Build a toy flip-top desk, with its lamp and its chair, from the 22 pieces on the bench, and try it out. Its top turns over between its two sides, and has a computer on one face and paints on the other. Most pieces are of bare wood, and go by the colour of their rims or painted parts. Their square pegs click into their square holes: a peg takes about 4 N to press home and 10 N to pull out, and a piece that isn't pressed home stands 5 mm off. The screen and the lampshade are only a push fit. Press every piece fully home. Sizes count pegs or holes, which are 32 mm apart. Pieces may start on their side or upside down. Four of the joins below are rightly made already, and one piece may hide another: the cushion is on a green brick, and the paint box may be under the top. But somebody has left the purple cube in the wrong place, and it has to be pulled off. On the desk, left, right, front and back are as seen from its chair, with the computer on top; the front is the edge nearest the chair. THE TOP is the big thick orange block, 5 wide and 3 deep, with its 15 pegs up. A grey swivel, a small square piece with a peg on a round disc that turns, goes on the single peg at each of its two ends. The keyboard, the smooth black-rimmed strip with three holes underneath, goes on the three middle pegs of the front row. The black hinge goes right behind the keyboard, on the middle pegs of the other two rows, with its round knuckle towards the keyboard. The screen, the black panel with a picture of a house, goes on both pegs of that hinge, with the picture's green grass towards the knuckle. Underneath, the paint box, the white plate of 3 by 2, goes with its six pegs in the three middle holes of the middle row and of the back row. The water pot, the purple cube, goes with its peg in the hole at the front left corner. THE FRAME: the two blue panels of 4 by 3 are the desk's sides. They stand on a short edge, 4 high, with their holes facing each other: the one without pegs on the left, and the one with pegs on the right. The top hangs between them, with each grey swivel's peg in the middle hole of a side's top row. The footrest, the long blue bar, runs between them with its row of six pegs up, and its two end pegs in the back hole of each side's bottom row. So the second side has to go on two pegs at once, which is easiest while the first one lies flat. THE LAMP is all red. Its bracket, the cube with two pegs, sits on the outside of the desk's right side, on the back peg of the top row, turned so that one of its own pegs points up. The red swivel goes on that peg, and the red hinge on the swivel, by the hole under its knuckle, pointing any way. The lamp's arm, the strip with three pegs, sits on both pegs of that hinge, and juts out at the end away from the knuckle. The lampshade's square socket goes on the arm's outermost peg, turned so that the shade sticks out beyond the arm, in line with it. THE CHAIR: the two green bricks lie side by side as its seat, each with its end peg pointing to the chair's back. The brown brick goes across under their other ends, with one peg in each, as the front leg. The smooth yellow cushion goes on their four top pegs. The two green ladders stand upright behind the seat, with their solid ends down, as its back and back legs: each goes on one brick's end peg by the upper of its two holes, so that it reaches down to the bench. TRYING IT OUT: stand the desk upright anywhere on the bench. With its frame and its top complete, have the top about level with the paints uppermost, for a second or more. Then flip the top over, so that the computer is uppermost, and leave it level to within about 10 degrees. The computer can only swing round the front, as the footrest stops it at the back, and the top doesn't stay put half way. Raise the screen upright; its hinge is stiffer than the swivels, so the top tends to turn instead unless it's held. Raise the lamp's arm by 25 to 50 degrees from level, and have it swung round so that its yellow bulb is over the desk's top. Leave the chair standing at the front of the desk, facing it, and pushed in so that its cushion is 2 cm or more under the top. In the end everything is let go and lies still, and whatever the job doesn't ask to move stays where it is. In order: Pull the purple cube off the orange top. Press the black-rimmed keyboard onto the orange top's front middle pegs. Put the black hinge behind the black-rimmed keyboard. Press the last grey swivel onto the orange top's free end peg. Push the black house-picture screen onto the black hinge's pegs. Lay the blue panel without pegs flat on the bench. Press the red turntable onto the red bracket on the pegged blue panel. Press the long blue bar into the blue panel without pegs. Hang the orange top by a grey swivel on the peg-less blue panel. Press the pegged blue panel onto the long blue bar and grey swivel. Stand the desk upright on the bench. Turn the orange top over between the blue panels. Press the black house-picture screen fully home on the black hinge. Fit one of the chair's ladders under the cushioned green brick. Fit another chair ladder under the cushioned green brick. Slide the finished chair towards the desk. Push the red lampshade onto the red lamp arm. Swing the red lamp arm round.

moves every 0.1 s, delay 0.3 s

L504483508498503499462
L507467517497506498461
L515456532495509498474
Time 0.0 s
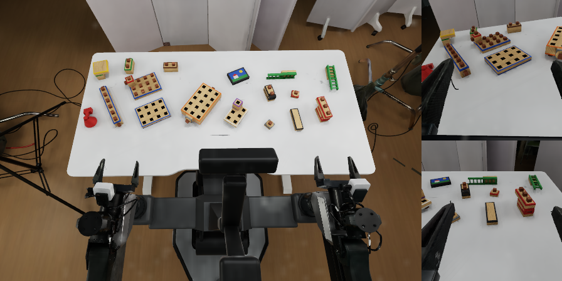C570 R594663296500498600600502500094 L430663293505500600599511495094

L522456543494511498493
L523464553493507498500
L532472556493509499500
L545484555493512500500
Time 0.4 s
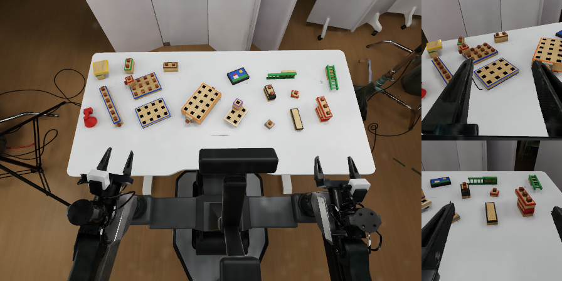C570 R594663296500498600600502500094 L435650301516502599598508484057

L542491556494508500500
L548501553494509500500
L550508552495508500500
L554517547495507501500
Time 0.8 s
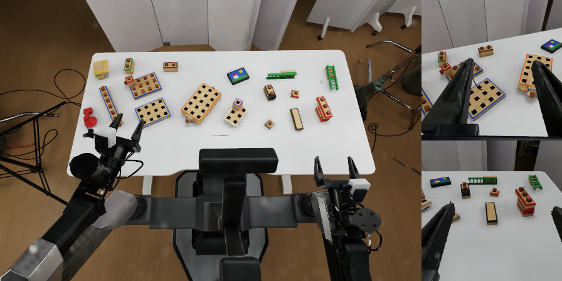C570 R594663296500498600600502500094 L446639321526509596596505474056

L555523543495507501500
L557529537495507501500
L557533533496506501500
L557539527496506501500
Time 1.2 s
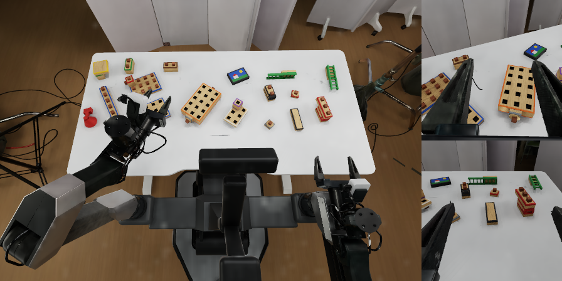C570 R594663296500498600600502500094 L465642340536514592593502463056

L556543522496506501500
L554548516497506502500
L553550512497506502500
L551555507497506502500
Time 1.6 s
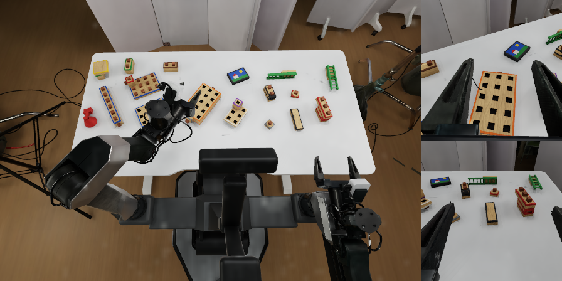C570 R594663296500498600600502500094 L487654352544519588590500456056

L549556503497506502500
L544557499497505502500
L539554496498504501500
L531544496499504501500
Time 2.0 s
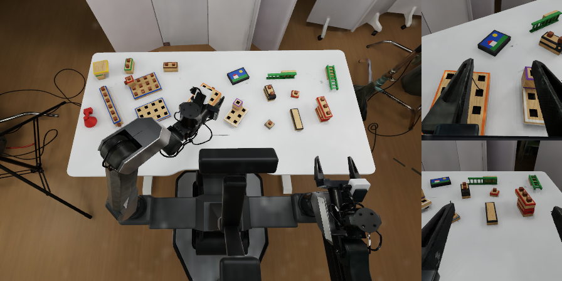C570 R594663296500498600600502500094 L507672357550522583586500448056

L524537497499503501500
L515521504
L511510509
L505502508
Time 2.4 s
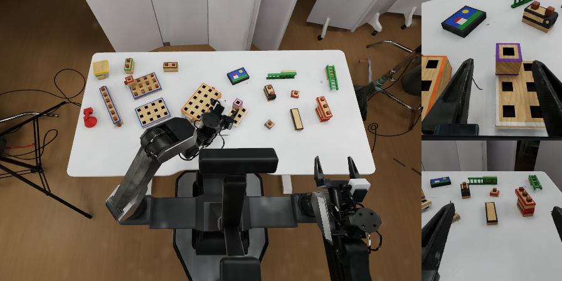C570 R594663296500498600600502500094 L521691356555526579582499443056

L501500504
L499502502
L499502502
L499502501
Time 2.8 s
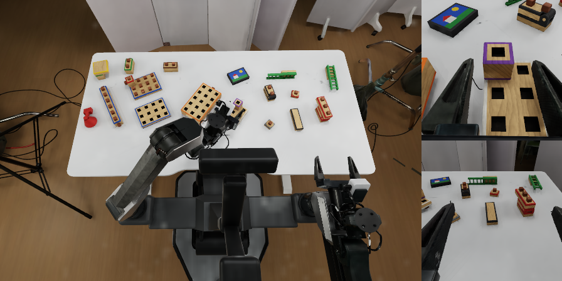C570 R594663296500498600600502500094 L525694357556525579582499443056

hold
hold
hold
L500501503
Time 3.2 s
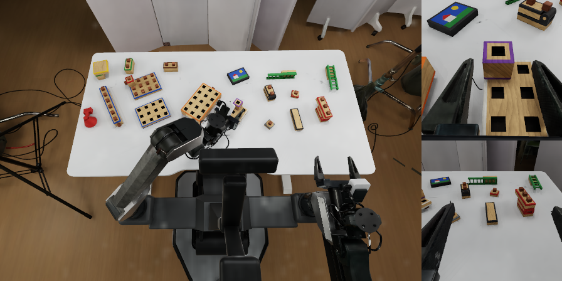C570 R594663296500498600600502500094 L525694358556525579582499443056

L501502506
L502502508500500501500
L502502508
L502502508
L503502508
L503503508
L503502508
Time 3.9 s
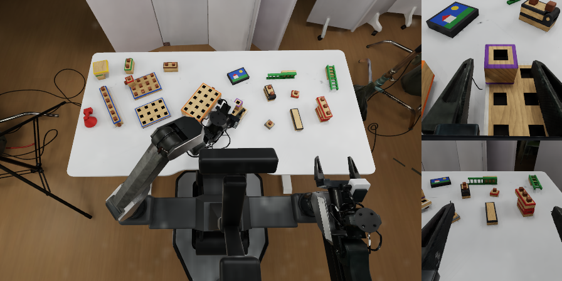C570 R594663296500498600600502500094 L526695360556525579582499443056

L503502508
L504502508
L504501507
L502500504500500501460
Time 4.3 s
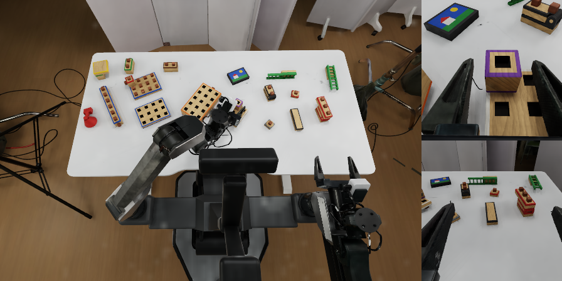C570 R594663296500498600600502500094 L527696362556525579582499443056

L500500502500500501460
L499499501500500500460
L499499501500500500470
L499499501500500500470
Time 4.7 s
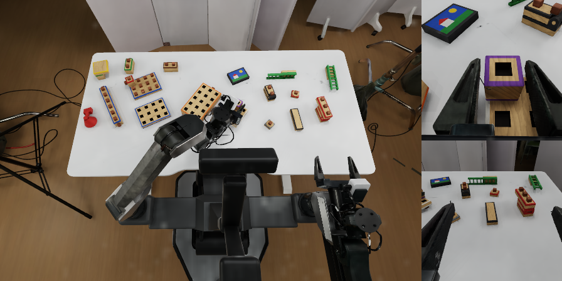C570 R594663296500498600600502500094 L529697364555526579582500443037

L499499501500500500470
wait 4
R486488507498491499494 L500491501
R472475514496482498494 L500481500
R460466525493474497500 L500469496499509498490
R453465531492470497500 L501458492498520495490
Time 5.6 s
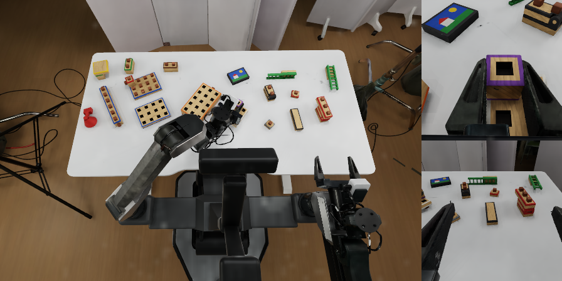C570 R593663296498499600600502502093 L528697364555527579582500443031

R448471538491468497500 L492458488497525493490
R445477540492466497500 L486464483496527493490
R445490544492467498500 L480469475496529493490
R446498546492468499500 L477468471497529493490
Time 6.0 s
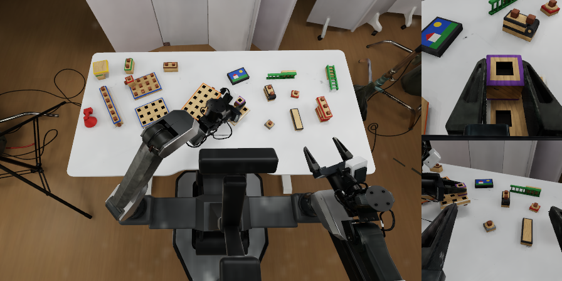C570 R577650305462506592592499538089 L529687361571528565569495427031

R443513543491467500500 L471467467498528492490
R443521541492467501500 L468465464499528491490
R445536534492468501500 L472473470499521493490
R447545529492468501500 L478479479500514495490
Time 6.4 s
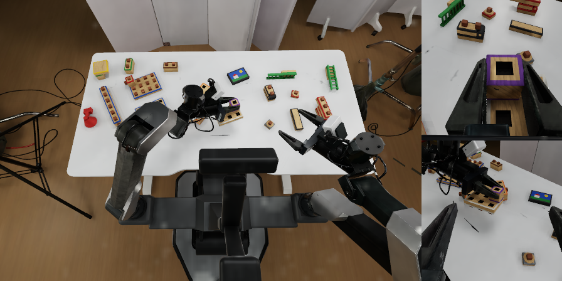C570 R554644320424513564565502576089 L523675349594523527531485406031

R453554519492470502500 L489490488500507497490
R458557513493473503500 L496496496
R465547505494481502500
R469535502496488501500
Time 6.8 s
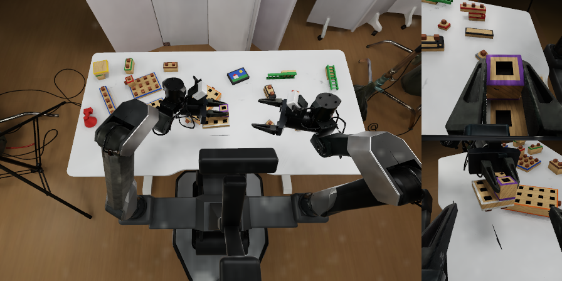C570 R533656331404515523524511596089 L513666339599514500502482402031

R476516498499493501500
R480507498500497501500
R489502499
R495500499
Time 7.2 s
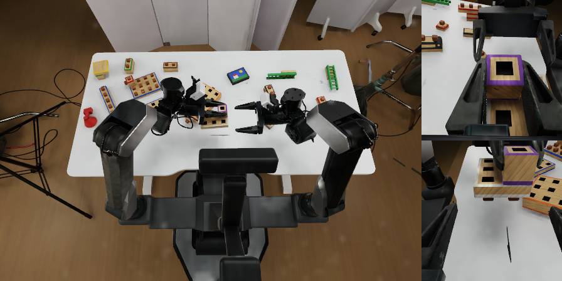C570 R521673333401513498501518598089 L512665338599514499502482402031

hold
hold
R496500500
R493501501
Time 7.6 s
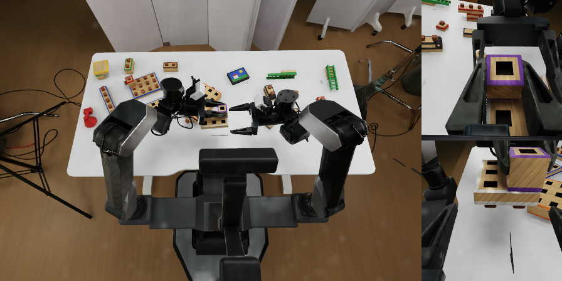C570 R517673332401512496498517598089 L512665338599514499502482402031

R492501500
R492502500
R491501500
R492501501
R493501500
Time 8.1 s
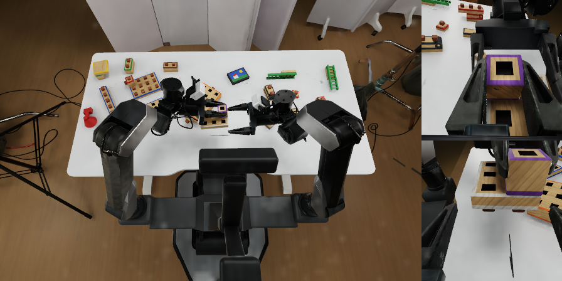C570 R515673332401512496499517598089 L512665338599514499502482402031

R493501500
R491501499
R491501499
R491501499
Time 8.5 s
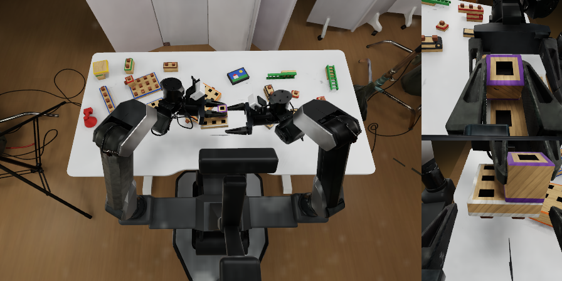C570 R512674332401512496499517598089 L512665338599514499502482402031

R492501499
R493501499
R496500500500500500460
R498500500500500500460
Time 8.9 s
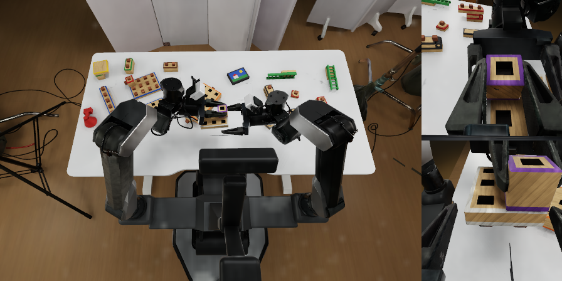C570 R509674332401512496499517598089 L512665338599514499502482402031

R499500500499500500460
R500500500499500500460
R500500499500500500460
R500500500500500500460
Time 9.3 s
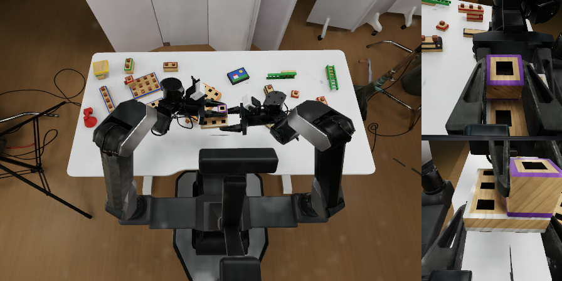C570 R508674332401512496499517598063 L512665338599514499502482402031

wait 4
R500507498497500498490 L499492502503500499490
R500513497494500497490 L499485504505500498490
R501518496493500496490 L499480504506500497490
R502522496491500495490 L499475505509500495490
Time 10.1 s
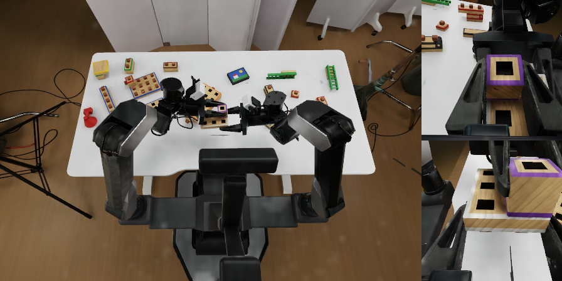C570 R508674332401512496499517598063 L512665338599514499502482402031

R502525494490500494490 L499471505510499495490
R503529493488500493490 L499466505512499494490
R503529493488500493490 L498466505511500494490
R501519495493499496490 L499474503508500496490
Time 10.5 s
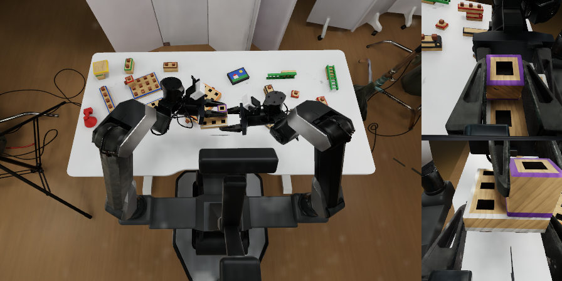C570 R508674332401512496499518598063 L512665338599514499502482402031

R500498500 L499497502
R500494501503500501490 L499503502498500501490
R499489503505500502490 L499506502496500502490
R499486503506500503490 L499507502495499503490
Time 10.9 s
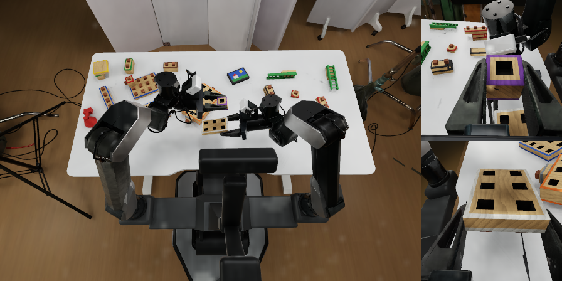C570 R509684330402519494501531595063 L512654339600508500501494400031

R499485504507500504490 L500507502495499503490
R499489503505500503490 L500505502497500502490
R499491503504500502490 L500504502498500501490
R500490503505500502490 L500504501498500501490
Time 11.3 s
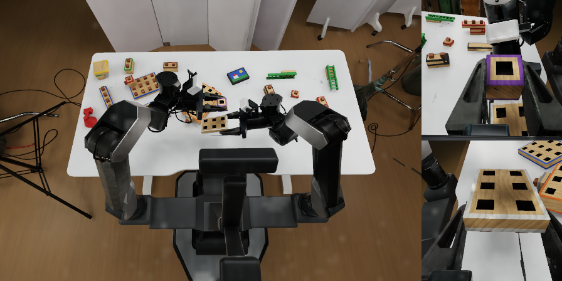C570 R508680331402517495500527596063 L512656339599511500501488401031

R500489502505500502490 L499505501497500502490
R500489502505500502490 L499505501496500502490
R500490502505500502490 L500504502
R500493502504500502490 L500503502
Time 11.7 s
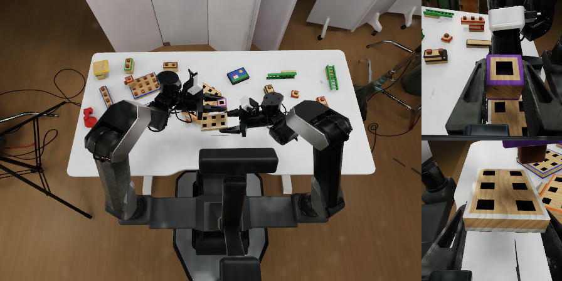C570 R508678332401515496499523597063 L512657339599512499501486401031

R500496502 L500502502
R500498501 L500502502
R501498501 L500502502
R501498501 L500502502
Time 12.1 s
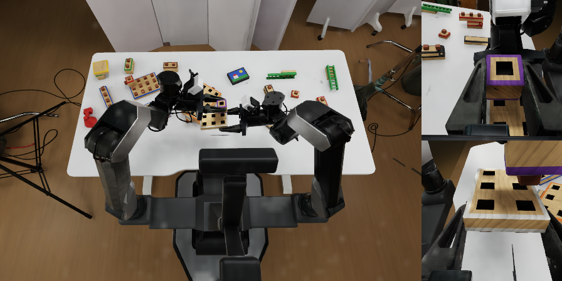C570 R508675332401513496499519598063 L512658339599513499501484401031

L500502502
hold
hold
hold
hold
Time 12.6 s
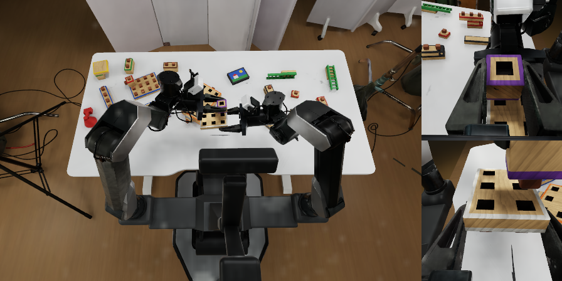C570 R508675332401513496499519598063 L512658339599513499501484401031

hold
R502508500 L499493501
R503517499 L498485503
R515526505500500494490 L502497520501489503490
R525530511500499488490 L508512536504480505490
R532519513499499489490 L509528542503474507490
R532508511499498492490 L509537543502472507490
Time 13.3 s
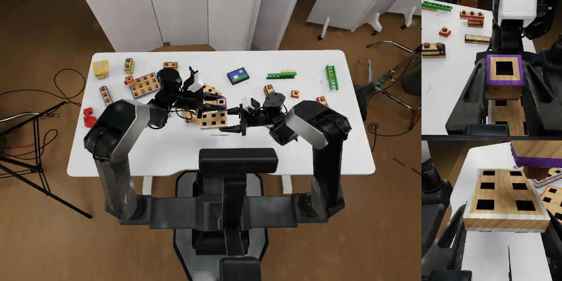C570 R508678332401513496498515599063 L511657341599515502505482402031

R533503506498498495490 L503538540503472506490
R533499502498499496490 L499538537503472506490
R533492498498499498490 L493538532502472506490
R533487495497499500490 L491537527503473506490
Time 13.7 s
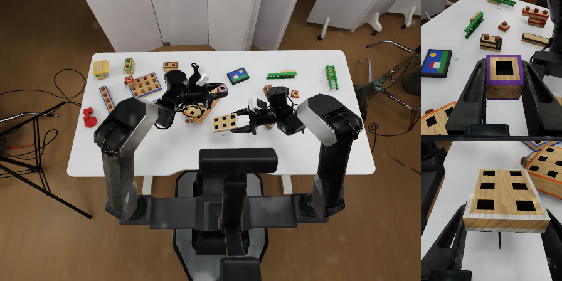C570 R520686335404527492496514599063 L512666361588522541544490411031

R532480493497500502490 L492533518502479505490
R531477491496500503490 L494530510501485503490
R529471490497501504490 L498522503501493502490
R528467490496503505490 L501518498
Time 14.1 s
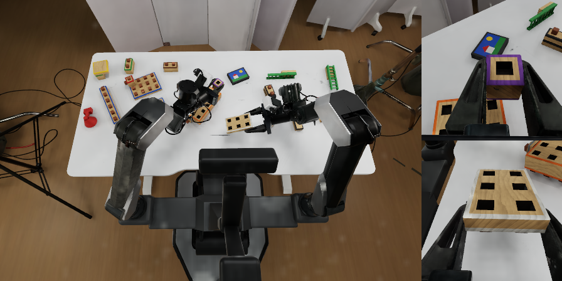C570 R532684334405529489493515599063 L508679375563525574577498436031

R527462489497505507490 L502510496
R526459489497506508490 L502505497
R521463491498506507490 L502501497
R516469493497506505490 L502499497
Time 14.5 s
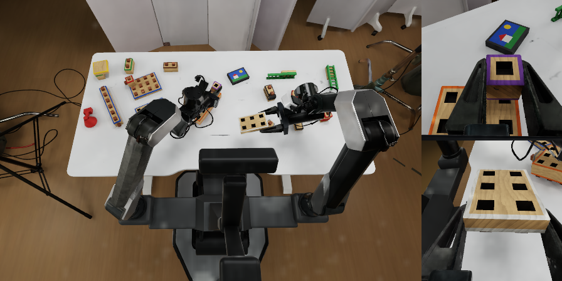C570 R543673329403523489493517598063 L506687377554526580583500444031

R509482496499503503490 L502499497
R504493498 L502500497
L502500498
hold
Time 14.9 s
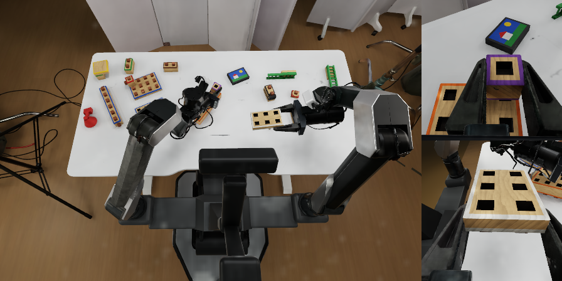C570 R550660326401514495497517598063 L506688377554526580583500444031

hold
hold
hold
hold
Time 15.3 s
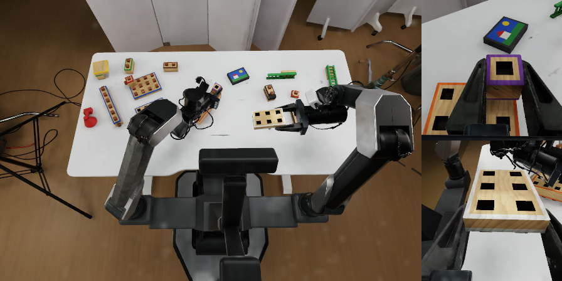C570 R551659326401514495498517599063 L507688377554526580583500444031

hold
L500502500
L500504499
L500504499499500500490
L500505499
L500503499
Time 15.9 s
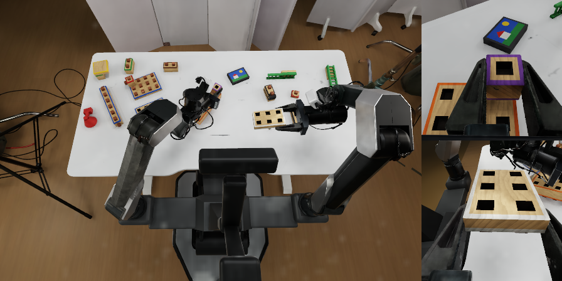C570 R551659326401514495498518598063 L507688377555525580583500444031

L500503499
L500502500
hold
hold
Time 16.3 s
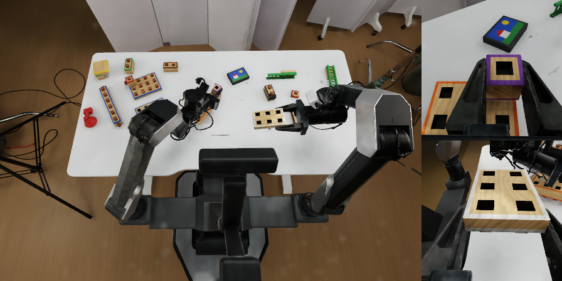C570 R551659326401514495498518598063 L507689376554526580583500444031

hold
L500502500
L499504501499499499490
L499504501
L500502501
L500503500
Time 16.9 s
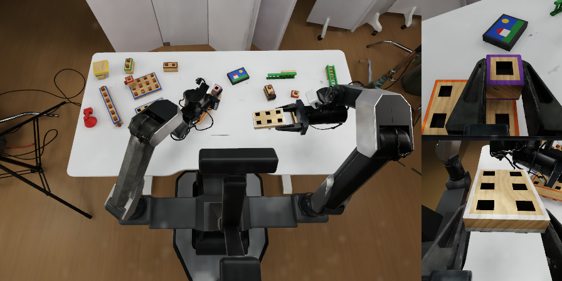C570 R551659326401514495498518598063 L507689376554526580583500444031

L500504500
L500503500
hold
hold
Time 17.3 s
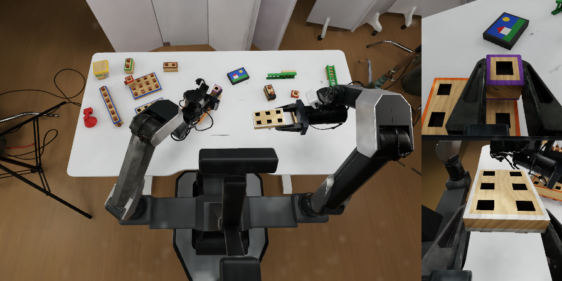C570 R551659326401514495498518598063 L507690376554526580583499444031

hold
L499508498499500501490
L498516497497500503490
L497524495495500504490
L496529494493500505490
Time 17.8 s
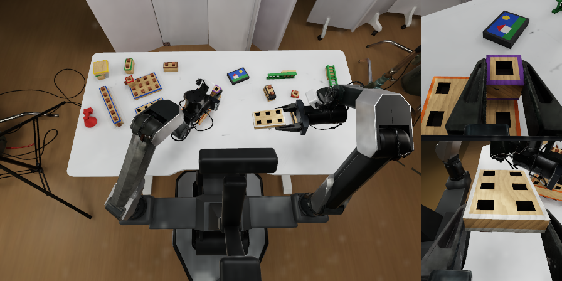C570 R551659326401514495498518598063 L507691376554526580583499444031

L495533493492500506490
L494535492491500506490
L494533493492500506490
L494532493492500506490
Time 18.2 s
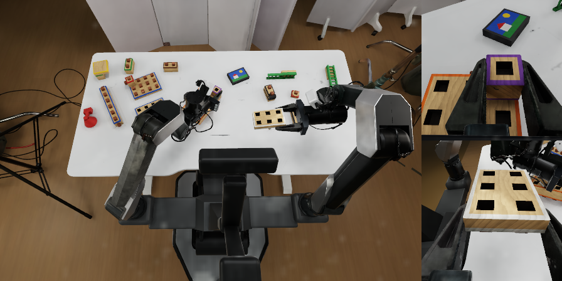C570 R551659326401514495498518598063 L507692376554526580583500444031

L495532493492500506490
L495532493492500506490
L494532493492500506490
L495532493492500506490
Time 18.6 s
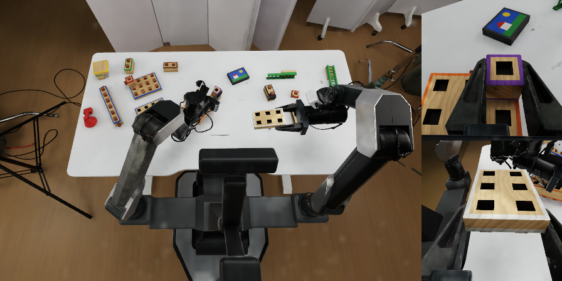C570 R551659326401514495498518598063 L507693376554526580583500444031

L495532493492500505490
L494532493492500506490
L494532493492500506490
L494532493491500506490
L497516497496500503490
L500500500500500500490
L500502500499500500526
L500504499499500501526
L499504500499500501522
L500502500
hold
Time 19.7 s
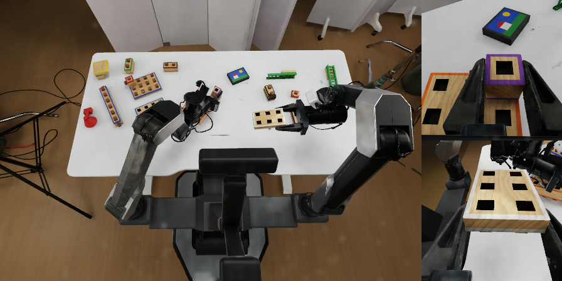C570 R551659326401514495498518598063 L507693376554527580583500444042

hold
hold
L494498492
L489495484
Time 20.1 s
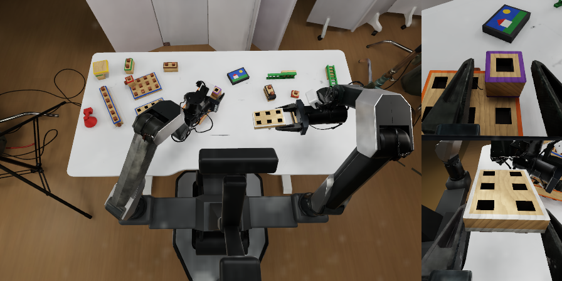C570 R551659326401514495498518598063 L506694376554527580583499444055

L487483471500503503500
L488469462500507505500
L495457454500514508500
L500451452499518511500
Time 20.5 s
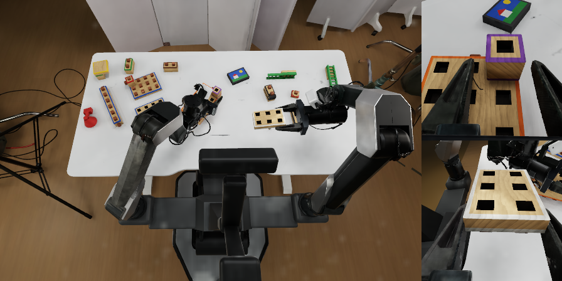C570 R551659326401514495498518598063 L504695372554530579583500444055

R484507507505493494490 L499450450500519511532
R469514514510485489490 L497450448501519509532
R449518518518478486490 L494458447501518507520
R438520520519477486490 L492463448500517506500
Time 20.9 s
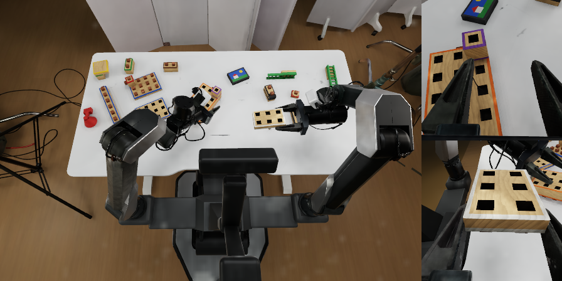C570 R550659326401515495497518598063 L502681354563540566569509428061

R431517516520479488490 L498476463501512504500
R430514513520481490490 L505486478501508502500
R443509507516486494490 L510499493501505501500
R456505503512491497490 L510503501
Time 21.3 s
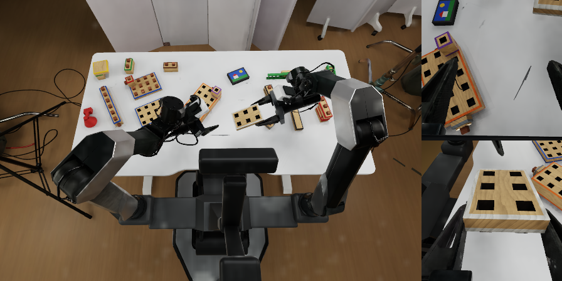C570 R532666333410536476474500597063 L500668334572548549549515414087

R477503501506496498490 L507503503
R490499500503498500490 L504500502
R497499500 L502498501
L501497501
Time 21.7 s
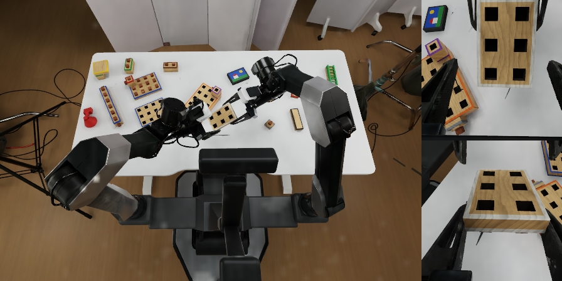C570 R513671336418549470458485590063 L502667331574550545543516411087

L501498501
L501498501
L501498501
hold
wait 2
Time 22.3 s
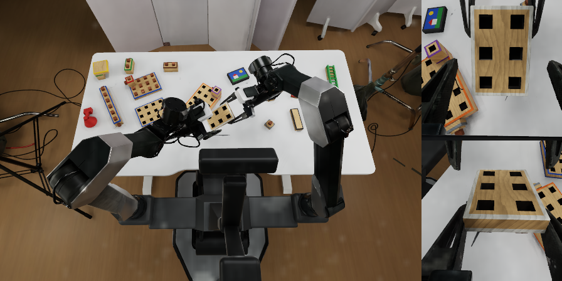C570 R512670336418549471458483589063 L503667331574549545543516411087

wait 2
L502502501
L504503502
L505505503
L506505504
L505504503
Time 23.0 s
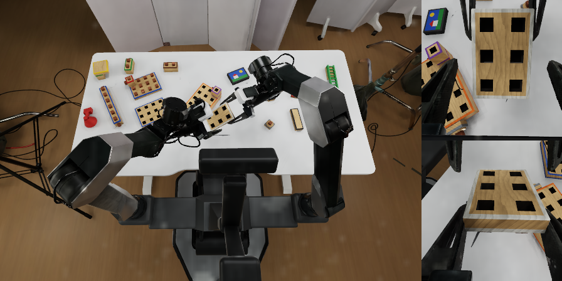C570 R512670336418549470458483589063 L504667332574549545543516411087

L505504503
L505503503
L506504503
L506504503
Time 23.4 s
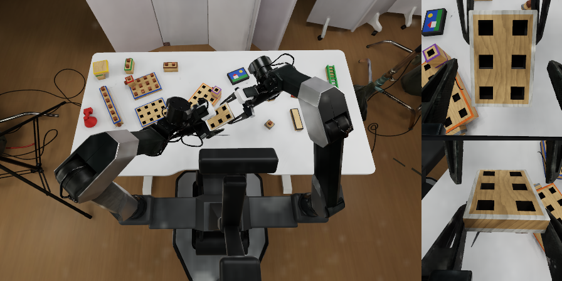C570 R512670336418549470458483589063 L506669333574549545543517411087

L506504503
L505504503
L503502501499500499460
L501501500499500499460
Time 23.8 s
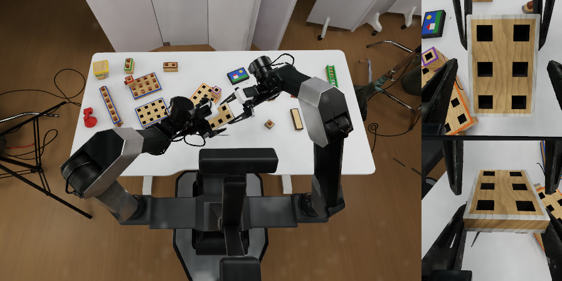C570 R512670336418549470458483589063 L508670334574549545543517411087

L500500500499500500460
L500500500499500500460
L500499500499500499460
L500499500499500499460
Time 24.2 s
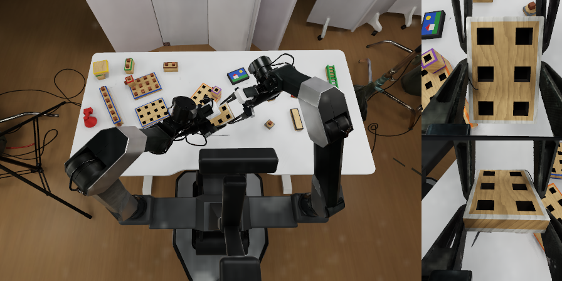C570 R512670336418549470458483589063 L509671335574549545543517411063

hold
hold
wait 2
R500500500500500500526
R500500500500500500526
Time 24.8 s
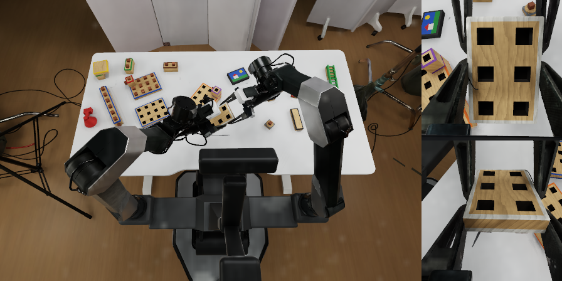C570 R512670336418549470458484589063 L509671335575549545543516411063

R500500500500500500521
hold
hold
hold
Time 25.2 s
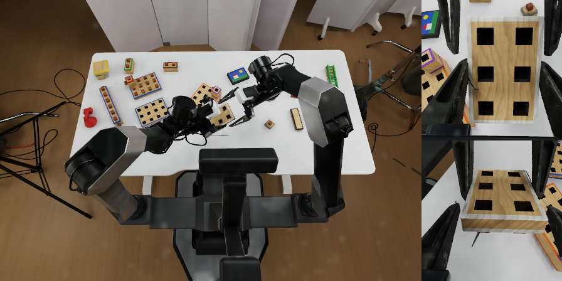C570 R512670336418549470458484589085 L509671335575549544543515411063

hold
R509495503
R518489506
R531493514495506494500
R540501521491512487500
R542514522487519481500 L497505517496495504490
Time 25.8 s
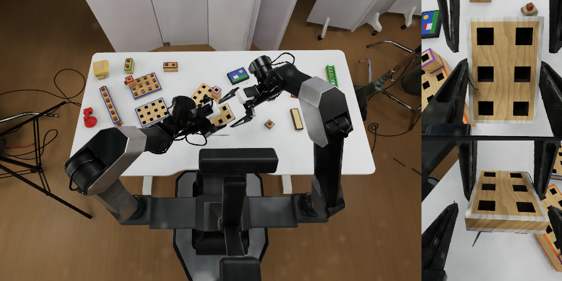C570 R513669336419550469457483588087 L509671335575549544543515411063

R540523520485523478500 L495509534490489507490
R539526515484524478469 L488512551486482509490
R539524514485525478469 L482513557483479511490
R541523513486527479481 L473512555483478512490
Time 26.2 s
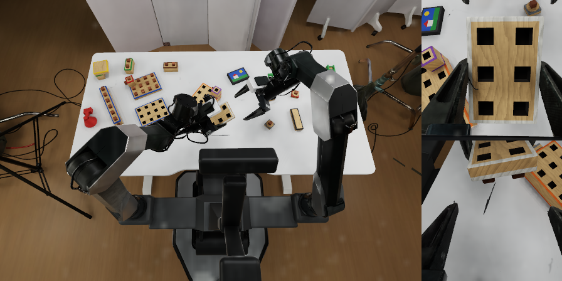C570 R527671343425562477473503596087 L509672338571553545546513412063

R541522512488527480500 L468511551483478512490
R542521510488528480500 L462515542483478511490
R542519509489529480500 L459520537484479511490
R543518507491530481500 L472528521490487507490
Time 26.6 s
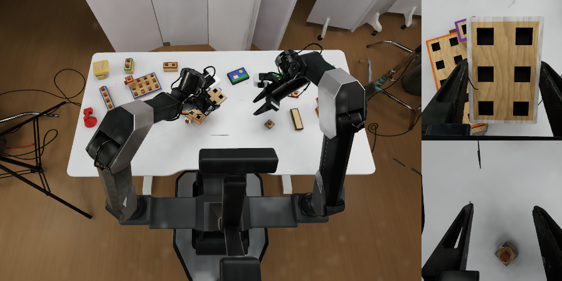C570 R542681348441579486513527596057 L500678357548574547567504426063

R544517506492531482500 L488532510496494503490
R545515504493531483500 L497528500
R546514503494531483500 L499520497
R546513501495532483500 L500511498
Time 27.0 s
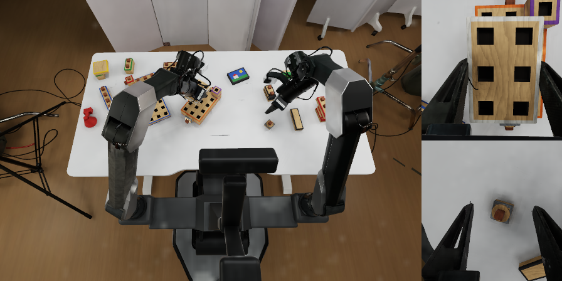C570 R559689352462592494558529576057 L488686369528586542582501443063

R546512499496532483500 L500505498
R542512498498529484500 L501502499
R537512497499526486500 L501501498
R521513497499515493500 L500501499
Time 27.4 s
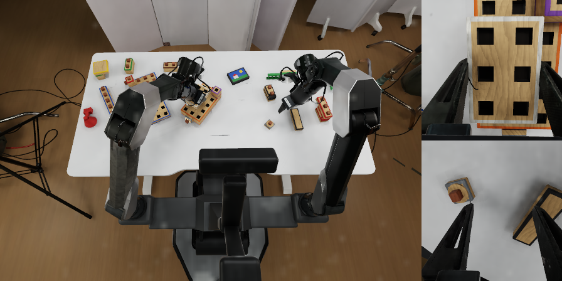C570 R576695353485599499591515539057 L487692369527587542582501443063

R508515498499504498500 L500502499
R502510499 L500502499
R502505499
R501501499
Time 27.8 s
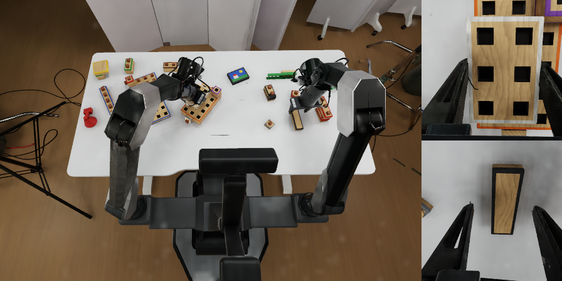C570 R587699353500600500599500513057 L487692369527587542583501444063

R501501500
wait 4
L501502500
L502505499
L501506499
L500507499
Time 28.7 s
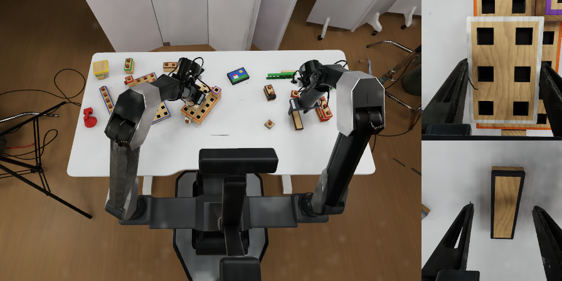C570 R588701353500600500599500512057 L487692369527587541583501444063

L499506500
L499505501
L499503501
L499503500
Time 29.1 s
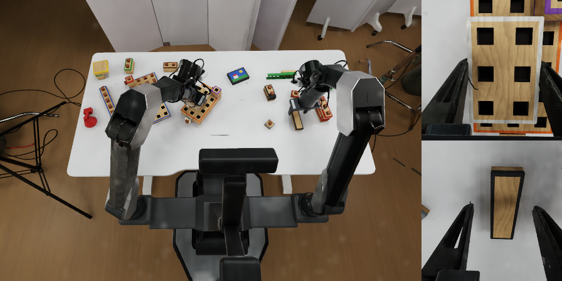C570 R588701353500600500599500512057 L487694369527587542583501444063

L498503500
L498503499
L498503499
L498503499
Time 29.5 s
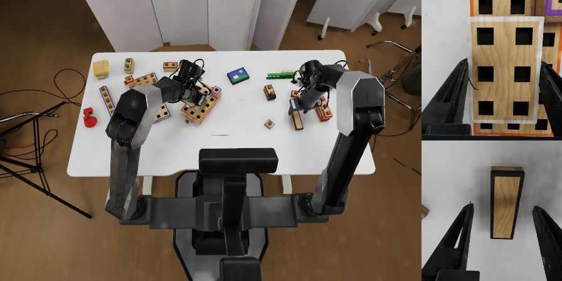C570 R588701353500600500599500512057 L488694369528586542583501444063

L498503499
L499503499
L499503499
L499502500
L497503499
L495504498498500501490
L493505497498499502490
L494505498498499502490
L496503499
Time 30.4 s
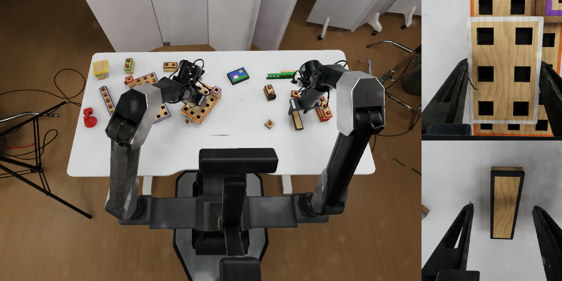C570 R588701353500600500599500512057 L488694369528586543583501444063

L500501499
L502501499499501500490
hold
hold
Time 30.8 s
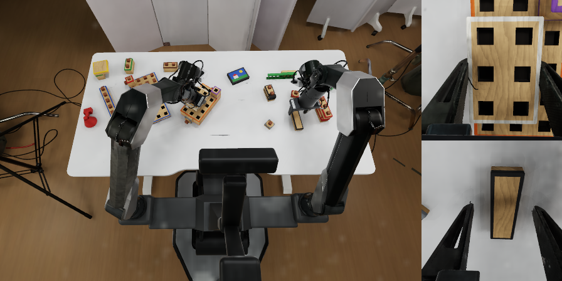C570 R588701353500600500599500512057 L487696369527587541583501444063

hold
hold
L496515492496500502490
L491530484492499504490
L486544476487499507490
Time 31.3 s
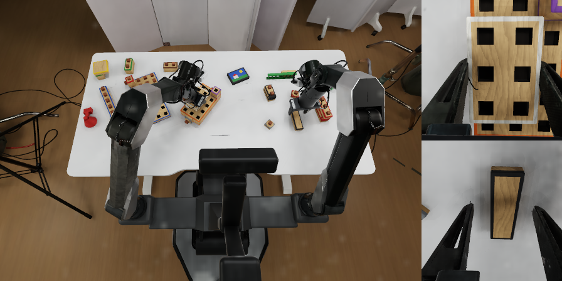C570 R588701353500600500599500512057 L487696369527587541583501444063

L481557467482499510490
L477564462479499512490
L474570456476500514490
L475568457476499514490
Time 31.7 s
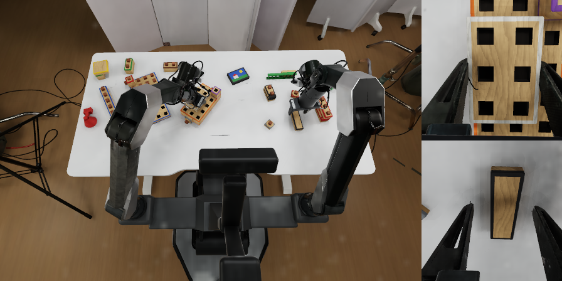C570 R588701353500600500599500512057 L487696369527586542583501444063

L500500500500500500490
L500500500500500500490
L501498502
L501497502
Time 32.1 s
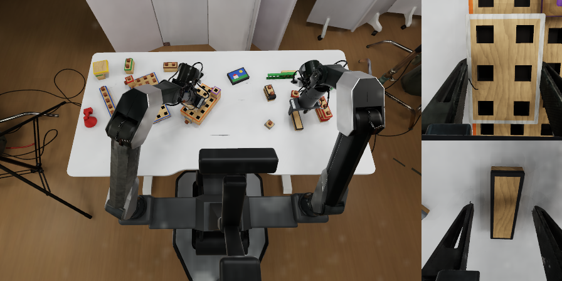C570 R588701353500600500599500512057 L486698368527587541583501444063

R501503499 L501498502
R501506499 L501498502
R501507498 L501498502
R501508498 L501498501
R501506499500501501500 L501499501
R501506499
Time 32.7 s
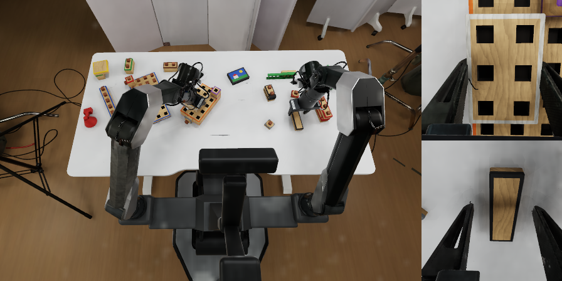C570 R588703353500600500599500512057 L486698368527587541583501444063

R501506500
R500508499
R500508499
R499508499
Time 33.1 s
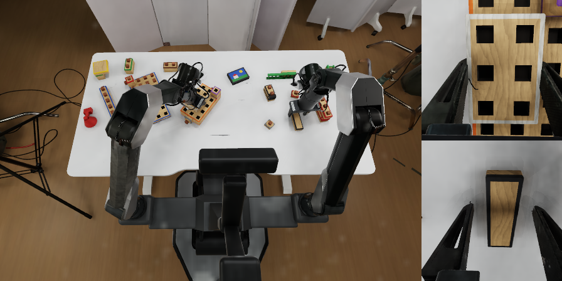C570 R589705353500600500599500511057 L486698368527587541583501444063

R499505500
R500502500500500500460
R500500500500499500460
R499500500500500500460
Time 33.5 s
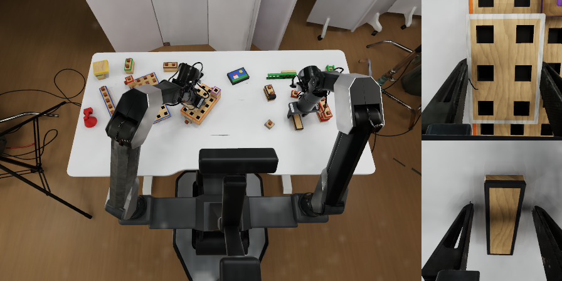C570 R589708352500600500599500511057 L486698368527587541583501444063

R499500500500500500471
R499500500500500500471
R499500500500500500471
hold
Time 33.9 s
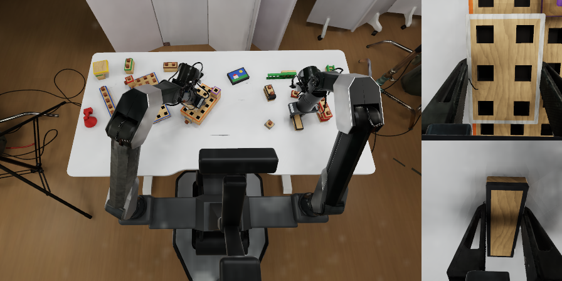C570 R589708352500600500599500511031 L486698368527587541583501444063

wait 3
R500491500 L500489500
R500481500 L500480500
R491474507508493505490 L513471502498495490490
R483470515517486510490 L527464504497491481490
R477470517524481512490 L539465506496488473490
R476473515526480512490 L544471503493488470490
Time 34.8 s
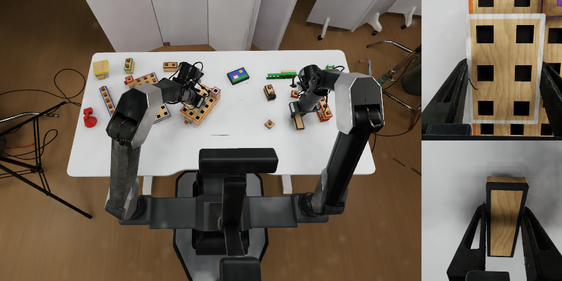C570 R588705352499600500599502513031 L487697367528588538584497445063

R475472510527479511490 L545476499489489469490
R476471507527478509490 L544478498487490469490
R478468502528478507490 L542476495485492471490
R478467499528479506490 L541475491483494471490
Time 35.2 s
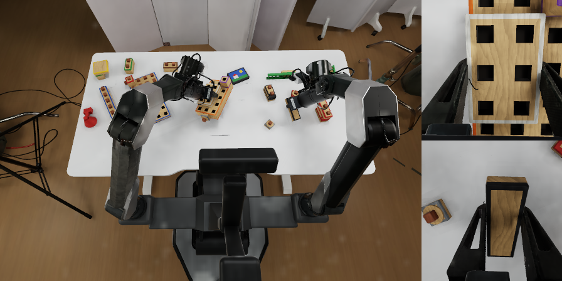C570 R579694359478594528591509540031 L501688368551578535585460464063

R480465494529480504490 L539474487480497473490
R481465491529480502490 L537474485478499474490
R481464485530480501490 L533474482476501476490
R481464482530480500490 L532472480476503477490
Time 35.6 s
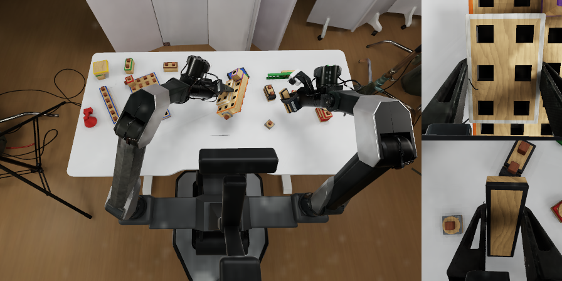C570 R570682361457575551574497568031 L517683365576560524564423491063

R482464476531481499490 L527473476474506481490
R483465473531482499490 L525474473473508483490
R483467468531482498490 L520474472473510486490
R484469466531483497490 L517475470476512488490
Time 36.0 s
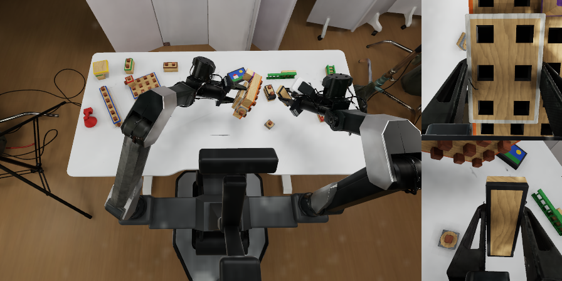C570 R563668355439550562552466578031 L529676358592539504536410526063

R485474469528486497490 L513481477485508493490
R486479473524489497490 L511487485495504496490
R486490487513493498490 L507489492
R487498499504497499490 L503489496
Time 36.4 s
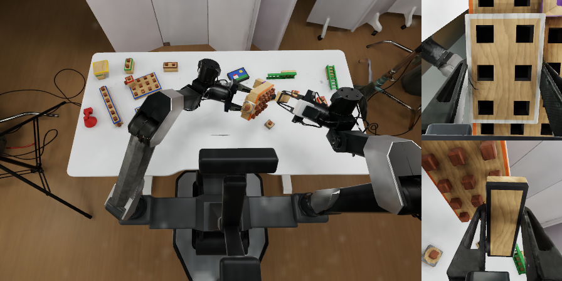C570 R556655344425525562533433567031 L537670348596519481527422556063

R491501503 L501490498
R496500502 L500489499
R499498500 L500489498
R499498500 L501490499
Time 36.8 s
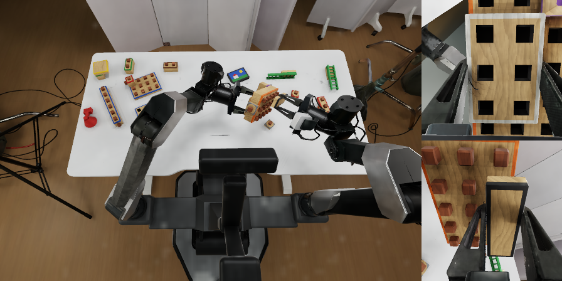C570 R552652339420517558526423558031 L539669345596517478527424559063

L500490499
L501493499
L501493499
L501494499
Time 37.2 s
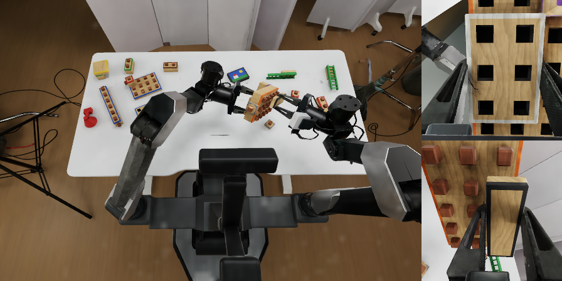C570 R551652340420517558526423558031 L539668345596517478527423558063

L500495499
L500496500
hold
hold
hold
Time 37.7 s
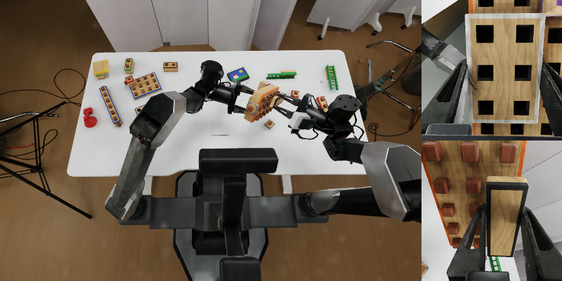C570 R551652340420517558526423558031 L539667345596516478526422557063

hold
R499500502
R497500503
R497500504
R497501504501499500490
R498501503
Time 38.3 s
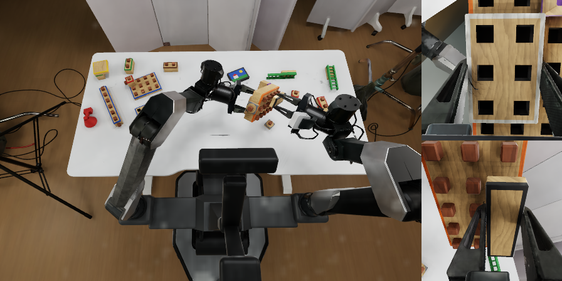C570 R551651340420517558526422557031 L539667345596516478526422557063

R499502502
hold
hold
hold
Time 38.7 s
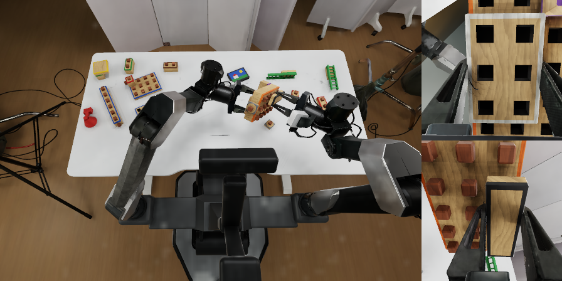C570 R550651341420516558525421556031 L539667345596516478526422557063

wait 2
R499501500
R498501501
R497501501
R497501502
R496501503
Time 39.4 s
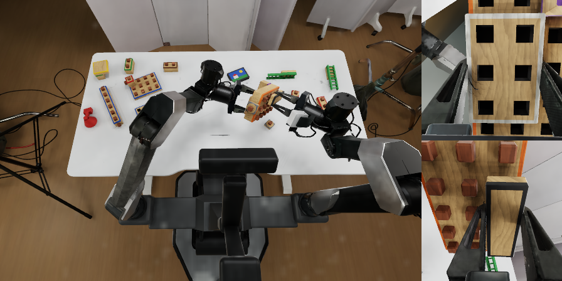C570 R550652341420516558525421557031 L539667345596516478526422557063

R497501501
R497501500
L502500498
L502501498
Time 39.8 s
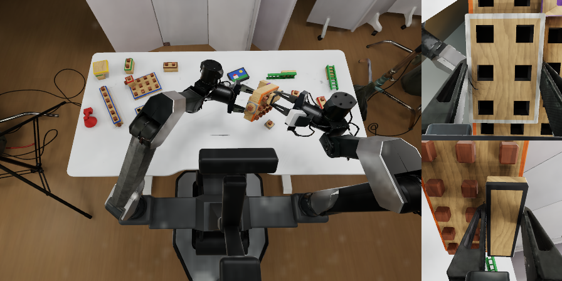C570 R549652342420516558526421556031 L539667345596516479526422557063

hold
hold
hold
R498501500499499500490 L503499495500502500490
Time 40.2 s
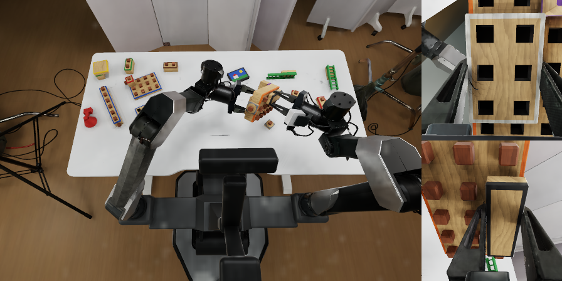C570 R549652342420516558526422557031 L539666345596516478526422557063

R496502500 L506497489501504499490
R494501501499498500490 L509495483501506499490
R493502501 L512494477502508498490
R492502501 L514493474502509498490
R492502500 L516491471503510497490
R493502499 L516491471502510497490
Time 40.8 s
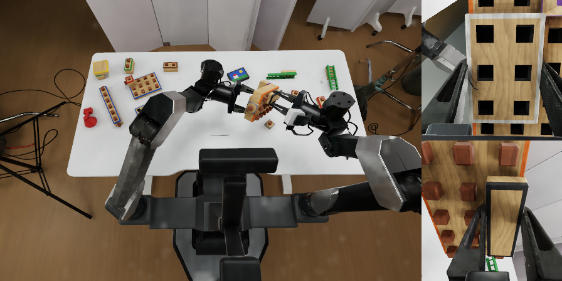C570 R548652343420516558526422557031 L539667345596517479526423558063

R494502499 L516492472502509497490
R495502499 L515492473502509497490
R495503499 L515492473502509498490
R495503499 L515492473502509498490
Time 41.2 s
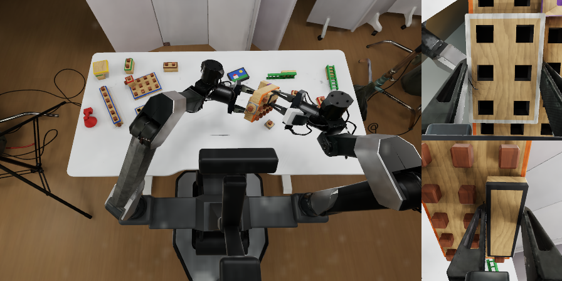C570 R547652343420516558526422557031 L539666345596517478527422557063

R495503499 L515492473502509498490
R495503499 L515493473502509497490
R495503499 L515492473502509497490
R495503499 L515492472502509497490
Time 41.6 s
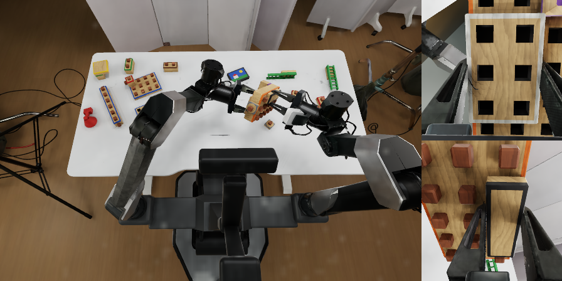C570 R547652343420516558526422557031 L539666345596517478527422557063

R495503499 L515492472502509498490
R495503499 L515492473502509498490
R497501500 L507497486501505499490
R500500500500500500490 L500501500500500500490
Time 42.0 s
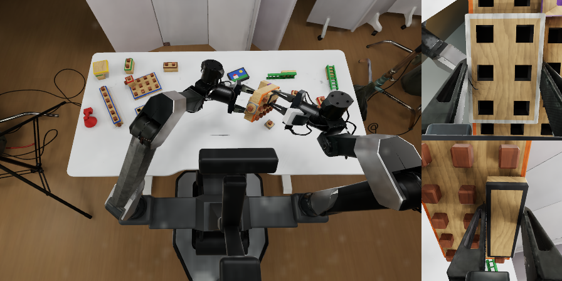C570 R547652343420516558526422557031 L539666345596516478526422557063

R500500500500500500514 L501500498
R500501500500500500511 L502500496
R500500500500500500509 L502500497
R500500500
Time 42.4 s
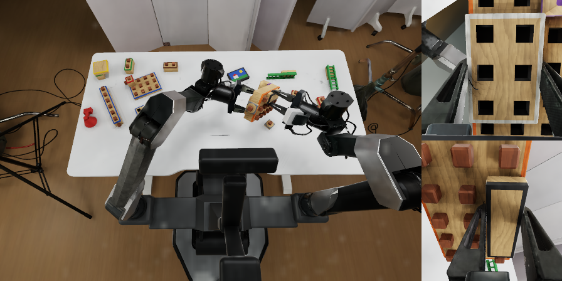C570 R547652343420516558526422557031 L539666345596517478527422557063

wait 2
R508499493 L486496499500501501490
R517497487 L472492498
R527504496493507503500 L457486498
R532511509486514505500 L446484502500497501490
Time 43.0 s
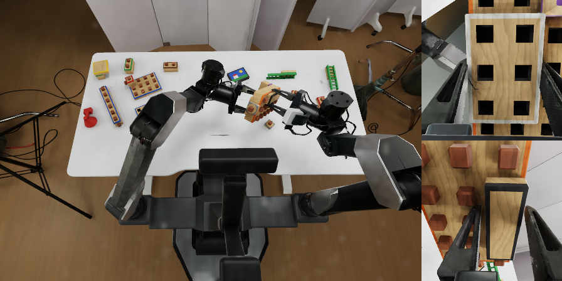C570 R547652343420516557525422557041 L539666343596517476528422556063

R525526526478519508500 L445485498499496502490
R517536538474523511500 L449485494498496501490
R511544542473524512515 L460488492
R508546539475524512515 L470491494
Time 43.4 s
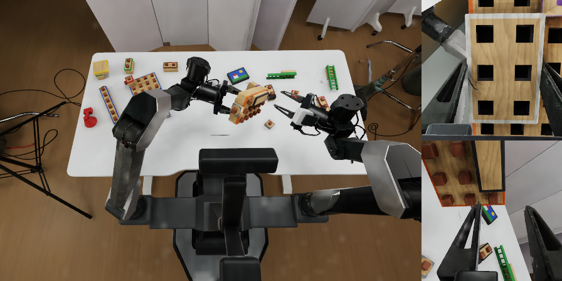C570 R555654343425519563535431563041 L525662341595518475529422555063

R507548535477525513508 L483497498
R507551533479526513500 L492500501
R507554529481527513500 L496502502
R508556526483528513500 L496502502
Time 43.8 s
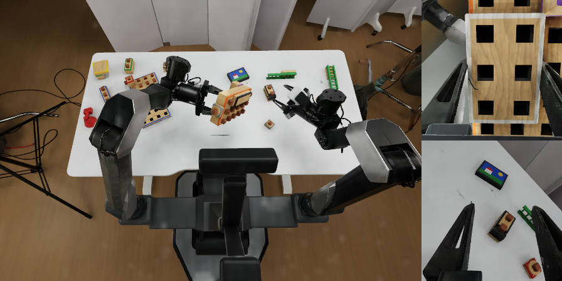C570 R561671359446534577569465564055 L512657337596517476528422556063

R505549520487523510500 L496503502
R503541517491518507500 L496502502
R500525515495509504500 L497502501
R498513514
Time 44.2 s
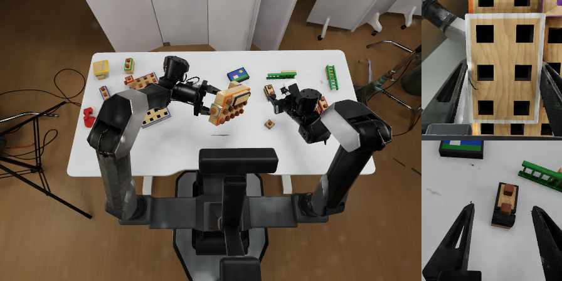C570 R564691370470546583593494537055 L511656337596518477528422556063

R499504509
R501502503
R502502500
R502501500
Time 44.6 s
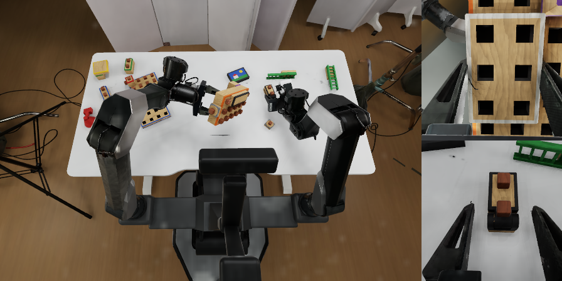C570 R564699376477550584597500526055 L510657337596518477528423557063

hold
R502501500
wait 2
R500502502
R499503505
R498505506
R498505506
R498505506500500499500
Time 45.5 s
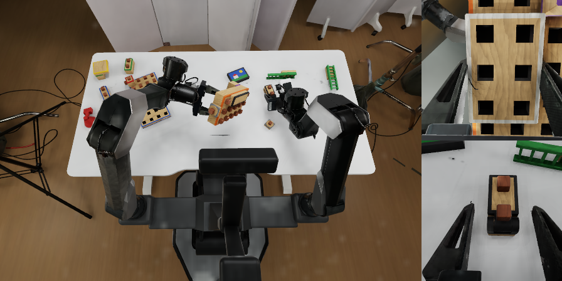C570 R564700377477550584597501526055 L510657337596518477528423557063

R499504506
R499504506
R498504506
R498505506
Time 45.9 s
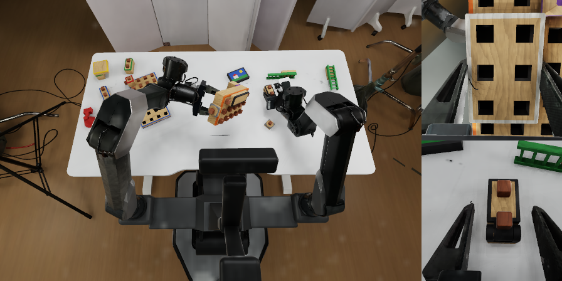C570 R563701379477550584597501526055 L510657337596518477528423557063

R498505506
R498505507
R498504507
R498504506
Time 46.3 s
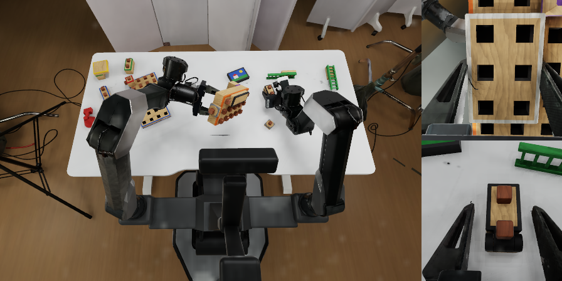C570 R563703381477550584597501526055 L510657337596518477528423557063

R499503503500500500460
R499502501500500500460
R499500500500499500460
R499499500500499500470
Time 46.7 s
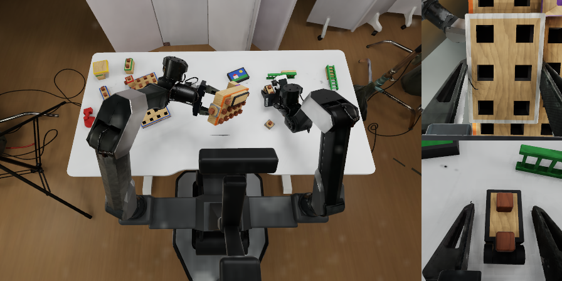C570 R562704384477550584597501526049 L510657337596518477528423557063

R500499500501500499470
R500500500501500499470
hold
hold
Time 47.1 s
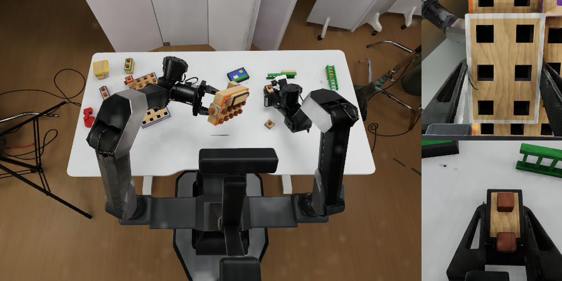C570 R562705384477550583597501526031 L510657337596518477528423557063

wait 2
R500490500
R500481500
R499475497494504510490
R497472496489508519490
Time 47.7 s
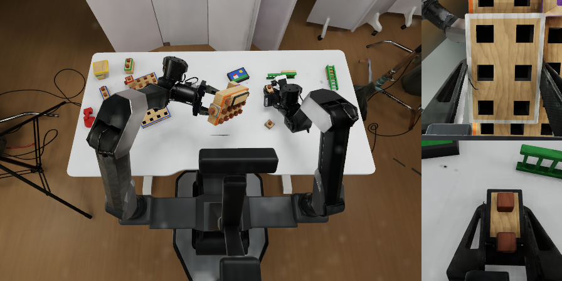C570 R562705384477550584597501526031 L510657337596518477528423557063

R497476493485511524490
R497480491484512526490
R499483488482514526490
R501484487481515525490
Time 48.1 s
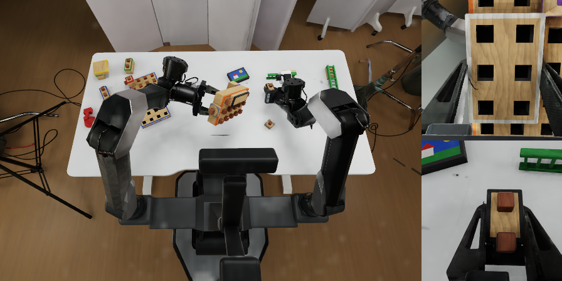C570 R561698381474557578596520518031 L510657337596518477528423557063

R501482485481515523490
R501481484481516523490
R501480482480517522490 L511506505510497500490
R501480481480518521490 L522513510520495501490
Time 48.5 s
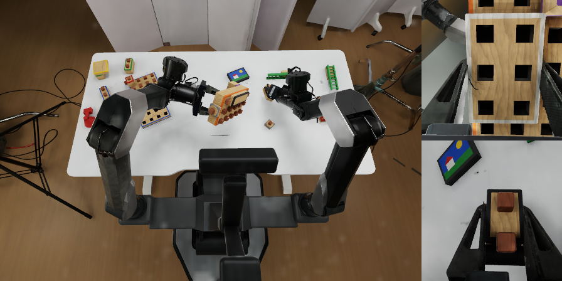C570 R559693376466566567583554489031 L510657337596518477528423557063

R501479479479518521490 L533515510527493501490
R501479477479518520490 L539516509530492500490
R502478476479519519490 L539508508532489498490
R501477475478520518490 L538502506532488496490
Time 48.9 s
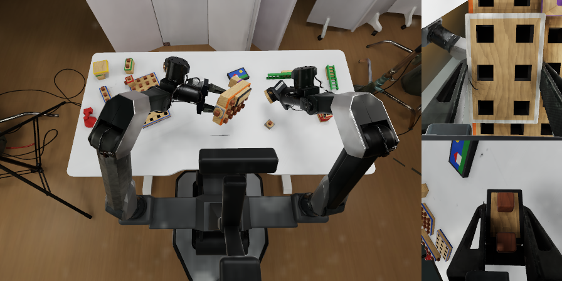C570 R558687367459573555556568452031 L514659342597522488525413543063

R501476473477520517490 L534492501530488493490
R501475472478520516490 L532486498528487491490
R501474471478521515490 L525490495518492494490
R500474470477521515490 L520496493508497497490
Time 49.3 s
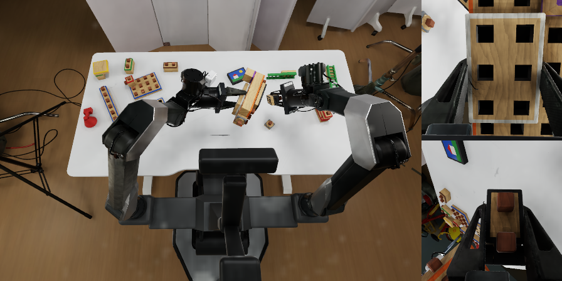C570 R558680357452577542521557420031 L528661347597519515519402504063

R498475473479518513490 L511499497503498498490
R496476477482516511490 L505497500
R492482489491509506490 L502496501
R489487498498502501490 L501498501
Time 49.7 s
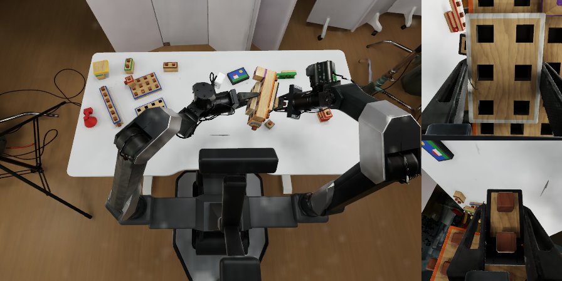C570 R557671345446578530486527405031 L536659345596509526513402485063

R492494500 L501498501
R497498500 L502498501
hold
hold
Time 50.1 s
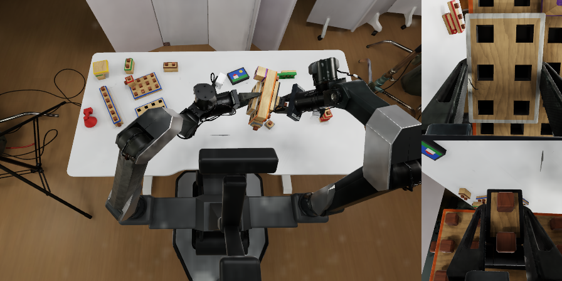C570 R554665341443577528474515405031 L537658345596508527512402484063

hold
hold
hold
hold
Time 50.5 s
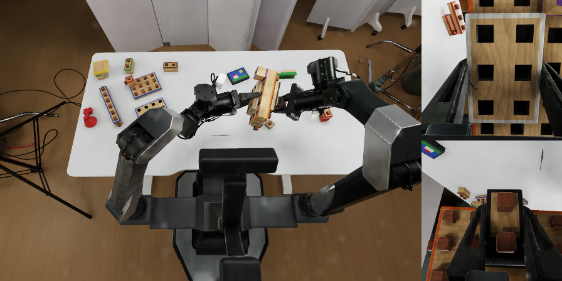C570 R554664341443577527475515404031 L537658346596507528512402483063

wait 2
R497502500499500501490
R495503500499499502490
R495503500
R497499501
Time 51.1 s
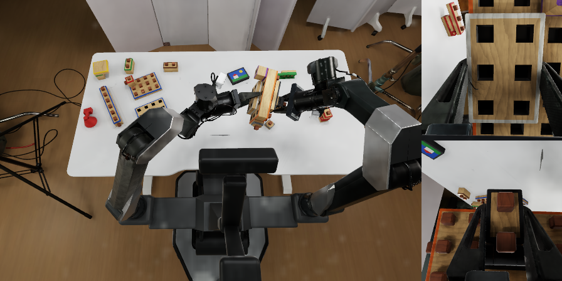C570 R554664341443577527474514404031 L537658346596507528512402483063

R498496500
R499496500
R499497499
R499498499
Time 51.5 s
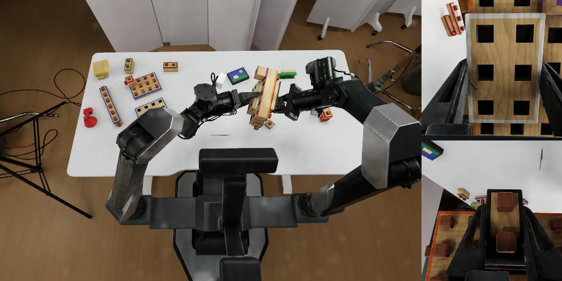C570 R553665341442577526474514404031 L537658346596507528512402483063

R499498499
hold
hold
hold
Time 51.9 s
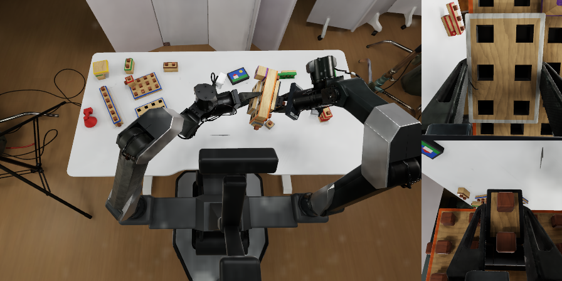C570 R553664341442577526474513404031 L537658346596507528512402483063

hold
R498500499501500501490
R497500499501500502490
R497501500
R498500502
R497499502
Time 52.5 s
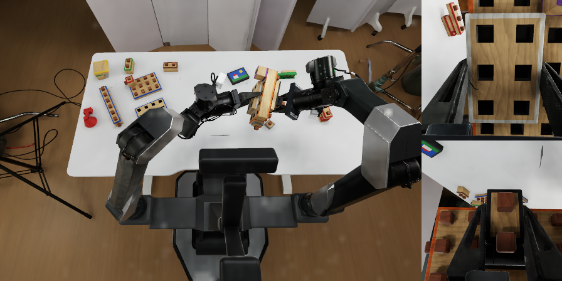C570 R552664341441577526475513404031 L537658346596507528512402483063

R496499502
R496499502
R497499501
hold
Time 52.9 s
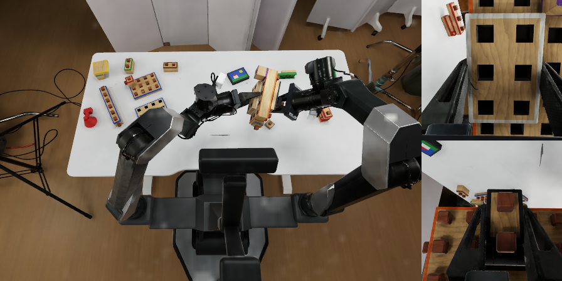C570 R552664341441576526474513404031 L537658346596507528512402483063

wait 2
R497498501 L502503497499502501490
R494496501501499500490 L505505493499503501490
R491495502502498501490 L507507491499503501490
R488493503503497503490 L509508488499504501490
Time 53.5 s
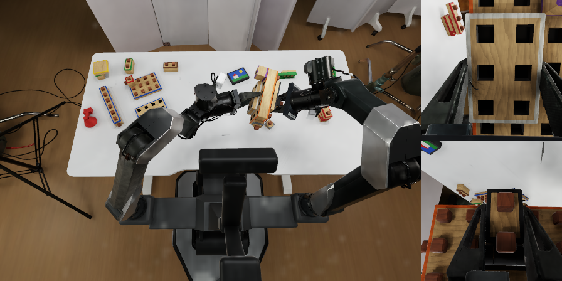C570 R551664341441576527474513404031 L537658346596507527512402483063

R486492502503496504490 L510508485498505502490
R484491502504495504490 L511509483498506502490
R486491501504496504490 L511508483498506502490
R488492501503496503490 L511507484498506502490
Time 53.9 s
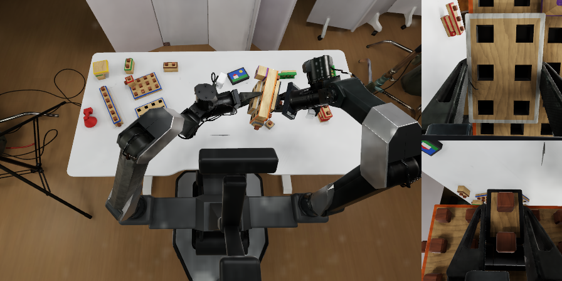C570 R550664342442577527474513404031 L537658346596507528512402483063

R489492501503496503490 L510507484498506501490
R489492501504497503490 L510507484499506501490
R489492501504497504490 L510508483499506502490
R489492501503496504490 L510507483498506502490
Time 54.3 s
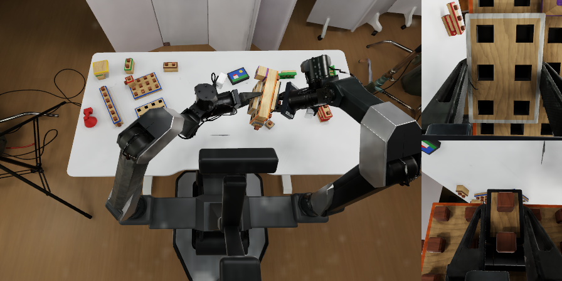C570 R549664342442577526475513404031 L537658346596507528512402483063

R489492501503496504490 L510507484498506502490
R489492501503496503490 L510507484498506501490
R489492501503497503490 L511507484499506501490
R489492501503497504490 L511507484499506501490
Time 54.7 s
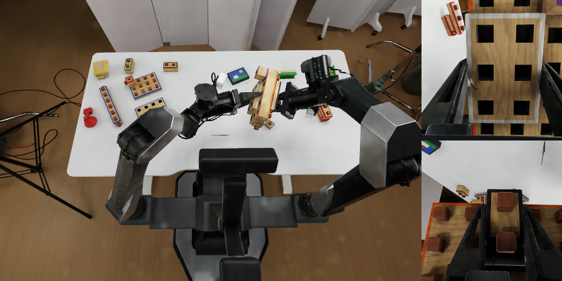C570 R549664342442577526474513404031 L537658346596507527512402483063

R489492501504496504490 L510507483499506501490
R489492501504496503490 L510506483499506501490
R489492501504496503490 L510506484499506501490
R489492501503496504490 L510507484499506502490
R489492501503496504490 L510507484499506502490
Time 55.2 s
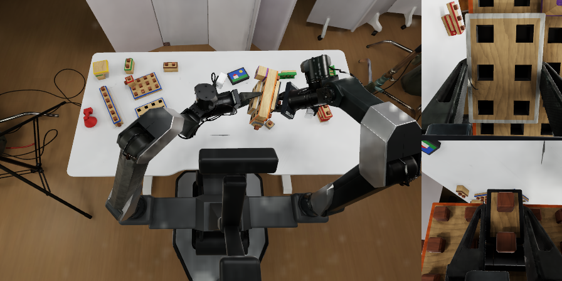C570 R549664342442577526474513404031 L537658346596507527512402483063

R494496500502498502490 L505503492499503501490
R500500499500500500490 L500500500500500500490
R499500500500500500514
R499499500501500501511 L501501498
R499499500501499501509 L501501498
hold
L501500498
L501500498
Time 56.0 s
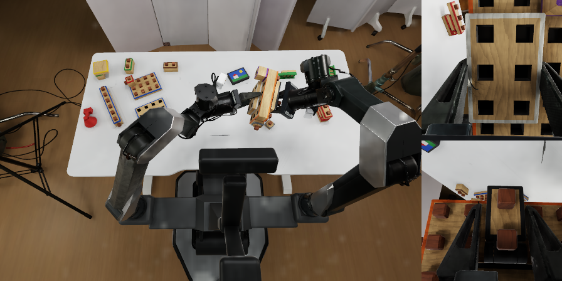C570 R549664342441576526475513404041 L538658346596507527512402484063

R506492497 L486496499
R511484495 L470493500
R517489497503497493500 L451488501
R521498500505493486500 L440486503
R514521501503486478500 L437486497
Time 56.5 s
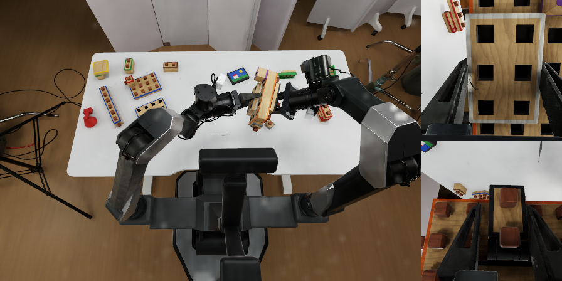C570 R549663340440576524476512404041 L536658344596508525512402484063

R507539504503482474500 L439487492500498501490
R500548503501479473515 L442490487
R500548500501478473515 L444492484
R500543500501477473508 L456496485499497500490
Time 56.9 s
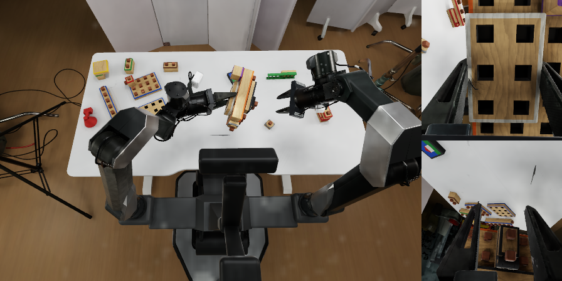C570 R556664341455586524493524403041 L515654343597508525512402484063

R500541499500476474500 L467498488500497499490
R500538499500475475500 L482500493
R502537498499475475500 L491502498
R502535498499478477500 L497502501
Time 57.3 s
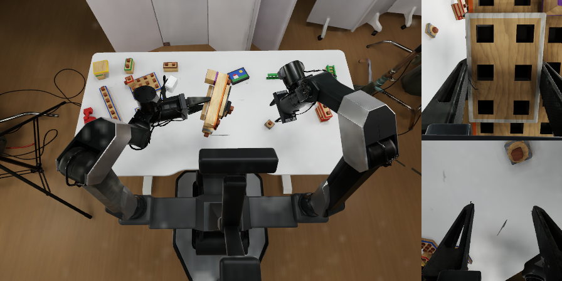C570 R557681342484597518532523408055 L497651336596508526512402483063

R503534499498480479500 L498502501
R503527499498488487500 L498501501
R502520500499496495500 L498501501
R502510501
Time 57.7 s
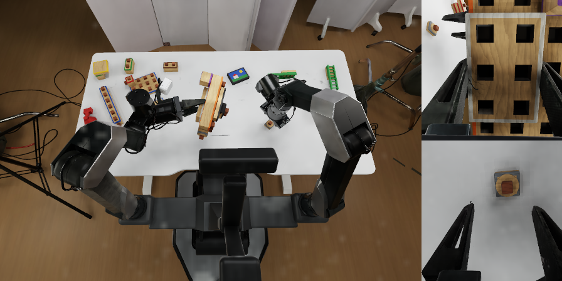C570 R558695342511598519565507424055 L495651335596507526512402483063

R502503501
hold
hold
R502503500
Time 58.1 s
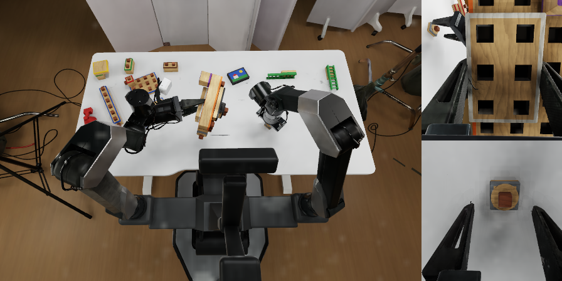C570 R559701342517597518570501428055 L494651335596507527512402483063

R503506501
R503508501
R504508501
R504507501
R504507501
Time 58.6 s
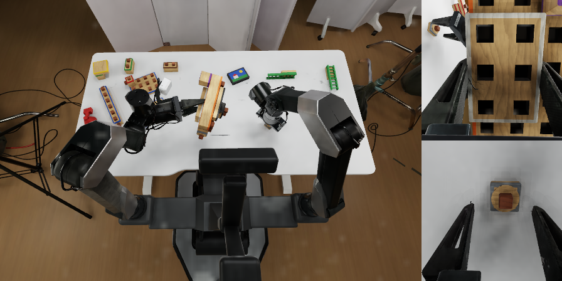C570 R559702343517597519570502429055 L494651335596507527512402483063

R504508502
R504509501
R504509501
R503509501
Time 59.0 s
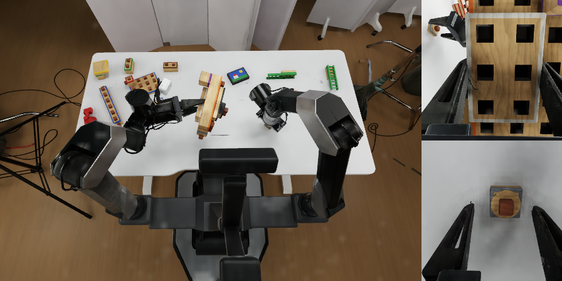C570 R559705343517597519570502429055 L494651335596507527512402483063

R503507501
R503504501499499499460
R503501500499499499460
R502501500500500499460
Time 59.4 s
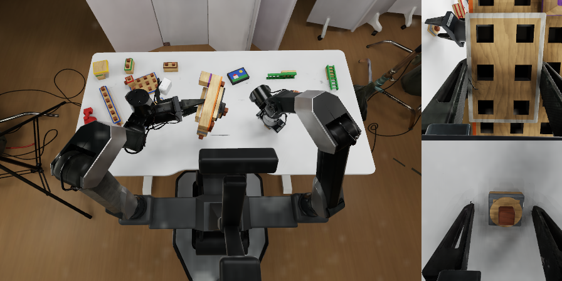C570 R560707343517597519570502429055 L494651335596507527512402483063

R502501500500501500471
R501501500500501500471
R501500500500500500471
hold
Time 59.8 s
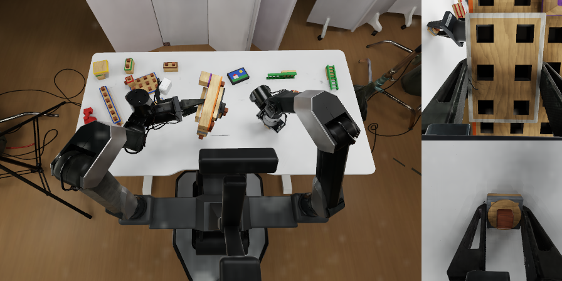C570 R560708344517597519571501430031 L494651335596507527512402483063

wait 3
R500491501 L506502504509501503490
R500482501 L512504507518501506490
R498463502500505508490 L520506511524501508490
R495447504502510517490 L525508511528503510490
R496435506504514525490 L528509511530504511490
R497431505505515528490 L528509511530503510490
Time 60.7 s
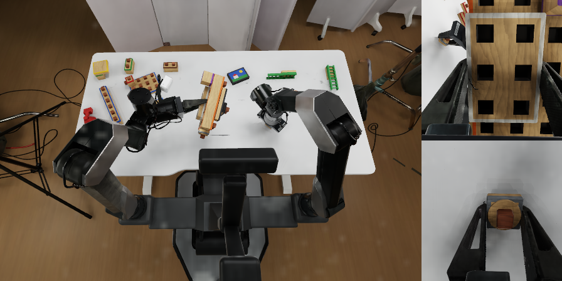C570 R561705343517597517570500429031 L496652338595508529518408466063

R500430501505515528490 L528509509530503510490
R500430497505513528490 L529510508530504510490
R501433492505511526490 L530509507530504510490
R502437490505510523490 L530511506530504510490
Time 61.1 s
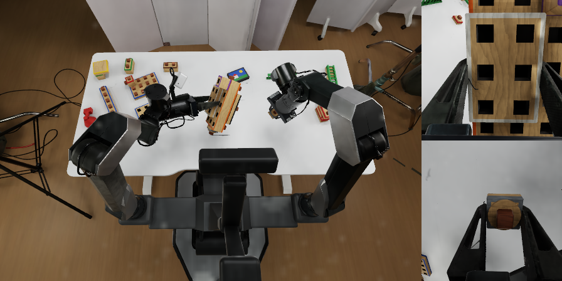C570 R558681344486597519552523418031 L505655342595511529529435430063

R500451490504507518490 L530511504530504511490
R498464492504505514490 L530512504530504511490
R495485495502503507490 L531511502530504510490
R493501500 L531512502530504510490
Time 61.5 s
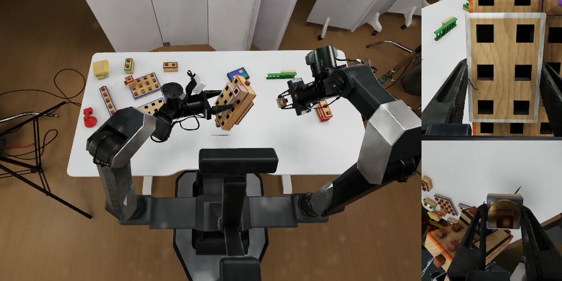C570 R558657341457586527528542414031 L515659345594513530533476408063

R493505500 L531511500529505510490
R495503499 L531510499528505510490
R498501499 L525503498518503506490
L519497496508502502490
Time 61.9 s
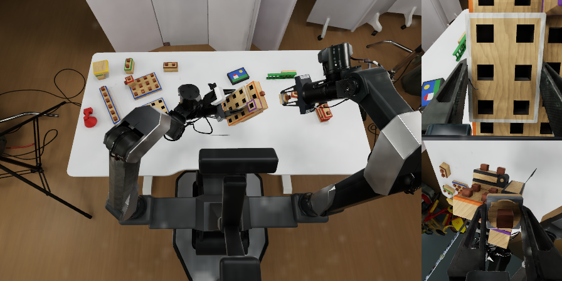C570 R556651340450580532520547414031 L525665347594515532528523407063

R498500499 L510493497503501500490
R498500499 L505494499
L503496499
L503495499
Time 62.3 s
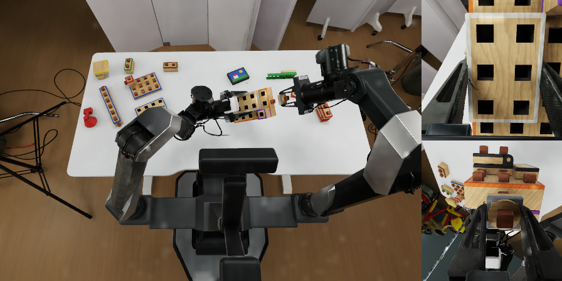C570 R556652340450581531521546414031 L533667346593517531521544413063

L503495499
L503494499
L502496499
L501497500
L500498500
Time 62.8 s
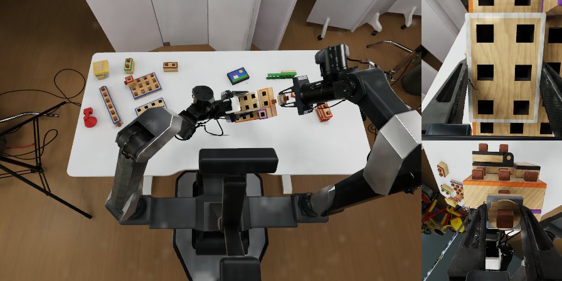C570 R555652340450581531521546414031 L534667346593517531521544413063

hold
hold
hold
hold
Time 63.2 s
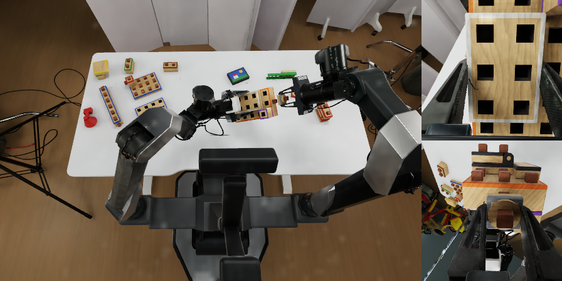C570 R555652340450581531521546414031 L534666346593517531521544413063

hold
R499502501
R497505501
R498504500
R498505500499501499490
R497505501
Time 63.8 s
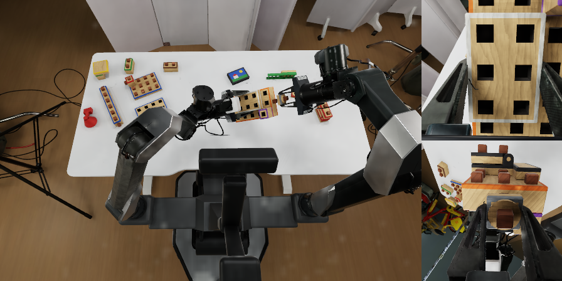C570 R555652340450581531521546414031 L534666346594516531521544413063

R497504500
R499502500
hold
hold
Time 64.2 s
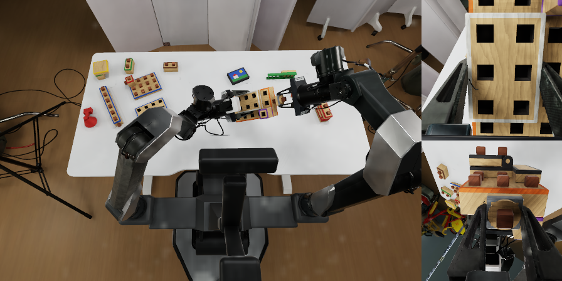C570 R554654340451581531520546413031 L534666346594516531521544413063

R500500501
R499500502500500499490
R499502501
R498502500
R497503499
R497503500
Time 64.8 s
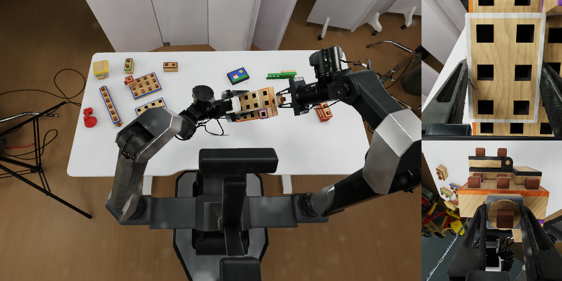C570 R554654341451581531521546413031 L534666346594516531521545413063

R498502500
hold
hold
hold
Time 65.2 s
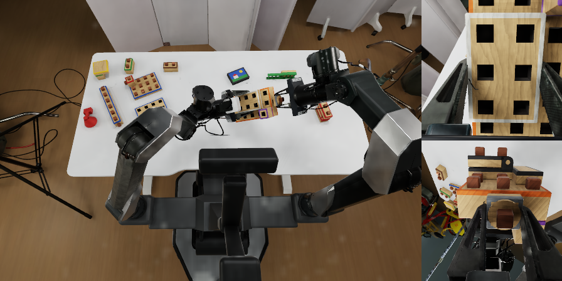C570 R553655341451581531521546414031 L534666346593516532522545413063

R498503499 L502495498501501499490
R496505499499500501490 L503490496502502498490
R495506499498499500490 L505485495503502496490
R494507499 L506480493505503495490
R494508499497498500490 L507477492505504494490
R495509498497498500490 L508475491505504494490
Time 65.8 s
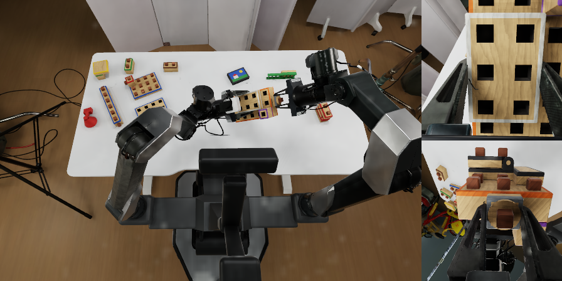C570 R552656341451581532520546413031 L534666346593517532521544413063

R496509499497499500490 L508476491505504494490
R496508498497499500490 L508477491505504494490
R496508498497499500490 L508476491505504494490
R496507499497499500490 L508476491505504494490
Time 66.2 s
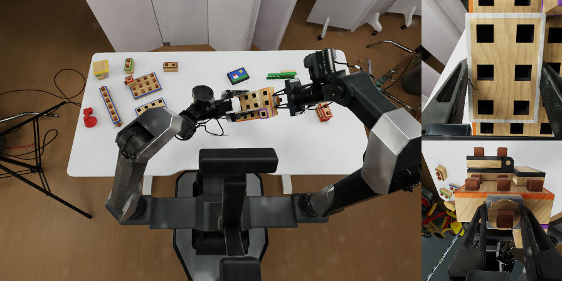C570 R552656341451581532520546414031 L534665346594516532522545413063

R496507499497499500490 L508476491505504494490
R496507499497499500490 L508476491505504494490
R496507498497499500490 L508476491505504494490
R496507498497499500490 L508476491505504494490
R496507498497498500490 L508476491505504494490
R496507498497498500490 L508476491505504494490
R498504499499499500490 L504488496503502497490
R500500500500500500490 L500500500500500500490
R500501500500500500526
R500501500500500500526 L501497499
R500501499500500500522 L501496499
R500500500500500500505 L501498499
hold
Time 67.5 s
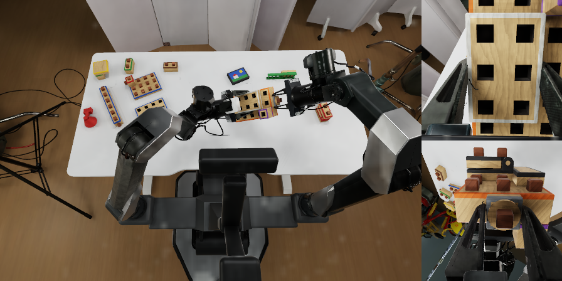C570 R552657341451581531520546413042 L534665346594516532522545414063

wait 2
R505492496 L487494499
R510483493 L474490498
R510484508507494497500 L457486497
R508489525514488494500 L447486500500497501490
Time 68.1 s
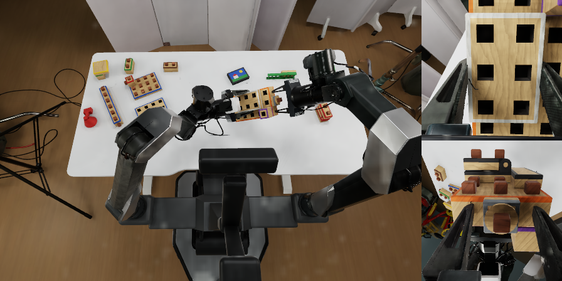C570 R552657341451582531520545413055 L534665345594515531521545413063

R499508544520483490500 L446489495499497502490
R491525557523480487500 L448491491499497502490
R486537559523479485539 L459495490499497501490
R483541555522479484539 L469499493498497501490
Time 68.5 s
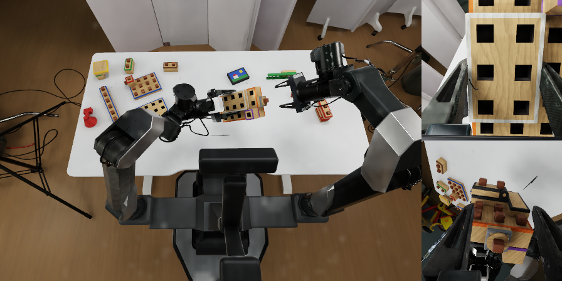C570 R554652345452580535534555423056 L519659342595515529520546413063

R482541550523479483525 L484503497
R482541547523480483506 L492504501
R482543541523481482500 L496506502
R482545538523481481500 L497506502
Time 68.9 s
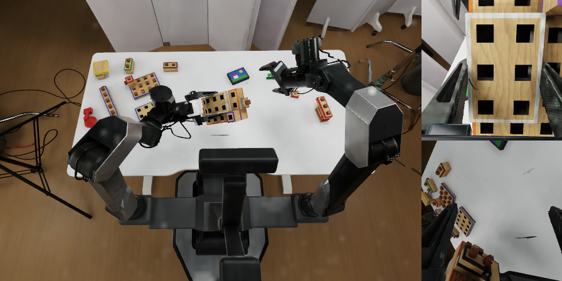C570 R548664368456575549565565460091 L506655338594515531521545413063

R483546532522482480500 L497506502
R484545530523483480500 L497505502
R484545524523484479500 L497504502
R485545521522485478500 L499503501
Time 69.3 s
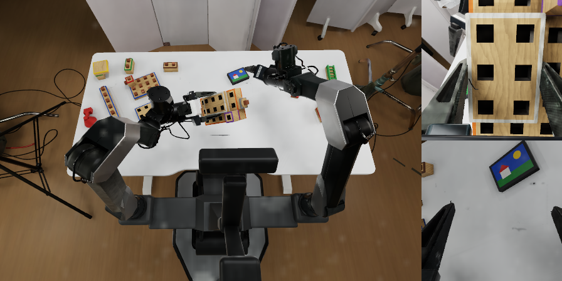C570 R541679385459566563586551503094 L506655338594515531521545413063

R487542516519487479500 L499502501
R489538514518489481500
R492526511510495490500
R493517510502499497500
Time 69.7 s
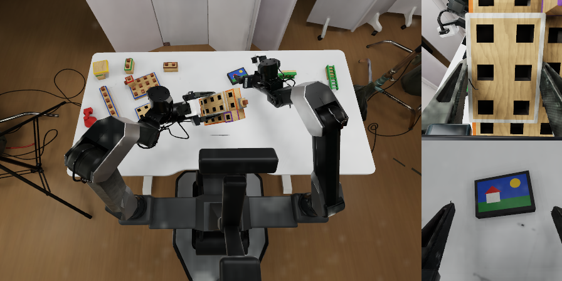C570 R535694395462554575592517535094 L505656339594516532522545413063

R497506508
R499497505
R500499501
R501499501
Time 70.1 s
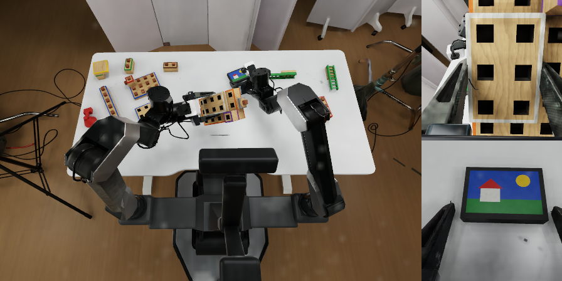C570 R532705399463551578591501542094 L505656339593516532522544413063

R501499501
R500501503
R499503505
R498503507
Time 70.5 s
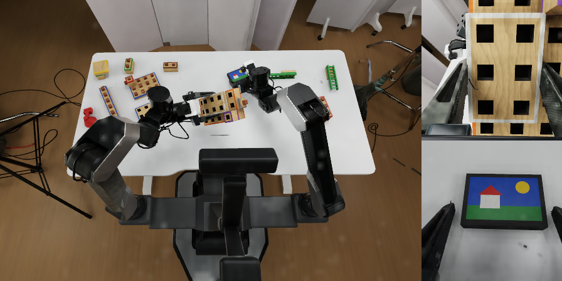C570 R532704400463550578591501542094 L505656339593516532522544413063

R499506506
R499505505
R499504505
R498504506
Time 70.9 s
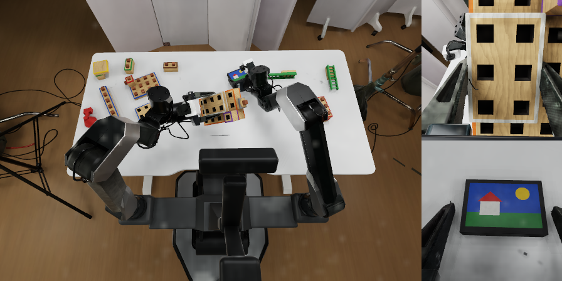C570 R531704401463550579591501542094 L505656339593516532522544413063

R498505507
R498505506
R498506506
R498504504
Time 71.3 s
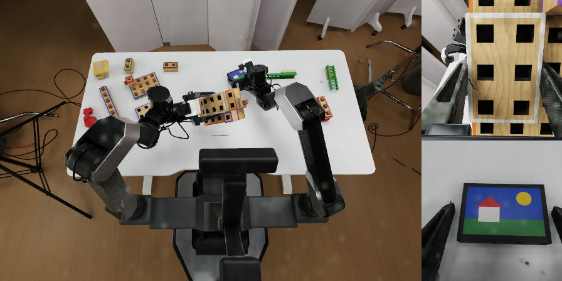C570 R530705403463550579591501542094 L505656339593516532522544413063

R499502502500500500460
R500501500500500500460
R500500500500500500460
R500500500500500500460
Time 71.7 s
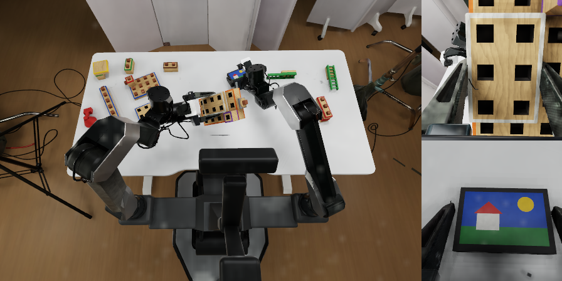C570 R529707405463550578591501542089 L505656339593516532522544413063

R500500500500500500460
hold
hold
hold
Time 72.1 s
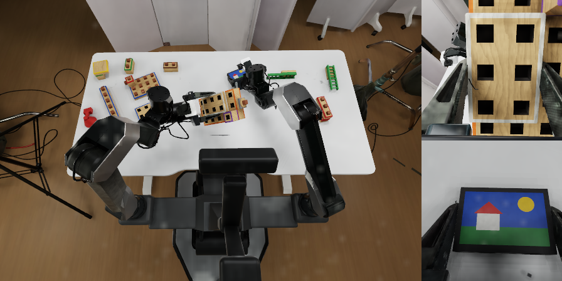C570 R529707405463550578591501542084 L505656339593516532522544413063

hold
R500490500
R500480500
R498475497496503511490
R496469497493506524490
R497474494490508530490 L501500510492497497490
R499482492488509531490 L501501521483494495490
R501486491486509532490 L500501534476490492490
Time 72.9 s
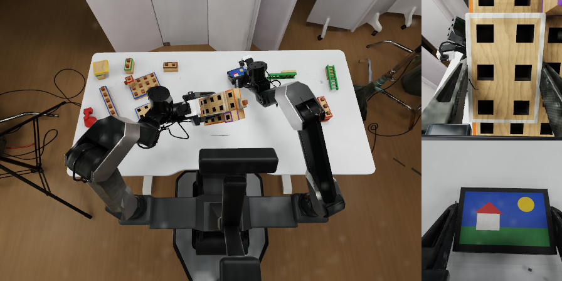C570 R528702404461550577591512539084 L505656339593516532522544413063

R500486491486508532490 L499501540473488490490
R500484491485507531490 L498501542473488489490
R501485490484506531490 L498502541473488489490
R502485489483506530490 L496503541473488488490
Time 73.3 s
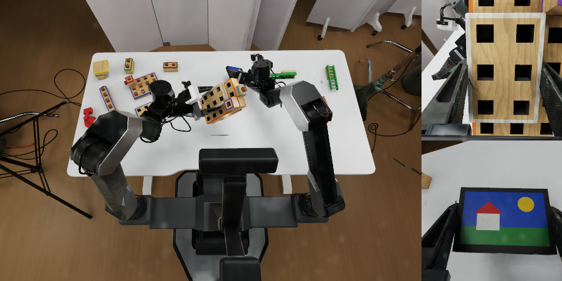C570 R526696400448544573579558521084 L505657347592517536533517407063

R502485488482506529490 L496503540473488487490
R501484487481505529490 L495503538476488488490
R501484486480504529490 L496503534479489488490
R502484485479503528490 L501503522487493492490
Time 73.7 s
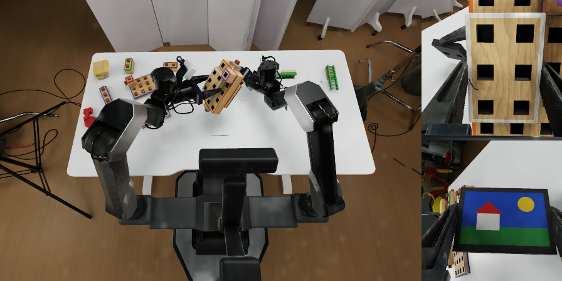C570 R525691395436537567546589495084 L504659362588519544548473416063

R503484485478502527490 L505504513495497496490
R502483484477502526490 L505501505
R502483484477502525490 L503498502
R500482482477501524490 L503495500
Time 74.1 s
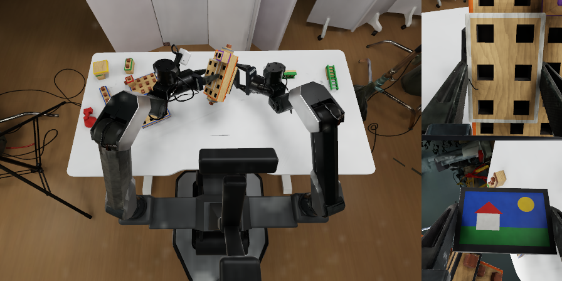C570 R524686389425529559507593463084 L502662374584519550552448433063

R499482482477500522490 L502494500
R495484489488500512490 L502494500
R492486496498500504490 L503495500
R494492498 L502495500
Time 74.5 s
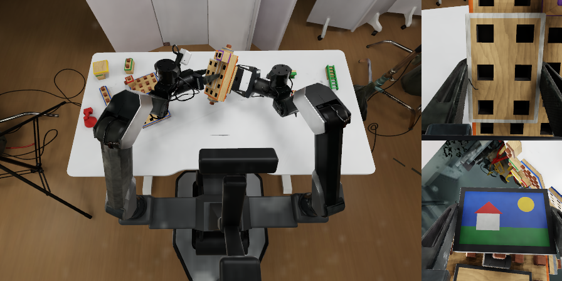C570 R523680381417521551476570433084 L502663375584520551553446434063

R496495499 L502497499
R500497500 L501498499
R501498501
R501497501
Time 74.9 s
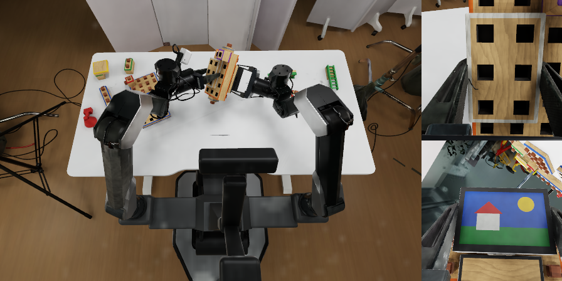C570 R521677379415519549472563428084 L503662375584519551552446434063

R500498500
R501497501
R501498501
R500499500
hold
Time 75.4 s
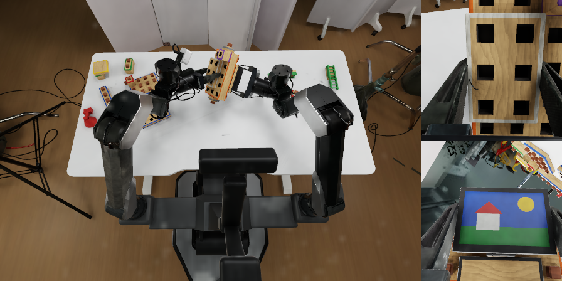C570 R521677379415519549472563428084 L503662375584519551552447433063

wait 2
R498500499500499501490
R495499499501498503490
R494498499501499502490
R494498499
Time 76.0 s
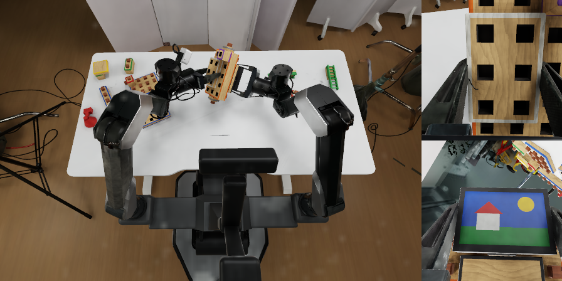C570 R521676379415518549472563428084 L503662375584519551552447433063

R494498498
R494497499
R496498499
R497498499
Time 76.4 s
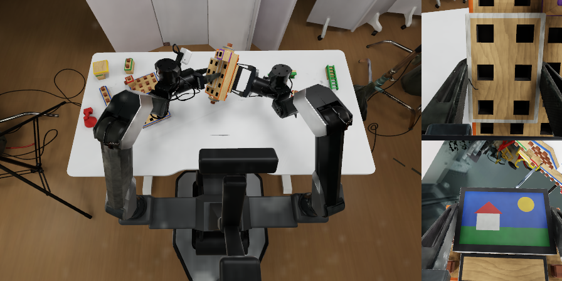C570 R519675379414516549471563428084 L503662375584519551552447433063

R498499499
R498499499
R498499499
R498499499
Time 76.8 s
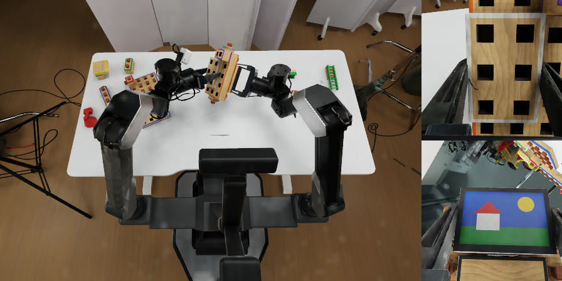C570 R519675379414517549471563428084 L503662375584518551552447433063

R499499499
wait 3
R496495498502498502490 L502506499498501501490
R492490494504496503490 L504511497497502501490
R488485493505495503490 L506516495496502502490
R485481492505495503490 L508520494495503503490
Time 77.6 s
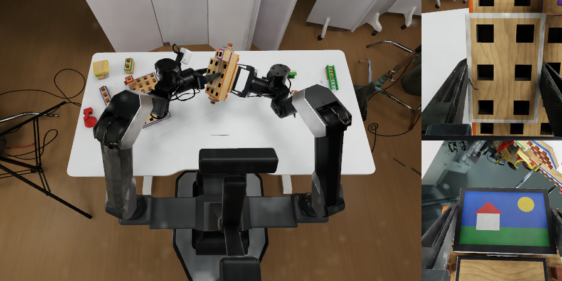C570 R518675379414516549471563428084 L503661374584518551552447433063

R483478491506495503490 L508521493494503503490
R482476489507494503490 L510521491494503503490
R483476489507494503490 L510521492494503503490
R484477490507494503490 L509520492494503502490
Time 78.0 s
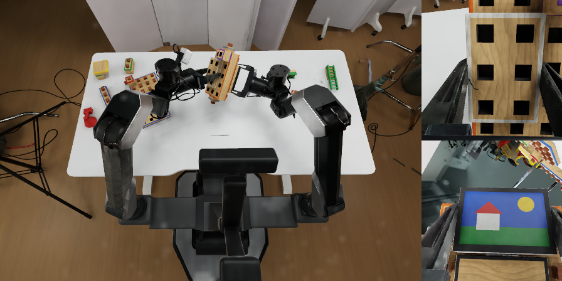C570 R517674378413515548471564428084 L503661374584518550551447433063

R484477490507494503490 L509520492494503502490
R484477490507494503490 L509520492494503502490
R484477490507494503490 L509519492495503502490
R484477489507494503490 L510519492495503502490
R484478489506494503490 L510520492494503502490
R484478489506494503490 L510520492494504503490
R484478489507494503490 L510520492494504503490
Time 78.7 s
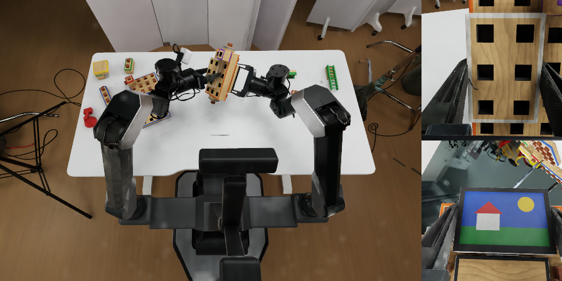C570 R517673378414514548471564429084 L503661374584518551552447433063

R484478489507494503490 L509520491494503503490
R484477489507494503490 L509520491494503502490
R484477489507494503490 L509520492495503502490
R492488495503497501490 L505509496497502501490
R501500500500500500490 L500500500500500500490
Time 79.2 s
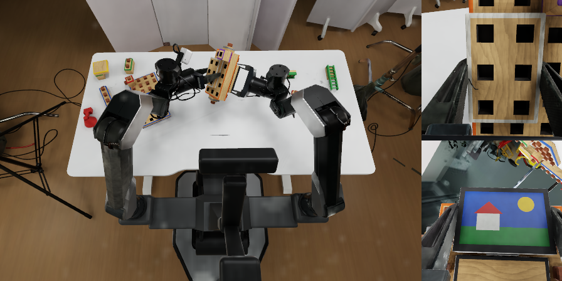C570 R517674378414515548471563428084 L503661374584519551552447433063

R500499500501500500514 L501502499
R499497499501499500512 L501506499
R498497499501499500510 L501506499
L501504500
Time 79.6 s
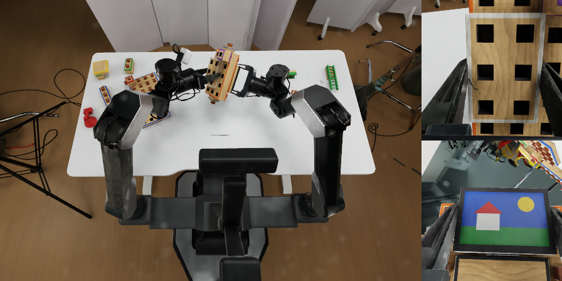C570 R517674378414515548471563428084 L503662374584518551552447433063

L500503500
L501503500
L500502500
R509499495
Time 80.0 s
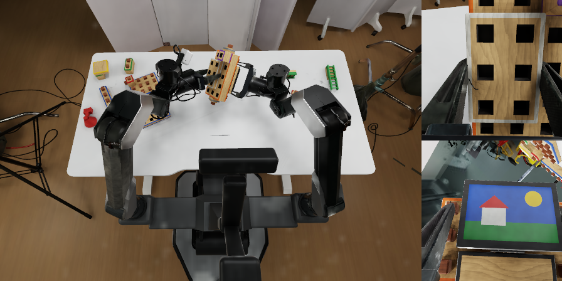C570 R517673378413514547471564429094 L503663374584519550552446434063

R519497490
R534500495505504493500
R547506505510509485500
R550512515513511476500 L504508513501494509490
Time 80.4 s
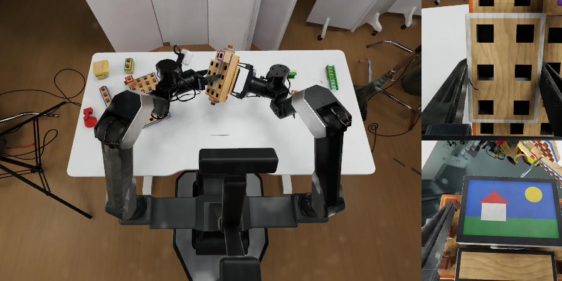C570 R517672376413514546472564428094 L504663374584520550552446434063

R549517521513512470500 L509517527501488518490
R543521518511508467462 L512521531502485526490
R542520515509506466462 L513520527503486530490
R544518510507504465475 L509515518503489533490
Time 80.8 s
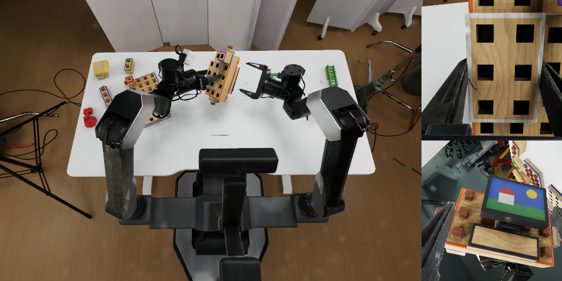C570 R533675379423526558485581443094 L504667377579528555561451438063

R544517506505501464494 L506511511503492534490
R545516501502498464500 L500505503503494534490
R545515499500496464500 L497501499504495535490
R545513494498494465500 L493497494503497535490
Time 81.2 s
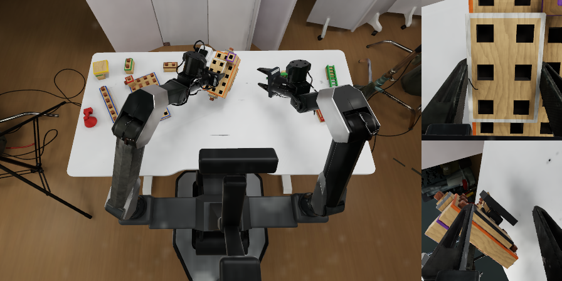C570 R549683384446549568525587457057 L505677387547556568586487451063

R545512491496493466500 L491495491502498535490
R545511486494491466500 L488494487502500536490
R544510484492489467500 L487494485502501537490
R543509481489488468500 L491509488501500525490
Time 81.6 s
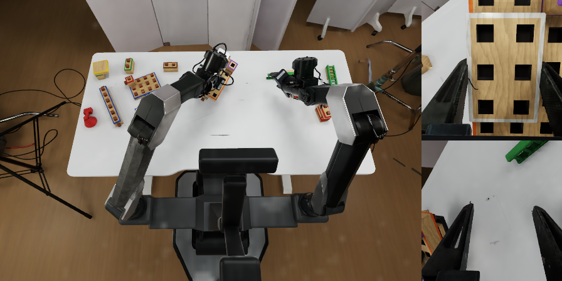C570 R566688383472569566568563463057 L501680385510569572584534456063

R543510480487487469500 L496524493501500513490
R531519486490490479500 L496527496500500506490
R521528492493495488500 L494522497500499504490
R512528497495498494500 L496508500
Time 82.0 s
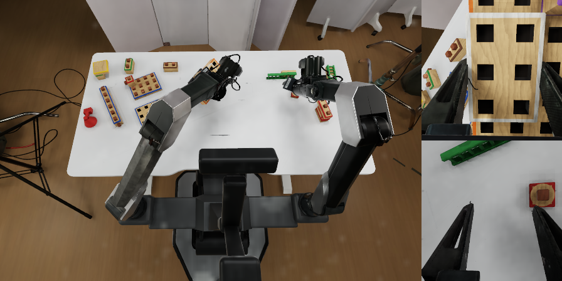C570 R583692377499583556595519474057 L497680381483566573564564457063

R506526499496500498500 L498500501
R503514500 L498497500
R503508498 L498497500
R503504498 L498497500
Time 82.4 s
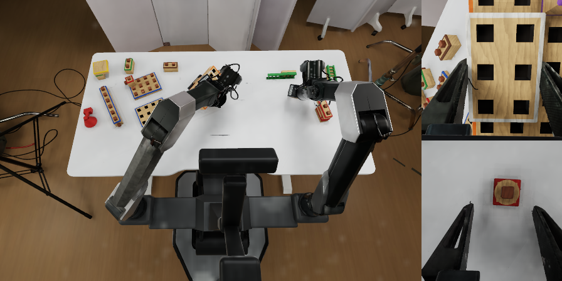C570 R589699376508586551598502481057 L497688380481566573561566456063

R503503499 L498497500
R503503499 L498498500
R503503498
R502502499
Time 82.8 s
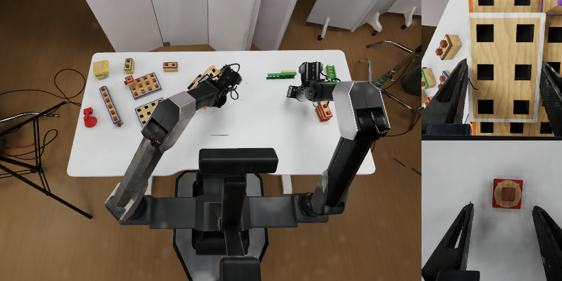C570 R590701376508586550598502481057 L497688380481565573561566457063

hold
hold
hold
hold
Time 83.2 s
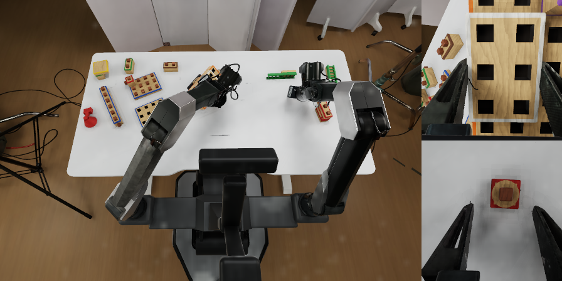C570 R590701376508586550598502481057 L496688380480565573561567457063

hold
L500503500
L500506500499500501490
L500506500
L501506500
L501506500
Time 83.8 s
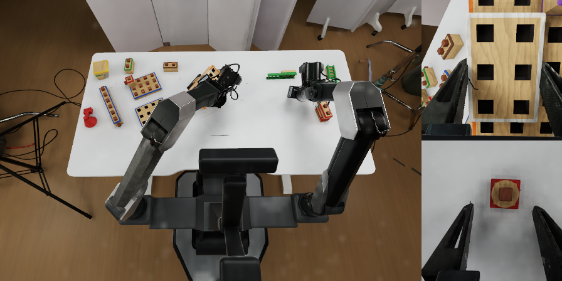C570 R590701376509586550598501481057 L496688380480565573561567457063

L501504500500500500514
L501504500500500500511
L501504500499500500509
L500508498
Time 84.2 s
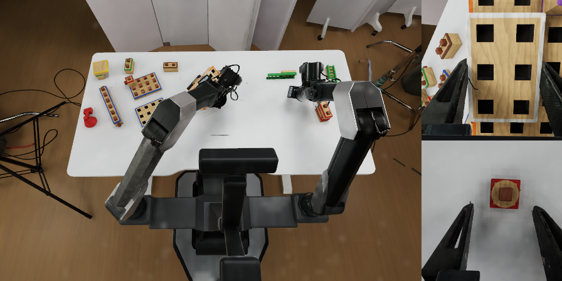C570 R590701376509586550598501481057 L496689380479565573560567457063

L500509498
L500510498
L500508499
L500506499
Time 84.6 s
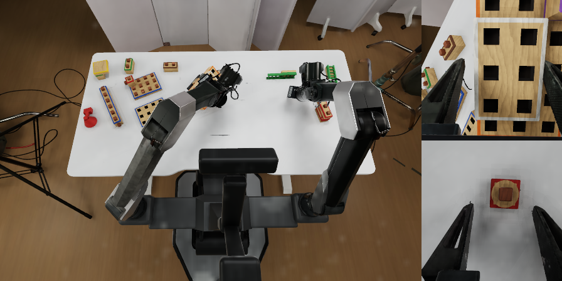C570 R590701376509586550598501481057 L497687381480564574561567458073

L499505499
L499503499
L499502499
hold
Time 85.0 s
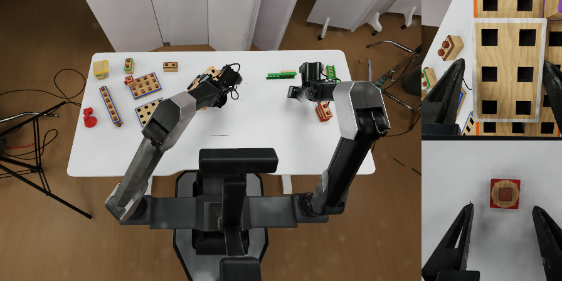C570 R590701376509586550598501481057 L497688381480564574561567458073

hold
R499495497 L502495493
R498490494 L504488486
R499497497 L508468484
R500504504 L511447487
R500507504 L489451496496502500500
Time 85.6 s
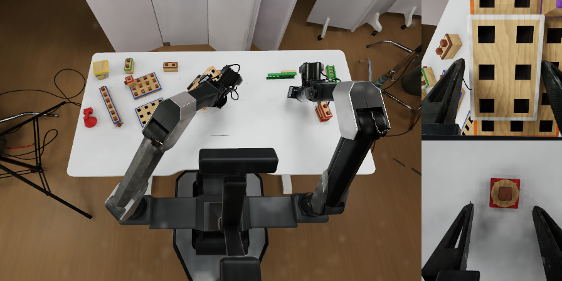C570 R590701375509587549598501481057 L497688379479565573561567457073

R499505501 L466466501489504502500
L442494504482503504460
R499499501 L433509507480502503460
L432520500479503501464
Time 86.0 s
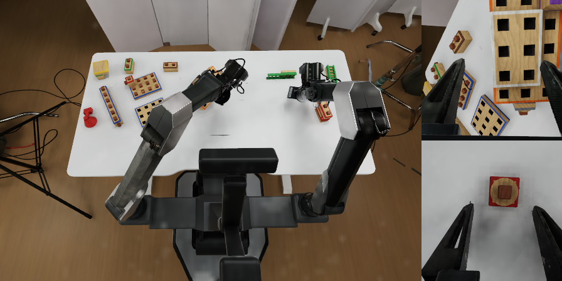C570 R590702375509587549598501480057 L496674374481570569557565450073

L434523496480504499483
L435523489481504496494
L437522485482504493500
L439522477483504490500
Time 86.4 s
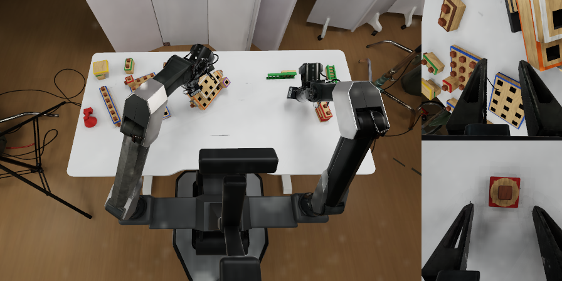C570 R590702375509587549598501480057 L474679374484586548551549429028

L441522472485504488500
L447519465487504486500
L452517463489503484500
L465514468493502486500
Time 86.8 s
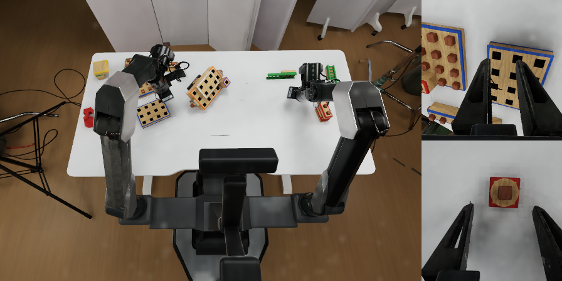C570 R590702375509587549598501480057 L452689366498597525547523415025

L474513474496500488500
L489513486499500494500
L496513495
L500507501
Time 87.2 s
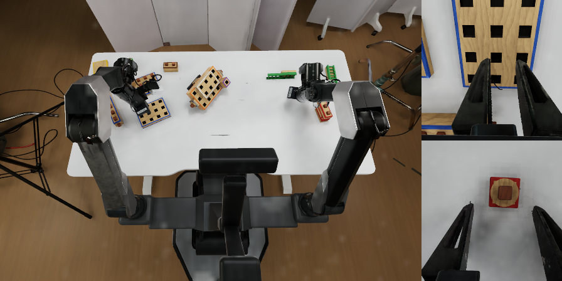C570 R590702375509587549598501480057 L436696354520597512544502410025

L501503500
hold
hold
L501503500
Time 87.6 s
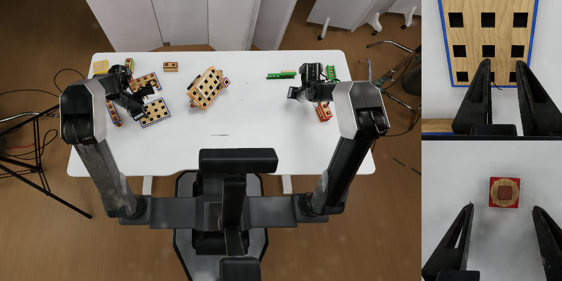C570 R590702375509587549598501480057 L435699351523597512544500410025

L502506500
L502508500
L503509499
L502507500
L502507500
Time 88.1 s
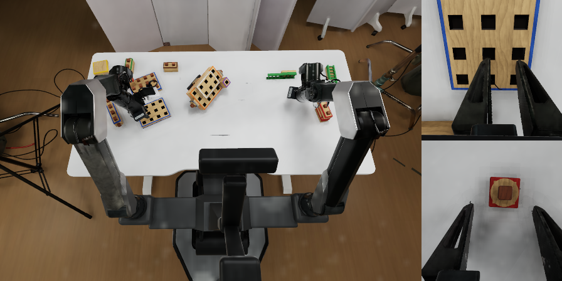C570 R590702375509587549598501480056 L435700352523597512544501410025

L502508501
L502509500
L502509500
L502508500
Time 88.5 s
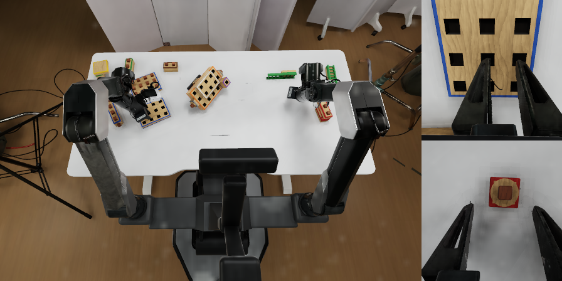C570 R590702375509587549598501480056 L436703352523597512544501410025

L502507500
L501504500499500500476
L501502500499500500476
L500501500500500500484
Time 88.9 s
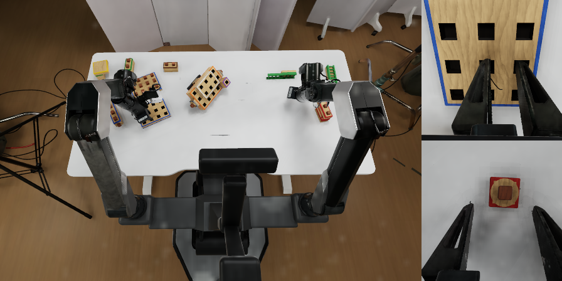C570 R590702375509587549598501480056 L436706352523597512544501410025

L500501500500500500484
L500501500500500500484
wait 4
L500490500
L500479501
L500458508
L500440518504500500490
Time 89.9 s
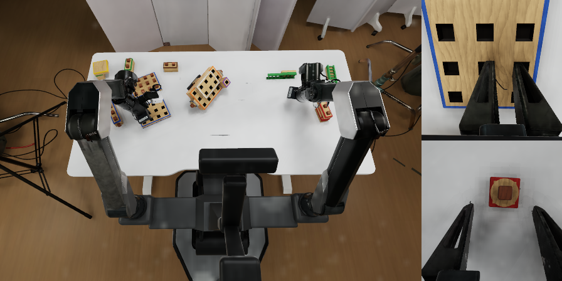C570 R590702375509587549598501480056 L436706352523597511544500410018

L500428519506499500490
L500426515506499500490
L517433508505502500490
L533441505505505500490
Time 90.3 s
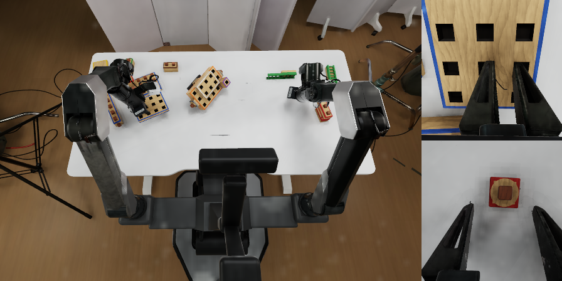C570 R590702375509587549598501480056 L437692354523597509544498410018

L555466501504509499490
L565487501503511500490
L570504497500512500490
L571510495500512500490
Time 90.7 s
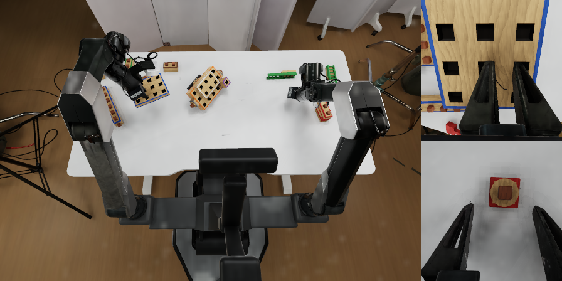C570 R590702375509587549598501480056 L444669356523596513542502409018

L568515490500511500490
L567516487501511500490
L565518483501511500490
L564520478500511500490
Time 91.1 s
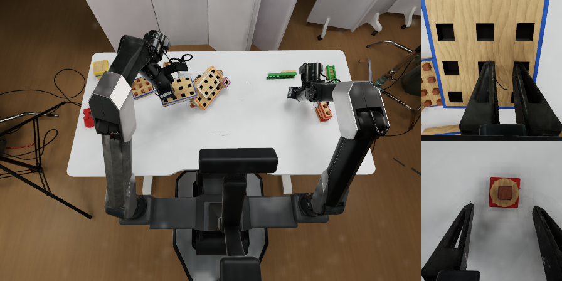C570 R590702375509587549598501480056 L470671355525596509529501404018

L562521474500510500490
L560522471500510500490
L558522466500510500490
L556522463500510500490
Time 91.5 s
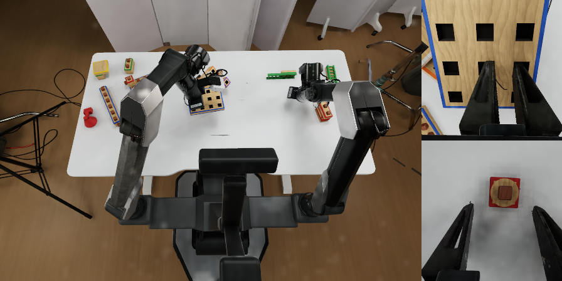C570 R590702375509587549598501480056 L495679349525597505516501401018

L553523458500510500490
L551523457500509500490
L545523455500509501490
L541521455500509500490
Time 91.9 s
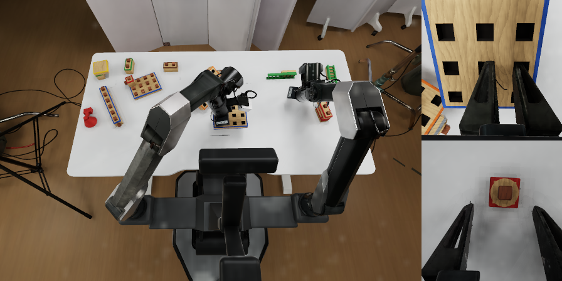C570 R590702375509587549598501480056 L517688336526597502504501400018

L531519465500507499490
L521518474500505499490
L510516487
L503514496
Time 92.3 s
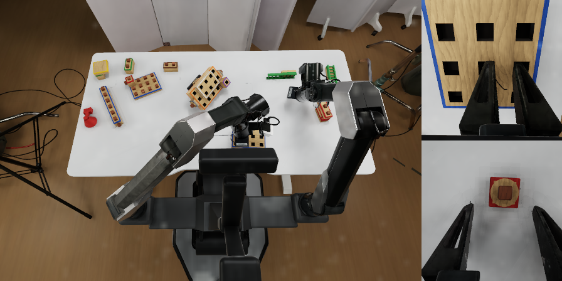C570 R590702375509587549598501480056 L534698320525597498493500400018

L500507500
hold
L500497501
L500496502
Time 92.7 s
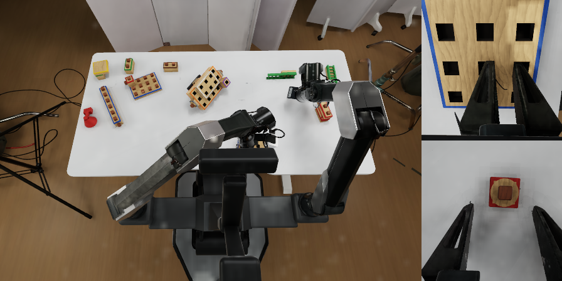C570 R590702375509587549598501480056 L538705315525597497490499401018

L500496502
L501495501
L501497501
hold
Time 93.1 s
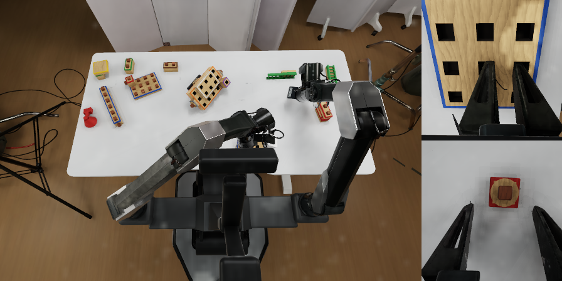C570 R590702375509587549598501480056 L537705315524597497490499401018

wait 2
L500502500
L500505500
L500508500
L499509500
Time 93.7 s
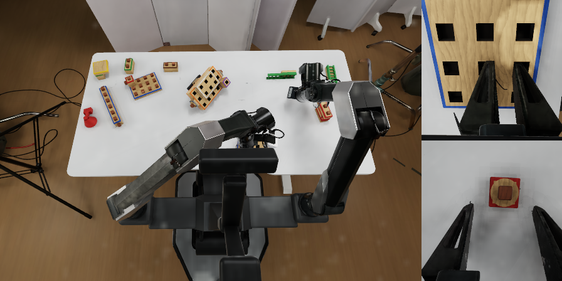C570 R590702375509587549598501480056 L538705315525597497490500401018

L499507499500499501514
L499504499500499502508
L500502499500500501505
L500502499
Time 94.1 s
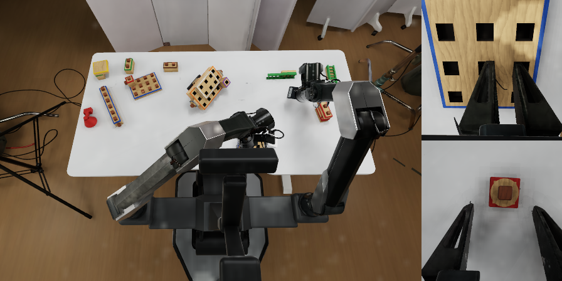C570 R590702375509587549598501480056 L538706315526597498490500400018

L499503499
L499503499
L499502499
hold
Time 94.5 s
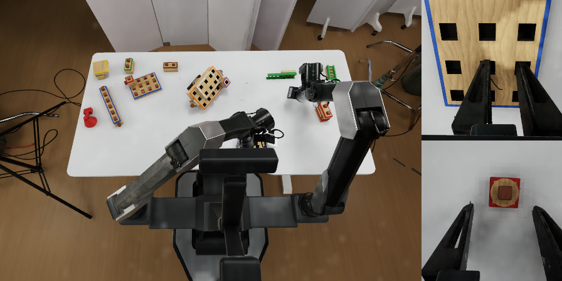C570 R590702375509587549598501480056 L538706316526597499491501400025

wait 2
R499494497 L497490500
R498488494500502500500 L495478501
R499492496 L492456502
R499500500500502499500 L491437504
R500506502 L484438521502492497500
R499509503 L477449535503484496500
R500506503 L467468551503476497530
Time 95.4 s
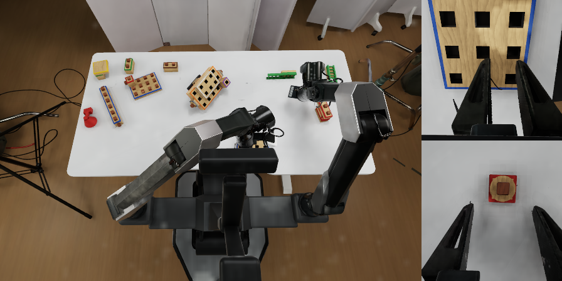C570 R591699374510586550598501479056 L535698314522597497491499400025

R500503502 L462481558504472498530
L458488558504470499519
L456491556503470499500
L453493553503471498500
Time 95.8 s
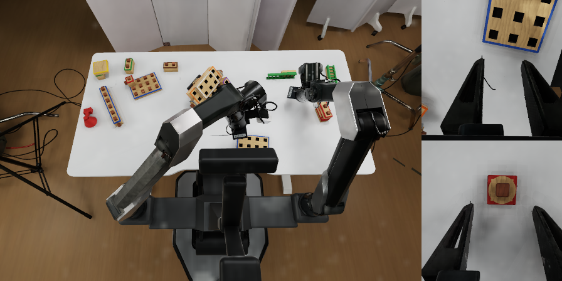C570 R591701375511587549598500478056 L525681328525597506514502401044

L450494553504471498500
L446494548504470498500
L444495545504470498500
L441496541504471498500
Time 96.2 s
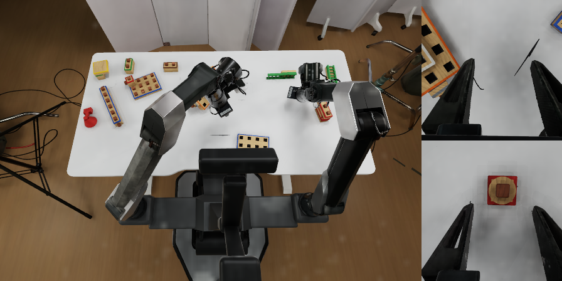C570 R591701375511586549598500478056 L509679349521596519552505415054

L439497539504471498500
L437497534504471498500
L435498531504470497500
L433499527505470497500
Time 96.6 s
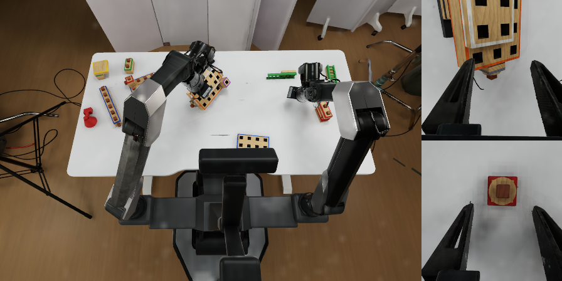C570 R591702375511586549598500478056 L487678366513594531582507443054

L431500524505471498500
L430501518505471498500
L430502515506471498500
L429505510506471498500
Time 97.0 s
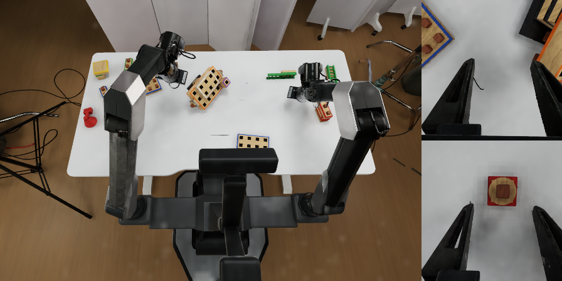C570 R591702375511586549598500478056 L463678378502592540598506481054

L429508508506472497500
L439521504505476498500
L448532502504480499500
L471538498501490499500
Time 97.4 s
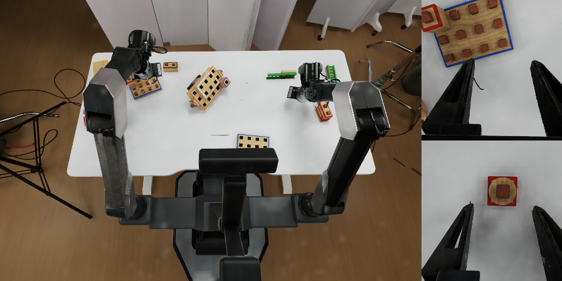C570 R591702375511586549598500478056 L437679384488588545598503521054

L488538497499497500500
L496530498
L498521500
L499509501
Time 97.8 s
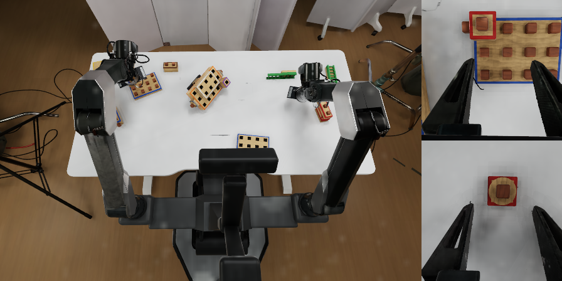C570 R591702375511586549598500478056 L420690385479586547591499542054

L499502501
hold
hold
R500502501 L498503501
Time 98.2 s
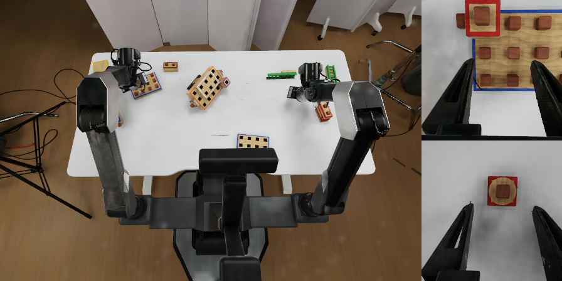C570 R591702375511586549598500478056 L420697385479587545591500542054

R501504503 L497506502
R501506504 L496507503
R501507504 L495508502
R501506503 L496507502
R501506503 L497506502
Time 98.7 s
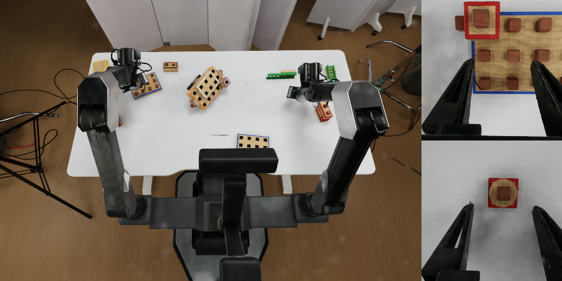C570 R591702376511586549598500478056 L420698386479586546591500542054

R502506503 L497506503
R502506503 L497507504
R502507503 L497507505
R501507504 L497506505
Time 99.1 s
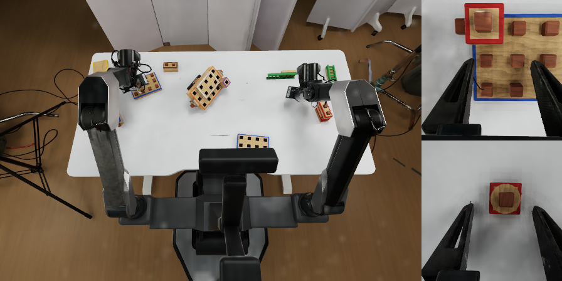C570 R590705377511586549597500478056 L419701387479587545591500542054

R502506503 L497504505
R502503501500500500460 L498501503501499500460
R502501500500500500460 L499499502501499500460
R501500500500500500460 L499499502501500500460
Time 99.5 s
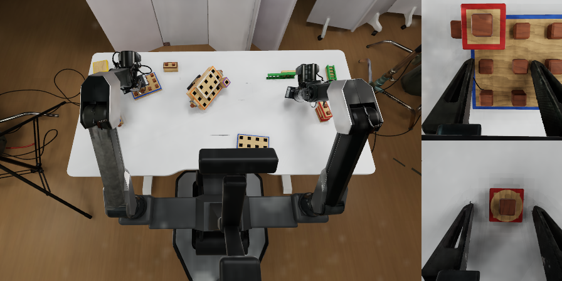C570 R591707378511586549597500477056 L418704388479587545591500542054

R501500499499500500471 L499499502501500500460
R501500499499500500471 L499499502501500500460
R501500499500500500471
hold
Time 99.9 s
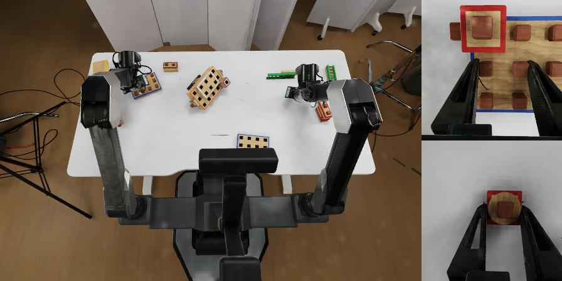C570 R591707379511586549597500477031 L418704388479587545591500542045

hold
hold
hold
hold
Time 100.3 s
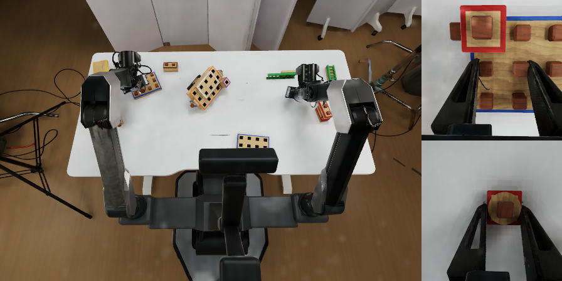C570 R591707379511586549597500477031 L418704388479587545591500542045

L500490501
L500480502
L500458510
L501439518
L506427516504504500490
L511427508503507501490
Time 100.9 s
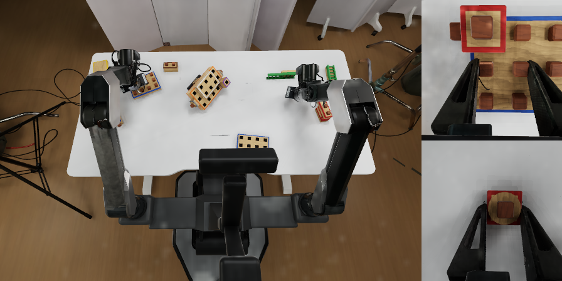C570 R591707379511586549597500477031 L417701388479588543590501543045

L532443498502520504490
L552455497504532506490
L567471492503537507490
L566479490504537508490
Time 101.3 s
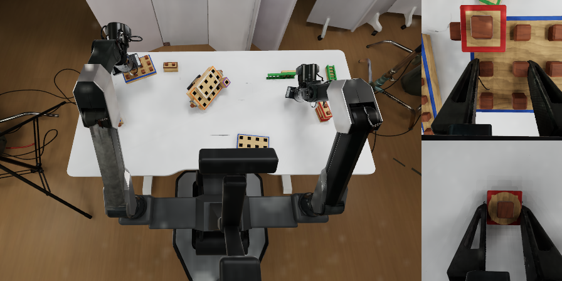C570 R591707379511586549597500477031 L419676392480587546593502536045

L562487487505537509490
L561491484505537509490
R500491500 L560494479506536509490
R500482500 L559496477507536509490
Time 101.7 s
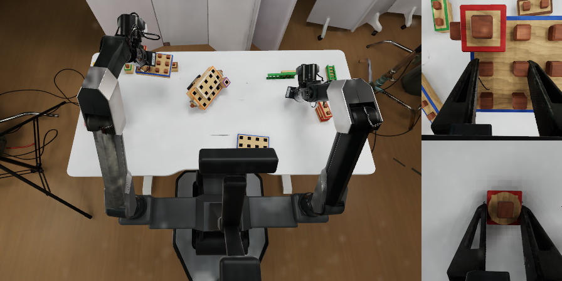C570 R591707379511586549597500477031 L441666390497583556598513487045

R480474501497490504490 L557498471508536509490
R460470503496481508490 L555500468509536509490
R444472499495474511490 L551502463511535509490
R435475494494470512490 L549502460512535509490
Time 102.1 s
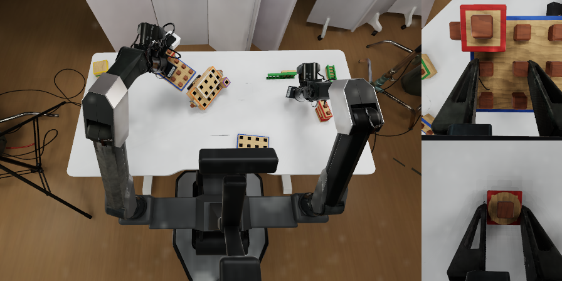C570 R590705378510588547598500479031 L463665383515579560577529443045

R434475487494470512490 L546503455512535509490
R436474484494471513490 L543504453513534508490
R438473478494472514490 L539505450515534508490
R441472476495473514490 L536506447516534508490
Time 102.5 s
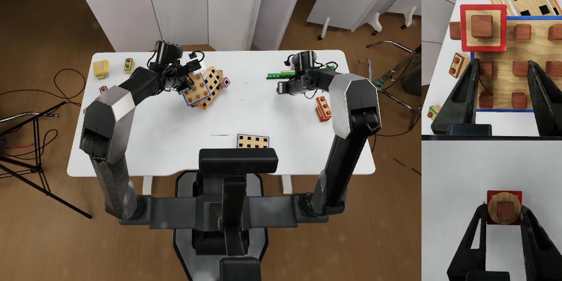C570 R570695376480590538598515515031 L482666371534573559537548420045

R444469471496473515490 L531507444516533507490
R446467468496474515490 L527508443516533506490
R451465465496476515490 L520511452514527504490
R453464463497477516490 L514514461512520503490
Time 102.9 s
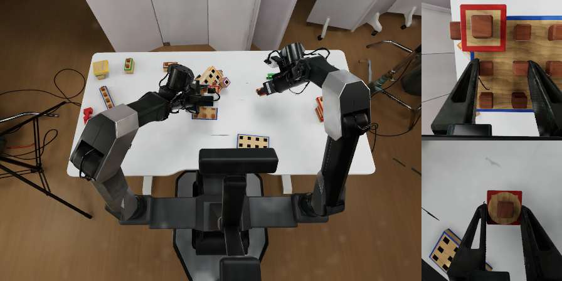C570 R547684366451586517580536548031 L497668353553566554492567426045

R459464462497479516490 L508513479506511502490
R463465462497480516490 L506511491501504501490
R471473468498484513490 L504504500
R477482473498489510490 L502502499
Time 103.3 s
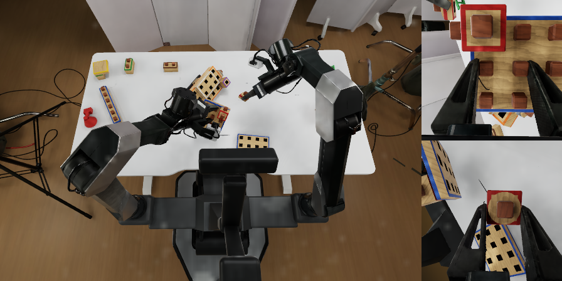C570 R529670352431572493550554568031 L504673337565561546466577446045

R485496481498494505490 L502500497
R490506487 L502500498
R495505493 L502499498
R497501495 L502499498
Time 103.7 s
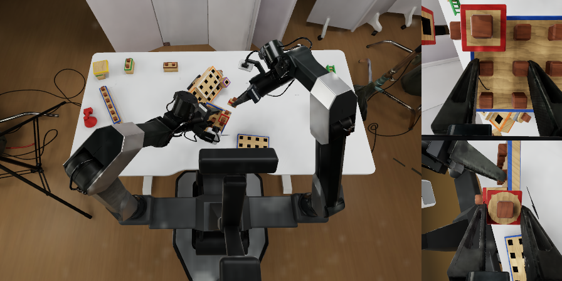C570 R519661341423560476526563573031 L504675337566561545465577447045

R498498498 L502500498
R498498498 L501500498
R498499498
R498499498
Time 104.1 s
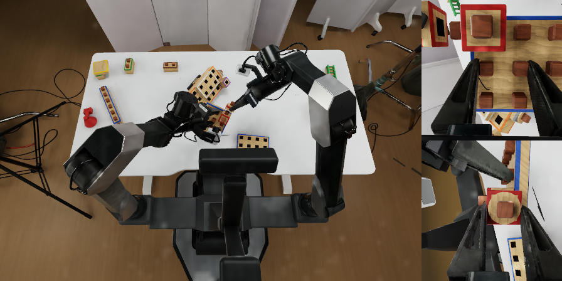C570 R517663338423559475525563574031 L505675336566561545465577447045

R498499499
hold
hold
hold
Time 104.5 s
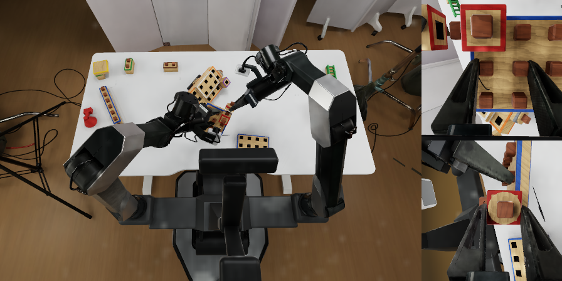C570 R517663338423559475525563574031 L505675336566561545464577448045

hold
R499502498501500500490
R498503497502500499490
R498504495
R498504496
R498505496
R498505497
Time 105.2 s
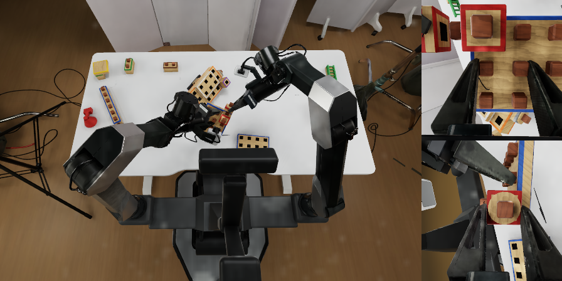C570 R516663337423559475524562574031 L505675336566560545464577448045

R499503498
hold
hold
hold
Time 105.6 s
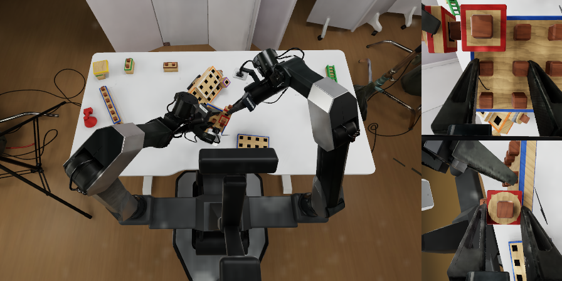C570 R515665336423559476524562575031 L505675336566561544464577447045

R501503500 L500497501501500499490
R503505501498500499490 L500494502
R504506501 L500493502502499498490
R502504501 L500494502
R501504501 L500496502
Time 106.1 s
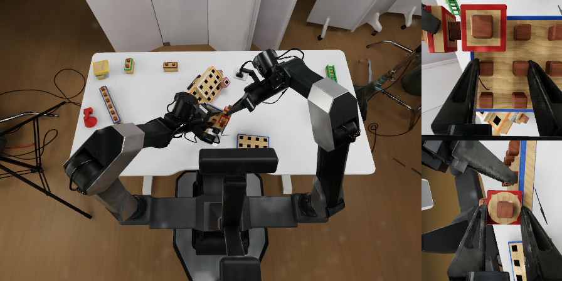C570 R516665336423559476524562575031 L505675335566561544464577447045

R500503500 L500497502
R499502499 L501497502
R500502500 L501497502
R500502500 L501497501
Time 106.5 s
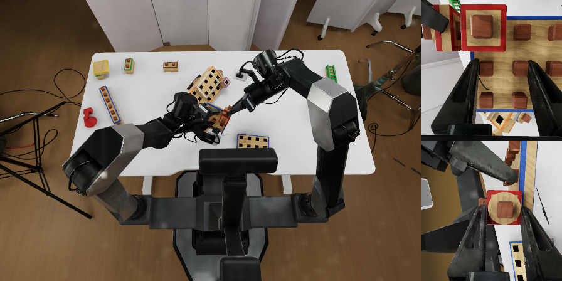C570 R515665336423559475524563574031 L505675336566560545465578448045

R500502500 L500497502
R500502500 L500497502
R500502500 L501497501
R500502500 L501497501
R500502500 L501497501
L500497501
L501498501
L501498501
L501498501
L500498501
L500498501
R499503498500499499490 L501494502502500498490
R498505496501498498490 L502490504503500497490
R498508494499498498490 L503485506504499496490
R498510492497499498490 L504481507505499495490
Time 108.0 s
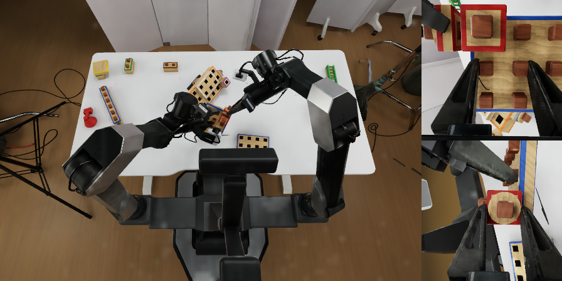C570 R515665336423559475524562574031 L505674336566560545465578448045

R499511491496499497490 L505478508506499494490
R499512490495499497490 L506474509507499493490
R499511490495499497490 L506474510507499493490
R499511491496498497490 L506475509507500493490
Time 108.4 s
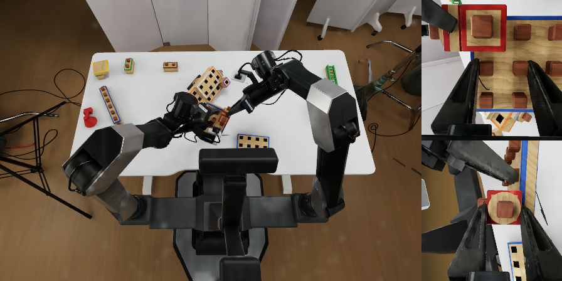C570 R515666335424560476524561576031 L505674336566560546465578448045

R499511491496498496490 L506475509507500493490
R499511491495499496490 L506474510507499493490
R498511491495499497490 L506474510507499493490
R498511491496498497490 L505474510507499493490
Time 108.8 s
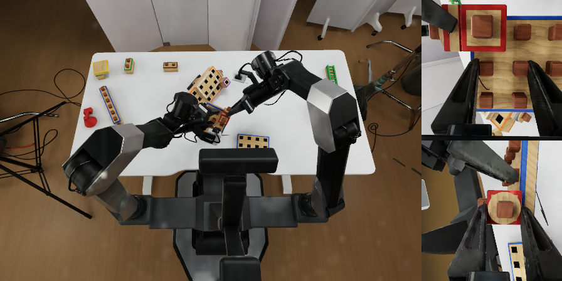C570 R515666335424560476524561575031 L505674336566560546465578448045

R499511491496498497490 L506474510507499493490
R499511491496498497490 L506474510507499493490
R499511491495498497490 L506474510507499493490
R499511491495499496490 L506474510507499493490
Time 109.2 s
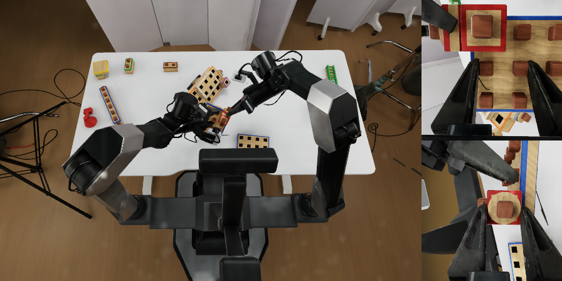C570 R515666335424560476524561575031 L505674336566560546465578448045

R499505496498499498490 L503487505504500496490
R500500500500500500490 L500500500500500500490
R500500499500500500527
R500501499500499500527 L500498501
R500501499500499500522 L501497501
L500499500
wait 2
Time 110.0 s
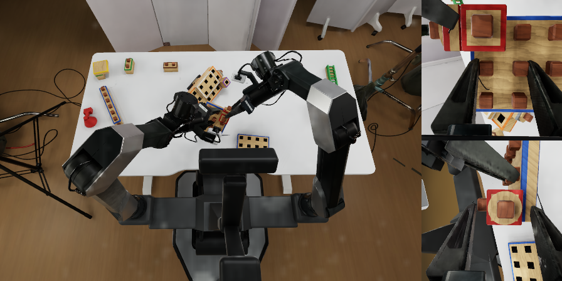C570 R515666335424560476524561575053 L505674336566559546466579448045

hold
R508495502 L493499518495496501490
R515489504 L485499536490491502490
R533480508502506497500 L469498557485483503490
R547474511507510494500 L457500563481480504490
R560470512516519491500 L448506554477480504490
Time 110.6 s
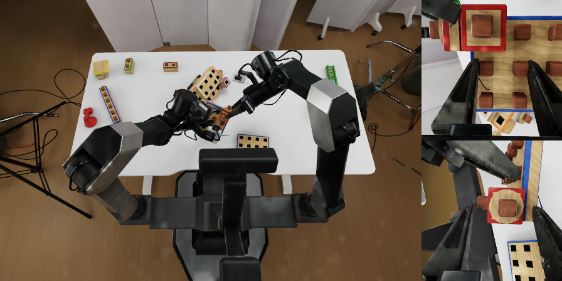C570 R516666335425561475523561576056 L504673339566561544466576445045

R565472507520525489500 L443507548477480503490
R566478497521528489500 L436506539476479501490
R565483494521529489500 L432503533476479500490
R563487488520530491500 L428504522476478498490
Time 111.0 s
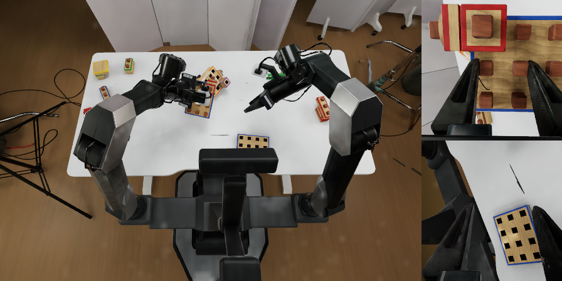C570 R534661339431572494544549575056 L489668361554571544482561423045

R562489485520530492500 L426506515476478497490
R560492481520530494500 L425513504475478495490
R558494478520531495500 L425517500475477494490
R556498474520532496500 L435537496476479494490
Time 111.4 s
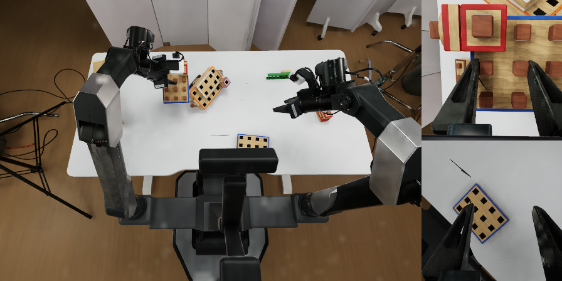C570 R559658337451579537578521559056 L464666373546581537508538408045

R554500471520531497500 L445552496480482494490
R541500474517524499500 L470569490484491496490
R531500479514519500500 L490577485489497498490
R516497490509510500500 L503569479491501499490
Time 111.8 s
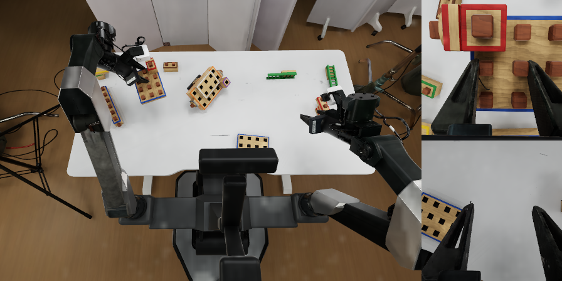C570 R582659329481569570597503523056 L438670375544585530537513408045

R506496496505504501500 L505555474491501499490
R501493501503501501500 L505536479493501499490
R501493501503501501500 L504527483494501500490
R501493501503501501500 L504518487495501500490
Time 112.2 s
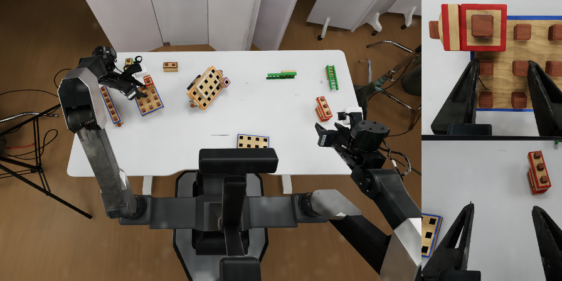C570 R592661323498559580600500503056 L432694374544586526543505410045

R501493501503501501500 L503512488495501500490
R501495501 L503509489494501500490
R500496500 L503508489494501500490
R500498500 L503509489494501500490
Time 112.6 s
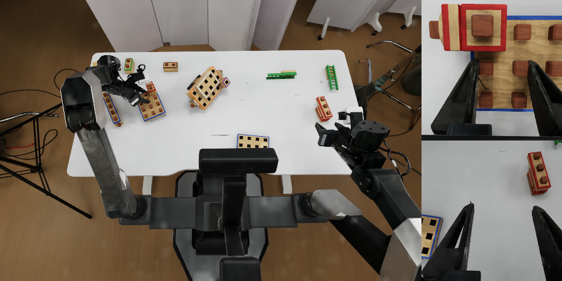C570 R592661323498559581600500502056 L433700372544586526543505410045

L502509490495501499490
L502508492496501499490
L501505495
L501503497
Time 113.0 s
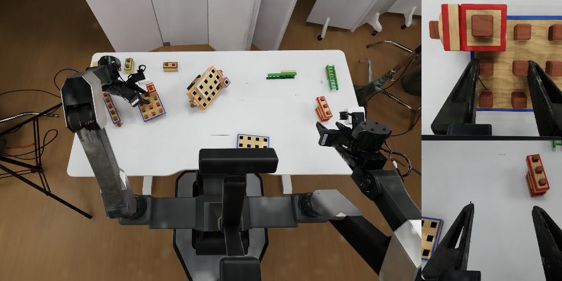C570 R593659323499558582600501501056 L433700371544586524543504410045

L500501498
hold
hold
hold
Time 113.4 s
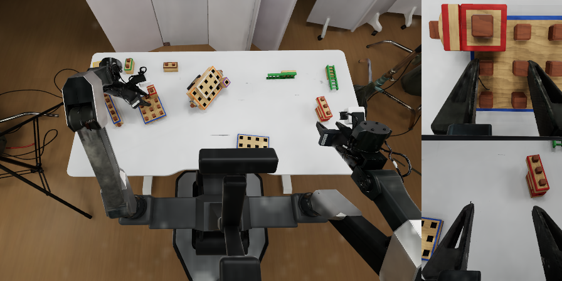C570 R593659323498558582600501501056 L433702369545587521542501409045

L500503500
L501505500
L500507500499499501490
L500508500
L501506500500500501514
L501503500500500500510
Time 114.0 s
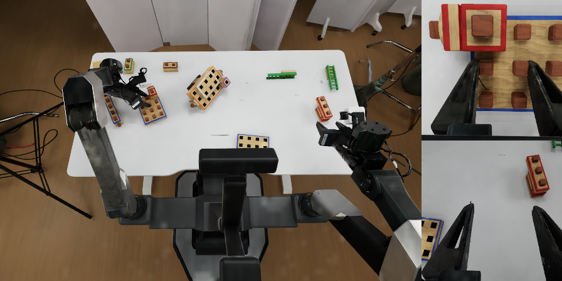C570 R593659323498558582600501501056 L433703369545587521542500409045

L500502500500500500509
L500502500
L500502500
L500502500
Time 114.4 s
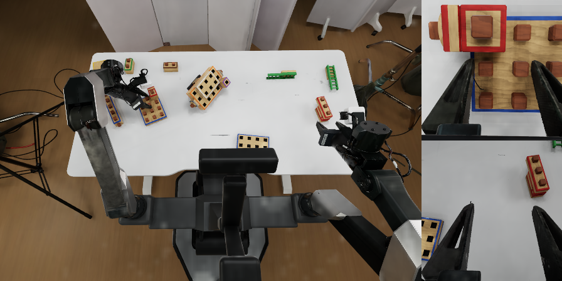C570 R593659323498558582600501501056 L433704369544587521542500409054

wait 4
L496492498
L491483496
L482475494498492502500
L473469495498484504500
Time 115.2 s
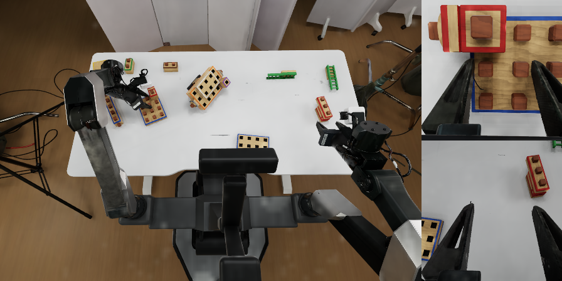C570 R593659323498558582600501501056 L434704369545587521542500409054

L471476494497475506500
L472485494496469506500
L475492491496468505500
L475494491497467505500
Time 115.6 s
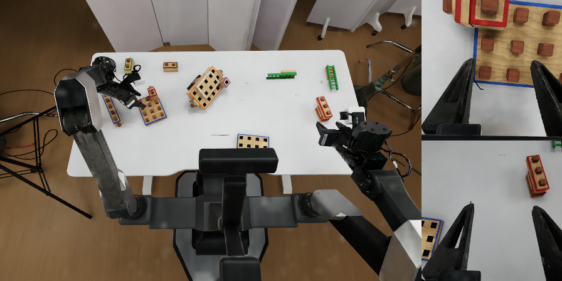C570 R593659323498558582600501501056 L427697366538590523555498417054

L475494490500466504500
L476493490502467504500
L476493489503467503500
L477493489504467502500
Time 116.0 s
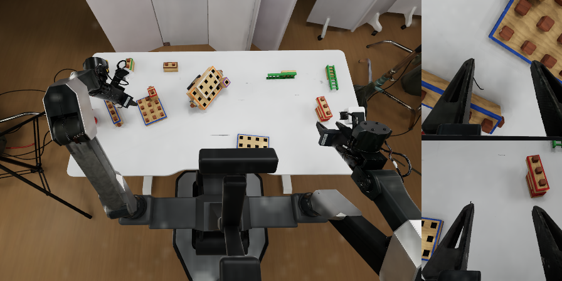C570 R593659323498558582600501501056 L418694364519593531587499451054

L477494487505467501500
L477494487506467501500
L477497486508467500500
L478499486510468500500
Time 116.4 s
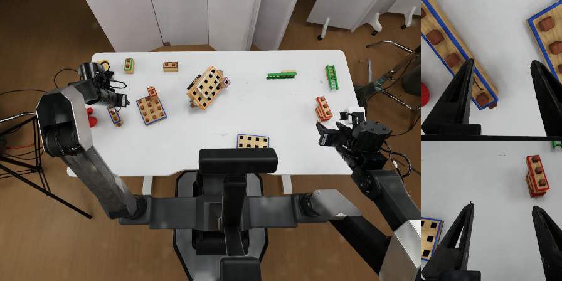C570 R593659323498558582600501501056 L409692360498592539600503498054

L484512490507479500500
L490523496504489500500
L493525499500495500500
L495521500
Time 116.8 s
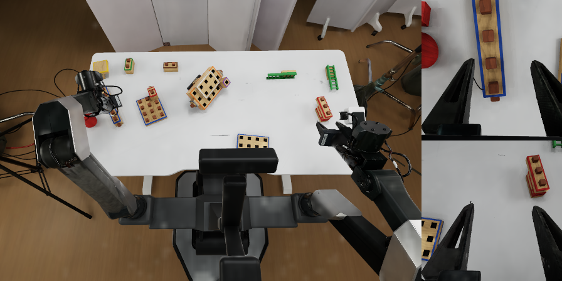C570 R593659323499558582600501501056 L400691356480587544591500541054

L496510501
L497503500
L497501499
L497501499
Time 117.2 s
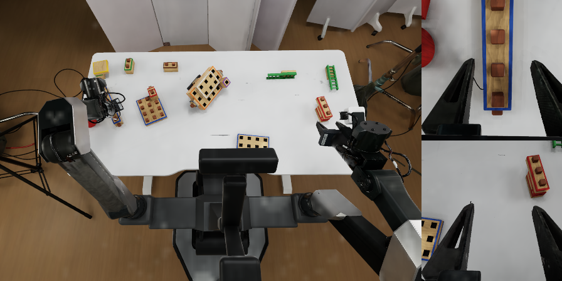C570 R593659323499558582600501501056 L399698356477586545588499547054

L497500499
L497500499
L498501499
hold
hold
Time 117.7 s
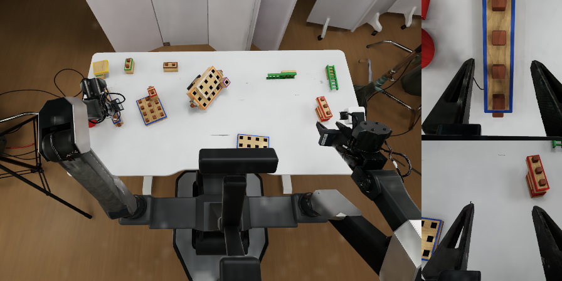C570 R593659323499558582600501501056 L398699356477586544588499547054

hold
L499503501
L498505502
L498507502
L498507502
L498506502
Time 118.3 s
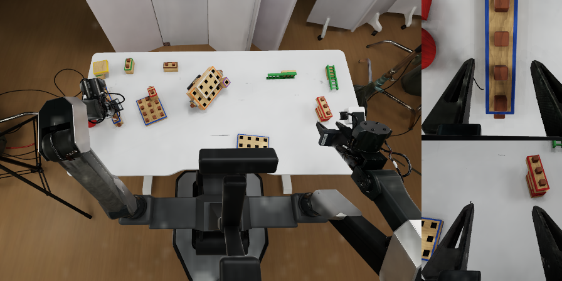C570 R593659323499558582600501501056 L398699356476586544588500548054

L498506503
L498507504
L498507504
L499507505
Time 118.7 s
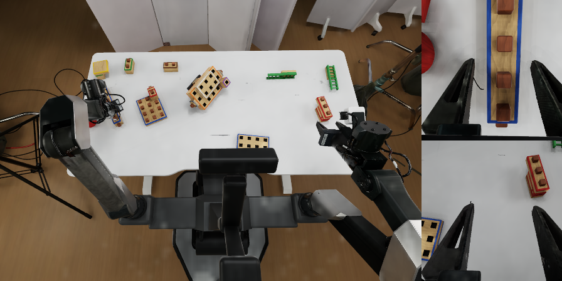C570 R593659323499558582600501501056 L397702357476587544588500548054

L499506505
L499504504
L500501503501500500460
L500499502501500500460
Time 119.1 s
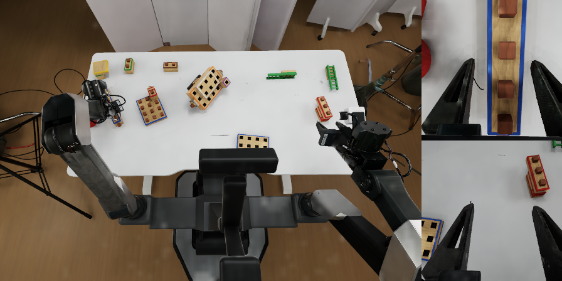C570 R593659323499558582600501501056 L396705358476587544588500548054

L500499501501500500460
L500499501501500500470
L500499502501500500470
L500499502501500500470
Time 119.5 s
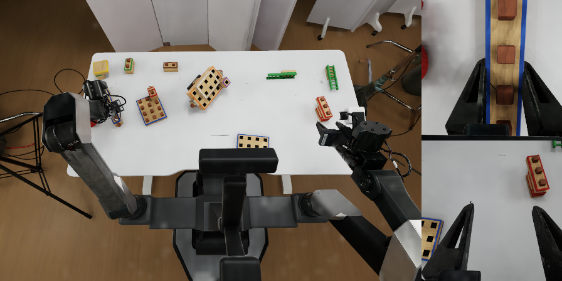C570 R593659323499558582600501501056 L396705358476587544588500548031

L500499501
hold
hold
hold
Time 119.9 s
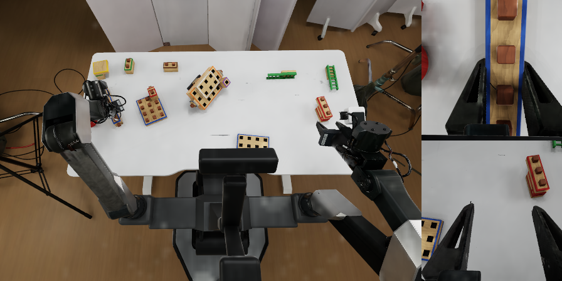C570 R593659323499558582600501501056 L396705359476586544588500548031

L500490500
L500480500
L517471511500509503490
L533465523502517505490
L553468529502525507490
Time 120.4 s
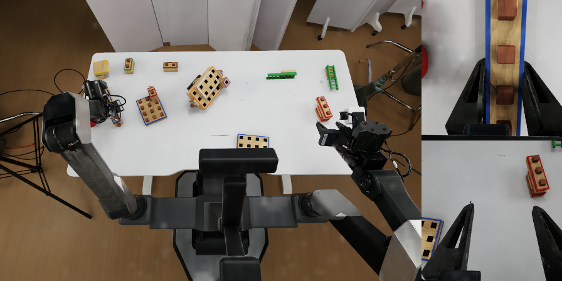C570 R593659323499558582600501501056 L396705358476587543588500548031

L562471528502528508490
L567474524502528509490
L567475520502527509490
R489493511497500509500 L569475514503527508490
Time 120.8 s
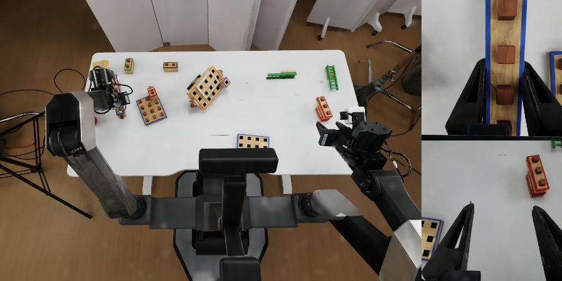C570 R593659323499558582600501501056 L409694365481586548596507526031

R479487522494500518500 L570475511503527508490
R466483534489500525500 L571476505503527508490
R459485537485502529500 L571476501504527508490
R453488539483502528500 L571478495504526508490
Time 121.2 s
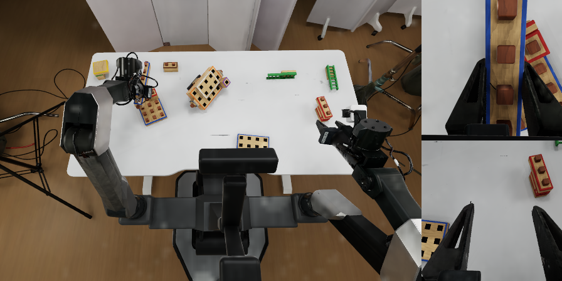C570 R591657325495558581600509499056 L433686372490583555598518490031

R451492537481502527500 L570478491504526507490
R449497534479503526500 L570478486505526507490
R448500532478504524500 L569478482505526507490
R445505528476505522500 L568480476505525507490
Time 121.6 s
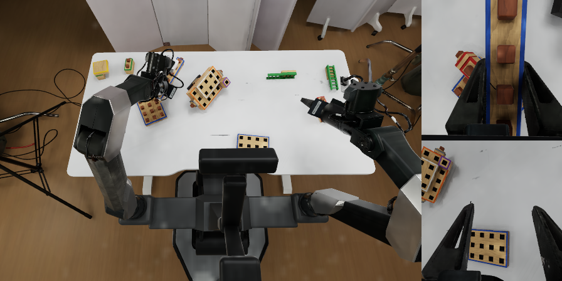C570 R574651338472567569587548489056 L459678372501581559585530457031

R443508526474506521500 L567479473506525506490
R441513521473506518500 L564483468506525506490
R441517518472506516500 L561484466506524506490
R443521512472506514500 L541499475504516504490
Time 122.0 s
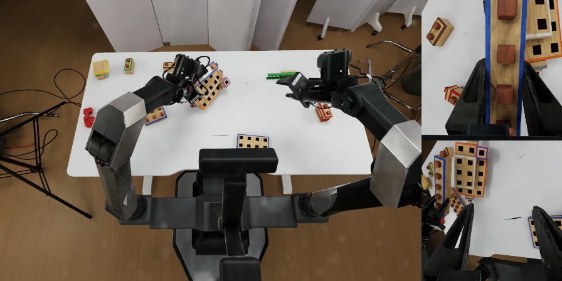C570 R554650349452572550564568463056 L485671365514578561563541434031

R445524509473507512500 L524512485502509502490
R456524505481504507500 L506513495501503502490
R466524503489501503500 L501507497
R479519502494500501500 L502501498
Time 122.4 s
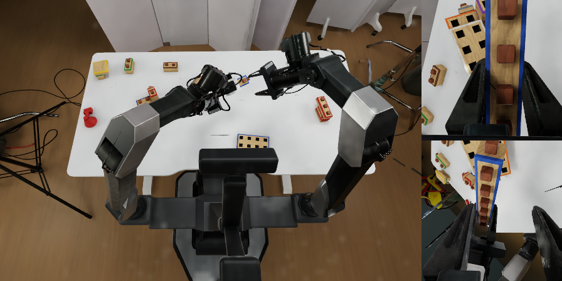C570 R532656355439574528542560431056 L504667355527575561540549423031

R486513502 L502497499
R493506501 L502498499
R497503500 L502498499
R498502499 L502498499
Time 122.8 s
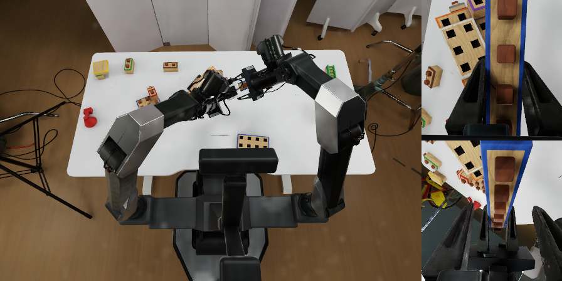C570 R521664357437575518537550422056 L505671354525575560539549422031

R499501499 L501498499
hold
hold
hold
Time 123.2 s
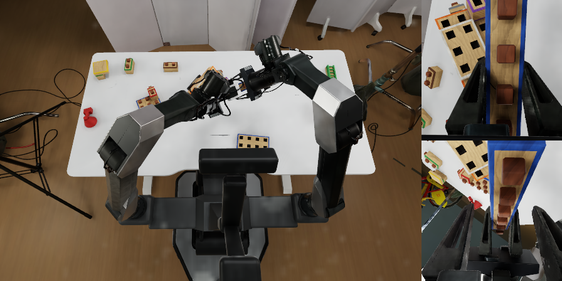C570 R520664357436575518537551422056 L505671354526575561538550422031

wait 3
R498503500
R496505501
R495506501
R495507501
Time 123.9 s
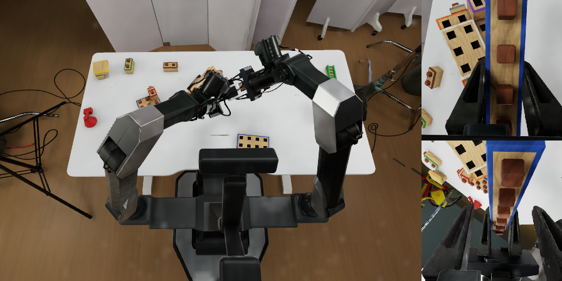C570 R519665357436575518537551422056 L505671354526575561538550422031

R495508501499500500500
R495508501
R497505501
R497505501
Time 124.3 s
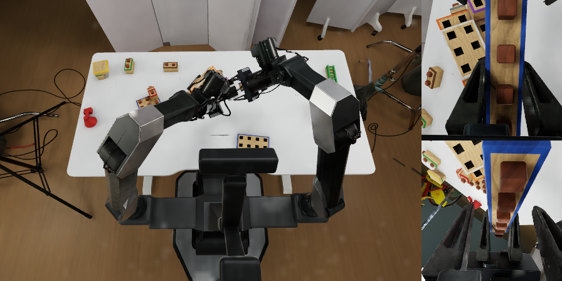C570 R518666357436574518537551422056 L505671354526575561538550422031

R496505502
R495507502
R495507501
R495507501
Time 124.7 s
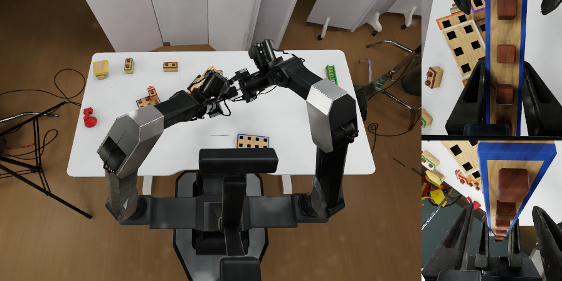C570 R516668357435574517537550422056 L505671354526575561538550422031

R495507502
R495507502
R497506502
R498504501499500499460
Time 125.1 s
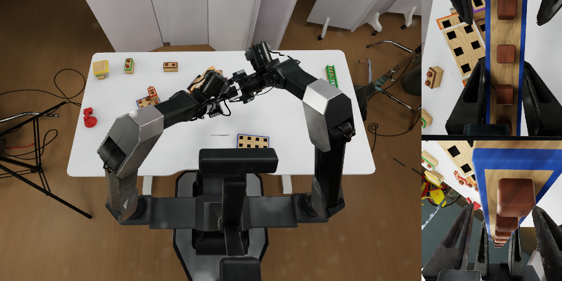C570 R514670358435574517537550422056 L505671354526575561538550422031

R500502501500500499460
R500501501500500500460
R500500500500500500470
R500500500500500500470
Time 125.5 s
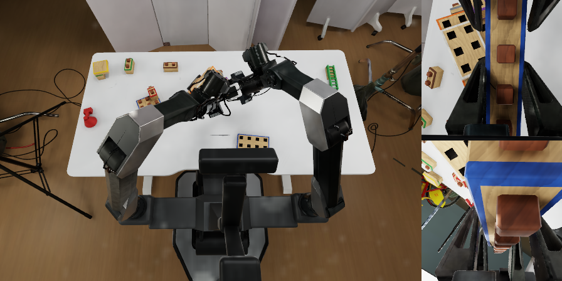C570 R513672358436575517538550422037 L505671354526575561538550422031

R501500500500500500470
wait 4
L500500501500500499526
L500500501500500499526
L500500500500500500522
L499503498
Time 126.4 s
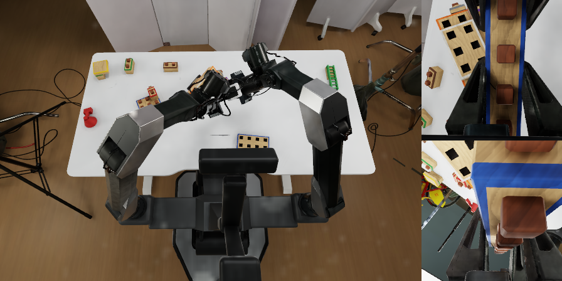C570 R513672358435575517538550422031 L505671354526575561538550422032

L499503499
L499503500
L499502500
L497494493
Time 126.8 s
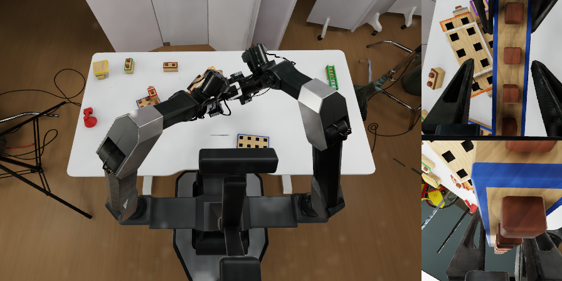C570 R513673358436575516538549422031 L505670354526574562539550423055

L495485487
L491469477
L489458469
L501472460498506493500
L514491455496511488500
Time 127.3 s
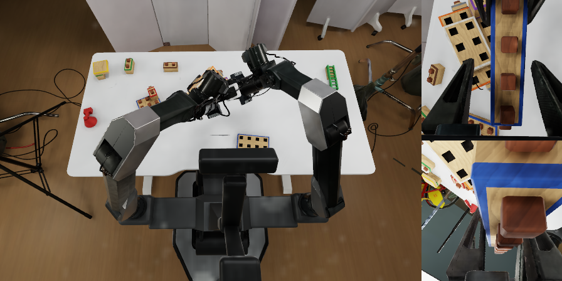C570 R513673358436575516538549422031 L503667351525576561538550422055

L521519453493514488500
L523535454492516488500
R498486502 L519541453491516488500
R497473505 L514541451491516488500
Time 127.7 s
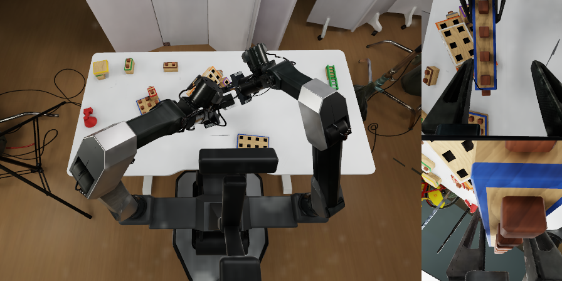C570 R513673358436575516538549422031 L506659336539573555536543417055

R497458501507493500490 L507535448491517489500
R499452493512487500490 L501532447491517489500
R501457485518480501490 L496523457493512492500
R502464480522475501490 L493517467495509495500
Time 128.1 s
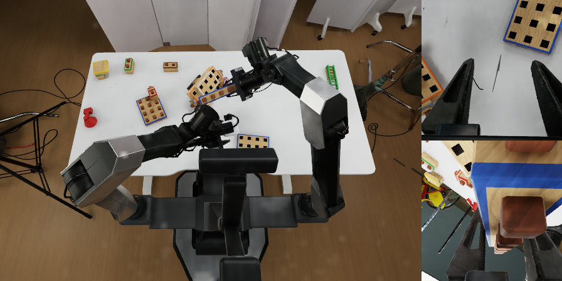C570 R513666359437576516539550423031 L514673318563569535522528406055

R503472477523474500490 L496508482498505497500
R503476476524474499490 L498503494
R503480476524475500490
R504481475524475500490
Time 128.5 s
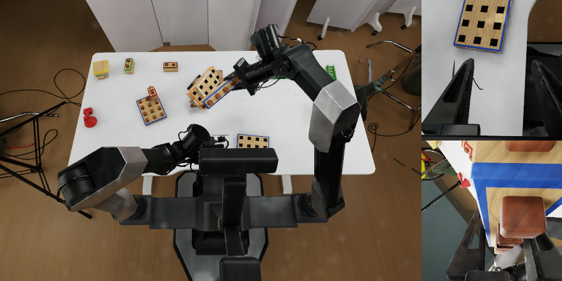C570 R514651353432571516558566453031 L513681303574565518509518402055

R505484474525476500490
R505486474525476500490
R506489473526476500490
R507491473526477500490
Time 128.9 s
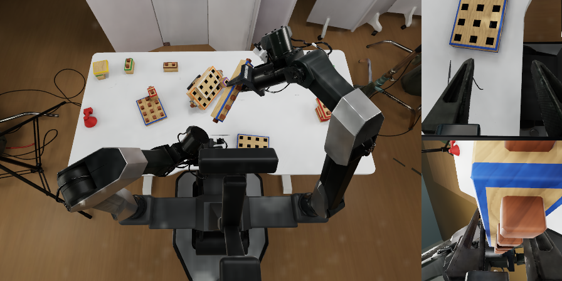C570 R516643344427567515568574502031 L513681302575564518508518402055

R507495472526477500490
R507497472527478501490
R507502473527478501490
R507505473527478500490
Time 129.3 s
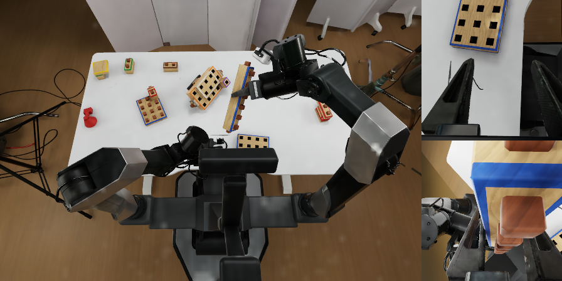C570 R519639334422562514559563551031 L513681302575564518508518402055

R507511474527479500490
R506517474527480501490
R506533476525482501490
R506547478524483501490
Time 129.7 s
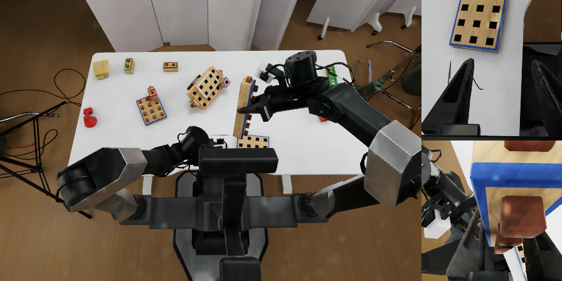C570 R522639324418556512536534587031 L513681302575564518508518402055

R505560484512490500490
R504565489502497499490
R505555490
R506545489
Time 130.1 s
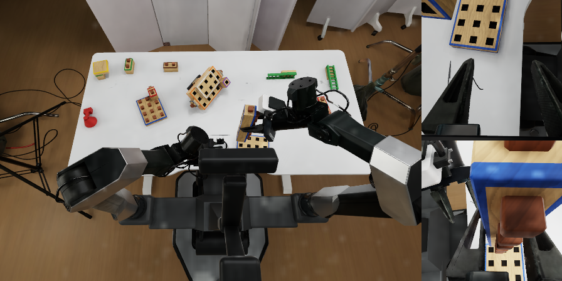C570 R524652317414550511513501599031 L513681302575564518508518402055

R504531491
R502520495
R500511497
R500505498
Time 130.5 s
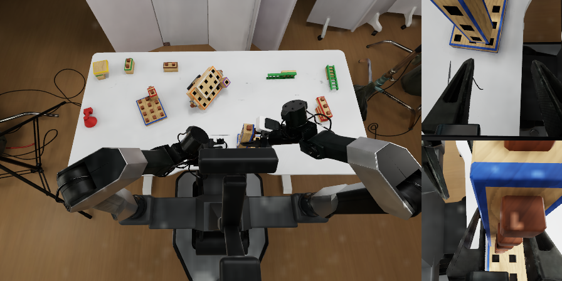C570 R526671313414551510512500599031 L513681302575564518508518402055

R499502499
hold
hold
hold
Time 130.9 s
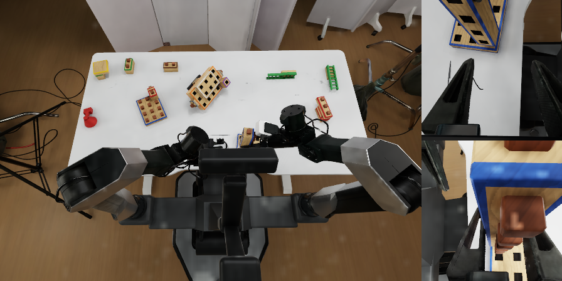C570 R527674312415551510511501599031 L513681302575564518508518402055

hold
hold
R501503500
R501505500
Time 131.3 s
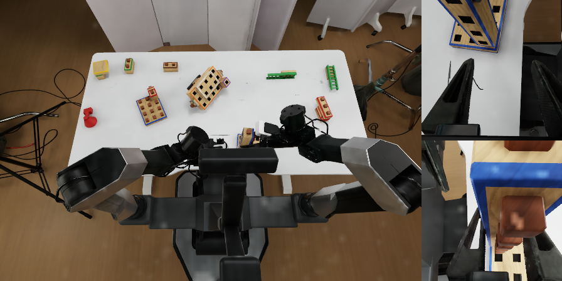C570 R526674312414551510511500599031 L513681302575564518508518402055

R501507500
R501506500
R501506501
R500505501
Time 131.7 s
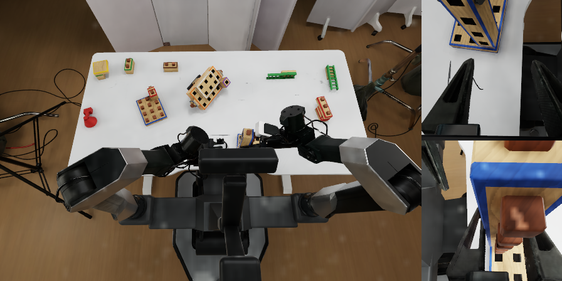C570 R526675312414551510511500599031 L513681302575564518508518402055

R501504501
hold
hold
hold
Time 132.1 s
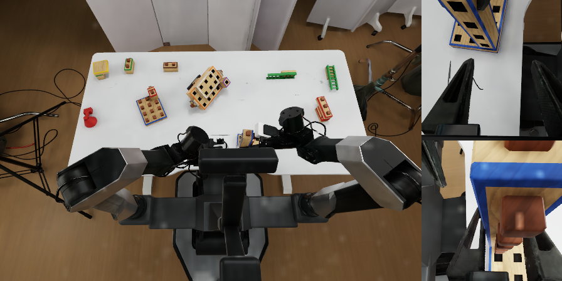C570 R526677312414551510511500599031 L513681302575564518508518402055

hold
R501505499499500500490
R503509498498501499490
R504512498496501497490
R504516497495501496490
R505517496494501496490
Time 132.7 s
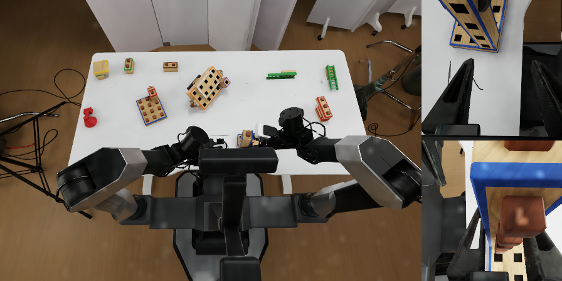C570 R526678312414550510511499599031 L513681302575564518508518402055

R505517494494501496490
R505515495495501496490
R505514495495501496490
R505514495494501496490
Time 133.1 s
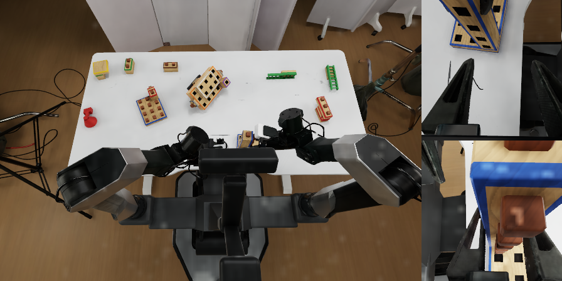C570 R526679312414550509510500599032 L513681302575564518508518402055

R505514495494501495490
R505514495494501495490
R505514495494501496490
R505514495494501496490
R505514495494501496490
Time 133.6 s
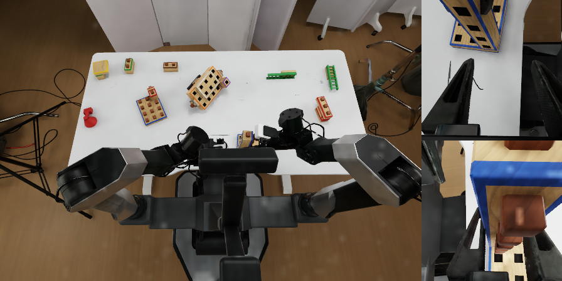C570 R526679312414550509510500599032 L513681302575564518508518402055

R505514495495501496490
R505514495495501496490
R502507497497500498490
R500500500500500500490
R500501500500500500514
R501502500499500500511
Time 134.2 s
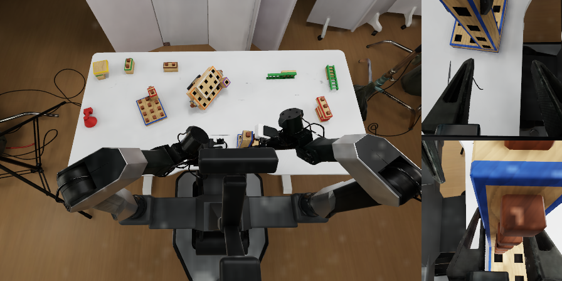C570 R526679312414550509510500599032 L513681302575564518508518402055

R501503499499500499508
R501502500
hold
hold
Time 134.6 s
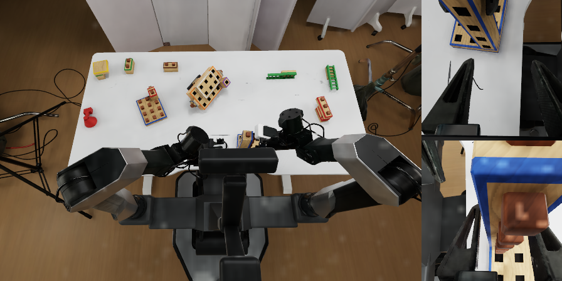C570 R526679312414550509510500599041 L513681302575564518508518402055

R511495499
R521489499
R533480500
R541475501
R534477518508500494500
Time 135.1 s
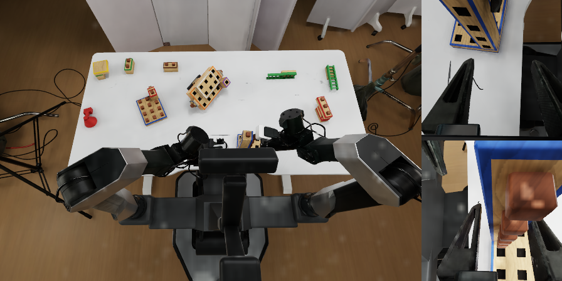C570 R529680311415552507509501600041 L513681302575564518508518402055

R523480537515498489500
R502488555521494484540
R488498564523493480540
R474504564524490480533
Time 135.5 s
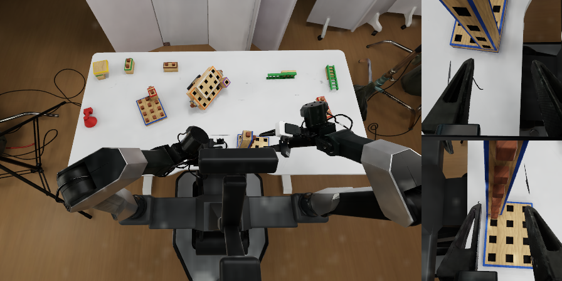C570 R542672314417555509506492600041 L513681302575564518508518402055

R467507561523489480514
R461510557523489480505
R456511554523489481500
R451512548523488481500
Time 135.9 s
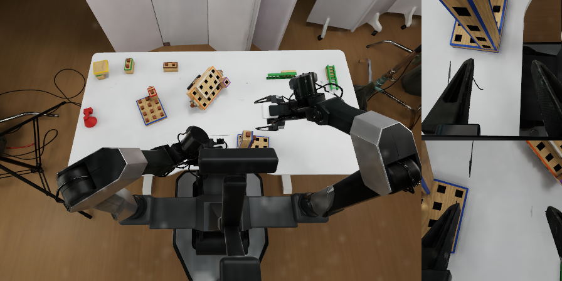C570 R538671338433570524490459591085 L513681302575564518508518402055

R448513546523489481500
R445515539522490482500
R444516534521490483500
R452515524517492487500
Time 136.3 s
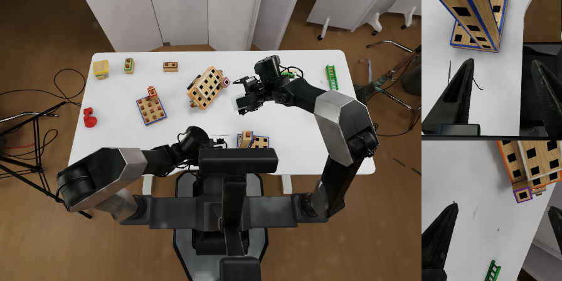C570 R522674360449576541464438569087 L513681302575564518508518402055

R461514517513495490500
R476513512507497495500
R485511509
R494506505
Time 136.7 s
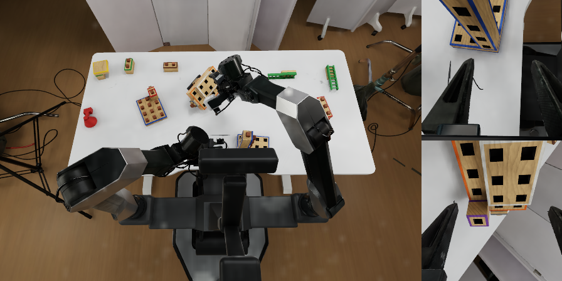C570 R504680372461572557443432546087 L513681302575564518508518402055

R498501503
R499499501
R499498501
R500498501
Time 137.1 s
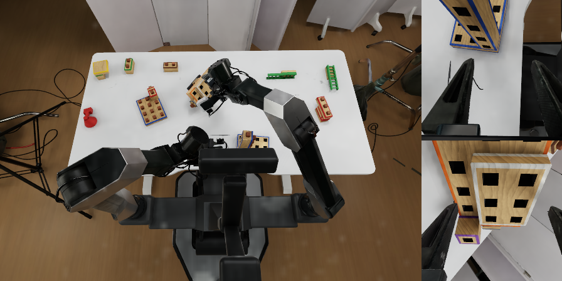C570 R499684375462571559440433543087 L513681302575564518508518402055

R500498501
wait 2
R499501503
R498503505
R498505506
R499509506
R500507505
R500506504
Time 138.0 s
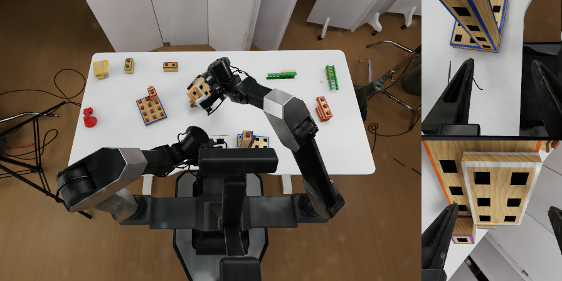C570 R498683376461570560440431541087 L513681302575564518508518402055

R499506504
R498508505
R498508505
R498508505
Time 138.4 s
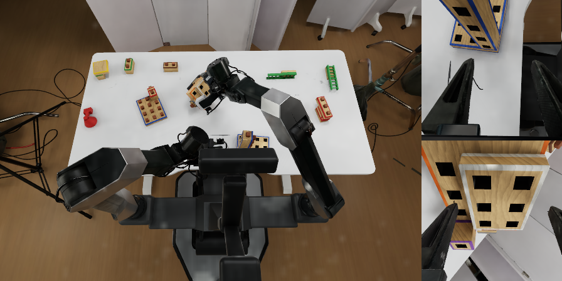C570 R497685378461570560440431542087 L513681302575564518508518402055

R500506503
R501504501498500499460
R501502500498500499460
R501501500499501500460
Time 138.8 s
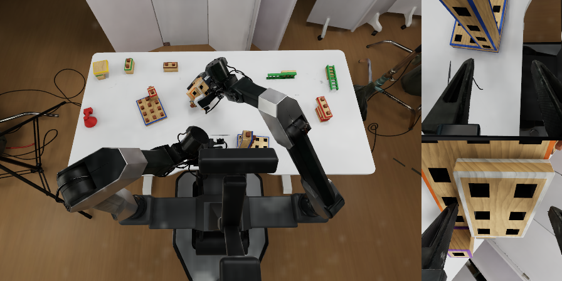C570 R496687380461570560440431541087 L513681302575564518508518402055

R501501500500501500460
R500501500500500500460
R500500500500500500460
hold
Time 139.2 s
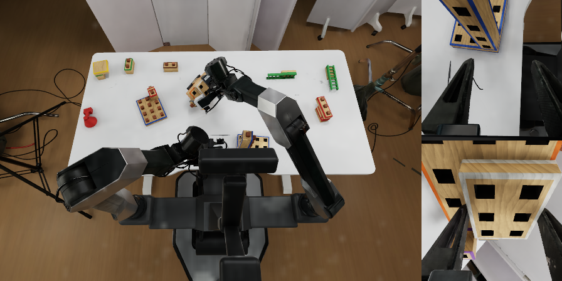C570 R496688380462571559440432542063 L513681302575564518508518402055

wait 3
R500490501
R500481501
R520477496493500502490
R538472492486500505490
R557469488482502508490
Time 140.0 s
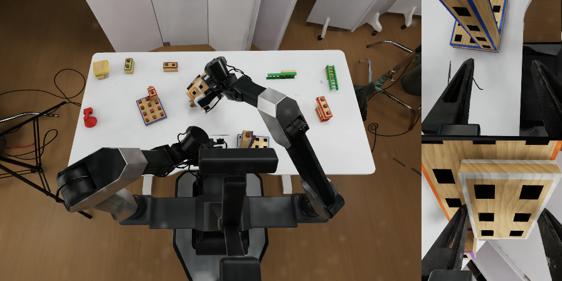C570 R496688379462572558439434543063 L513681302575564518508518402055

R564469484480504510490
R562467475480505513490
R558468469480506514490
R552466463480506515490
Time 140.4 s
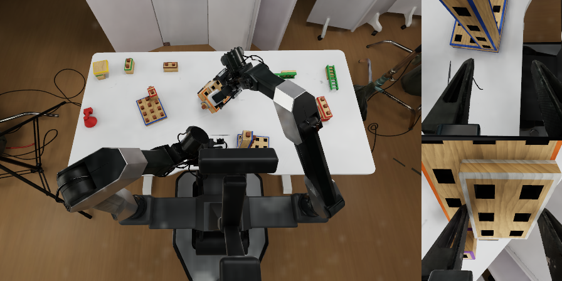C570 R511684374458583538441444558063 L513681302575564518508518402055

R549466460479507516490
R544463456480509519490
R542462454480510520490
R538460451480512522490
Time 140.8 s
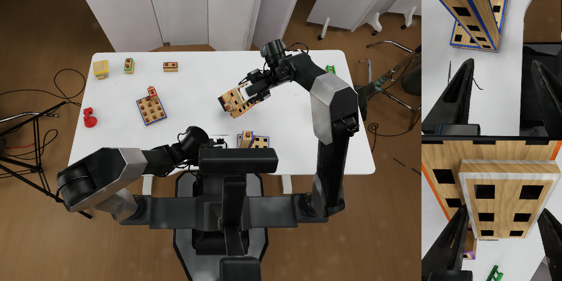C570 R533676360445583514455457578063 L513681302575564518508518402055

R534460451480513524490
R529463453481515527490
R526467456482516528490
R523486463484517527490
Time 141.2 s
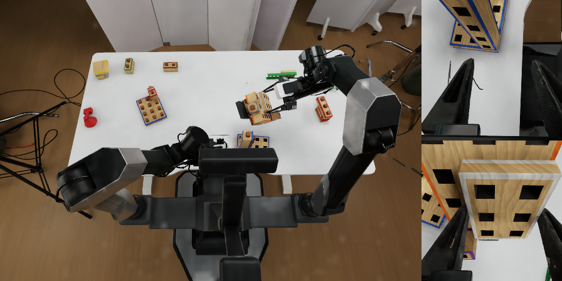C570 R548663342425566500476474594063 L513681302575564518508518402055

R520503469486517526490
R512532480491510516490
R504550488496504506490
R499547491498501502490
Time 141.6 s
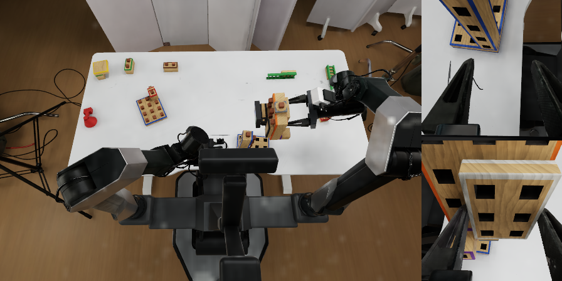C570 R557655327407535505503493600063 L513681302575564518508518402055

R497538489498501502490
R498522492499501503490
R498514495
R499505498
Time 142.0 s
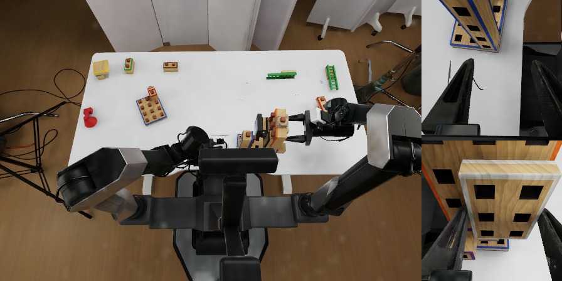C570 R560672322405529509509499600063 L513681302575564518508518402055

hold
R499496500
R500496500
R499496499
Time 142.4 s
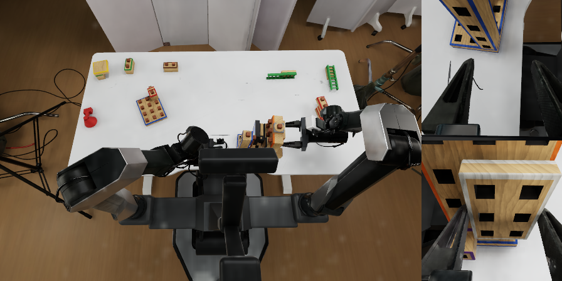C570 R559679321405528509510500600063 L513681302575564518508518402055

R500497500
R500498500
R500498500
hold
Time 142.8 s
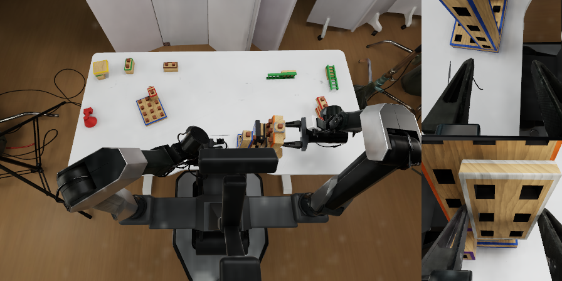C570 R559678321404527510510500599063 L513681302575564518508518402055

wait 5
R501500501
R502501501501500501490
R502502501
R501502500
hold
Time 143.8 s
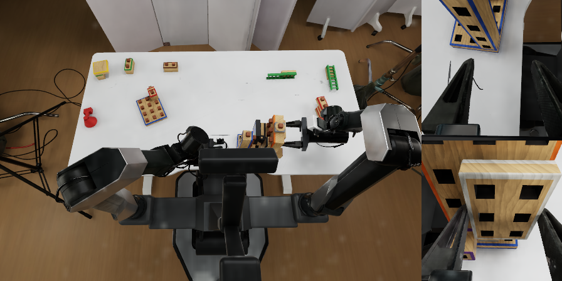C570 R559677321404526510510500599063 L513681302575564518508518402055

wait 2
R500502500
R500504500
R500504500
R500504499
R500504499
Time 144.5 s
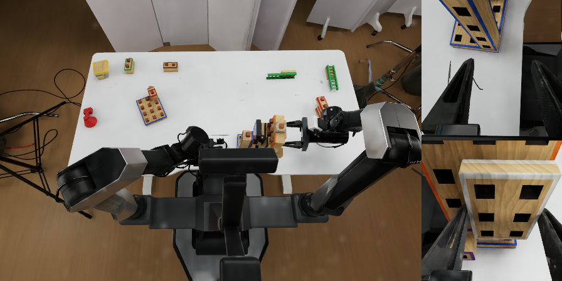C570 R560678321404525510510500599063 L513681302575564518508518402055

R500505499
R500504500
R500504500
R500503500
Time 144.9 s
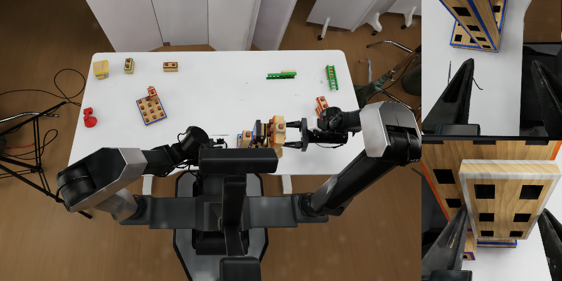C570 R560679321404525510510500599063 L513681302575564518508518402055

R500503499
R500502499
R500502499
hold
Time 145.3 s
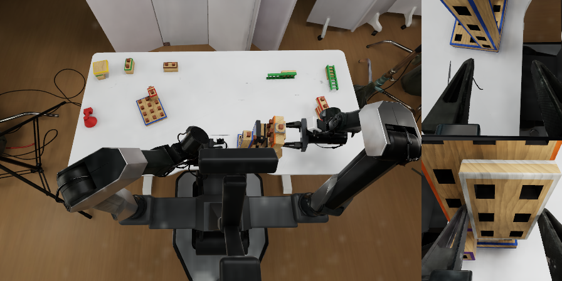C570 R560679321404525510510499599063 L513681302575564518508518402055

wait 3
R500504500
R501507499499500499490
R501509499499500498490
R501510499499499497490
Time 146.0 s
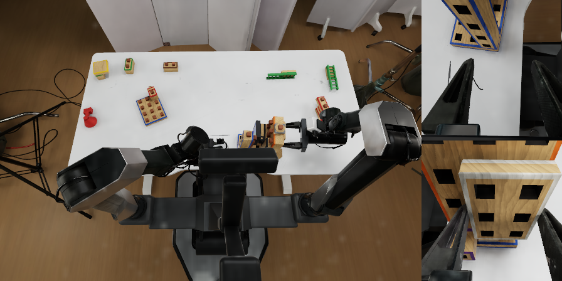C570 R560680321404525510510499599063 L513681302575564518508518402055

R501510499499499497490
R501509499499499497490
R501508499499500497490
R501507499499500497490
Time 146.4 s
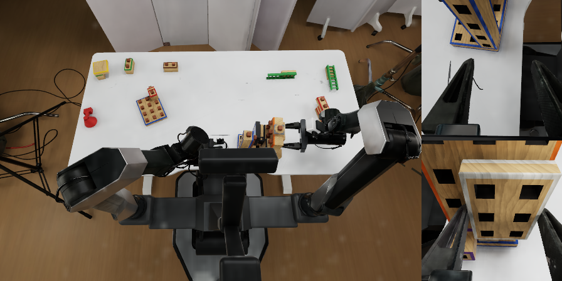C570 R560681321404525510510499599063 L513681302575564518508518402055

R501507499499499497490
R501507499499499496490
R501508499499499496490
R501507499499499497490
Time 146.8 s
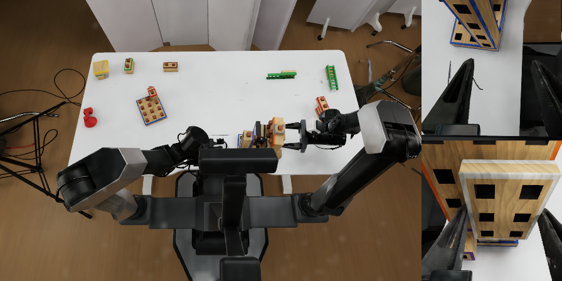C570 R560681321404525511511500599063 L513681302575564518508518402055

R501507499500499497490
R501507499499499497490
R501507499499499497490
R501507499499499497490
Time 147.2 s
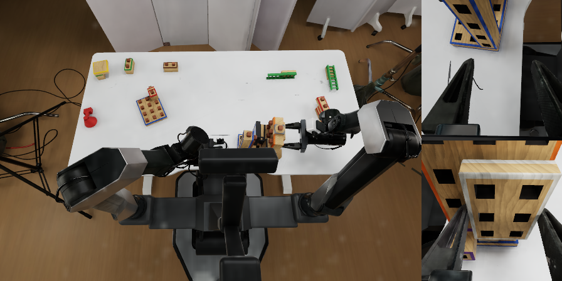C570 R560681321404525510511500599063 L513681302575564518508518402055

R501507499499499497490
R501507499499499497490
R500503500500500498490
R500499500500500500490
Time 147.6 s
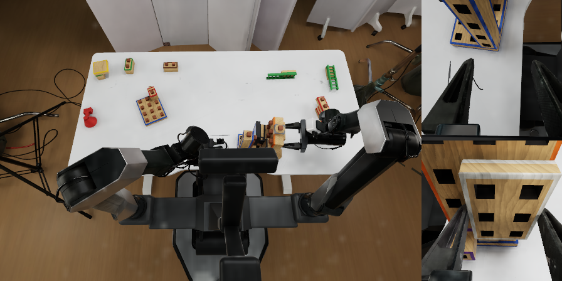C570 R560681321404525510511500599063 L513681302575564518508518402055

R500500500501500500526
R500500500500500500526
R500500500500500500522
hold
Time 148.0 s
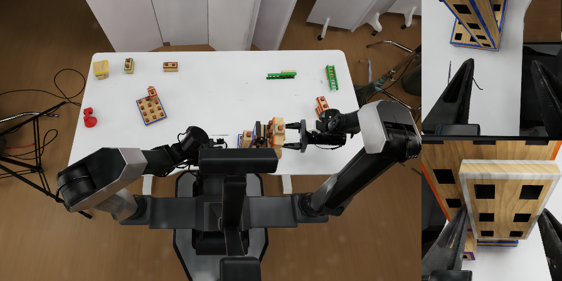C570 R560681321404525511511499599064 L513681302575564518508518402055

hold
hold
hold
R506500499 L493505513497491502500
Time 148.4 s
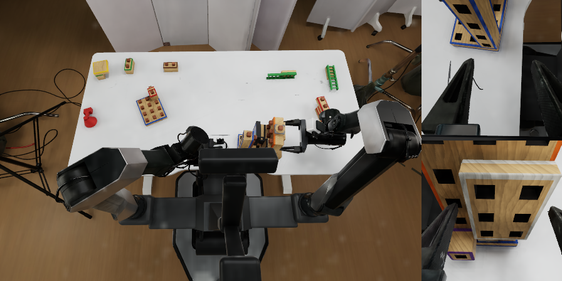C570 R560681321404525511511499599088 L513681302575564518508518402055

R511499499 L487508527495481503500
R519497500 L479512540493472503500
R524495499 L473515546492468504500
R527487500497502500500 L468515547493467504500
R527480500497502501500 L466513546493467503500
R519474502 L462512543494466501500
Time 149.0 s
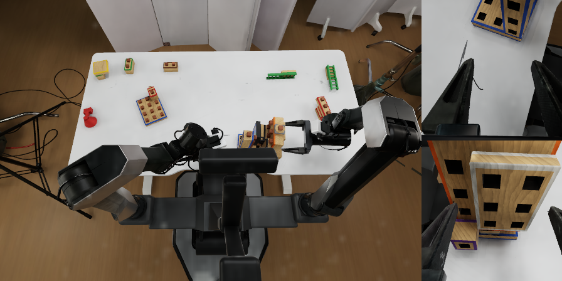C570 R564681319404525509509497600088 L507684313566568533535511407055

R511473502 L460512542495466501500
R504484501 L456511538496466501500
R502494500 L454510536497466500500
L452509532499465500500
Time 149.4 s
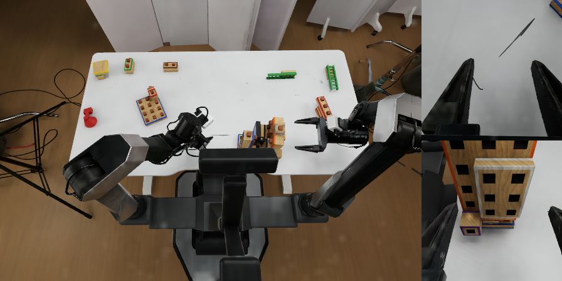C570 R572673319404525510511501599088 L494689330544573552573505432055

L451509530499465500500
L449508526500466499500
L447507525502466499500
L446506520503467500500
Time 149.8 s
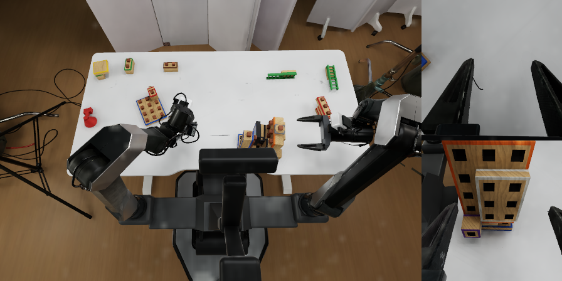C570 R573670319404525511511500599088 L475692343515575565597502474055

L447506517503468500500
L456506514503475500500
L465507512503481500500
L479509511501490500500
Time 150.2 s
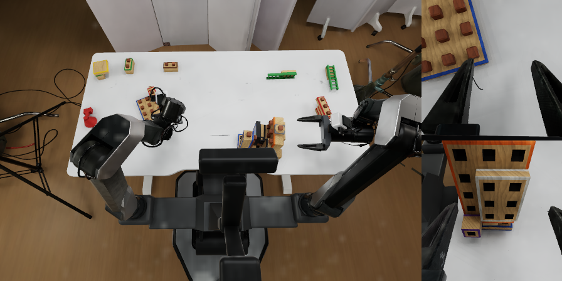C570 R573670319404525511511500599088 L455695351485573567598501521055

L489510511500496500500
L495506507
L498503503
L499501502
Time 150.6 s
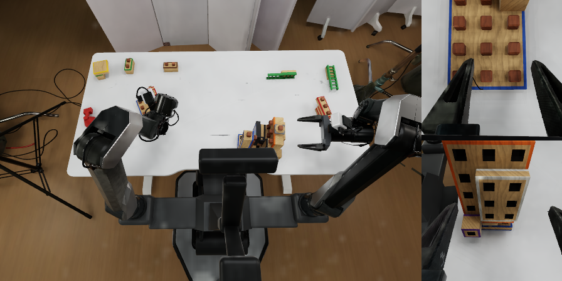C570 R573670319404525511511500599088 L443697355471571564591500542055

L499501502
hold
hold
hold
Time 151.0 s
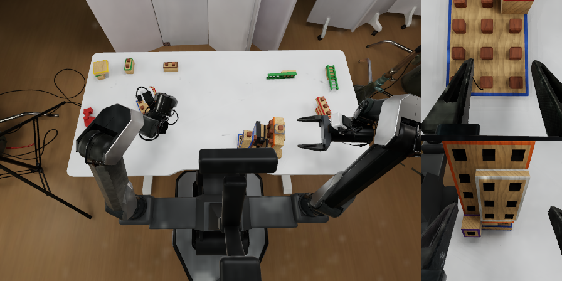C570 R573670319404525511511500599088 L443698356470571564591500542055

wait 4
L499502502
L498503504
L497505505
L497505505
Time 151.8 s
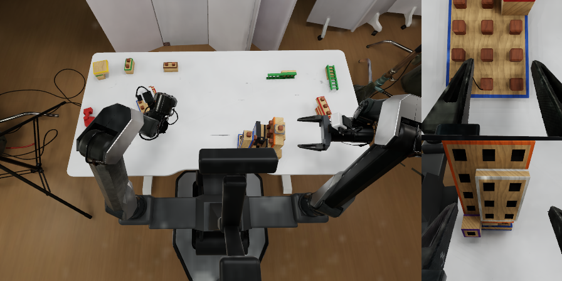C570 R573670319404525511511500599088 L443699356470571564591500542055

L498505504
L498505504
L498505505
L497506505
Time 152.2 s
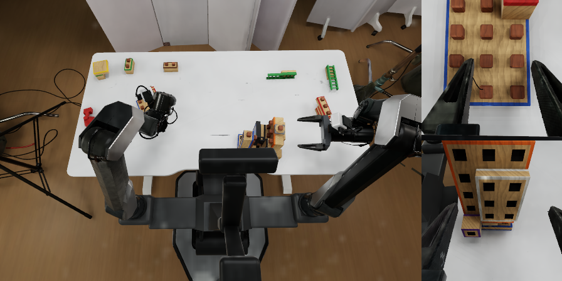C570 R573670319404525511511500599088 L442700358470571564591500542055

L497506505
L497506504
L498504503
L499502501500500500460
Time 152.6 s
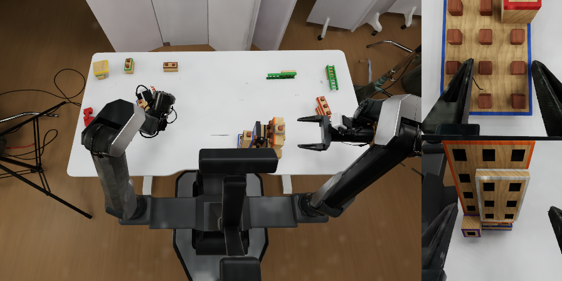C570 R573670319404525511511500599088 L441702360470571564591500542055

L500501500500500500460
L500500500500500500460
L500500500500500500460
L500500500500500500460
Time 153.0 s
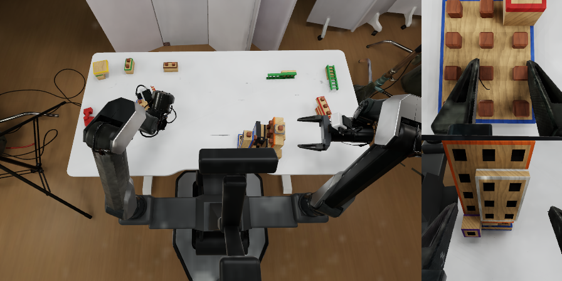C570 R573670319404525511511500599088 L440703361470571564591500542045

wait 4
L500490500
L500480500
L520472509499508499490
L540467518498517498490
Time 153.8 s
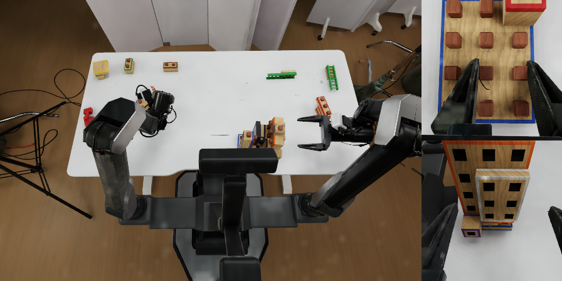C570 R573670319404525511511500599088 L440703361470571564591500542045

L558467521498524498490
L566468519498527498490
L569468513498528497490
L569469508498528498490
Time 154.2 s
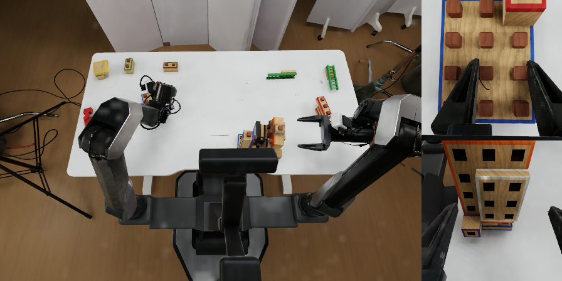C570 R573670319404525511511500599088 L449696364480575563596502528045

L568468500498528498490
L568466495499528498490
L566464489500529497490
L565463484500529497490
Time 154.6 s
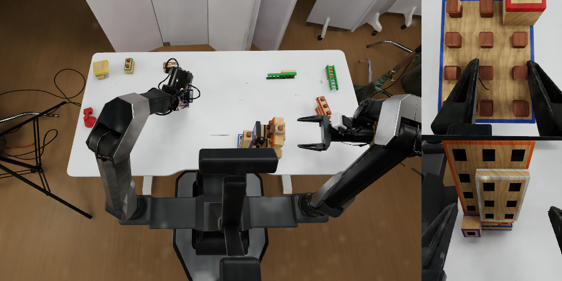C570 R573670319404525511511500599088 L474685368507579561599500490045

L561462477501529497490
L559461472502530497490
L555461466502530496490
L552461462502529496490
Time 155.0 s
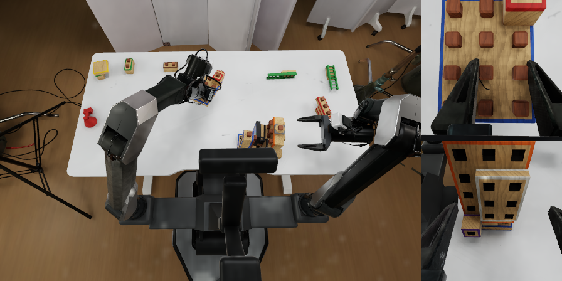C570 R573670319404525511511500599088 L499673363532580551587496451045

L547461456503529495490
L544461452503530495490
L538462446503530495490
L535463444504530494490
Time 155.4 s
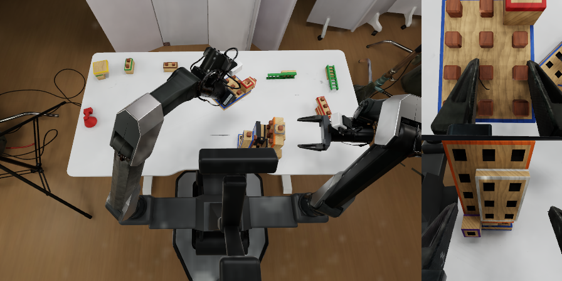C570 R573670319404525511511500599088 L519660350553577534560494420045

L528468441504530494490
L524471441504530493490
L516490458504523497490
L512508475504517501490
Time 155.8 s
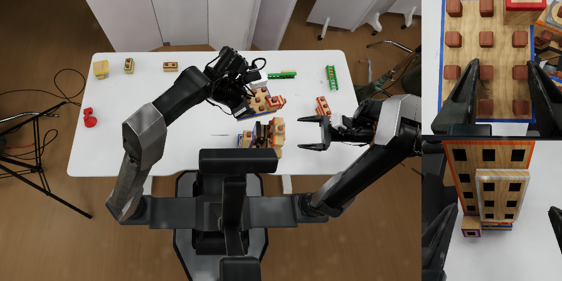C570 R573670319404525511511500599088 L533647330568573511521494402045

L506517489502509502490
L504517496500504501490
L500508496
L500497496
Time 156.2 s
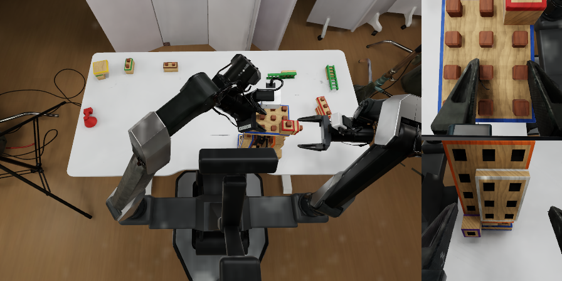C570 R573670319404525511511500599088 L539644316571570494492500400045

L500495496
L500496497
L500496497
L501496497
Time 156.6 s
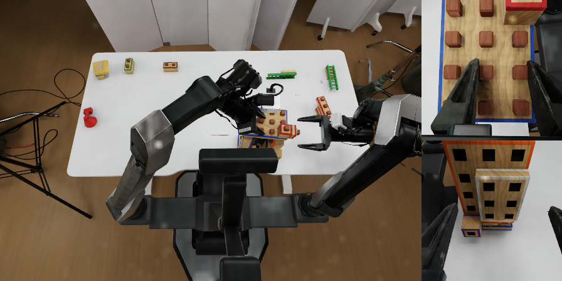C570 R573670319404525511511500599088 L539649316569572493490499400045

L501497497
L500498498
hold
hold
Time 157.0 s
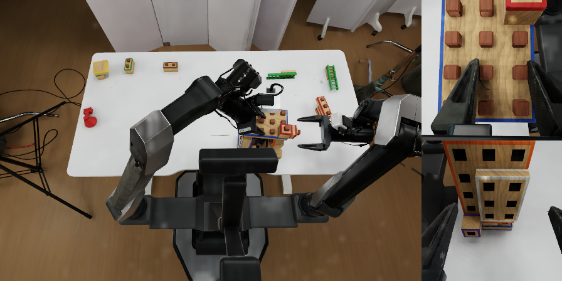C570 R573670319404525511511500599088 L539648315570571493490499400045

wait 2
L500501500
L500502500
L500502500
L500503499
L500502499
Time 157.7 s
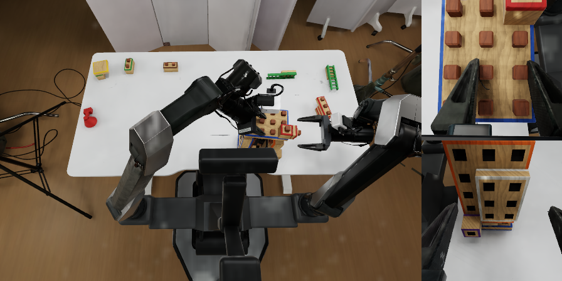C570 R573670319404525511511500599088 L539648315570571492490500401045

hold
hold
hold
L500501500501500501490
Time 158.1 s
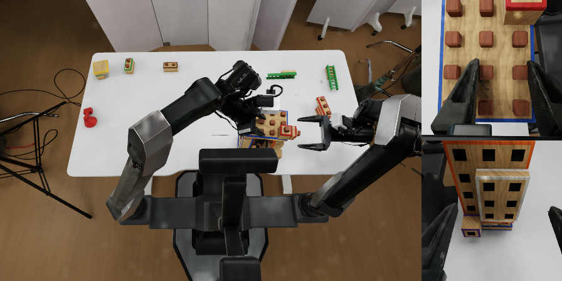C570 R573670319404525511511500599088 L539648315570571492490500401045

L500502500
L500504499
L500503500
L500504501
L500504501
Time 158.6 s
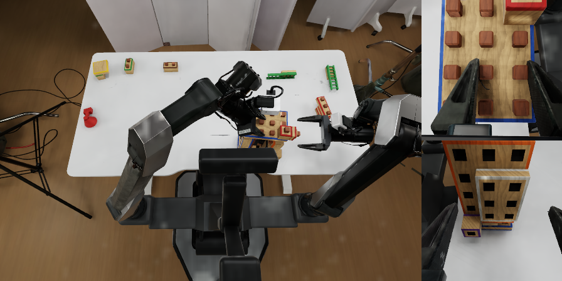C570 R573670319404525511511500599088 L539649315570571493490500401045

L500503501
hold
hold
hold
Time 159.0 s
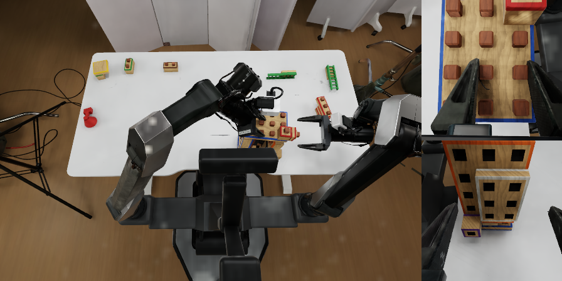C570 R573670319404525511511500599088 L539650315570571493490500401045

L499509500499499502490
L498517501498499504490
L497522500497499506490
L496526500496498508490
L495530500496498509490
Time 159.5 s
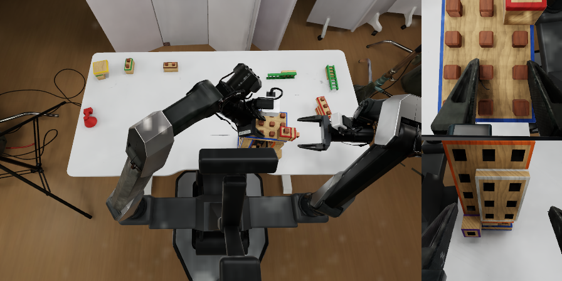C570 R573670319404525511511500599088 L539650315570571493490500401045

L494533500495498510490
L494531500495499509490
L494527500496499508490
L494527500496499509490
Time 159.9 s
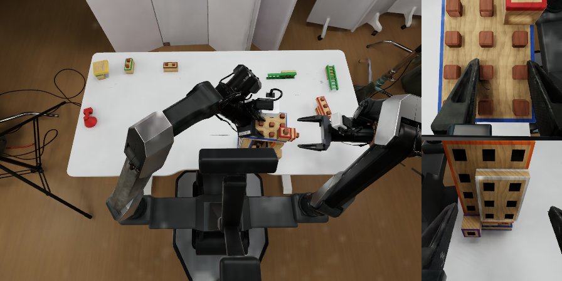C570 R573670319404525511511500599088 L539652315569572493490500401045

L494527500495499509490
L494527500495499509490
L494528500496498509490
L494527500496498509490
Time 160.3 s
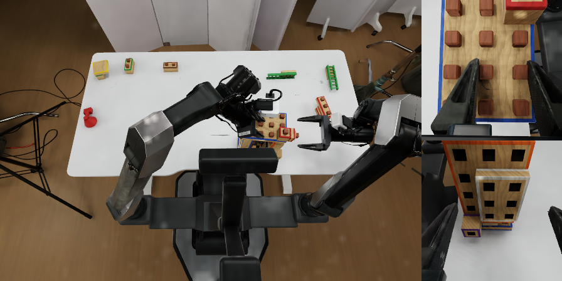C570 R573670319404525511511500599088 L539652315569572493490500401045

L494527500496499509490
L494527500496499509490
L494527500495499509490
L497514500498499505490
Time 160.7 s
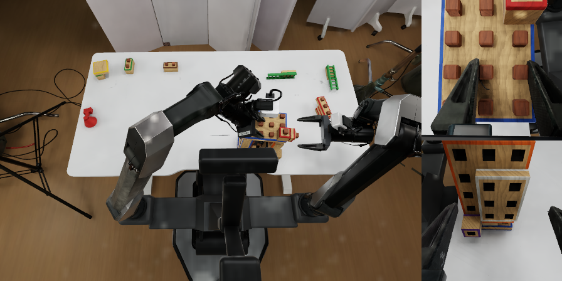C570 R573670319404525511511500599088 L539652315569572493490500401045

L500500500500500500490
L500502500500500501514
L500504500500500501510
L499504500500500501509
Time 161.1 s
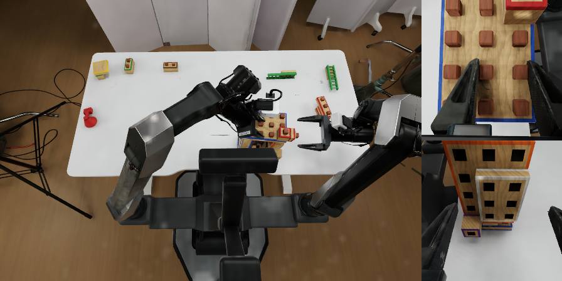C570 R573670319404525511511500599088 L539652315569572493490500401045

L499504500
L499505500
L499505500
R497511501 L493496501
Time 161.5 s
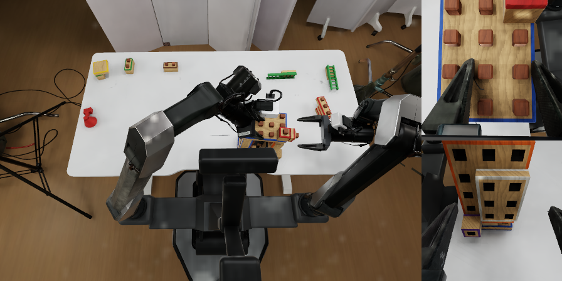C570 R573670319404525511511500599088 L539652315569572493490500401054

R494522502500499500500 L486488502
R488524502 L471479511500494501500
R482520501499498500500 L461471522501489499500
R482512499 L450472532502482498500
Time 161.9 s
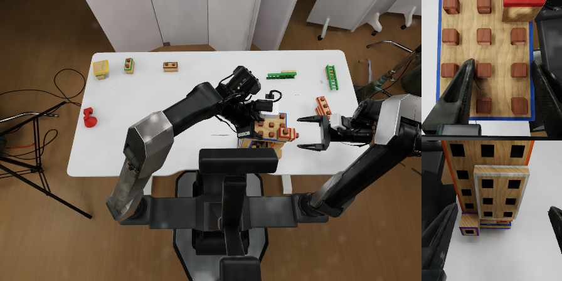C570 R573673320404526511511498599088 L538652314568573492489500401054

R485506498 L445479537502477499500
R492501499 L440488535502474500500
R496500499 L438490532502473499500
L435493525502473498500
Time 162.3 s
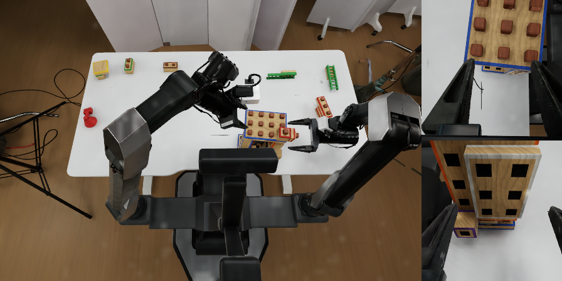C570 R568680321404526509510501600088 L523644322568573504505501400054

L433495521502472498500
L431500514502472498500
L431502510503472497500
L430506503503471497500
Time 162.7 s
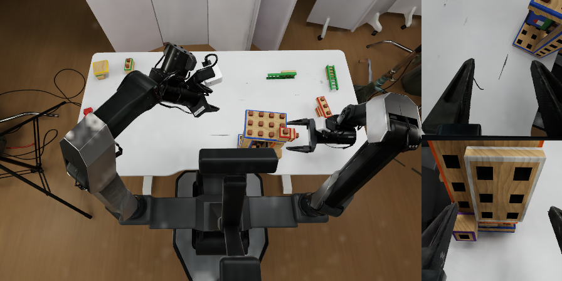C570 R567680320404526509509500600088 L500641334562572530540503409054

L430508498503471497500
L432512492504471497500
L433514488504471497500
L436519481504471496500
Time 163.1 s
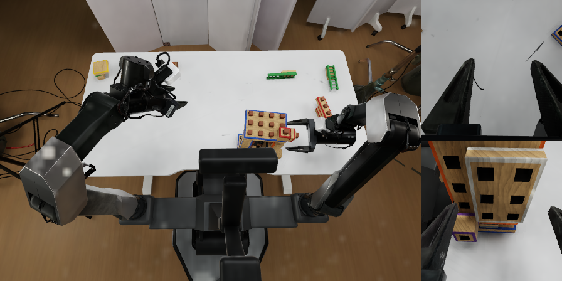C570 R566680320404526509509500600088 L474643337548569554572505431054

L437521478505471496500
L442524473505472496500
L445525471505472496500
L459521475504478496500
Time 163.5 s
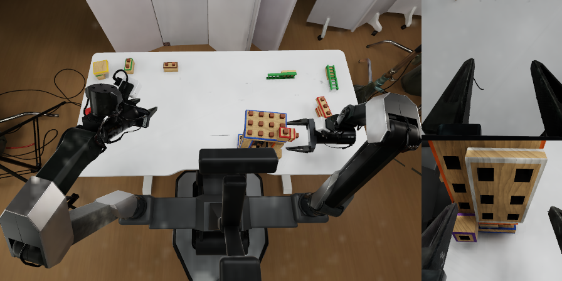C570 R566680320404526509509500600088 L449649333526564573593504464054

L471517480504483497500
L485509490503491499500
L494504496501497499500
L498499500
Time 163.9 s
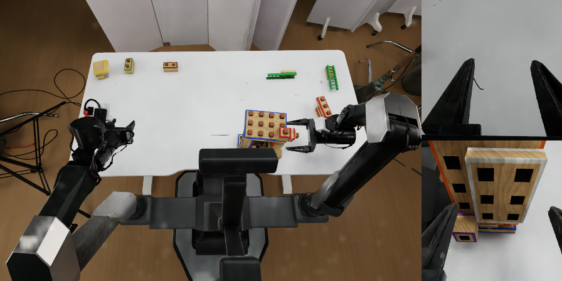C570 R566680320404526509509500600088 L430657323503558581600501496054

hold
hold
hold
R497501500
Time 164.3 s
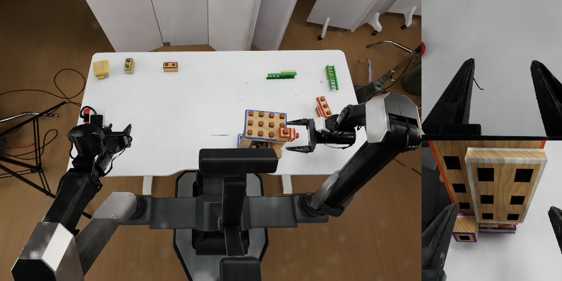C570 R566680320404526509509500600088 L428659321499557582600500501054

R494501500
R492501499
R492501499
R494501500
R494501500
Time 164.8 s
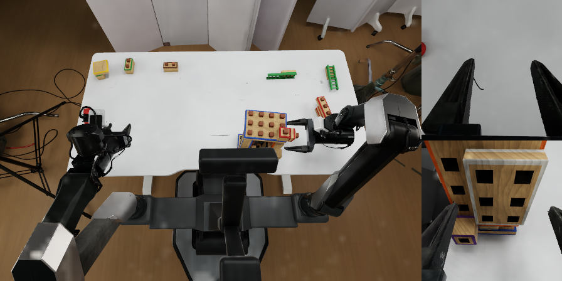C570 R565681320404526509509500600088 L428659321499557582600500501054

R494502500
R493502500
R492502500
R492501500
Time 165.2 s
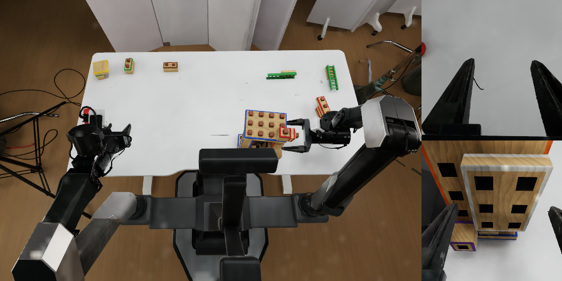C570 R563681321404526509509500600088 L428659321499557582600500501054

R494501499
R498500499501499501460
R500500499500500501460
R500500500499500500460
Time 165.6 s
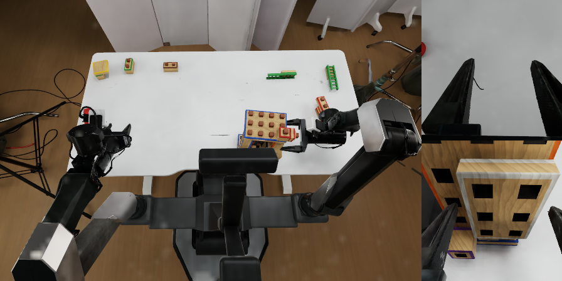C570 R560682321404526509509500600088 L428659321499557582600500501054

R500501500500500500460
R500501500500500500460
R500501500500500500460
R500500500
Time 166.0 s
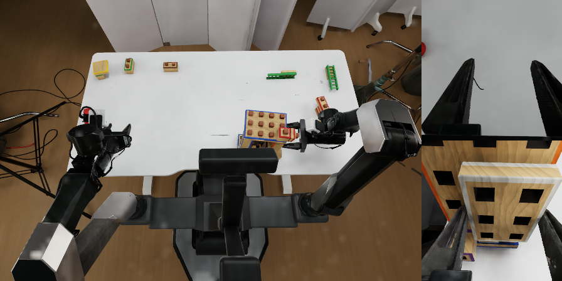C570 R559681321404525509509499600063 L428659321499557582600500501054

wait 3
R499498500
R498496500501501500490
R494490501501501497490
R490484501502500495490
R484479501503499490490
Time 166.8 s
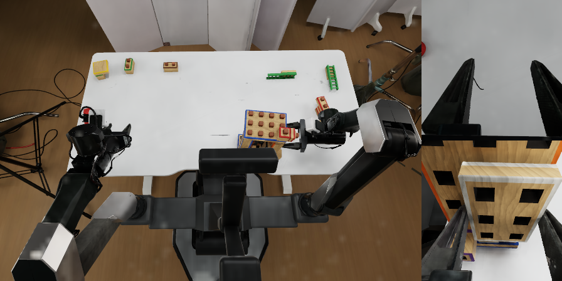C570 R559681321404525509509500600063 L428659321499557582600500501054

R481477502502498488490
R476476502503498486490
R474476503502498485490
R472476503503497485490
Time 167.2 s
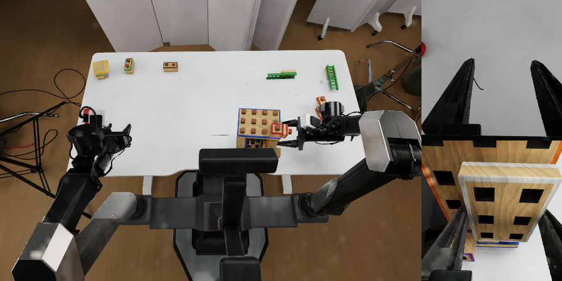C570 R556678321407536510511501599063 L428659321499557582600500501054

R471477503502498485490
R470480503501498486490
R469482503500498486490
R468485503500498492490
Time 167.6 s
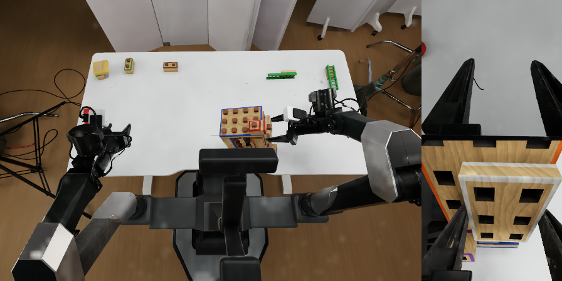C570 R547672322418557509511500599063 L428659321499557582600500501054

R467487503500498497490
R468492504500499498490
R469495504500499497490
R469497503500499497490
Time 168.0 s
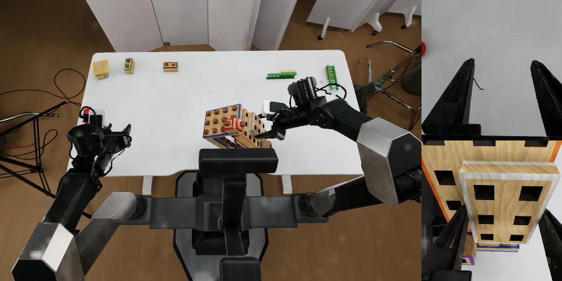C570 R536667323430571507511500599064 L428659321499557582600500501054

R469499503499499497490
R468501503499499497490
R468502503499499497490
R469504503500499497490
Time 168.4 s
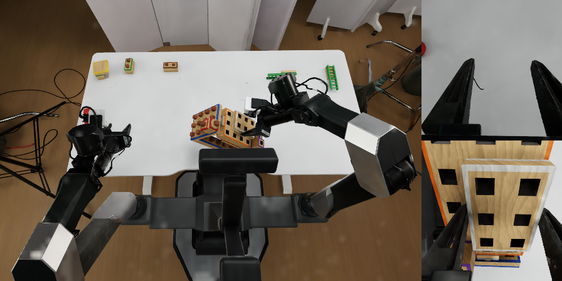C570 R525666324433574507511500599063 L428659321499557582600500501054

R470504503500499497490
R470506503500499497490
R470507503499500498490
R470509503500500498490
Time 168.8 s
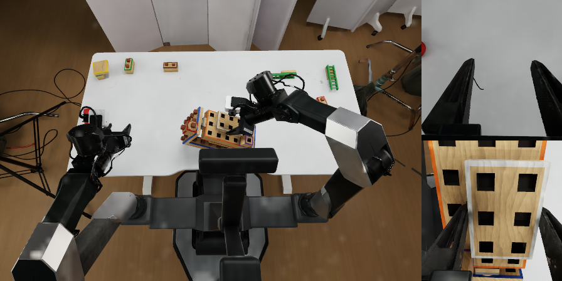C570 R513667326436577506511501599064 L428659321499557582600500501054

R472510503500500497490
R474510502
R476509502499499499490
R481505501
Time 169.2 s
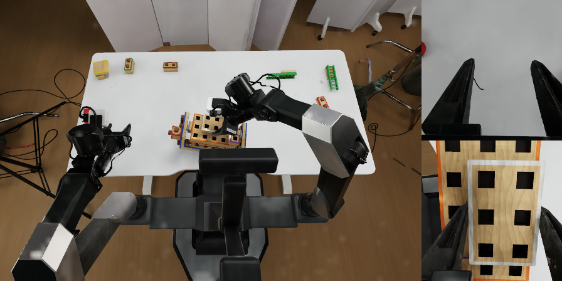C570 R502672327440580506511501599064 L428659321499557582600500501054

R485503501500500500490
R490501500
R495501500
R497500500
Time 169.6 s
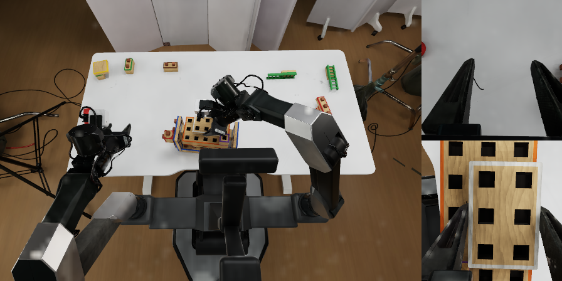C570 R495676328442581505511502599063 L428659321499557582600500501054

R497500500
R497501500
R498501499
R498500499
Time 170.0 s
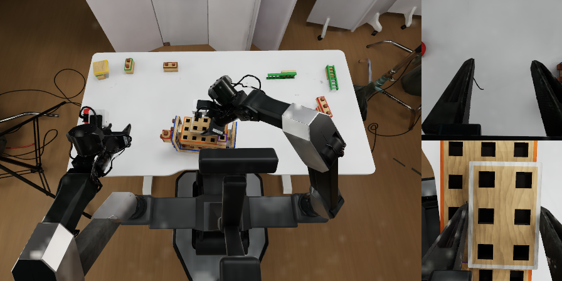C570 R494676328442581505511501599063 L428659321499557582600500501054

R498500500
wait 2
R499500500
R500499500
R500499500500500500526
R501499500500500500526
R501499499500500500521
R503498500
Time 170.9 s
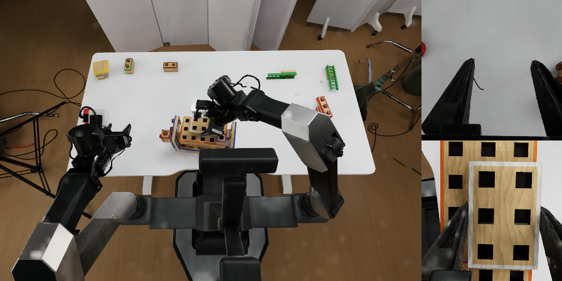C570 R493676328442581506511501599065 L428659321499557582600500501054

R503498501
R503499501
R502500500
R507491499 L512500506496509503533
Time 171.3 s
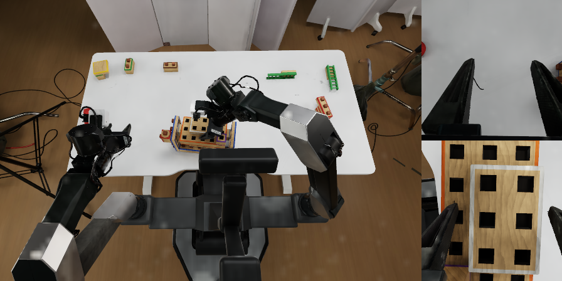C570 R492676328442581505510501599087 L428659321499557582600500501054

R512483499 L523500512493518505533
R526472506501504501500 L536500518491527507521
R537465512502508502500 L542501519491531507500
R550467519504516502500 L547502518491533506500
R557473522504521502500 L547503516491533506500
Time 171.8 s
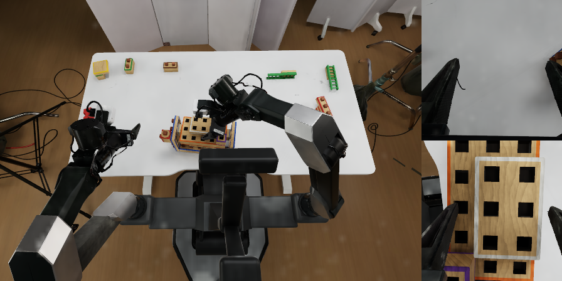C570 R496673327443582505512502599087 L433659324509561578599504485085

R561479520504523503500 L549504513492534505500
R563481518505524504500 L550505510493534504500
R565483512505525504500 L551507507494534503500
R567485508505525503500 L552508505495534501500
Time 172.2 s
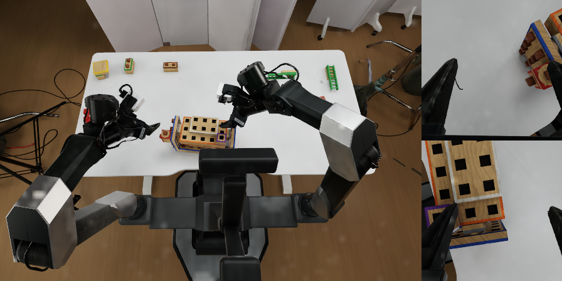C570 R514661334443580520532499595087 L451659330536571560581508442087

R567489502505526503500 L553510502496534499500
R567491499506527504500 L553511499496534498500
R567495492506527505500 L553513495496534497500
R567498488506527505500 L553514493496533496500
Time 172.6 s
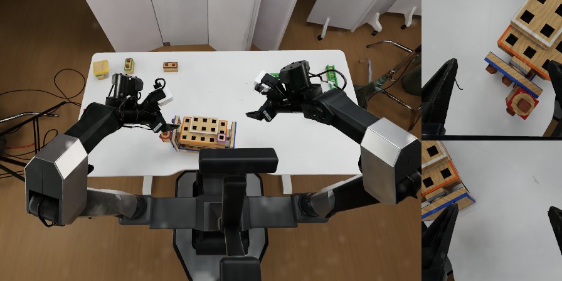C570 R539655339450575543562496578087 L471661332557575533545505411087

R566502482507528504500 L544515492497525496500
R565505478507530504500 L536514493497518497500
R560508472508529505500 L524512495499510499500
R557511470508529505500 L517511498500504500500
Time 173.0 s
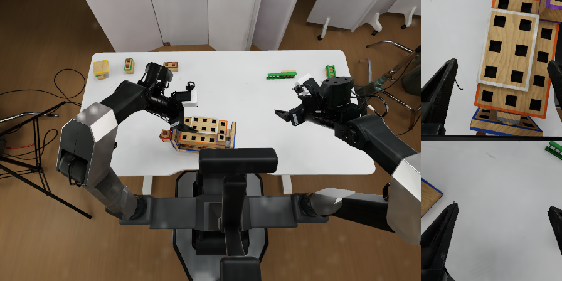C570 R564654336466569564586496550087 L490666329569572502502500400087

R543511474507523503500 L508507498
R531510480505517502500 L503505498
R515505490503509501500 L501502499
R507502496501504501500 L501502499
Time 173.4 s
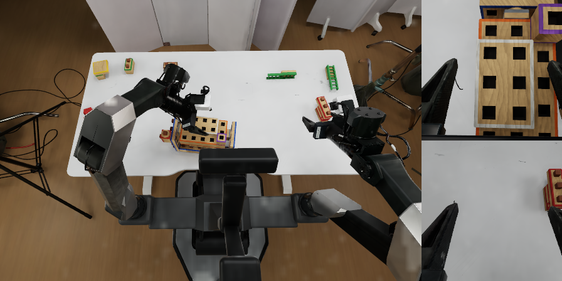C570 R587657327490560579599499513087 L499669328570571492490499400087

L501502499
L501502499
hold
hold
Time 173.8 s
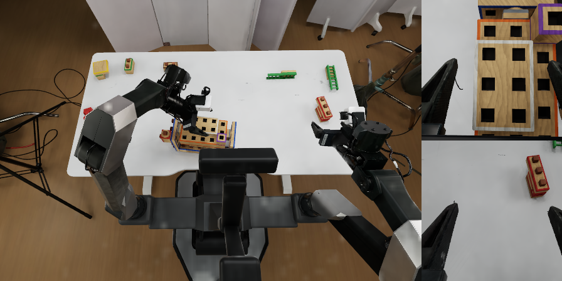C570 R593659323498558582600501502087 L499669328570571492490499401087

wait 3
L502502500
L504504500
L505506499
L505507498
L504506498
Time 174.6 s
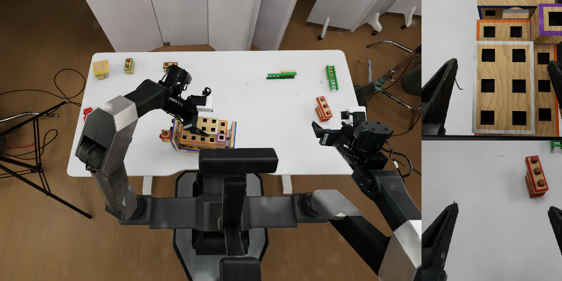C570 R593659323499557582600501501087 L500670328570571492490499401087

L504505499
L505505499
L506506499
L506506498
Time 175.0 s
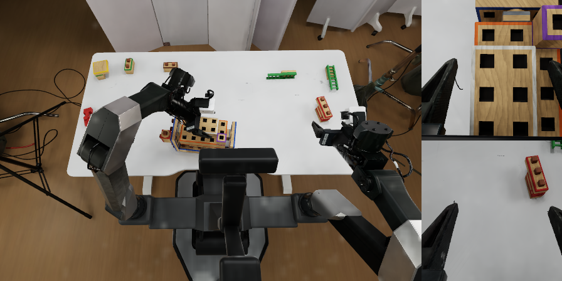C570 R593659323499557582600501501087 L501672327570571492490499401087

L505506499
L504504499
L502502500499500500460
L501501499499501500460
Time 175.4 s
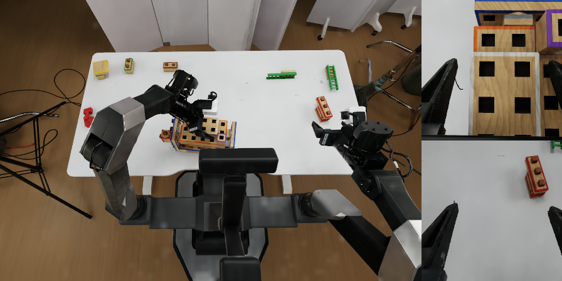C570 R593659323499557582600501501087 L503675327570571492490499401087

L500500500500500500460
L500500501500500500460
L500499500500500500460
L500499500500500500460
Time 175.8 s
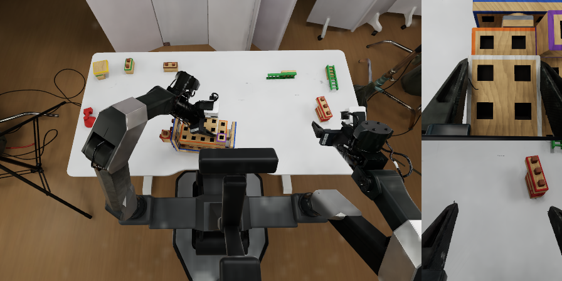C570 R593659323499557582600501501087 L504676327570571491489498401063

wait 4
L500499500503500499490
L500497499507500499490
L500497498512500499490
L500497497515500498490
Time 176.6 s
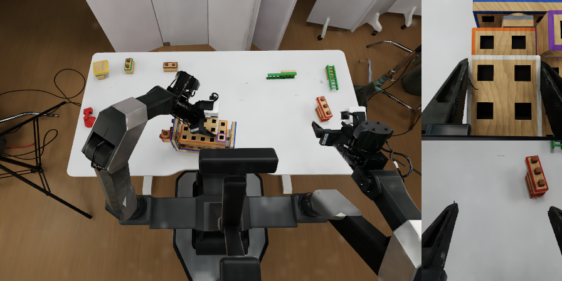C570 R593659323499557582600501501087 L504676327570571491489498401063

L500497496518500498490
L500497496519500497490
L499497496520500497490
L499497495520501497490
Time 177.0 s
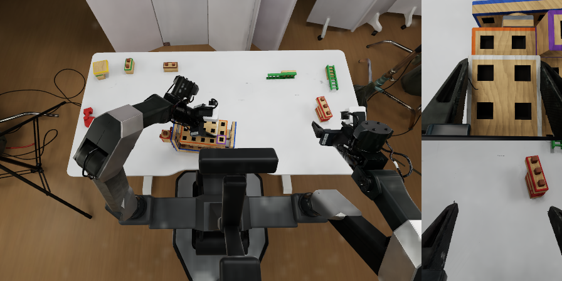C570 R593659323499557582600501501087 L504675326571570502490513401063

L499497495520500497490
L499497495519500497490
L499498495519500497490
L499498495519500497490
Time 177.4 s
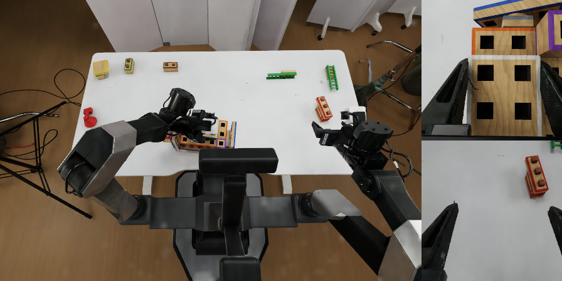C570 R593659323499557582600501501087 L504674324573565520490538408063

L499499495519500498490
L499499495519500498490
L499501495519500498490
L499502495518500498490
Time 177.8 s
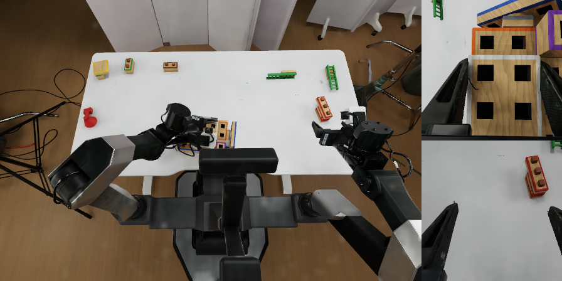C570 R593659323499557582600501501087 L504674323575556535492561421063

L499502496516500498490
L499503496514500499490
L499503497510500499490
L499502498507500499490
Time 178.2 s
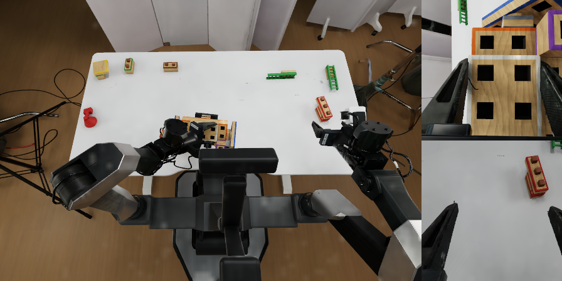C570 R593659323499557582600501501087 L504675321576544548494579438063

L499502499504500500490
hold
hold
hold
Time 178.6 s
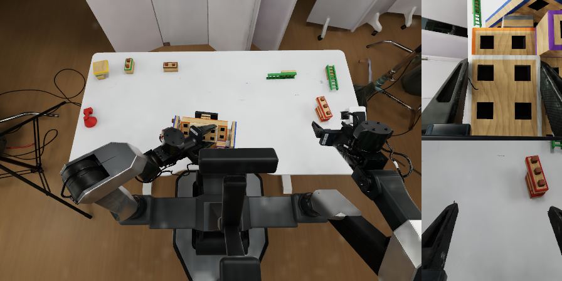C570 R593659323499557582600501501087 L504675320577536553495586449063

R486497511496491499460
R472494521492482499460
R456494531488473500460
R448496533486469501476
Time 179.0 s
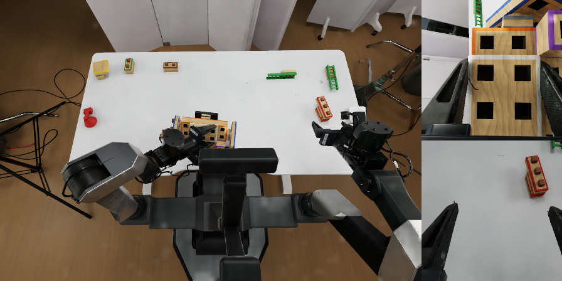C570 R592659323497558582600501503081 L504675320577535553495586450063

R443499533485468502489
R441502531486468502500
R439506527486469504500
R437510523486469505500
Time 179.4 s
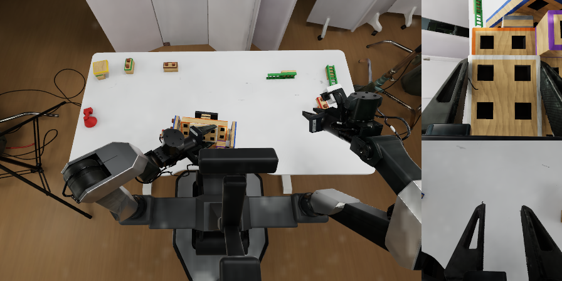C570 R575656334469569566592505538033 L504675320577535553495587450063

R436515518487470505500
R436518514487470506500
R436522508487471508500
R436525505487473509500
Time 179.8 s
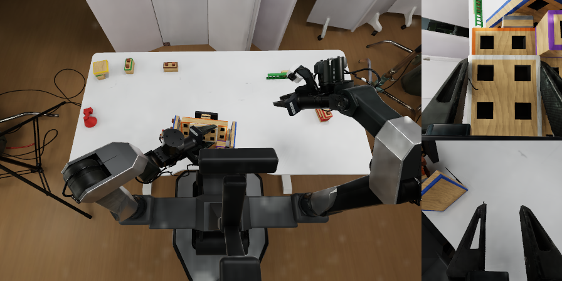C570 R552658343443575533567519572032 L504675320577535553495587450063

R441527499488476509500
R444528495489478508500
R456525492491484506500
R465522492493488505500
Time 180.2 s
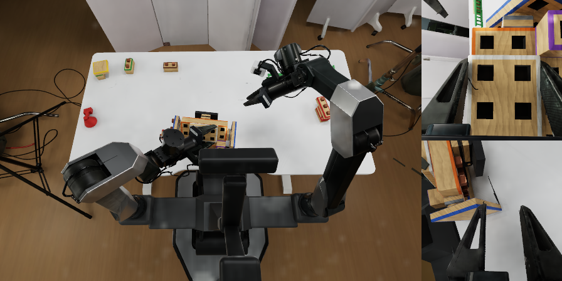C570 R527665345428569496532538587032 L504675320577535553495587450063

R477516492496494502500
R484510494
R491504496
R496501497
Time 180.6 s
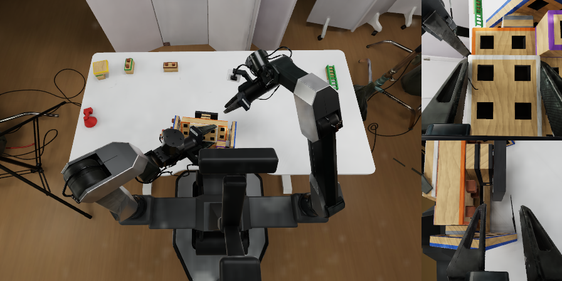C570 R512675343425561474511550586032 L504675320577535554495587450063

R499500498
R499500498
R499500498
R499499499
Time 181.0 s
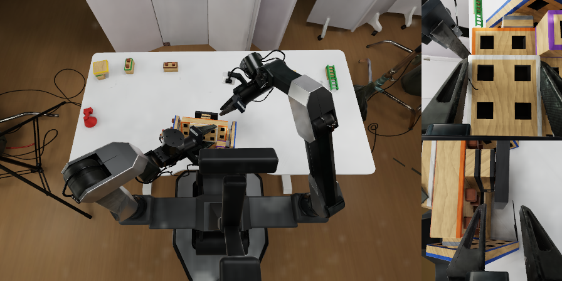C570 R509676342425561472510551586032 L504675320577535554495587450063

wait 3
R497502499
R495503498
R494504497
R494505497
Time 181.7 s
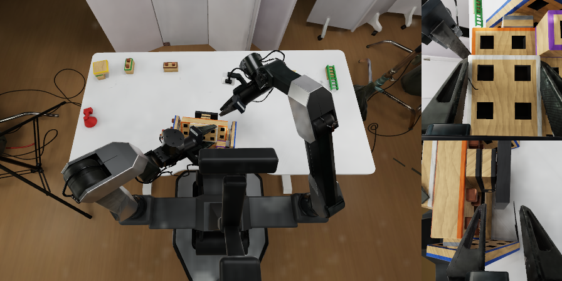C570 R509676341425561472509551586032 L504675320577535554495587450063

R496503498
R496504498
R496505499
R495506498
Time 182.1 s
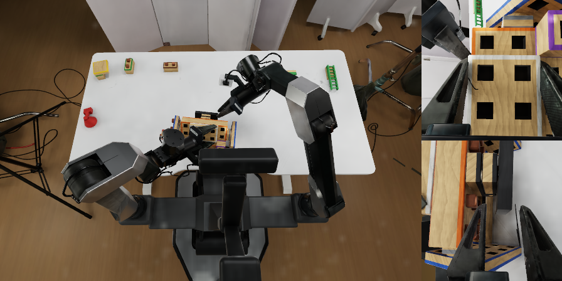C570 R507678340425560472509551585032 L504675320577535554495587450063

R494506498
R494506498
R496505499
R498503499500500499469
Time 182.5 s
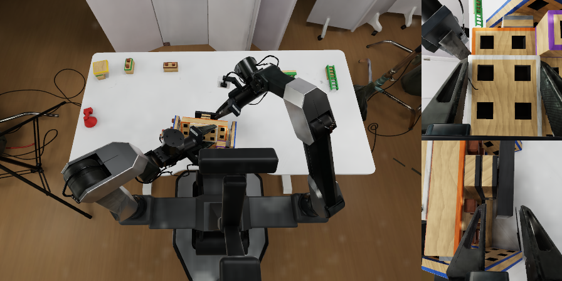C570 R505679340425560472509551586032 L504675320577535554495587450063

R500502500500500499469
R500501500500500500483
R500501500500500500487
R500500500500500500487
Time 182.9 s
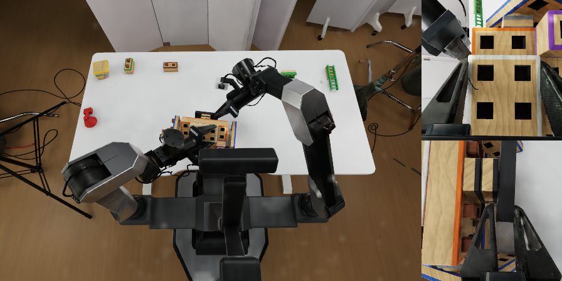C570 R503680339426561473509550586016 L504675320577535554495587450063

R500500500500500500487
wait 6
L500500500500500500514
L500500500500500500511
L500500500500500500509
L501498499
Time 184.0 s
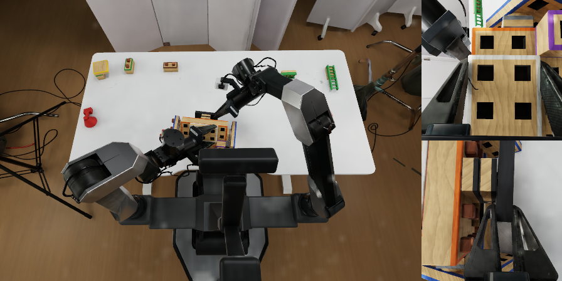C570 R504680339426561473510550586014 L504675320577535554495587450063

L501498499
hold
L491495493
L482490488
L472478481
L465470479
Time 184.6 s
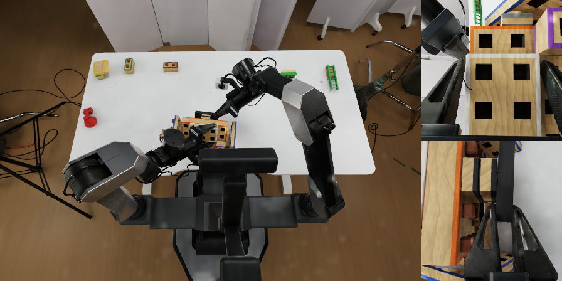C570 R504680339426561473510550586014 L503675320576536554494587450073

L467467485497499499500
L471470493494498500500
L478480511484494501460
L483489524476492502460
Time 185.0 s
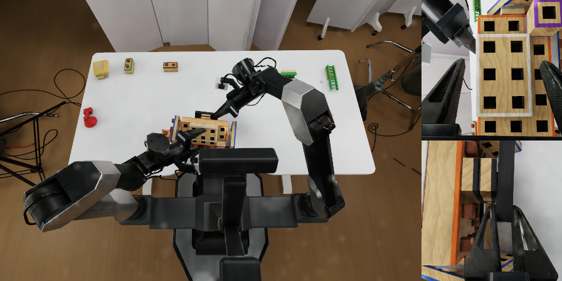C570 R504680339426561473510550586014 L493669312576538552493585448073

L483496534470489500460
L482500538467487499460
L478501538466486496472
L477499536467485494490
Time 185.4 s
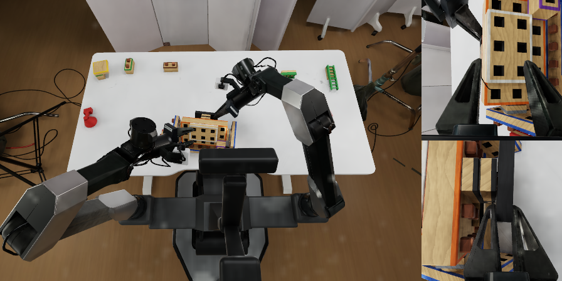C570 R504680339426561473510550586014 L485663315573552544495569428035

L473501534468484492500
L472502532468484490500
L478516523478488493500
L485527515489493496500
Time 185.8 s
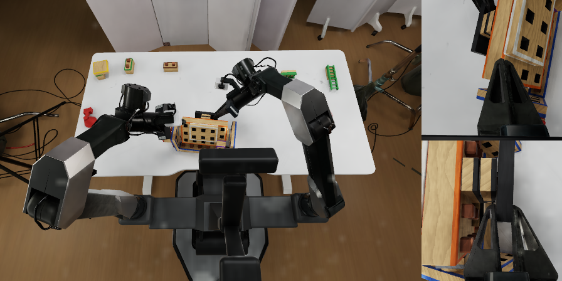C570 R504680339426561473510550586014 L477663327571564528512528405000

L494527504495497498500
L497521500497498500500
L499511499
L499504499
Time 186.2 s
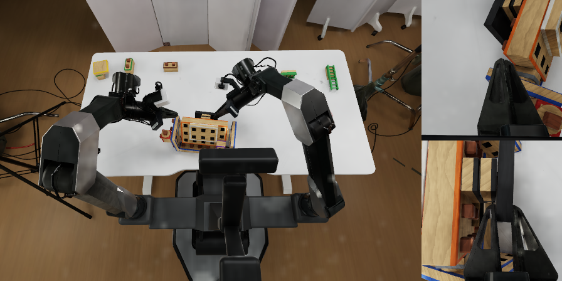C570 R504680339426561473510550586014 L471669335574564521526502403000

hold
hold
L499506500
L499512500500500500500
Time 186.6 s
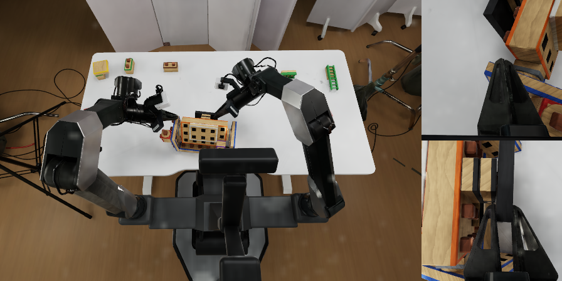C570 R504680339426561473510550586014 L470673335574564521527500404000

L498514499
L498513498497500501500
L497511497497499502500
L497512496496499503500
R500498502 L497511496496499503500
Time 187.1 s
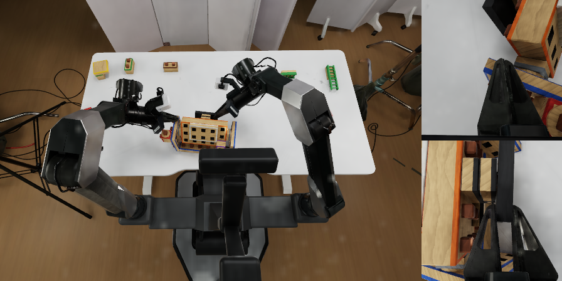C570 R504680339426561473510550586014 L470676334574564520527500404000

R500497503 L497511497496499503500
R500495505 L497511497496499503500
R501493506 L497510497496499503500
R501492507 L497510497497499503500
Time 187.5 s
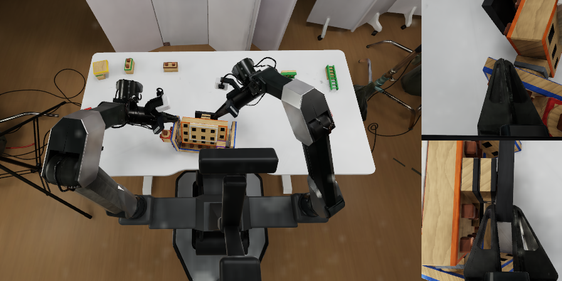C570 R504680339426561473510550586014 L470676334574564520527500404000

R501489508 L496511497497499503500
R501488508501500502490 L496511498496499503500
R501487507 L497510497496499503500
R500487506 L497510497496499503500
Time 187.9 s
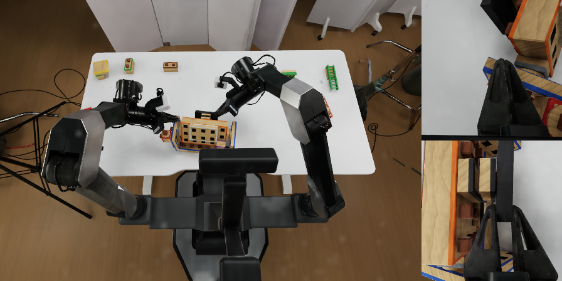C570 R504680340427562471511552585014 L470676334574564520527500404000

R500486505 L497511497496499503500
R500486503 L497511497496499503500
R500486502 L497511497496499503500
R499486500500500502490 L496510498496499503500
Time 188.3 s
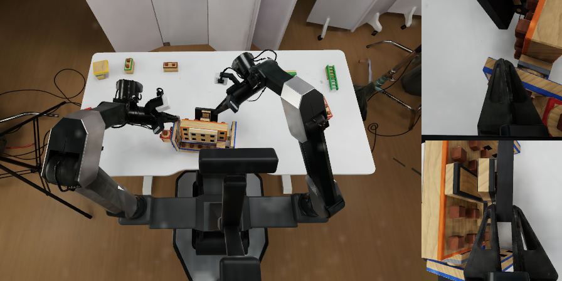C570 R504676342427562471511552585014 L470676334574564520527500404000

R499485499 L496510497496499503500
R499485498 L497510497497499503500
R499484498 L497511497497499503500
R499485497 L497511497497499503500
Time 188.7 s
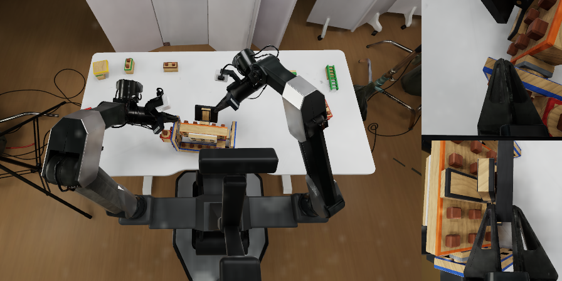C570 R504673342427562472511551585014 L470676334574564520527500404000

R499486495 L497510497496499503500
R499487494 L497511497496499503500
R499487492500500502490 L496510497496499503500
R498487491505500501490 L496511497496499503500
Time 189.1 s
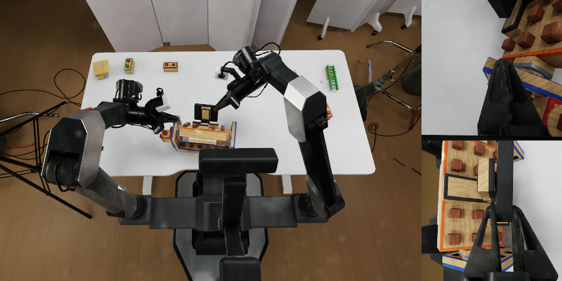C570 R504670341427562472511552585014 L470676334574564520527500404000

R498486490510500500490 L497511497496499503500
R498485487514499499490 L497510497496499503500
R498484485516499500490 L497510497496499503500
R498485483518499500490 L497511497496499503500
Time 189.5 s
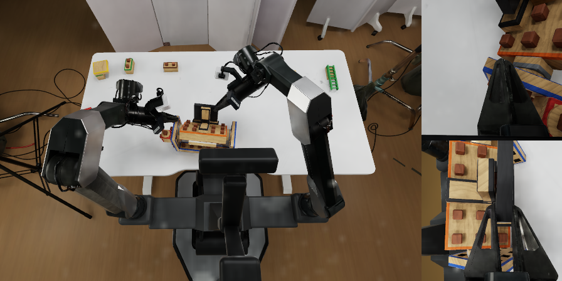C570 R504667340426563475511548587014 L470676334574564520527500404000

R498486482518499499490 L497511497496499503500
R497488481517498499490 L497511497497499503500
R497489483515498500490 L496510497497499503500
R498492486510498500490 L496510497496499503500
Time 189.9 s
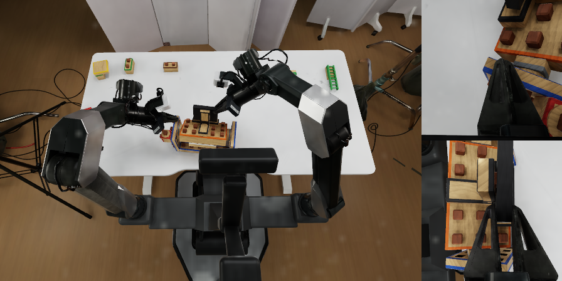C570 R503664336428569491513526596014 L470676334574564520527500404000

R498494487508498500490 L497510497496499503500
R498496489509499500490 L497511497496499503500
R498496488509498500490 L497511497496499503500
R498497489506498500490 L497511497496499503500
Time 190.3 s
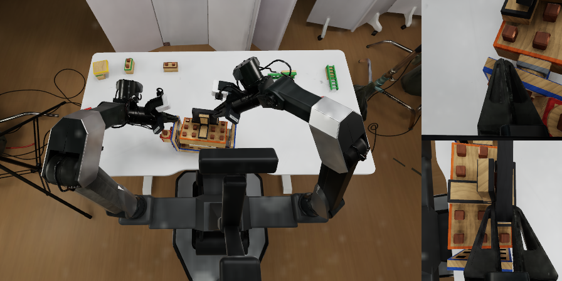C570 R503661332430571503513508599014 L470676334574564520527500404000

R498498490506498500490 L497510497496499503500
R498499490506499500490 L496510497496499503500
R498499492504498500490 L496511497496499503500
R499499494 L497511497497499503500
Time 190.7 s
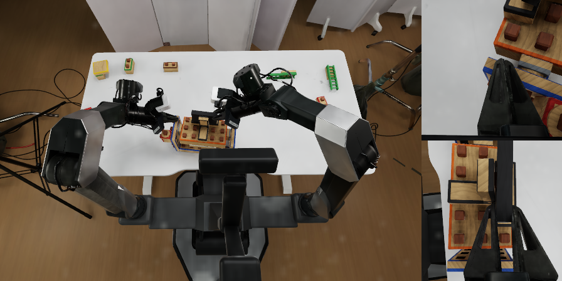C570 R503660329430571511513497599014 L470676334574564520527500404000

R499500495 L497510497497499503500
R499500496 L497510497496499503500
R499500496 L497511497496499503500
R499500496 L497511497496499503500
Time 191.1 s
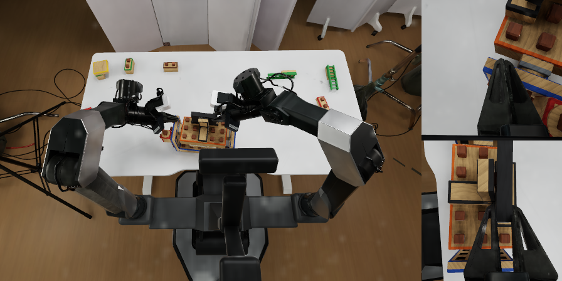C570 R502660328430570515513492599014 L470676334574564520527500404000

R499500496 L496511497496499503500
R499500496 L496510497496499503500
R499500497 L497511497496499503500
L497511497496499503500
L497510497496499503500
L497510497497499503500
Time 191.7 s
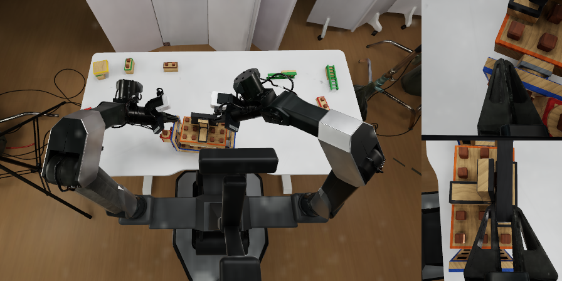C570 R502660328430570514512492599014 L470676334574564520527500404000

L497511497496499503500
L497508498497499502500
L498505499499499501500
L499502500500500500500
L500501500
R500500500500500500540
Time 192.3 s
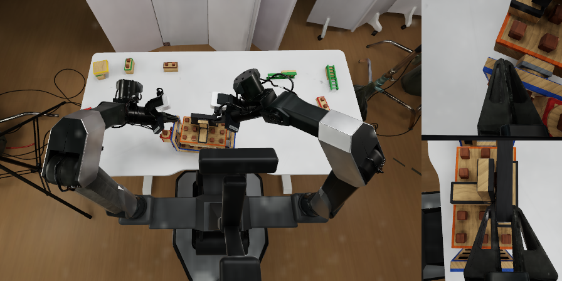C570 R502660327430570514511492599014 L470676334574564520527500404000

R500500501500500500540 L500502499
R501500503501502499532 L500503499
R503500506501502500512 L500502499
R502500504
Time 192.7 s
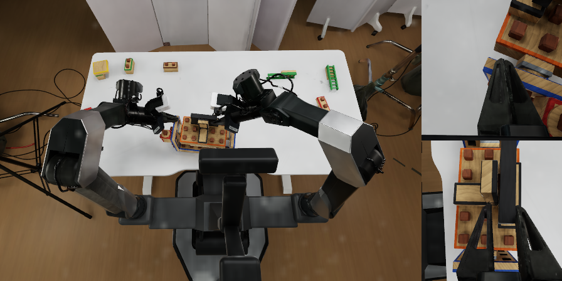C570 R502659326429570512510493599032 L470676334574564521527500404000

R501500503
R501499503
R501499502
R498500501
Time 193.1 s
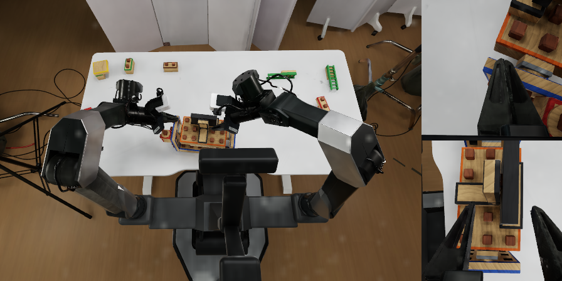C570 R502660326430570512510493599054 L470676334574564521527500404000

R494501500501500500500
R492502498
R491503497501500499500
R491502496502500499500
R490501496
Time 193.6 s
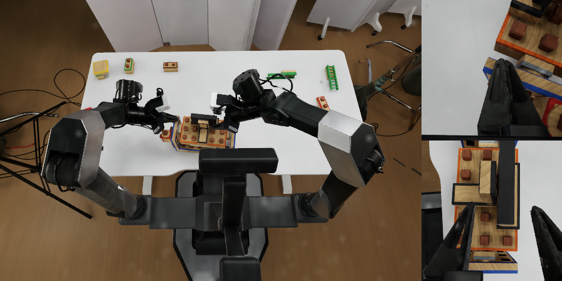C570 R501660327429570513511492599054 L470676334574564521527500404000

R490501496
R490503497501499500500
R493502497
R494503498
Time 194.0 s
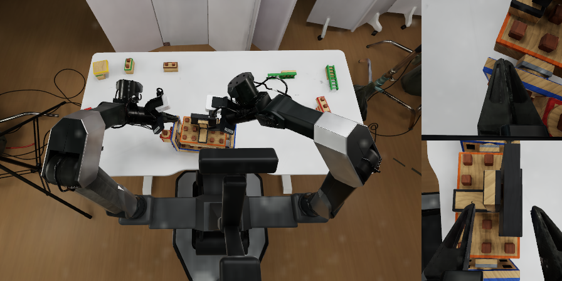C570 R499660326430570515511490599054 L470676334574564521527500404000

R494504499
R493507499
R493507499
R493507499
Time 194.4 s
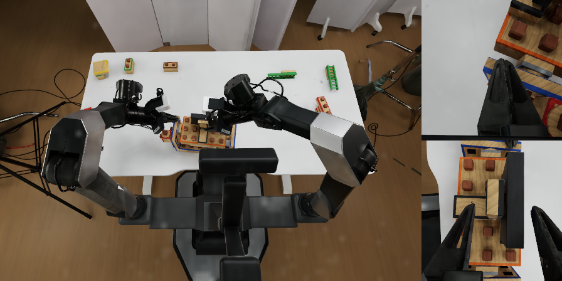C570 R496661326430570515510489599054 L470676334574564521527500404000

R494507499
R494507499
R494507499
R496505498500500499460
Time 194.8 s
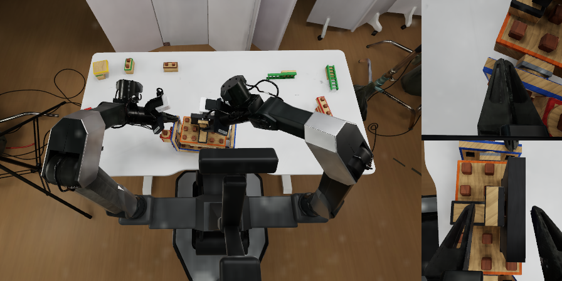C570 R494663326430569516510488599054 L470676334574564521527500404000

R498503498500500499460
R498501497499499500460
R498501498499499500472
R499502499499500499472
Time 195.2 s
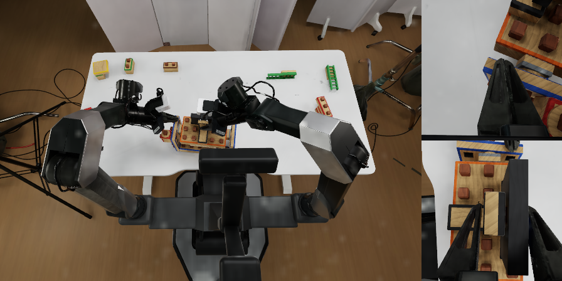C570 R493665327430570516511488599035 L470676334574564521527500404000

R499502499500500499472
R499502498
R499501498
R499501498
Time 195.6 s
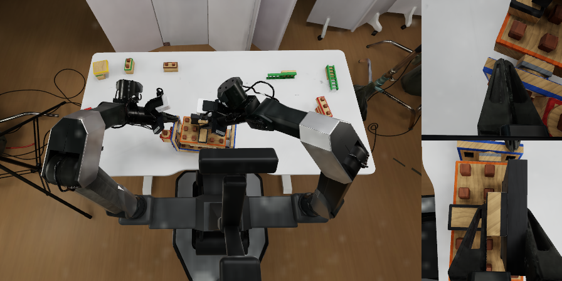C570 R493665327430570516510488599030 L470676334574564521527500404000

R499501498
R499501499
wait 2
R500501500
R500500500
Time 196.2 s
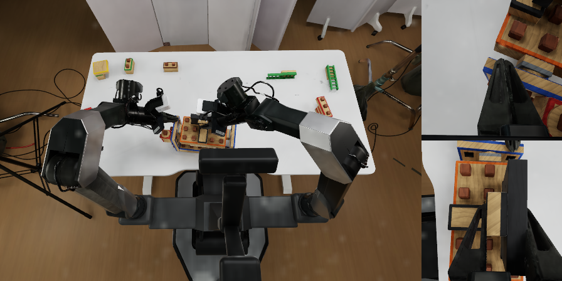C570 R493665326430570516511488599030 L470676334574564521527500404000

R500500500500500500526
R500500500500500500526
R500500500500500500521
R502497502
R502496502
R501497502
R501498501
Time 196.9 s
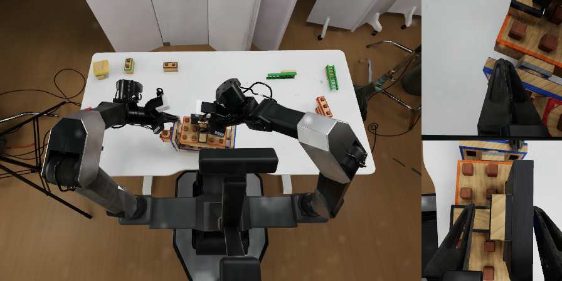C570 R492666326431571515510488599054 L470676334574564521527500404000

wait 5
R508492499 L499492500
R516483497 L499482501
R522461497 L496471514502496500500
R524445498 L492464528505492500500
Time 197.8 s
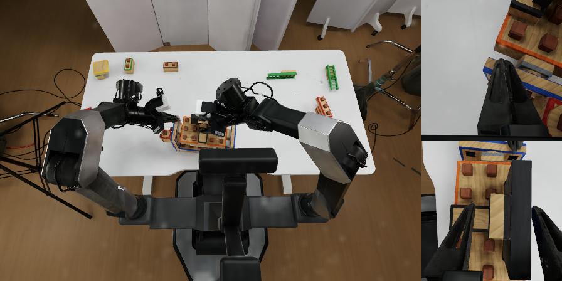C570 R493665326431571515510488599054 L470676334574564520527500404000

R525439508502503502500 L482479546507485501500
R526442517502505502500 L474499558507481502500
R529468539501511501500 L468513561507479501540
R530492557500517501500 L465516559507478501540
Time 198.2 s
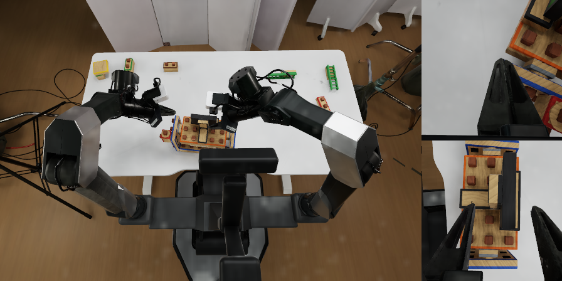C570 R501651325432571515511490599054 L467669340570567525534499406000

R534515564497520499500 L461515555507478500540
R535520563497519500500 L458516552507478499540
R537521560499518500500 L453518549507477498540
R539522558499518500500 L451517546508477498531
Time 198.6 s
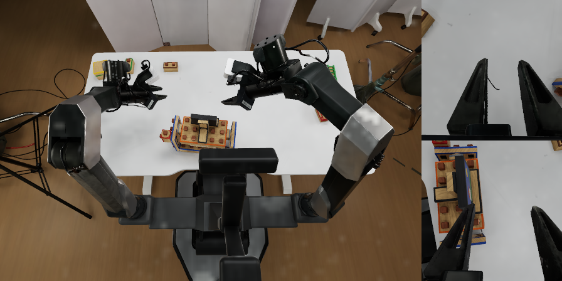C570 R513639340433569527527489596054 L455674363557566549560507421036

R543525554498518501500 L447517541509476498514
R545527552499518501500 L445516538510475497500
R549529548499518500500 L441515532510475496500
R550529545498518500500 L439514528511475495500
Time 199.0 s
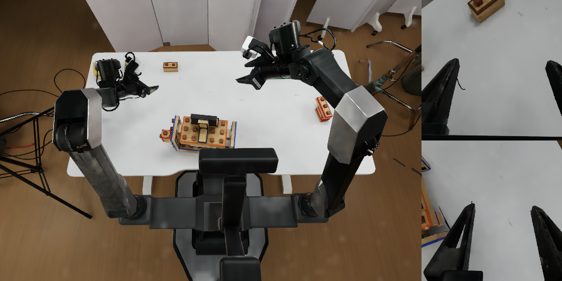C570 R526646362441570541549491586054 L436682382538560570583512445085

R554530541498517501500 L435512521513475495500
R556531539498517501500 L434511517514475495500
R559532534498517501500 L434510509514475494500
R559532531499517501500 L437509504515476494500
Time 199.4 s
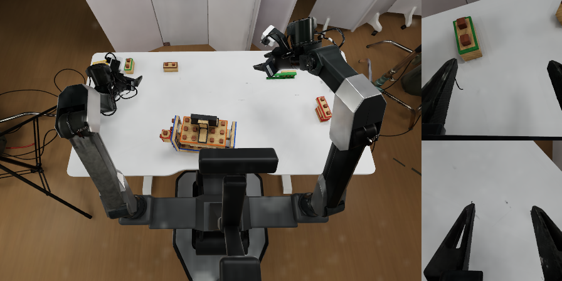C570 R545656381452569553569493572054 L413689395512548587597511480087

R561532526499517501500 L449506501513481495500
R562532523499517501500 L460504501511486496500
R564533518498517501500 L478500507507494498500
R564533515498517501500 L489497513504499500500
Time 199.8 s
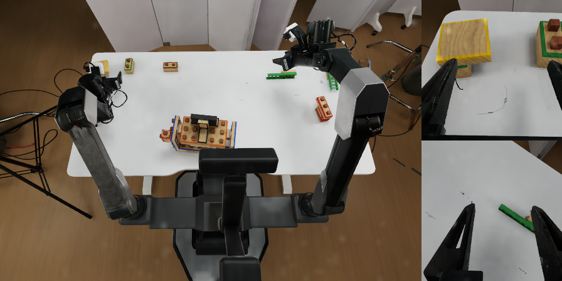C570 R567666394464569562584495555054 L388695398484532593599504516087

R565533511499517501500 L497492511503501501500
R566533508499516501500 L500490506503501501500
R566534503499516502500 L501490503
R566534500499517502500 L501491503
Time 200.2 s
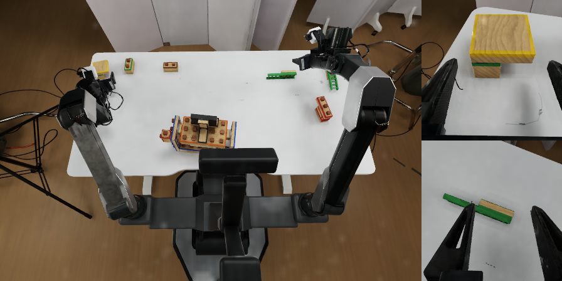C570 R591677402477570568594497534054 L379698400476528593597500526087

R563533495499516501500 L501491503
R560531493499515501500 L501490502
R547527494499512501500 L500492502
R537523496499509501500 L500495501
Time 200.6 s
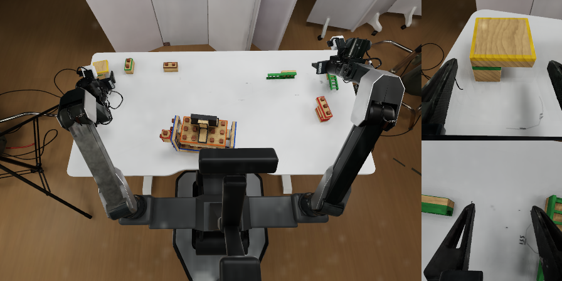C570 R616689404491569571599499513054 L379698400476528593597500526087

R519518502500505501500 L500496501
R506515508 L501497500
R500509508 L500498500
R499504504
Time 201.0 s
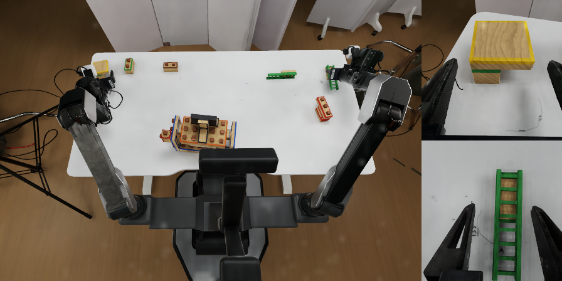C570 R633698402501570571600501497054 L379697401476527593597500525087

R498501502
R498500502
R498500501
R498500501
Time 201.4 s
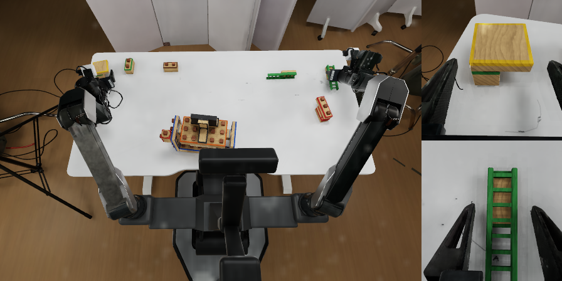C570 R635701403502570571600501496054 L379697401476527593597500525087

R498501501
hold
hold
hold
hold
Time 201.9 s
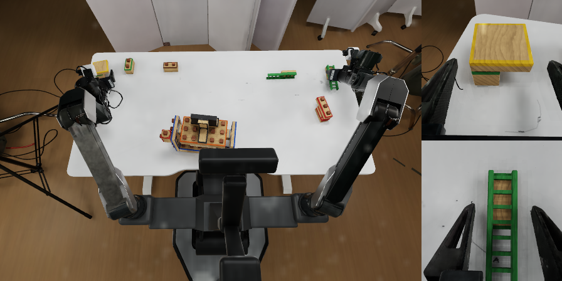C570 R634701404502570572600501496054 L379697401476526593597500525087

L499501503
L498503505
L498503507
L498506507
L498506506
L498505507499501499500
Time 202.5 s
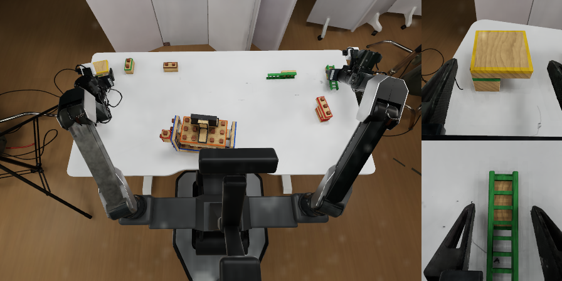C570 R634701404502570572600501496054 L379695402476525594597500525087

L498505507
L498504508
L498504508
L499504508
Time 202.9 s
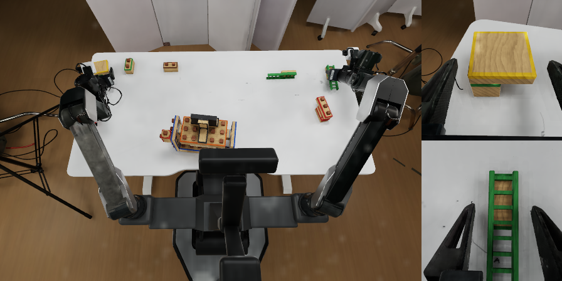C570 R634701404502570572600501496054 L378697405477525594597500524087

L499504506
L499504503500500500460
L500503501500500500460
L500503500500499500460
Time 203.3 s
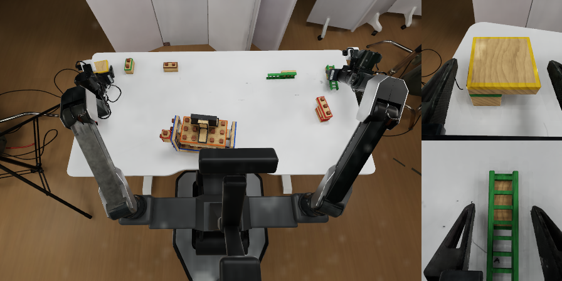C570 R634701404502570572600501496054 L377697407477525594597500524087

L500502500499499500460
L501502500499500500460
L501501500500500500460
hold
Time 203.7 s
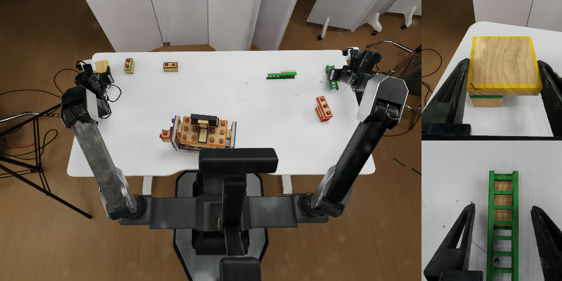C570 R634701404502570572600501496054 L377698408477526594597500524063

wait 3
L501493500
L500484500
L515477505500505500490
L528469511501509500490
L544473516502513501490
L551481516503515501490
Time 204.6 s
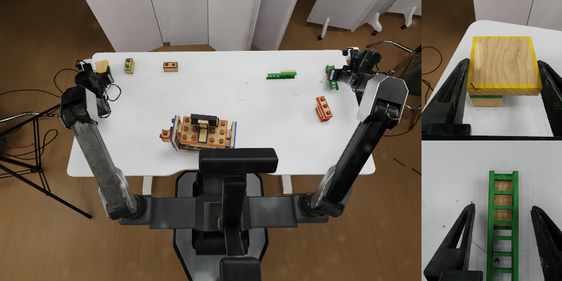C570 R634701404502570572600501496054 L378697407477528593597499524063

L543495511502513501490
L532503507501509501490
L517507504501504501490
L507509502
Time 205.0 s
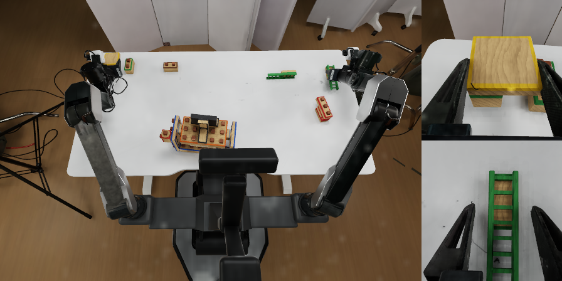C570 R634701404502570572600501496054 L394690412494527596600499507063

L502505500
hold
L499497500
L499495501
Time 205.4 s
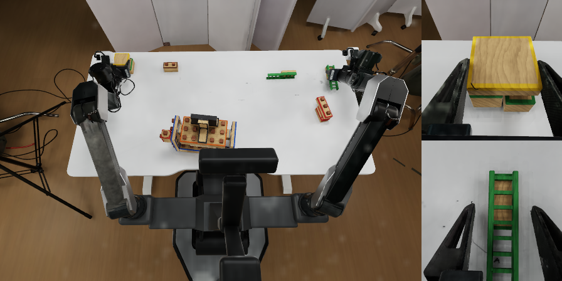C570 R634701404502570572600501496054 L401694414499527596600499501063

L499495501
L499496500
L499497500
L499497500
hold
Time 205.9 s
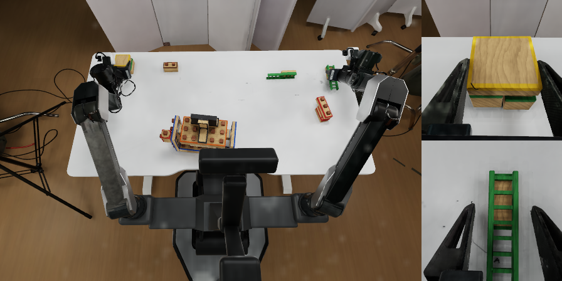C570 R634701404502570572600501496054 L401695414499527596600499501063

hold
hold
hold
hold
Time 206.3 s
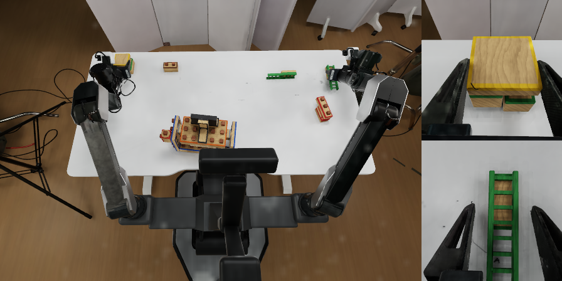C570 R634701404502570572600501496054 L401694414499526597600500501063

L500503500
L499505500
L501504500
L502501500
L503501500
L503503499
L503503499
L503502500
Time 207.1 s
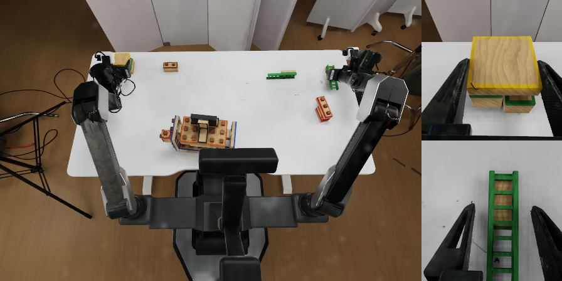C570 R634701404502570572600501496054 L401693414499525597600500501063

L502501500
L502501500
hold
hold
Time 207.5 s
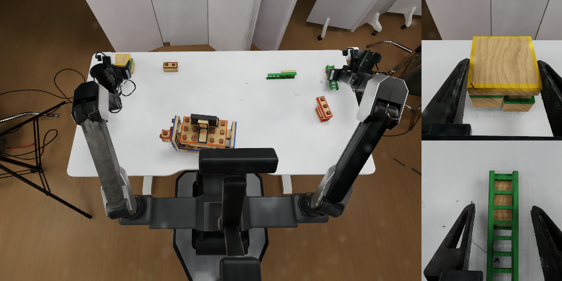C570 R634701404502570572600501496054 L401694414499526597600500501063

hold
L498502500
L496504500
L497503500
L500500500
L501500500
L501501500
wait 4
L499503499
L499506499
L499506500
L499505500
L499505499
L499504500
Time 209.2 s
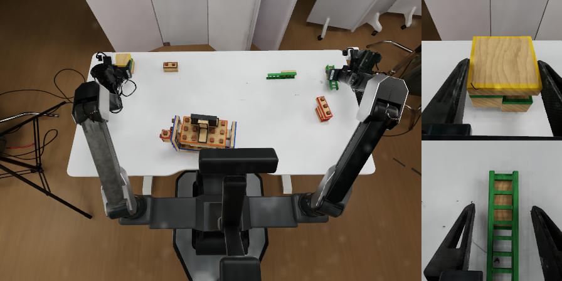C570 R634701404502570572600501496054 L402694414499526597600500501063

L499502500
hold
hold
hold
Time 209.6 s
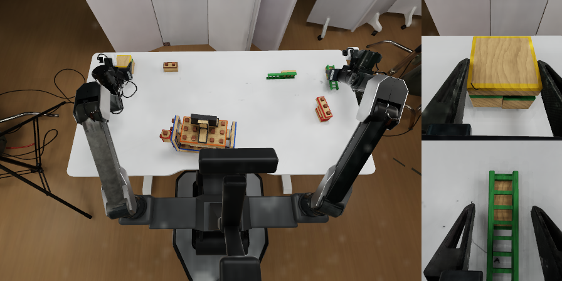C570 R634701404502570572600501496054 L402696414499526597600500501063

L500512497498499500490
L500523495495499499490
L501533493492500498490
L502542490489500498490
L502547488487500498490
L502553486485500497490
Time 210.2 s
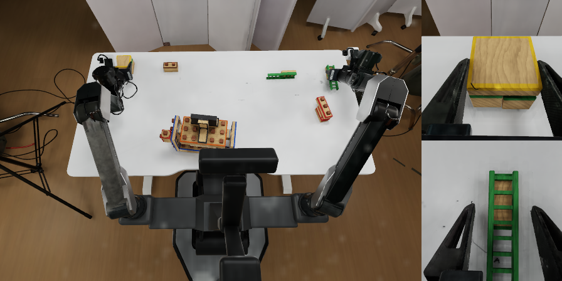C570 R634701404502570572600501496054 L402696414499525597600500501063

L502550486486499497490
L502547486486500498490
L502547486486500498490
L502547487486500498490
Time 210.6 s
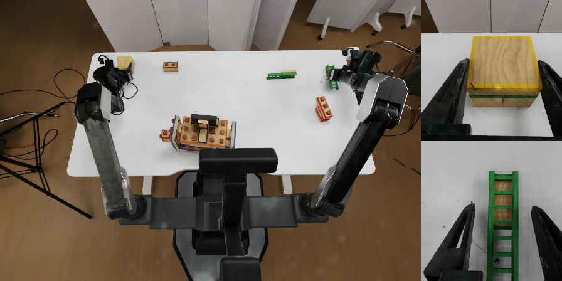C570 R634701404502570572600501496054 L402698414499525597600500501063

L502547487486500498490
L502547486486500498490
L502547486486500498490
L502547486486500498490
L502547486486500498490
L502547486486500498490
R500495496 L502538486486500498490
R500491491499500499500 L502528486486500498490
R500497497 L514513491488500498490
R502501506 L525497498491499499490
R501505506 L544486505495501500490
R500505502 L559476512499503500490
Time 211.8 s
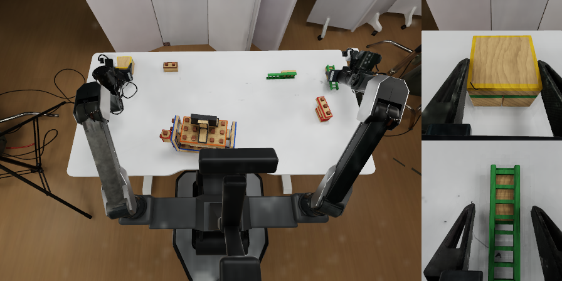C570 R634700403502570571600501496054 L402698413498529596600500502063

L565468514503503500490
L563461513506502501490
L561459508507501501490
L562462505507501500490
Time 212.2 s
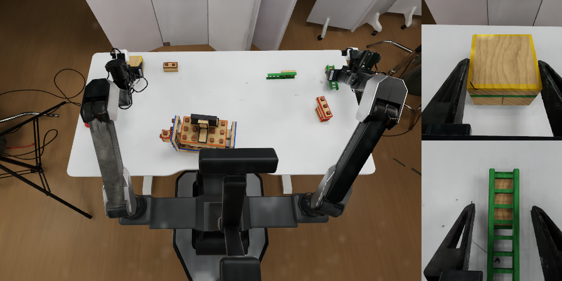C570 R634701404502571571600501496054 L417696415497538593600500503063

L562468501507501499490
L561473498506501499490
L542496497504502499490
L523513498503502499490
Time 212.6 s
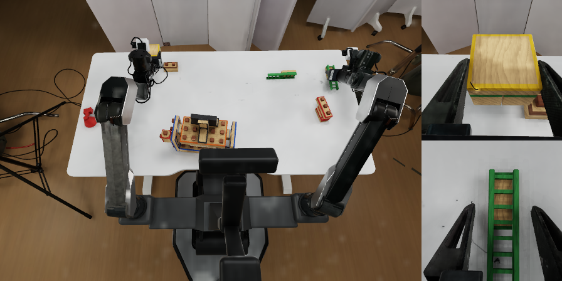C570 R634701404502571571600501496054 L439683418496531595600501504063

L504521500
L497524499
L498512500
L499500500
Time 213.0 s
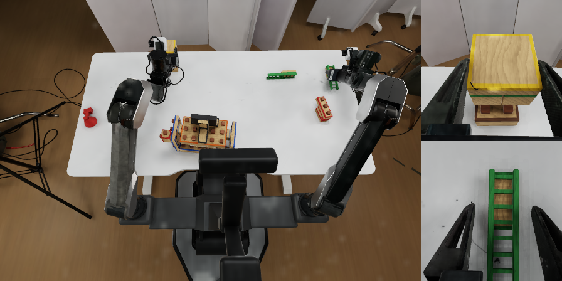C570 R634701404502571571600501496054 L454680417499524597600500501063

L499496501
L499496501
L499497501
L499497501
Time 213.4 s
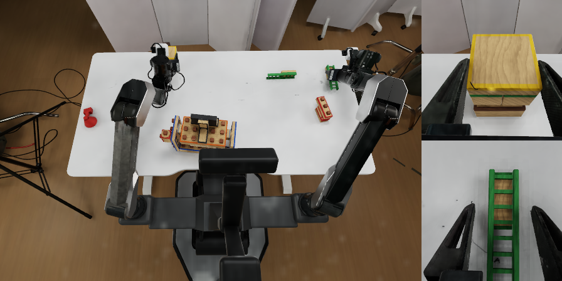C570 R634701404502571571600501496054 L454687417498526596600500502063

L499497501
L499497500
L499497500
L499498500
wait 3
L499501500498499500490
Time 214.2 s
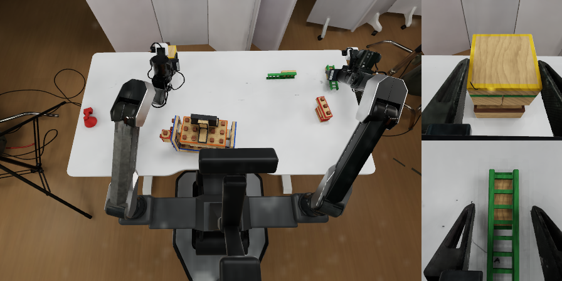C570 R634701404502571571600501496054 L454686417498526597600500502063

L499502500496499500490
L500501500496500500490
L499499501496500500490
hold
hold
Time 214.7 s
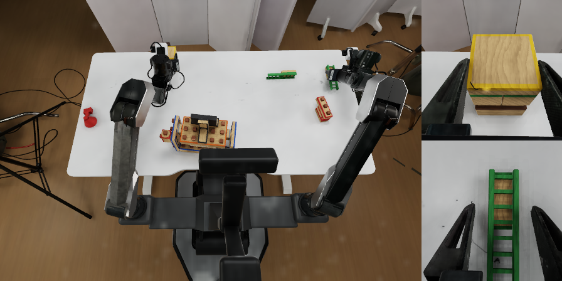C570 R634701404502571571600501496054 L453687417497529596600500503063

hold
hold
hold
hold
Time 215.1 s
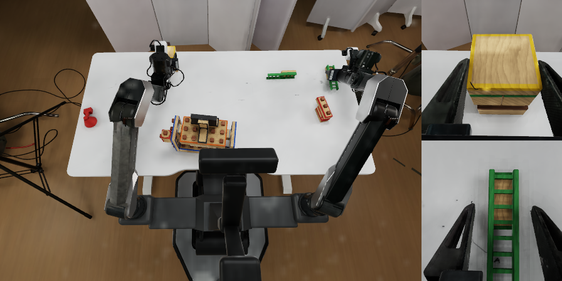C570 R634701404502571571600501496054 L453687417497531595600500503063

hold
L502503499
L503505499
L502505499
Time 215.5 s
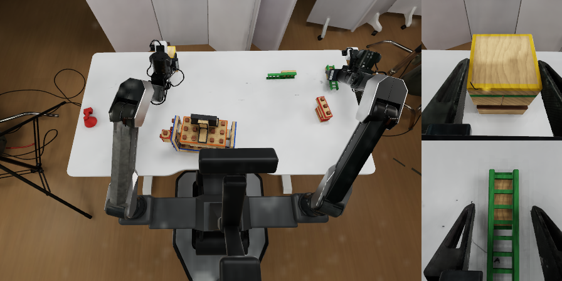C570 R634701404502571571600501496054 L453687417497532595600500503063

L501507499
L501508499
L501508499
L501507499
L501506499
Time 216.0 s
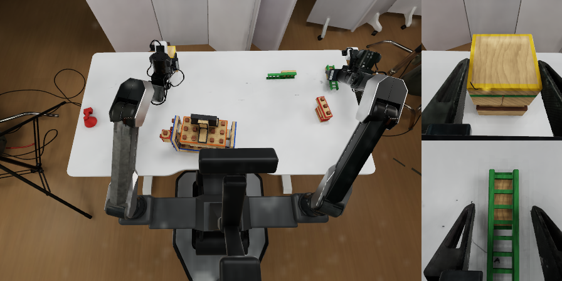C570 R634701404502571571600501496054 L453687417497531595600500503063

L501505499
L500505499
L500505498
L501506498
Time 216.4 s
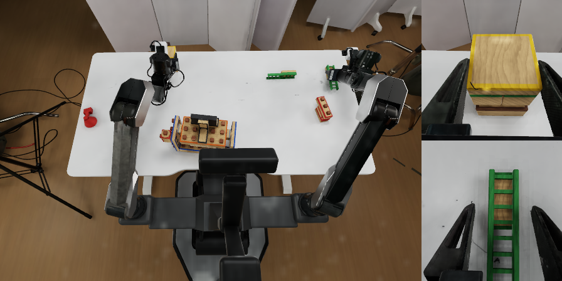C570 R634701404502571571600501496054 L453687417497530595600500503063

L501505499
L501504499
L501503499
L501502499
L501502499
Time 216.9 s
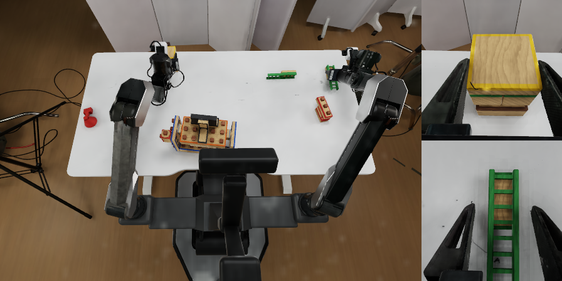C570 R634701404502571571600501496054 L453687417497530595600500503063

hold
L502504498498501501490
L503506497497501501490
L503508496496501501490
L503508497496501501490
L502504499
L501504499
L500504500
L498505500499500500490
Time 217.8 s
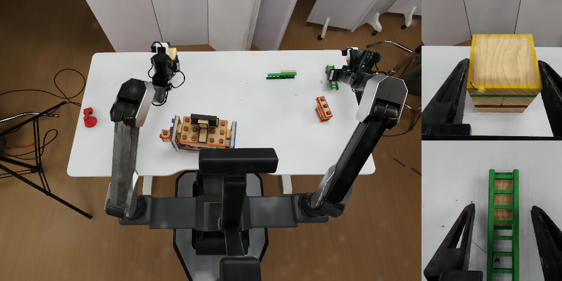C570 R634701404502571571600501496054 L454689416497533595600500503063

L498505500
L498505500
L498505500
L498505500
L499504499
L500504499
L500504499
L500504499
L499504499
L499503499
L500503499
L500503499
L500503500
L499503500
L499502500
L500502500
L500502500
L500502500
L500511497498500501490
L499520495496500502490
L498531492493500502490
L497540490490499503490
L497543488488500503490
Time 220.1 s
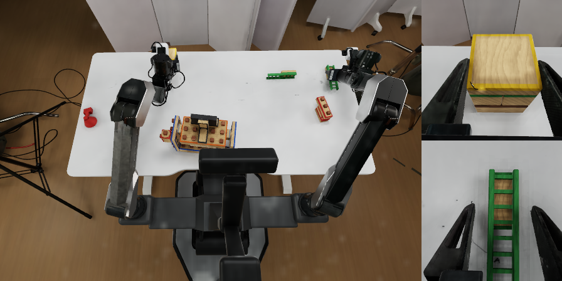C570 R634701404502571571600501496054 L454689416498532595600500503063

L496549486487500504490
L495548487487500504490
L496547487487500503490
L496547487487500503490
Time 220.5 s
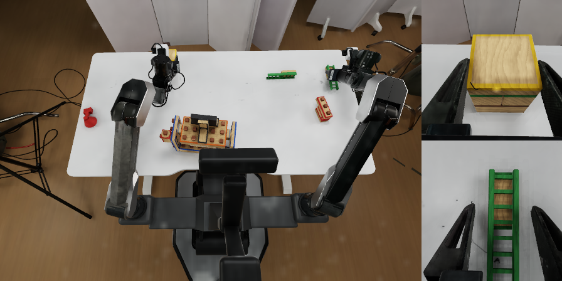C570 R634701404502571571600501496054 L454690416497532595600500503063

L496547487487500503490
L496547487487500504490
L497547487487500504490
L497547487487500503490
L496547487487500503490
L496547487487500504490
L496547487487500504490
R500503502 L496547487487500503490
R500505503 L496547487487500503490
R500506505 L496547487487500503490
R500508505499499499500 L496547487487500504490
R500507505 L497547487487500504490
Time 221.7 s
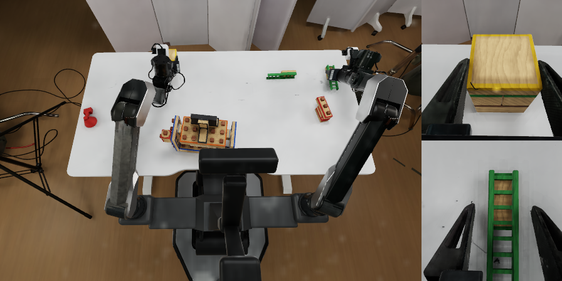C570 R634701404503570571600501496054 L454690416497532595600500503063

R499506506 L497547487487500503490
R498506506 L496547487487500503490
R498507506 L496547487487500504490
R498507506 L496547487487500504490
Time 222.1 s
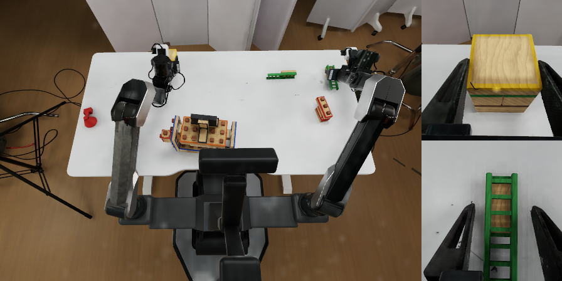C570 R635703406503571571600500496054 L454690416497532595600500503063

R499507506 L496547487487500503490
R499506505 L496547487487500503490
R498503503500501501460 L496547487487500503490
R498501501500501501460 L496547487487500504490
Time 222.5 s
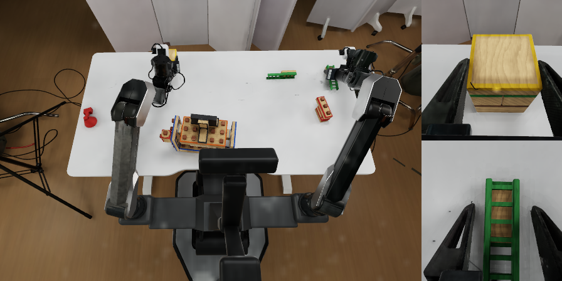C570 R635705408503571571600499497054 L454690416497532595600500503063

R498500500500500500460 L497547487487500504490
R498500500500500500470 L497547487487500503490
R499500501500500500470 L496547487487500503490
R499501501500500500470 L496547487487500504490
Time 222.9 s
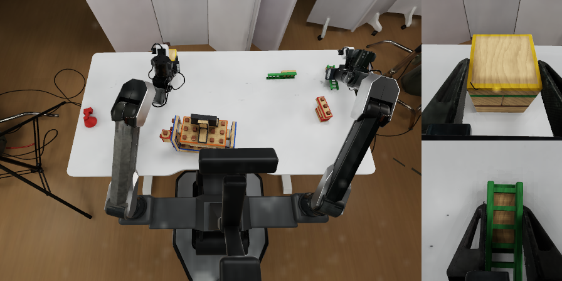C570 R635706409503571571600499496031 L454690416497532595600500503063

L496547487487500504490
L496547487487500503490
L496547487487500503490
L496547487487500503490
L497547487487500504490
L497547487487500504490
L496547487487500503490
L496547487487500503490
R499491500 L496537487487500504490
R499481500 L496527487487500504490
R482466502501501505490 L507508483489505504490
R466454505502502510490 L518488480492510505490
R449450505503502512490 L531471474498517506490
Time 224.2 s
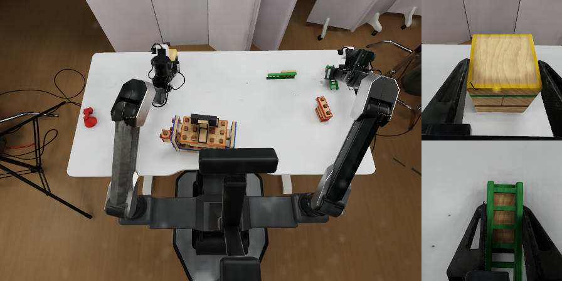C570 R634706409503572570600500496031 L454690416497533595600500503063

R441453503503502514490 L544455473505522505490
R438457497501502516490 L548440472511523503490
R438459494500502516490 L544428473516521502490
R440460490499502515490 L540419471520521501490
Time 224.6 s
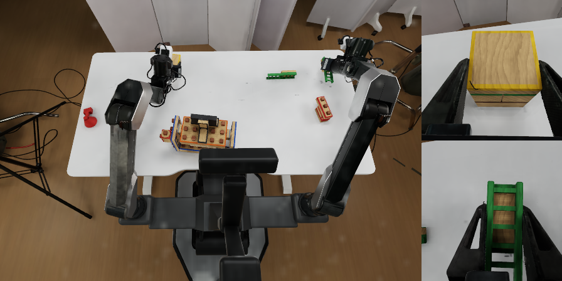C570 R621692410496571570598515491031 L460690408509544590599508486063

R439459487499502515490 L539421466520521501490
R440459483498502516490 L536426461520521501490
R440459480497502516490 L534428458520521501490
R442460475496502516490 L530430454521520501490
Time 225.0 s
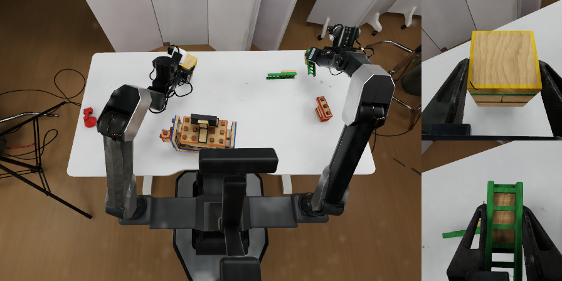C570 R597679406483571569592537485031 L477675395534536587589516458063

R443461472496502516490 L528430450522520500490
R445462467495502516490 L525433446523520500490
R447463464494502515490 L522435444524520500490
R449464460493502515490 L518439440524519499490
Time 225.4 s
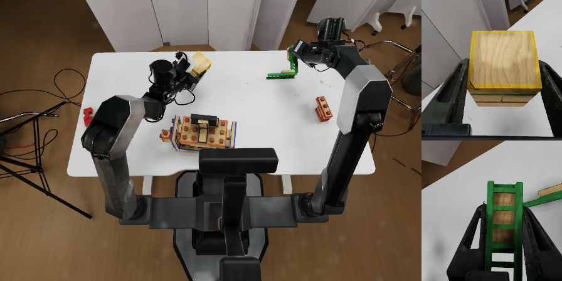C570 R574666398470570565580556477031 L490658378558525578572530437063

R450464458493502515490 L515441438524519498490
R453464454492502515490 L511445438524518498490
R456465451491502515490 L508449440524517498490
R460466448490502515490 L505455450521513497490
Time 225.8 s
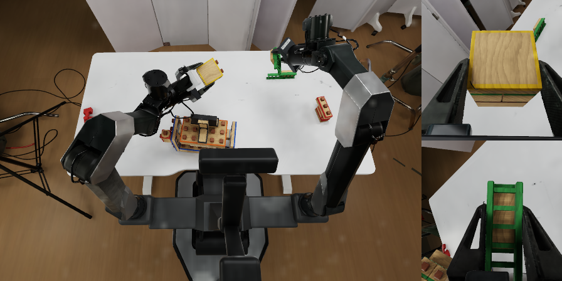C570 R554653384458569559564569465031 L498644357577512562551548428063

R462467446489501514490 L502461458518510496490
R467470444489501513490 L503468474513506496490
R470472445489502513490 L506471485510503496490
R477477453491501510490 L504474492508501496490
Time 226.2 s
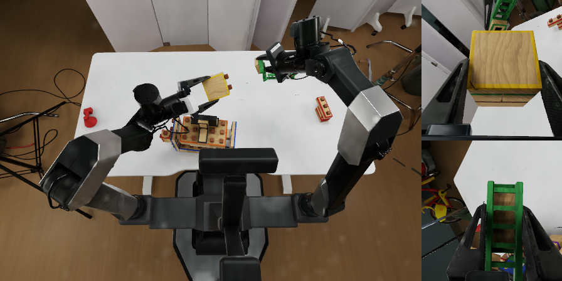C570 R537642365446567551546574451031 L502634337589502546534563430063

R482484462493500507490 L501475495508501495490
R485493478497500503490 L498476496508500495490
R486499490 L498477497507500496490
R492501496 L498478497507500496490
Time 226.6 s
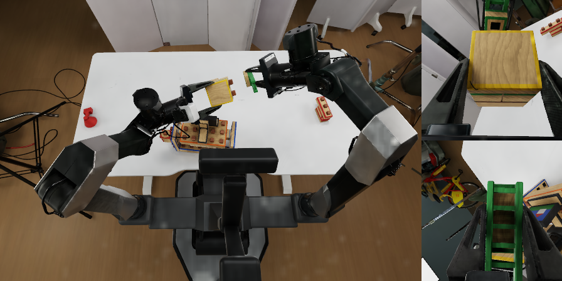C570 R527633346437565543532572438031 L504632333591501541531566431063

R497500499 L498477497507500496490
L498481497506500496490
R500498501 L499489498503500498490
R500498501 L499496499
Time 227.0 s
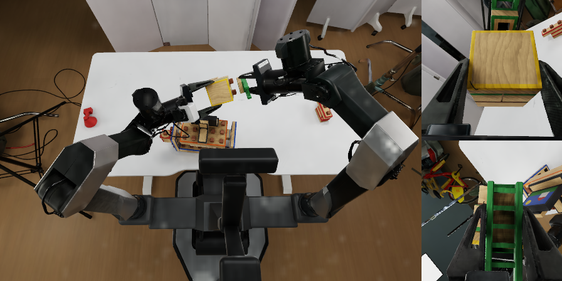C570 R522632341436565540532571437031 L504630332591499541531567433063

R500498501 L500498500
hold
hold
hold
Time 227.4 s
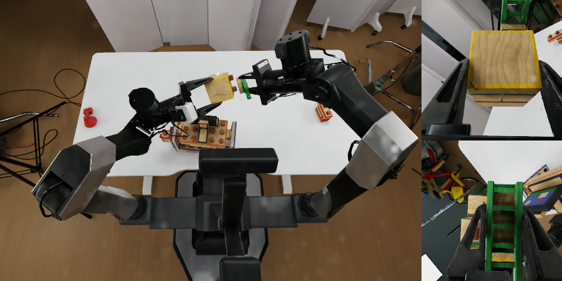C570 R522632341436565540532571437031 L504627332591495541533569435063

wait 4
R500499498500502498490
R500498497501504497490
R498498495501504496490
R498499495500504495490
R498500496500502497490
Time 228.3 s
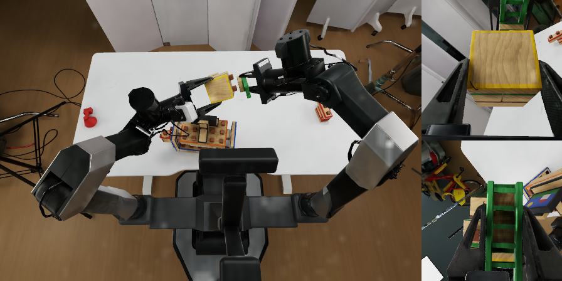C570 R522632342438565543531571437031 L504626332591495541533569435063

R498502497
R500502498
R500502499
R500502499
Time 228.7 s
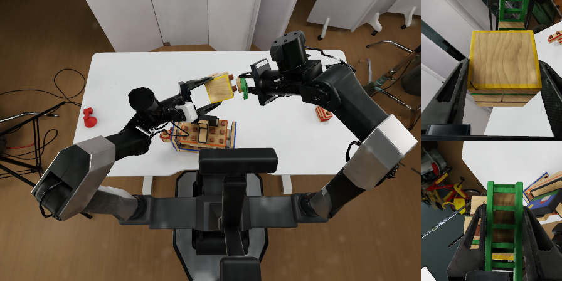C570 R522631341442567547531571436031 L504626332591495541533569435063

R500502499
hold
hold
hold
hold
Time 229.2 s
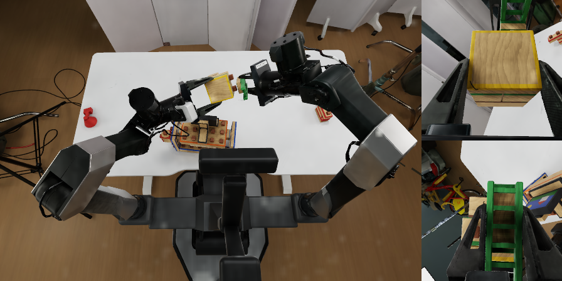C570 R522631340443568546531570436031 L504626332591495541533569435063

R499501499
R498501499500500499490
R497501499
R497500500
R496502500
R496503500
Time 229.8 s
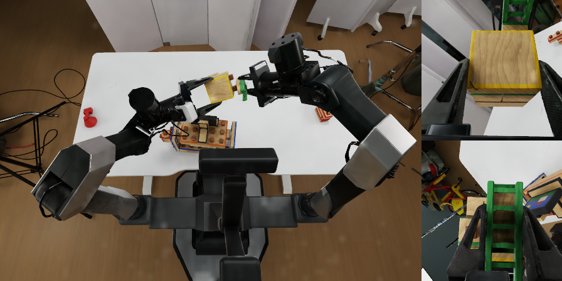C570 R522632340443568546532570436031 L504626332591495541533569435063

R497503499
R498501500
hold
hold
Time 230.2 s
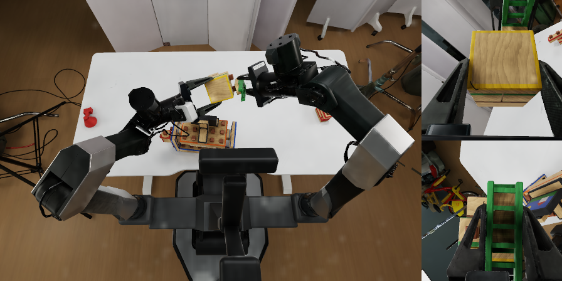C570 R521632340444568547532570436031 L504626332591495541533569435063

R496501499499499500490 L501499499
R493502497498498500490 L502498498501501499490
R491504497498497500490 L503496497
R489505496498497500490 L504495496502502499490
R488507495498497500490 L504494495502502499490
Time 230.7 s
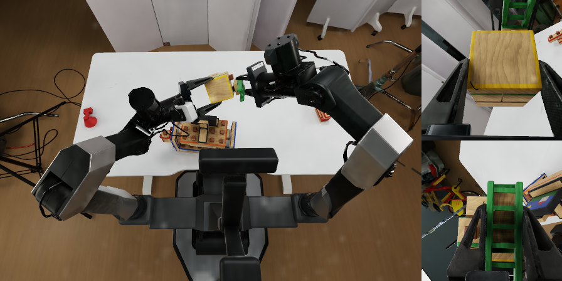C570 R520632340444568547532570436031 L504626332591495541533569435063

R488507494498497500490 L505493495502503498490
R490505495498497501490 L505493495502503498490
R490505495498496501490 L504493495502502498490
R490505494498496501490 L504493495502502498490
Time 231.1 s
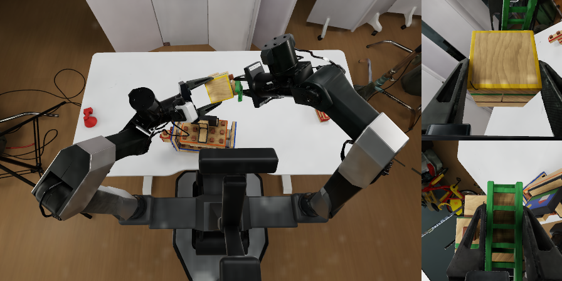C570 R519633340444569546532569436031 L504626332591495541533569436063

R490505494498496501490 L504493495502502498490
R490504495498496501490 L504493495502502498490
R490504495498496500490 L504493495502502498490
R490504495498496500490 L504493495502502498490
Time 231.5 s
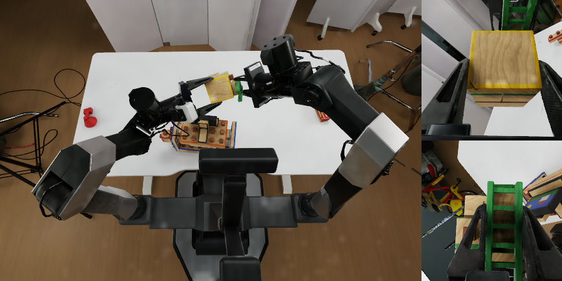C570 R519633340444569546532569435031 L504626332591495541533569435063

R490505494498496501490 L504493495502502498490
R490505494498496501490 L505493495502502499490
R490505494498496501490 L505493495502502499490
R490504494498496501490 L504493495502502498490
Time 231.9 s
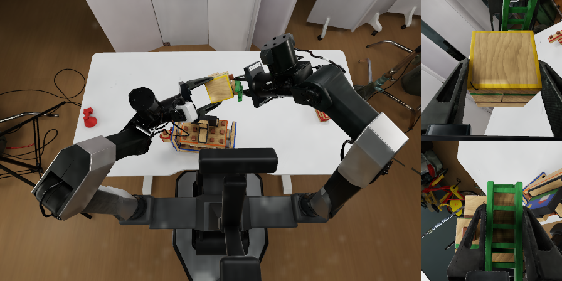C570 R519633340444569546532569435031 L504626332591495541533569436063

R490504495498496500490 L504493495502502498490
R490504495498496500490 L505493495502502498490
R490505494498496500490 L505493495502502498490
R490505494499497501490 L505494495502503499490
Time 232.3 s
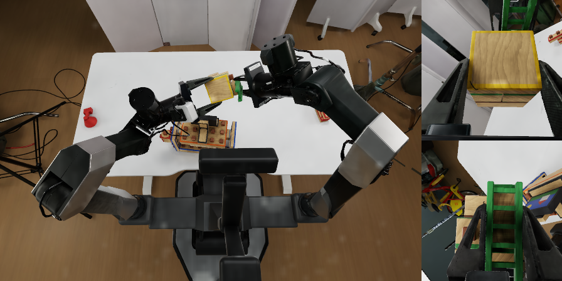C570 R519633340444569546532569435031 L504626332591495541533569435063

R490505494499496501490 L505494495502503499490
R490505494498496501490 L505493495502502498490
R490505495498496500490 L504493495502502498490
R490504495498496500490 L504493495502502498490
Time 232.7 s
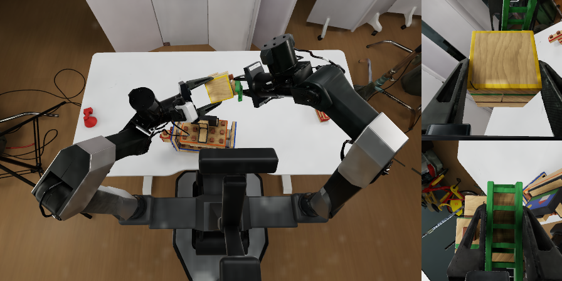C570 R519633340444569546532569435031 L504626332591495541533569435063

R490505495498496501490 L504493495502502498490
R490505494498496501490 L505494495502502498490
R490505494498496501490 L505494495502502498490
R490504494498496500490 L505493495502502498490
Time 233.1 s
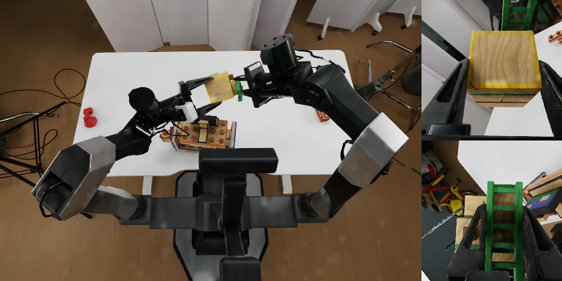C570 R519633340444569546532569435031 L504626332591495541533569436063

R490504495499496500490 L504493495502502498490
R495503497499498500490 L502497498501501499490
R500500499500500500490 L500500501500500500490
R500500499500500500526 L501500500
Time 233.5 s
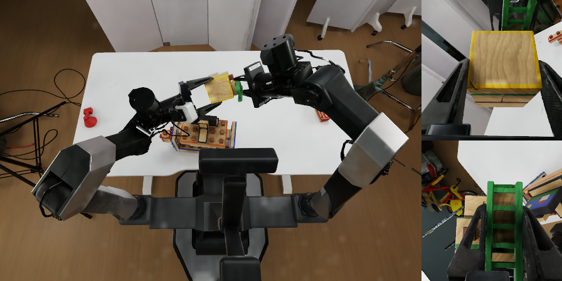C570 R519633340444569546532569435031 L504626332591495541533569436063

R499500499500499500526
R499500499500499500522
hold
hold
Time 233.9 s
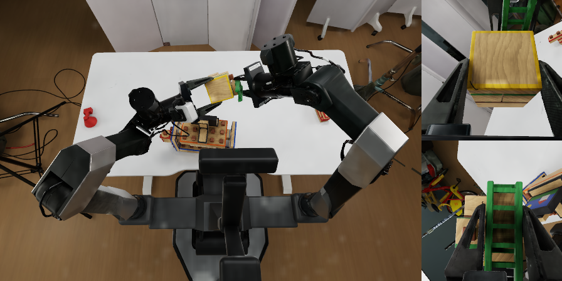C570 R519633340444569546532569435042 L504626332591495541533569436063

hold
hold
R506492495
R513484489
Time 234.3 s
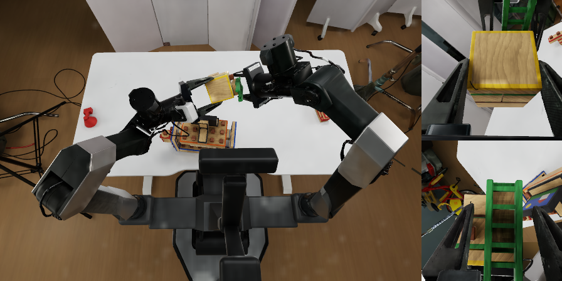C570 R518633340444569545533569435056 L504626332591495541533569436063

R524468482
R533454477
R523472513510498498500
R508498550517495494500
R502526569516496491460
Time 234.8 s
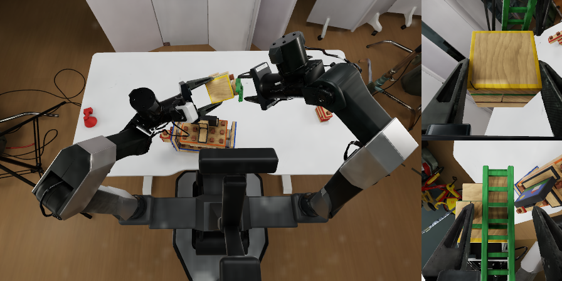C570 R524626334444571543534567434056 L505626332591495541533569436063

R504536569513497490460
R510537564514497489460
R513536562515497489478
R519540559513497489494
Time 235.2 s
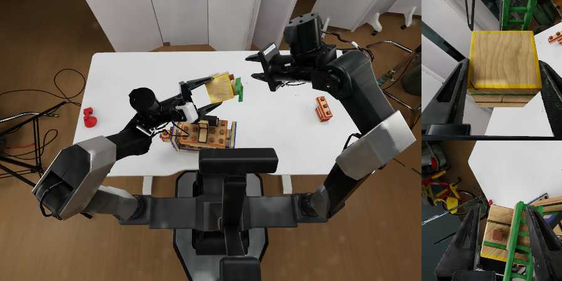C570 R527625351445564554544577454033 L505626332591494541533569436063

R522543557513497488500
R529547553513498487500
R531549548513498487500
R537550542513499486500
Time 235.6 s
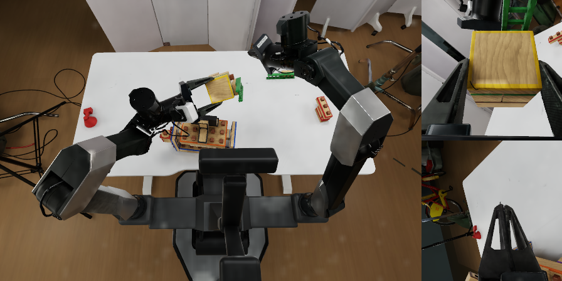C570 R531637374450558565558578476000 L505626332591494541533569436063

R541552538513499485500
R545553531512499484500
R548553527512500483500
R552553519512501482500
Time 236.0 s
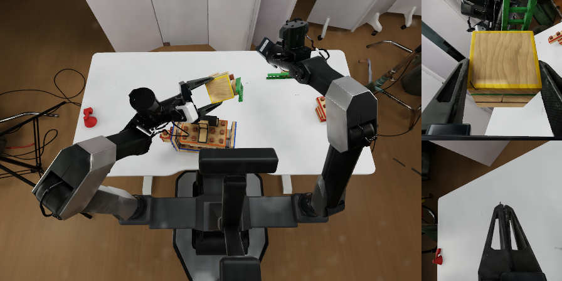C570 R541654392457551574573568495000 L505626332591494541533569436063

R555553513512501481500
R558552504511501479500
R559551498511502479500
R558546489509503479500
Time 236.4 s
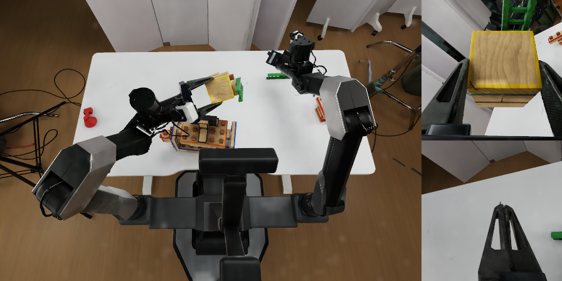C570 R558672403467544583587548510000 L505626332591494541533569436063

R556543483508503479500
R545534482506503483500
R535528484504503487500
R519522490502502493500
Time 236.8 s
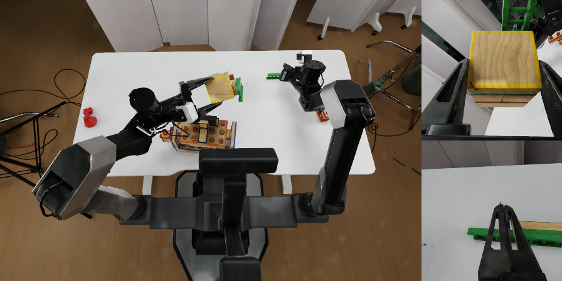C570 R579689402480537591597517515000 L505626332591494541533569436063

R509519496
R503512499
R502506499
R503501499
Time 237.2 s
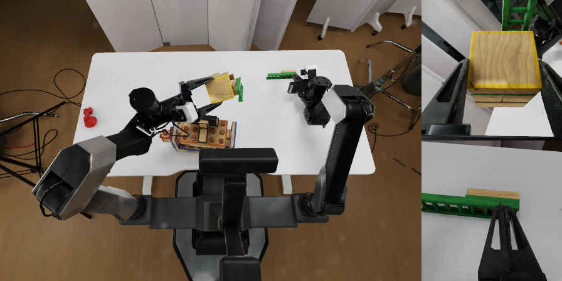C570 R590698398487533593599501513000 L505626332591494541533569436063

R503499500
R502500500
R503500500
R502500500
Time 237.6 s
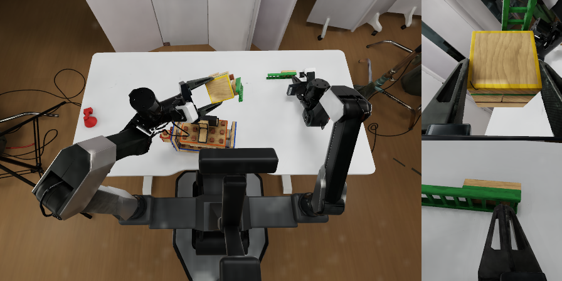C570 R590701397488534593599501513000 L505626332591494541533569436063

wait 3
R501510500
R502521499
R501520505
R500513511
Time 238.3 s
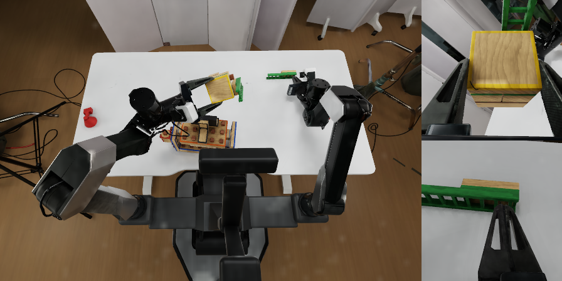C570 R591701397488533594599501512000 L505626332591494541533569436063

R499501519
R500497522
R498499522
R496502520
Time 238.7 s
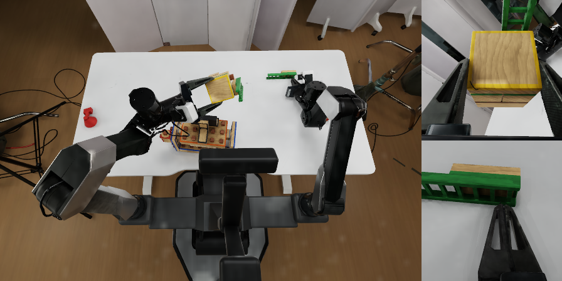C570 R591707400488534593599501512000 L505626332591494541533569436063

R496501513
R495501511
R493501512
R492502512
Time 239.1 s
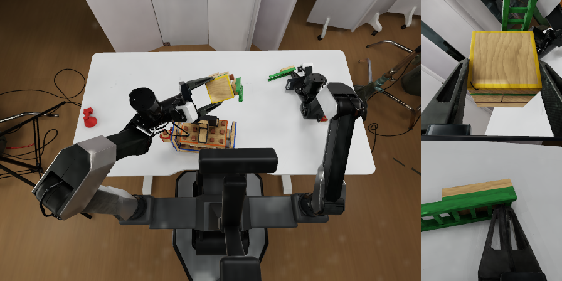C570 R592705408489533594599500512000 L505626332591494541533569436063

R492502509
R493501507
R492501507
R492501507
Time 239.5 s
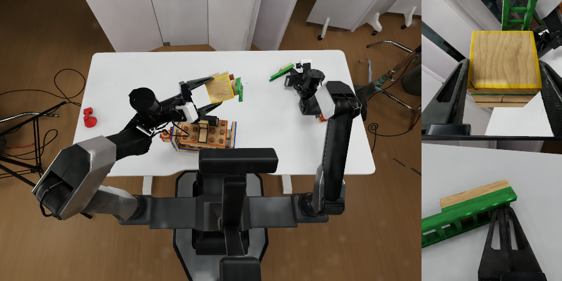C570 R591705412489533594599500512000 L505626332591494541533569436063

R492502507
R493502505
R494502503
R495501501
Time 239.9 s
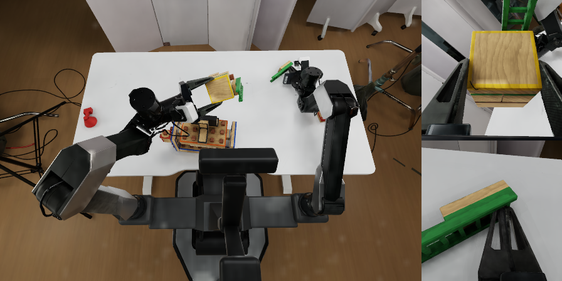C570 R589705414489533594599500512000 L505626332591494541533569436063

R496502500
R496502500
R496502500
R496501500
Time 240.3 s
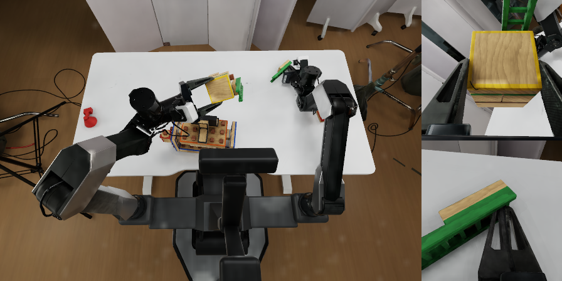C570 R589705415489533594599500512000 L505626332591494541533569436063

R497501500
hold
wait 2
R500495493
R501490486
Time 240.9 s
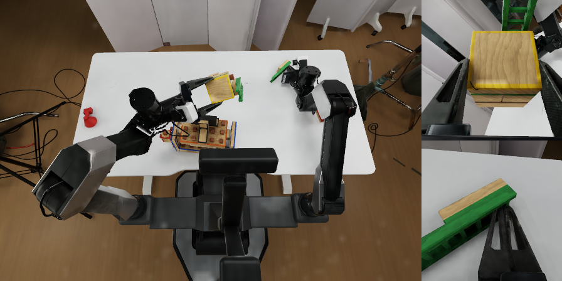C570 R588706415489533594599500512000 L505626332591494541533569436063

R502467489
R502442496
R501429498500503502500
R499428496498506503500
R490462497490515506532
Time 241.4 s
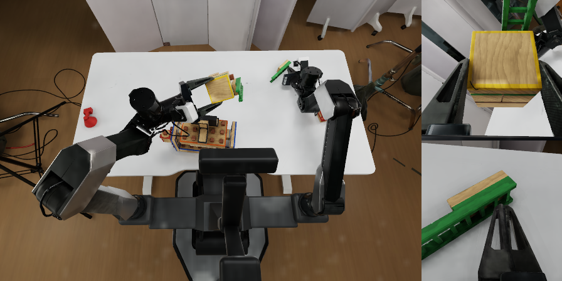C570 R588701411488537592599501512000 L505626332591494541533569436063

R483491499485523509532
R473521496483527507523
R472533493484529504505
R468534487490530498500
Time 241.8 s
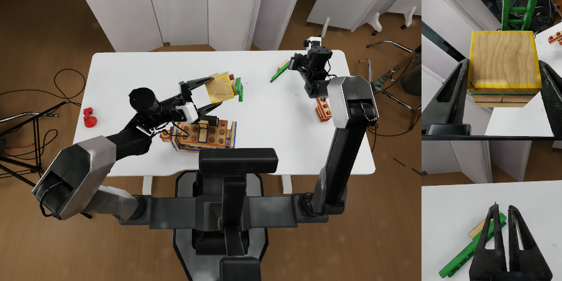C570 R587681410501544590599509494018 L505626332591494541533569436063

R468530482494531493500
R468522480500525489500
R471514481505521486500
R487510493504511491500
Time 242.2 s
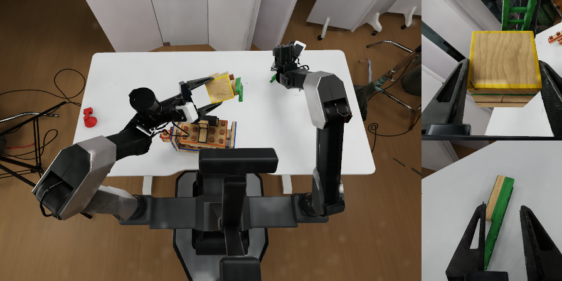C570 R579693406538559571585509448032 L505626332591494541533569436063

R498510505500501497500
R508505506
R508499504
R503498502
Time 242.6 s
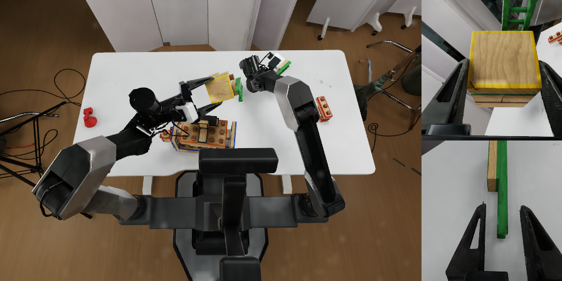C570 R570699400561550561571500429032 L505626332591494541533569436063

R501498502
R501498502
R501499501
hold
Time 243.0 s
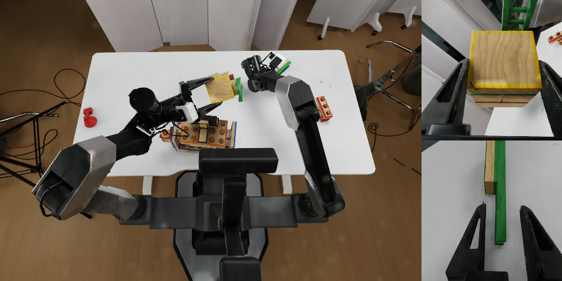C570 R572700401562550561570500429032 L505626332591494541533569436063

hold
hold
hold
hold
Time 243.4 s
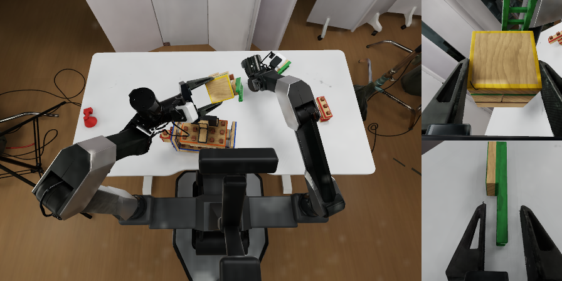C570 R572700401561550561570500429032 L505626332591494541533569436063

hold
R502501502
R504502504
R506503504
R506504505
R505505504
R504506503
R504504504
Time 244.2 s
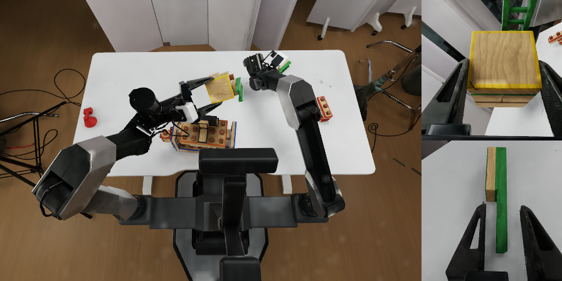C570 R574699403561550561570501429032 L505626332591494541533569436063

R504504505
R505505505
R506505505
R504504503
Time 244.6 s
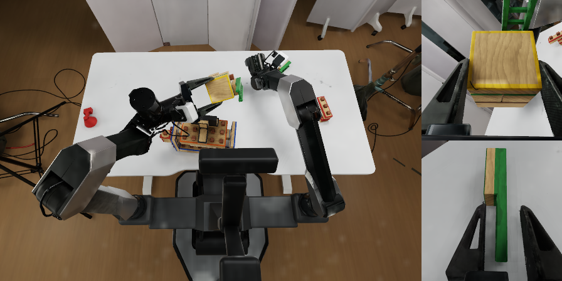C570 R575701404561550561570501429032 L505626332591494541533569436063

R502502501500501500468
R500501500500500500468
R499501500500500500482
R499501499500500500492
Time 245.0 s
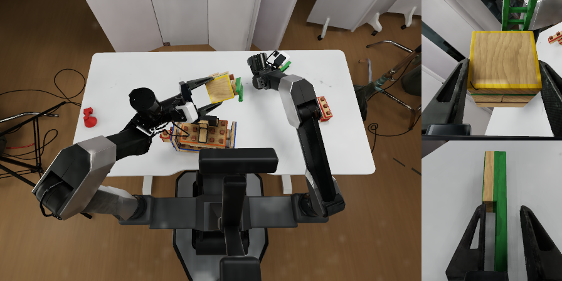C570 R577702406561550561570501429026 L505626332591494541533569436063

R499501499500500500492
R499500500500500500492
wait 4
R500491500 L504507515501497506490
R500481500 L508514531501495512490
R484477501496491508492 L510523546501493518490
R468475502493483517492 L509529553502493522490
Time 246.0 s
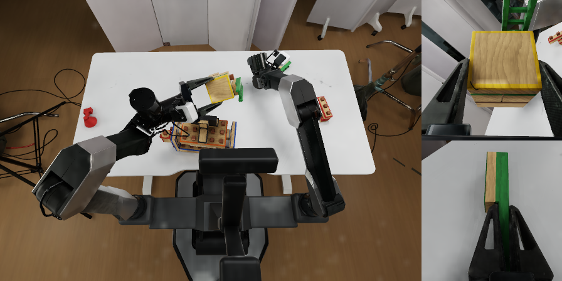C570 R577702406562550561570501429010 L505626332591495541532570436063

R457475497492477521492 L505533555502494525490
R451478493493474522492 L502536553501495526490
R447480485493472522492 L497539548500498527490
R447479481493472521492 L493539543499500528490
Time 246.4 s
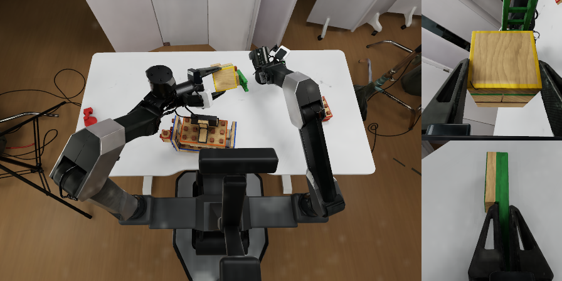C570 R569697406543564564580506440010 L509636348586517548517579441063

R447472476494472521492 L487539536498502527490
R448468472495472521492 L485539530498504526490
R452465466496473520492 L484534521498505522490
R455464464497474519492 L485529515497505518490
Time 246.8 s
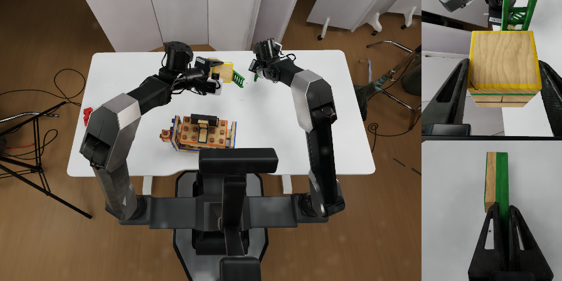C570 R548691399494578562592528473010 L508652365573549548485580442063

R465469469498480514492 L492519508498503511490
R472474476499485510492 L500512506499501505490
R479484485500492505492 L502505502
R484490492
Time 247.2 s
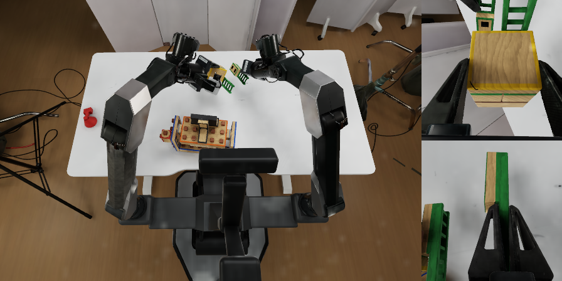C570 R529678387452574547585553504010 L503665372559569542459570442063

R490493496
R495495498
R499497499
R499497499
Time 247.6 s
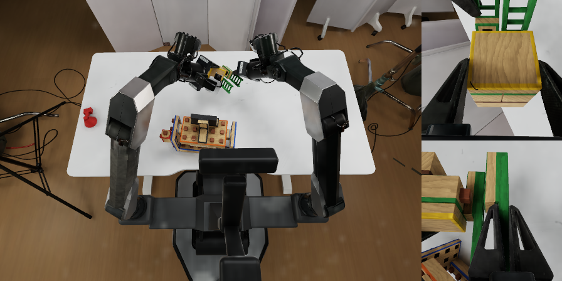C570 R522674381442571540581558513010 L503667373557571542458569441063

R499496499
R499497500
R499498499
hold
hold
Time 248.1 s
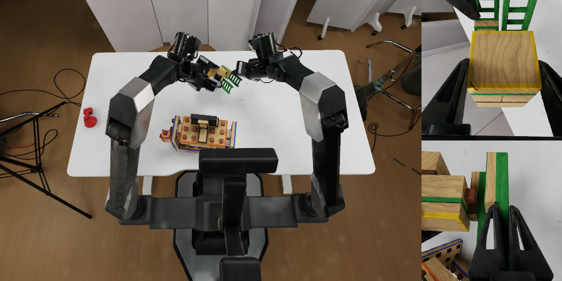C570 R521673381442571541580558513010 L503667373557571541457569441063

hold
hold
hold
R497499500499501499492
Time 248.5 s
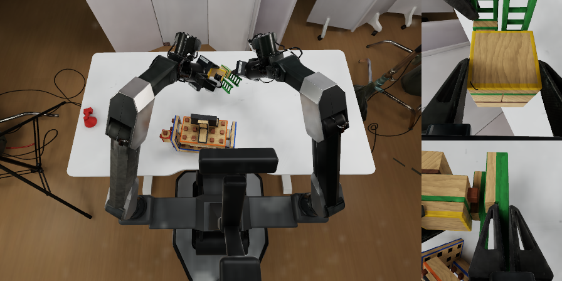C570 R521673380442571541580558513010 L502667373557571541457569441063

R495497500
R495497501
R497499500
R499502499
R499503499
R499503499
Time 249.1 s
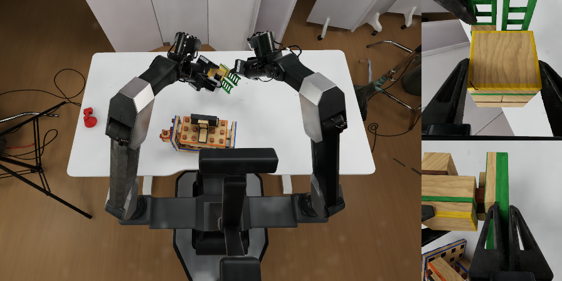C570 R520671380443571541581558512010 L502667373557571541457569441063

R500502499
hold
hold
hold
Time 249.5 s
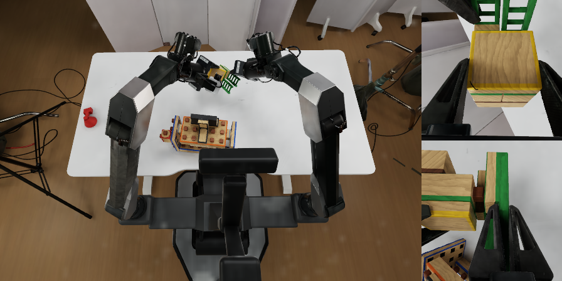C570 R520672380443572541581558512010 L502667373557571541457569441063

hold
R498499501
R497499501500499500492
R497499500
hold
R498499500
R496498500
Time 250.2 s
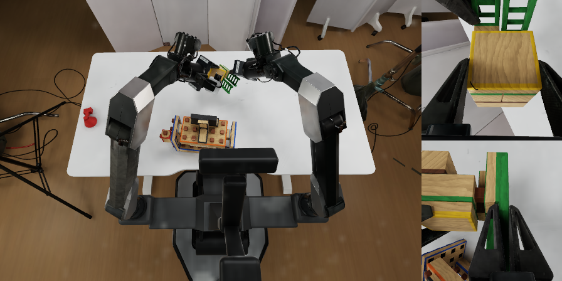C570 R519671380443571541581558512010 L502667373557571541457569441063

R496498500
R497499500
R498499499
R498499499
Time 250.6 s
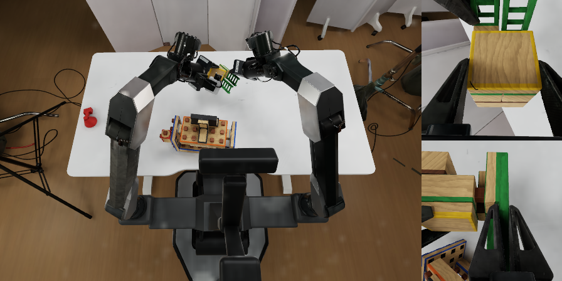C570 R519671380444572541581557512010 L502666373557571542457569441063

R498500499
R498500499
R498500499
hold
hold
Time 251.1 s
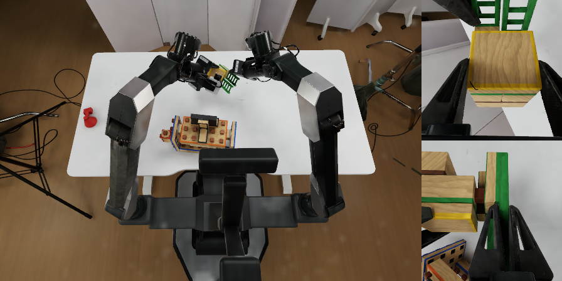C570 R519672380444572541581557512010 L502666373557571542457569441063

hold
R495494500501499502492 L502504498499500500490
R491488500503497503492 L504509497498501501490
R487485499504497504492 L506511495497502501490
R484481497504496505492 L508512493496503501490
R481478496505496505492 L509513492496503500490
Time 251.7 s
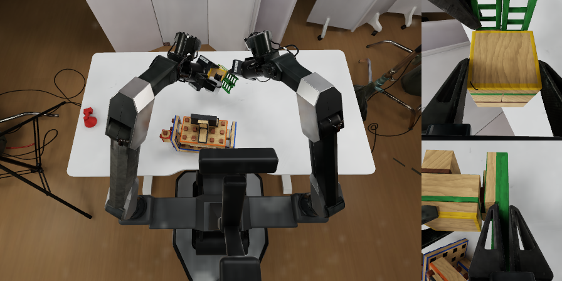C570 R518671380443571540581558513010 L502667373557571542457569441063

R481477495505495505492 L510513492496503500490
R482479495505495505492 L510513491496503501490
R482480494505495505492 L509513491496503501490
R482480494505495505492 L510512491496503501490
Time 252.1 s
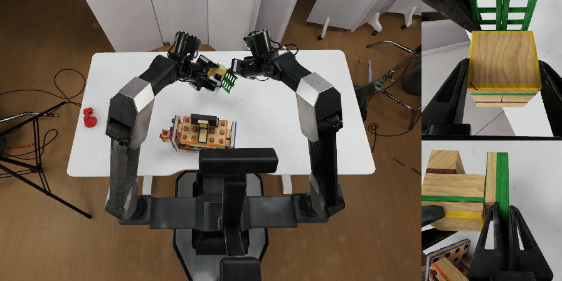C570 R517670380442571540580558513010 L503666374557571542457569442063

R482480494505495505492 L510512491496503501490
R482480494505495505492 L510513491496503500490
R482480495505495505492 L510513491496503500490
R482480495505495505492 L510513491496503501490
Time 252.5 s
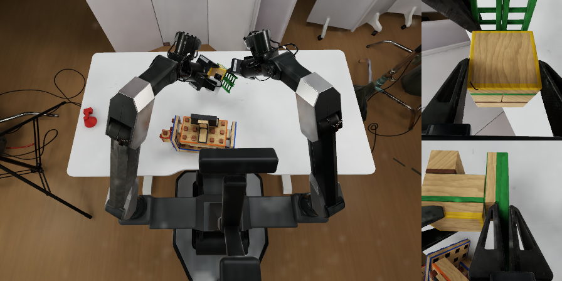C570 R517670380442571540580558513010 L503666374557571542457569442063

R482480494505495505492 L510513491496503501490
R482480494505495505492 L510513491496503501490
R482480494505495505492 L510513491496503500490
R491490497503498502492 L505506496498501500490
R500500500500500500492 L500500500500500500490
R499498500500500500514
R498497500501499501509 L501502499
R497497500501499501506 L501504499
R499498500 L500504499
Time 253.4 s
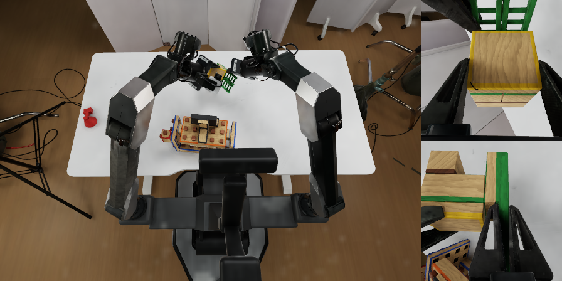C570 R517670380442571540580558513010 L502666374557571542458569441063

R499497500 L500503499
R499498500 L501503499
R504491496 L501502499
R510485492 L501502499
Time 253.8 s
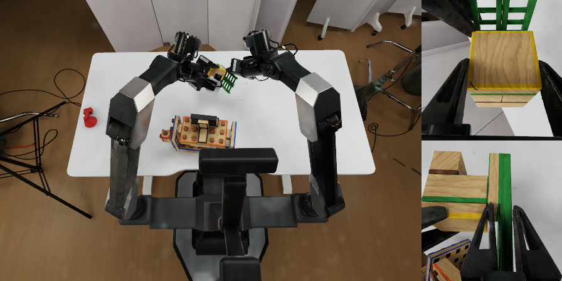C570 R516670380442571540580558513018 L503667374557571541457569441063

R517475488506497499500 L501503501496492495490
R522468486512494497500 L500505504493483491490
R518473488520491494500 L498507505490477487490
R513483491527488492500 L497507505488475484490
R511497488527488490514 L497505502488476481490
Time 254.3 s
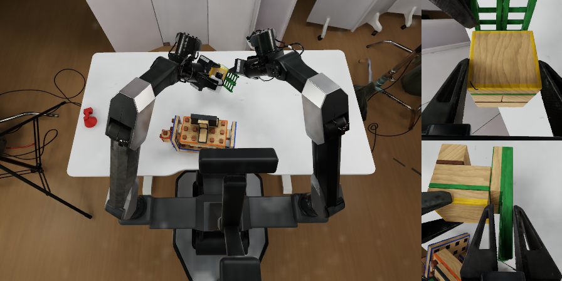C570 R520665377442570541580556518018 L504666374559569543466569436063

R512505486526489488514 L497498502491475479490
R505510492520493490509 L496496499491476478490
R499513499514496493500 L495498497490477478490
R495513504507498496500 L494498496491481480490
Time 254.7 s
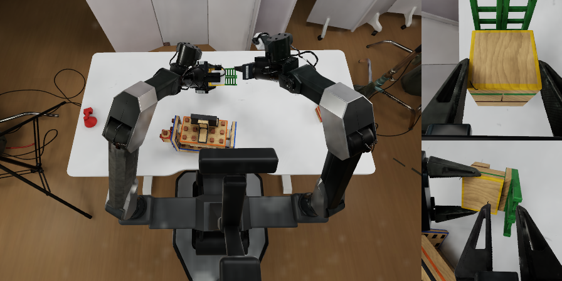C570 R524657373439557555578535551027 L504671375558564551508558419063

R495515506 L494496496493484482490
R498511506 L495495498497491490490
R500507503 L497495500500497497490
R502504502 L498494501
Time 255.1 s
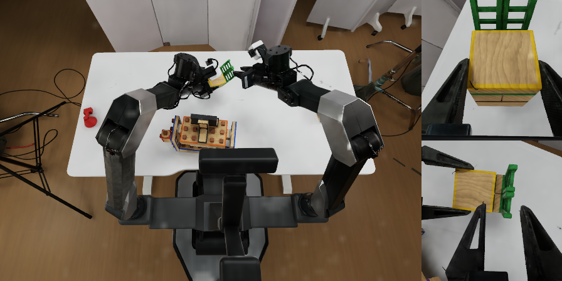C570 R523659373439550561577519561032 L502672375558555560547538420063

R502503501 L498494501
R502503501 L498494502
R503503501 L498495502
R502503501 L499495502
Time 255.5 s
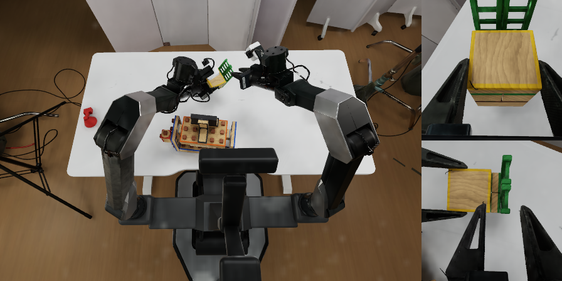C570 R522661374439551561577519561032 L502672374558554562553533422063

R502502501 L499496501
R501502500 L499498501
R501501500
hold
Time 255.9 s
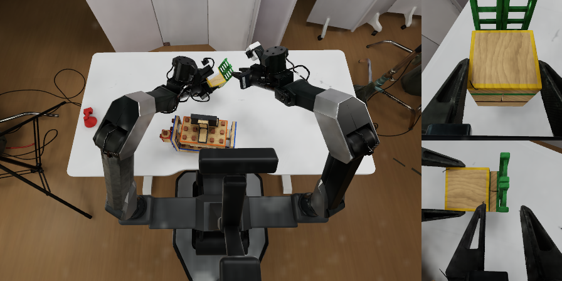C570 R522661374439551561577519561032 L502671374558553562553533422063

hold
R499502502500500499500
R497504503
R496506504499500498500
R495507504
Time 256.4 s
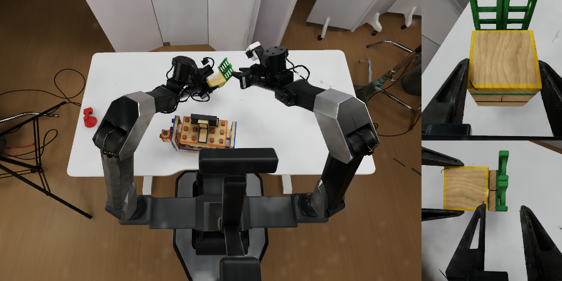C570 R522661374440551561577518561032 L502671374558553562553533422063

R494506504
R494506504
R494505505
R494505505
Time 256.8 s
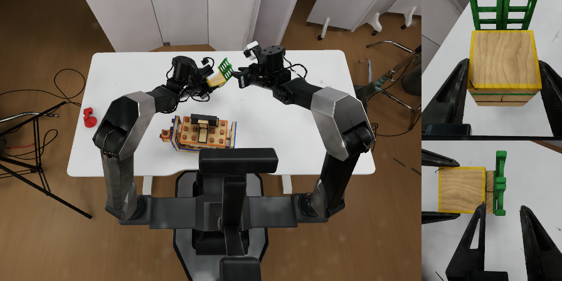C570 R521663376441552561578517560032 L502670374558553562553534422063

R494505504
R493504504
R493504505
R495502503
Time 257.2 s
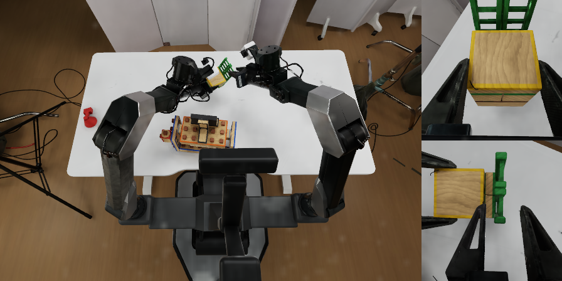C570 R520665378441553561578517560032 L502670374558553562553534422063

R497502501500500500468
R498500500500500500468
R498499500500500500482
R500500500500500500492
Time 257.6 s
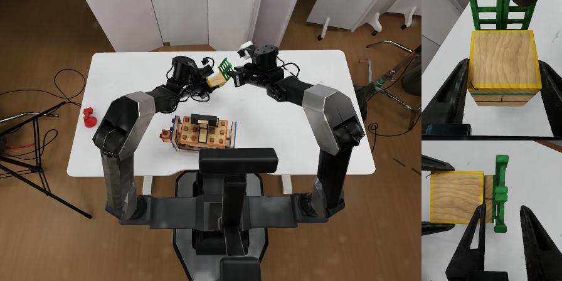C570 R518666379441553561578517561026 L502670374558552562553534422063

R500499501500500500492
R500500500500500500492
hold
hold
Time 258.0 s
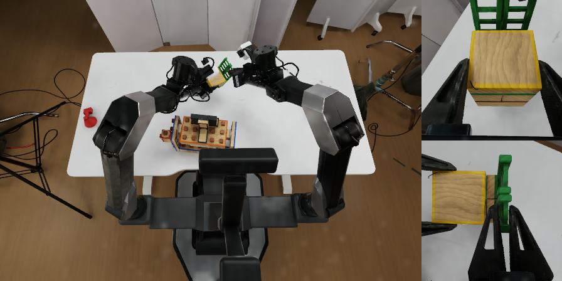C570 R518666379441553561578517561010 L502670374558552563554534423063

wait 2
L500500500500500500526
L500500500500500500526
L500500500500500501522
R500498500 L500502499499500501505
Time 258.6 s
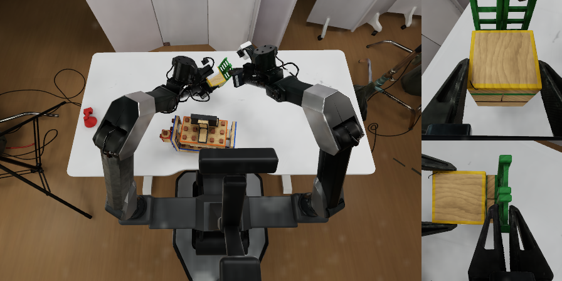C570 R518666379441553561578517561010 L502670374558552563554534423064

R500495500 L500502499
R500495500 L499503499
R499496500 L499502500
R499498501 L494497494
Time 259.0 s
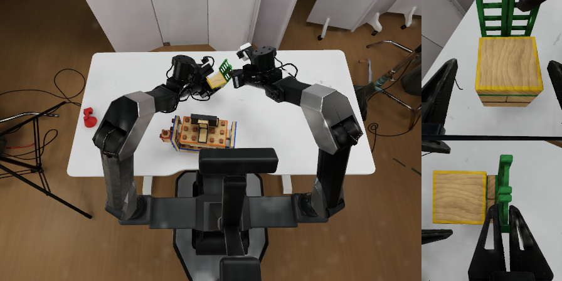C570 R518668379442555560578516560010 L502669374558551563554534423087

R500499501 L489492488
L474481481500497499500
L462475478499494498500
L449474478497488497500
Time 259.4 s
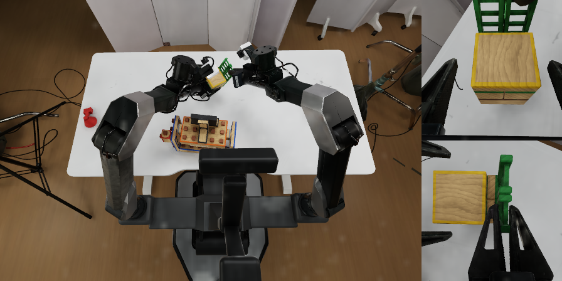C570 R518667379442554561578516560010 L501669373558552563554534423087

L443476479496484496500
L439481477495481496500
L439483475495480495500
L441487470495480495500
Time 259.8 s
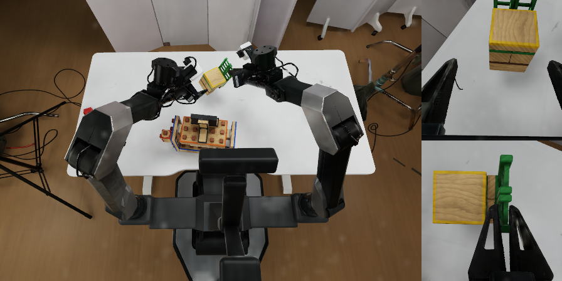C570 R518667379442554561578516560010 L487660365553552567562530428087

L442489468496480494500
L444494464496479494500
L445497461497478494500
L449502457497478494500
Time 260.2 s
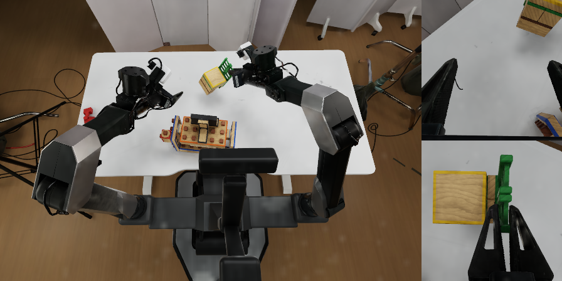C570 R518667379442554561578516560010 L464654355537554575581520445087

L451504455497478494500
L455509453497478493500
L458511453498478493500
L469512461499482495500
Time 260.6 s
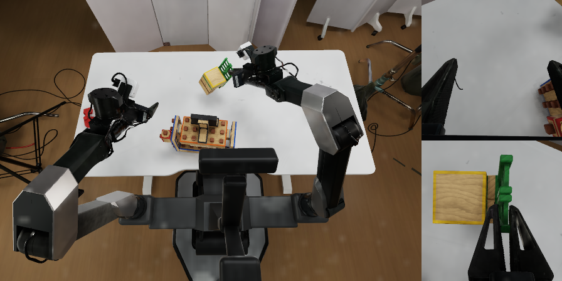C570 R518667379442554561578516560010 L444654340519556581595510471087

L478510471500486496500
L490506485500494498500
L495504494
L498502499
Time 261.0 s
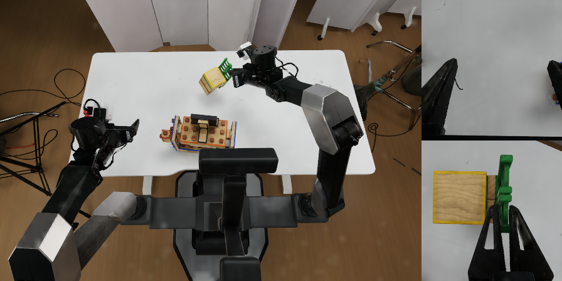C570 R518667379442554561578516560010 L430657324502556583600501497087

hold
hold
hold
hold
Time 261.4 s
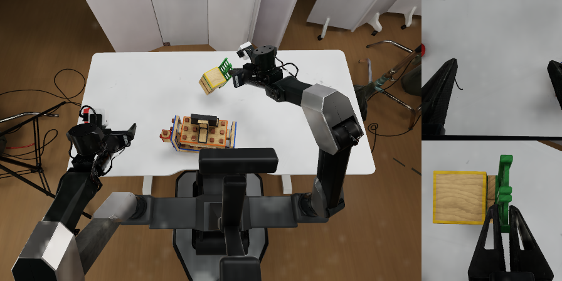C570 R518667379442554561578516560010 L428659322499557582600500501087

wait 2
R491504499500493495491
R481508499499485489491
R474511495498478485491
R470511490497474484491
R472510483497473486491
R475509478498472488491
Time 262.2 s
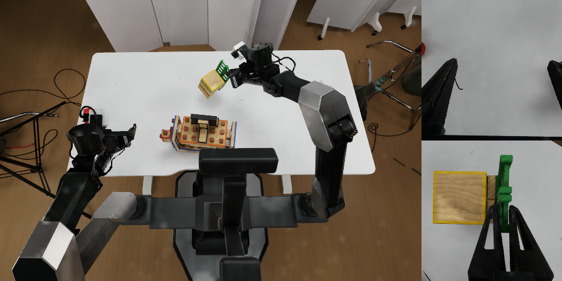C570 R514669378440561552570509571010 L428659322499557582600500501087

R480510469497471490491
R482511464496471491491
R488514468497479494491
R492516474498487497491
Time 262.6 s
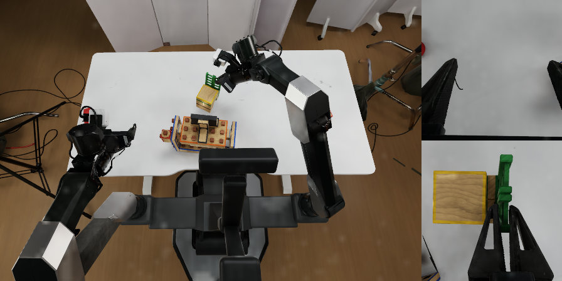C570 R505673371438574526538500593010 L428659322499557582600500501087

R497515481499494498492
R499511486
R499505492
R500502495
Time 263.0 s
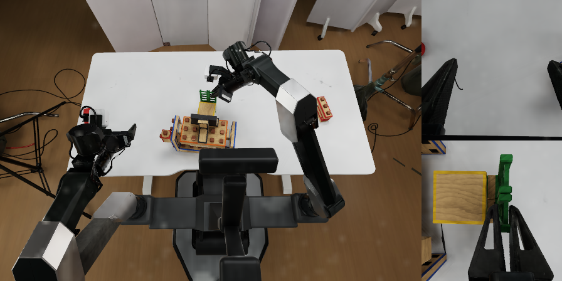C570 R501679360439579508513500599010 L428659322499557582600500501087

hold
hold
hold
hold
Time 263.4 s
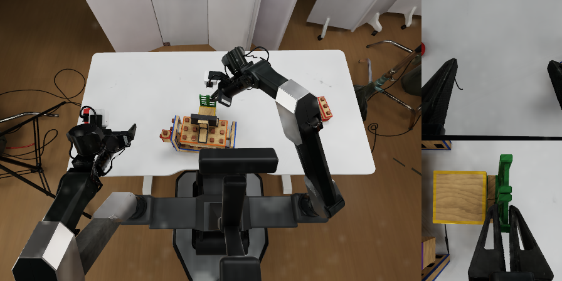C570 R501681358439579507511500599010 L428659322499557582600500501087

hold
hold
hold
hold
R500500496
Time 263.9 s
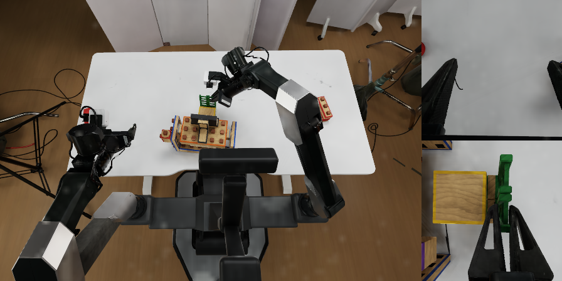C570 R500681357439579507511500599010 L428659322499557582600500501087

R499500492
R499499488
R498500488
R498499488
R498500489
R499500492
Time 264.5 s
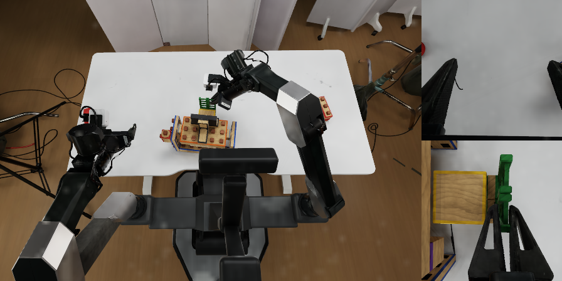C570 R500681354439579507511500599010 L428659322499557582600500501087

R499500494
R499500494
R499500493
R500501495
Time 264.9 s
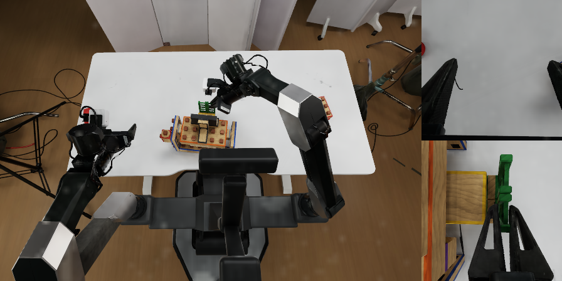C570 R500681351439579507511500599010 L428659322499557582600500501087

R500502499
R500505500
R500507500
R500505500
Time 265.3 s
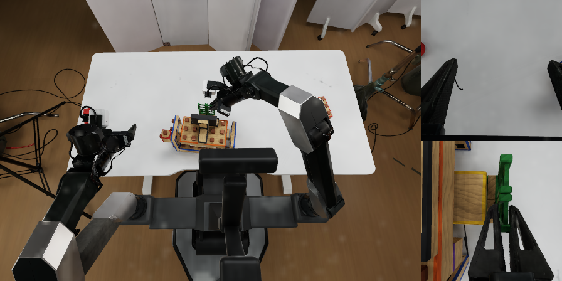C570 R499681349439579507511500599010 L428659322499557582600500501087

R500503500
R500502500
R500502500
R500502500
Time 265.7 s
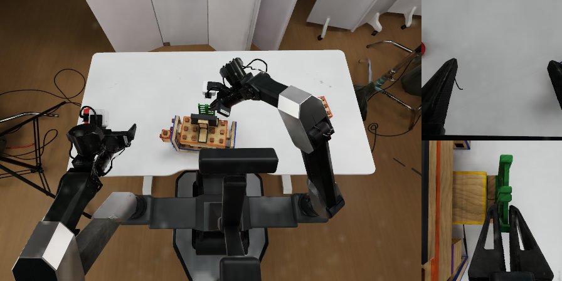C570 R499682349439579507511500599010 L428659322499557582600500501087

R500502500
R501502500
R500502500
hold
R500501500499500500514
R501501500499500500509
R501500500499500500506
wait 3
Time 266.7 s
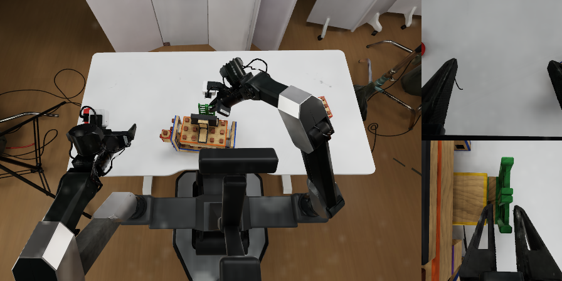C570 R499681349439579507511500599019 L428659322499557582600500501087

hold
hold
hold
hold
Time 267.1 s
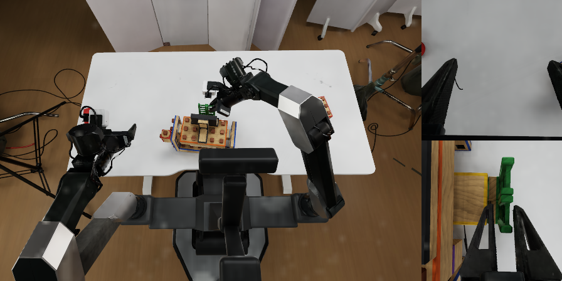C570 R499681349439579507511500599019 L428659322499557582600500501087

hold
R505492499 L490502515495496501468
R511485499 L479504530491493502468
R526480509501504501500 L465511544487491501479
R538476519502508503500 L457517548486490500500
R551486530503513504500 L450525544485489499500
R556497536503516504500 L448529540486490499500
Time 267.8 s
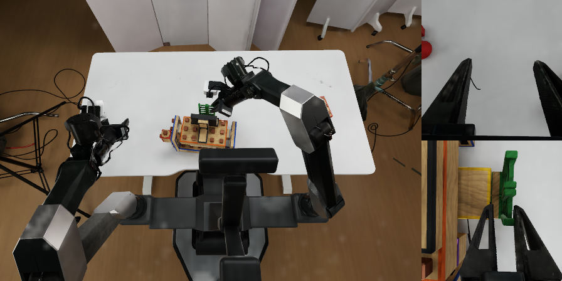C570 R502680348439579505512502599019 L423660328494563578600502506058

R560504535502518505538 L446533533487491498500
R562506532502518505538 L445536529488492497500
R565508527502518504524 L445541522489491496500
R565506523503519504505 L445543519490492496500
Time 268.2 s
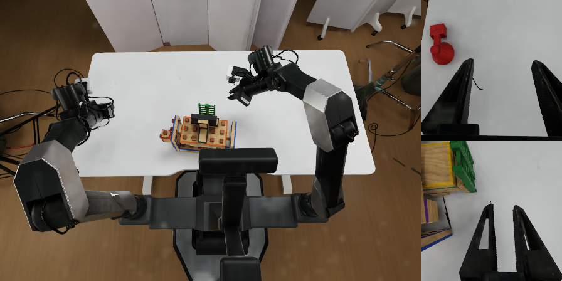C570 R520675359437575519528499596025 L404669344486575564598503518056

R566507517503519505500 L449545513491493495500
R568507512504519505500 L451545509492493495500
R570507506504519504500 L462539504493494496500
R569507501504519504500 L471533503495496497500
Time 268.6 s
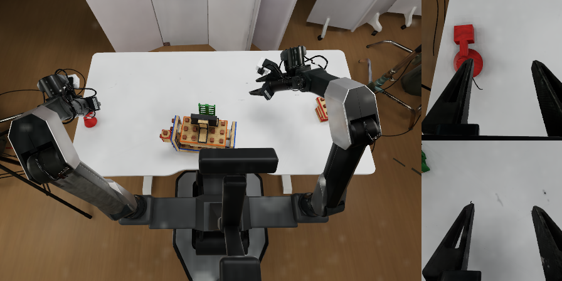C570 R543678370439571536550499587055 L384683352484584552596502527056

R568507495504520504500 L485524505497498498500
R568507490504520504500 L492517507
R567507483504520503500 L498509506
R566507479505521503500 L499503504
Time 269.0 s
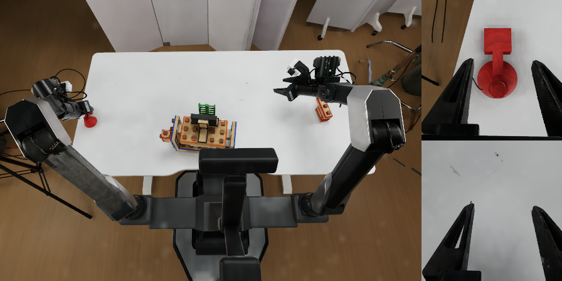C570 R569681373446565554570499572055 L371698354485589543594500533056

R563508473505521503500 L500500503
R561508468505522503500 L500499503
R555509463505522503500 L500499502
R549509461506521502500 L500499502
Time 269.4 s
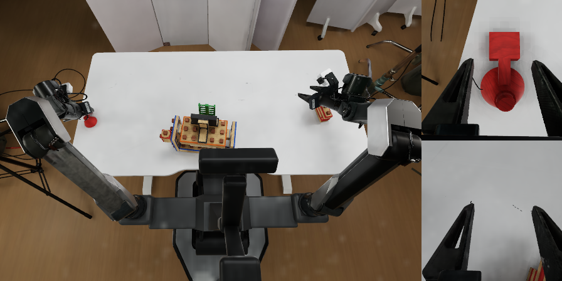C570 R594684367459558570586499550055 L370701355486590542594499534056

R531517473504514501500
R517524487502509501500
R504523499500504501500
R500518503
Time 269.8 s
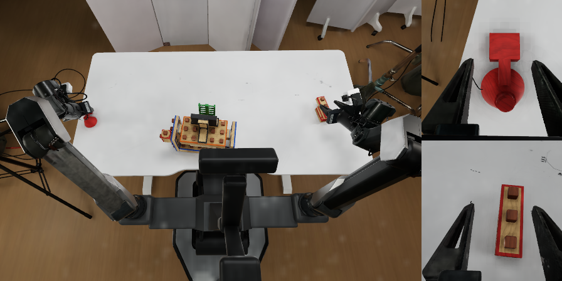C570 R614687355479551583597499525055 L369701355486589542594499534056

R499508503
R499502502
hold
hold
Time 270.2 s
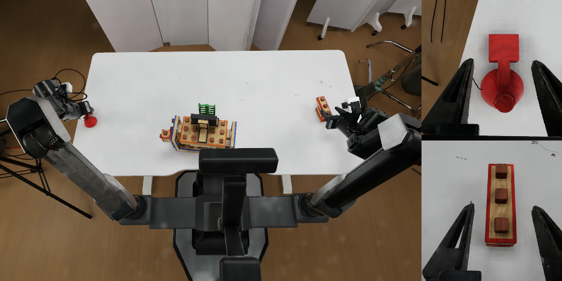C570 R617694354482550585598500520055 L370701355485589543594499534056

R499501502 L499503502
R498503504 L499506503
R498504506 L500508503
R498504506 L500508503
R499503506 L500506502
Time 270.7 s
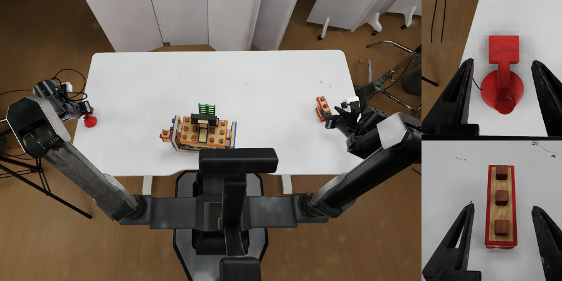C570 R616695355483550585598500520055 L369701356485589543594499534056

R499503506 L500507502
R499503507 L499506503
R498503508 L499506503
R498503508 L499506503501500500500
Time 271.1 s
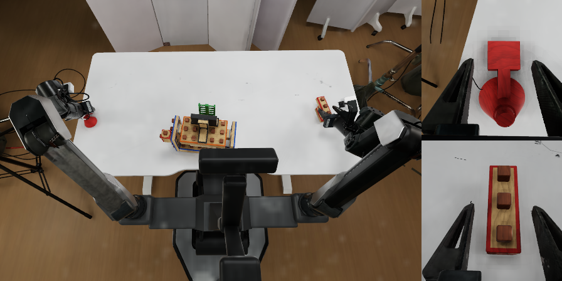C570 R616696357482550585598500520055 L369703357485589543594499534056

R498503508 L499506503
R499503507 L499505502
R500501504500500500460 L501505499499500500460
R500500502500500500460 L501502499499500500460
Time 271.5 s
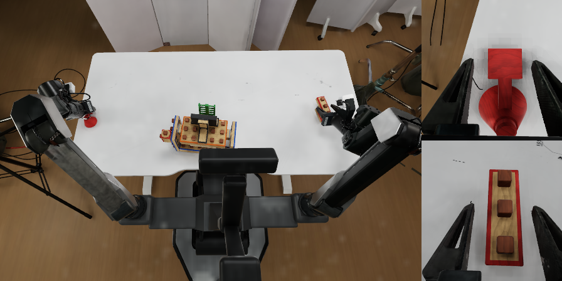C570 R615698359482550585598500520055 L368705359485589544594500534056

R500499501500500500460 L501501499500500500460
R500499500500500500470 L501501499500500500470
R500499500500500500471 L501501499500500500470
R500500500500500500471 L501501499500500499470
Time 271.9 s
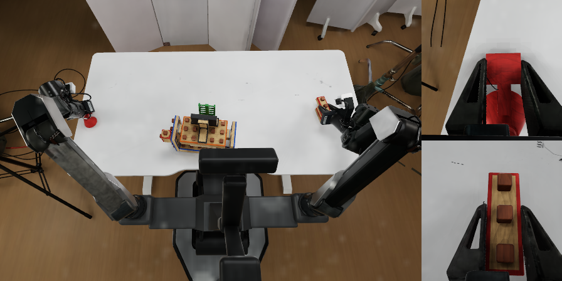C570 R615698361482550585598500520031 L368706359484589544594500534031

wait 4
R500490500 L500491499
R500480500 L500481499
R485474516502492496490 L515473513501509501490
R472472532504483492490 L528466531506517504490
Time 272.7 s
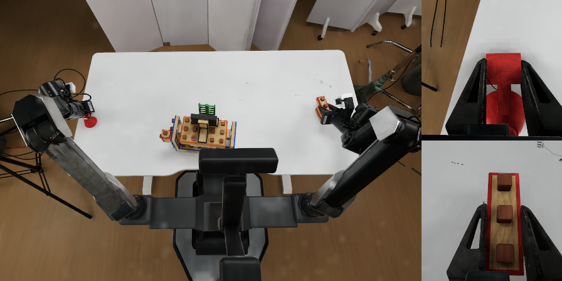C570 R615698360482551584598501520031 L368706359485589544594499534031

R455478541504476490490 L545469541508524505490
R448482543504475490490 L554474541508527504490
R440484540506474490490 L559476538508528504490
R437486535505474491490 L560476535508527504490
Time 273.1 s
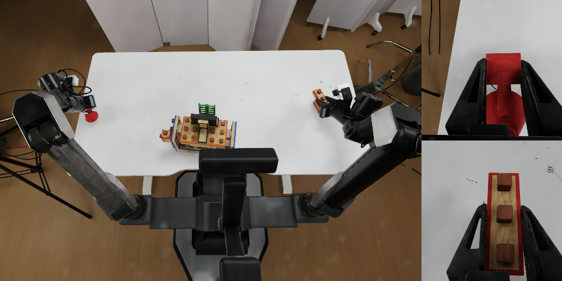C570 R608691367474552581594495533031 L376698365491587548598500520031

R434486528505475492490 L563477530509527504490
R433485524506475492490 L564476528509527504490
R431485517507475493490 L566477523510527504490
R430485513507476493490 L567476521510527503490
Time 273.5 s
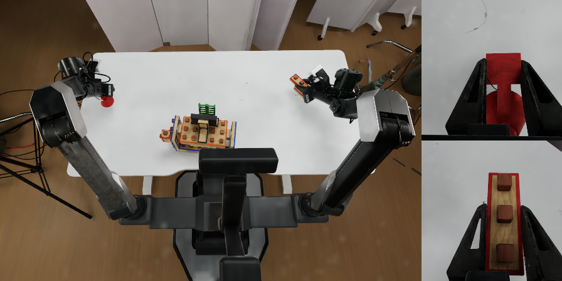C570 R586685381454552572576481562031 L398691378507582556599504483031

R430485507507477493490 L568478514510526503490
R429484502507477494490 L568476512511526503490
R429484496508477495490 L570478506510526502490
R429483492508477496490 L570476503511526502490
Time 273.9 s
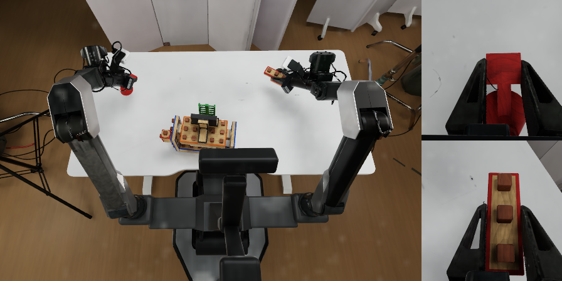C570 R560680386438553558550468581031 L424684386525576560586511450031

R433484487507478496490 L570477498511526502490
R438485484507480497490 L570478494511525501490
R451487485506484498490 L569478490512525501490
R461489486506487498490 L568478486512525501490
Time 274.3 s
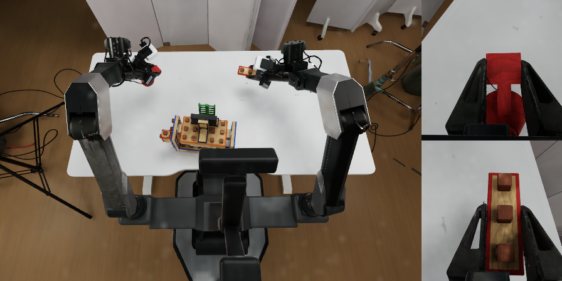C570 R533675384427553542520458588031 L450676388544569557563522425031

R476490490504492499490 L567477482512525500490
R487489492502496500490 L567477479512525499490
R495493496 L563479476512523499490
R498496499 L559480475512522499490
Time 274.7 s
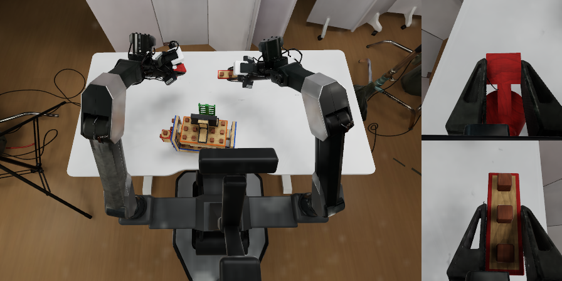C570 R515671378421554531501452588031 L476669383562562548534534412031

R500496501 L547486478510518499490
R500496500 L537489483508514498490
R500497500 L520500495505507499490
R500497500 L509506505503503500490
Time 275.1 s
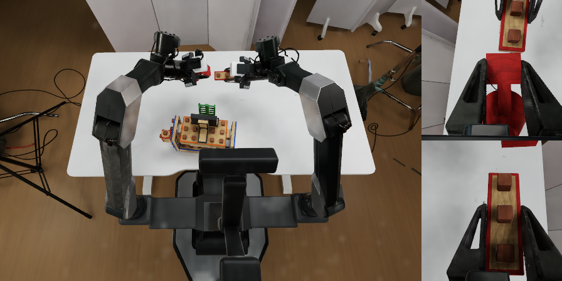C570 R513670376421554529499452588031 L499662374575555536507547412031

L503506506
L501501503
L500497502
L500495502
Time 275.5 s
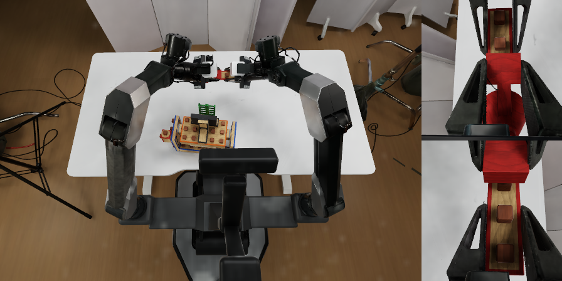C570 R513669376421554529499451587031 L507663372579553531499551414031

L500495501
L500495501
L500496501
L500497501
L500498501
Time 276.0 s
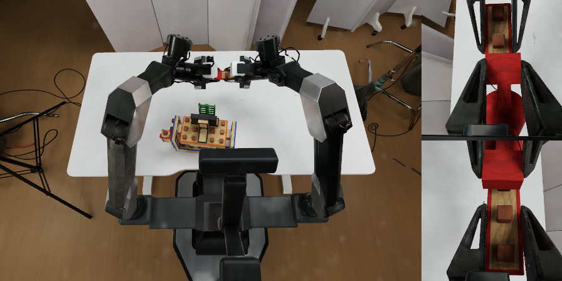C570 R513669376421554529499451587031 L507664372579554530499550414031

hold
hold
hold
hold
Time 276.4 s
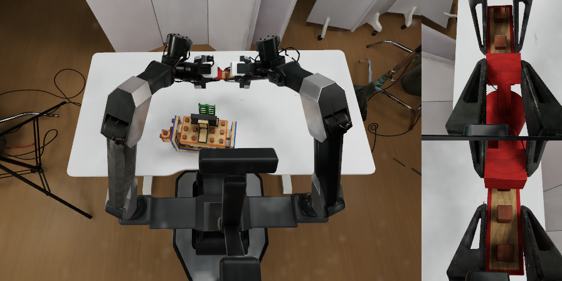C570 R513669376421554529499451587031 L507663372579553531499551414031

L500503501499500499490
L500505502498500498490
L499508502498500498490
L498508503
L498510503
L499509503
L500508503
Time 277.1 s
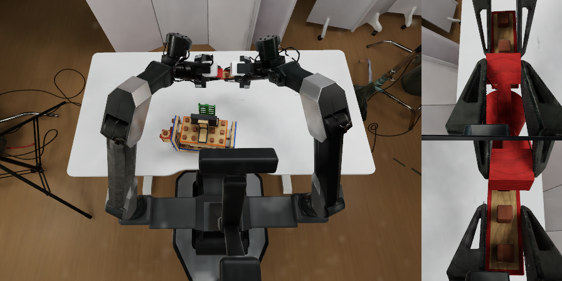C570 R513669376421554529499451587031 L508662373581550530499552415031

L499506502
L499505501
L499504501
L499504501
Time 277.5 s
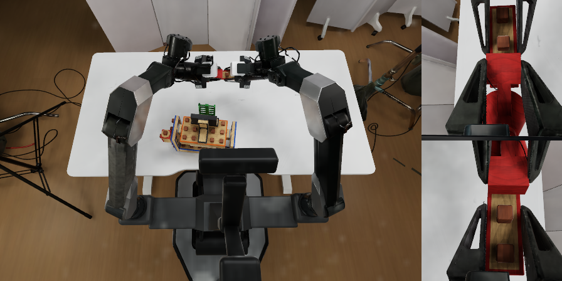C570 R513669376421554529499451587031 L508664374581551530499552415031

L499505501
L498505501
L499504501
L499503500
L499502500
L499502500
L499502500
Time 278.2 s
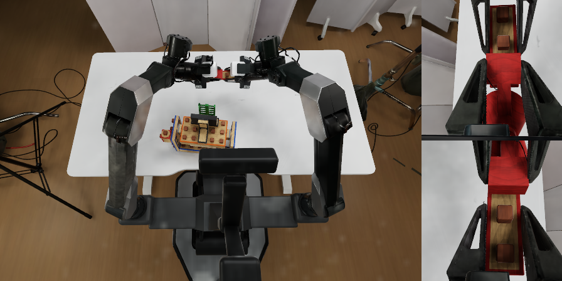C570 R513669376421554529499451587031 L508665374581551530500551414031

L499502500
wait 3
R498494500501499501490 L498508502498499501490
R497489499502499502490 L495516502497498502490
R495484498503498503490 L495520504496498503490
R494480496504497503490 L495522504496498503490
R492478495505497504490 L495523504496498503490
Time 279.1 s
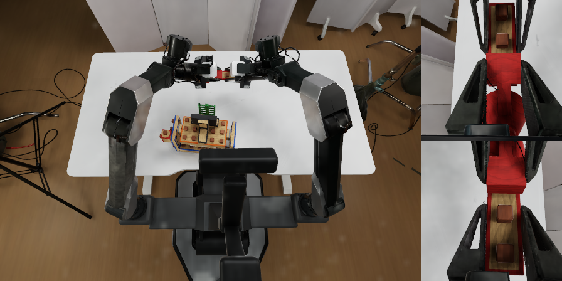C570 R513669376421554529499451587031 L507666374581551530500551414031

R490475494505496505490 L495524504496498504490
R490476493505496505490 L495523503496498504490
R490476493505496504490 L495522503495497504490
R490475493505496504490 L495522503495497504490
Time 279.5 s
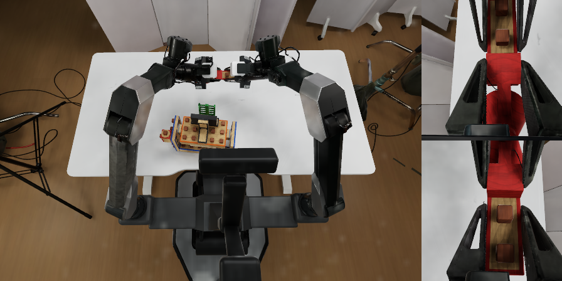C570 R513669376421554529498451587031 L508667375581551530500551414031

R490475493505496505490 L495522503496498504490
R490475493505496505490 L495522503496498504490
R490476493505496505490 L494522503496498504490
R490475493505496505490 L494521503496497504490
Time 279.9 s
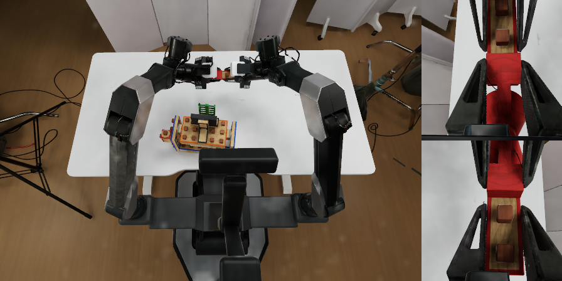C570 R513669376421554529498451587031 L508667375581551530500550414031

R490475493505496505490 L494521503496497504490
R490474493505496504490 L495521503496498504490
R490474493505496504490 L494521503496498504490
R494487496503498502490 L497511501498499502490
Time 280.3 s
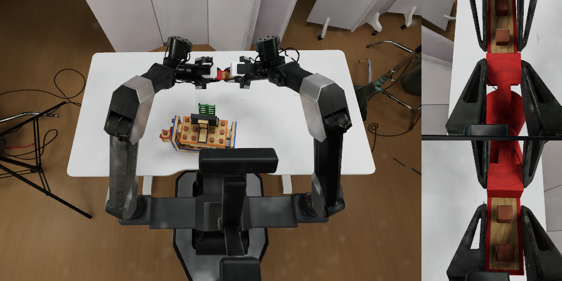C570 R513669376421554529499451587031 L508667375581551530500550414031

R499501499500500500490 L500501500500500500490
L499502500500500500525
R498497499 L499503500500500501525
R498496499 L499502500500500501521
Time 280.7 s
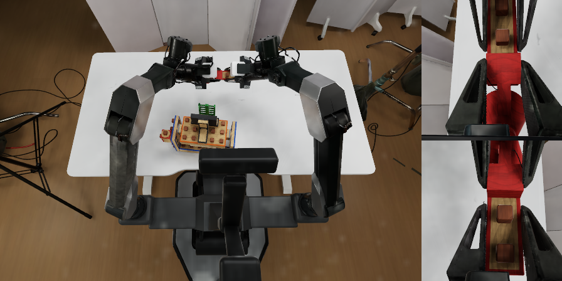C570 R513669376421554529499451587031 L508667375581551530500550414031

L501498499500500500505
L502496499
L502496498
L502496498
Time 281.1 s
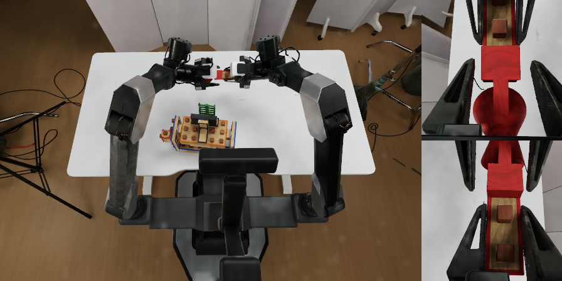C570 R513669376420553529498451587031 L507670375580552530501549413054

L493492496
L484488494
L464486493493496498500
L448489494486490497500
L438498497478483496500
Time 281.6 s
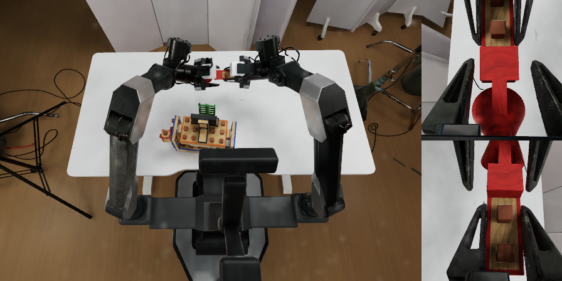C570 R513668376420553529498451587031 L506669374580552529500549413055

L438504497473480495500
L441508495471479494500
L444507493471478493500
R499481502 L448505490471478492500
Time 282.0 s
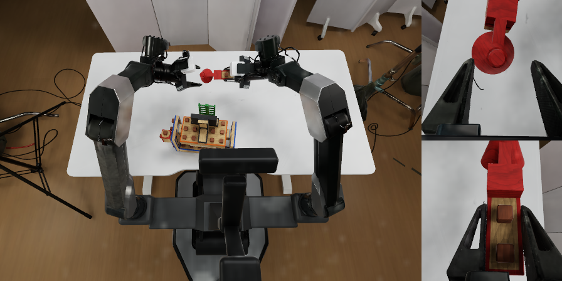C570 R513668376420553529498450587031 L487666372578555529515528405055

R498462503 L450504488472478491500
R477454493498500502490 L452503486472478490500
R457459481493500504490 L454503484472478489500
R440475466490498504490 L457501483473478489500
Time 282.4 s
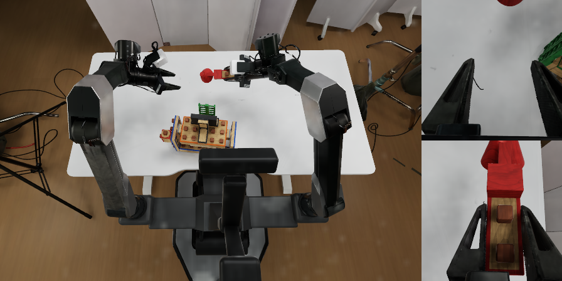C570 R513665376421554528498452588031 L467669369576559528544486411055

R437488462489499503490 L459500482473478489500
R439496458488499503490 L462498481474478488500
R440497456489498504490 L463497480474477487500
R444499453489499503490 L465496479475477486500
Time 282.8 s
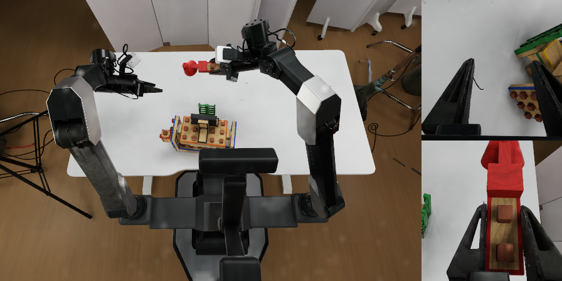C570 R497649367418552524501461592031 L450670362577558528561447441055

R445499450488499503490 L467495479475478485500
R448499446488498503490 L473495481478481486500
R450501445489498503490 L477495483481483488500
R455505444488499502490 L487497490490490494500
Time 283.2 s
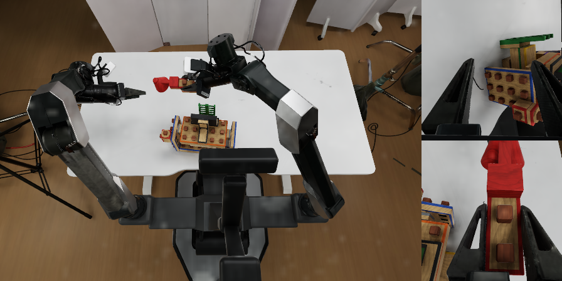C570 R475648350416552515503478597031 L436669355578554531560421485055

R458508443488499502490 L495498496497496498500
R471516460493498502490
R483526475497498501490
R496528492
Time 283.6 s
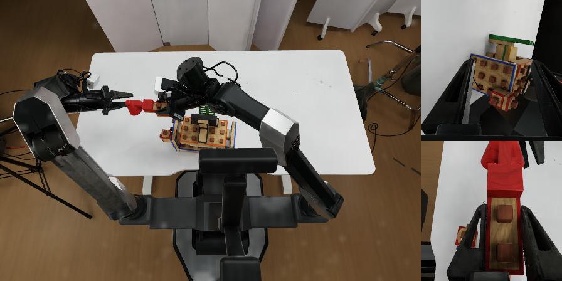C570 R457648329414551505504496600031 L429668349579550535549414512055

R502522498
R502510500
hold
R500498501
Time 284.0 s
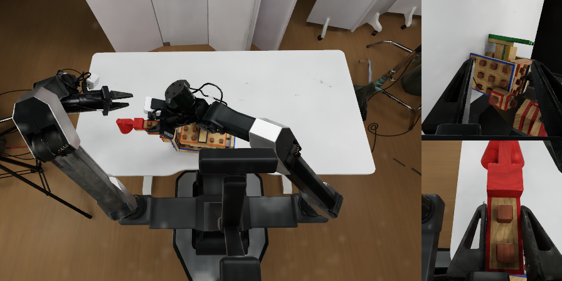C570 R451657320413550501502500600031 L429668349579550536549414513055

hold
hold
hold
hold
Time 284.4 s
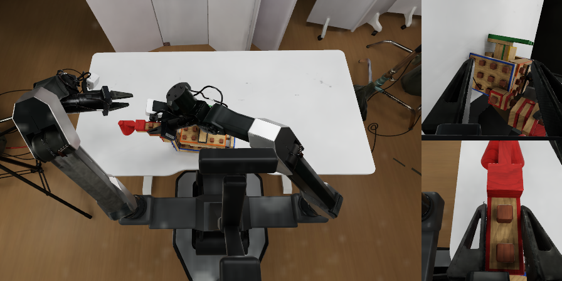C570 R451658319413550501502500600031 L429668349579550536549414513055

hold
hold
R500501501
R501502502
R501502502499501501490
R501502501
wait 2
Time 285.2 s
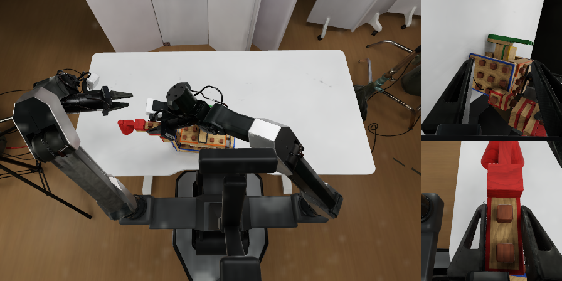C570 R451658320413549502502500600031 L429668349579550536549414513055

hold
hold
R500501501
R501502502501500500490
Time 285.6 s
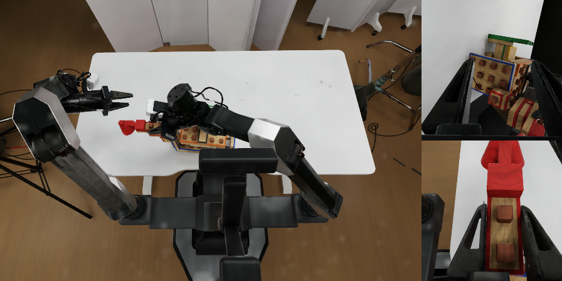C570 R451659319413549502503501600031 L429668349579550536549414513055

R500503501
R500503500
R500504500
R500505500
R500504500
R500504500
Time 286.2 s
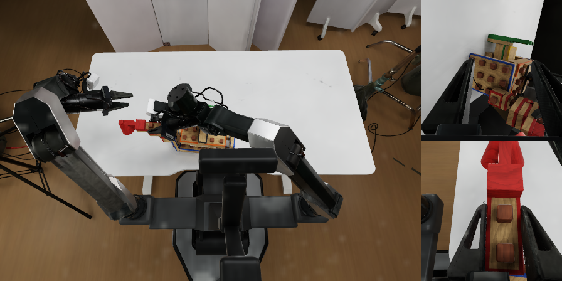C570 R451659320413549502503501600031 L429668349579550536549414513055

R500504500
R500504500
R500504500
R501503500
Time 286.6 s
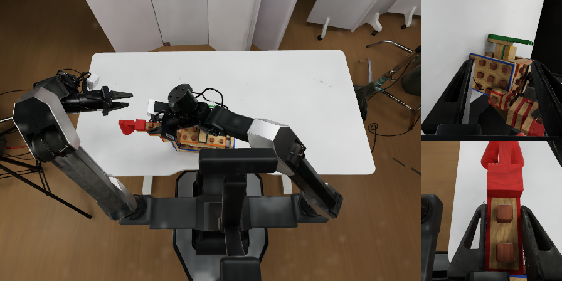C570 R451659320412548502503500600031 L429668349579550536549414513055

R501502499
R500502499
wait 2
R501504500499499498490
R502507501499500497490
R501507502
R501506501
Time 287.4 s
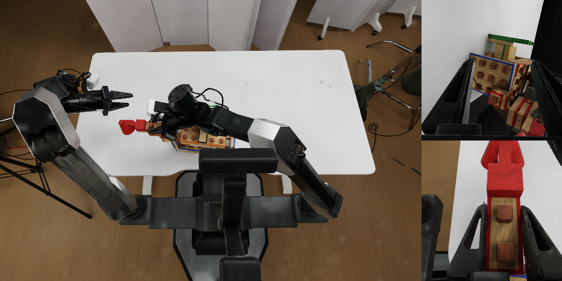C570 R452659320412548502503500600031 L429668349579550536549414513055

R500507500
R499507499499499499490
R499505499
R500503500
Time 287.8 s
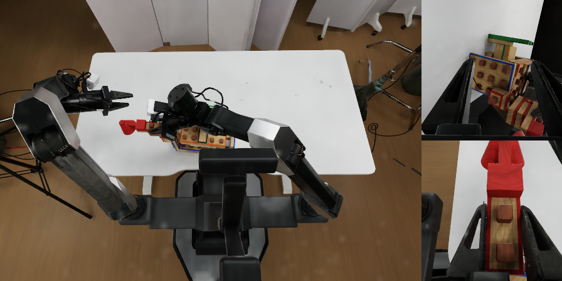C570 R452660320413549502503501600031 L429668349579550536549414513055

R500503500
R500503500
R500503500
R500502500
R500502500
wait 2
R500508499499500499490
R501514498499500498490
R502521499498500496490
R503525499497501494490
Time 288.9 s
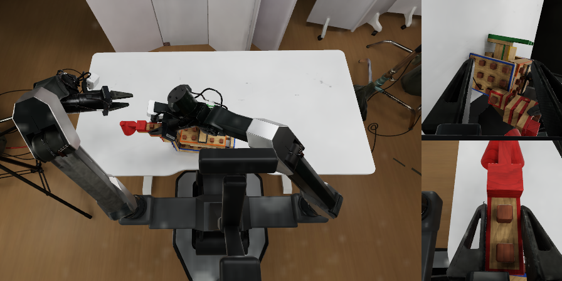C570 R451661320413550502503501600031 L429668349579550536549414513055

R504529498496501493490
R505533497495500492490
R505532498495500492490
R505531498495501492490
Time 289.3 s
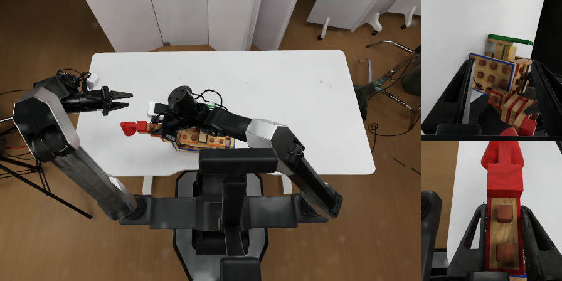C570 R451662320413549502502501600031 L429668349579550536549414513055

R505532498495501492490
R505531498496501492490
R506531498496501491490
R506531498496501491490
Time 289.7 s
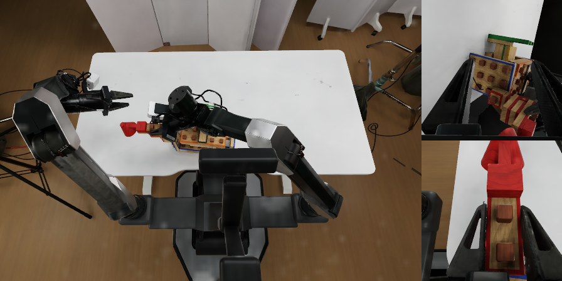C570 R451662320413549501502501600031 L429668349579550536549414513055

R506531497495501491490
R506531498495501491490
R506531498495501491490
R506531498495501492490
R503516499498500496490
R500500501500500500490
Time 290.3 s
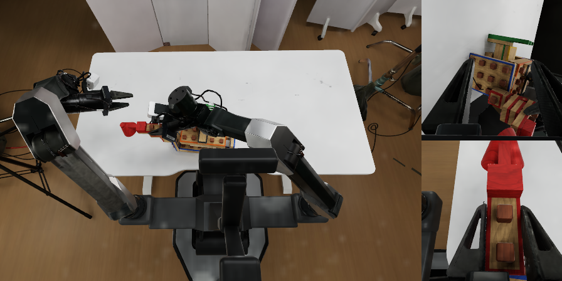C570 R451662320413549501502501600031 L429668349579550536549414513055

R500502501500500499526
R500504501499500499526
R501503501499500499521
R500496501
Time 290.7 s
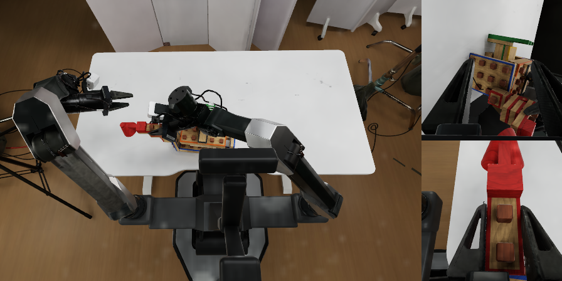C570 R451663320413549501501501600033 L429668349579550536549414513055

R500493501
R500492500
R500494500
R509490500 L505487498495499502500
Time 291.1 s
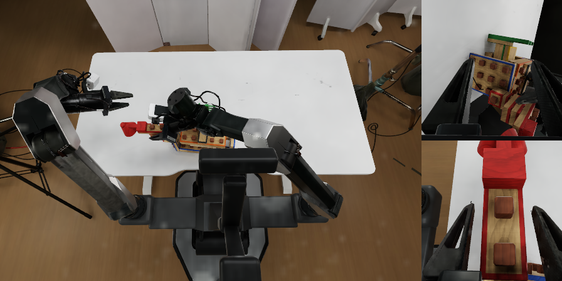C570 R451667320414552500502502600055 L429668349579550536549414513055

R518487500 L510474496490498503500
R530471506501503501500 L520470491482495508500
R536458512501505500500 L526476485475491512500
R546459524501510500500 L529478480475487514500
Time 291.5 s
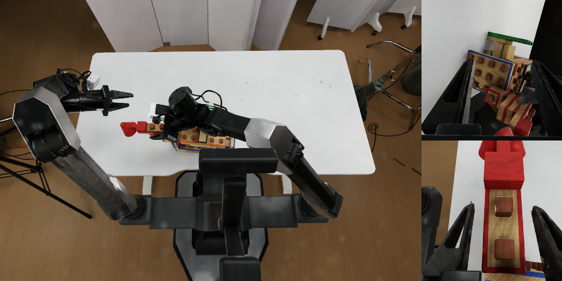C570 R453664320414551501502502600055 L430666348578553534549415520055

R553466534501515500500 L527478478477484515500
R560478535499518499500 L522477477482481515500
R562483533499518499500 L519476476486480515500
R564485528499518499500 L514476474489477515500
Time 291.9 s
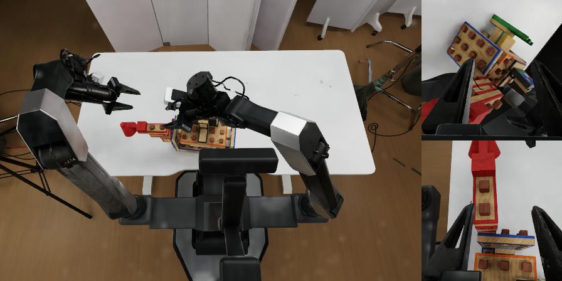C570 R468651326414551509511501599055 L439658342563574523553438557055

R567485526499519499500 L512476474492475514500
R569488521499520499500 L507477474495473513500
R570491518499520499500 L504479474497472512500
R571495511499520499500 L502496477494476513500
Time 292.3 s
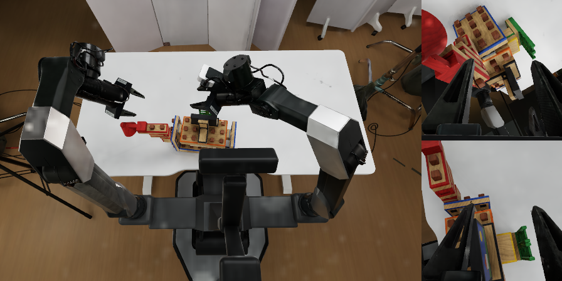C570 R491645339420553529534501594055 L444650333538590521537465586055

R572496508499521499500 L501512480490480513500
R573499501500521499500 L501527488485490510500
R573501497500521500500 L500535493482499507500
R572505491499522500500 L499530497484501505500
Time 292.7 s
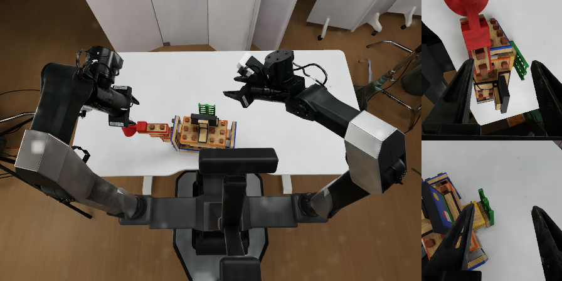C570 R518642346432555548559502581055 L445645323512597523505476597055

R571507488499522500500 L499521497488500503500
R568511482500522500500 L499510498494500502500
R568513478500523499500 L499504499497501501500
R564518472499523499500
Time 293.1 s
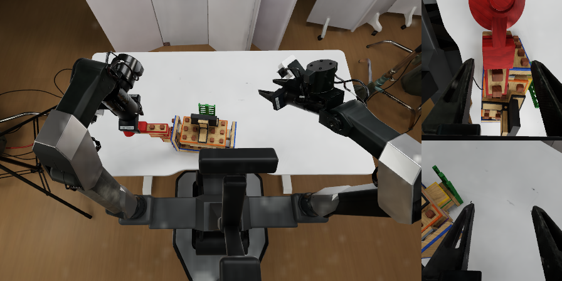C570 R546643345449556565579501561055 L445656321503600504501496600055

R562520469499524500500
R557524465500524500500
R553525463500523500500
R539522469500518500500
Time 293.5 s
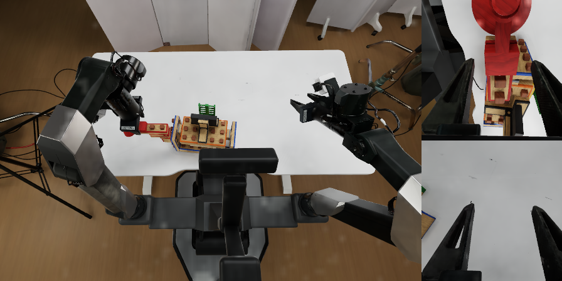C570 R572649337472557577594501533055 L445657320502600501502499600055

R529518476500514500500
R514509487500507500500
R505504495500503500500
hold
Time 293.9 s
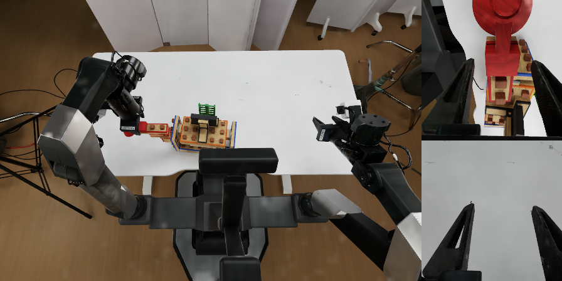C570 R590657325495557582600500506055 L445658320502600500502500600055

hold
hold
hold
L500503500
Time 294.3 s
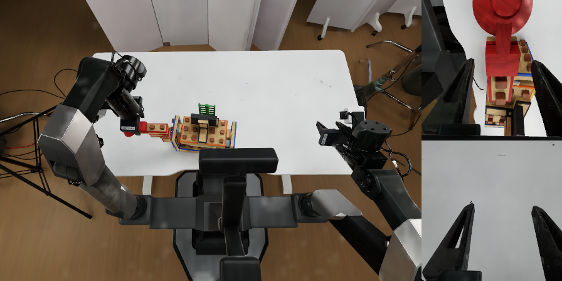C570 R593659323499558582600500502055 L445658320502600500502500600055

L500506500500499501500
L500508500500499502500
L500507499
L501507499
L500508499
L500508499
L500508499
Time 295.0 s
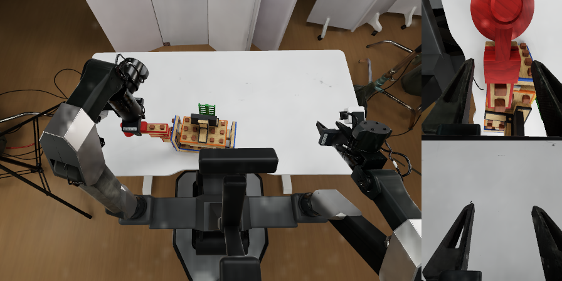C570 R593659323498557582600500502055 L445660320500600499502501600055

L500507499
L500504499501500500460
L500501499501500500460
L500500499501500500460
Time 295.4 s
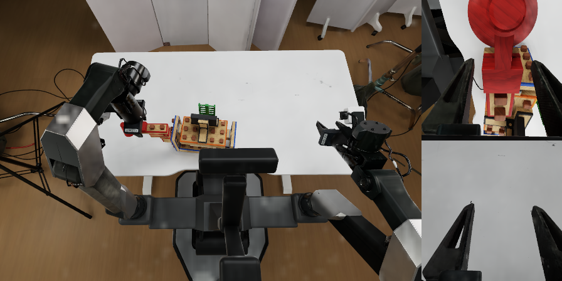C570 R593659323498557582600500502055 L445663320500600499502501600055

L501500499500500500470
L501500499500500500470
L501500499500500500470
hold
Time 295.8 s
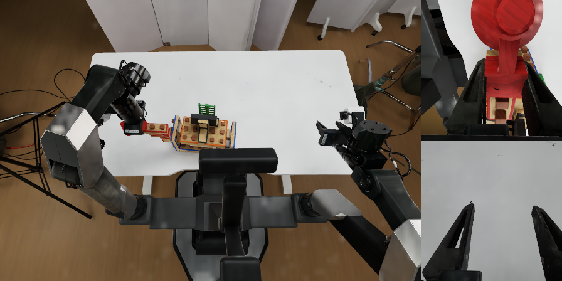C570 R593659323498557582600500502055 L445664320500600500502500600031

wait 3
L500500501500503501490
L500500503500506502490
L501498506500510504490
L502497508500513505490
L503497509500516505490
L503497510501517506490
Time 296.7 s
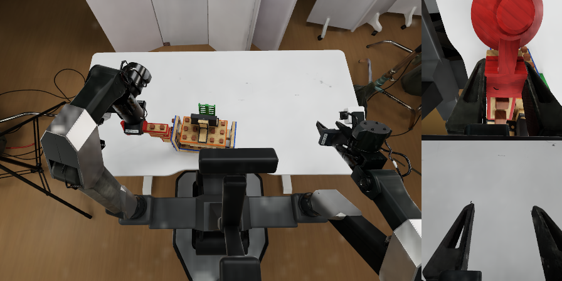C570 R593659323498557582600500502055 L445664321498600501507499600031

L504496509501517506490
L505497509501516506490
L505497509502516505490
L506497510503517505490
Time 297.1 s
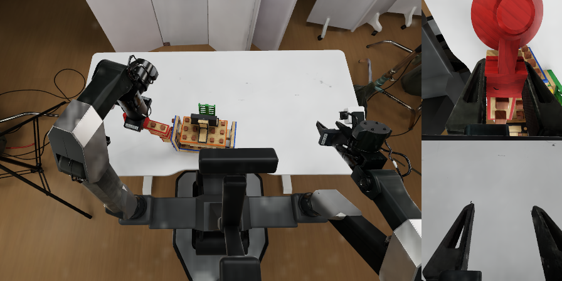C570 R593659323498557582600500502055 L446662324491600503528499596031

L507496509503517505490
L507495508504517505490
L507496507504517505490
L507496506504517504490
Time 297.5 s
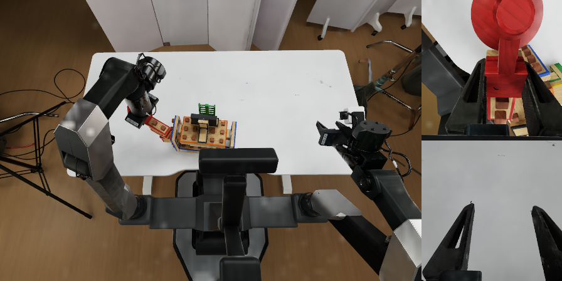C570 R593659323498557582600500502055 L447661328486599509550499587031

L508497506504517504490
L507496505504516504490
L508496504505517504490
L508496503505517504490
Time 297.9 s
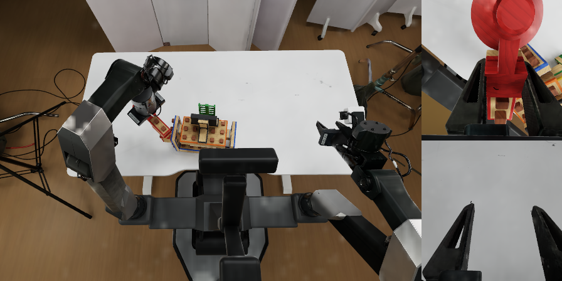C570 R593659323498557582600500502055 L450660330482597518569499572031

L508497502505516503490
L508497502505516503490
L508497501505517502490
L508497501506517502490
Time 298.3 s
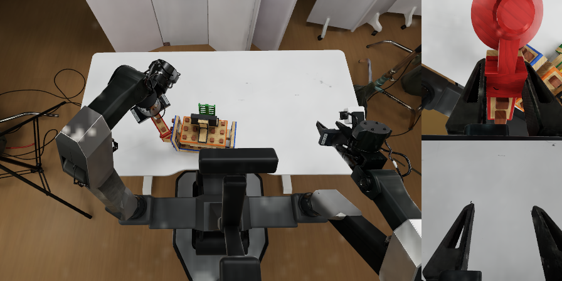C570 R593659323498557582600500502055 L453658332483594528584500554031

L507497500506516502490
L508497499506516501490
L508497499505516501490
L507497499505516501490
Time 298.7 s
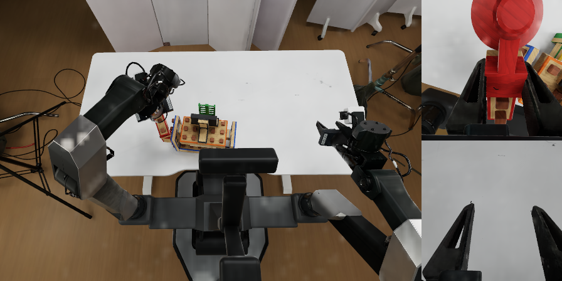C570 R593659323498557582600500502055 L457657333488591539595499532031

L507497498506517500490
L506497497506517500490
L505497497506516499490
L505497497506515499490
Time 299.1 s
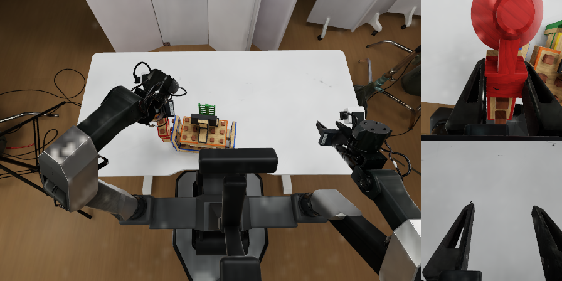C570 R593659323498557582600500502055 L460656332496588547600500509031

L504497496506515499490
L504498496506516498490
L504498496505516497490
L503498496505515497490
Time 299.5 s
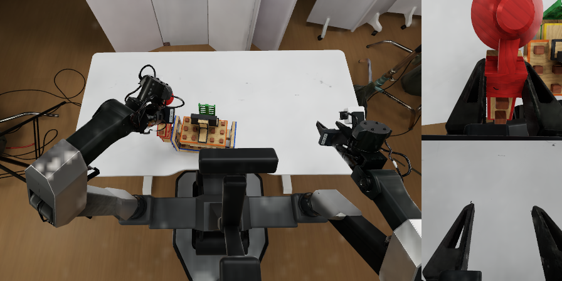C570 R593659323498557582600500502055 L463654331509584554599500484031

L503498496504516498490
L503499496502516498490
L503501497500516499490
L504502498499516499490
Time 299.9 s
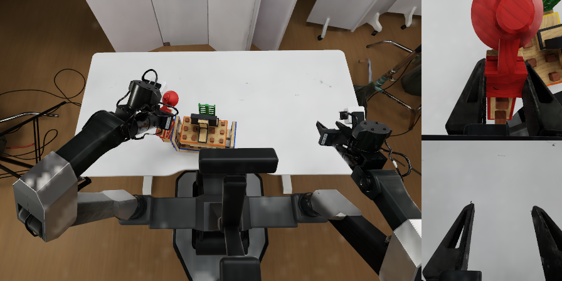C570 R593659323498557582600500502055 L465653329524579556592500461031

L503501498499516500490
L503500498499516499490
L503501498499516500490
L503501497499516500490
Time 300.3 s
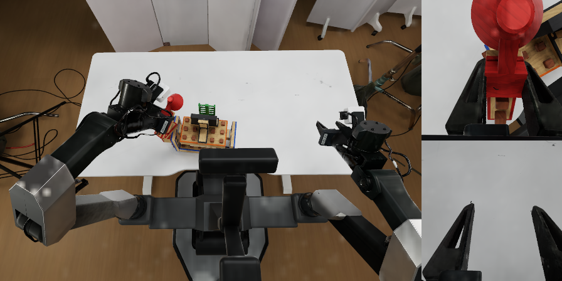C570 R593659323498557582600500502055 L468653328538578550580500439031

L502501497499516500490
L502501497498517500490
L502501497498516500490
L502501497498516500490
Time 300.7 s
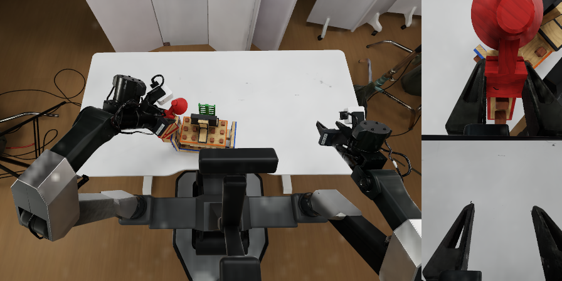C570 R593659323498557582600500502055 L470653326549578539562500422031

L501501497499516500490
L501500497499516499490
L500501497498515499490
L500501497498514500490
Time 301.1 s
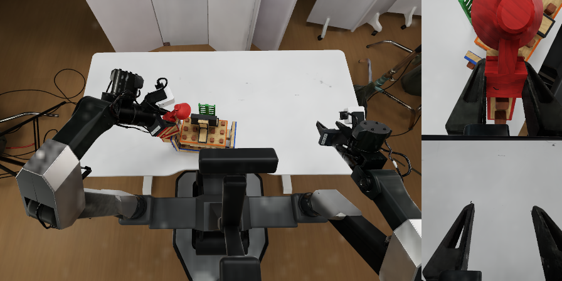C570 R593659323498557582600500502055 L471653323557578525540500409031

L500501498499511500490
L499501500499508500490
L499501501499503500490
L499501502
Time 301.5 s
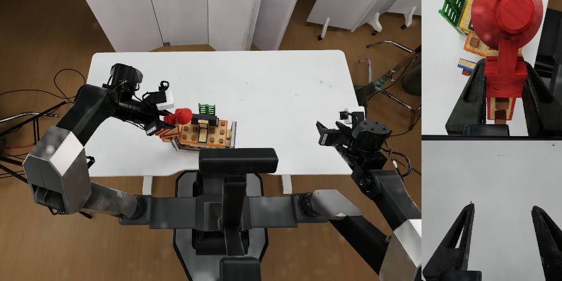C570 R593659323498557582600500502055 L472653321562578512519500402031

L499500502
L499500502
L499501502
hold
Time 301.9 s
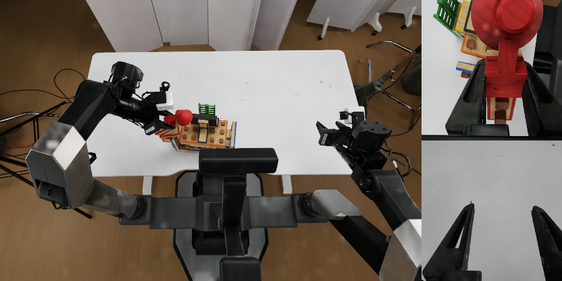C570 R593659323498557582600500502055 L472653321562578509514500401031

hold
hold
L500500501500500500526
L500500501500500500526
L500500500500500500521
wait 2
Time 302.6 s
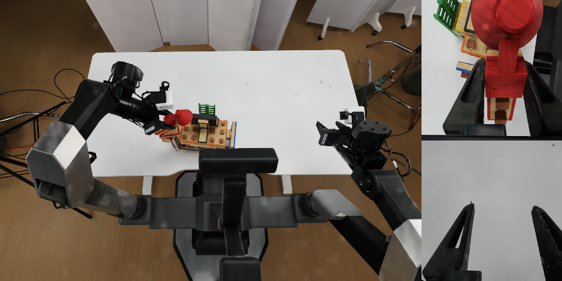C570 R593659323498557582600500502055 L472653321562578508514499401043

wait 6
L494492500
L488485499
L477483502501493502500
L468484503501485504500
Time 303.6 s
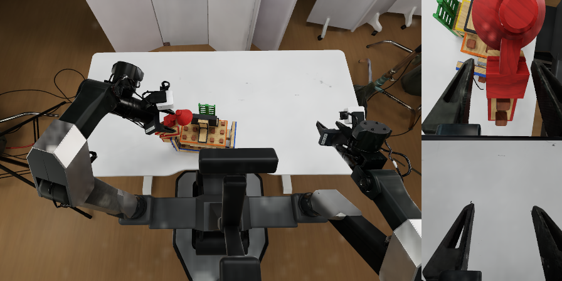C570 R593659323498557582600500502055 L471653321562578508514498401055

L465496505503476505500
L467506506504469506500
L469514503505467504516
L471515502506468502516
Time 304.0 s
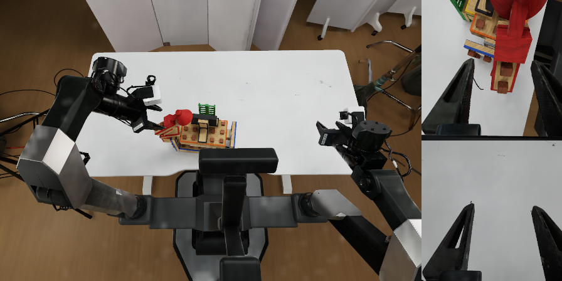C570 R593659323498557582600500502055 L462648322557580517528500404055

L471514500508468499509
L472513499509469497500
L471513497509469495500
L471512495510469494500
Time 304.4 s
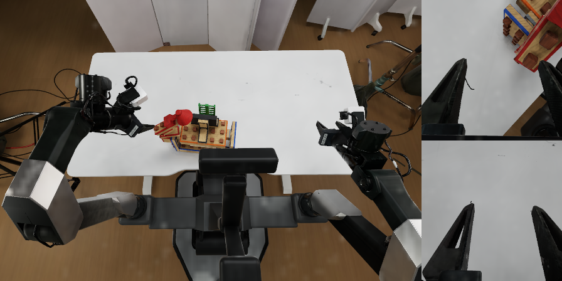C570 R593659323498557582600500502055 L449652325538580546569508428070

L471511493511470493500
L473510491512471491500
L476509490512475491500
L480509490511480492500
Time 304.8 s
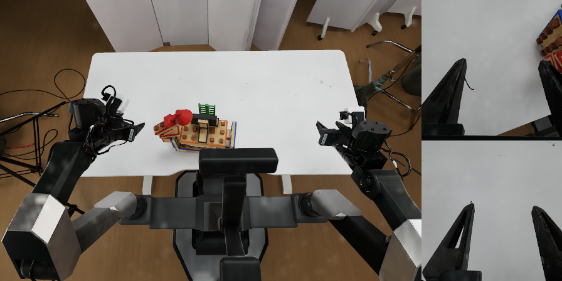C570 R593659323498557582600500502055 L437656325517570569594509467070

L489506493506489495500
L497504496501497499500
hold
hold
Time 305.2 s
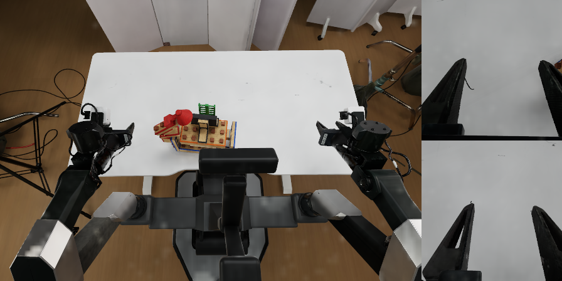C570 R593659323498557582600500502055 L428658322500558582600500500070

hold
hold
hold
hold
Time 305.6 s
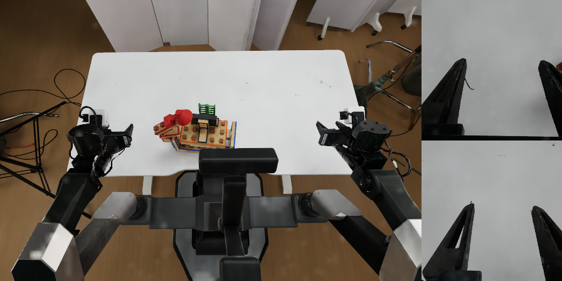C570 R593659323498557582600500502055 L428659321499557582600500502070

hold
hold
hold
hold
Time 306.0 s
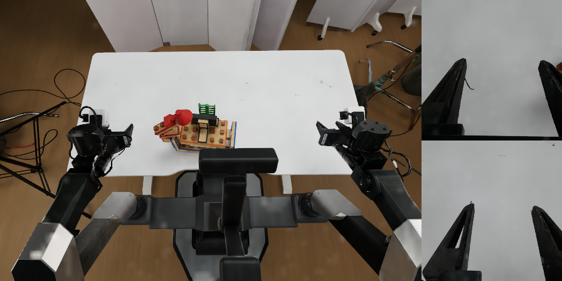C570 R593659323498557582600500502055 L428659321499557582600500502070

hold
hold
hold
hold
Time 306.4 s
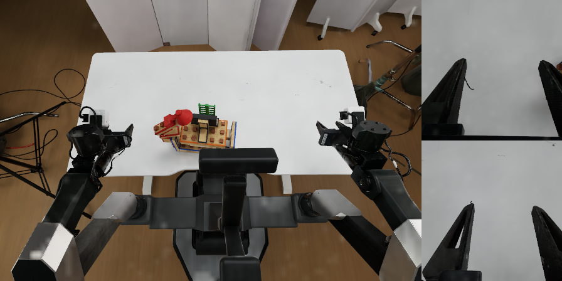C570 R593659323498557582600500502055 L428659321499557582600500502070

hold
hold
hold
hold
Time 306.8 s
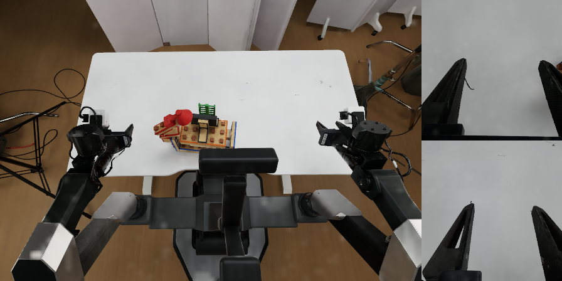C570 R593659323498557582600500502055 L428659321499557582600500502070

done
